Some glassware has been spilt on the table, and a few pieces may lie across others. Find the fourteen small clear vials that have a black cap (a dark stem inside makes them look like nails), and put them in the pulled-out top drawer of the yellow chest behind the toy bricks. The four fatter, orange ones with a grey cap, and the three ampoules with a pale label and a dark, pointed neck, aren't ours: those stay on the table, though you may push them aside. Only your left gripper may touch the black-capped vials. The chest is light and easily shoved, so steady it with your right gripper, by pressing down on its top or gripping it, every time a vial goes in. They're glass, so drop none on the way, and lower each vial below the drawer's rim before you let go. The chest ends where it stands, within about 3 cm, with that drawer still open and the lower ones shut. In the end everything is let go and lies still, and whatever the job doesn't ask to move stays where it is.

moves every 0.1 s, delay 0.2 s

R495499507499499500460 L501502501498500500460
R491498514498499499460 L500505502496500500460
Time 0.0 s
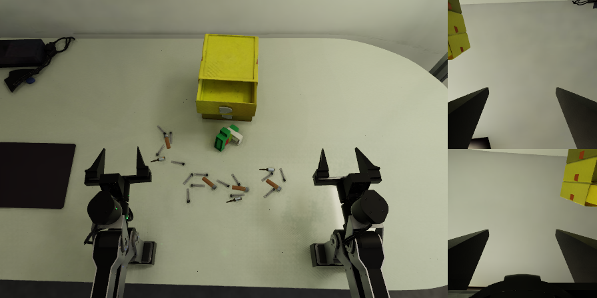C562 R580663336498502600400506498088 L430665336491498600400496491088

R484499522495498498460 L501507504493500501460
R481498526494498498460 L501510505491499502476
R479498529493497498460 L502512506488499502488
R479498531493496498473 L504514507487500503500
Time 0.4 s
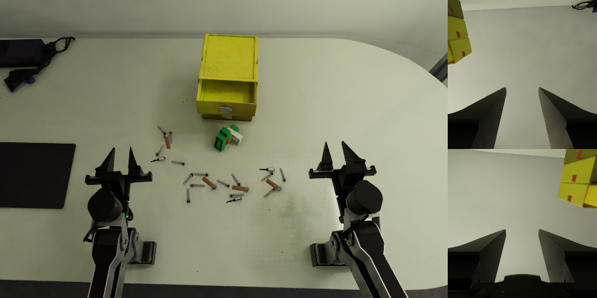C562 R575662343496505600400507495027 L431667338491505599401494491034

R480497531492495498492 L504515508485501503500
R480496531492495497500 L504517509484501503500
R478494531493494497500 L504518509482501503500
R478494532492494498500 L504519509481501503500
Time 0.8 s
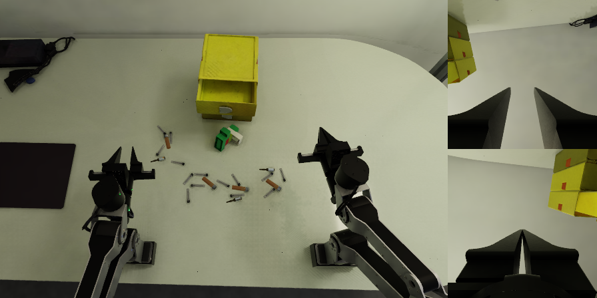C562 R567661354490516598401510489000 L432671341491522597401488494031

R478495531491493498500 L504519510481501504500
R478495531491493497500 L504519510481502504500
R479495531492493497500 L505521510480502503500
R478495532492492498500 L505521510479502503500
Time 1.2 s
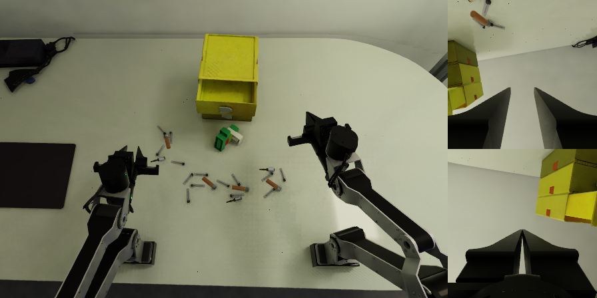C562 R558659366482527594403511478000 L434677344492544590402482500031

R479495532492491498500 L505521510479504503500
R480494532492491498500 L505520511479504503500
R480494532493492499500 L505520511479503502500
R481494533493492499500 L505520511479504502500
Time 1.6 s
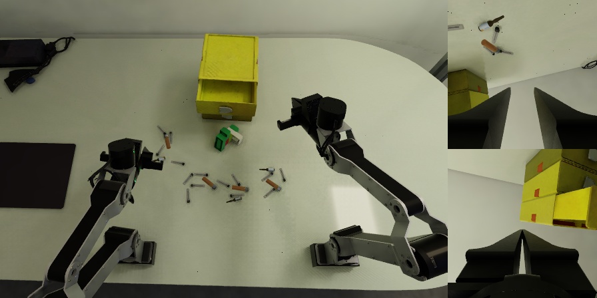C562 R549658377471539587407511464000 L437685348493565575403478510031

R481495532493491499500 L505521511479504502500
R481494533493491499500 L505520510480504502500
R481494533494491499500 L505520510480505501500
R481494533495491500500 L505519510480505500500
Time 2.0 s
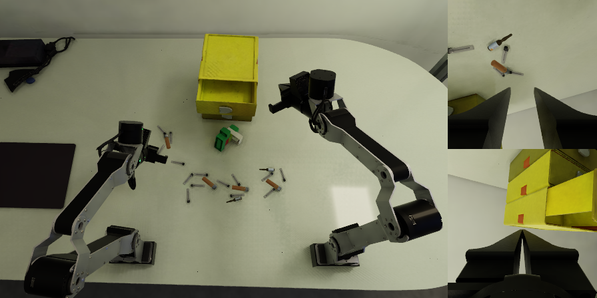C562 R540656388460548578413508451000 L439692352494583556405478522031

R482494533495492501500 L504519510481504500500
R482495533495492500500 L503518510482503500500
R482494534496492500500 L502518509482503500500
R481494534497493501500 L502517510483503500500
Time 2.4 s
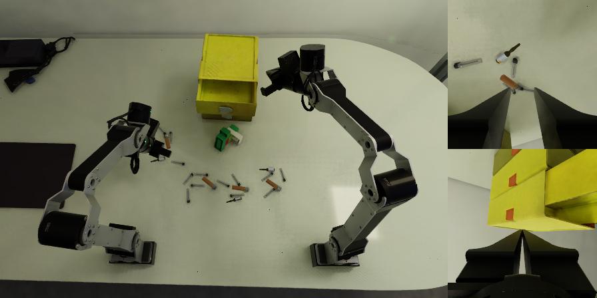C562 R531655400451553569421505439000 L442698355497594534408484535031

R482494534497493501500 L502515509485503499500
R481494532497493501500 L502514508485503499500
R483499530499497501500 L501513507487502499500
R486504527 L501512507489502499500
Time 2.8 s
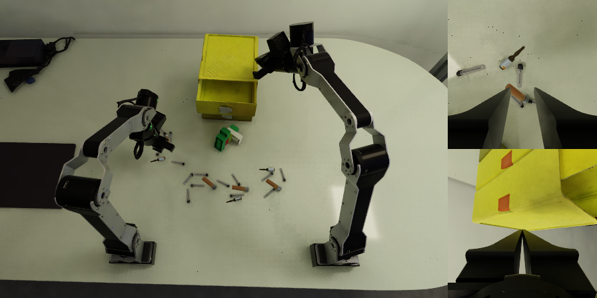C562 R523653411443557560428500431000 L444703358498599514410492543031

R492505515 L500508504493501499500
R494510510 L499506503494500499500
R497513509 L499505501494500499500
R497512508 L499504502495500499500
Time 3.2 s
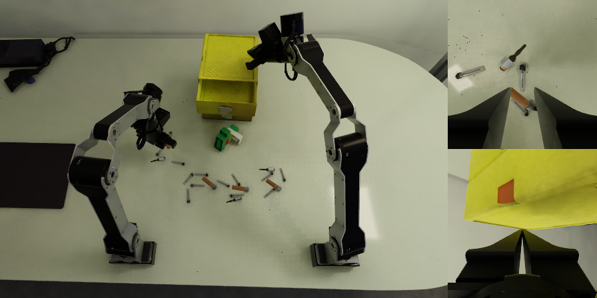C562 R520655418443556560428501430000 L445707360499600504412497547031

R498514505 L499504500497499499500
R500511504 L498502500
R501510502 L497501499
R502509502 L498501499
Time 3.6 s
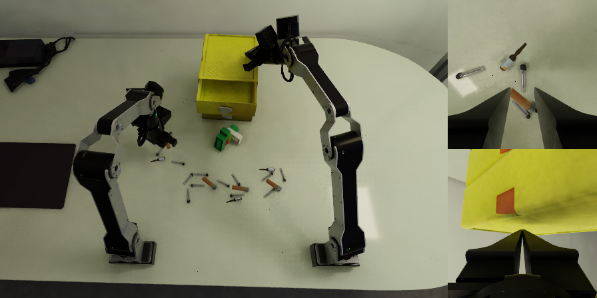C562 R518659420443556560428501430000 L445708361499600500412499548031

R502509501 L498501499
R502511501 L498501499
R502514500 L498500499
R502514500
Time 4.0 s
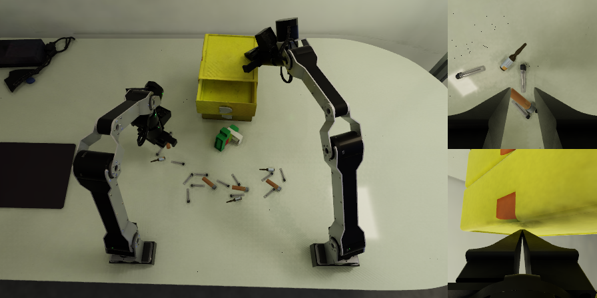C562 R518660421442554561428502430000 L445708361499600500412499548031

R502514499497500500500
R502514499497500499500
R503514499496501499500
R503514499496501499500
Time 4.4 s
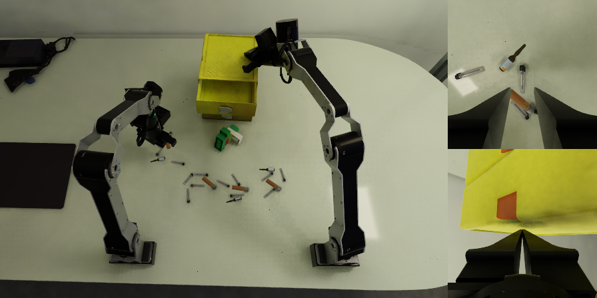C562 R518660421442553562428502430000 L445708361500600500412500547031

R503514498496501499500
R503513499497500499500
R502513498497500499500
R502513498496501499500
R502512498496500499500 L500503500
R502512498496500499500 L500506500
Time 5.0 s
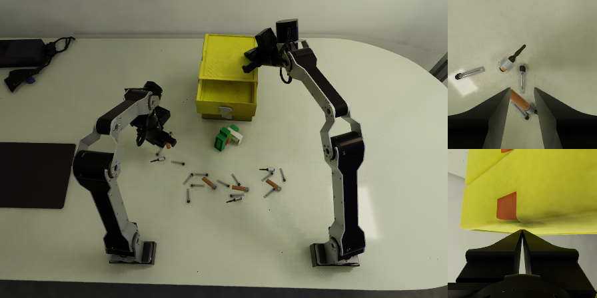C562 R518660421442553562428502431000 L445708361500600500412500547031

R502512498496500499500 L500509500
R501512498497500499500 L500510501
R501512498497500499500 L500508501500499499500
R501512498497500499500 L500507501
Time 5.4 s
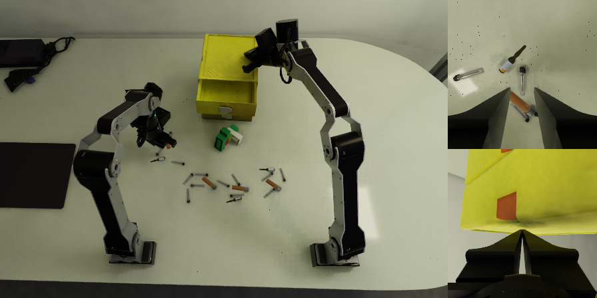C562 R518660421442553562428502431000 L445710361500600499412500547031

R501512498496500499500 L500508501
R501512498496500499500 L500508500
R501512498496500499500 L501509500
R501512498497500499500 L501509500
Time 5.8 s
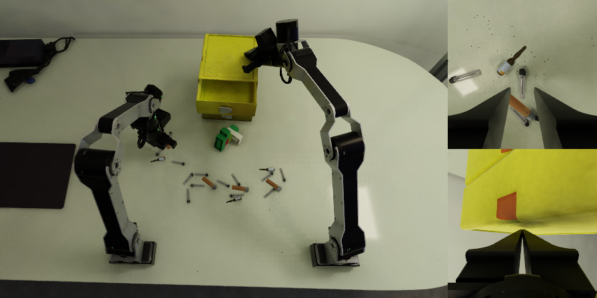C562 R518660421442553562428502431000 L445712361500600499412501547031

R501512498497500499500 L501507501
R501512498497500499500 L500507500
R501512498497500499500 L501507501
R501512498496500499500 L501508500
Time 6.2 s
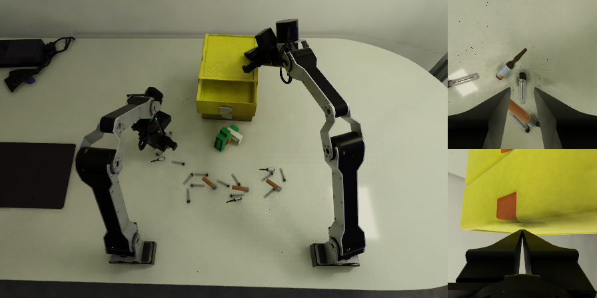C562 R518660421442553562428502431000 L445715361500600499412501547031

R501512498496500499500 L501508500
R501512498496500499500 L500508500
R501512498497500499500 L500508501
R501512498497500499500 L501509501
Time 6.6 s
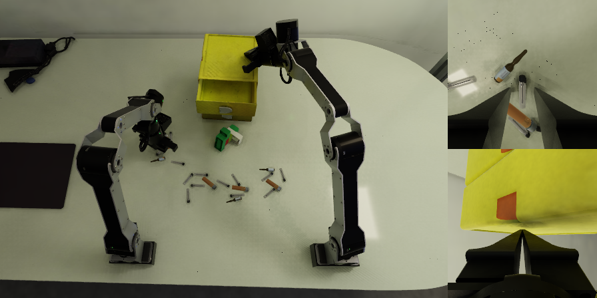C562 R518660421442553562428502431000 L445717361500600499412501547031

R501512498497500499500 L500500500
R501512498496500499500
R501512498496500499500
R501512498497500499500
R502512498497500499500 L500500500500500500470
R502512498496500499500 L500500500500500500470
R501512498496500499500 L500500500500500500484
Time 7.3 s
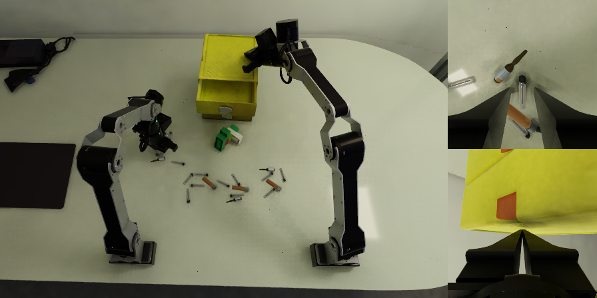C562 R518660421442553562428502431000 L445717361500600499412501547012

R501512498496500499500 L500501500500500500493
R501512498496500499500 L500500500500500500493
R501512498497500499500 L500500500500500500493
R501512498497500499500 L500498500
R501512498497500499500 L500495500
R501512498496500499500 L500488501
R501512498496500499500 L500482500
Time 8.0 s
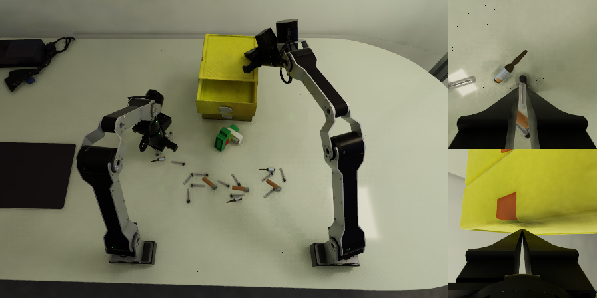C562 R518660421442553562428502431000 L445717360500600499412501547008

R501512498496500499500 L500471503
R501512498497500499500 L501465503
R501512498497500499500 L501475504
R501512498497500499500 L501488504
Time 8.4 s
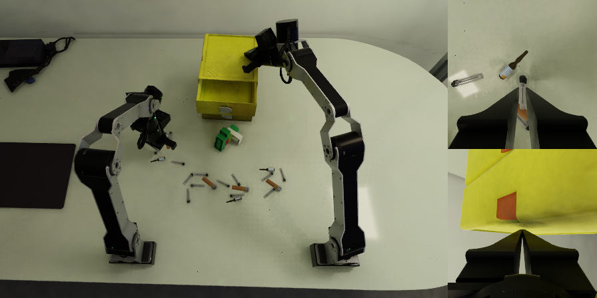C562 R518660421442553562428502431000 L444709360500600497412501547008

R501512498496500499500 L500497501
R501512498496500499500
R501512498496500499500
R501512498497500499500
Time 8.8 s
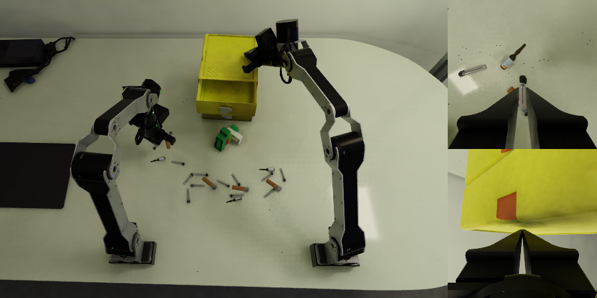C562 R518660421442553562428502431000 L445705361500600499412501547008

R501512498497500499500
R501512498497500499500
R501512498496500499500 L507489505502499499493
R501512498496500499500 L513479509504498499493
R501512498497500499500 L520465516508497498493
R501512498497500499500 L526456520510496497493
R501512498497500499500 L530450524511496496493
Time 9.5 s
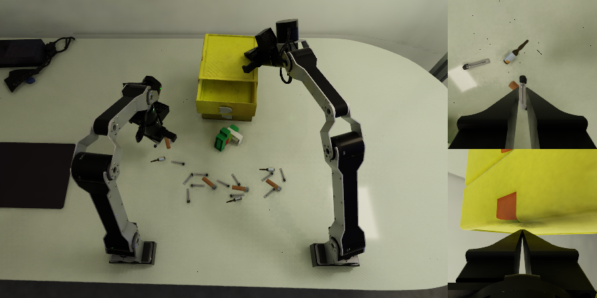C562 R518660421442553562428502431000 L448699363502600502409501542008

R501512498496500499500 L532448526512496496493
R501512498496500499500 L534447527512496495493
R502512498496500499500 L535448528512496495493
R502512498497500499500 L535452529511496495493
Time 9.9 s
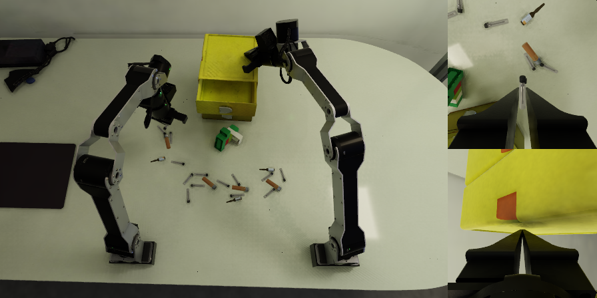C562 R518660421442553562428502431000 L459680371506598516406500535008

R501512498497500499500 L536456528510496496493
R501512498496500499500 L536464526508496497493
R501512498496500499500 L537470524507496497493
R501512498496500499500 L537485519506496497493
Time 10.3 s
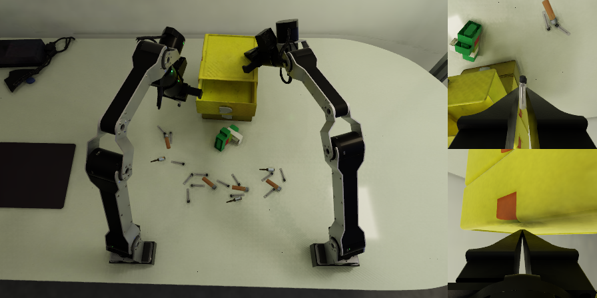C562 R518660421442553562428502431000 L472663381512595529404503528008

R501512498497500499500 L537497514505497498493
R501512498497500499500 L535511508502498499493
R501512498497500499500 L533520506501498499493
R501512498496500499500 L527527507500498500493
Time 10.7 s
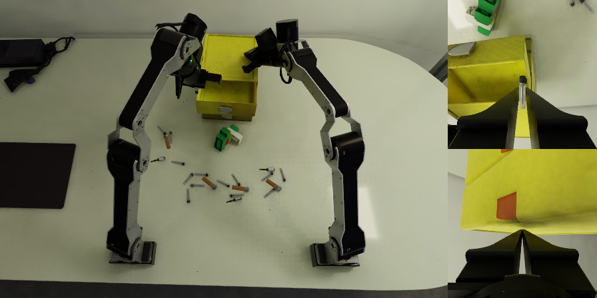C562 R518660421442553562428502431000 L485660386514593534403506522008

R501512498496500499500 L522531506498499501493
R501512498496500499500 L515529508497499501493
R501512498497500499500 L512526509497499501493
R501512498497500499500 L508518509
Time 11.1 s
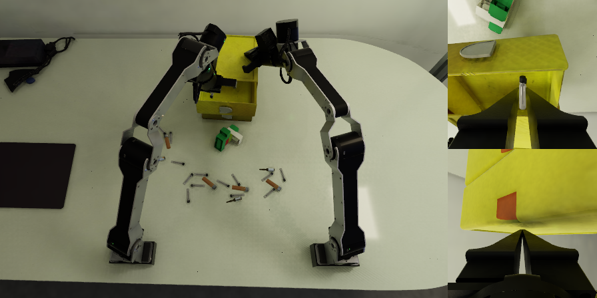C562 R518660421442553562428502431000 L493670388514594532402508519008

R501512498497500499500 L507513508499500501493
R501512498496500499500 L505506505499500501515
R501512498496500499500 L504502502500500500515
R501512498496500499500 L502494498501500500511
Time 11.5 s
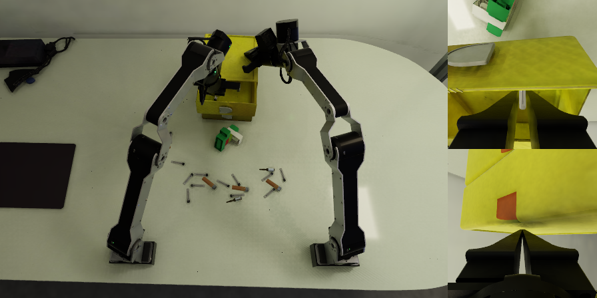C562 R518660421442553562428502431000 L495675391512595530402507518015

R501512498497500499500 L501488495
R501512498497500499500 L501476490503500499500
R501512498497500499500 L501468488504500498500
R501512498496500499500 L500461485505501498500
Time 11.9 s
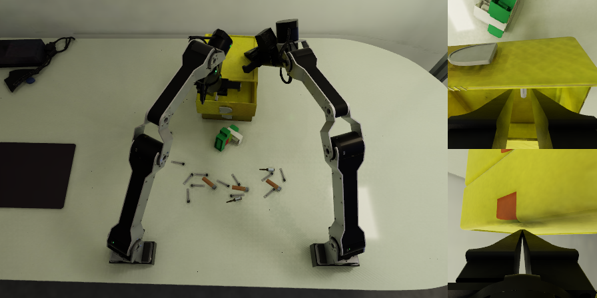C562 R518660421442553562428502431000 L495673389513595530402508517021

R501512498496500499500 L500460484505501499500
R501512498496500499500 L501473489504500499500
R501512498497500499500 L502487496
R501512498497500499500 L500497500
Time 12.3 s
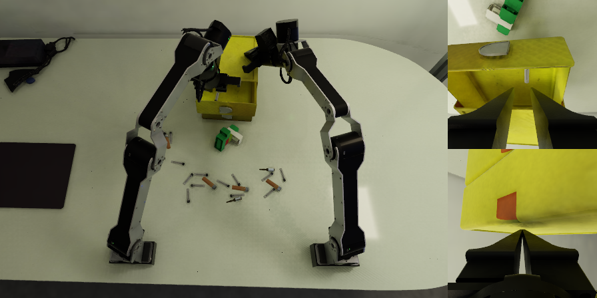C562 R518660421442553562428502431000 L495659384515593534402509518021

R501512498497500499500 L500502501
R501512498496500499500 L501502501
R501512498496500499500
R502512498496500499500
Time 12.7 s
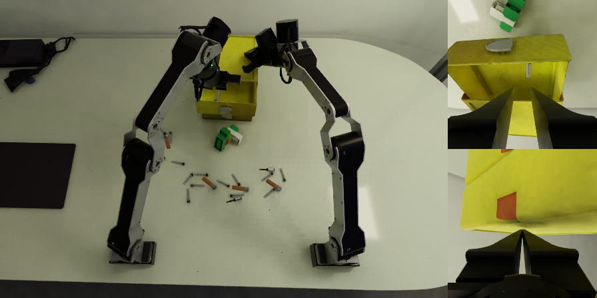C562 R518660421442553562428502431000 L495659383516592535402510518021

R501512498497500499500
R501512498497500499500
R501512498497500499500
R501512498496500499500
R501512498496500499500 L490500500498498499500
R501512498496500499500 L480499500497497499500
R501512498497500499500 L469500500496494498500
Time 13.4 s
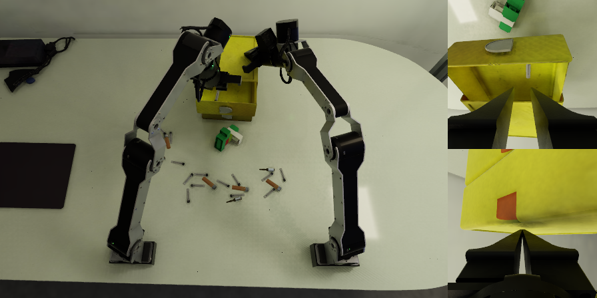C562 R518660421442553562428502431000 L495659383515593535402509518021

R501512498497500499500 L460499500495491497500
R501512498496500499500 L459502500494490496500
R501512498496500499500 L460505500493489496500
R501512498497500499500 L463513499492487497500
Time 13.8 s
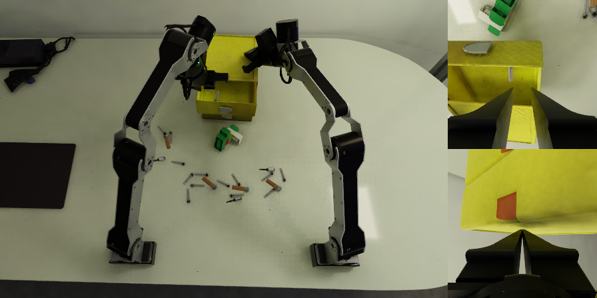C562 R518660421442553562428502431000 L483660384514594530401512508021

R501512498497500499500 L465518498492486498500
R501512498497500499500 L470524497491486498500
R501512498496500499500 L473527498492486498500
R501512498496500499500 L476530498492486499500
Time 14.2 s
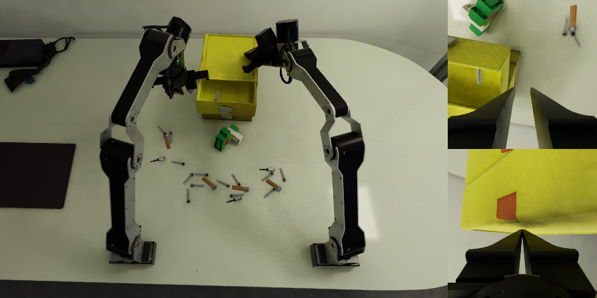C562 R518660421442553562428502431000 L470667384512597523402515488021

R501512498497500499500 L477531497491485499500
R502512498497500499500 L479532498492485500500
R501512498497500499500 L480534499492485500500
R501512498496500499500 L481536498492485501500
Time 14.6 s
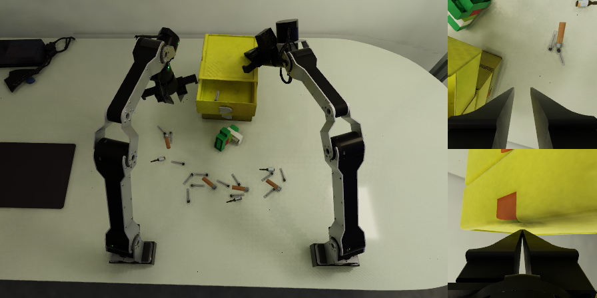C562 R518660421442552562428502431000 L462677383509598516407513467021

R501512498496500499500 L481537498492486501500
R501512498496500499500 L481536497493487502500
R501512498496500499500 L481535498493487502500
R501512498497500499500 L487523498495492502500
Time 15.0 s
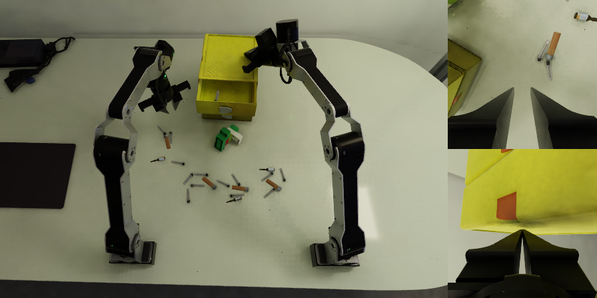C562 R518660421442553562428502431000 L456691383505600508415508448021

R501512498497500499500 L489520499497495501500
R501512498497500499500 L491519499498494501500
R501512498496500499500 L489518499498494501500
R501512498496500499500 L491516498497496501500
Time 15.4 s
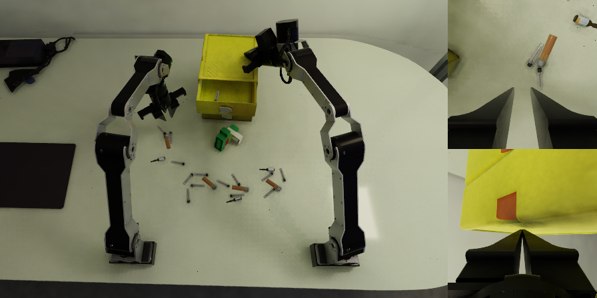C562 R518660421442552562428502431000 L452699383503600503420504440021

R501512498496500499500 L492513499498496501500
R501512498497500499500 L493510500499497501500
R501512498497500499500 L493509500499497500500
R501512498497500499500 L494508499
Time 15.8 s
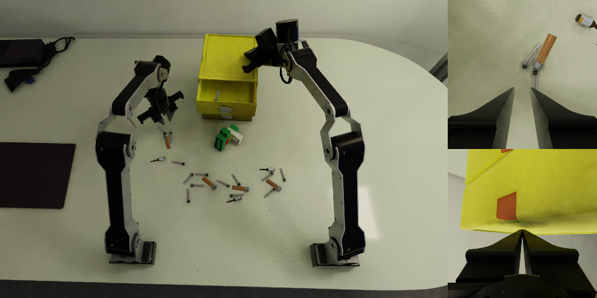C562 R518660421442553562428502431000 L450704382501600501423501436021

R501512498496500499500 L494508499499497500500
R501512498496500499500 L495508499
R502512498496500499500 L495507500499498500500
R502512498497500499500 L495505500
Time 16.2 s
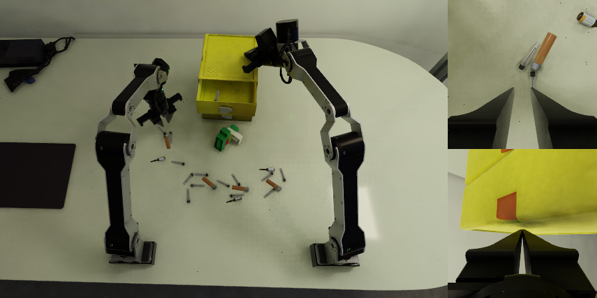C562 R518660421442553562428502431000 L449707382501600500425501434021

R501512498497500499500 L496502500
R500512498496500499500 L497500500
R501512498496500499500 L498500501
R501512498496500499500 L497500500
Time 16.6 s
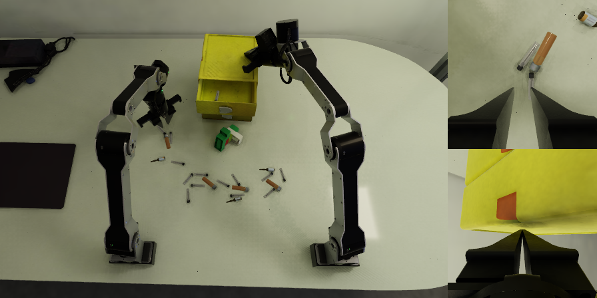C562 R518660421442552562428502431000 L448708382501600499425500434021

R501512498497500499500 L497500500
R501512498497500499500 L498499500
R501512498497500499500
R501512498496500499500
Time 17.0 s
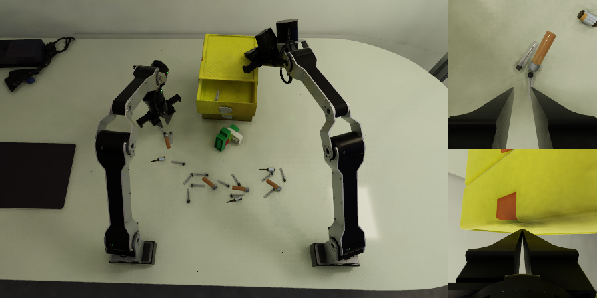C562 R518660421442553562428502431000 L447708382501600499425500433021

R501512498496500499500
R501512498497500499500 L492507500
R501512498497500499500 L484515500
R501512498496500499500 L486520499
R501512498496500499500 L494523498
R501512498497500499500 L500518498
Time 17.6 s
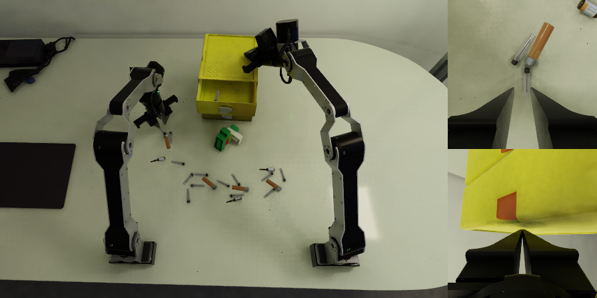C562 R518660421442552562428502431000 L443712383501600500426501432021

R501512498497500499500 L502513498
R501512498497500499500 L502507499499500500479
R502512498496500499500 L501503500500500500479
R502512498496500499500 L502501500500501500492
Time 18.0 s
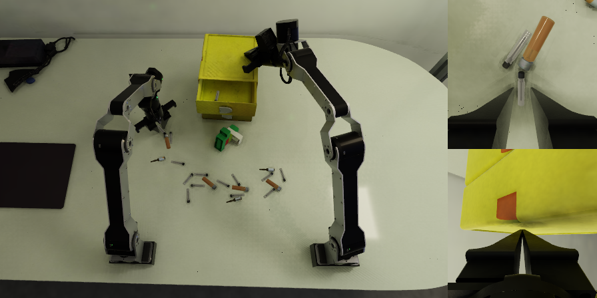C562 R518660421442552562428502431000 L443717382501600499427500432009

R501512498496500499500 L502501500500501500493
R501512498496500499500 L502499500500500500493
R501512498496500499500 L502496500500500500494
R501512498497500499500 L501489500
R501512498497500499500 L501482500
R501512498497500499500 L501472501
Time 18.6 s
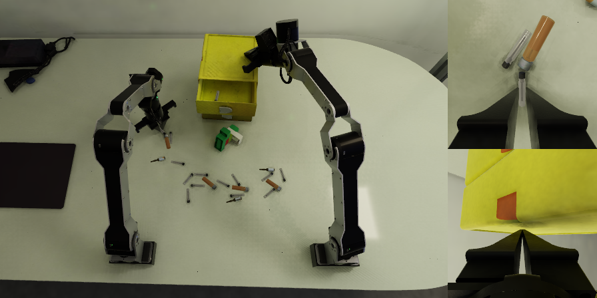C562 R518660421442553562428502431000 L442716382501600499427499432008

R501512498496500499500 L501464502
R501512498496500499500 L501474502
R501512498496500499500 L501487503
R501512498497500499500 L501497500
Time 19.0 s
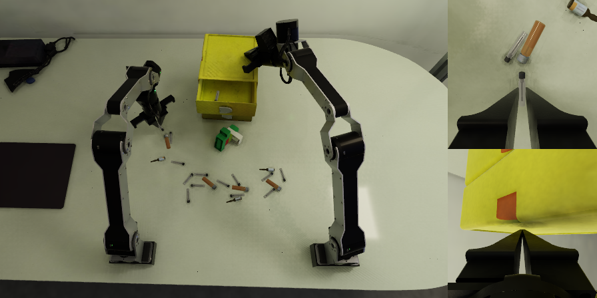C562 R518660421442553562428502431000 L442706382501600500427500432008

R501512498497500499500 L501501498
R501512498497500499500 L501501498
R501512498496500499500
R501512498496500499500
R501512498497500499500
R501512498497500499500
R501512498497500499500
R501512498496500499500
R501512498496500499500 L506489501502503499493
R501512498496500499500 L512479502503506498493
R501512498497500499500 L520464503506510497493
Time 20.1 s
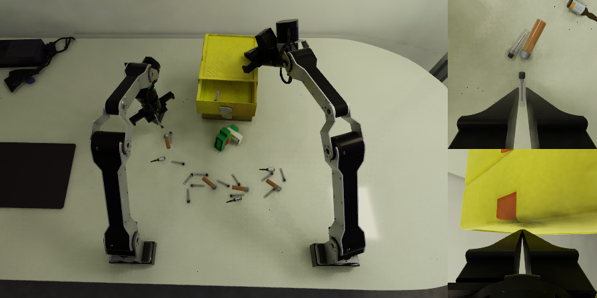C562 R518660421442553562428502431000 L443705382501600499426500433008

R501512498497500499500 L526453506509512495493
R501512498497500499500 L531446507511514495493
R501512498496500499500 L533444507511515495493
R501512498496500499500 L536443506512516495493
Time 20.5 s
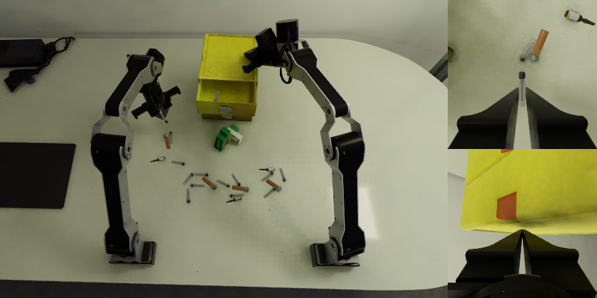C562 R518660421442552562428502431000 L451691383505600506417507445008

R501512498496500499500 L537443507512515496493
R501512498497500499500 L539447506512515496493
R501512498497500499500 L540452506512515496493
R501512498497500499500 L539463505510514498493
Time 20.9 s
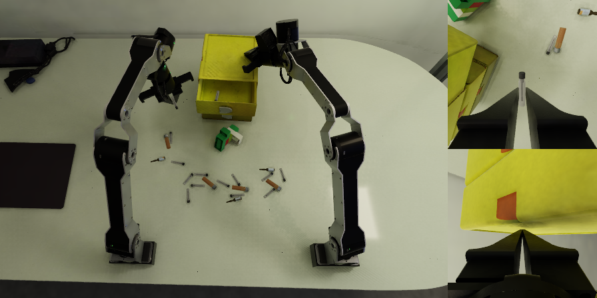C562 R518660421442553562428502431000 L465671384512598518408518466008

R502512498496501499500 L539472505509514498493
R501512498496500499500 L538487505507513499493
R501512498497500499500 L536498504505511500493
R501512498497500499500 L534512504504509501493
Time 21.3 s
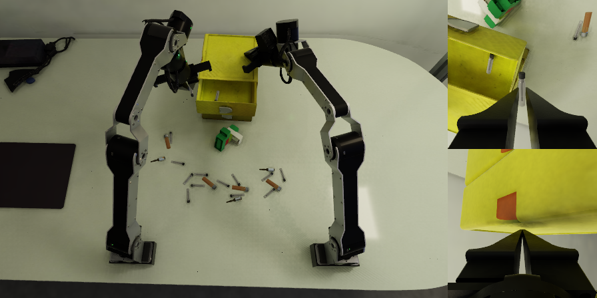C562 R518660421442552562428502431000 L479660386518595527404523486008

R501512498496500499500 L533521504503509502493
R502512498496500499500 L528526505502507503493
R502512498496500499500 L524527506501506502493
R501512498497500499500 L518524507500505502493
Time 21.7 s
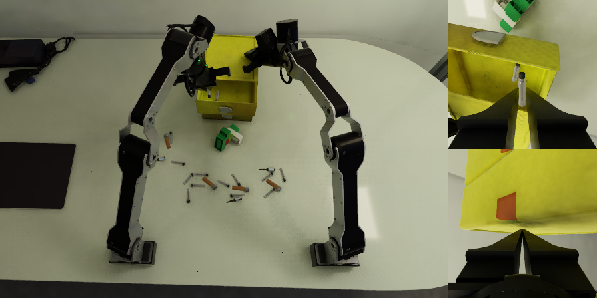C562 R518660421442552562428502431000 L493667387520594528402521499008

R501512498497500498500 L514521508500504502493
R501512498497500498500 L511516508501502502493
R501512498496500499500 L508511508501501501493
R501512498496500499500 L505505505501501501515
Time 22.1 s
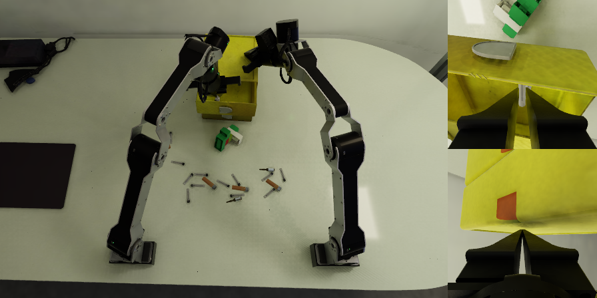C562 R518660421442552562428502430000 L497675389518595526402518503008

R501512498496500499500 L502500503501500500515
R501512498496500499500 L500492499502500499511
R502512498497500499500 L499485496
R502512498497500499500 L499474492504500498500
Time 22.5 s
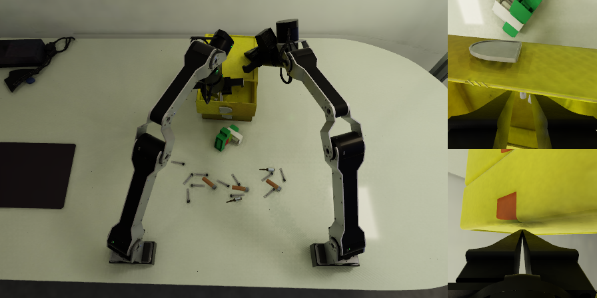C562 R518660421442553562428502430000 L499676389518595526402517503021

R501512498496500499500 L500466489505500497500
R501512498496500499500 L499459486505501497500
R501512498496500499500 L498458485505500498500
R501512498497500499500 L500472491504500498500
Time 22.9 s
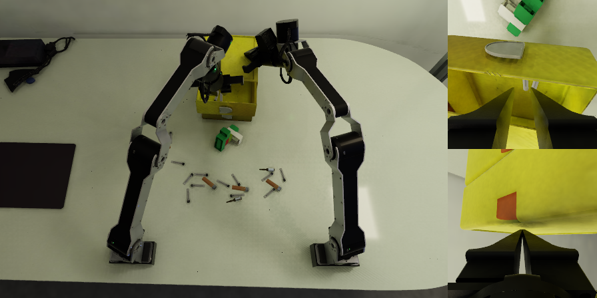C562 R518660421442553562428502430000 L498667385520594529402519505021

R501512498497500499500 L501485497503500499500
R501512498496500499500 L500496500
R501512498496500499500
R501512498497500499500
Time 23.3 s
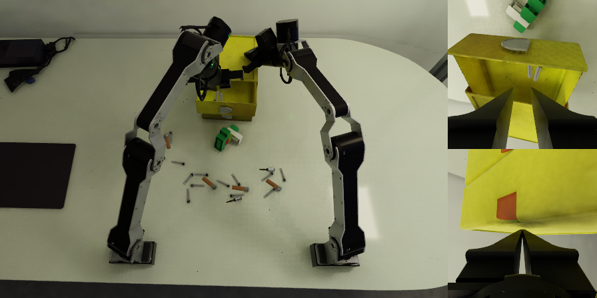C562 R518660421442553562428502430000 L498659383521592532402521506021

R501512498497500499500
R501512498496500499500
R501512498496501499500
R501512498497501499500 L494497492499496498500
R501512498497500499500 L488494484498491497500
R502512499497500498500 L481495477497487495500
R502512498496500499500 L478496474497485494500
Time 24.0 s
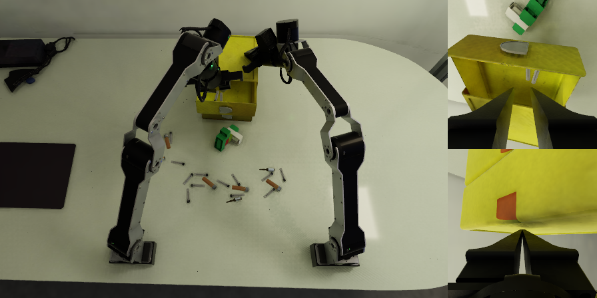C562 R518660421442552562428502431000 L496660380520593531402522499021

R502512498496500499500 L475505473496484494500
R501512498496500499500 L473513475495482494500
R501512498496500499500 L474521478494482494500
R501512498496500499500 L476525480493482494500
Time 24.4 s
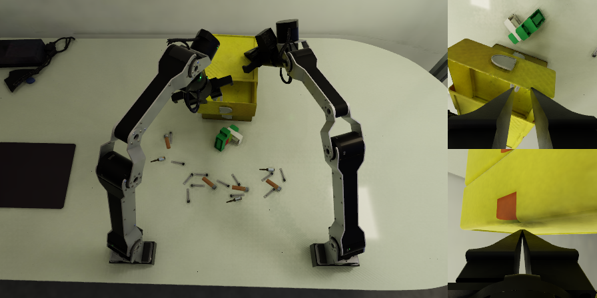C562 R518660421442552562428502431000 L489661371520593532407529476021

R501512498497500498500 L478528483492482495500
R501512498497500498500 L479529485492482496500
R501512498496500499500 L481530486492482496500
R502512498496501499500 L482531486491482497500
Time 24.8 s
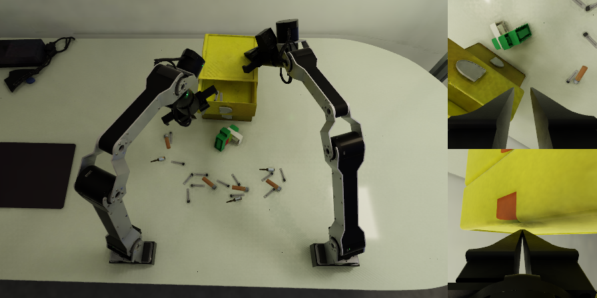C562 R518660421442553562428502430000 L480672365518594528419530450021

R502512498496500499500 L483532487491482498500
R502512498497500499500 L484533488491482499500
R501512498497500499500 L484533487490482500500
R501512498496500499500 L484533487490482500500
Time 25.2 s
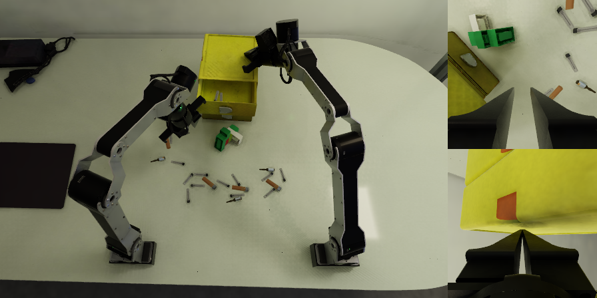C562 R518660421442553562428502431000 L474684360514597521436525427021

R501512498496500499500 L485534488491482501500
R501512498496500499500 L486532488491484501500
R501512498497500499500 L490522492494490501500
R502512498497500499500 L491517495495491501500
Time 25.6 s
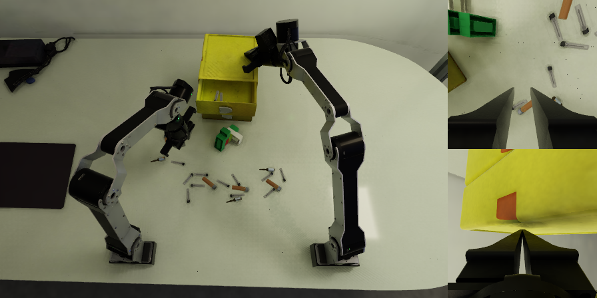C562 R518660421442553562428502431000 L469696355510599511456515411021

R501512498497500499500 L492516496496490501500
R501512498496500499500 L492516496496490501500
R501512498496500499500 L493514495496492501500
R501512498496500498500 L494511497497493501500
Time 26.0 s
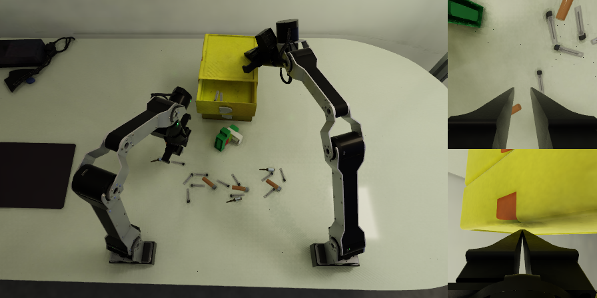C562 R518660421442552562428502431000 L467702353507600506467508406021

R501512498497500498500 L494509498498494501500
R501512498497500499500 L495508499498495501500
R502512499497501499500 L495507499498495501500
R502512498497500499500 L495507499498495501500
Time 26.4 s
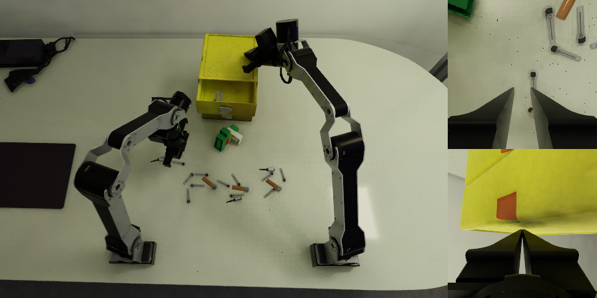C562 R518660421442553562428502430000 L465706351505600503475504403021

R502512499497500499500 L495507499498496501500
R501512498496500499500 L497505500
R501512498496500499500 L498502501
R501512498496500499500 L498500501
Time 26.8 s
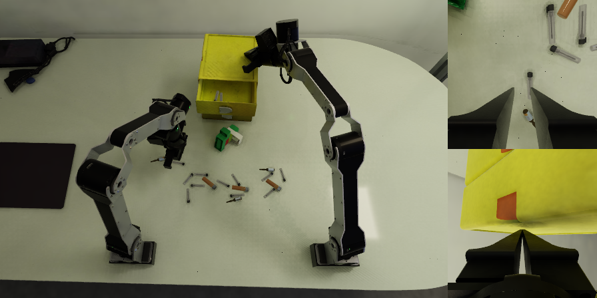C562 R518660421442553562428502430000 L464708350504600501479501402021

R501512498497500499500 L498500501
R501512498497500499500 L498500501
R501512498497501499500 L498500502
R501512498496501499500
R502512499496500499500
R502512499496500499500
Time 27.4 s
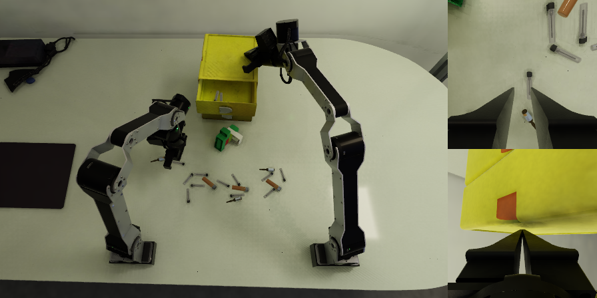C562 R518660421442552562428502431000 L464708350504600501480501402021

R501512498497500499500
R501512498497500499500 L495507495499500502500
R502512498497500499500 L489515490498500504500
R502512498497500499500 L491521490498500503500
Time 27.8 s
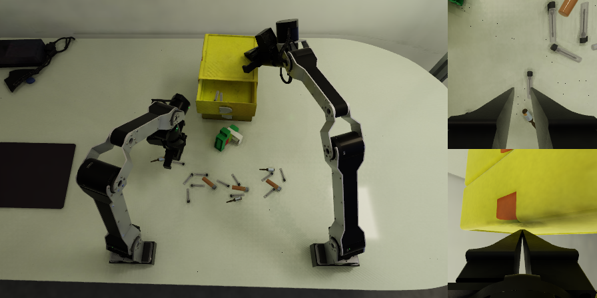C562 R518660421442553562428502431000 L463708351503600501480502402021

R501512498497500499500 L496522494
R501512498496500499500 L499517497
R501512498496500499500 L499512497
R501512498497500498500 L499506498499500500479
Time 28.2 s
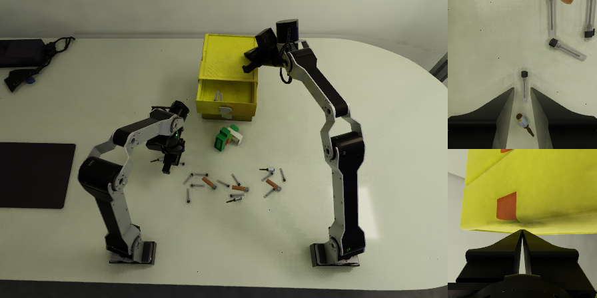C562 R518660421442552562428502431000 L461715349501600500480500402021

R501512498497500498500 L500503498499500500479
R502512498496500499500 L500502499499500500492
R502512499496501499500 L500501499499500500493
R501512498496500499500 L500499499499500500493
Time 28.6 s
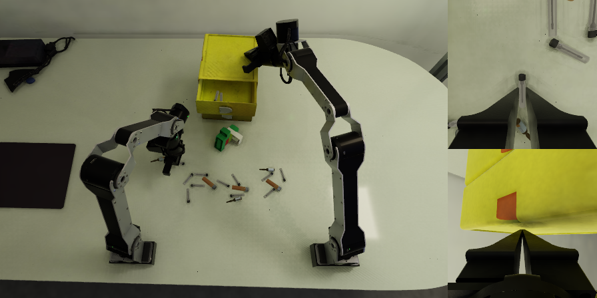C562 R518660421442552562428502430000 L461717348501600500481500402008

R501512498496500499500 L500497499499500500493
R501512498497500499500 L500490499
R501512498497500499500 L500483499
R501512498497500499500 L501472501
R502512498496500499500 L501465502
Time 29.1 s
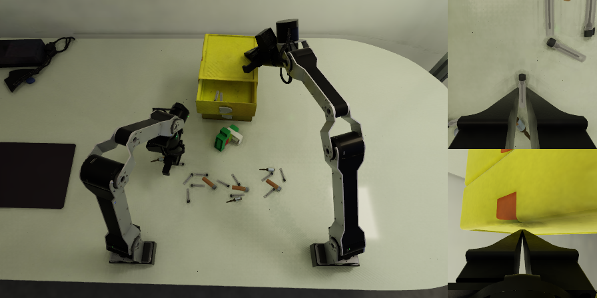C562 R518660421442553562428502430000 L461714347500600498481498402008

R501512498496500499500 L502475503
R501512498496500499500 L502488502
R501512498497500499500 L501497500
R502512498497501499500 L500499498
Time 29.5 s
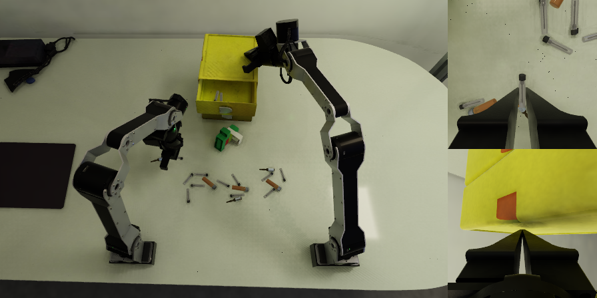C562 R518660421442553562428502430000 L461706349501600500481500402008

R501512498497500499500 L500499498
R502512498496500499500
R501512498496500499500
R501512498496500498500
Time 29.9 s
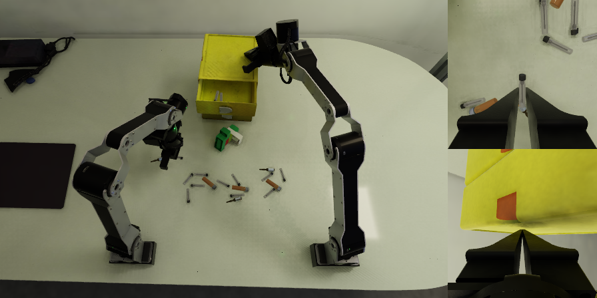C562 R518660421442552562428502431000 L461706348501600499481499402008

R501512498496500498500
R502512498497500499500
R502512498497500499500
R501512498497500499500
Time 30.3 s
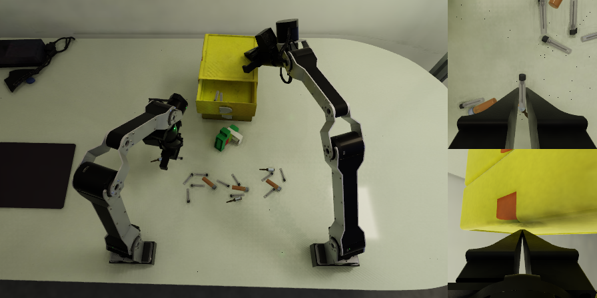C562 R518660421442553562428502430000 L461706348500600499481499402008

R501512498496500499500 L505489503503506499493
R501512498496500499500 L511477507506511498493
R501512498496500499500 L518461513510515497493
R501512498497500499500 L524452516512517497493
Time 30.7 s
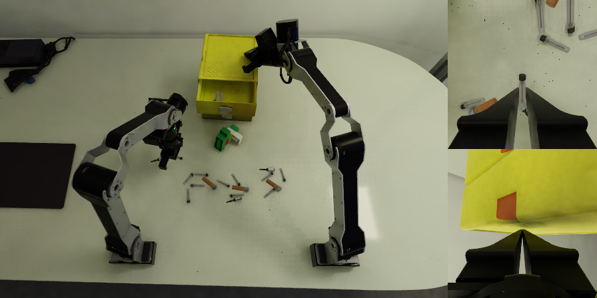C562 R518660421442553562428502430000 L462703349501600501474501403008

R501512498497500499500 L527446519512518497493
R501512498497500499500 L528444521512518497493
R501512498497501499500 L529443525512518497493
R501512498496500499500 L530444526512518498493
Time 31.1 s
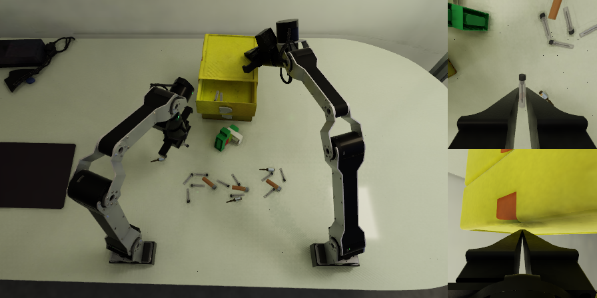C562 R518660421442553562428502430000 L470684355507599513452515413008

R502512499496500499500 L532448531511518499493
R502512499496500499500 L533453534510519499493
R501512498497500498500 L530466535509517500493
R501512498497500498500 L527478533507515500493
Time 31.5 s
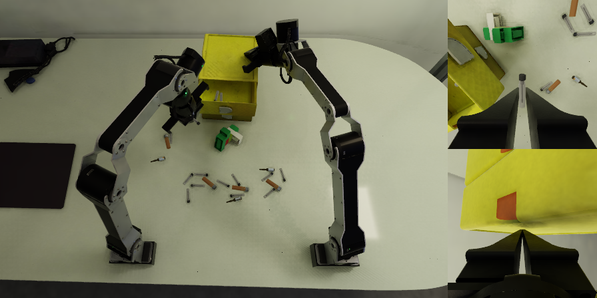C562 R518660421442553562428502430000 L481664365513596524432527432008

R501512498497500499500 L523487528505513500493
R502512498496501499500 L524497529505513501493
R502512499496501499500 L526503530505516501493
R502512499497500499500 L521506523503512500493
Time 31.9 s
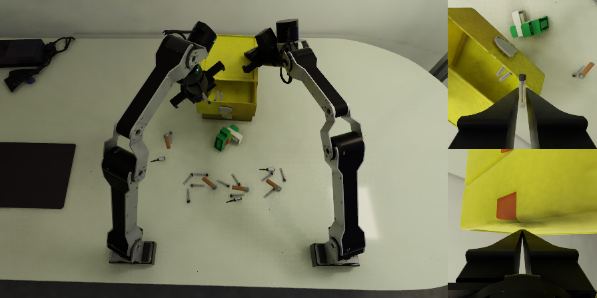C562 R518660421442553562428502430000 L489657377517594530420531449008

R502512498497500499500 L519516519503513501493
R501512498497500499500 L519523517504518503493
R501512498497500499500 L519527515504519504493
R501512498497500499500 L518532512502519505493
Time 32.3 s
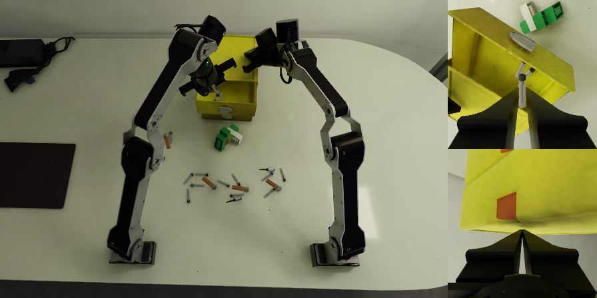C562 R518660421442553562428502430000 L496661385521593531410530469008

R501512498496500499500 L514530509501518505493
R501512498496500499500 L512527508501517505493
R501512498496500499500 L508520506501513504493
R501512498497500499500 L507515505502511503493
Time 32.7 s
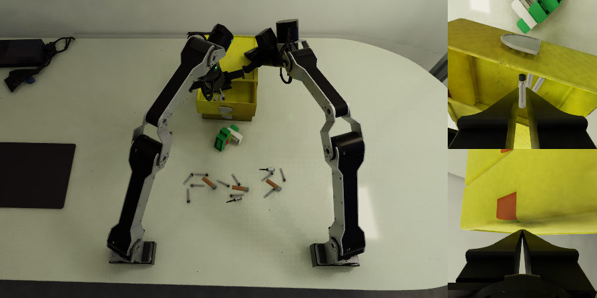C562 R518660421442553562428502430000 L500672389521594528403523494008

R501512498497500499500 L506507503502506501515
R502512498497500499500 L505502500501502499515
R501512498496500499500 L503494497501501499511
R501512498496500499500 L502488494
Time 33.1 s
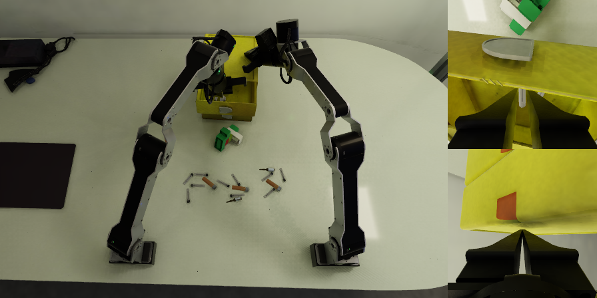C562 R518660421442552562428502430000 L502676390521594528402521503020

R501512498497500499500 L502477490503501498500
R501512498497501498500 L502468487504501497500
R501512498497500499500 L502460484505501497500
R503512499496501499500 L501458482504500497500
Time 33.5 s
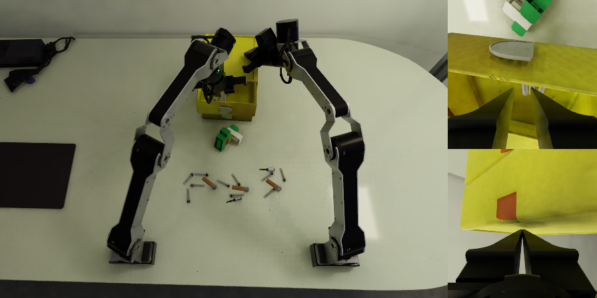C562 R518660421442552562428502430000 L501670387522593529402522504021

R502512499496501499500 L502473488503500498500
R501512498497500499500 L502487495
R502512498497500498500 L502498499
R502512498497500498500 L502502500
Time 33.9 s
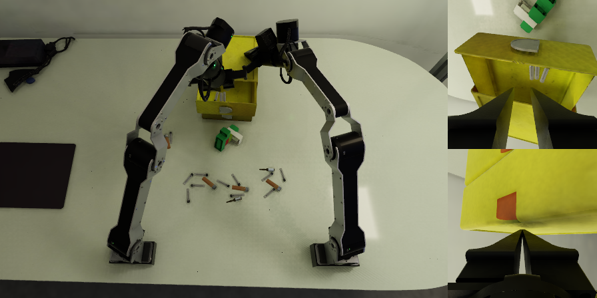C562 R518660421442552562428502431000 L501658383525591533403525505021

R502512498496500499500 L502502500
R502512499496501499500 L502501500
R501512498496500499500 L502500500
R501512498496500499500
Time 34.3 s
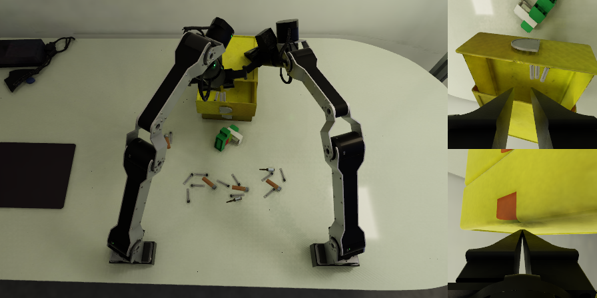C562 R518660421442552562428502430000 L501659383525591533403524505021

R502512498497500499500
R501512498497500499500
R501512498497500499500
R501512498496500499500 L496498491499501501500
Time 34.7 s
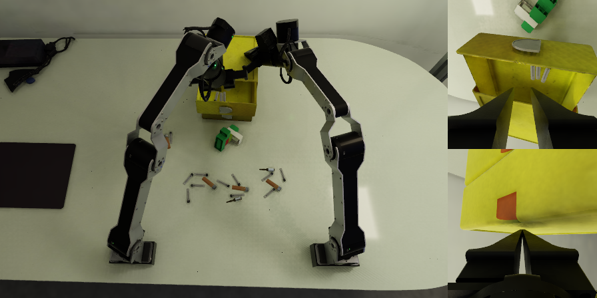C562 R518660421442552562428502430000 L502659383525591533403524506021

R501512498496500499500 L493496483499502503500
R501512498496500499500 L489497475499504504500
R501512498497500499500 L487498471499506505500
R501512498497501498500 L484507470498507506500
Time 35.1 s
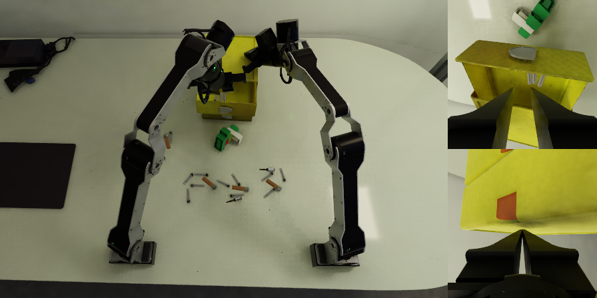C562 R518660421442553562428502430000 L499659378522593530403521507021

R501512498497501499500 L484514470498507506500
R502512499496500499500 L484521472497508506500
R502512499496500498500 L484525473496509507500
R502512499496500498500 L484527477496509507500
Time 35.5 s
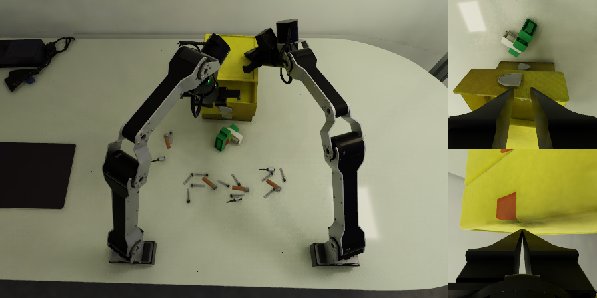C562 R518660421441552562428502430000 L494664367517595525402514517021

R502512498497500499500 L485528478496510506500
R502512498497501499500 L486529479496510506500
R501512498497500499500 L486530480495510506500
R501512498497500499500 L486531481495510505500
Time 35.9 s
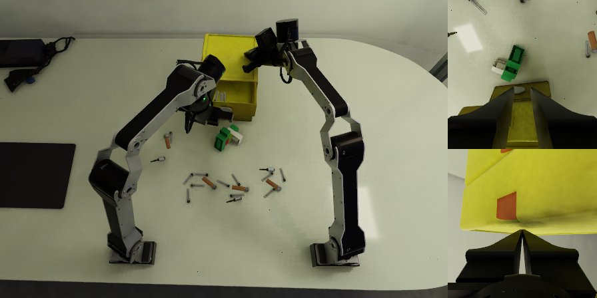C562 R518660421442553562428502430000 L488675358512598517405506529021

R502512498497500499500 L486531482495510505500
R502512498497500499500 L485531482495510505500
R501512498496500499500 L486531483495510504500
R501512498496500499500 L485532483495509504500
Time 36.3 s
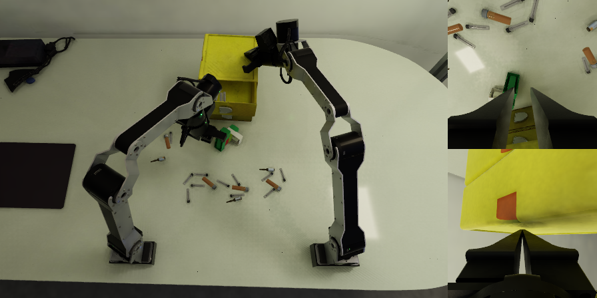C562 R518660421442552562428502430000 L483688350506599508411502545021

R501512498496500499500 L486531483496508503500
R501512498497501499500 L490520489497504502500
R501512498497500499500 L491517491498503501500
R502512499497500499500 L492516494499504501500
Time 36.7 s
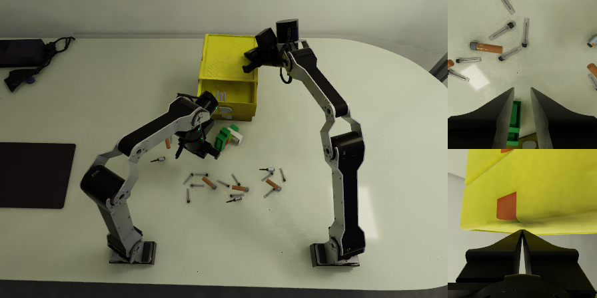C562 R518660421442553562428502430000 L479697345502600502415501553021

R502512498496500499500 L491518491498503501500
R501512498496500499500 L493514494498502501500
R501512498496500498500 L494511495499502501500
R501512498496500498500 L495509497
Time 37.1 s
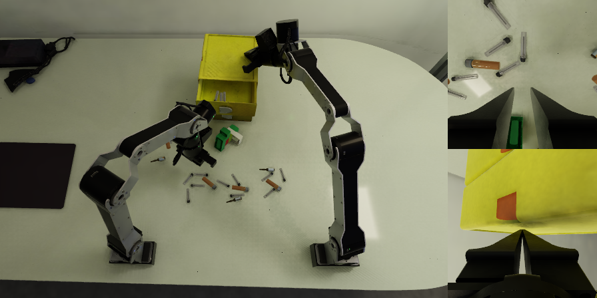C562 R518660421442553562428502430000 L477703342501600500418501557021

R501512498497500499500 L495509497500502500500
R502512498497501499500 L495508498
R502512498497501499500 L495507498499501500500
R502512499497500499500 L495506497
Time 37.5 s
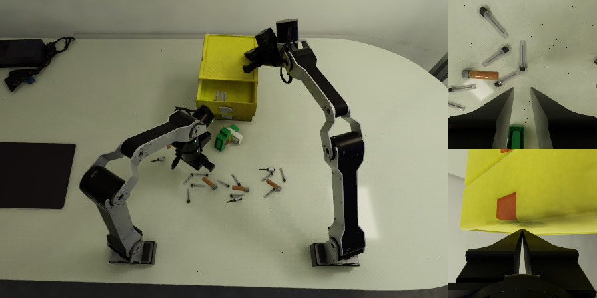C562 R518660421442553562428502430000 L476706341501600500419501559021

R502512499496500499500 L497506498
R501512498496500499500 L498504499
R501512498497500499500 L499502501
R501512498497500499500 L499500502
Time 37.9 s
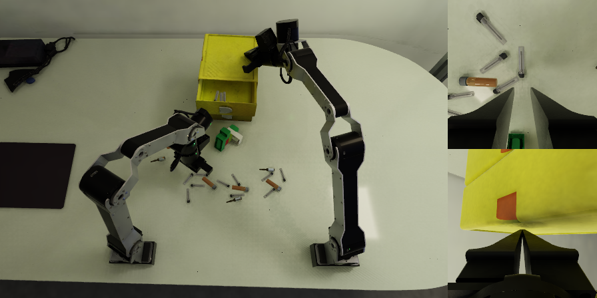C562 R518660421442553562428502430000 L475708339500600499420501560021

R501512498497500499500
R501512498496500499500
R501512498496500499500
R501512498497500499500
R501512498497501498500
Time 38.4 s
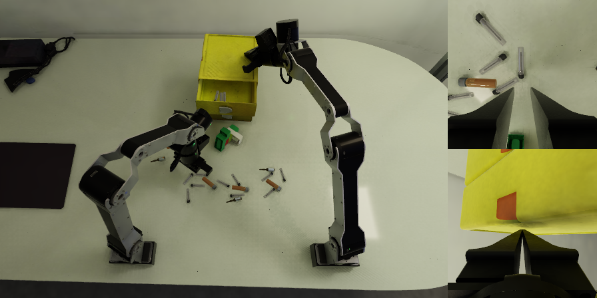C562 R518660421442553562428502430000 L475708340500600499420501560021

R501512498497500499500
R502512499497501499500
R502512499496501499500 L495504492
R502512499496500499500 L490508484
R502512499497500498500 L488510481
R501512498497500498500 L490509484
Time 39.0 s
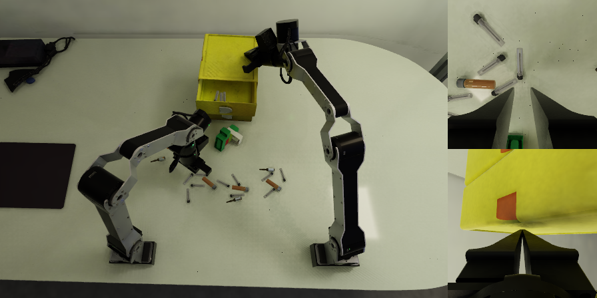C562 R518660421442553562428502430000 L473709338500600500420501560021

R501512498497500499500 L495513491
R502512499496501499500 L498518496
R502512499497501499500 L499515499
R502512499497500499500 L499512497
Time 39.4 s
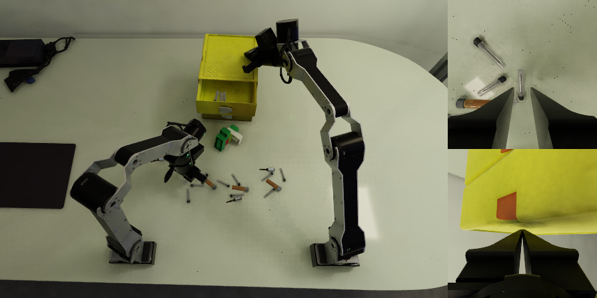C562 R518660421442553562428502430000 L471714334501600501420501560021

R502512499497500499500 L499506499499501501479
R502512498497500499500 L500503499499501501479
R501512498497500499500 L500502498499500500492
R501512498496500499500 L500501498499500500493
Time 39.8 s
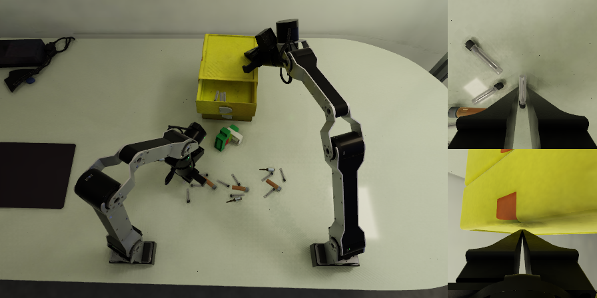C562 R518660421441553562428502430000 L471717334500600500420500560008

R501512498496500499500 L500499499499500500493
R501512498496500499500 L500497499499500500493
R501512498497500499500 L501489499
R501512498497500498500 L501482499
R501512498497501499500 L502472501
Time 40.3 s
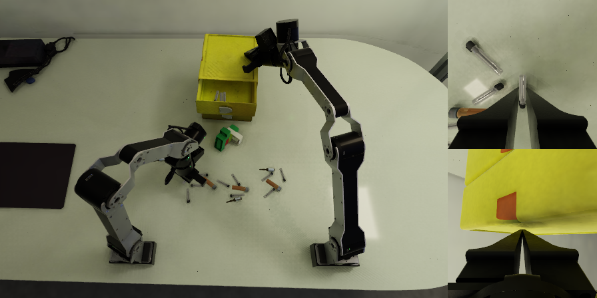C562 R518660421441553562428502430000 L470716333499600498420500560008

R502512498496501499500 L502465502
R502512499496500499500 L503475503
R502512499496500498500 L503488503
R501512498497500498500 L501497500
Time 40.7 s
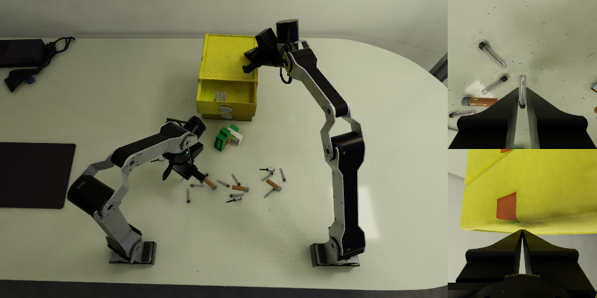C562 R518660421441552562428502430000 L470706334500600499420500560008

R501512498497500499500 L500499498
R502512499497501499500
R502512499497501499500
R502512499497500499500
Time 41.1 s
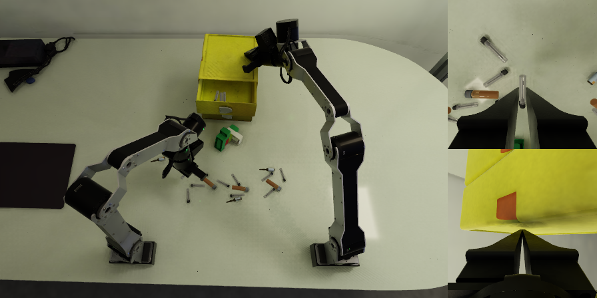C562 R518660421442553562428502430000 L471705334500600499420500560008

R502511499497500499500
R501512498497500499500
R501512498497500499500 L505489507502499499493
R501512498497500499500 L509479514504499498493
R501512498497500499500 L515465524507498496493
R502512498497501499500 L517457529508497495493
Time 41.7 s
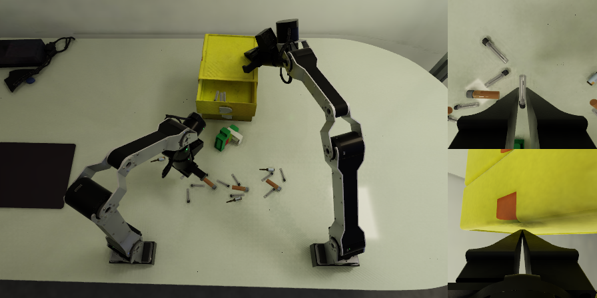C562 R518660421441553562428502430000 L472702335501600500420500560008

R502512499496501499500 L520451534510497494493
R502512499496500498500 L522448536511496494493
R502512499496500498500 L523449538510496494493
R502512498497500499500 L523450539510496494493
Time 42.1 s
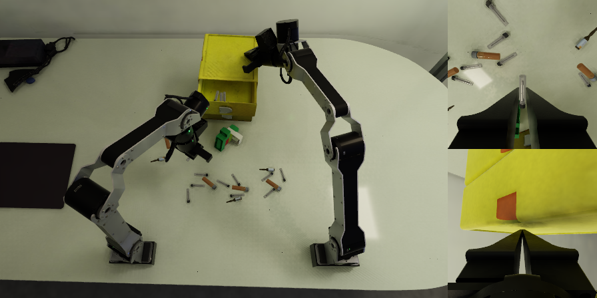C562 R518660421442553562428502430000 L479682348508599513417500555008

R501512498497500499500 L524452541510495494493
R501512498497500499500 L524454542510494493493
R501512498497501499500 L527460546509494493493
R501512498497501499500 L528465549508494494493
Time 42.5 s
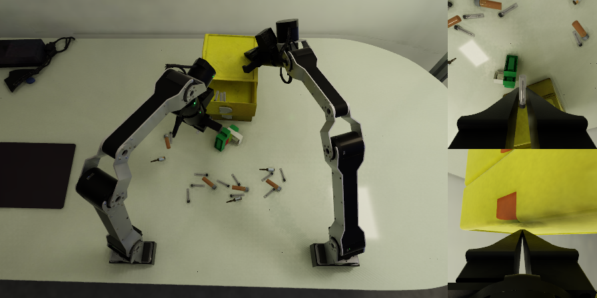C562 R518660421442553562428502430000 L487666361515596524413501550008

R502512499497500499500 L526480547506494495493
R502512499497500498500 L523493542505495496493
R502512499496501499500 L519500535503496497493
R502512498496501499500 L518513529501494497493
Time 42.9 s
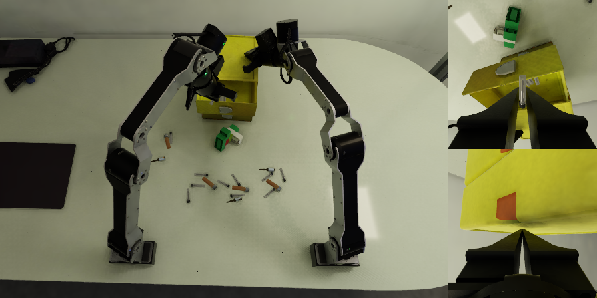C562 R518660421441552562428502430000 L496656377520592533410504543008

R502512499497500499500 L518523525500492497493
R502512499497500498500 L512521516500495499493
R501512498497500498500 L511525510499495499493
R501512498496500499500 L510528508498493497493
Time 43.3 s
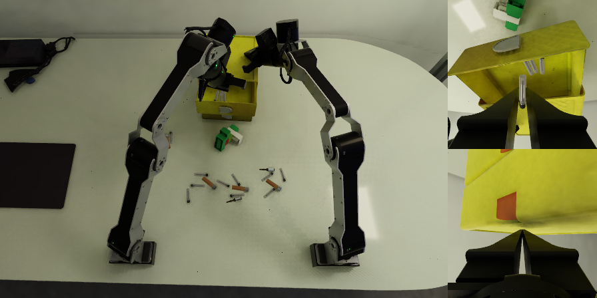C562 R518660421441552562428502430000 L502663385521592534407508536008

R502512499496501499500 L509528507497492498493
R502512499496501499500 L507526507496492499493
R501512498497500499500 L506520507496494499493
R502512499497500498500 L505516508497495499493
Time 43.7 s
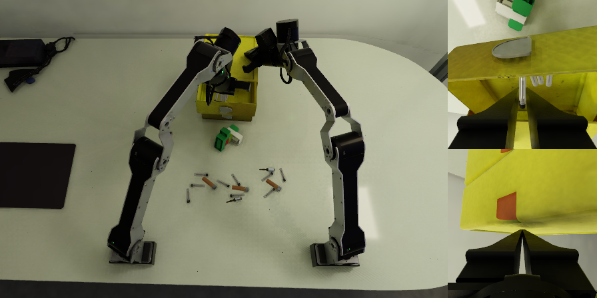C562 R518660421441553562428502430000 L504671388520592533404513524008

R502512499497500499500 L503508505499497499515
R502512499496501499500 L502503502500499500515
R501512498496501499500 L501495498501500499511
R501512498497500499500 L500488496
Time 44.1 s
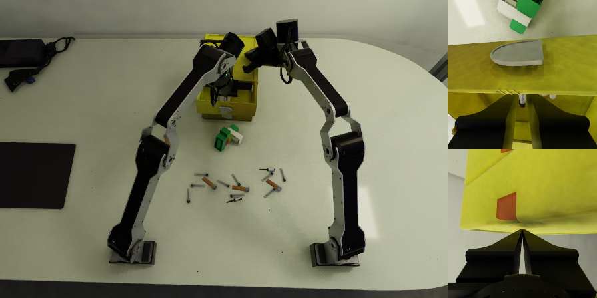C562 R518660421441553562428502430000 L506676390519593531403514520020

R502512499497500498500 L500477491503500498500
R502512499497500499500 L500469488504500498500
R502512498497501499500 L500462484504500498500
R501512498496501499500 L499460483504500498500
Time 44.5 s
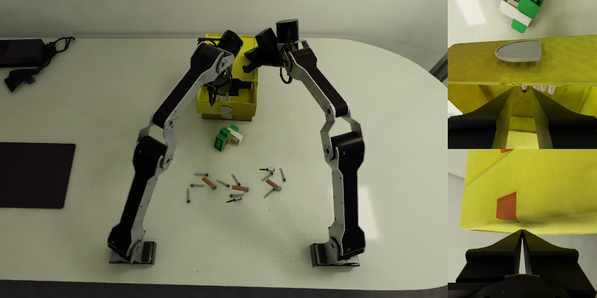C562 R518660421441553562428502430000 L505669387521592533403515520021

R502512499496500498500 L500474490503500498500
R502512499497500498500 L500487497
R502512499497500499500
R502512499497501499500 L500502500
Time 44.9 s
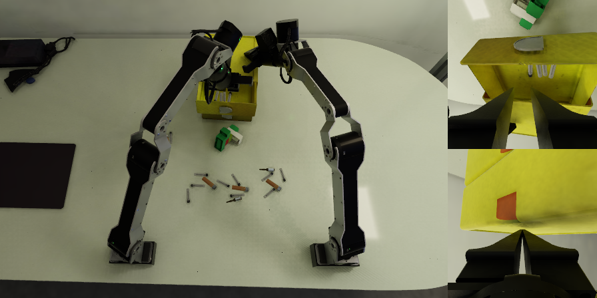C562 R518660421442553562428502430000 L505658383524590536404517521021

R501512498497501499500 L501502500
R501512498497500499500
R502512499497500499500
R502512499497501499500
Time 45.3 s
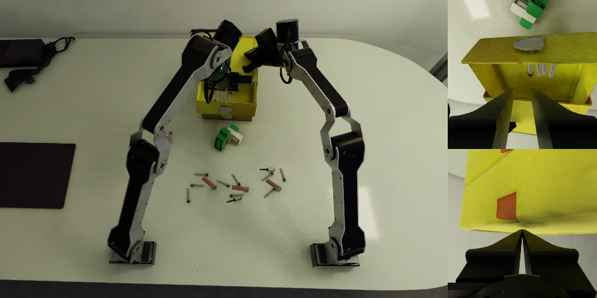C562 R518660421441552562428502430000 L505659383524590536404517521021

R501512498497500499500
R502511499497500499500
R502512499496500498500
R501512498496500499500
R501512498497500499500
R501512498497500499500
R501512498497500499500 L496498490499499501500
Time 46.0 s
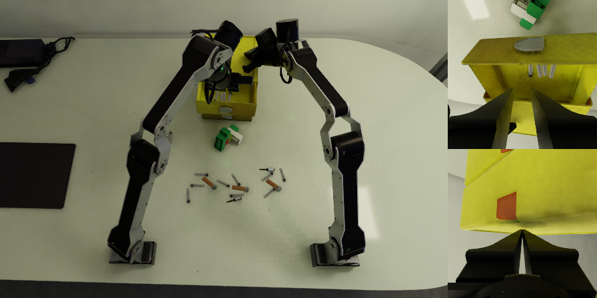C562 R518660421441553562428502430000 L505659382523590536404517521021

R501512498497501499500 L492497478498499502500
R501511498497500499500 L489498469497499502500
R502512499497501499500 L487497466497498501500
R502512499496501499500 L485505466496497502500
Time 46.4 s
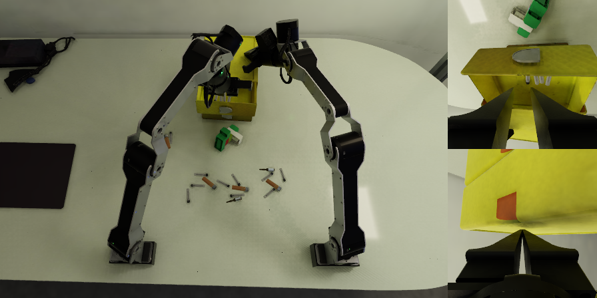C562 R518660421441552562428502430000 L503660376520592533403515518021

R502512499497500498500 L484512467496497502500
R502512499497500498500 L485518469495497502500
R502512499496501499500 L484521470494497503500
R502512499496501499500 L485523472494497503500
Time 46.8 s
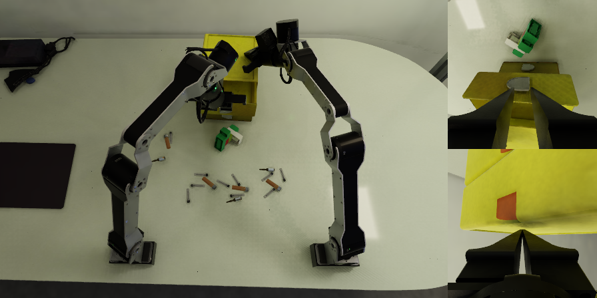C562 R518660421441552562428502430000 L497664364517595528402513513021

R502512499497500499500 L486524473494497502500
R502512498497500498500 L486524474494496502500
R501512498497500499500 L486525475494496502500
R501512498496500499500 L487525475494496502500
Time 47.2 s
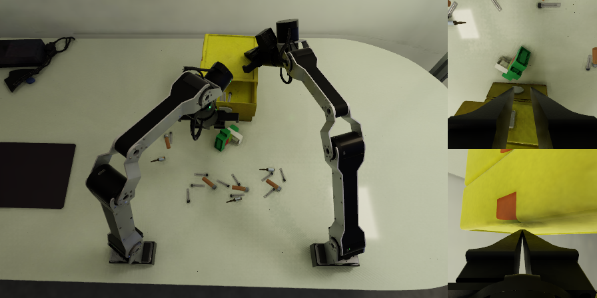C562 R518660421441553562428502430000 L491674354511597521401510506021

R501512499496501499500 L487526475493496502500
R501512498497500499500 L487526475493497502500
R502512499497500498500 L487526476494497502500
R502512499497500499500 L488526475494496502500
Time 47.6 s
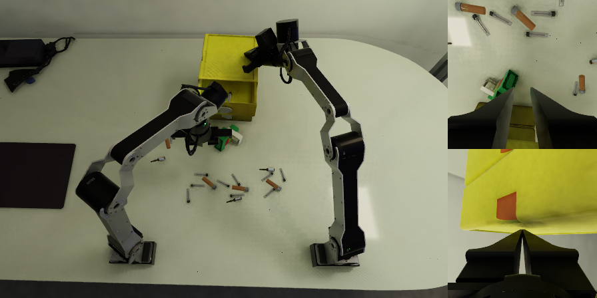C562 R518660421441553562428502430000 L486684346506599513400506500021

R502512499497501499500 L488527475494496502500
R501512498497501499500 L488527476494497501500
R501512498497500499500 L488526476495498501500
R502512499496501498500 L492516484497498500500
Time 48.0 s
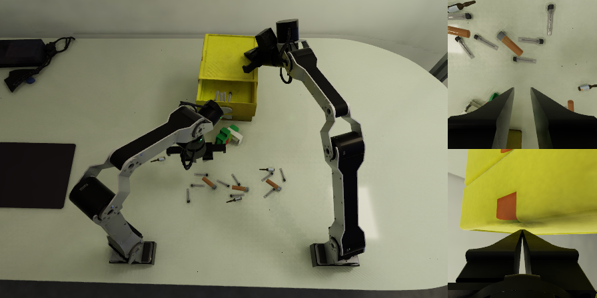C562 R518660421441552562428502430000 L481695337502600506400503494021

R502512499496501498500 L494513486497499500500
R502512499497501499500 L496513488498499499500
R502512499497500499500 L495514487498499500500
R502512499497500499500 L496511489498499500500
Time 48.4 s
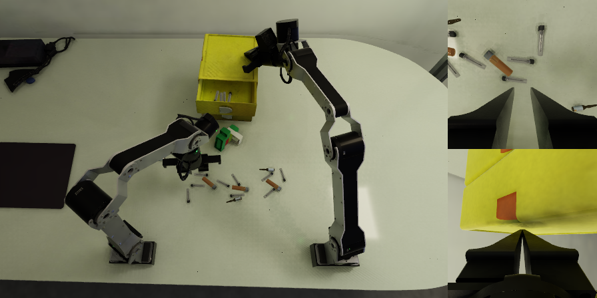C562 R518660421441553562428502430000 L478701331500600503400501492021

R502512499497500499500 L497508492
R501512498497500499500 L498507494499499499500
R501512498497500499500 L498506494
R501512498497500499500 L499505494
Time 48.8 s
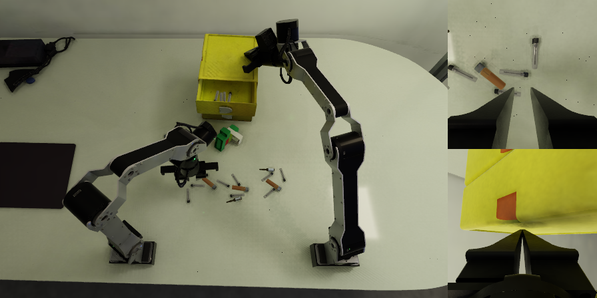C562 R518660421441553562428502430000 L476705328499600501400499490021

R501512498496500499500 L499504495499499499500
R501512498496500499500 L499504495
R501512498497500498500 L500504496
R502512499497500498500 L501502497
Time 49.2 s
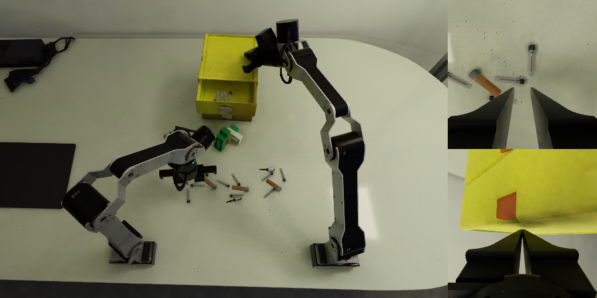C562 R518660421441552562428502430000 L474707326499600500401499489021

R502512499496501499500 L502500499
R502512499496501499500 L502499500
R502512498497500499500 L502499500
R502512499497500498500 L502499500
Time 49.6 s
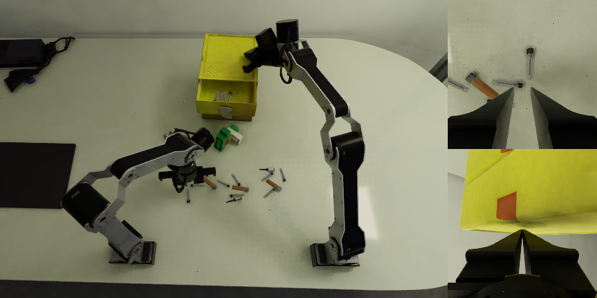C562 R518660421441553562428502430000 L474708326499600500401499489021

R501512498497500499500 L502499500
R501512498496501499500
R502512499496501499500
R502512499497500498500
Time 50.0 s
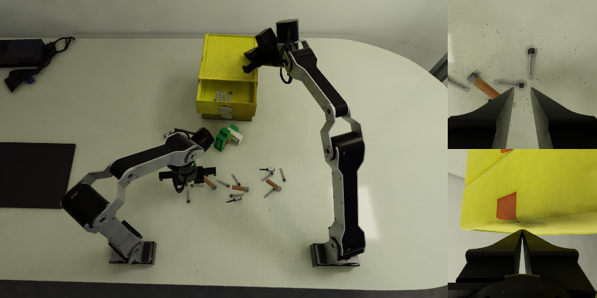C562 R518660421441552562428502430000 L475708325500600500401500489021

R502512499497500498500
R502512498497500499500 L496504491
R502512499496501499500 L492508483
R501512498496501499500 L490510480
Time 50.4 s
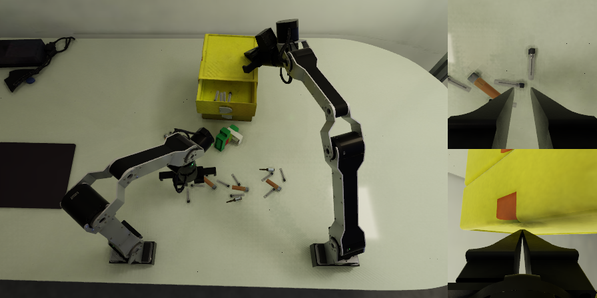C562 R518660421441553562428502430000 L474708325500600500401500489021

R501512498497500499500 L492510483
R502512499497500498500 L496514491
R502512499497501499500 L499518496
R502512499496501499500 L500516498
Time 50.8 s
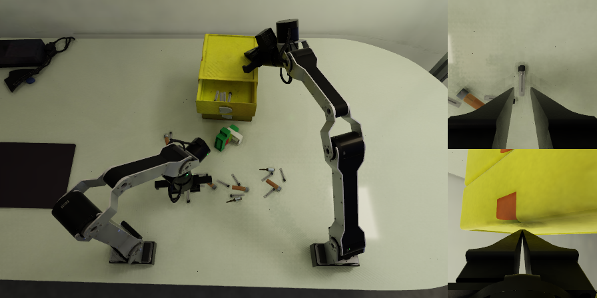C562 R518660421441553562428502430000 L471712319501600501401501489021

R502512499497500499500 L499512497
R502512499497500498500 L499506498498500501479
R501512498497500499500 L500503498499500501479
R501512498496501499500 L500502499499500500491
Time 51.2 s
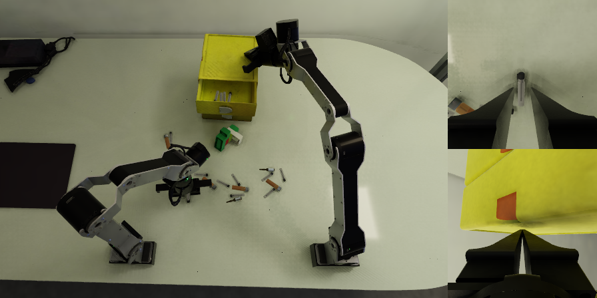C562 R518660421441552562428502430000 L471717319500600500401500489009

R502512499496501499500 L500502499499500500493
R502512499497500498500 L500499499499500500493
R502512499497500498500 L500497499499500500493
R502512499497501499500 L500490499
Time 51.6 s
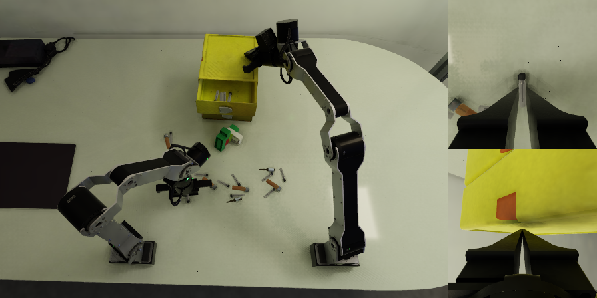C562 R518660421441553562428502430000 L472717319501600500401501489008

R502512499496501499500 L500483500
R502512499497501499500 L501472502
R502512499497500499500 L501465502
R502511499497500499500 L502475503
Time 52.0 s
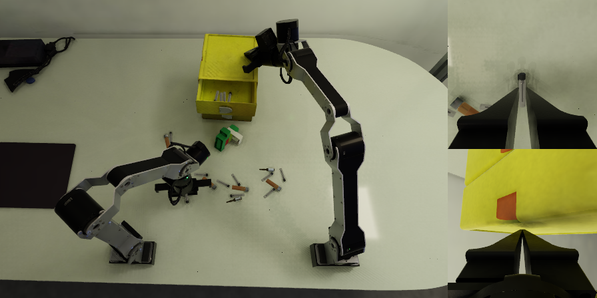C562 R518660421441553562428502430000 L471712318499600498401499489008

R501512498497500499500 L502489503
R501512498497500499500 L500498501
R501512498496500499500
R501512498496501499500
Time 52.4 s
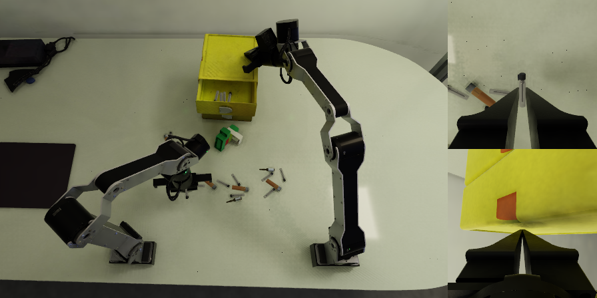C562 R518660421441552562428502430000 L472705319501600500401501489008

R501512498496500498500
R502512499497500498500
R502512499497501499500
R502512499497501499500
R502512499497501499500 L504490508503501499493
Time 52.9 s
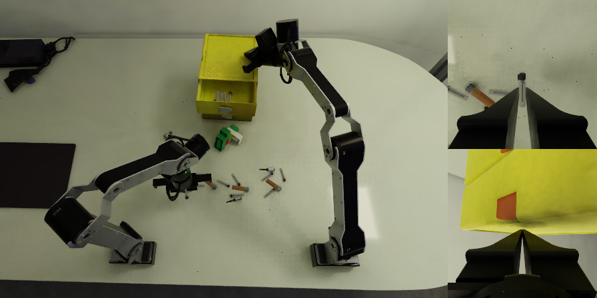C562 R518660421441553562428502430000 L472705319501600499401501489008

R502512499497500499500 L509481516505503498493
R502512499497500498500 L515469528508504496493
R502512499497500499500 L518462535510504495493
R501512499497501499500 L520457541512504494493
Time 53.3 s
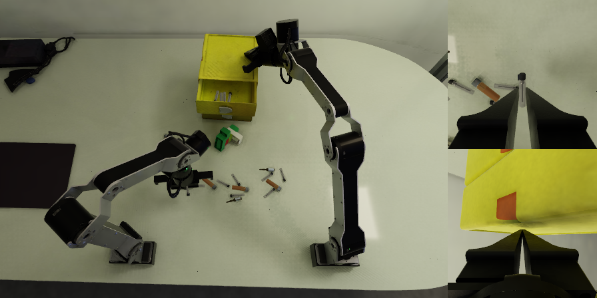C562 R518660421441553562428502430000 L475700323503600503400503493008

R501512498496501499500 L521455544513504494493
R502512499497500499500 L521455546513504494493
R502512499497500498500 L521456546513504494493
R501512498497500499500 L522458547513504495493
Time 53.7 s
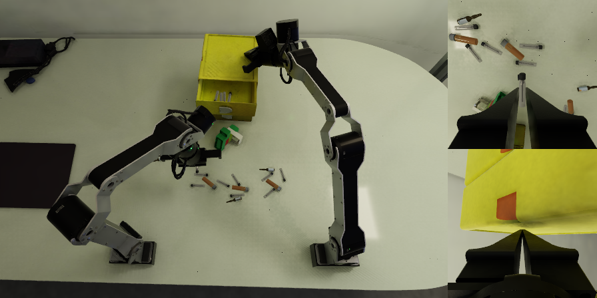C562 R518660421441553562428502430000 L483683338513598517401513501008

R501512498496501499500 L522459547513504495493
R502512499496501499500 L523462549513504495493
R502512499497500498500 L523464551512503496493
R502512499497500498500 L520472546509502497493
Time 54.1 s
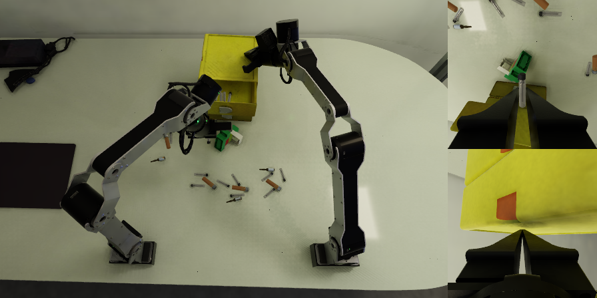C562 R518660421441553562428502430000 L492667355522592532403520511008

R502512499497501499500 L517480540507501498493
R502512499496501499500 L515485536505501499493
R502512499497501499500 L510490526503501499493
R502512499497500498500 L511495528503501500493
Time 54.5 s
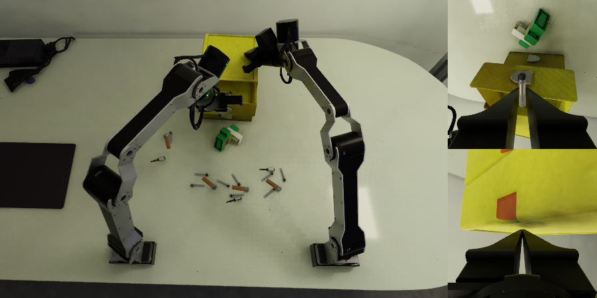C562 R518660421441553562428502430000 L500658369527588540404522516008

R502512499497500498500 L513499532503501500493
R502512499497501499500 L513501532503501500493
R502512499496501499500 L511514526501501501493
R502512499497501499500 L512524523499501502493
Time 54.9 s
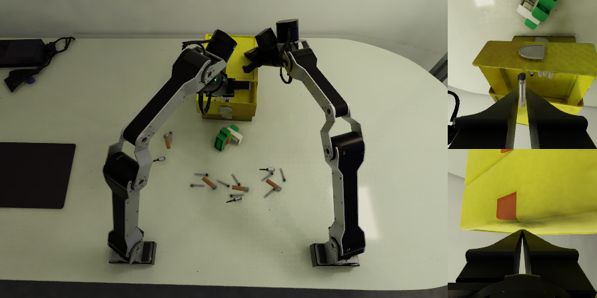C562 R518660421441553562428502430000 L505656380528586543404522518008

R502512499497500499500 L511532518497501503493
R502512499497500499500 L509537513495501504493
R501512498497500499500 L506532511495501504493
R501512498496500499500 L505526511495500504493
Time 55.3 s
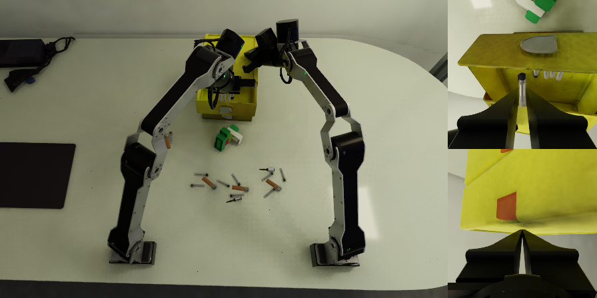C562 R518660421441552562428502430000 L508667386525588539404519519008

R501512498496500499500 L503519509495500503493
R501512499497501499500 L502514509496500502493
R501512498497501498500 L500508506498499501515
R502512499497500499500 L500503504500499501515
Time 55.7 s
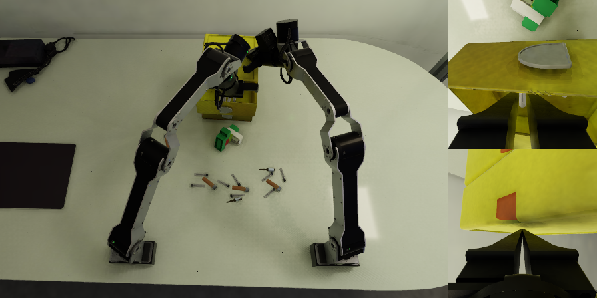C562 R518660421441553562428502430000 L510674388522592533403516518008

R502512499497501499500 L499495499501500500511
R502512499497501499500 L498487496
R502512499497500498500 L497475492503500499500
R502512499497500498500 L497469488504500498500
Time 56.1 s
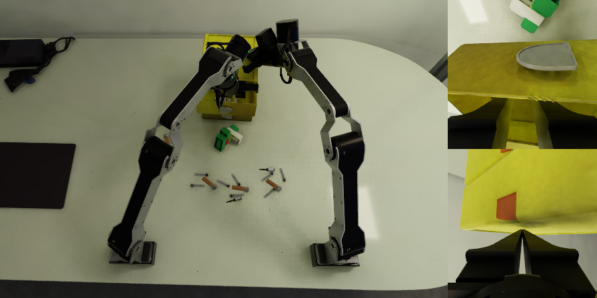C562 R518660421441552562428502430000 L510674388521592533403516518021

R502512499496501499500 L497463485504500498500
R502512499496501499500 L497460483504500498500
R502512499497500499500 L499474490503500499500
R502512499497500498500 L500487497
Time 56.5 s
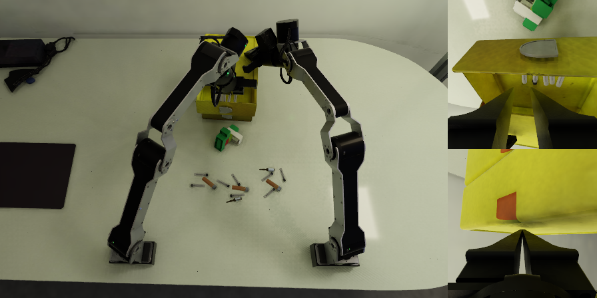C562 R518660421441552562428502430000 L508661383524590536404518519021

R501512498497500499500 L500497500
R501512498496500499500 L500502500
R501512499496500499500
R501512499497501499500
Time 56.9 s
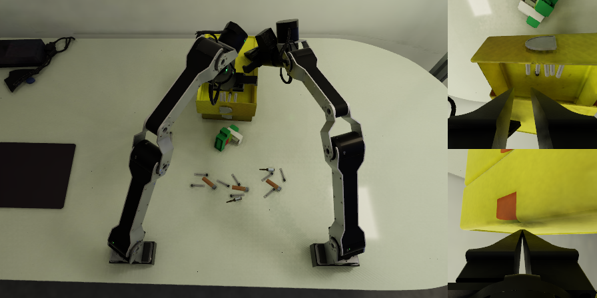C562 R518660421441552562428502430000 L508659382525590537404519519021

R501512498497501499500
R502512499497500499500
R502512499497500498500
R502512499497500498500
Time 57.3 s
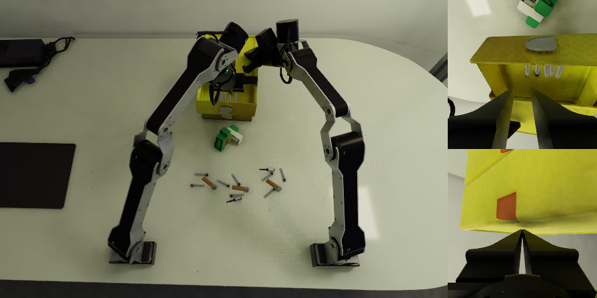C562 R518660421441552562428502430000 L508659382524590537403518519021

R502512499496501499500 L496498492501503501500
R502512499496501499500 L491497483502506502500
R501512499497500499500 L487497474503510504500
R502512499497500498500 L484497469504512505500
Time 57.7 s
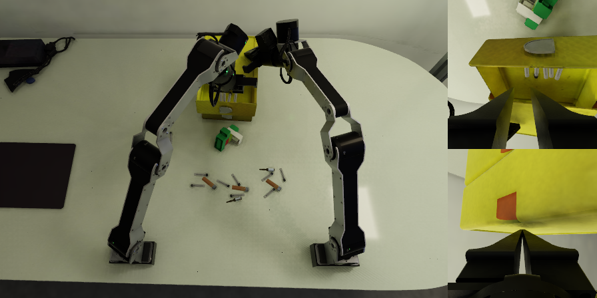C562 R518660421441553562428502430000 L507660380524590537404516522021

R502512499497501499500 L483504467503514506500
R501512498496501499500 L482510467503515507500
R502512499497500499500 L482515468502516508500
R502512499497500498500 L483518469502517508500
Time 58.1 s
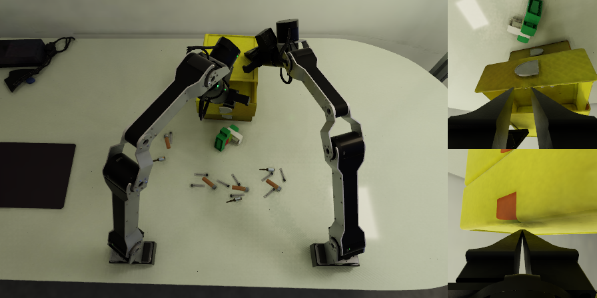C562 R518660421441552562428502430000 L501661369523590537409507541021

R501512498497500498500 L484521471501517508500
R501512498496500499500 L484523472500517508500
R502512499496501499500 L485525474499518509500
R502512499497501499500 L485526476499518509500
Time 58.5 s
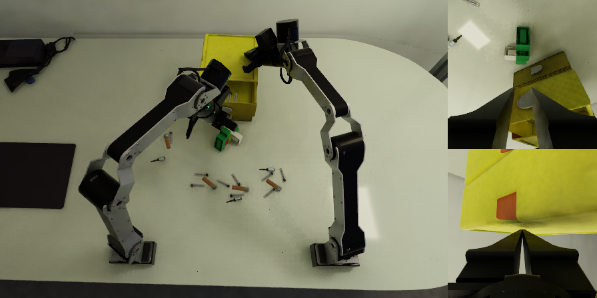C562 R518660421441553562428502430000 L495669358521592533422496562021

R502512499497500499500 L487527477498518508500
R502512499497500499500 L487528477496518508500
R501512498497500499500 L488529478495517508500
R501512498497500499500 L489530479495517507500
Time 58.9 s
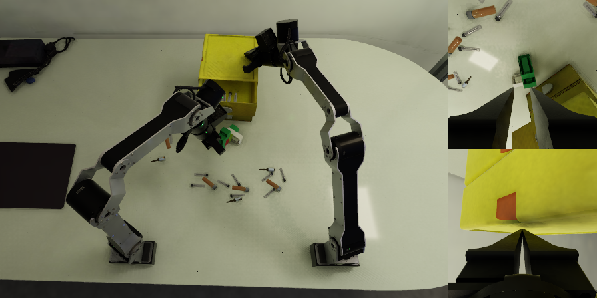C562 R518660421441553562428502430000 L490679350515595525442488580021

R501512498497500499500 L489531479494518507500
R501512498496500499500 L489532479494518507500
R501512499496500499500 L490532480493518506500
R501512498497500498500 L491530481493516506500
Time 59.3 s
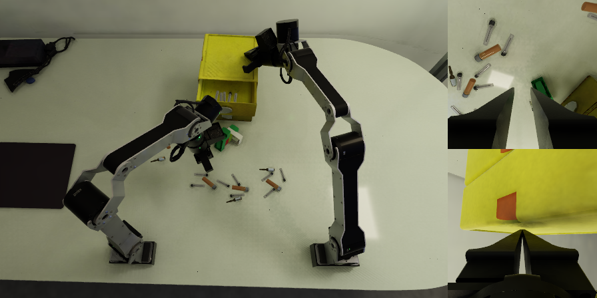C562 R518660421441552562428502430000 L485690342510598516465488593021

R501512498497500499500 L494521487495510504500
R502512499497501499500 L495518490496509503500
R502512499497501499500 L496516491496510502500
R502512499497501499500 L496516490496509502500
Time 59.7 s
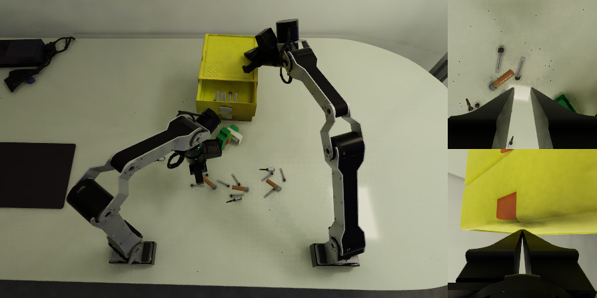C562 R518660421441553562428502430000 L482699337505600508483493598021

R502512499497501499500 L497514492496507502500
R502512499497500498500 L498511493497506501500
R502512499497500498500 L499509495498505501500
R502512499496501499500 L499508495498505500500
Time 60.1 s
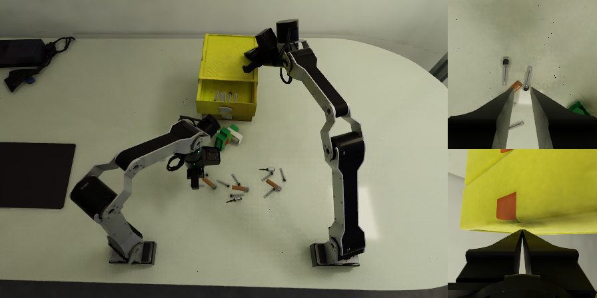C562 R518660421441552562428502430000 L480704334501600503493497600021

R502512499496501499500 L499508495498505500500
R502512499497501499500 L499508495497504500500
R502512499497500498500 L499507496497504500500
R502512499497500498500 L500505498
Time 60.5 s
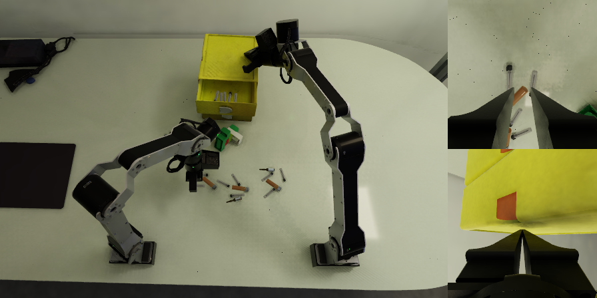C562 R518660421441552562428502430000 L479707332500600501499499600021

R502512499496501499500 L500503499
R502512499496501499500
R502512499497500499500
R502511499497500498500
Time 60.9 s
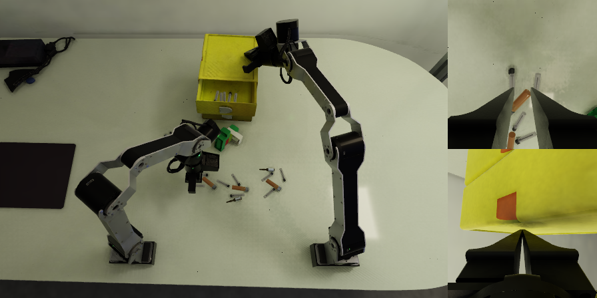C562 R518660421441553562428502430000 L479708332499600499501501600021

R501512498497500499500
R501512498497500499500
R501512499497501499500
R501512499496501499500
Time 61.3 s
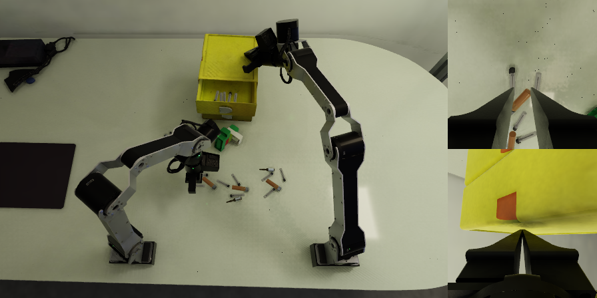C562 R518660421441553562428502430000 L479708332500600499502501600021

R502512499497501499500 L501507492
R502512499497500498500 L502515485
R502512499497500498500 L501520486
R502512499497501499500 L500520492
R502512499496501499500 L500515498
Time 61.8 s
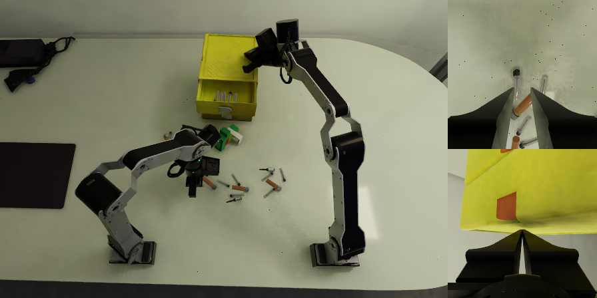C562 R518660421441553562428502430000 L480713328500600499503501600021

R502512499497501499500 L499511498
R502512499497501498500 L500506499500500501479
R502512499497501498500 L500503499500500501479
R502512499497501499500 L499502498500500501491
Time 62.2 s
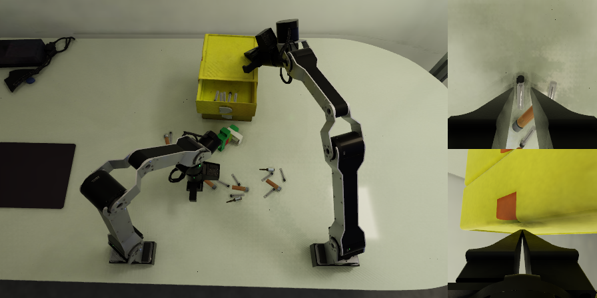C562 R518660421441552562428502430000 L480717329501600500503500600009

R502512499497501499500 L499502497499500501494
R503512499497501498500 L499499497499499501493
R502512499497500498500 L499497497499500501493
R502512499496501498500 L499490498
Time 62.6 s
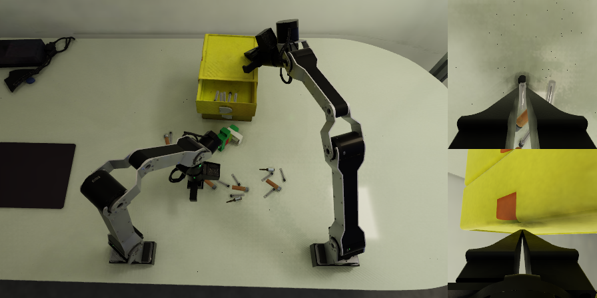C562 R518660421441552562428502430000 L480717329501600500502500600008

R502512499496501499500 L500482500
R502512499497501499500 L502471502
R502512499497500499500 L503464503
R502512499497500498500 L503475503
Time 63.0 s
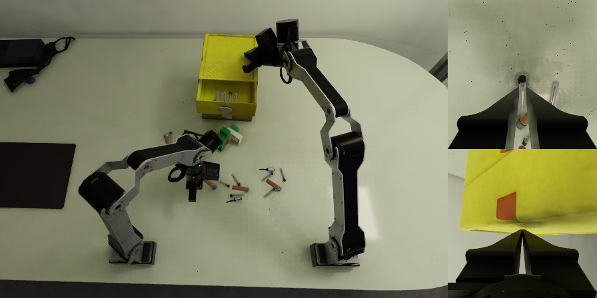C562 R518660421441553562428502430000 L479712327499600497502503600008

R502512499497500499500 L503488503
R502512499497501499500 L501496501
R501512499497501499500 L500498500
R501512499497500499500
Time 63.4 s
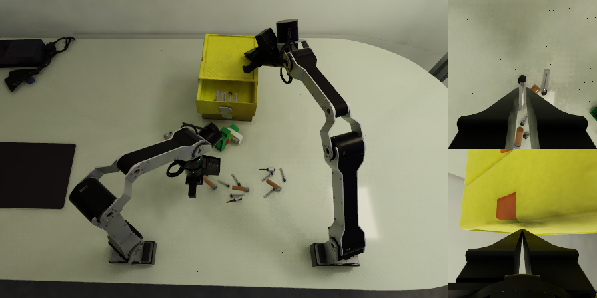C562 R518660421441553562428502430000 L480706328500600499502501600008

R502512499497500499500
R502512499497500499500
R501512499497500499500
R501512498497500499500 L504489508502493497493
R501512498497500499500 L508480516504486495493
R501512499497500499500 L513467527505482492493
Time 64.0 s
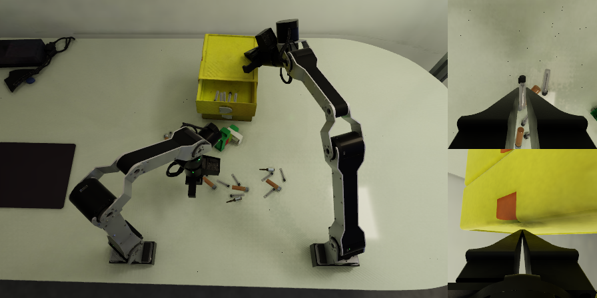C562 R518660421441553562428502430000 L480705328500600499500501600008

R501511499497500499500 L515460533505481492493
R501512498496500499500 L517454539506481492493
R501512498496500499500 L519452541506482491493
R501512498497500498500 L519452542505482491493
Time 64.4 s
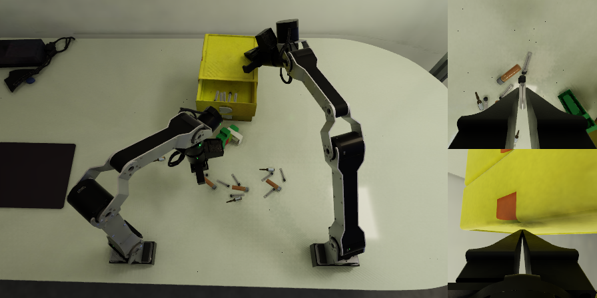C562 R518660421441552562428502430000 L486691339509599507474496597008

R501512499497501498500 L519452543505481491493
R502512499497501499500 L519454545506481492493
R502512499496501499500 L519456546506482492493
R502512499497501499500 L520459549506483491493
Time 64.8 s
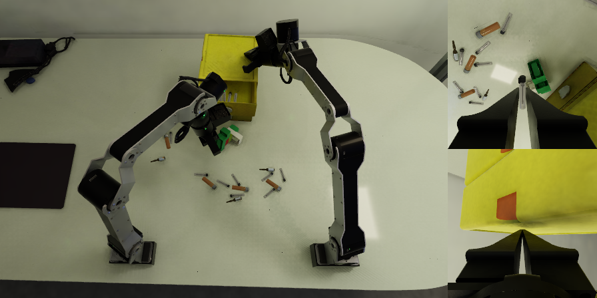C562 R518660421441553562428502430000 L493672353517597516449495586008

R502512499497501498500 L520462552507482491493
R502512499497500498500 L518475548506484492493
R502512499497501498500 L516488543505487493493
R502512499496501499500 L514495540503488494493
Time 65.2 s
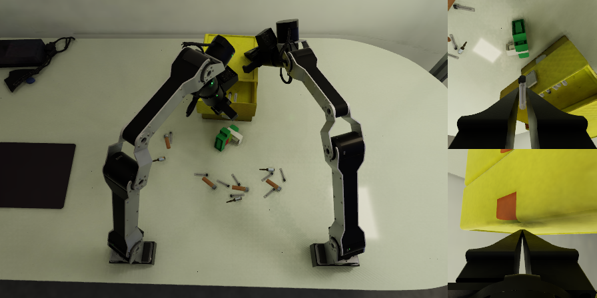C562 R518660421441552562428502430000 L502657370524593529430496572008

R502512499496501499500 L513510535501486494493
R502512499497501498500 L514521532500485493493
R502512499497500498500 L510523523499489495493
R502512499497501499500 L508527515496487496493
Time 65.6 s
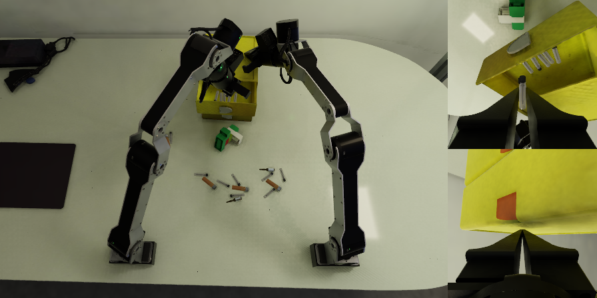C562 R518660421441553562428502430000 L508659382528590535418503557008

R502512499497501499500 L507530510494483495493
R502512499497501499500 L507529509494483495493
R502512499497500498500 L505529509493484496493
R502512499497500498500 L504522509494487497493
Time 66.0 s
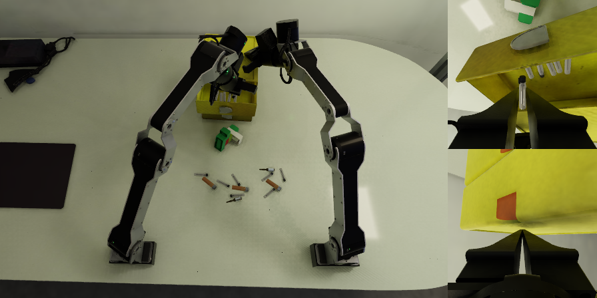C562 R518660421441552562428502430000 L511668387527590534408513538008

R502512499496501499500 L504516508496489498493
R502512499496501499500 L502508505499494499515
R502512499497501499500 L500504502500498500515
R502512499497500498500 L499494499501500499511
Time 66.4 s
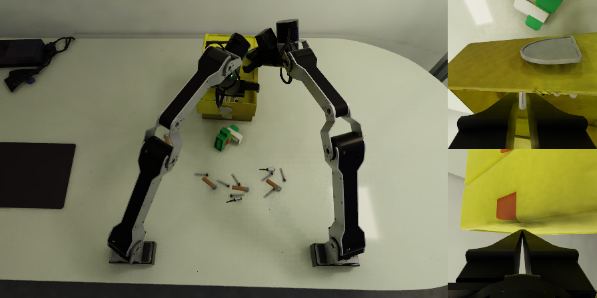C562 R518660421441553562428502430000 L512675389525591532404518523010

R502512499497500498500 L499487496
R502512499497501499500 L498476492503500498500
R502512499496501499500 L498470488504500498500
R502512499497501499500 L498464485504499498500
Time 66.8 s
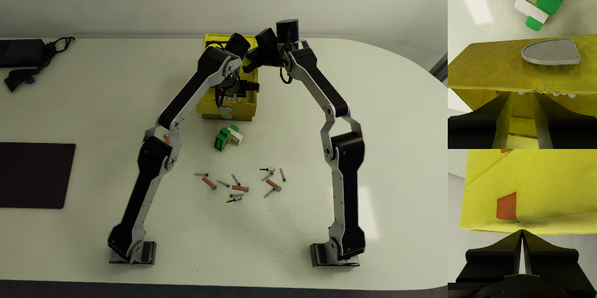C562 R518660421441553562428502430000 L512672388526591533405519523021

R502512499497500498500 L497462484503499498500
R502512499497500498500 L497475490
R502512499496501499500 L498488497
R502512499496501499500 L499498500
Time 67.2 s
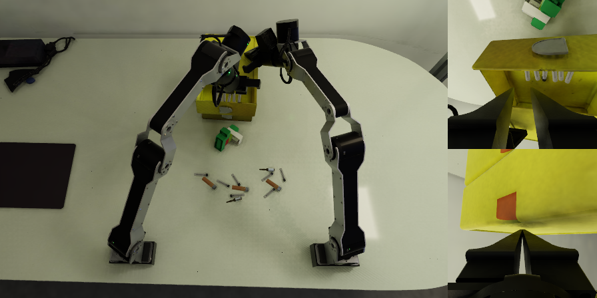C562 R518660421441553562428502430000 L511659382528589536405521524021

R502512499497501499500 L499503501
R502512499497500498500 L499502501
R502512499497500498500 L500502501
R502512499497500499500
R502512499497501499500
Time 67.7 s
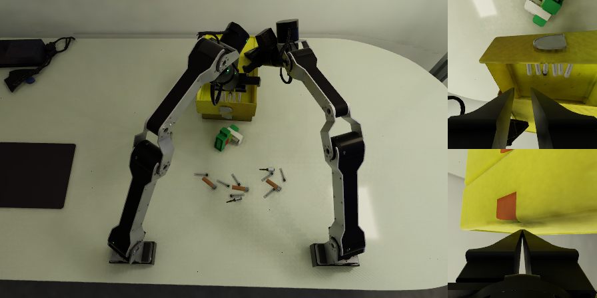C562 R518660421441553562428502430000 L511659382529589537405521524021

R501512498497501499500
R501512499497500499500
R502512499496501499500
R502512499496501499500
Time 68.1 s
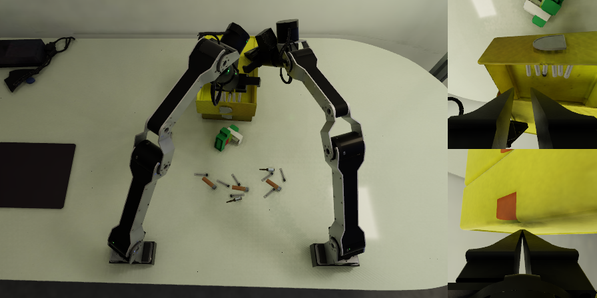C562 R518660421441552562428502430000 L511659382528589536405521523021

R502512499497500498500 L498498488498495501500
R502512499497500498500 L496496476496490502500
R502512499496500499500 L496501465493487502500
R502512499496501499500 L495505463492485501500
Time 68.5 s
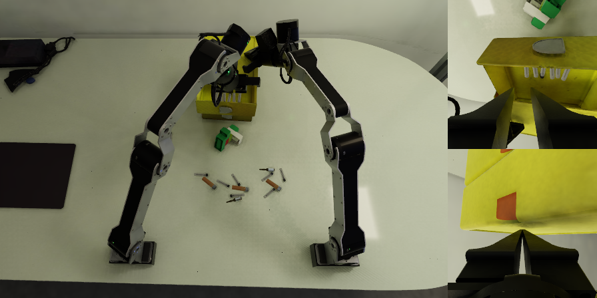C562 R518660421441552562428502430000 L510660379524590536403520514021

R501512498497500499500 L494518467492484501500
R501512498497500499500 L494526471492484501500
R501512498497500499500 L495531474492483501500
R501512499497500499500 L495532476492483500500
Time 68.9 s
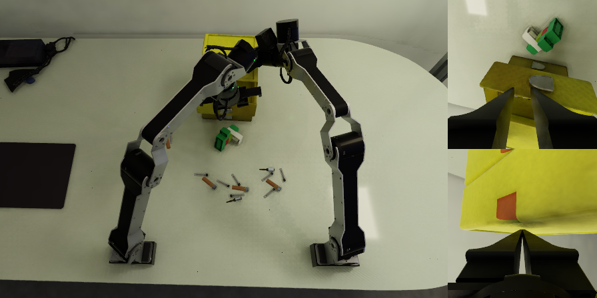C562 R518660421441553562428502430000 L508664367516594531403520488021

R501512499497501499500 L495532477492483500500
R501512498497500499500 L495531477492483500500
R502512499497500499500 L495532477492483500500
R502512499497501499500 L495533478492483500500
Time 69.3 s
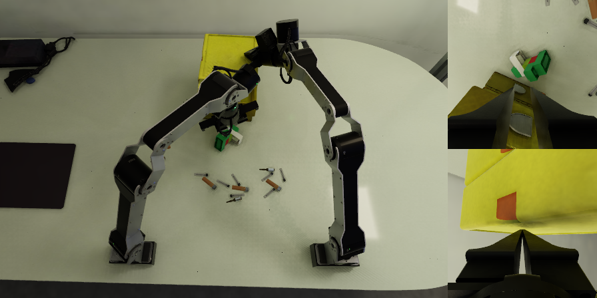C562 R518660421441552562428502430000 L506677358509597523410517460021

R501512498497500499500 L496533478492483500500
R501512499497500498500 L496532478492483499500
R501512499496500499500 L497532476492483499500
R502512499496501499500 L496531477493483500500
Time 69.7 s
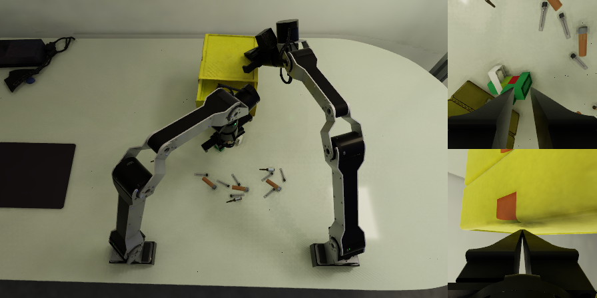C562 R518660421441553562428502430000 L504691349503599514426511434021

R502512499497501499500 L498520485495491500500
R501512499497500499500 L499518487495492500500
R502512499497500498500 L500517488496490499500
R502512499497500499500 L499518487495491499500
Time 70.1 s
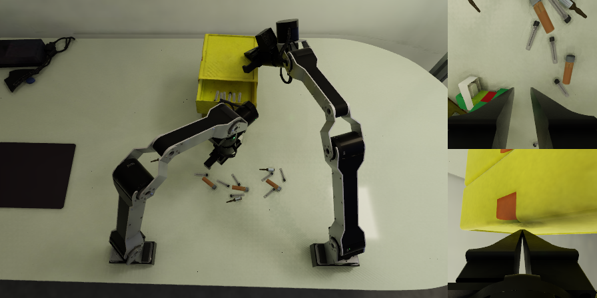C562 R518660421441553562428502430000 L502698344501600508437507422021

R501512499497501499500 L499515489496494500500
R501512498497501499500 L499512492497494500500
R502512499497501499500 L501510493497495499500
R502512499497501498500 L501509494497496499500
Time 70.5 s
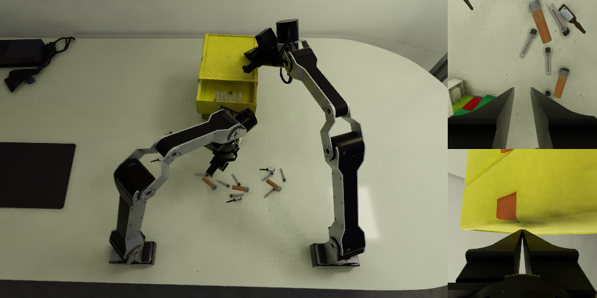C562 R518660421441552562428502430000 L502703340500600504447503415021

R502512499496500498500 L500509494498496500500
R502512499496501498500 L500508494498496500500
R502511499497501499500 L501508494498497499500
R502512499497501499500 L501507495498497499500
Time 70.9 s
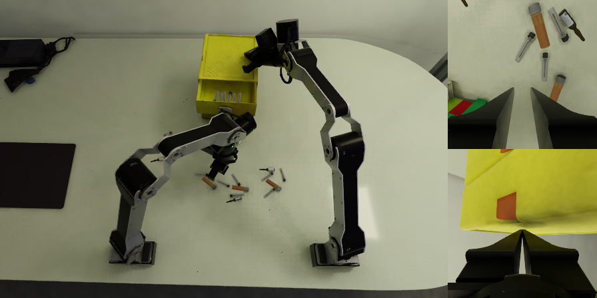C562 R518660421441553562428502430000 L501706338499600501452501412021

R502512499497501499500 L501505496
R502512499497500499500 L502503498
R502512499497500498500 L502501499
R502512499497500499500 L502501499
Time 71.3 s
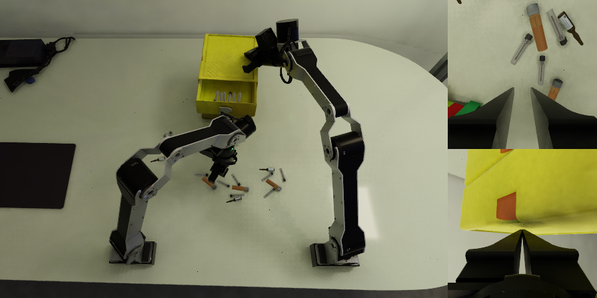C562 R518660421441553562428502430000 L501708337499600500455499411021

R502512499497501499500 L502501499
R501512499497501499500 L502501499
R501512499497500499500
R502512499497500499500
R502512499497501499500
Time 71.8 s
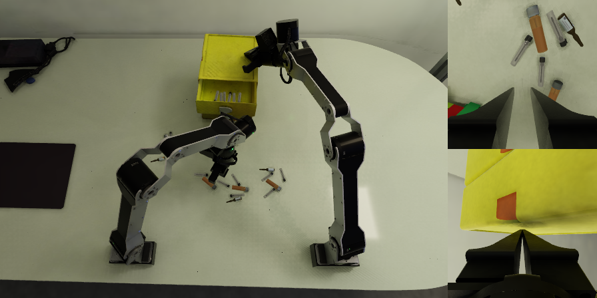C562 R518660421441553562428502430000 L501708337500600500455499411021

R501512498497500499500 L499504490
R501512499497500499500 L497507480
R502512499497500499500 L496509477
R501512499497500499500 L496508482
R501512498497500499500 L498513491
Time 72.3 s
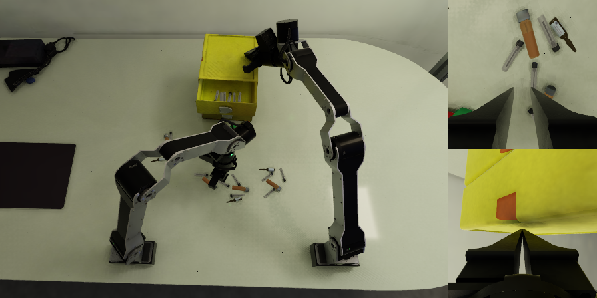C562 R518660421441553562428502430000 L501711332499600499455499411021

R501512498497500499500 L499517496
R501512498497500499500 L499515499
R501512498497500499500 L498512499
R501512499497500499500 L499506499500500500479
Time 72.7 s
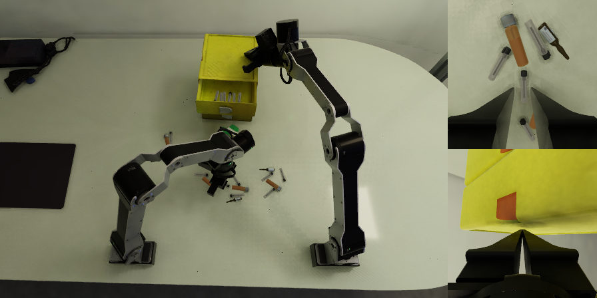C562 R518660421441552562428502430000 L500716330500600500455500411021

R501512499496500499500 L500503500500500500479
R501512498496500498500 L500502501500500500491
R501512499497501498500 L500502501500500500493
R502512499497501499500 L500500501500500500493
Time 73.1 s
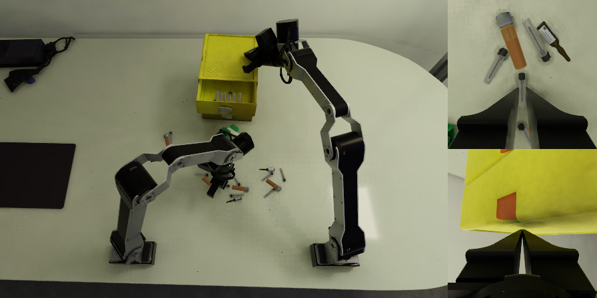C562 R518660421441553562428502430000 L500716329500600500455500411008

R502512499497501499500 L500497501500500500493
R502512499497501499500 L500490501
R502512499497501499500 L499483500
R502512499497500498500 L500472501
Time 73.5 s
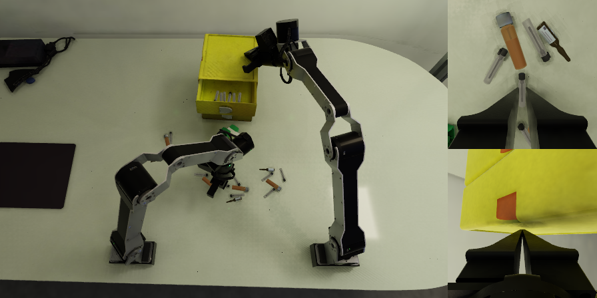C562 R518660421441553562428502430000 L500716329500600499455499411008

R502512499497500498500 L501465502
R502512499497501499500 L502475503
R502512499497501499500 L502488503
R502511499497501499500 L500497501
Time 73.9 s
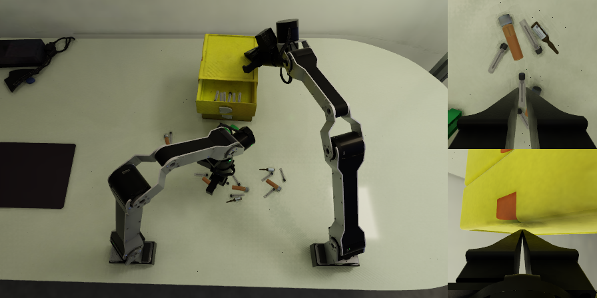C562 R518660421441553562428502430000 L500706329500600500454500411008

R502512499497501498500
R502512499497501498500
R502512499497501499500
R502512499497501499500
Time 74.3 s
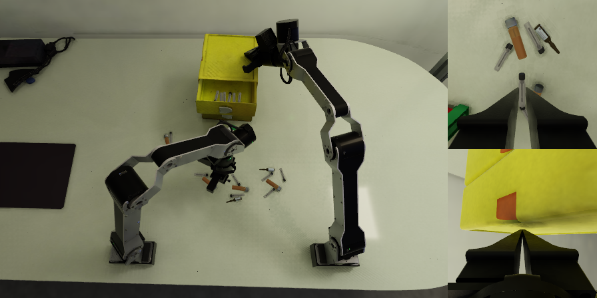C562 R518660421441553562428502430000 L500705329501600500455500411008

R502512499497500498500
R502512499497500498500
R502512499496501499500 L502488506503504499493
R502512499496501499500 L503477511507508499493
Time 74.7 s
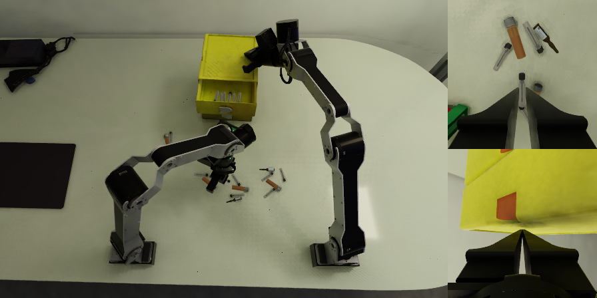C562 R518660421441552562428502430000 L500705329500600500455500411008

R502512499497501498500 L507462520512511498493
R502512499497500498500 L508452526514514497493
R502512499497501499500 L511446532515515496493
R502512499497501499500 L510444535516514497493
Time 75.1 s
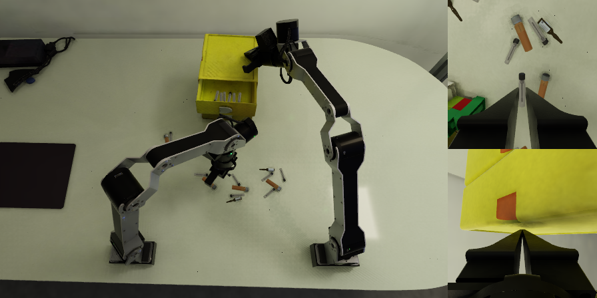C562 R518660421441553562428502430000 L502695335502599510441509420008

R502512499497501498500 L510445540516514498493
R502512499497500498500 L509447543515514498493
R502512499497501499500 L510451548514514498493
R502512499496501499500 L509457551513515500493
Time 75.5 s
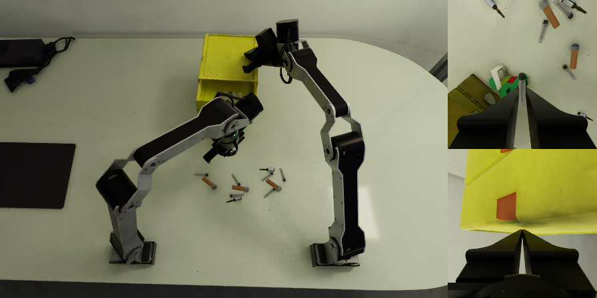C562 R518660421441552562428502430000 L507674348510596528425526439008

R502512499497501498500 L508468547511512501493
R502512499497500498500 L506477542509509501493
R502512499497501498500 L506482538507509501493
R502512499496501499500 L504489528505506501493
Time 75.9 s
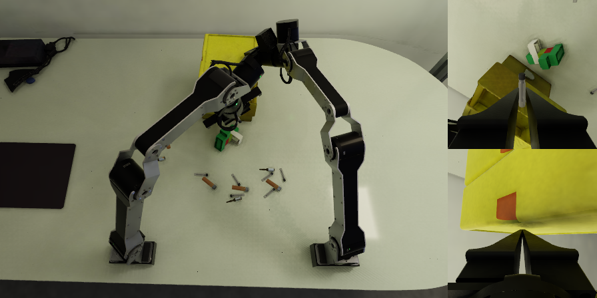C562 R518660421441552562428502430000 L510660365517591539415533460008

R502512499496501499500 L505495530505508501493
R502512499497501498500 L506499534505512503493
R502512499497500498500 L504501532504509502493
R502512499497500498500 L505514526503511503493
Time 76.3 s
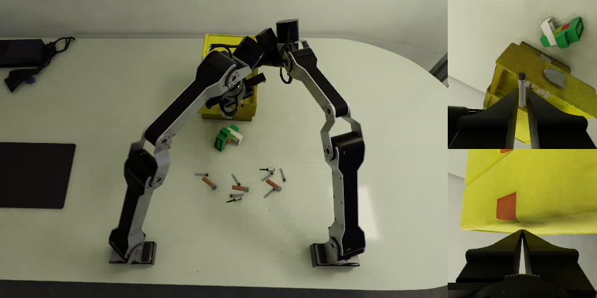C562 R518660421441552562428502430000 L513657376520588543409532475008

R502512499497501499500 L507525522502516505493
R502512499496501499500 L506530518501516506493
R502512499497501499500 L503533515500515506493
R502512499497501498500 L503527513502514504493
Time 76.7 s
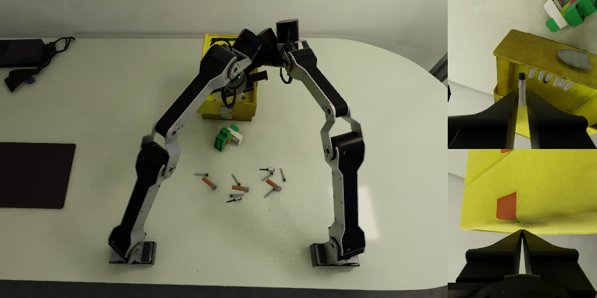C562 R518660421441552562428502430000 L515664384523588541404527496008

R502512499497501498500 L501523514503511503493
R502512499497501499500 L500516511504508502493
R502512499496501499500 L500512509505506500493
R502512499497500498500 L500507504503503500515
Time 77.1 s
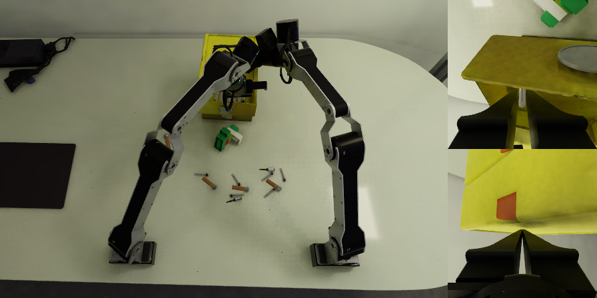C562 R518660421441552562428502430000 L517674390526588541403521515008

R502512499497500498500 L498502502501500500515
R502512499497501499500 L498492499501499499511
R502512499496501499500 L498486496
R502512499497501499500 L498475490
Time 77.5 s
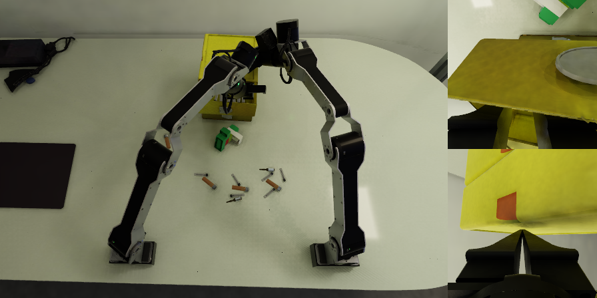C562 R518660421441552562428502430000 L517675390526587541404521517021

R502512499497500498500 L499469486
R502512499497500498500 L499462484
R502512499496501499500 L501459482
R502512499496501499500 L501472489
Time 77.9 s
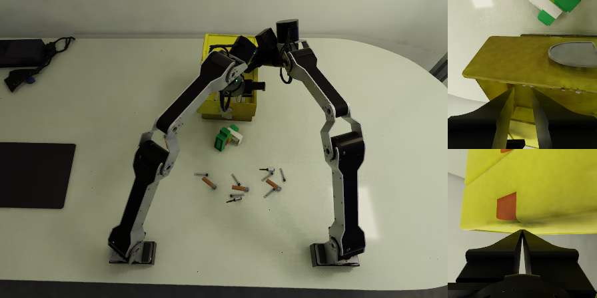C562 R518660421441552562428502430000 L515666385526588540404522516021

R502512499497501499500 L501486497
R502512499497500498500 L500497500
R502512499497500498500 L499502500
R502512499497501499500
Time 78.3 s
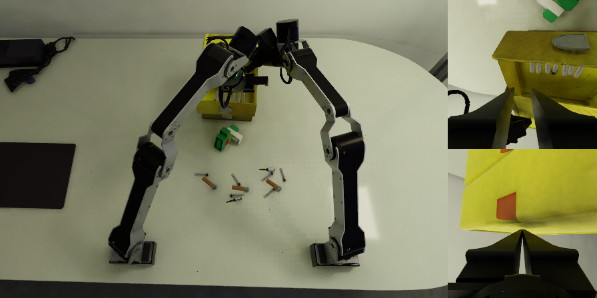C562 R518660421441553562428502430000 L516658382528586542404523517021

R502512499496501499500
R502512499497501499500
R502512499497500499500
R502512499497500498500
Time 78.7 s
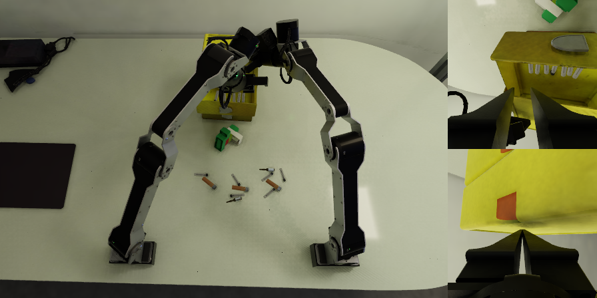C562 R518660421441553562428502430000 L516659382527587542404522516021

R501512499497500499500
R501512499496501499500
R501512499496501499500 L497499493501504503500
R502512499497500499500 L493498486501508505500
R502512499497500498500 L489497478502512507500
R501512499497500499500 L486496474503514508500
R502512499497501499500 L484502470502516509500
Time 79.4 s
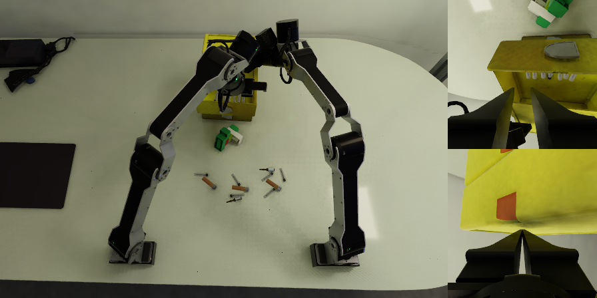C562 R518660421441553562428502430000 L513660378525588540404515525021

R502512499497501499500 L483507468502517509500
R501512499497500499500 L481513469501518509500
R502512499497500499500 L480516470500518509500
R502512499497501499500 L481520473499518508500
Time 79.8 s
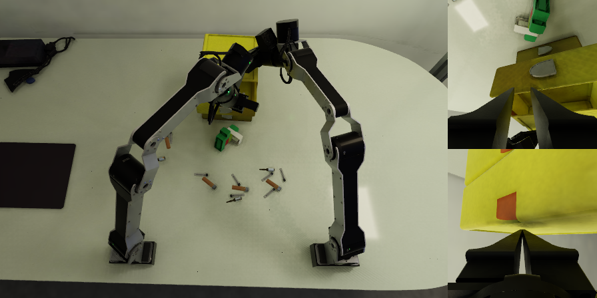C562 R518660421441553562428502430000 L507662367522590537412502548021

R501512498497501499500 L481522474499518508500
R501512499497500498500 L482525476498518508500
R502512499496500498500 L482526478498518507500
R502512499496501499500 L483528480497517507500
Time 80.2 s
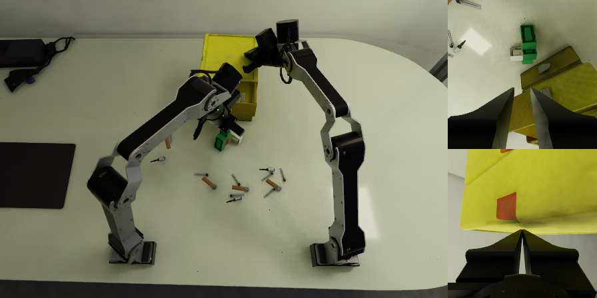C562 R518660421441552562428502430000 L500671357519593531429491569021

R502512499497501499500 L483529481496517507500
R502512499497501499500 L483530484495517507500
R502512499497500498500 L483531486495517507500
R502512499497500498500 L484532487495517507500
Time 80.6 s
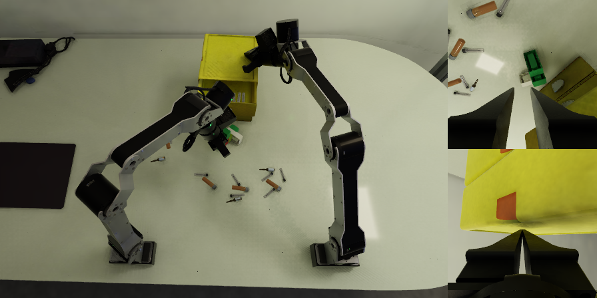C562 R518660421441553562428502430000 L494682350516596523451488586021

R502512499497501499500 L484532487494517507500
R502512499497501499500 L486532488494517507500
R502512499497501499500 L487531490494515506500
R502512499497501499500 L491522493495509504500
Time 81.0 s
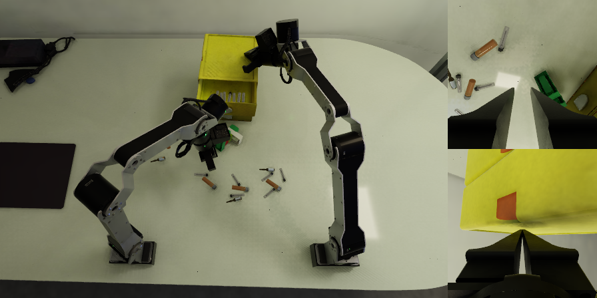C562 R518660421441553562428502430000 L489693345510598514476489596021

R502512499497500499500 L493518495495508503500
R502512499497500498500 L494516496496510503500
R502512499497500498500 L494515496496508503500
R502512499497501499500 L495514496496506502500
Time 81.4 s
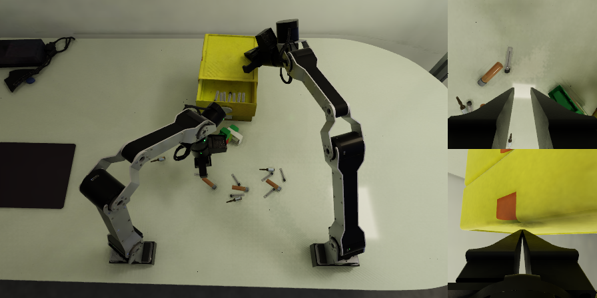C562 R518660421441553562428502430000 L486701343505600507491493599021

R502512499496501499500 L497508499498504501500
R502512499497501499500 L498506499498503501500
R502512499497500499500 L498506499498504501500
R502512499497500499500 L497508499497505501500
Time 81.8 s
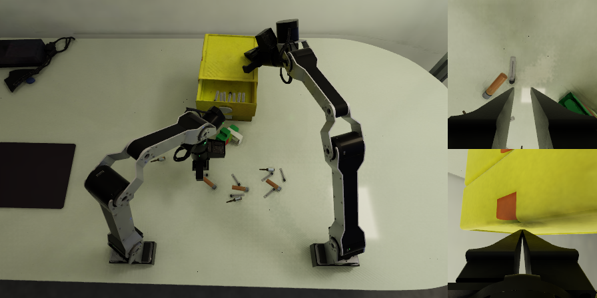C562 R518660421441553562428502430000 L484704341503600504498496600021

R501512498497500499500 L496508499497505501500
R501512498496500499500 L496508499497505501500
R501512498496500499500 L497506498498504501500
R501512499497501498500 L499504499
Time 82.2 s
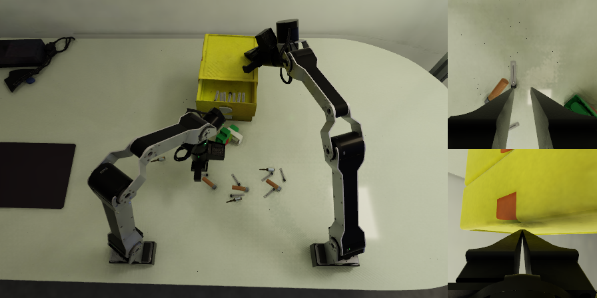C562 R518660421441552562428502430000 L484707341501600501506499600021

R501512499497501498500
R502512499497501499500
R502512499497501499500
R502512499497501499500
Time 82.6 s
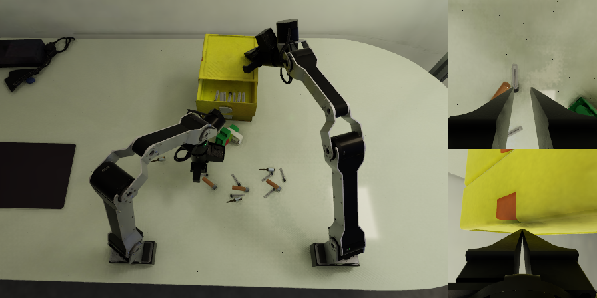C562 R518660421441552562428502430000 L483708340500600500507500600021

R502512499497501498500
R502512499497500498500
R502512499497501498500
R502512499496501499500 L495507495
R502512499496501499500 L490515489
R502512499497501498500 L491520489
R502512499497500498500 L495521493
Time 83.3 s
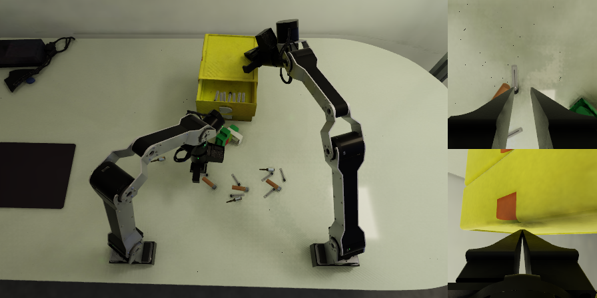C562 R518660421441552562428502430000 L482711339500600500508500600021

R502512499497501498500 L499515498
R502512499497501499500 L499511498
R502512499496501499500 L500506499499499500479
R502512499497501499500 L500503500500499500479
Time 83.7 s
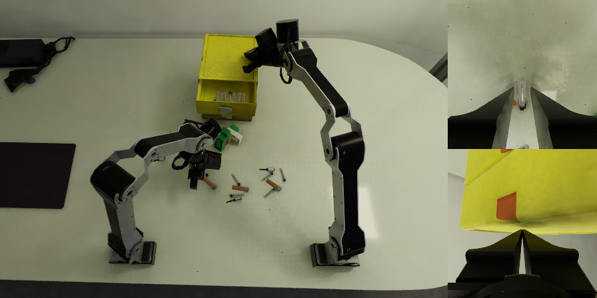C562 R518660421441552562428502430000 L481716338500600500508500600021

R502512499497500498500 L500502499499500500491
R502512499497500498500 L500501499499500500493
R502512499496501499500 L499499499499500500493
R502512499496501499500 L499497499499500500493
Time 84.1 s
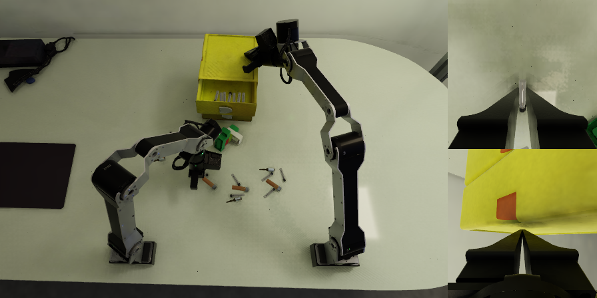C562 R518660421441552562428502430000 L481717338500600500508500600008

R502512499497501498500 L500489499
R502512499497500498500 L500482500
R502512499497501499500 L501472502
R502512499497501499500 L502465502
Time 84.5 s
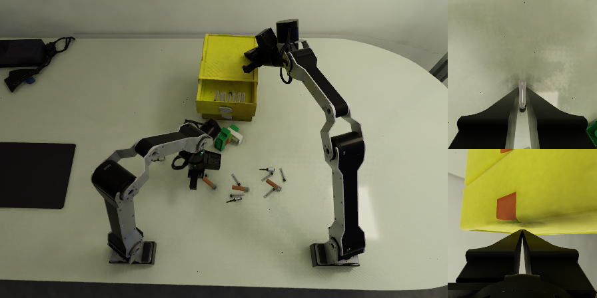C562 R518660421441552562428502430000 L480714337499600498507502600008

R502512499497501498500 L502474503
R502512499497500498500 L502487503
R502512499497501498500 L501496501
R502512499496501499500
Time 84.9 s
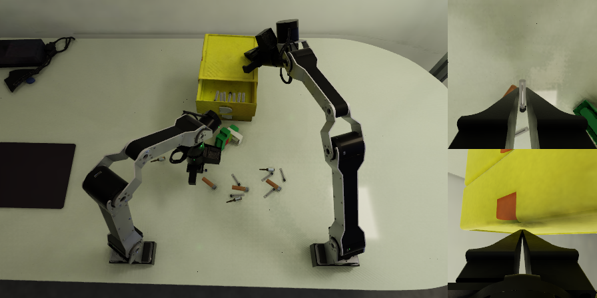C562 R518660421441552562428502430000 L481706338500600499507501600008

R502512499496501499500
R502512499497501498500
R502512499497500498500
R502512499497501498500
R502512499496501499500
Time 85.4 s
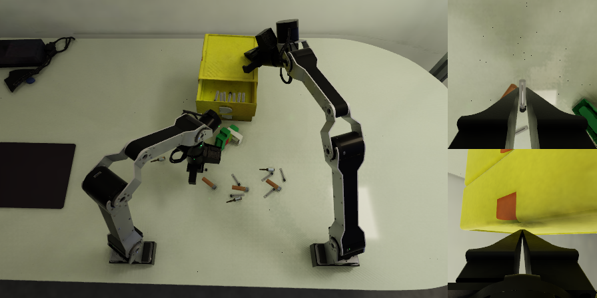C562 R518660421441552562428502430000 L481706338500600499508501600008

R502512499496501499500 L502489505502492498493
R502512499497501498500 L504478510504485495493
R502512499497500498500 L508463518505482493493
R502512499497501499500 L510454523505482493493
R502512499497501499500 L512448530506482493493
R502512499497501499500 L512445533506481492493
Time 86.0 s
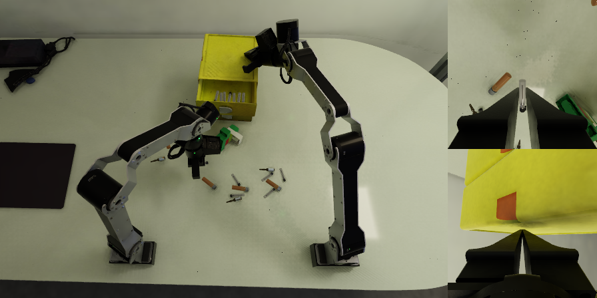C562 R518660421441553562428502430000 L483695342506600502485498599008

R502512499497500498500 L513446537506481492493
R502512499497500498500 L512448539505481493493
R502512499496501499500 L513453543505481493493
R502512499496501499500 L513456545505481493493
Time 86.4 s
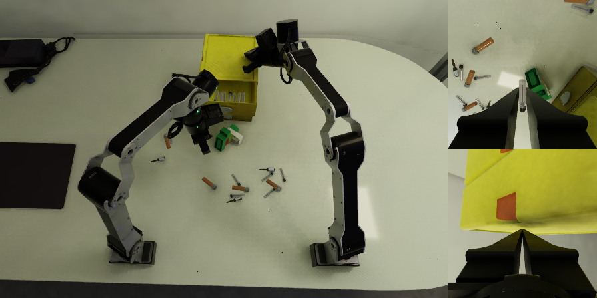C562 R518660421441552562428502430000 L487674354514598511459495591008

R502512499497501499500 L512467543504483494493
R502512499497500498500 L511476540504485494493
R502512499497500498500 L508486531503488496493
R502512499497501499500 L508495530502486495493
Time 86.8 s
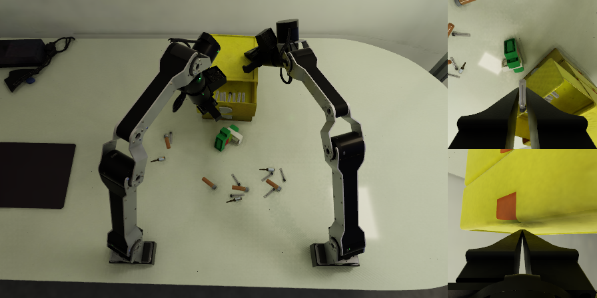C562 R518660421441552562428502430000 L491660370519596521437495578008

R502512499496501499500 L508499534502483494493
R502512499497501499500 L508511532500481494493
R502512499497500498500 L509521527499481494493
R502512499497500498500 L509528519496482495493
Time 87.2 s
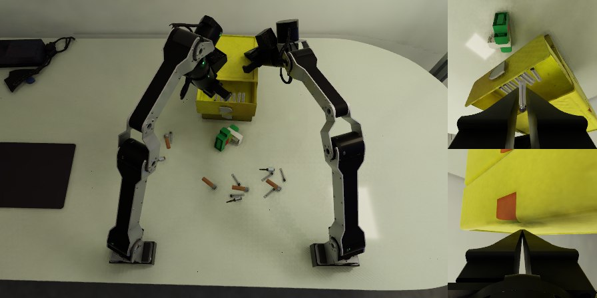C562 R518660421441552562428502430000 L494658381521594527421500561008

R502512499496501499500 L507530513495482496493
R502512499496501499500 L506528510495484497493
R502512499497500499500 L505526509495486497493
R502512499497500498500 L505519509497489497493
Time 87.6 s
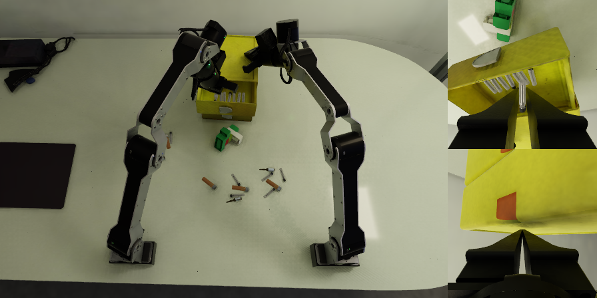C562 R518660421441553562428502430000 L496668386521594526408509539008

R501512499497500499500 L504515508498491498493
R501512499496501499500 L503508504499495499515
R501512499497501499500 L501504502500498500515
R502512499497500498500 L501495500501499499511
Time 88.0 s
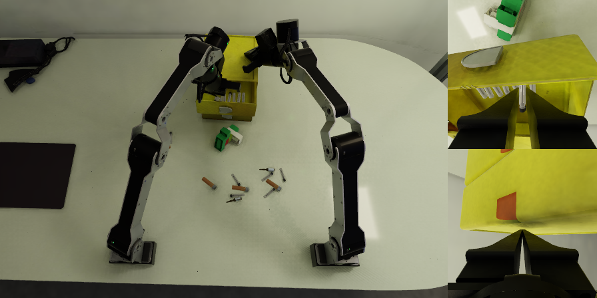C562 R518660421441553562428502430000 L497674389520595525405513527015

R502512499497500498500 L501488497
R502512499497501499500 L500477492503500498500
R502512499496501499500 L500470489504500498500
R502512499497501499500 L500464487505500498500
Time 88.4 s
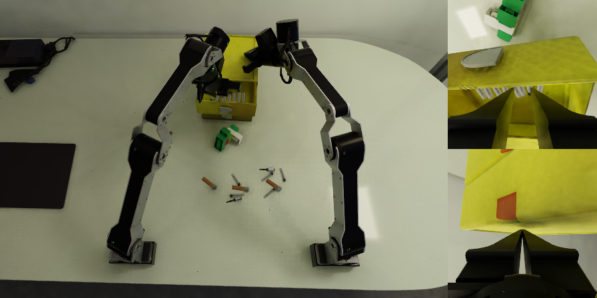C562 R518660421441553562428502430000 L497672388520594526405513527021

R502512499497500499500 L500463486505500498500
R502512499497500499500 L502476491503500498500
R502512499497501499500 L502488496
R501512499497500499500 L501498499
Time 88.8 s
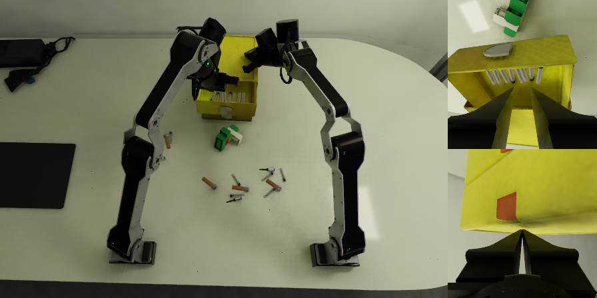C562 R518660421441553562428502430000 L496659383523592530405515527021

R501512499497500498500 L501502499
R501512498497500499500 L502502499
R502512499496501499500 L502501499
R502512499496501499500 L501501500
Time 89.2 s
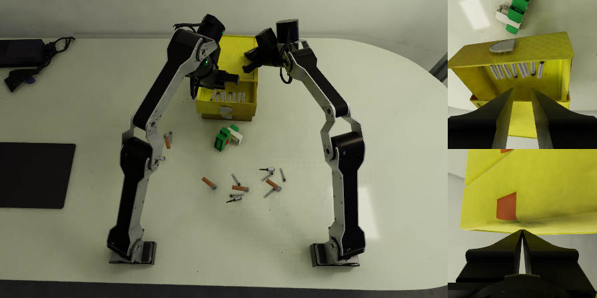C562 R518660421441552562428502430000 L496659383524592531405515527021

R501512499497500498500
R502512499497500498500
R502512499497501499500
R502512499497501499500
R502512499497501499500 L502499492499498501500
R502512499497501499500 L503497484498496501500
R502512499497500498500 L505499475497495501500
R502512499497500498500 L505499470497494501500
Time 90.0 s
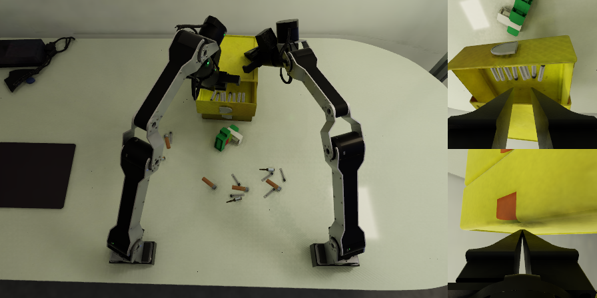C562 R518660421441552562428502430000 L497660381522593529404515524021

R502512499496501499500 L505505468496493502500
R502512499496501499500 L506511468495492502500
R502512499497501499500 L506518469494491502500
R502512499497500498500 L506523471493490502500
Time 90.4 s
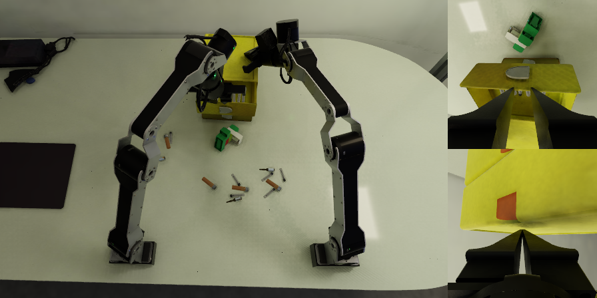C562 R518660421441553562428502430000 L499662369518595525402515511021

R502512499497500498500 L506526473493489502500
R502512499497501499500 L506528476494489502500
R502512499497501499500 L506529477494489502500
R502511499497501499500 L505530478493489502500
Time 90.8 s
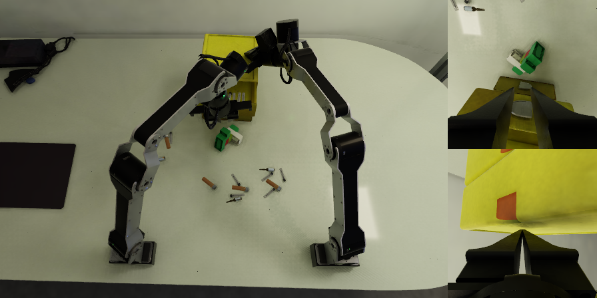C562 R518660421441553562428502430000 L502671359512598518401514493021

R502512499496500498500 L505530479493489502500
R502512499496501498500 L506531480494488502500
R502511499497501499500 L507532480494489503500
R502512499497501499500 L506533480494490503500
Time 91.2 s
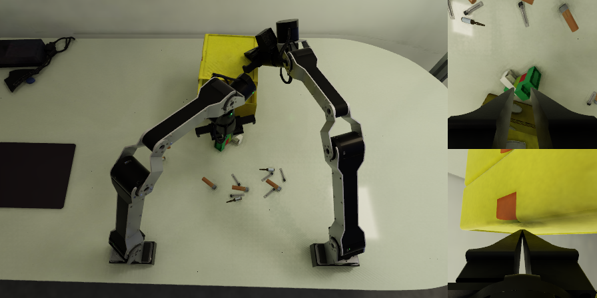C562 R518660421441553561428502430000 L505683351508599512404511474021

R502512499497501499500 L506534481494490503500
R502512499497500499500 L505533482494491503500
R502512499497500498500 L504522488496495501500
R502512499497500499500 L504519490497496501500
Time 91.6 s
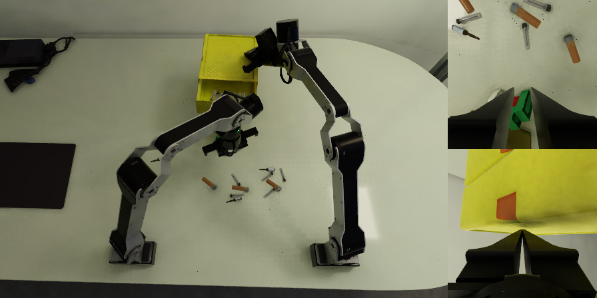C562 R518660421441553562428502430000 L507695344503600505409505459021

R502512499497501499500 L504517491498495501500
R501512499497501499500 L504517490498496501500
R501512499497500499500 L502516491498498501500
R502512499497501499500 L502512493498498500500
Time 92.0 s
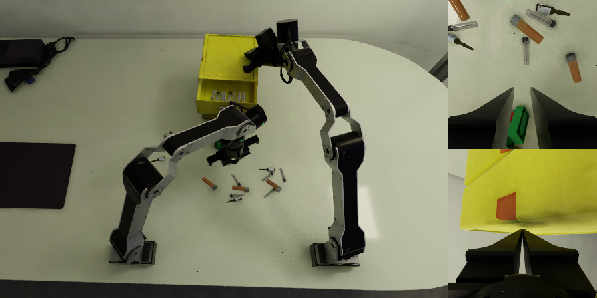C562 R518660421441553562428502430000 L508701340501600503412502453021

R502512499497501499500 L503510494
R502512499497500499500 L503508495499498500500
R502512499497500498500 L502508495
R501512499497500499500 L502508496499499500500
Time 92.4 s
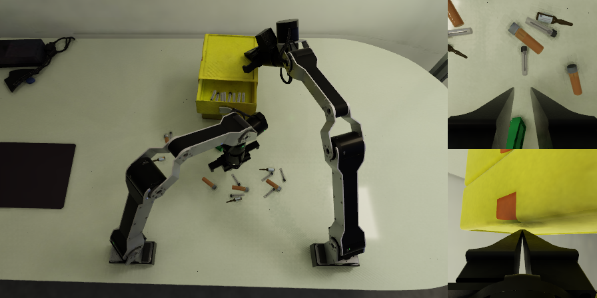C562 R518660421441553562428502430000 L509705338500600501413501451021

R502512499497501499500 L502508496
R502512499497501499500 L502506496499499500500
R502511499497500499500 L501504498
R502512499497500498500 L501501499
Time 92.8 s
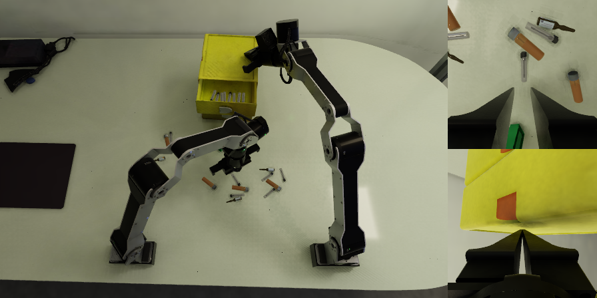C562 R518660421441552562428502430000 L509708337500600500414500449021

R501512498496500499500
R501512498496501499500
R501512499497501499500
R502512499497500498500
R502512499497500498500
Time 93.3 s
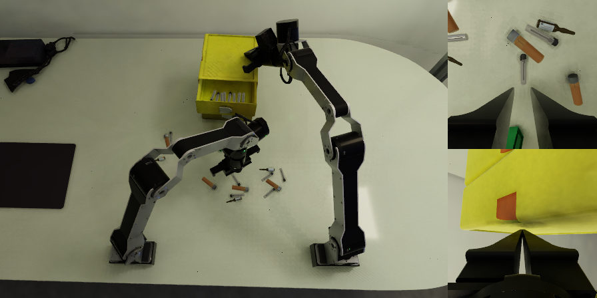C562 R518660421441553562428502430000 L510708336500600500414500449021

R502512499497501499500
R502512499496501499500 L503508493
R502512499497501499500 L505515485
R502512499497500499500 L503520486
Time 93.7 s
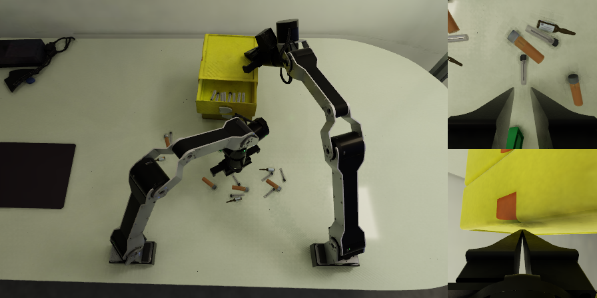C562 R518660421441553562428502430000 L510709336501600500414501448021

R502512499497500499500 L500521493
R501512499497501499500 L499517499
R501512499497501499500 L498512500
R502512499497500498500 L498506501499499500479
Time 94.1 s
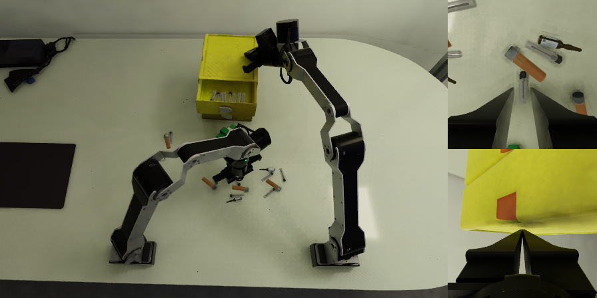C562 R518660421441552562428502430000 L511716333500600500414500449021

R502512499497500498500 L499503501500499500479
R502512499496501499500 L499503501500500500491
R502512499496501499500 L499502500500500500493
R502512499497501499500 L499500501500500501493
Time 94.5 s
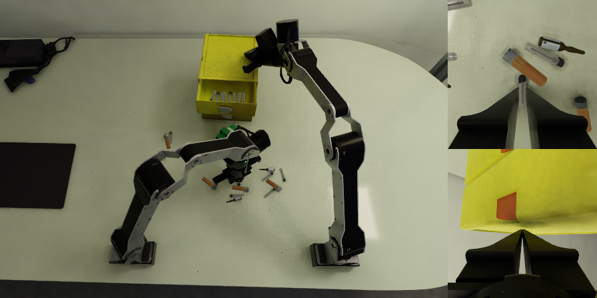C562 R518660421441552562428502430000 L512716332501600500414500449008

R502512499497500498500 L499498501500500501493
R502512499497500498500 L498490501
R502512499497501499500 L498483500
R502512499496501499500 L500472501
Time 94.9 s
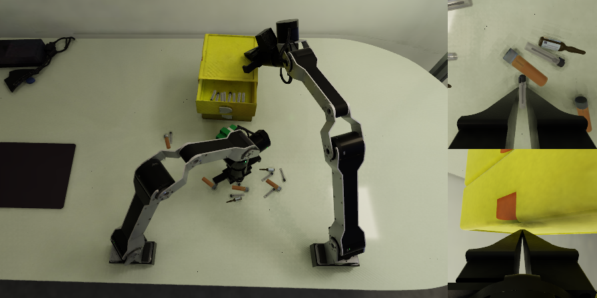C562 R518660421441553562428502430000 L511716332500600499414499449008

R502512499497501499500 L501464503
R502512499497500499500 L502474503
R502512499497500498500 L501487503
R501512499497500499500 L499496501
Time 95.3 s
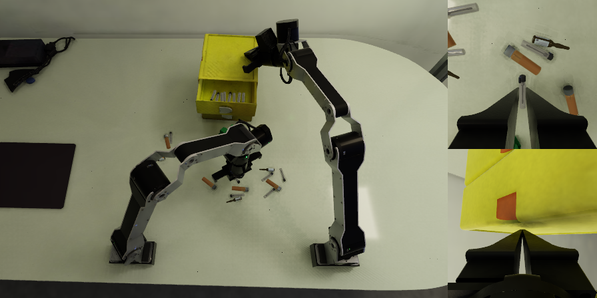C562 R518660421441552562428502430000 L512706332500600500414500449008

R501512499496501499500 L498499500
R502512499496501499500 L498499500
R502512499497500498500 L498499501
R502512499497500498500 L499499501
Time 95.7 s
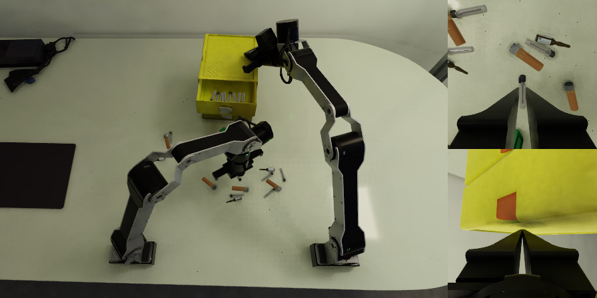C562 R518660421441553562428502430000 L512706332501600500414500449008

R501512499497501499500
R501512499497501499500
R502512499497501499500
R502512499497501498500 L499488507502502499493
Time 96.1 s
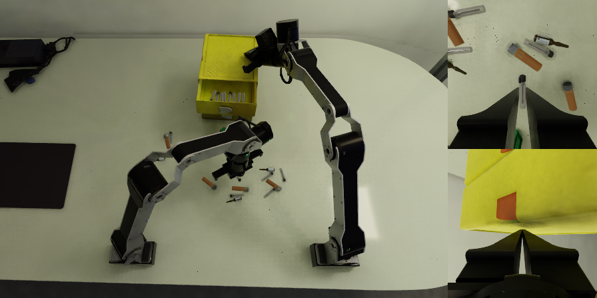C562 R518660421441553562428502430000 L511706332500600499414500449008

R502512499497500498500 L498477514504503498493
R502512499497501499500 L497463524507504496493
R502512499497501499500 L496454530509504495493
R502512499497501499500 L495447535511505495493
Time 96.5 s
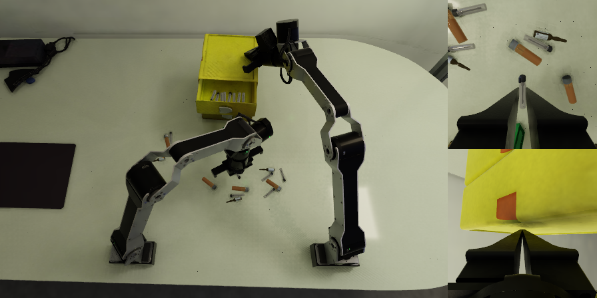C562 R518660421441553562428502430000 L511699336501600502412502453008

R502512499497500498500 L495445537512506495493
R502512499497500498500 L495445540513507494493
R502512499496501499500 L494445542513507494493
R502512499496501499500 L493448544513507495493
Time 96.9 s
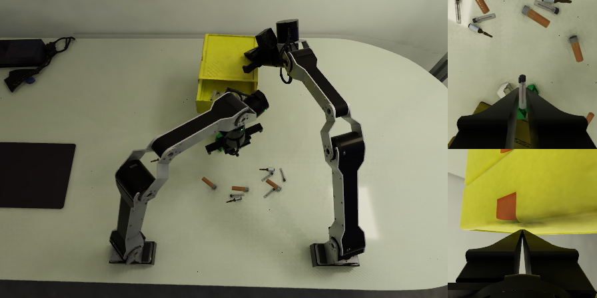C562 R518660421441552562428502430000 L509680349509598516408514464008

R502512499497501498500 L493450547513507496493
R502512499497500498500 L493464544510506497493
R502511499497501499500 L493476540508505497493
R502512499497501499500 L494485532505505498493
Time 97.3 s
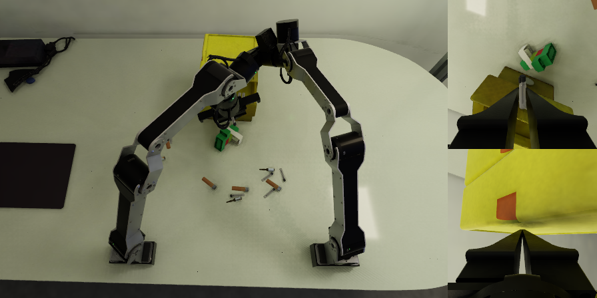C562 R518660421441552562428502430000 L507661365517594530406524477008

R502512499497501498500 L494493532504506499493
R502512499497501498500 L494498537504507499493
R502512499497501499500 L495501527502504499493
R502512499497501499500 L495511521501504500493
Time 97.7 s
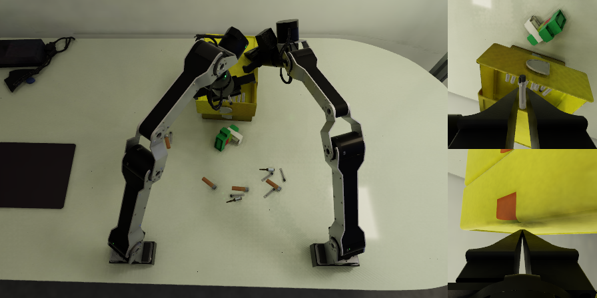C562 R518660421441552562428502430000 L505657377521591534404526489008

R502512499497500498500 L495517519500507501493
R502512499497500498500 L496524516499508501493
R502512499496501499500 L494532514498507502493
R502512499496501499500 L495531509497507503493
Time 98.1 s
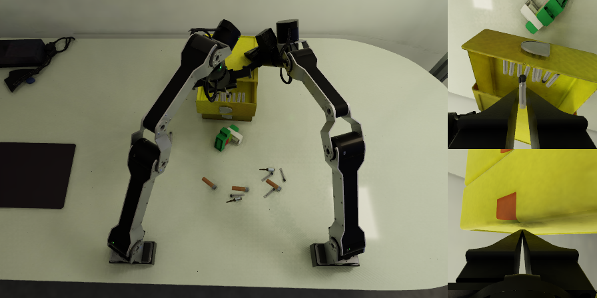C562 R518660421441552562428502430000 L503662385523591533403525497008

R502512499496501498500 L496527507496507504493
R502512499497500498500 L498520507497505503493
R502512499497500499500 L498515506498504502493
R502512499497501499500 L499508504499502501515
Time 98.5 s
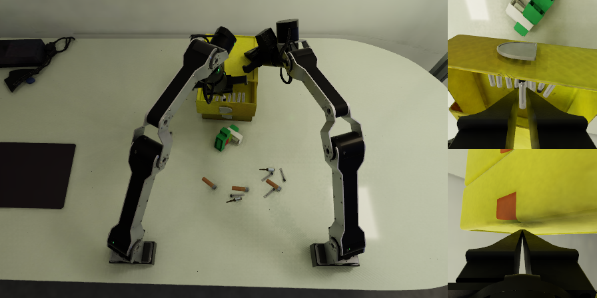C562 R518660421441553562428502430000 L502672388521594528402520505008

R502512499497501499500 L499503502499501500515
R502512499497500499500 L499494498500500499511
R502512499497500498500 L499487496502500498500
R501512499497500499500 L499478492503500498500
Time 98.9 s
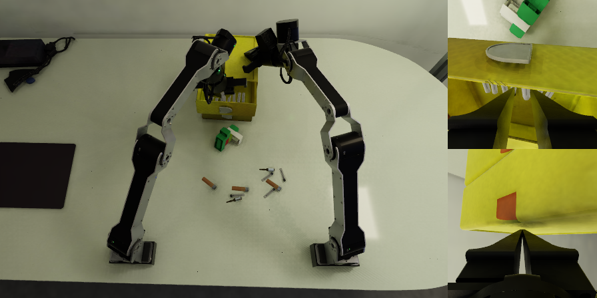C562 R518660421441553562428502430000 L501674388521594526402519507021

R501512499497501499500 L499470489504500497500
R501512499496501499500 L499465488504500497500
R502512499497501499500 L498464486504500498500
R502512499497501498500 L501476491503500498500
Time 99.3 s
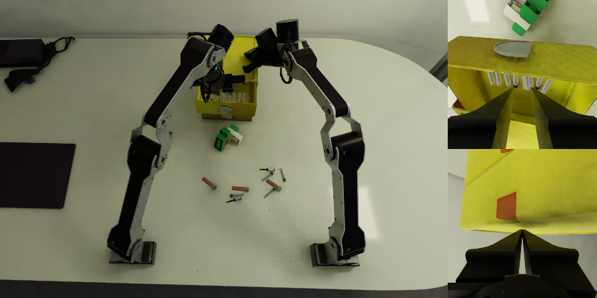C562 R518660421441553562428502430000 L500665385522593530403521507021

R502512499497500498500 L502489495
R502512499497500499500 L501498499
R502512499497501499500
R502512499497501499500
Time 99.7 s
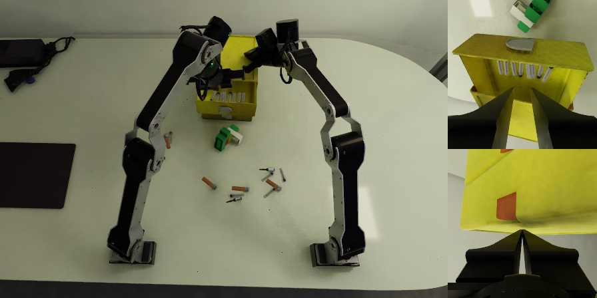C562 R518660421441553562428502430000 L500659383524592532403523508021

R502512499497501499500
R502512499497501498500
R502512499497500498500
R502512499497501499500 L504498493500502501500
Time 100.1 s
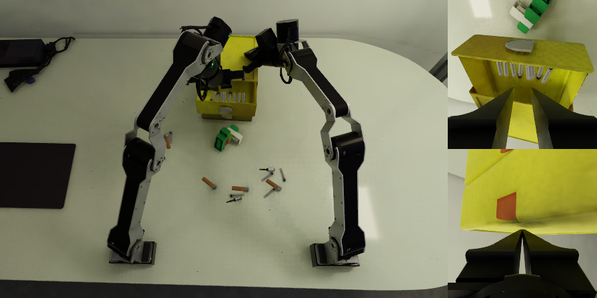C562 R518660421441552562428502430000 L500659383524592532403523508021

R502512499496501499500 L507497485500504503500
R502512499496501498500 L511498477499506505500
R502512499497500498500 L512497472499508505500
R502512499497501498500 L514503470499509506500
R502512499497501499500 L514508469499510507500
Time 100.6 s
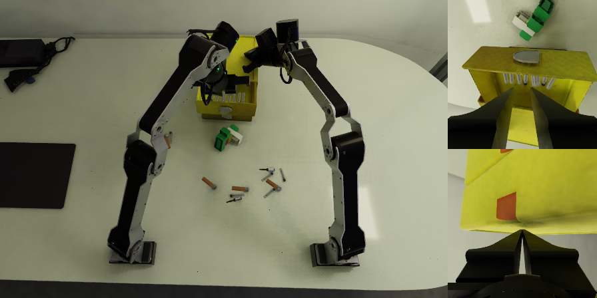C562 R518660421441553562428502430000 L504659376522593529403519514021

R502512499497501499500 L515513469499512507500
R502512499497501499500 L515516470498513507500
R502512499497501498500 L515520472498513508500
R502512499497500498500 L515522474498514508500
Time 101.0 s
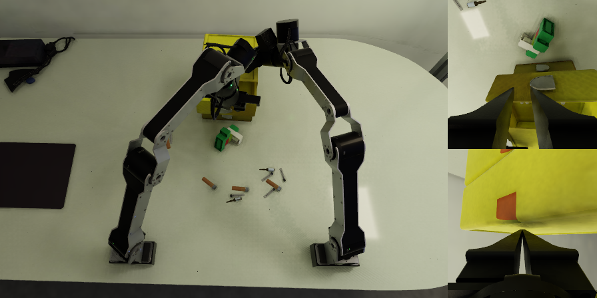C562 R518660421441553562428502430000 L510664364517596524405510528021

R502512499497500499500 L515524475497515507500
R502512499497501499500 L514524476496514507500
R502512499497501499500 L514526477496514507500
R502512499497500499500 L515527478496515506500
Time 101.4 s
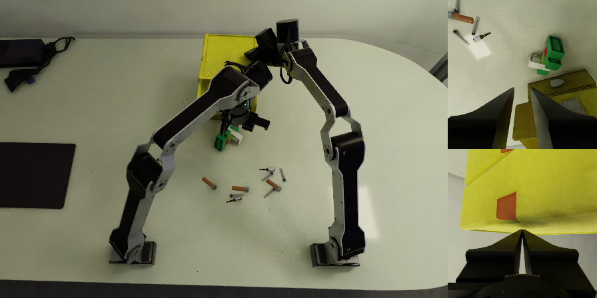C562 R518660421441553562428502430000 L515672355513598518411503545021

R502512499497500498500 L514529478496515506500
R501512499496500499500 L514529478496515506500
R501512499496501499500 L514529478496514505500
R501512499497501499500 L515530479495514505500
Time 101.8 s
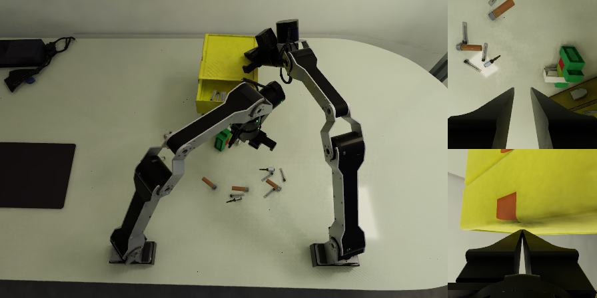C562 R518660421441553562428502430000 L521682346507599511422499563021

R502512499497500499500 L514530479495513504500
R502512499497500499500 L514529480495512503500
R501512499497500499500 L509518486497508502500
R501512499497500499500 L508516488498506502500
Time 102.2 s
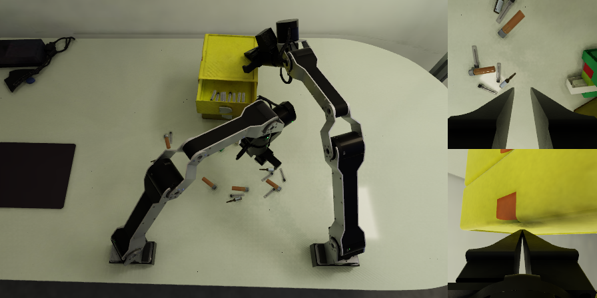C562 R518660421441553562428502430000 L527693339503600505434499575021

R501512499497500499500 L508515489498506501500
R501512498497500499500 L508514489498506501500
R501512499497500499500 L506513490498504501500
R501512499497500499500 L505511492498503501500
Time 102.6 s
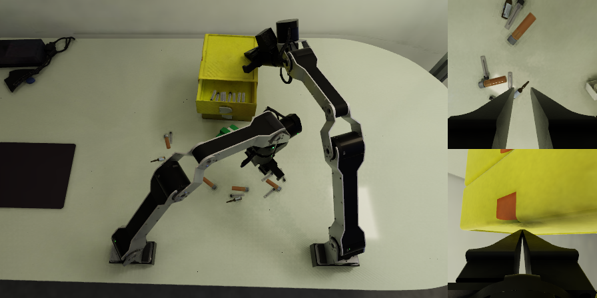C562 R518660421441553562428502430000 L529698335502600502440499580021

R501512499497500499500 L505508494498503500500
R501512498497500499500 L504507495499503500500
R501511498497500499500 L504506495
R501512499497500499500 L504506495499503500500
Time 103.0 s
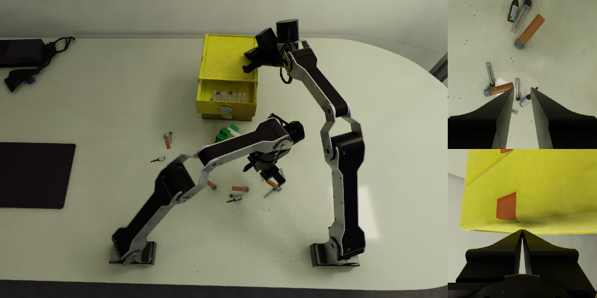C562 R518660421441553562428502430000 L531702332501600501443500582021

R501512499497500499500 L503507495499503501500
R501512498497500499500 L503506496
R501512499497500499500 L502503497
R501512499497500499500
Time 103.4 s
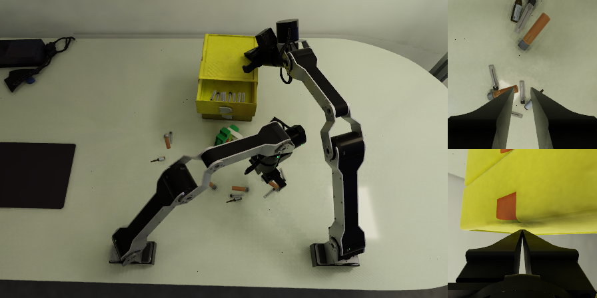C562 R518660421441553562428502430000 L532704330499600500445500583021

R501512499497500499500
R501512498497500499500
R501512499497500499500
R501512499497500499500
R501512499497500499500
R501512498497500499500
R501512498497500499500 L508506489
R501512499497500499500 L515513478
R501512499497500499500 L513513478
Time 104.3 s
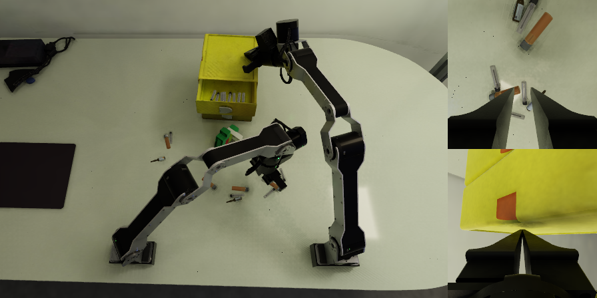C562 R518660421441553562428502430000 L533705330500600500445500584021

R501512499497500499500 L509516481
R501512499497500499500 L509518484
R501512499497500499500 L505521490
R501512498497500499500 L501523494
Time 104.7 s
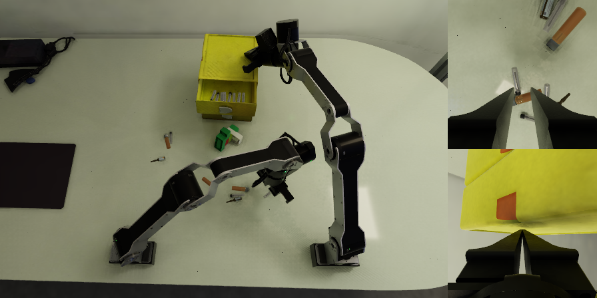C562 R518660421441553562428502430000 L538710322501600500445500584021

R501512498497500499500 L498518498
R501512499497500499500 L498513499
R501512499497500499500 L499507500499500500479
R501512498496500498500 L499503500499500500479
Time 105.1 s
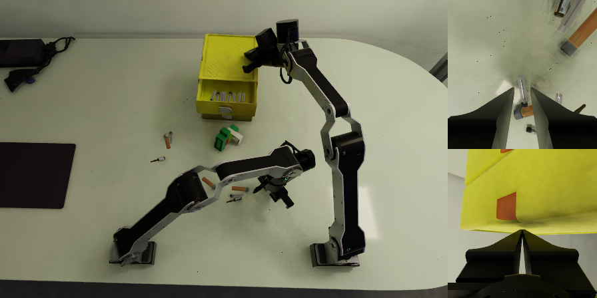C562 R518660421441552562428502430000 L539716321500600500446500584021

R501512498496500499500 L498502500499499500491
R501512499497501499500 L498502500500499501493
R501512499497500499500 L498500499500499501493
R502512499497500499500 L498498500500500501493
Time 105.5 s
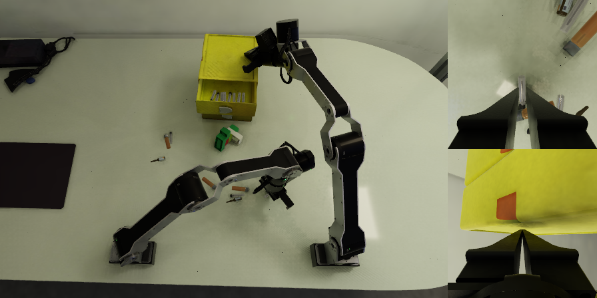C562 R518660421441553562428502430000 L539716321501600500446501584008

R502512499497501499500 L498490501
R501512499497500499500 L498483501
R501512499497500498500 L500473501
R501512499497500499500 L501464502
R502512499497501499500 L502473502
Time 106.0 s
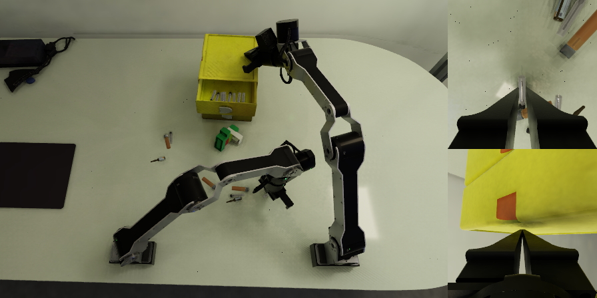C562 R518660421441553562428502430000 L538712320499600499446501584008

R502512499497501499500 L502487502
R502512499497500499500 L499497501
R502512499497500499500 L498500501
R501511499497500499500
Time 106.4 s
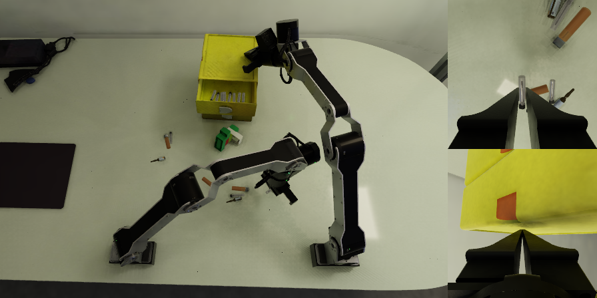C562 R518660421441553562428502430000 L539705321501600500446501584008

R501512498497500499500
R501512498497500499500
R501512499497500499500
R501512499497500499500
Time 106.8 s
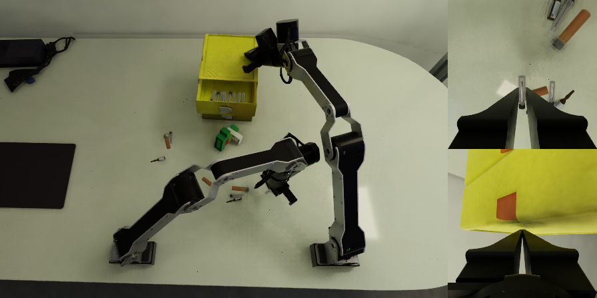C562 R518660421441552562428502430000 L539705321500600499446501584008

R501512498497500499500 L495491508501496498493
R501511498497500499500 L490483516503493497493
R501512499496500499500 L484471527505489494493
R501512499496500499500 L481462535507487493494
R501512498497501499500 L479456540509485492494
R501512499497501499500 L478453541510484491494
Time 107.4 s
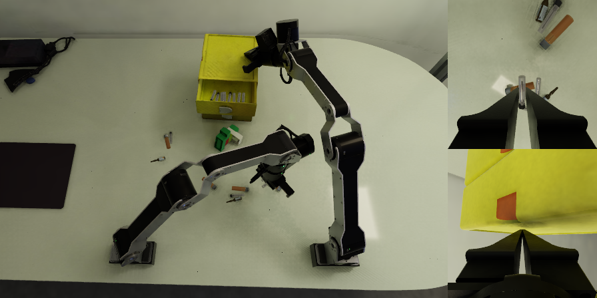C562 R518660421441553562428502430000 L534697328505600504437500578008

R501512499497500499500 L477453541510483491494
R502512499497500498500 L477452542510483490494
R502512499497500498500 L477454544509484490494
R502512499497501499500 L477454545509484490494
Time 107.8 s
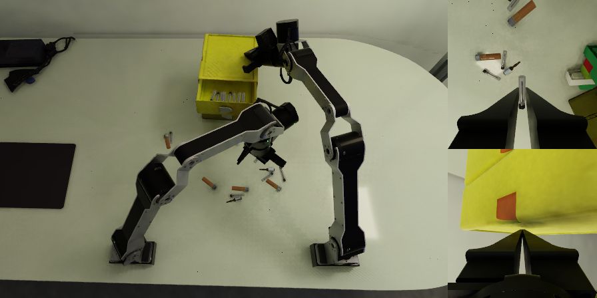C562 R518660421441552562428502430000 L526681343514597518422500562008

R501512499496501499500 L476457547508484491494
R502512499497501499500 L476459548507485491493
R502512499497501498500 L479469544505487492493
R502512499497500498500 L482478539503490494493
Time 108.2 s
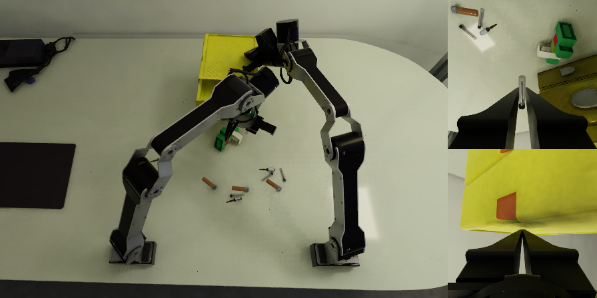C562 R518660421441553562428502430000 L517664360521593531411505545008

R502512499497501499500 L485486533501492495493
R502512499496501499500 L486493534500492495493
R502512499497501499500 L485498536500492495493
R502512499497500498500 L489502525500494497493
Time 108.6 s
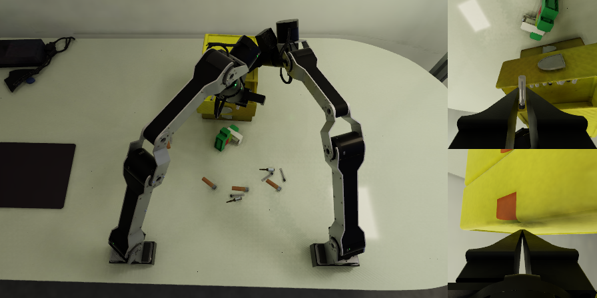C562 R518660421441552562428502430000 L511657374523590536407510534008

R502512499497500498500 L491512519498495498493
R502512499497501499500 L491520517497495498493
R502512499496501499500 L493527515496496499493
R502512499497501499500 L491531512495496501493
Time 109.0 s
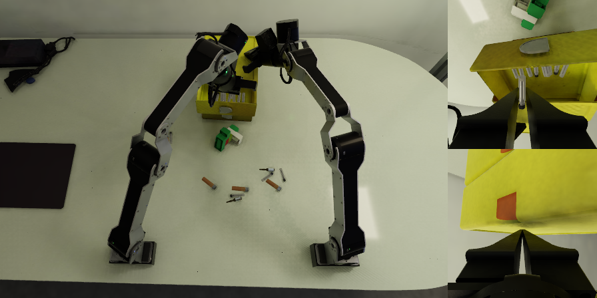C562 R518660421441552562428502430000 L508660382524590537405514528008

R502512499497501498500 L495529510495497502493
R502512499497501498500 L497525511496498502493
R502512499497501498500 L498518511497499501493
R502512499497501499500 L498513510498500501493
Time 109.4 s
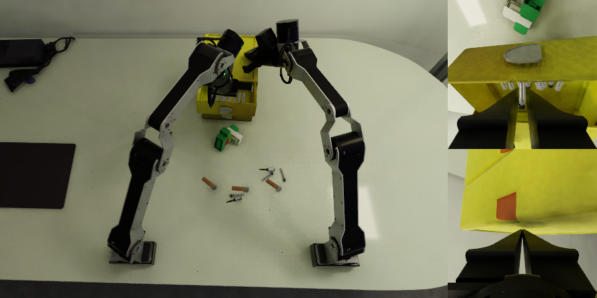C562 R518660421441552562428502430000 L505671386520592532404513523008

R502512499496501499500 L499507506499500501515
R502512499497501498500 L500503503500500500515
R502512499497500498500 L499494499501500499511
R502512499497500498500 L499487496
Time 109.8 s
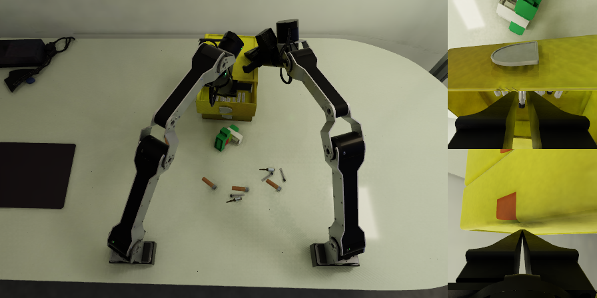C562 R518660421441552562428502430000 L505674389519593530403513522020

R502512499496501499500 L499477492503500498500
R502512499496501499500 L499470489504500497500
R502512499497501498500 L498464486504500497500
R502512499497500498500 L499463485504500498500
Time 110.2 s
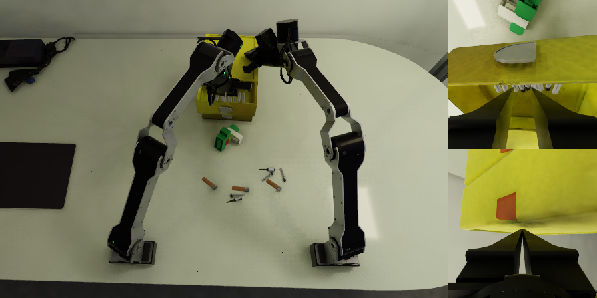C562 R518660421441552562428502430000 L504669387520592532403513522021

R502512499497501499500 L501476489503500499500
R502512499497501499500 L502488495
R502512499497501498500 L500497499
R502512499497500498500
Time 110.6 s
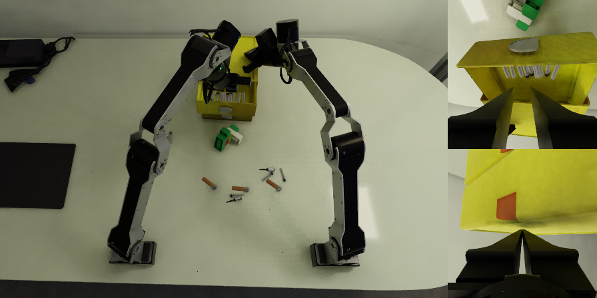C562 R518660421441552562428502430000 L504658382523591536404515523021

R502512499496501498500
R502512499496501499500
R502512499497501499500
R502512499497500499500
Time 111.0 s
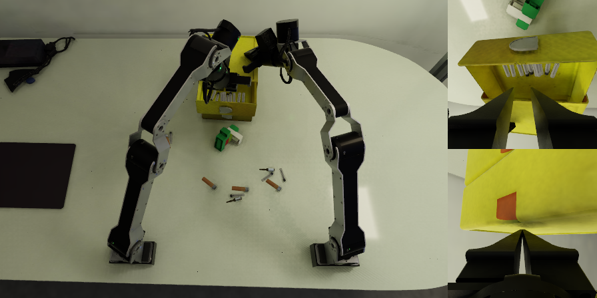C562 R518660421441553562428502430000 L503659382522591536404515523021

R502512499497500499500
R502512499497501499500
R501512499497500499500 L505498494
R502512499497500498500 L509497487500499500500
R501512499497500499500 L516498479500498499500
R501512499497501499500 L519496475500498499500
R501512499497501499500 L520501473500498499500
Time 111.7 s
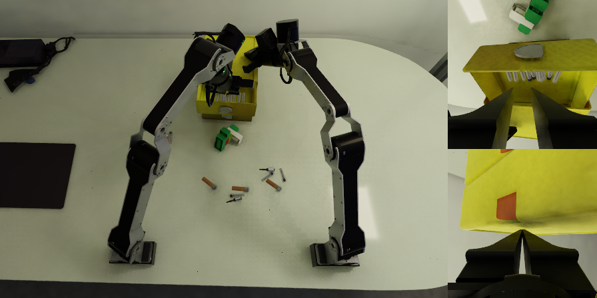C562 R518660421441553562428502430000 L506660379521591535403515520021

R502512499497500499500 L520506474500498499500
R502512499497500498500 L520514474499497499500
R502512499497501499500 L520518475498497499500
R502512499497501499500 L519523477497497499500
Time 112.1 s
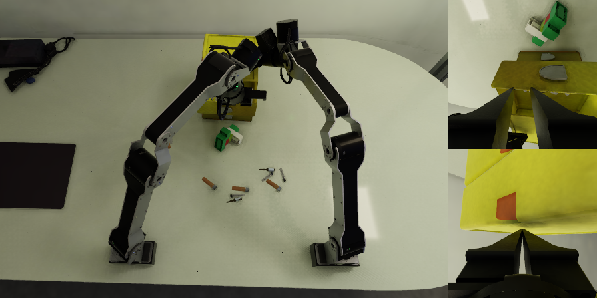C562 R518660421441553562428502430000 L514662369521591536402516515021

R502512499497501499500 L518525480497496499500
R502512499497500498500 L517527482497495499500
R502512499497500498500 L517528482496495499500
R502512499496501499500 L517528482496496500500
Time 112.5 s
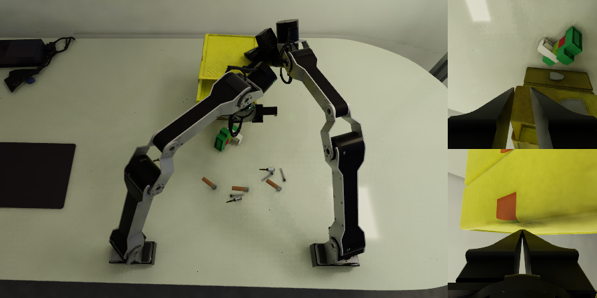C562 R518660421441552562428502430000 L522672361520592533402519507021

R502512499496501499500 L517529484496496500500
R502512499496501499500 L518532485495495501500
R502512499497500498500 L518532485494495502500
R502512499497500498500 L520531486494495502500
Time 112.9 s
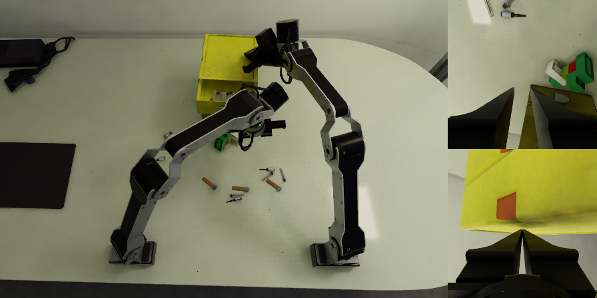C562 R518660421441553562428502430000 L528682354518594529402520498021

R501512499497500499500 L521530487494495503500
R501512499496501499500 L521529487494496503500
R501512499496501499500 L520529488494496504500
R502512499497501499500 L513519492496498503500
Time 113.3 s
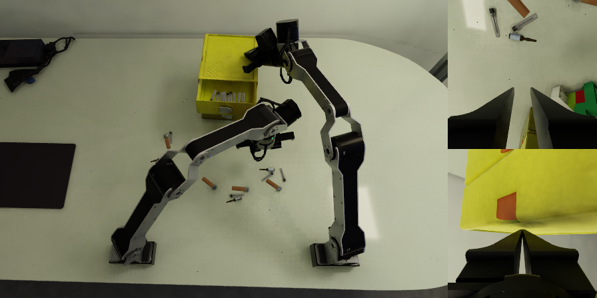C562 R518660421441553562428502430000 L535693349513596523402516488021

R502512499497500498500 L513516493496499502500
R502512499497500498500 L512514493496498502500
R502512499497501499500 L513514494497498501500
R502512499497501499500 L510513494497499501500
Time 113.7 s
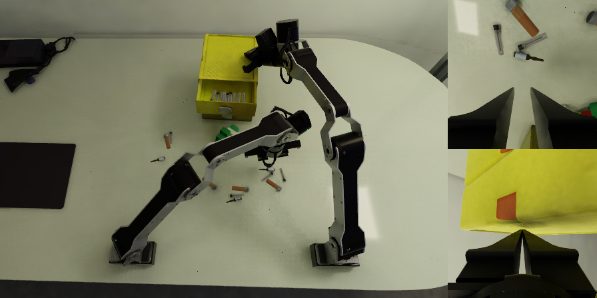C562 R518660421441553562428502430000 L540700346508598519402511484021

R502512499497501499500 L508511495
R502512499497501499500 L508508495498499501500
R502512499497501499500 L507506495
R502512499497500498500 L507506496
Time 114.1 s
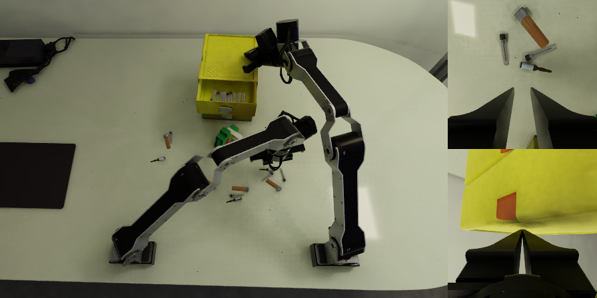C562 R518660421441552562428502430000 L543705345506598517402509482021

R502512499497500498500 L505506497498499500500
R502512499497501499500 L505506497
R502512499496501499500 L505505497
R502512499496501499500 L504503497
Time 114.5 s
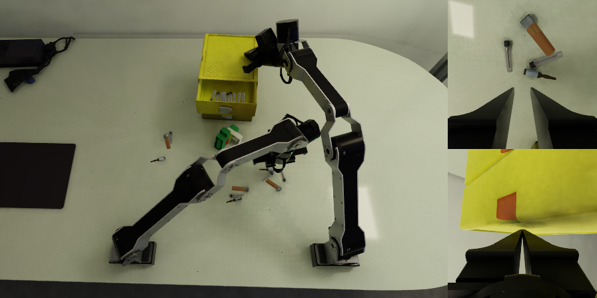C562 R518660421441552562428502430000 L545707344505599516402508480021

R502512499497500498500 L502500498
R502512499497500498500 L501499498
R502512499497501499500 L501498498
R502512499496501499500 L501499498
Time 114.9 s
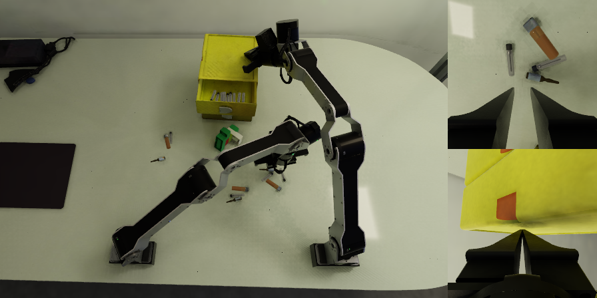C562 R518660421441553562428502430000 L545708343504599516402508480021

R502512499497501499500
R502512499497500498500
R502512499497500498500
R502512499496501499500 L508503494499503501500
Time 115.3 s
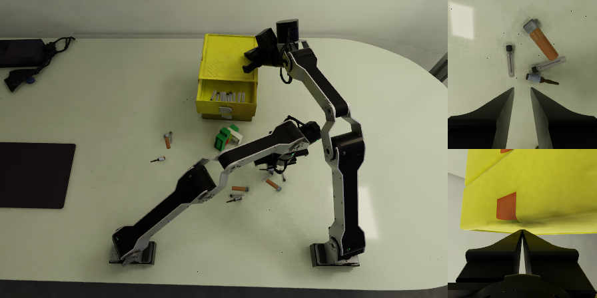C562 R518660421441553562428502430000 L546708343505599515402508480021

R502512499496501499500 L515507488499506501500
R502512499497501499500 L518511487500508500500
R502512499497500498500 L514513489500508500500
R502512499497500498500 L507517495500505500500
R502512499497501499500 L503519500
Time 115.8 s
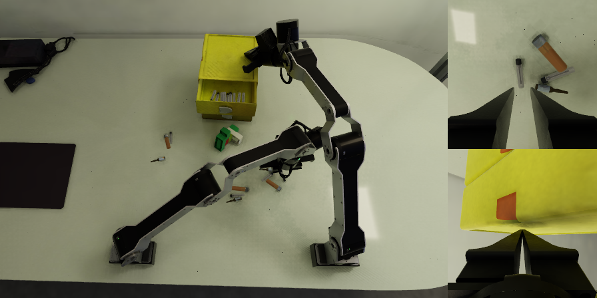C562 R518660421441553562428502430000 L551710338505599514401507488021

R502512499497501499500 L499517500
R502512499497501499500 L499513500
R502512499497501499500 L500507501500500500479
R502512499497500499500 L501503501500500500479
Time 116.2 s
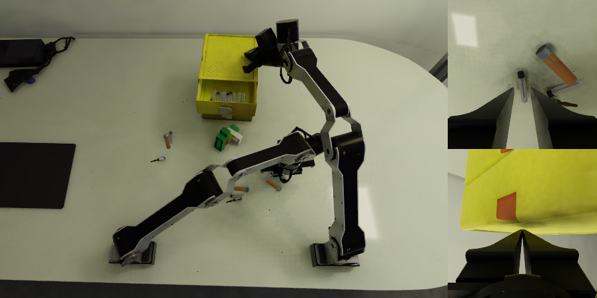C562 R518660421441552562428502430000 L551716338506599514401507490021

R502512499497500498500 L500502501500500500492
R501512499496500499500 L500502501500500500494
R501512499496501499500 L499499500500501500494
R501512499497501499500 L500497500500501499494
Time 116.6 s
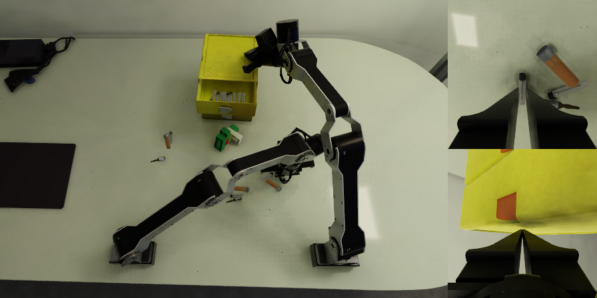C562 R518660421441553562428502430000 L552716338506599514401508490007

R502512499497500499500 L499490500500500498494
R502512499497500498500 L500483501501500497494
R502512499497500499500 L501472502501500495494
R502512499497501499500 L501464503501500493494
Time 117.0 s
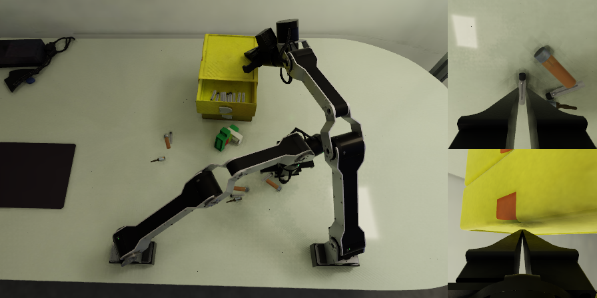C562 R518660421441553562428502430000 L551714338507599513401508490007

R501512499497501499500 L500474503501501496494
R501512499497500499500 L500488503
R502512499497500498500 L498499502
R502512499497500499500 L497502502
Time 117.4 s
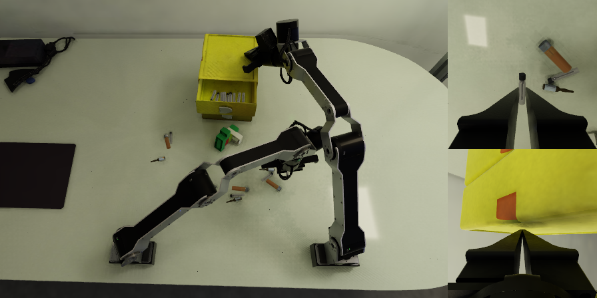C562 R518660421441553562428502430000 L553704337514598515401515492007

R502512499497501499500 L498501502
R501512499497501499500 L498501502
R501512499497500499500 L498501502
R502512499497500499500 L499500502
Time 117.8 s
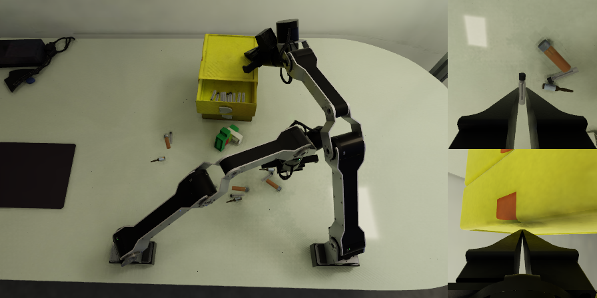C562 R518660421441553562428502430000 L552705337513598514401514492007

R502512499497501499500
R501511499497501499500
R501512499497500498500
R502512499497500498500 L493490504502500496494
R502512499496501499500 L485480507503500492494
R502512499496501499500 L474465512505499488494
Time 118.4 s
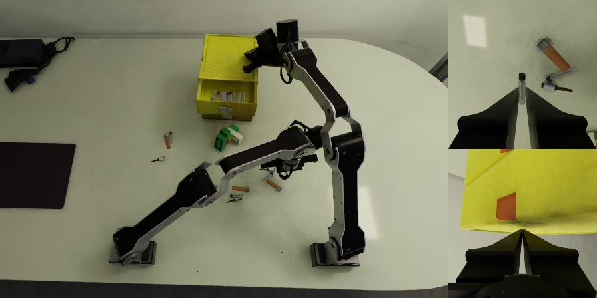C562 R518660421441553562428502430000 L552705338514598515401515492007

R502512499497501499500 L469456515505500486494
R502512499497500498500 L466449518505500486494
R502512499497500498500 L465448520505499487494
R502512499497501499500 L467447523505500488494
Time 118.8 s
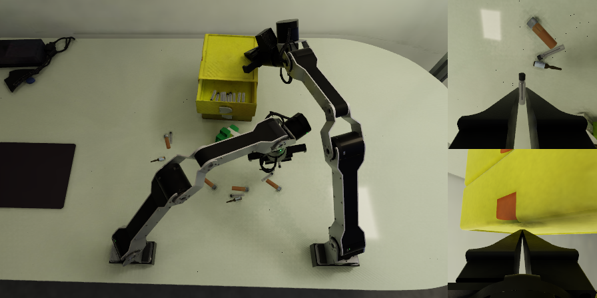C562 R518660421441553562428502430000 L542691344529593520405531494007

R502512499497501499500 L469446525504500489494
R502512499497501499500 L470448530503500491494
R502512499497501499500 L470451532503500494494
R502512499496501499500 L471456539503500496494
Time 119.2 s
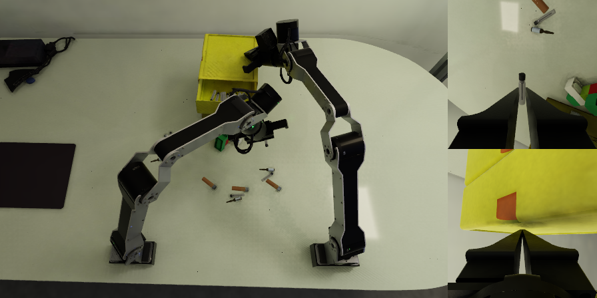C562 R518660421441552562428502430000 L530673354542588524410544498008

R502512499497500498500 L472461544503500497494
R502512499497500498500 L477475544502500499494
R502512499497501499500 L481489540501500501494
R502512499496501499500 L484495536501501502494
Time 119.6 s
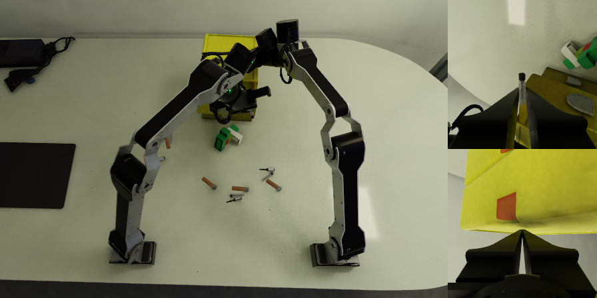C562 R518660421441552562428502430000 L519657369545585527412547501008

R502512499496501499500 L490499524
R502512499497500498500 L491508522502501503494
R502512499497500498500 L489517523503503506494
R502512499497501499500 L491515518501502505494
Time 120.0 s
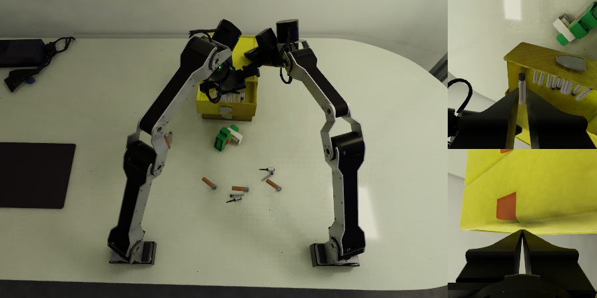C562 R518660421441552562428502430000 L513657380543586528410544504008

R502512499496501499500 L490523514501502508494
R502512499497501499500 L493529510503504511494
R502512499497500498500 L495531508503505513494
R502512499497500498500 L497528505503505514494
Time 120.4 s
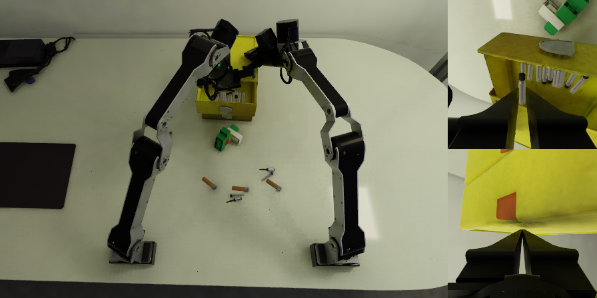C562 R518660421441552562428502430000 L509664386535589530406534510008

R502512499496501499500 L499522504502504512494
R502512499496501499500 L502517501502504509494
R502512499497501499500 L502509500501503505515
R502512499497500498500 L502504499500501502515
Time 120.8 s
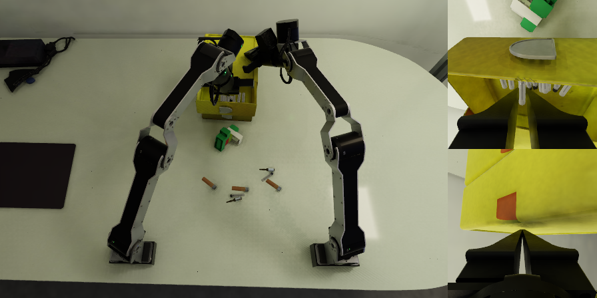C562 R518660421441553562428502430000 L507673389522592532403517516008

R502512499497500498500 L502494497501501500511
R502512499497501499500 L502487494
R502512499496501499500 L501478489502500499500
R502512499497501499500 L502471487504500498500
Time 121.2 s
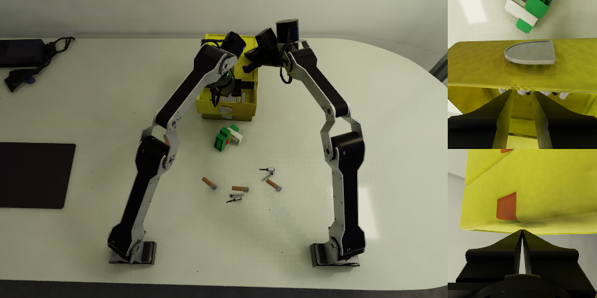C562 R518660421441553562428502430000 L507673388521593531403516517021

R502512499497500499500 L501466485505501498500
R502512499497500499500 L500465484504500498500
R501512499497500499500 L500478489
R500512498497500499500 L501490495
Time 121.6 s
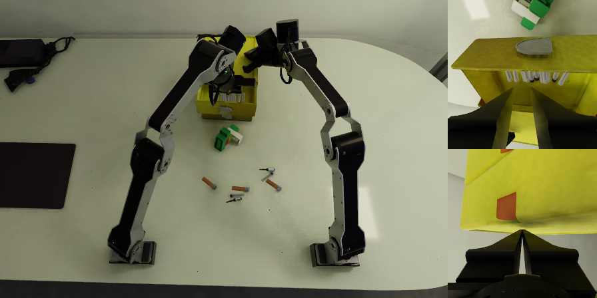C562 R518660421441552562428502430000 L507662384523591536403517518021

R501512499496500499500 L502498498
R501512499497501499500 L502501498
R501512499497500499500 L502502499
R502512499497500499500 L502501498
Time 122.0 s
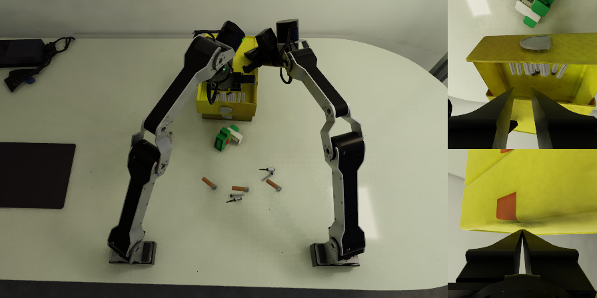C562 R518660421441553562428502430000 L507659383524590537403518518021

R502512499497501499500
R501512499497500499500
R501512499497500498500
R501512499497500499500
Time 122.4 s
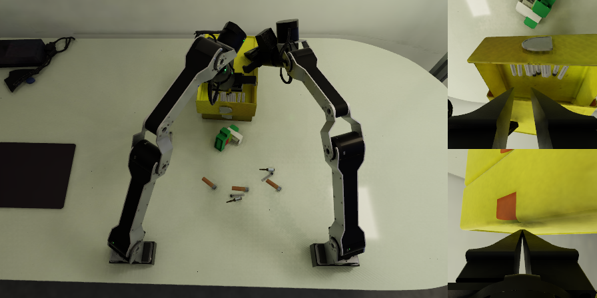C562 R518660421441553562428502430000 L507659382524590537403518518021

R501512499497500499500
R501512499497501499500 L489500500499500499500
R501512499497501499500 L478499500498499498500
R502512499497501499500 L468497501497498497500
R502512499497500498500 L461495503497497496500
R502512499497500498500 L460496503497497496500
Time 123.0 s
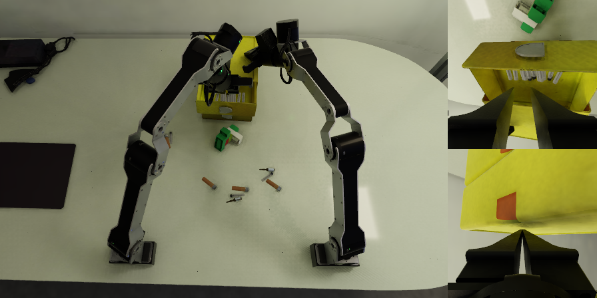C562 R518660421441552562428502430000 L501660381524591534403519517021

R502512499497501499500 L461498502496497496500
R502512499496501499500 L462501501495497496500
R502511499497501499500 L461503501494496497500
R502512499497501498500 L461509500493496498500
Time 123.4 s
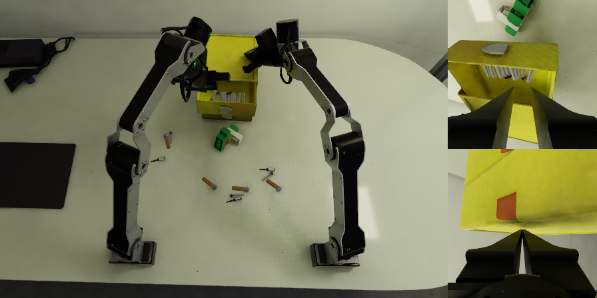C562 R518660421441552562428502430000 L487659382527591530404525513021

R502512499497501498500 L463513501493496498500
R502512499497501499500 L467520500493496498500
R502512499497501499500 L471525499493496499500
R502512499497501498500 L475529499493496501500
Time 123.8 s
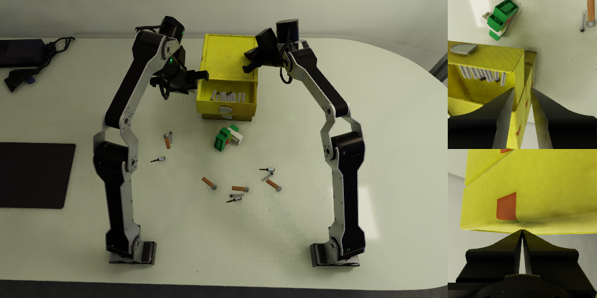C562 R518660421441552562428502430000 L473664382527594522404527505021

R502512499496500498500 L478531499493496501500
R502512499497501498500 L481533500493497502500
R502512499497501499500 L481536500492497504500
R502512499497501499500 L484538500493497505500
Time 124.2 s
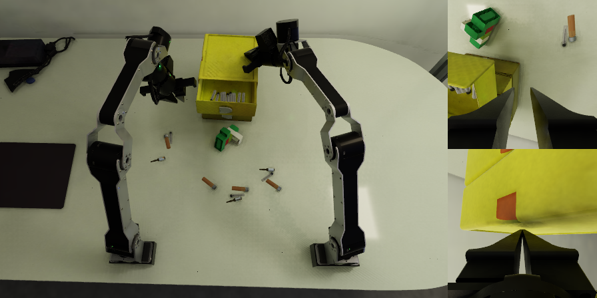C562 R518660421441553562428502430000 L465675381525596515403525498021

R502512499497500499500 L484538500494497506500
R502512499497500499500 L487539499494497507500
R502512499497501499500 L489538500494497507500
R501512499497501499500 L493526500496498505500
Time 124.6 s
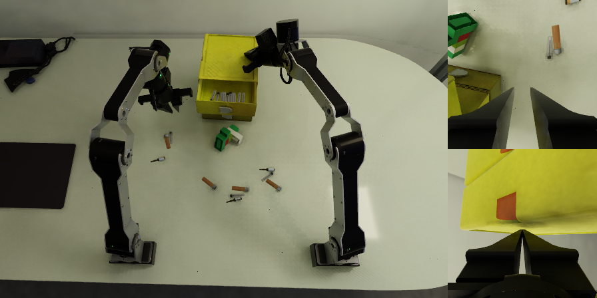C562 R518660421441553562428502430000 L460688381516598507402516493021

R502512499497500498500 L496522500497499504500
R502512499497500498500 L496520501498499504500
R502512499497501499500 L496520501499499504500
R502512499496501499500 L498518499498499503500
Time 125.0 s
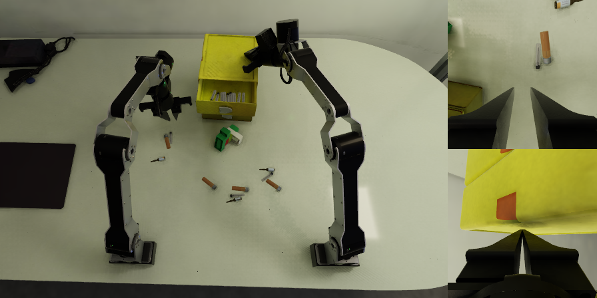C562 R518660421441553562428502430000 L457697381509600503401509490021

R502512499497501499500 L499515499499500503500
R502512499497500499500 L499512501500500503500
R502512499497500499500 L499510501
R501511499497500499500 L499509501499500501500
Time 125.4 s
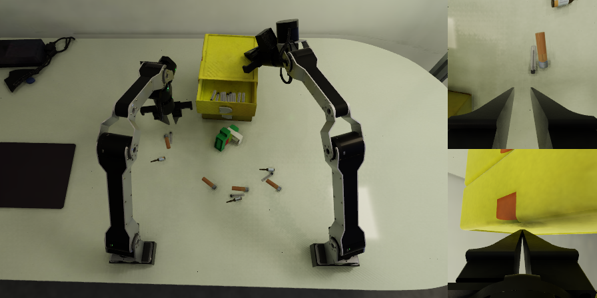C562 R518660421441553562428502430000 L456703380504600501401504489021

R501512499497500499500 L499509501499500502500
R501512499497500499500 L499509501
R501512498497500499500 L500508501
R501512498497500499500 L500505502
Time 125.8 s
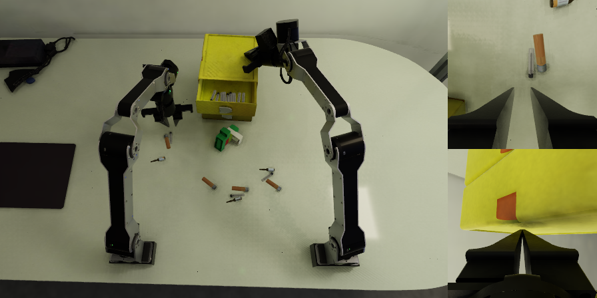C562 R518660421441552562428502430000 L455706380502600500401502489021

R501512499497500499500 L500503501
R501512499496500499500 L500501502
R501512499496500499500
R501512499497500499500
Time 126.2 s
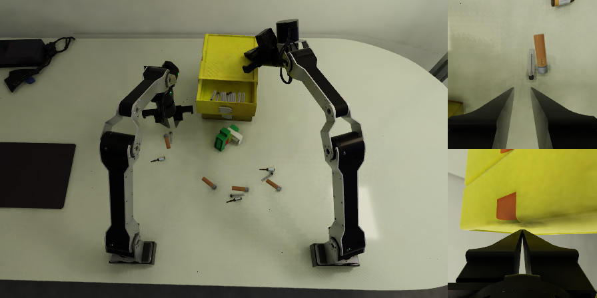C562 R518660421441553562428502430000 L455707380502600499401502489021

R501512499497500499500
R501512498497500499500
R501512498497500499500
R501512499497500499500
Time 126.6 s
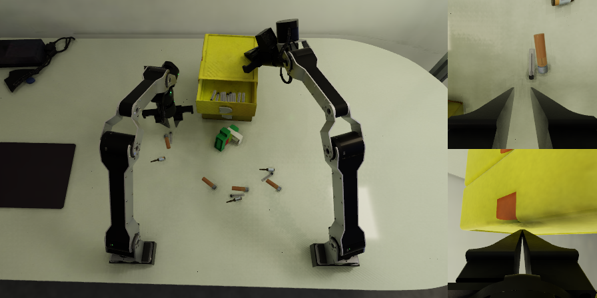C562 R518660421441553562428502430000 L455707380502600500401502489021

R501512499497500499500
R501512498497500499500 L492508500500499501500
R501512498497500499500 L485515499
R501512499497500499500 L488521497
R501512499497500499500 L492523497
R501512498497500499500 L498517498
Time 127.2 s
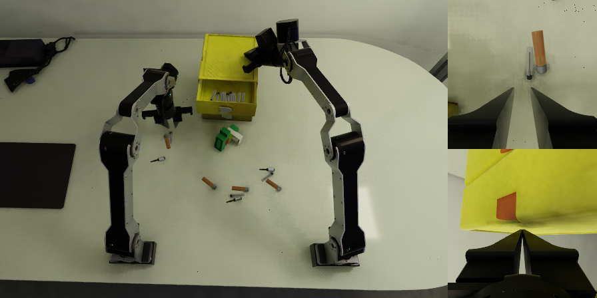C562 R518660421441553562428502430000 L453711381501600501401501488021

R501512498497500499500 L499511498
R501512499497500499500 L499505494
R501512499497500499500 L500502490
R501512499497500499500 L501502485
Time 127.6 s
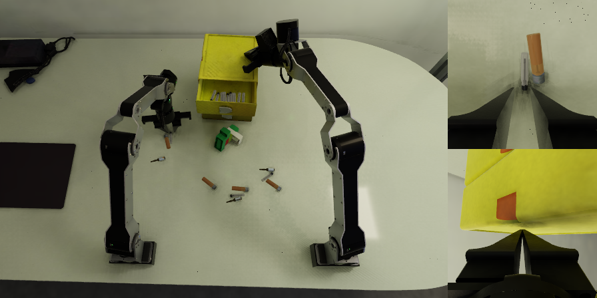C562 R518660421441553562428502430000 L453717380501600500401501488021

R501512499497500499500 L501502484
R501511498497500499500 L500502489499501500479
R501512498497500499500 L501502493499500500479
R501512499497500499500 L502501497499500499492
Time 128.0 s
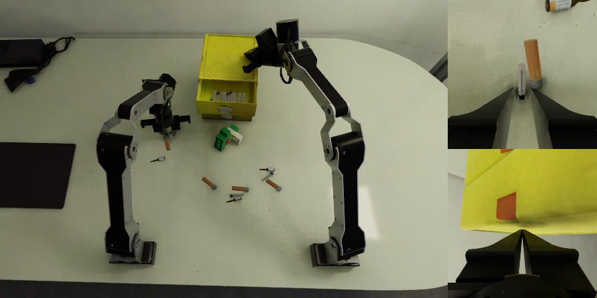C562 R518660421441553562428502430000 L452717376500600501401501488009

R501512499497500499500 L501501497499500499493
R501512499497500499500 L501499498499500500493
R501512499497500499500 L501497497499500500493
R501512498497500499500 L501489498
R501512498497500499500 L501482499
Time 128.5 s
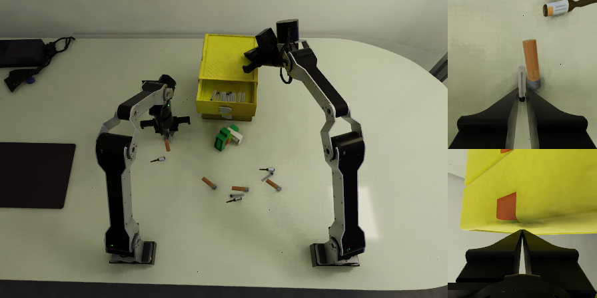C562 R518660421441553562428502430000 L452717376500600501401500488008

R501512499497500499500 L501471501
R501512499497500499500 L502463503
R501512499497500499500 L502473503
R501512498496500499500 L501487503
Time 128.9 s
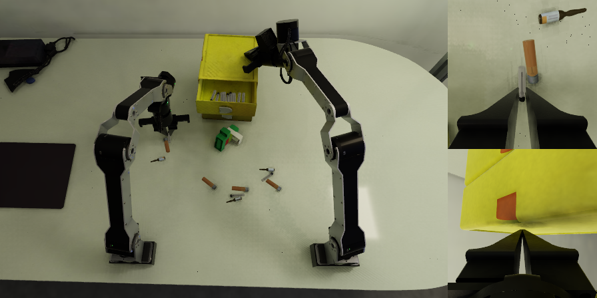C562 R518660421441552562428502430000 L452709375500600498401500488008

R501512498496500499500 L501496500
R501512499497500498500
R501512499497500498500
R501512499497501499500
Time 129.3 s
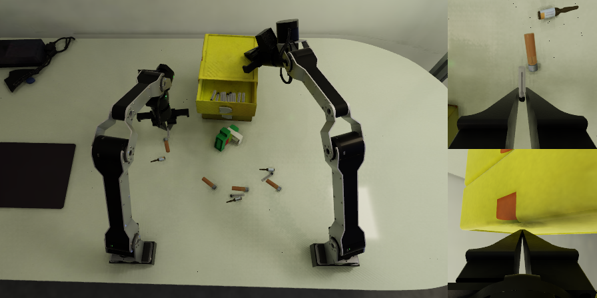C562 R518660421441553562428502430000 L452705376500600501401501488008

R502512499497501499500
R502512499497501499500
R502512499497501499500
R502512499497501499500
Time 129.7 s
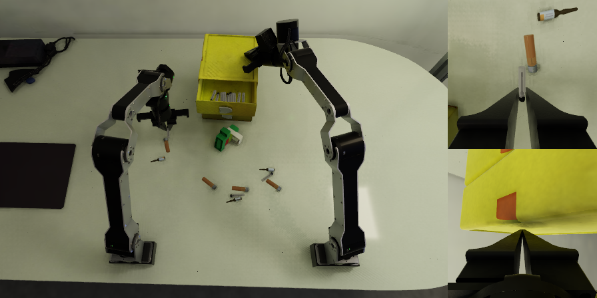C562 R518660421441553562428502430000 L452705376500600500401500488008

R502512499497501498500 L503487500501501497493
R502512499497500498500 L506475501502502494493
R502512499497501498500 L510457504505503491493
R502512499496501499500 L512446506508504490493
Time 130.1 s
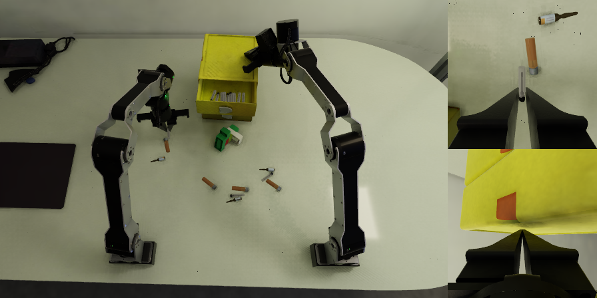C562 R518660421441552562428502430000 L454703374504600499401504489008

R502512499496501499500 L516440507509504490493
R502512499497501498500 L519438507510504490493
R502512499497500498500 L525440509510504492493
R502512499497501498500 L530441510510505493493
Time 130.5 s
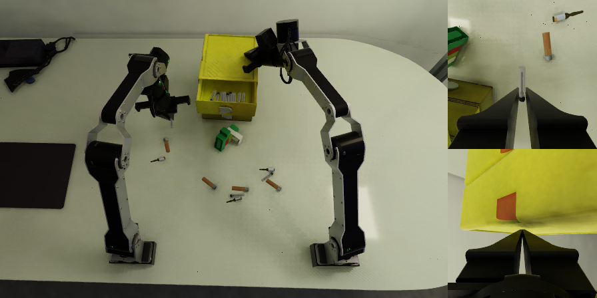C562 R518660421441552562428502430000 L460682376518598507402518494008

R502512499497501499500 L539446512511506494493
R502512499496501499500 L543451514511505495493
R502512499497501498500 L543468514509504497493
R502512499497501498500 L540481514508504498493
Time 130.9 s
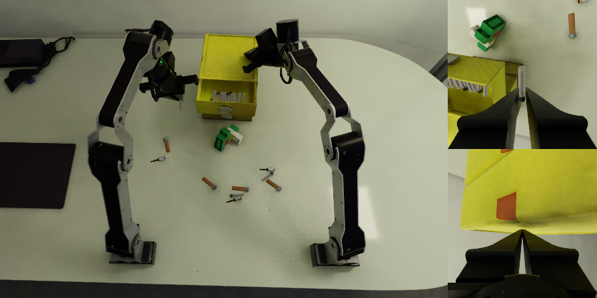C562 R518660421441552562428502430000 L473661379526595518403526503008

R502512499497501498500 L533491512506504499493
R502512499497501499500 L531501511506503501493
R502512499497501499500 L533507512507502501493
R502512499497500498500 L533509511507502501493
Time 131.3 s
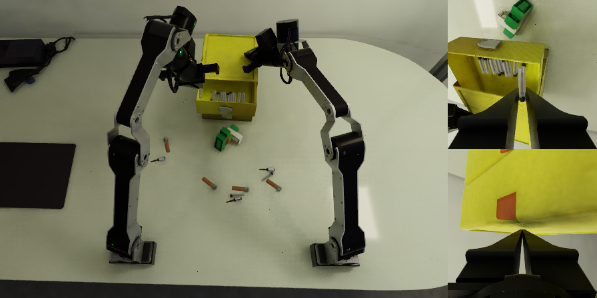C562 R518660421441552562428502430000 L487656383529592525404527510008

R502512499497501498500 L531515508505503502493
R502512499496501499500 L531520507505503503493
R502512499496501499500 L525518505503502502493
R502512499497501498500 L523521503502502503493
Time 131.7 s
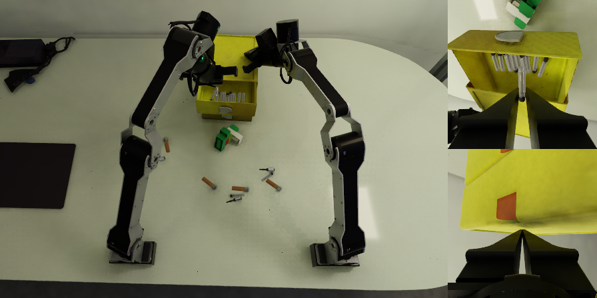C562 R518660421441552562428502430000 L499660387528590532404525515008

R502512499497500498500 L521523505503501504493
R502512499497500498500 L520524504502501505493
R502512499496501499500 L518524502501502505493
R502512499496501499500 L513518504500501504493
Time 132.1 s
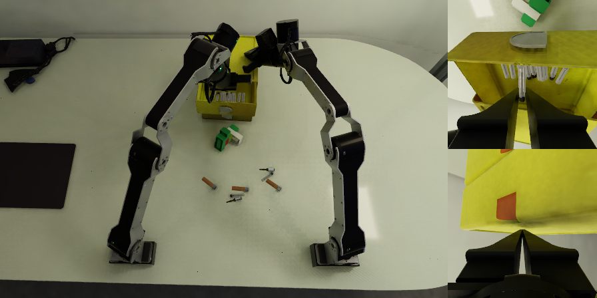C562 R518660421441552562428502430000 L507667387525591534404520518008

R502512499497501498500 L509512504
R502512499497500498500 L504506503501500501515
R502512499497501499500 L501503502501500501515
R502512499497501499500 L499494500502500500511
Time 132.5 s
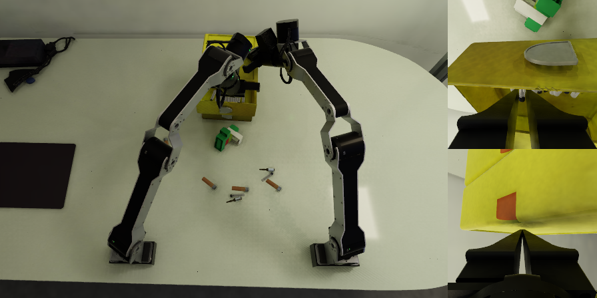C562 R518660421441553562428502430000 L511673388522592533403517519010

R502511499497501499500 L498487497
R502512499497500498500 L498477493503500499500
R502512499497500498500 L497472490504500499500
R502512499496501499500 L497467488504500498500
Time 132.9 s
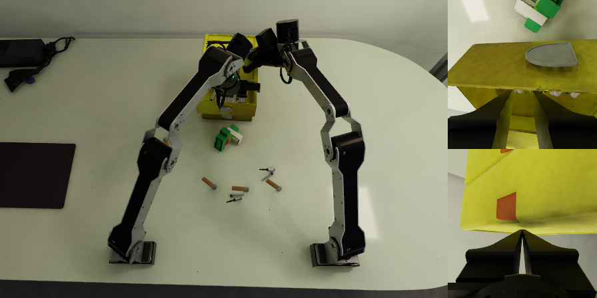C562 R518660421441552562428502430000 L511670386522591534403517519021

R502512499496501499500 L496466487504500498500
R502512499497500498500 L497479493503500499500
R502512499497500498500 L499490498
R502512499497501499500 L499498501
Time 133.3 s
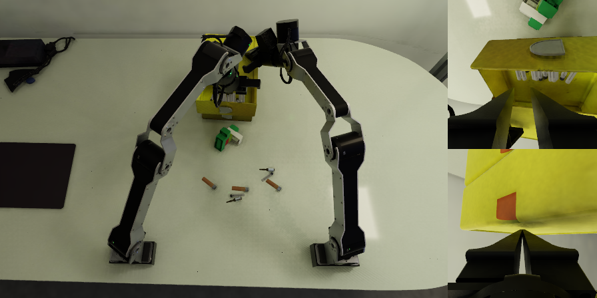C562 R518660421441553562428502430000 L510659382525589538404518520021

R502512499496501499500
R502512499497501499500
R502512499497501499500
R502512499497501498500
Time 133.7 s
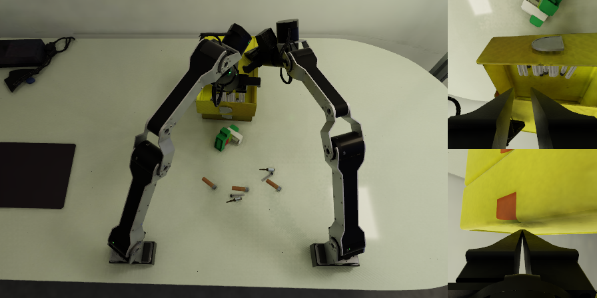C562 R518660421441553562428502430000 L510659382525589538404518520021

R502512499497500498500
R502512499497501498500 L502498489499501502500
R502512499496501499500 L506495477498503504500
R502512499496501499500 L510499467497506506500
R502512499497501498500 L512502464498508506500
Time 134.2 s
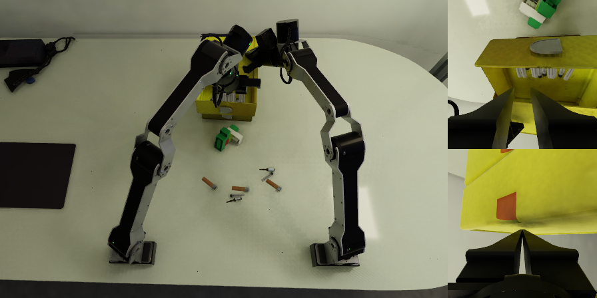C562 R518660421441552562428502430000 L511659377521591536403514522021

R502512499497500498500 L511512466496509507500
R502512499497501499500 L511519469496510508500
R502512499497501499500 L510524474495512508500
R502512499497501498500 L511528475495513508500
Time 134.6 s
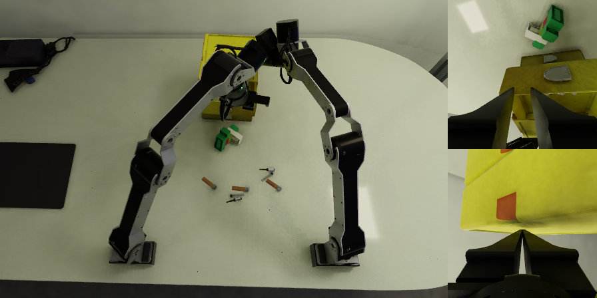C562 R518660421441552562428502430000 L515662366517594530405507531021

R502512499497500498500 L511529478494513507500
R502512499496501499500 L512531478494514507500
R502512499496501499500 L511531479494514506500
R502512499497501498500 L512532479493515506500
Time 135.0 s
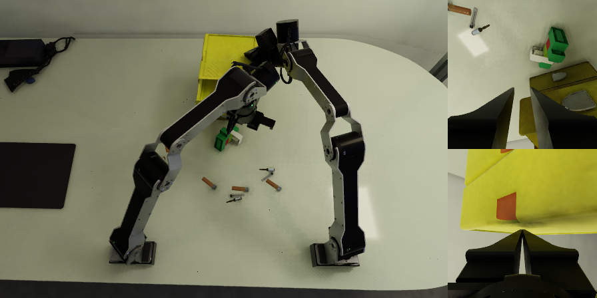C562 R518660421441552562428502430000 L518673357511597522412499547021

R502512499497500498500 L512533479493515505500
R502511499497500498500 L512533480493514505500
R502512499497501499500 L512533479493513505500
R502512499497501499500 L512532480493512504500
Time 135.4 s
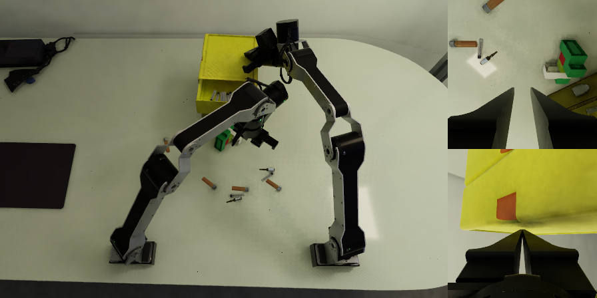C562 R518660421441553562428502430000 L522685350506599512423497564021

R502512499497501499500 L508521487495508502500
R502512499497501498500 L507518489497506501500
R502512499497501498500 L507517490497506500500
R502512499497501498500 L508516488497506500500
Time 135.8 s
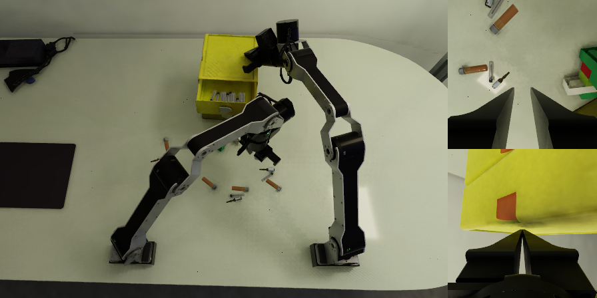C562 R518660421441552562428502430000 L525694344502600505431498572021

R502512499496501499500 L506514491497505501500
R502512499496501499500 L506512493498504500500
R502512499497500498500 L505510494498503500500
R502512499497500498500 L505508494498503499500
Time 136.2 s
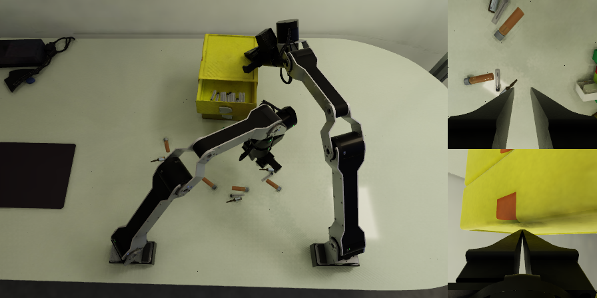C562 R518660421441552562428502430000 L527699341501600502436499577021

R502512499497501499500 L504507495
R502512499496501499500 L504507495499502500500
R502512499497501499500 L504507495499503500500
R502512499497500498500 L504507495
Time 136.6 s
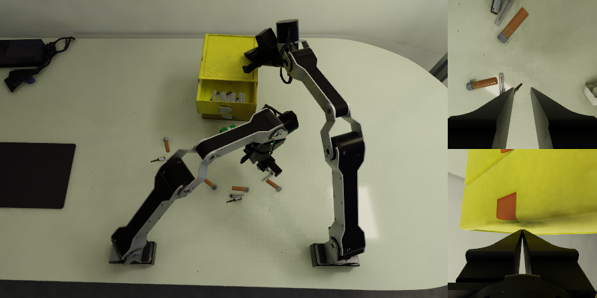C562 R518660421441552562428502430000 L528702339500600501438500578021

R502512499497500498500 L503504498
R502512499496501499500 L502502499
R502512499496501499500 L502500499
R502512499497501499500 L502500500
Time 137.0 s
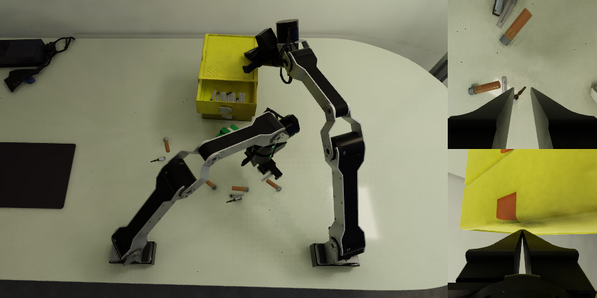C562 R518660421441552562428502430000 L529703338500600500439500580021

R502512499497500498500 L502500500
R502512499497500498500 L502500500
R502512499497501499500 L502500500
R502512499496501499500
R502512499497501499500
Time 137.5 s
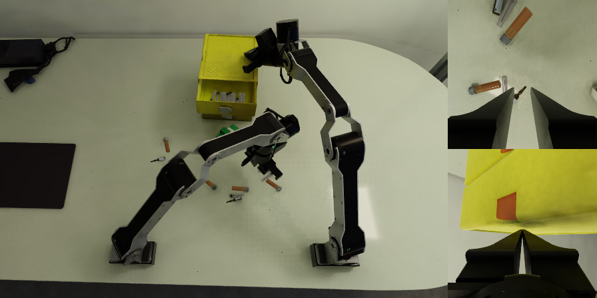C562 R518660421441553562428502430000 L529704338500600500440500580021

R502512499497500498500 L504507491
R502512499497500498500 L509515482
R502512499497501499500 L508520479
R502512499496501499500 L506520482
R502512499497501499500 L502521491
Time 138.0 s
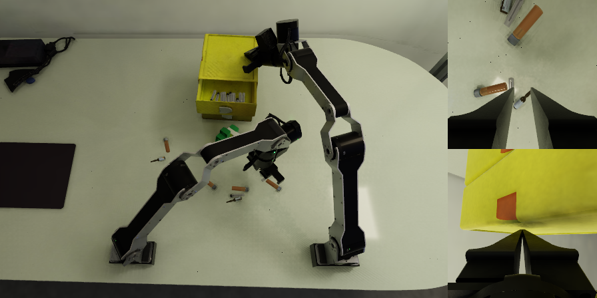C562 R518660421441553562428502430000 L532708333501600500441500580021

R502512499497501499500 L499522496
R502512499497500499500 L498517498
R502511499497500498500 L498512499
R501511499497500498500 L503506502
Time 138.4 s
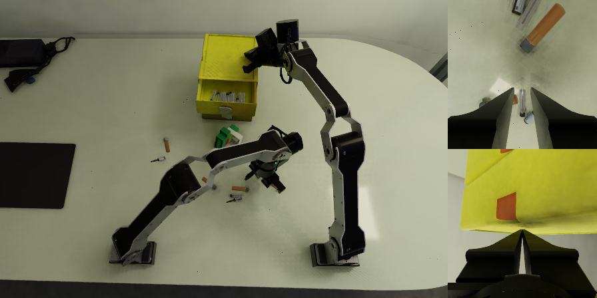C562 R518660421441552562428502430000 L532715331501600500441500581021

R501512499496501499500 L507502505
R502512499497501499500 L508501506
R502512499497501499500 L508501507
R502512499497500498500 L508502507
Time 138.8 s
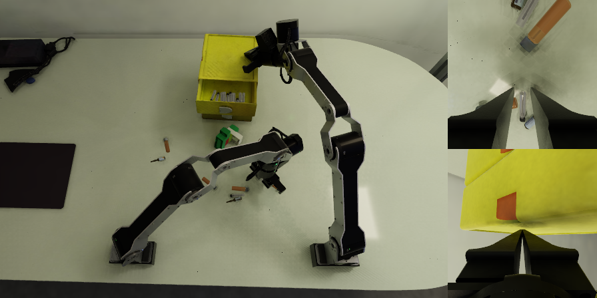C562 R518660421441553562428502430000 L535716332501600500441500581021

R502512499497500498500 L508503507
R502512499497501499500 L504503505499499501479
R502512499497501499500 L501503502499499501479
R502512499497501499500 L499502500499500501492
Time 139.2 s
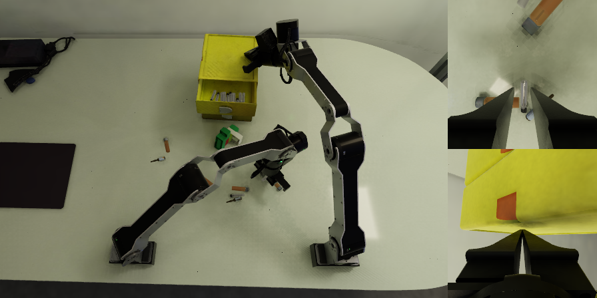C562 R518660421441553562428502430000 L538716334501600500441500581009

R502512499497501499500 L498502500499500501494
R502512499497501498500 L497500500499499501494
R502512499497500498500 L497498499499499501494
R502512499497500498500 L498490499
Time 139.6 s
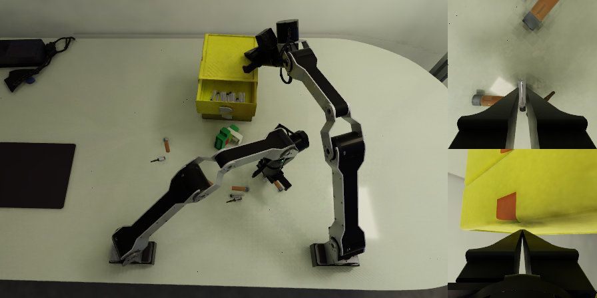C562 R518660421441552562428502430000 L538716334501600500441501581008

R502512499496501499500 L499482500
R502512499496501499500 L501472502
R502512499497501499500 L502464502
R502512499497500498500 L502473502
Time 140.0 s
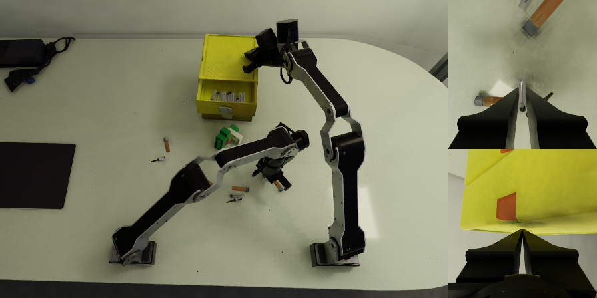C562 R518660421441552562428502430000 L537713334499600498441501581007

R502512499497500498500 L502486502
R502512499496501499500 L500496501
R502512499496501499500
R502512499497501499500
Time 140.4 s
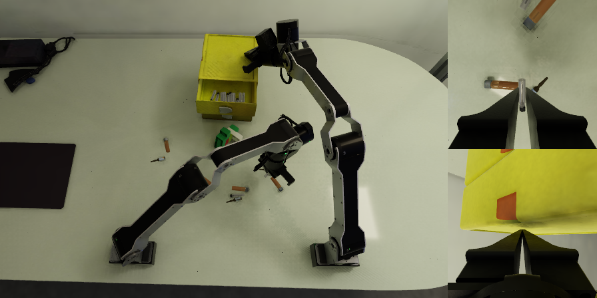C562 R518660421441553562428502430000 L538705334501600500441501581007

R502512499497500498500
R502512499497500498500
R502512499497501499500
R502512499497501499500
R502512499497501499500 L496491505503497498494
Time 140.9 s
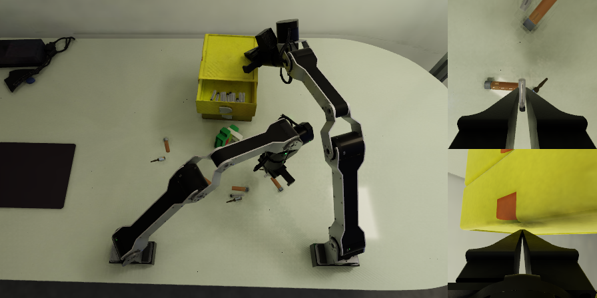C562 R518660421441552562428502430000 L538705334501600499441501581007

R502512499497501498500 L493482508505495495494
R502512499497500498500 L490469515509492492494
R502512499497501499500 L487460519511489490494
R502512499496501499500 L485454523512487488494
R502512499496501498500 L484452526513487488494
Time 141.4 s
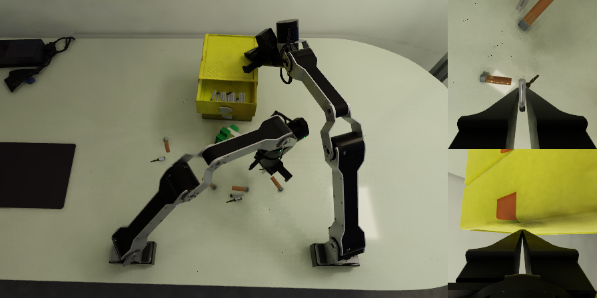C562 R518660421441552562428502430000 L534697338508599507433500574007

R502512499497500498500 L484450530513486489494
R502512499497500499500 L485450532512486489494
R502512499497501499500 L488450538510486490494
R501512499497501499500 L490450542509485490494
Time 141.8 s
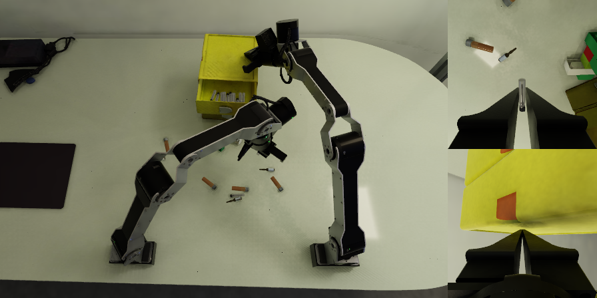C562 R518660421441553562428502430000 L528680348519595524420501561007

R502512499497501499500 L490453545508485491494
R502512499497501499500 L489459546507486492494
R502512499497500498500 L489472543505488493494
R502512499497500498500 L489481540504489494494
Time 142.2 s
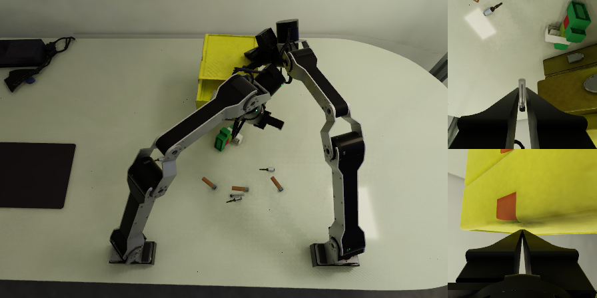C562 R518660421441553562428502430000 L525662364525590537411507545007

R502512499497501499500 L493489527502493496494
R502512499497501499500 L493499524500494496494
R502512499497501499500 L492506524498493495494
R502512499497501498500 L488517524497492496494
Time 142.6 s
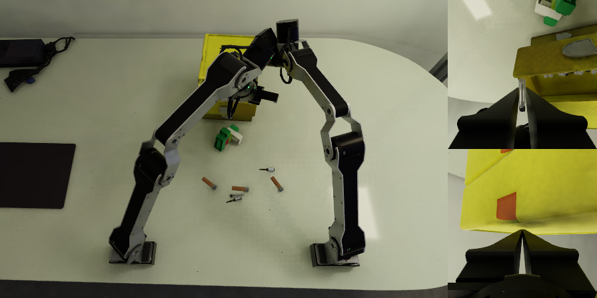C562 R518660421441552562428502430000 L521657375527587542407512535007

R502512499497500498500 L488524522496493497494
R502512499497501499500 L490527515494495498494
R502512499496501499500 L492525512494496499494
R502512499497501498500 L495522513496497500494
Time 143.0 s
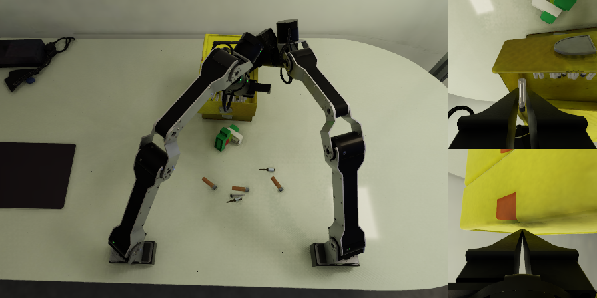C562 R518660421441552562428502430000 L517664383528588539405518526007

R502512499497500498500 L497520515497498501494
R502512499496501499500 L498516513
R502512499496501499500 L498513510500499501494
R502512499497501498500 L500507506501499500514
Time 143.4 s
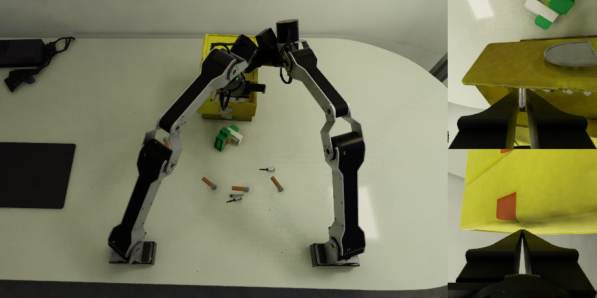C562 R518660421441552562428502430000 L515672387525590535404519522007

R502512499497500498500 L501502503501499500512
R502512499497500498500 L500493499501500500509
R502512499497501499500 L499487496502500500500
R502512499496501499500 L499478492503500499500
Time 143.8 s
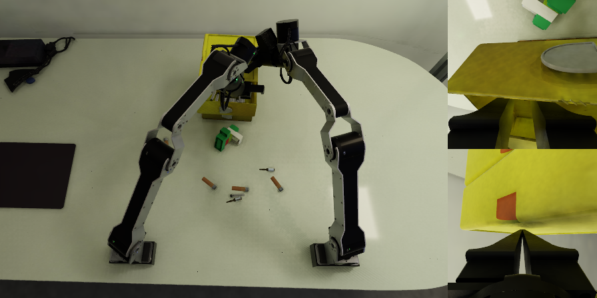C562 R518660421441552562428502430000 L515674388525590535404519521018

R502512499497501499500 L498470488503500498500
R502512499497500498500 L497465485503500498500
R502512499497500498500 L499463483503500499500
R502512499496501499500 L501475489
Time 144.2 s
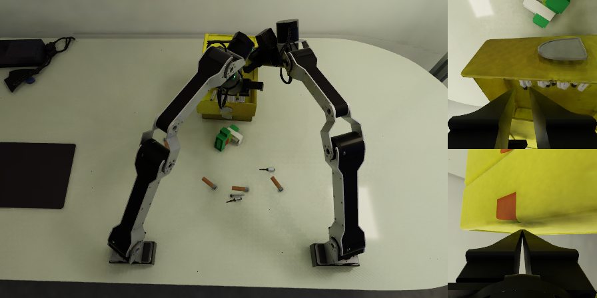C562 R518660421441552562428502430000 L513666385526589537404520521018

R502512499496501499500 L502487497
R502512499497501499500 L501497500
R502512499497500498500
R502512499497500498500
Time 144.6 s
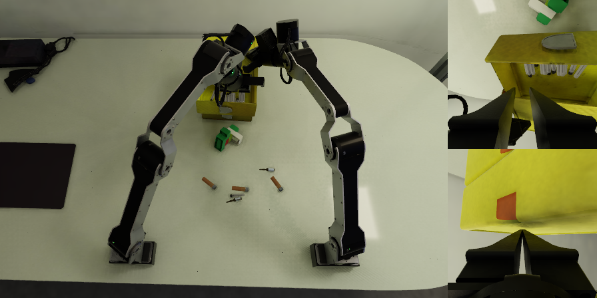C562 R518660421441553562428502430000 L513659382528588538405521522018

R502512499497501499500
R502512499496501499500
R502512499497501499500
R502512499497501498500
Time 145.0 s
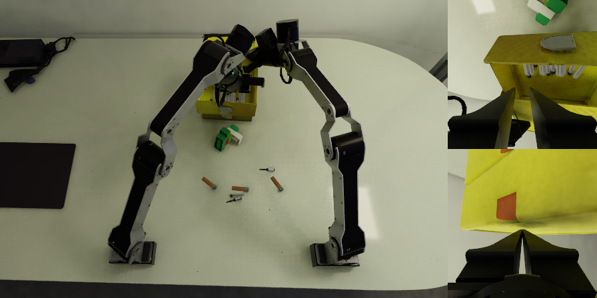C562 R518660421441553562428502430000 L513659382527588539404520522018

R502512499497500498500
R502512499497501499500
R502512499496501499500 L499498492501502501500
R502512499497501499500 L497497485502505502500
R502512499497500498500 L496497476502508504500
R502512499497500498500 L494497472503510505500
R502512499497501499500 L494503468503512505500
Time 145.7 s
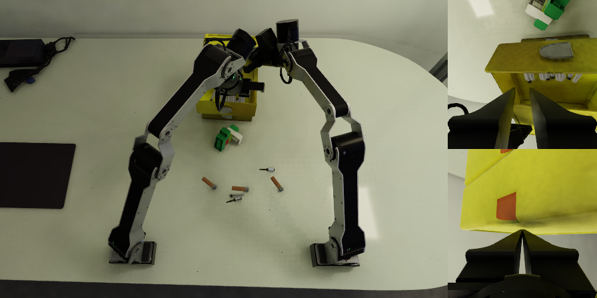C562 R518660421441552562428502430000 L513660377526589538405516526018

R502512499496501499500 L493510466503513506500
R502512499497501499500 L492515466502515507500
R502512499497500498500 L492518466501516508500
R502512499497500498500 L492521469500515508500
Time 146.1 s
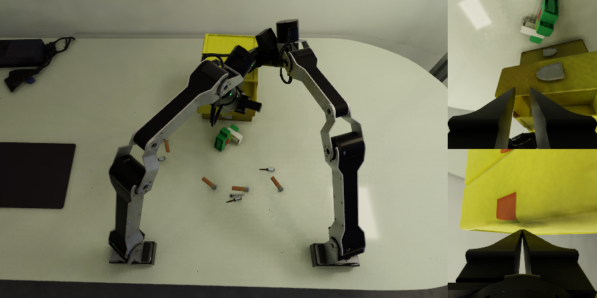C562 R518660421441552562428502430000 L510663365525590537411507544018

R502512499496501499500 L493522470500516508500
R502512499496501499500 L494524471500517508500
R502512499497501499500 L494524472499517509500
R502512499497500498500 L494525473498517509500
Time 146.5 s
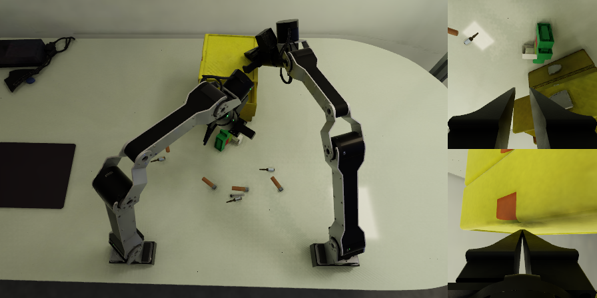C562 R518660421441553562428502430000 L508672354522592531423497563018

R502512499497500498500 L494527474497517509500
R502512499497501499500 L494528475496518509500
R502512499496501499500 L495529475495518509500
R502512499497501499500 L496529476494517508500
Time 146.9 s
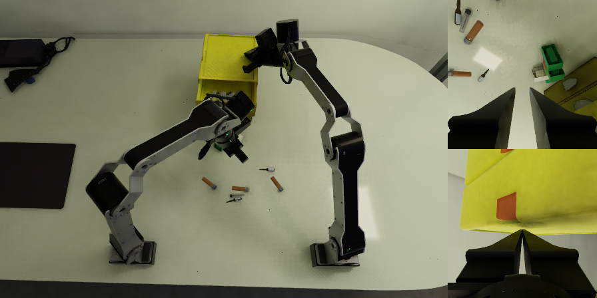C562 R518660421441553562428502430000 L505682344515596523442490581018

R502512499497500499500 L497530477493517508500
R502512499497501499500 L497531477492517507500
R501512499497500499500 L497530478492516506500
R502511499497500498500 L498520485495510504500
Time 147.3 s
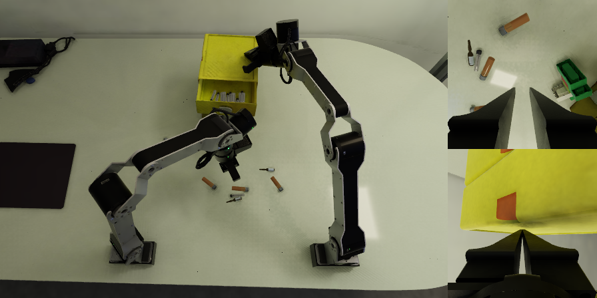C562 R518660421441552562428502430000 L503693335508599513464491593018

R502512499497501498500 L499517488496508502500
R501512499496501499500 L500516490496508502500
R502512499496501499500 L499515489496507502500
R502512499497501499500 L500513490496506501500
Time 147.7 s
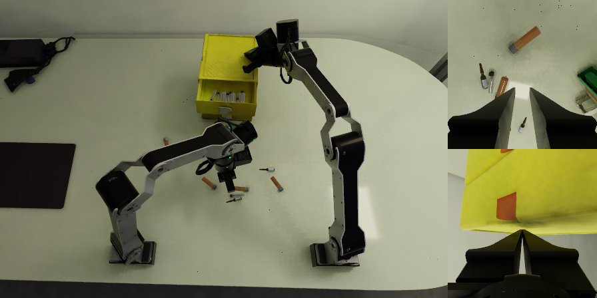C562 R518660421441553562428502430000 L502701330503600505478495597018

R502512499497500498500 L500510492497505501500
R502512499497500498500 L500509494498504500500
R502512499497501499500 L501508495498504500500
R502512499497501499500 L501507495498504500500
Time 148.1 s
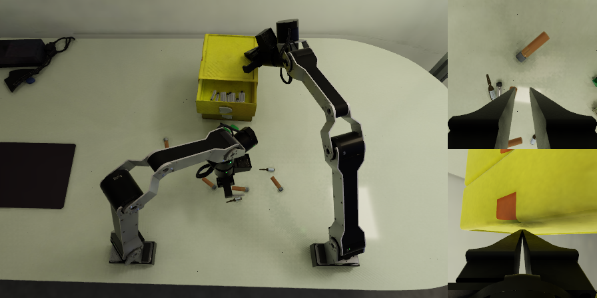C562 R518660421441553562428502430000 L502704327501600502483498599018

R502512499497501499500 L501507495498504500500
R502512499497501499500 L501507494498503500500
R502512499497501498500 L501505496
R502512499497500498500 L502502498
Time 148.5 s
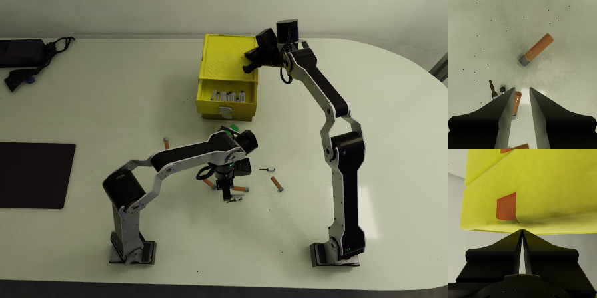C562 R518660421441552562428502430000 L501707326500600500487500599018

R502512499497500498500 L503500500
R502512499496501499500 L503500500
R502512499496501499500 L502500499
R502512499497501499500 L502500499
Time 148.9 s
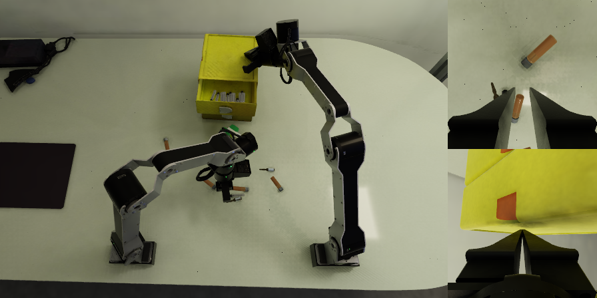C562 R518660421441552562428502430000 L501707325499600500487500599018

R502512499497500498500
R502512499497500498500
R502512499496501499500
R502512499496501499500
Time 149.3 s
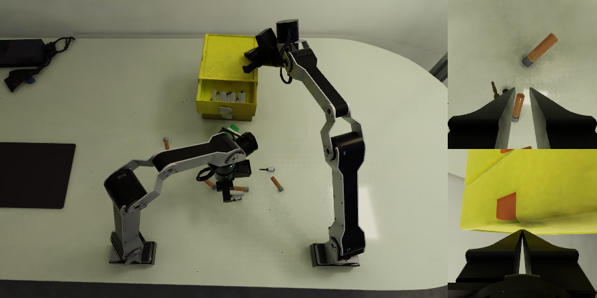C562 R518660421441552562428502430000 L502707325500600500488501599018

R502512499497501499500 L498504491
R502512499497500498500 L496508481
R502512499497500498500 L495510478
R502512499497501499500 L495509482
R502512499496501499500 L497513491
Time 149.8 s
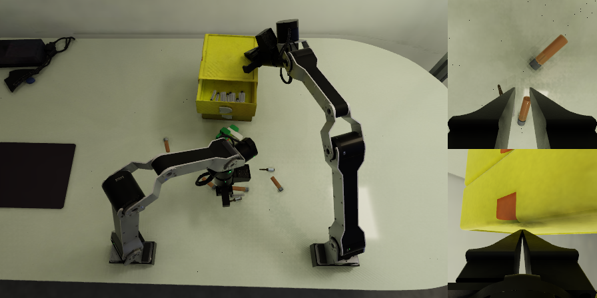C562 R518660421441553562428502430000 L501710320500600499489501599018

R502512499497501499500 L498518496
R502512499497500498500 L499516499
R502512499497500498500 L497513498
R502512499497501499500 L503506499
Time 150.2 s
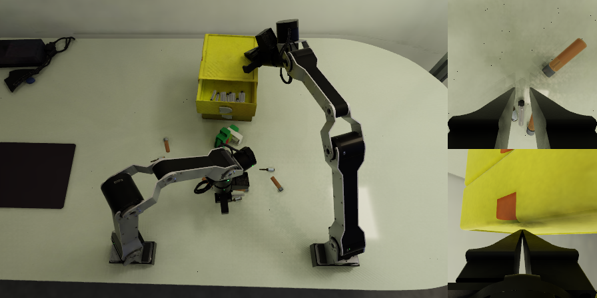C562 R518660421441552562428502430000 L501715318501600500489500599018

R502512499496501499500 L508503500
R502512499497501499500 L511501501
R502512499497501499500 L512501501
R502512499497501499500 L512501501
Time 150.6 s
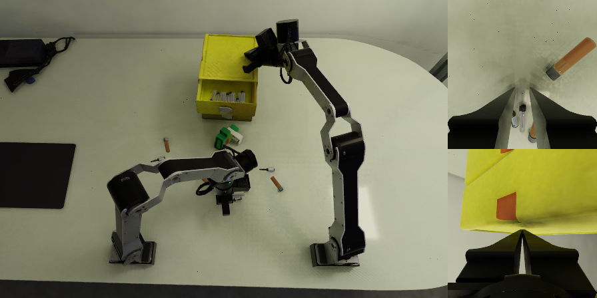C562 R518660421441553562428502430000 L503716318501600500489500599018

R502512499497500498500 L511501501
R502512499497500498500 L511501501
R502512499496501499500 L511501501
R502512499496501499500 L511502500
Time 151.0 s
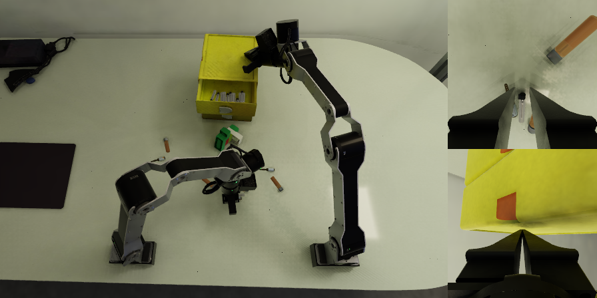C562 R518660421441552562428502430000 L507716319501600500489500599018

R502512499497501498500 L511503500
R502512499497500498500 L506503500499500501482
R502512499497501499500 L502503499499500501482
R502512499496501499500 L499502499499500501493
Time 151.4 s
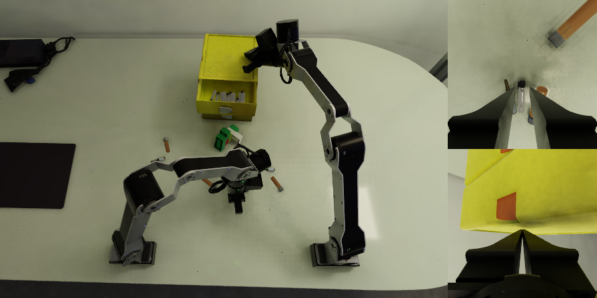C562 R518660421441552562428502430000 L512716320502600500489500599008

R502512499497501499500 L499502499499500501493
R502512499497500498500 L499500499499500501493
R502512499497500498500 L498497499
R502512499496501499500 L498490499
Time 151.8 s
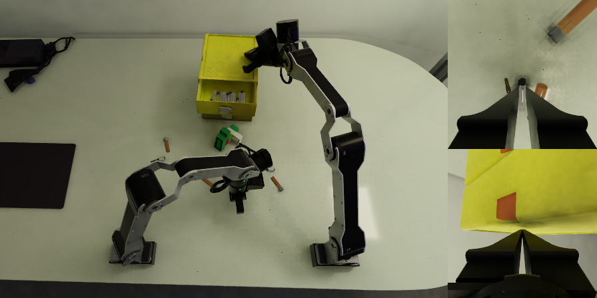C562 R518660421441552562428502430000 L512716320502600500489500599008

R502512499496501499500 L499483499
R502512499497501499500 L501472501
R502512499497500498500 L502464502
R502512499497500498500 L503474502
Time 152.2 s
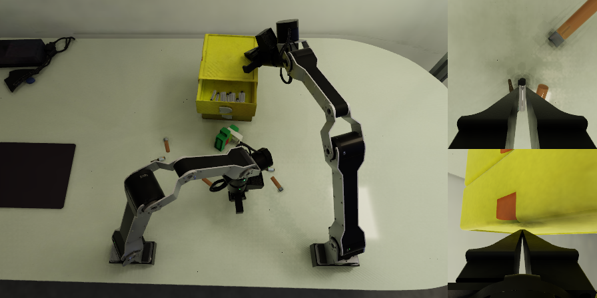C562 R518660421441553562428502430000 L511712319499600498489502599008

R502512499497501499500 L503488502
R502512499496501499500 L500497500
R502512499497501499500
R502512499497500498500
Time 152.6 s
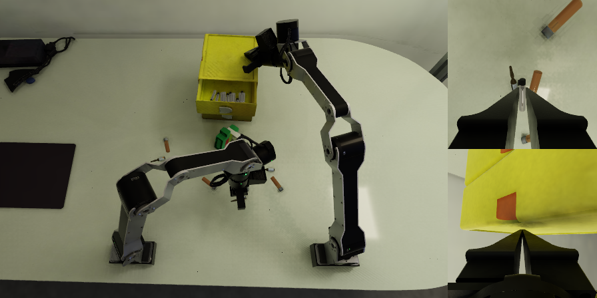C562 R518660421441553562428502430000 L512705319501600499489501599008

R502512499497500498500
R502512499497501499500
R502512499496501499500
R502512499497501499500
R502512499497500498500
R502512499497500499500 L500492508502494498493
R502512499496501499500 L501484515505488495493
R501512499496501499500 L502472525507484493493
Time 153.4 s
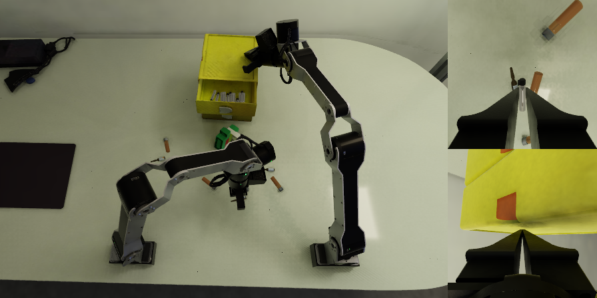C562 R518660421441553562428502430000 L511705319501600499487501599008

R501512499497500499500 L502464534508482491493
R502512499497500498500 L502458542508481491493
R502512499497500499500 L501455545508481491493
R501512499497501499500 L502453549508481491493
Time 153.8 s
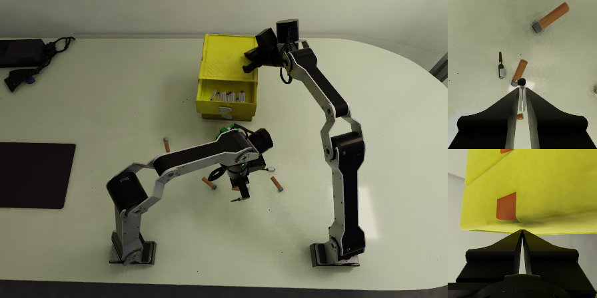C562 R518660421441553562428502430000 L512692331511599509462496592008

R501512499497501499500 L502452550508480492493
R502512499497500499500 L502453553507480492493
R502512499497501498500 L502456553507481492493
R501512499497501499500 L502459554507481491493
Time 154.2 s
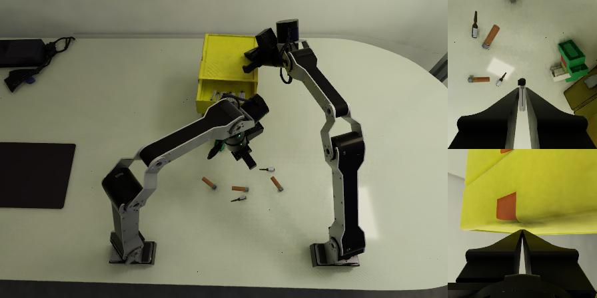C562 R518660421441553562428502430000 L513676346517597519442495581008

R502512499497501499500 L502460555506481491493
R502512499497500498500 L502469550505482492493
R502512499497500498500 L501477545505484493493
R502512499497501499500 L501485535503488495493
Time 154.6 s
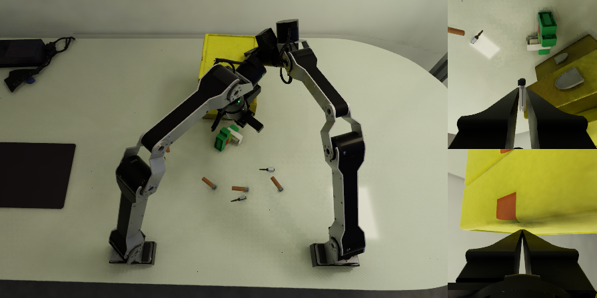C562 R518660421441552562428502430000 L515661364523593530423499563008

R502512499496501499500 L500494534502486493493
R502512499497501499500 L501500537502483491493
R502512499497501499500 L501512533500483491493
R502512499497501498500 L502522529499484492493
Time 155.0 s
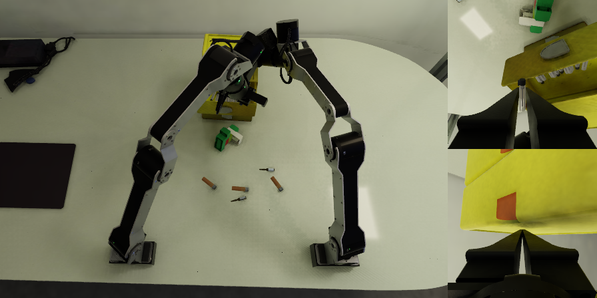C562 R518660421441552562428502430000 L515658377525589537411507544008

R502512499497500498500 L501527519496487495493
R502512499497500498500 L499529512494489496493
R502512499496501499500 L500525513495491497493
R502512499496501499500 L499522515497493498493
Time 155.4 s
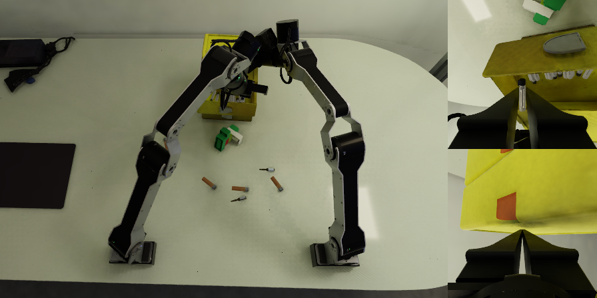C562 R518660421441552562428502430000 L517666383526589537405515529008

R502512499497501499500 L499517515498494499493
R502512499497500498500 L499513513499496499493
R502512499497500498500 L499506509500498499515
R502512499497501499500 L498502505501498499515
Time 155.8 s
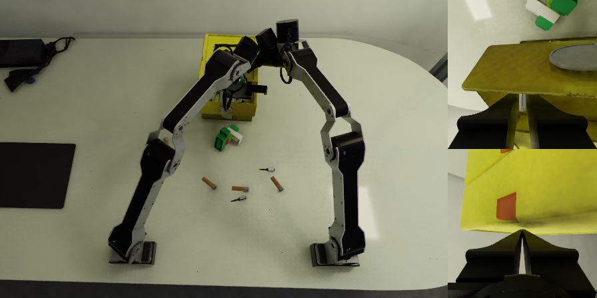C562 R518660421441552562428502430000 L517673387524590535404518521008

R502512499496501499500 L498493501502499499512
R502512499497501499500 L497487497
R502512499497501498500 L497476493503499498500
R502512499497500498500 L497470490503499498500
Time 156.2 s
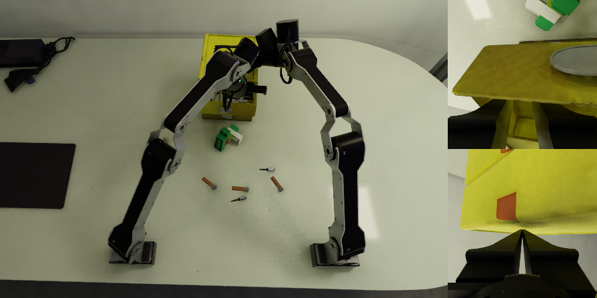C562 R518660421441552562428502430000 L516673387524590535404518521022

R502512499497501499500 L496464488504499498500
R502512499496501499500 L497463486504500498500
R502512499497501498500 L498475492503500498500
R502512499497500498500 L498487498
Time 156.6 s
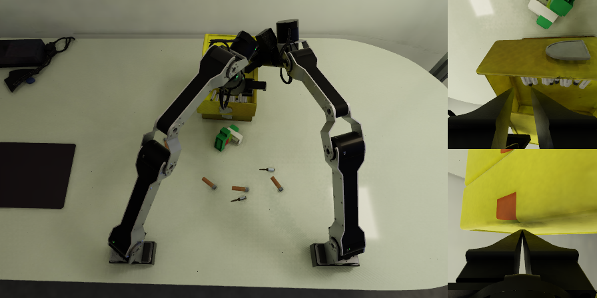C562 R518660421441552562428502430000 L515662382527589538404520521022

R502512499497501499500 L499497501
R502512499496501499500 L499501502
R502512499497501499500 L499501502
R502512499497500498500 L499501501
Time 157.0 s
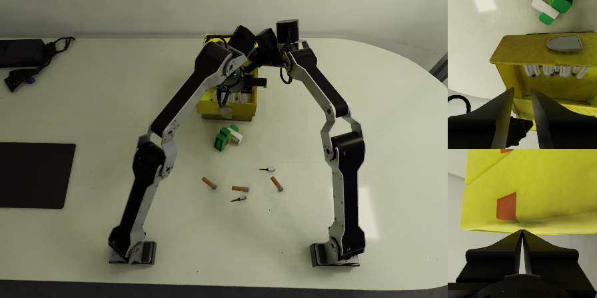C562 R518660421441552562428502430000 L515658381528588539405521521022

R502512499497500498500
R502512499496501499500
R502512499496501499500
R502512499497500498500
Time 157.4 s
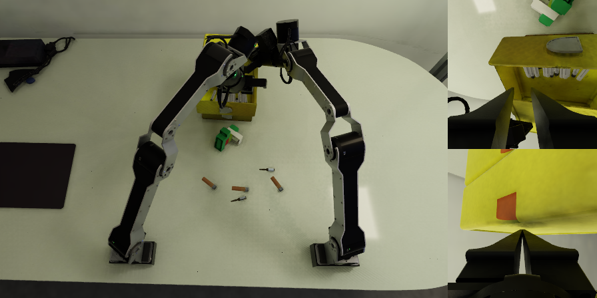C562 R518660421441552562428502430000 L515659381528588539404521521022

R503504499497500498500 L491498497501499501500
R503496498497501499500 L483497492
R504489497497501499500 L474494485500500503540
R506483497 L468491483500499503540
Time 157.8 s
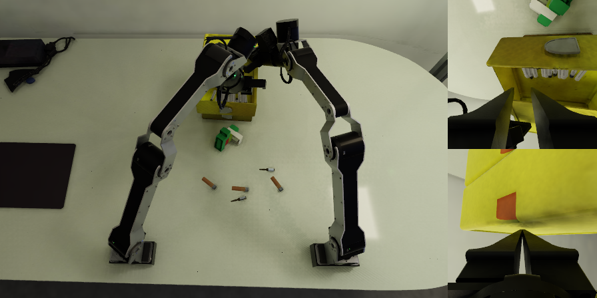C562 R518660420442554560428501430000 L513660380527588539404520520022

R508477496501500500540 L465491483500499503540
R509471497504500501540 L464493482501499504532
R512467495505500501540 L464494482501499504520
R513464494505500502540 L465494481500499504507
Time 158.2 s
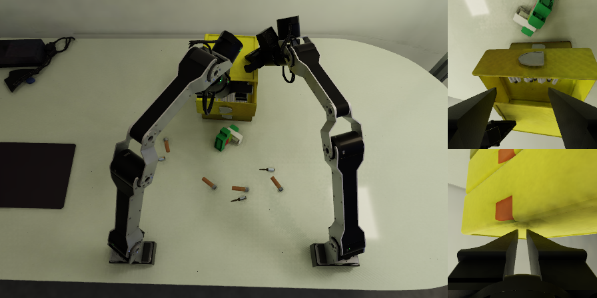C562 R520660418443560557428498431030 L501657374522589540403515519080

R515464491505500502540 L465494482500499504500
R516468490506500501530 L466494482500499504500
R511475494505500501513 L477497487500499503500
R510477494505500502500 L480497489500499503500
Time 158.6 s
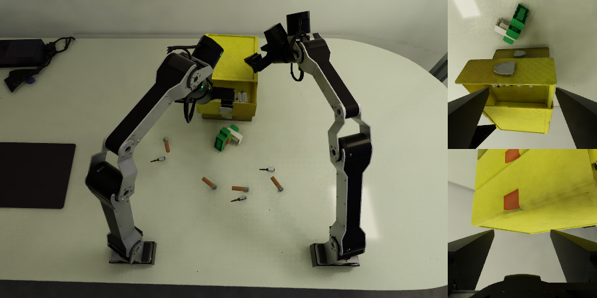C562 R526654414443559557428498431084 L488655368517590540402510518087

R511478493505500502500 L481498489
R512478494505500501500 L480499489500500502500
R509476496506500501500 L484498491
R508478496506500502500 L487498493500500501500
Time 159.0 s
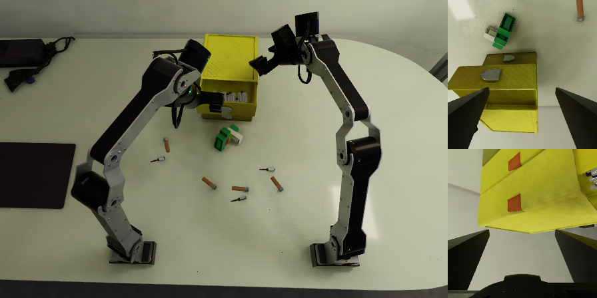C562 R530653411444560557428497431087 L482655364514590540402507518087

R508480496506500502500 L489499495
R508480497506500501500 L491499495500499501500
R507480497506500501500 L492499495
R507479497506500501500 L492499495
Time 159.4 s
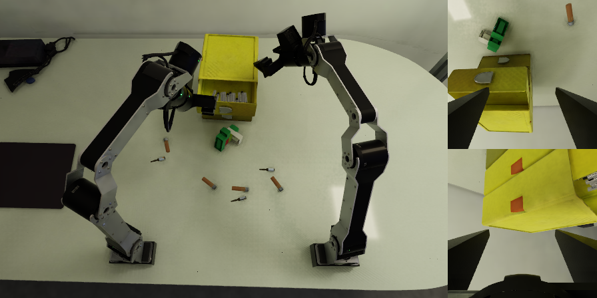C562 R532652409444560557428497431087 L478654362513590541402506517087

R507480498506500501500 L491500495500500502500
R506480498506500502500 L491500495
R504480500506500502500 L494500497
R502480502506500501500 L497500498
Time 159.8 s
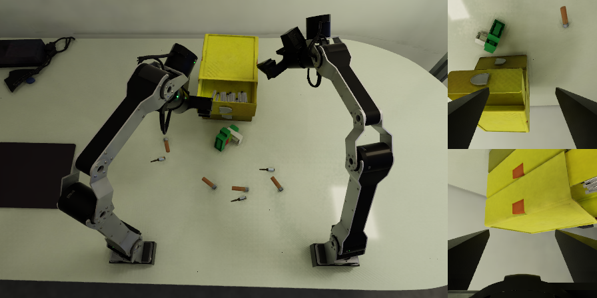C562 R534652407444560556428497431087 L475654361511590541402504517087

R501480503506499501500
R500480503506499501500
R501480503506500501500
R501481502506500501500
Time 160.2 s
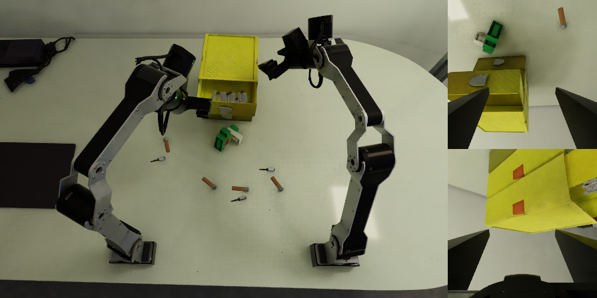C562 R535651407443560557428497431087 L475654360511590541402504517087

R501486502505500501500
R501489502504500501500
R500494501
hold
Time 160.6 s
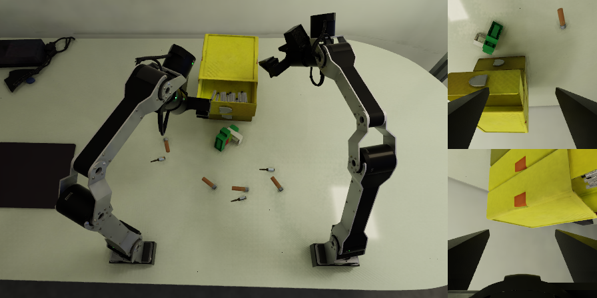C562 R535648407443557559428500431087 L475654360511591541402504517087

hold
hold
hold
hold
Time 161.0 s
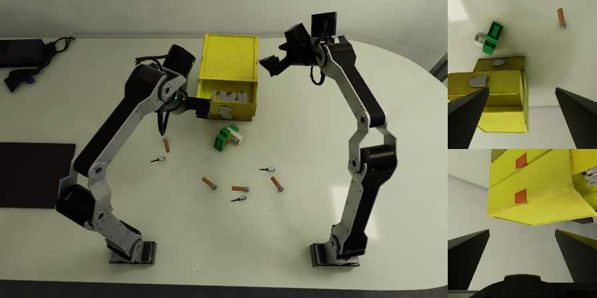C562 R535647408443557559428500431087 L475654360511591541402504517087

hold
hold
hold
hold
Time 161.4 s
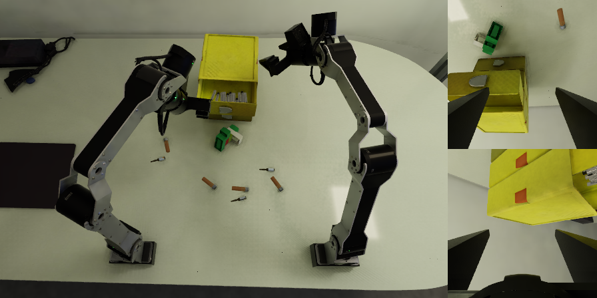C562 R535647408443556559428500431087 L475654360511591541402504517087

hold
hold
hold
hold
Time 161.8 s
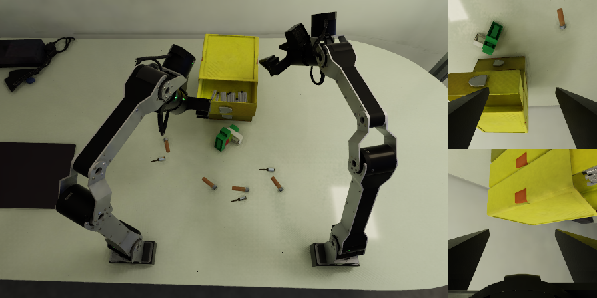C562 R535647408443556559428500431087 L475654360511591541402504517087

hold
hold
hold
hold
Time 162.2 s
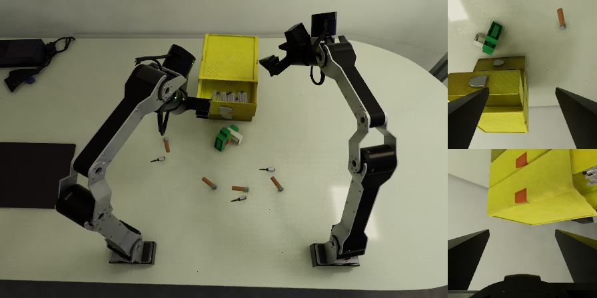C562 R535647408443556559428500431087 L475654360511591541402504517087

done
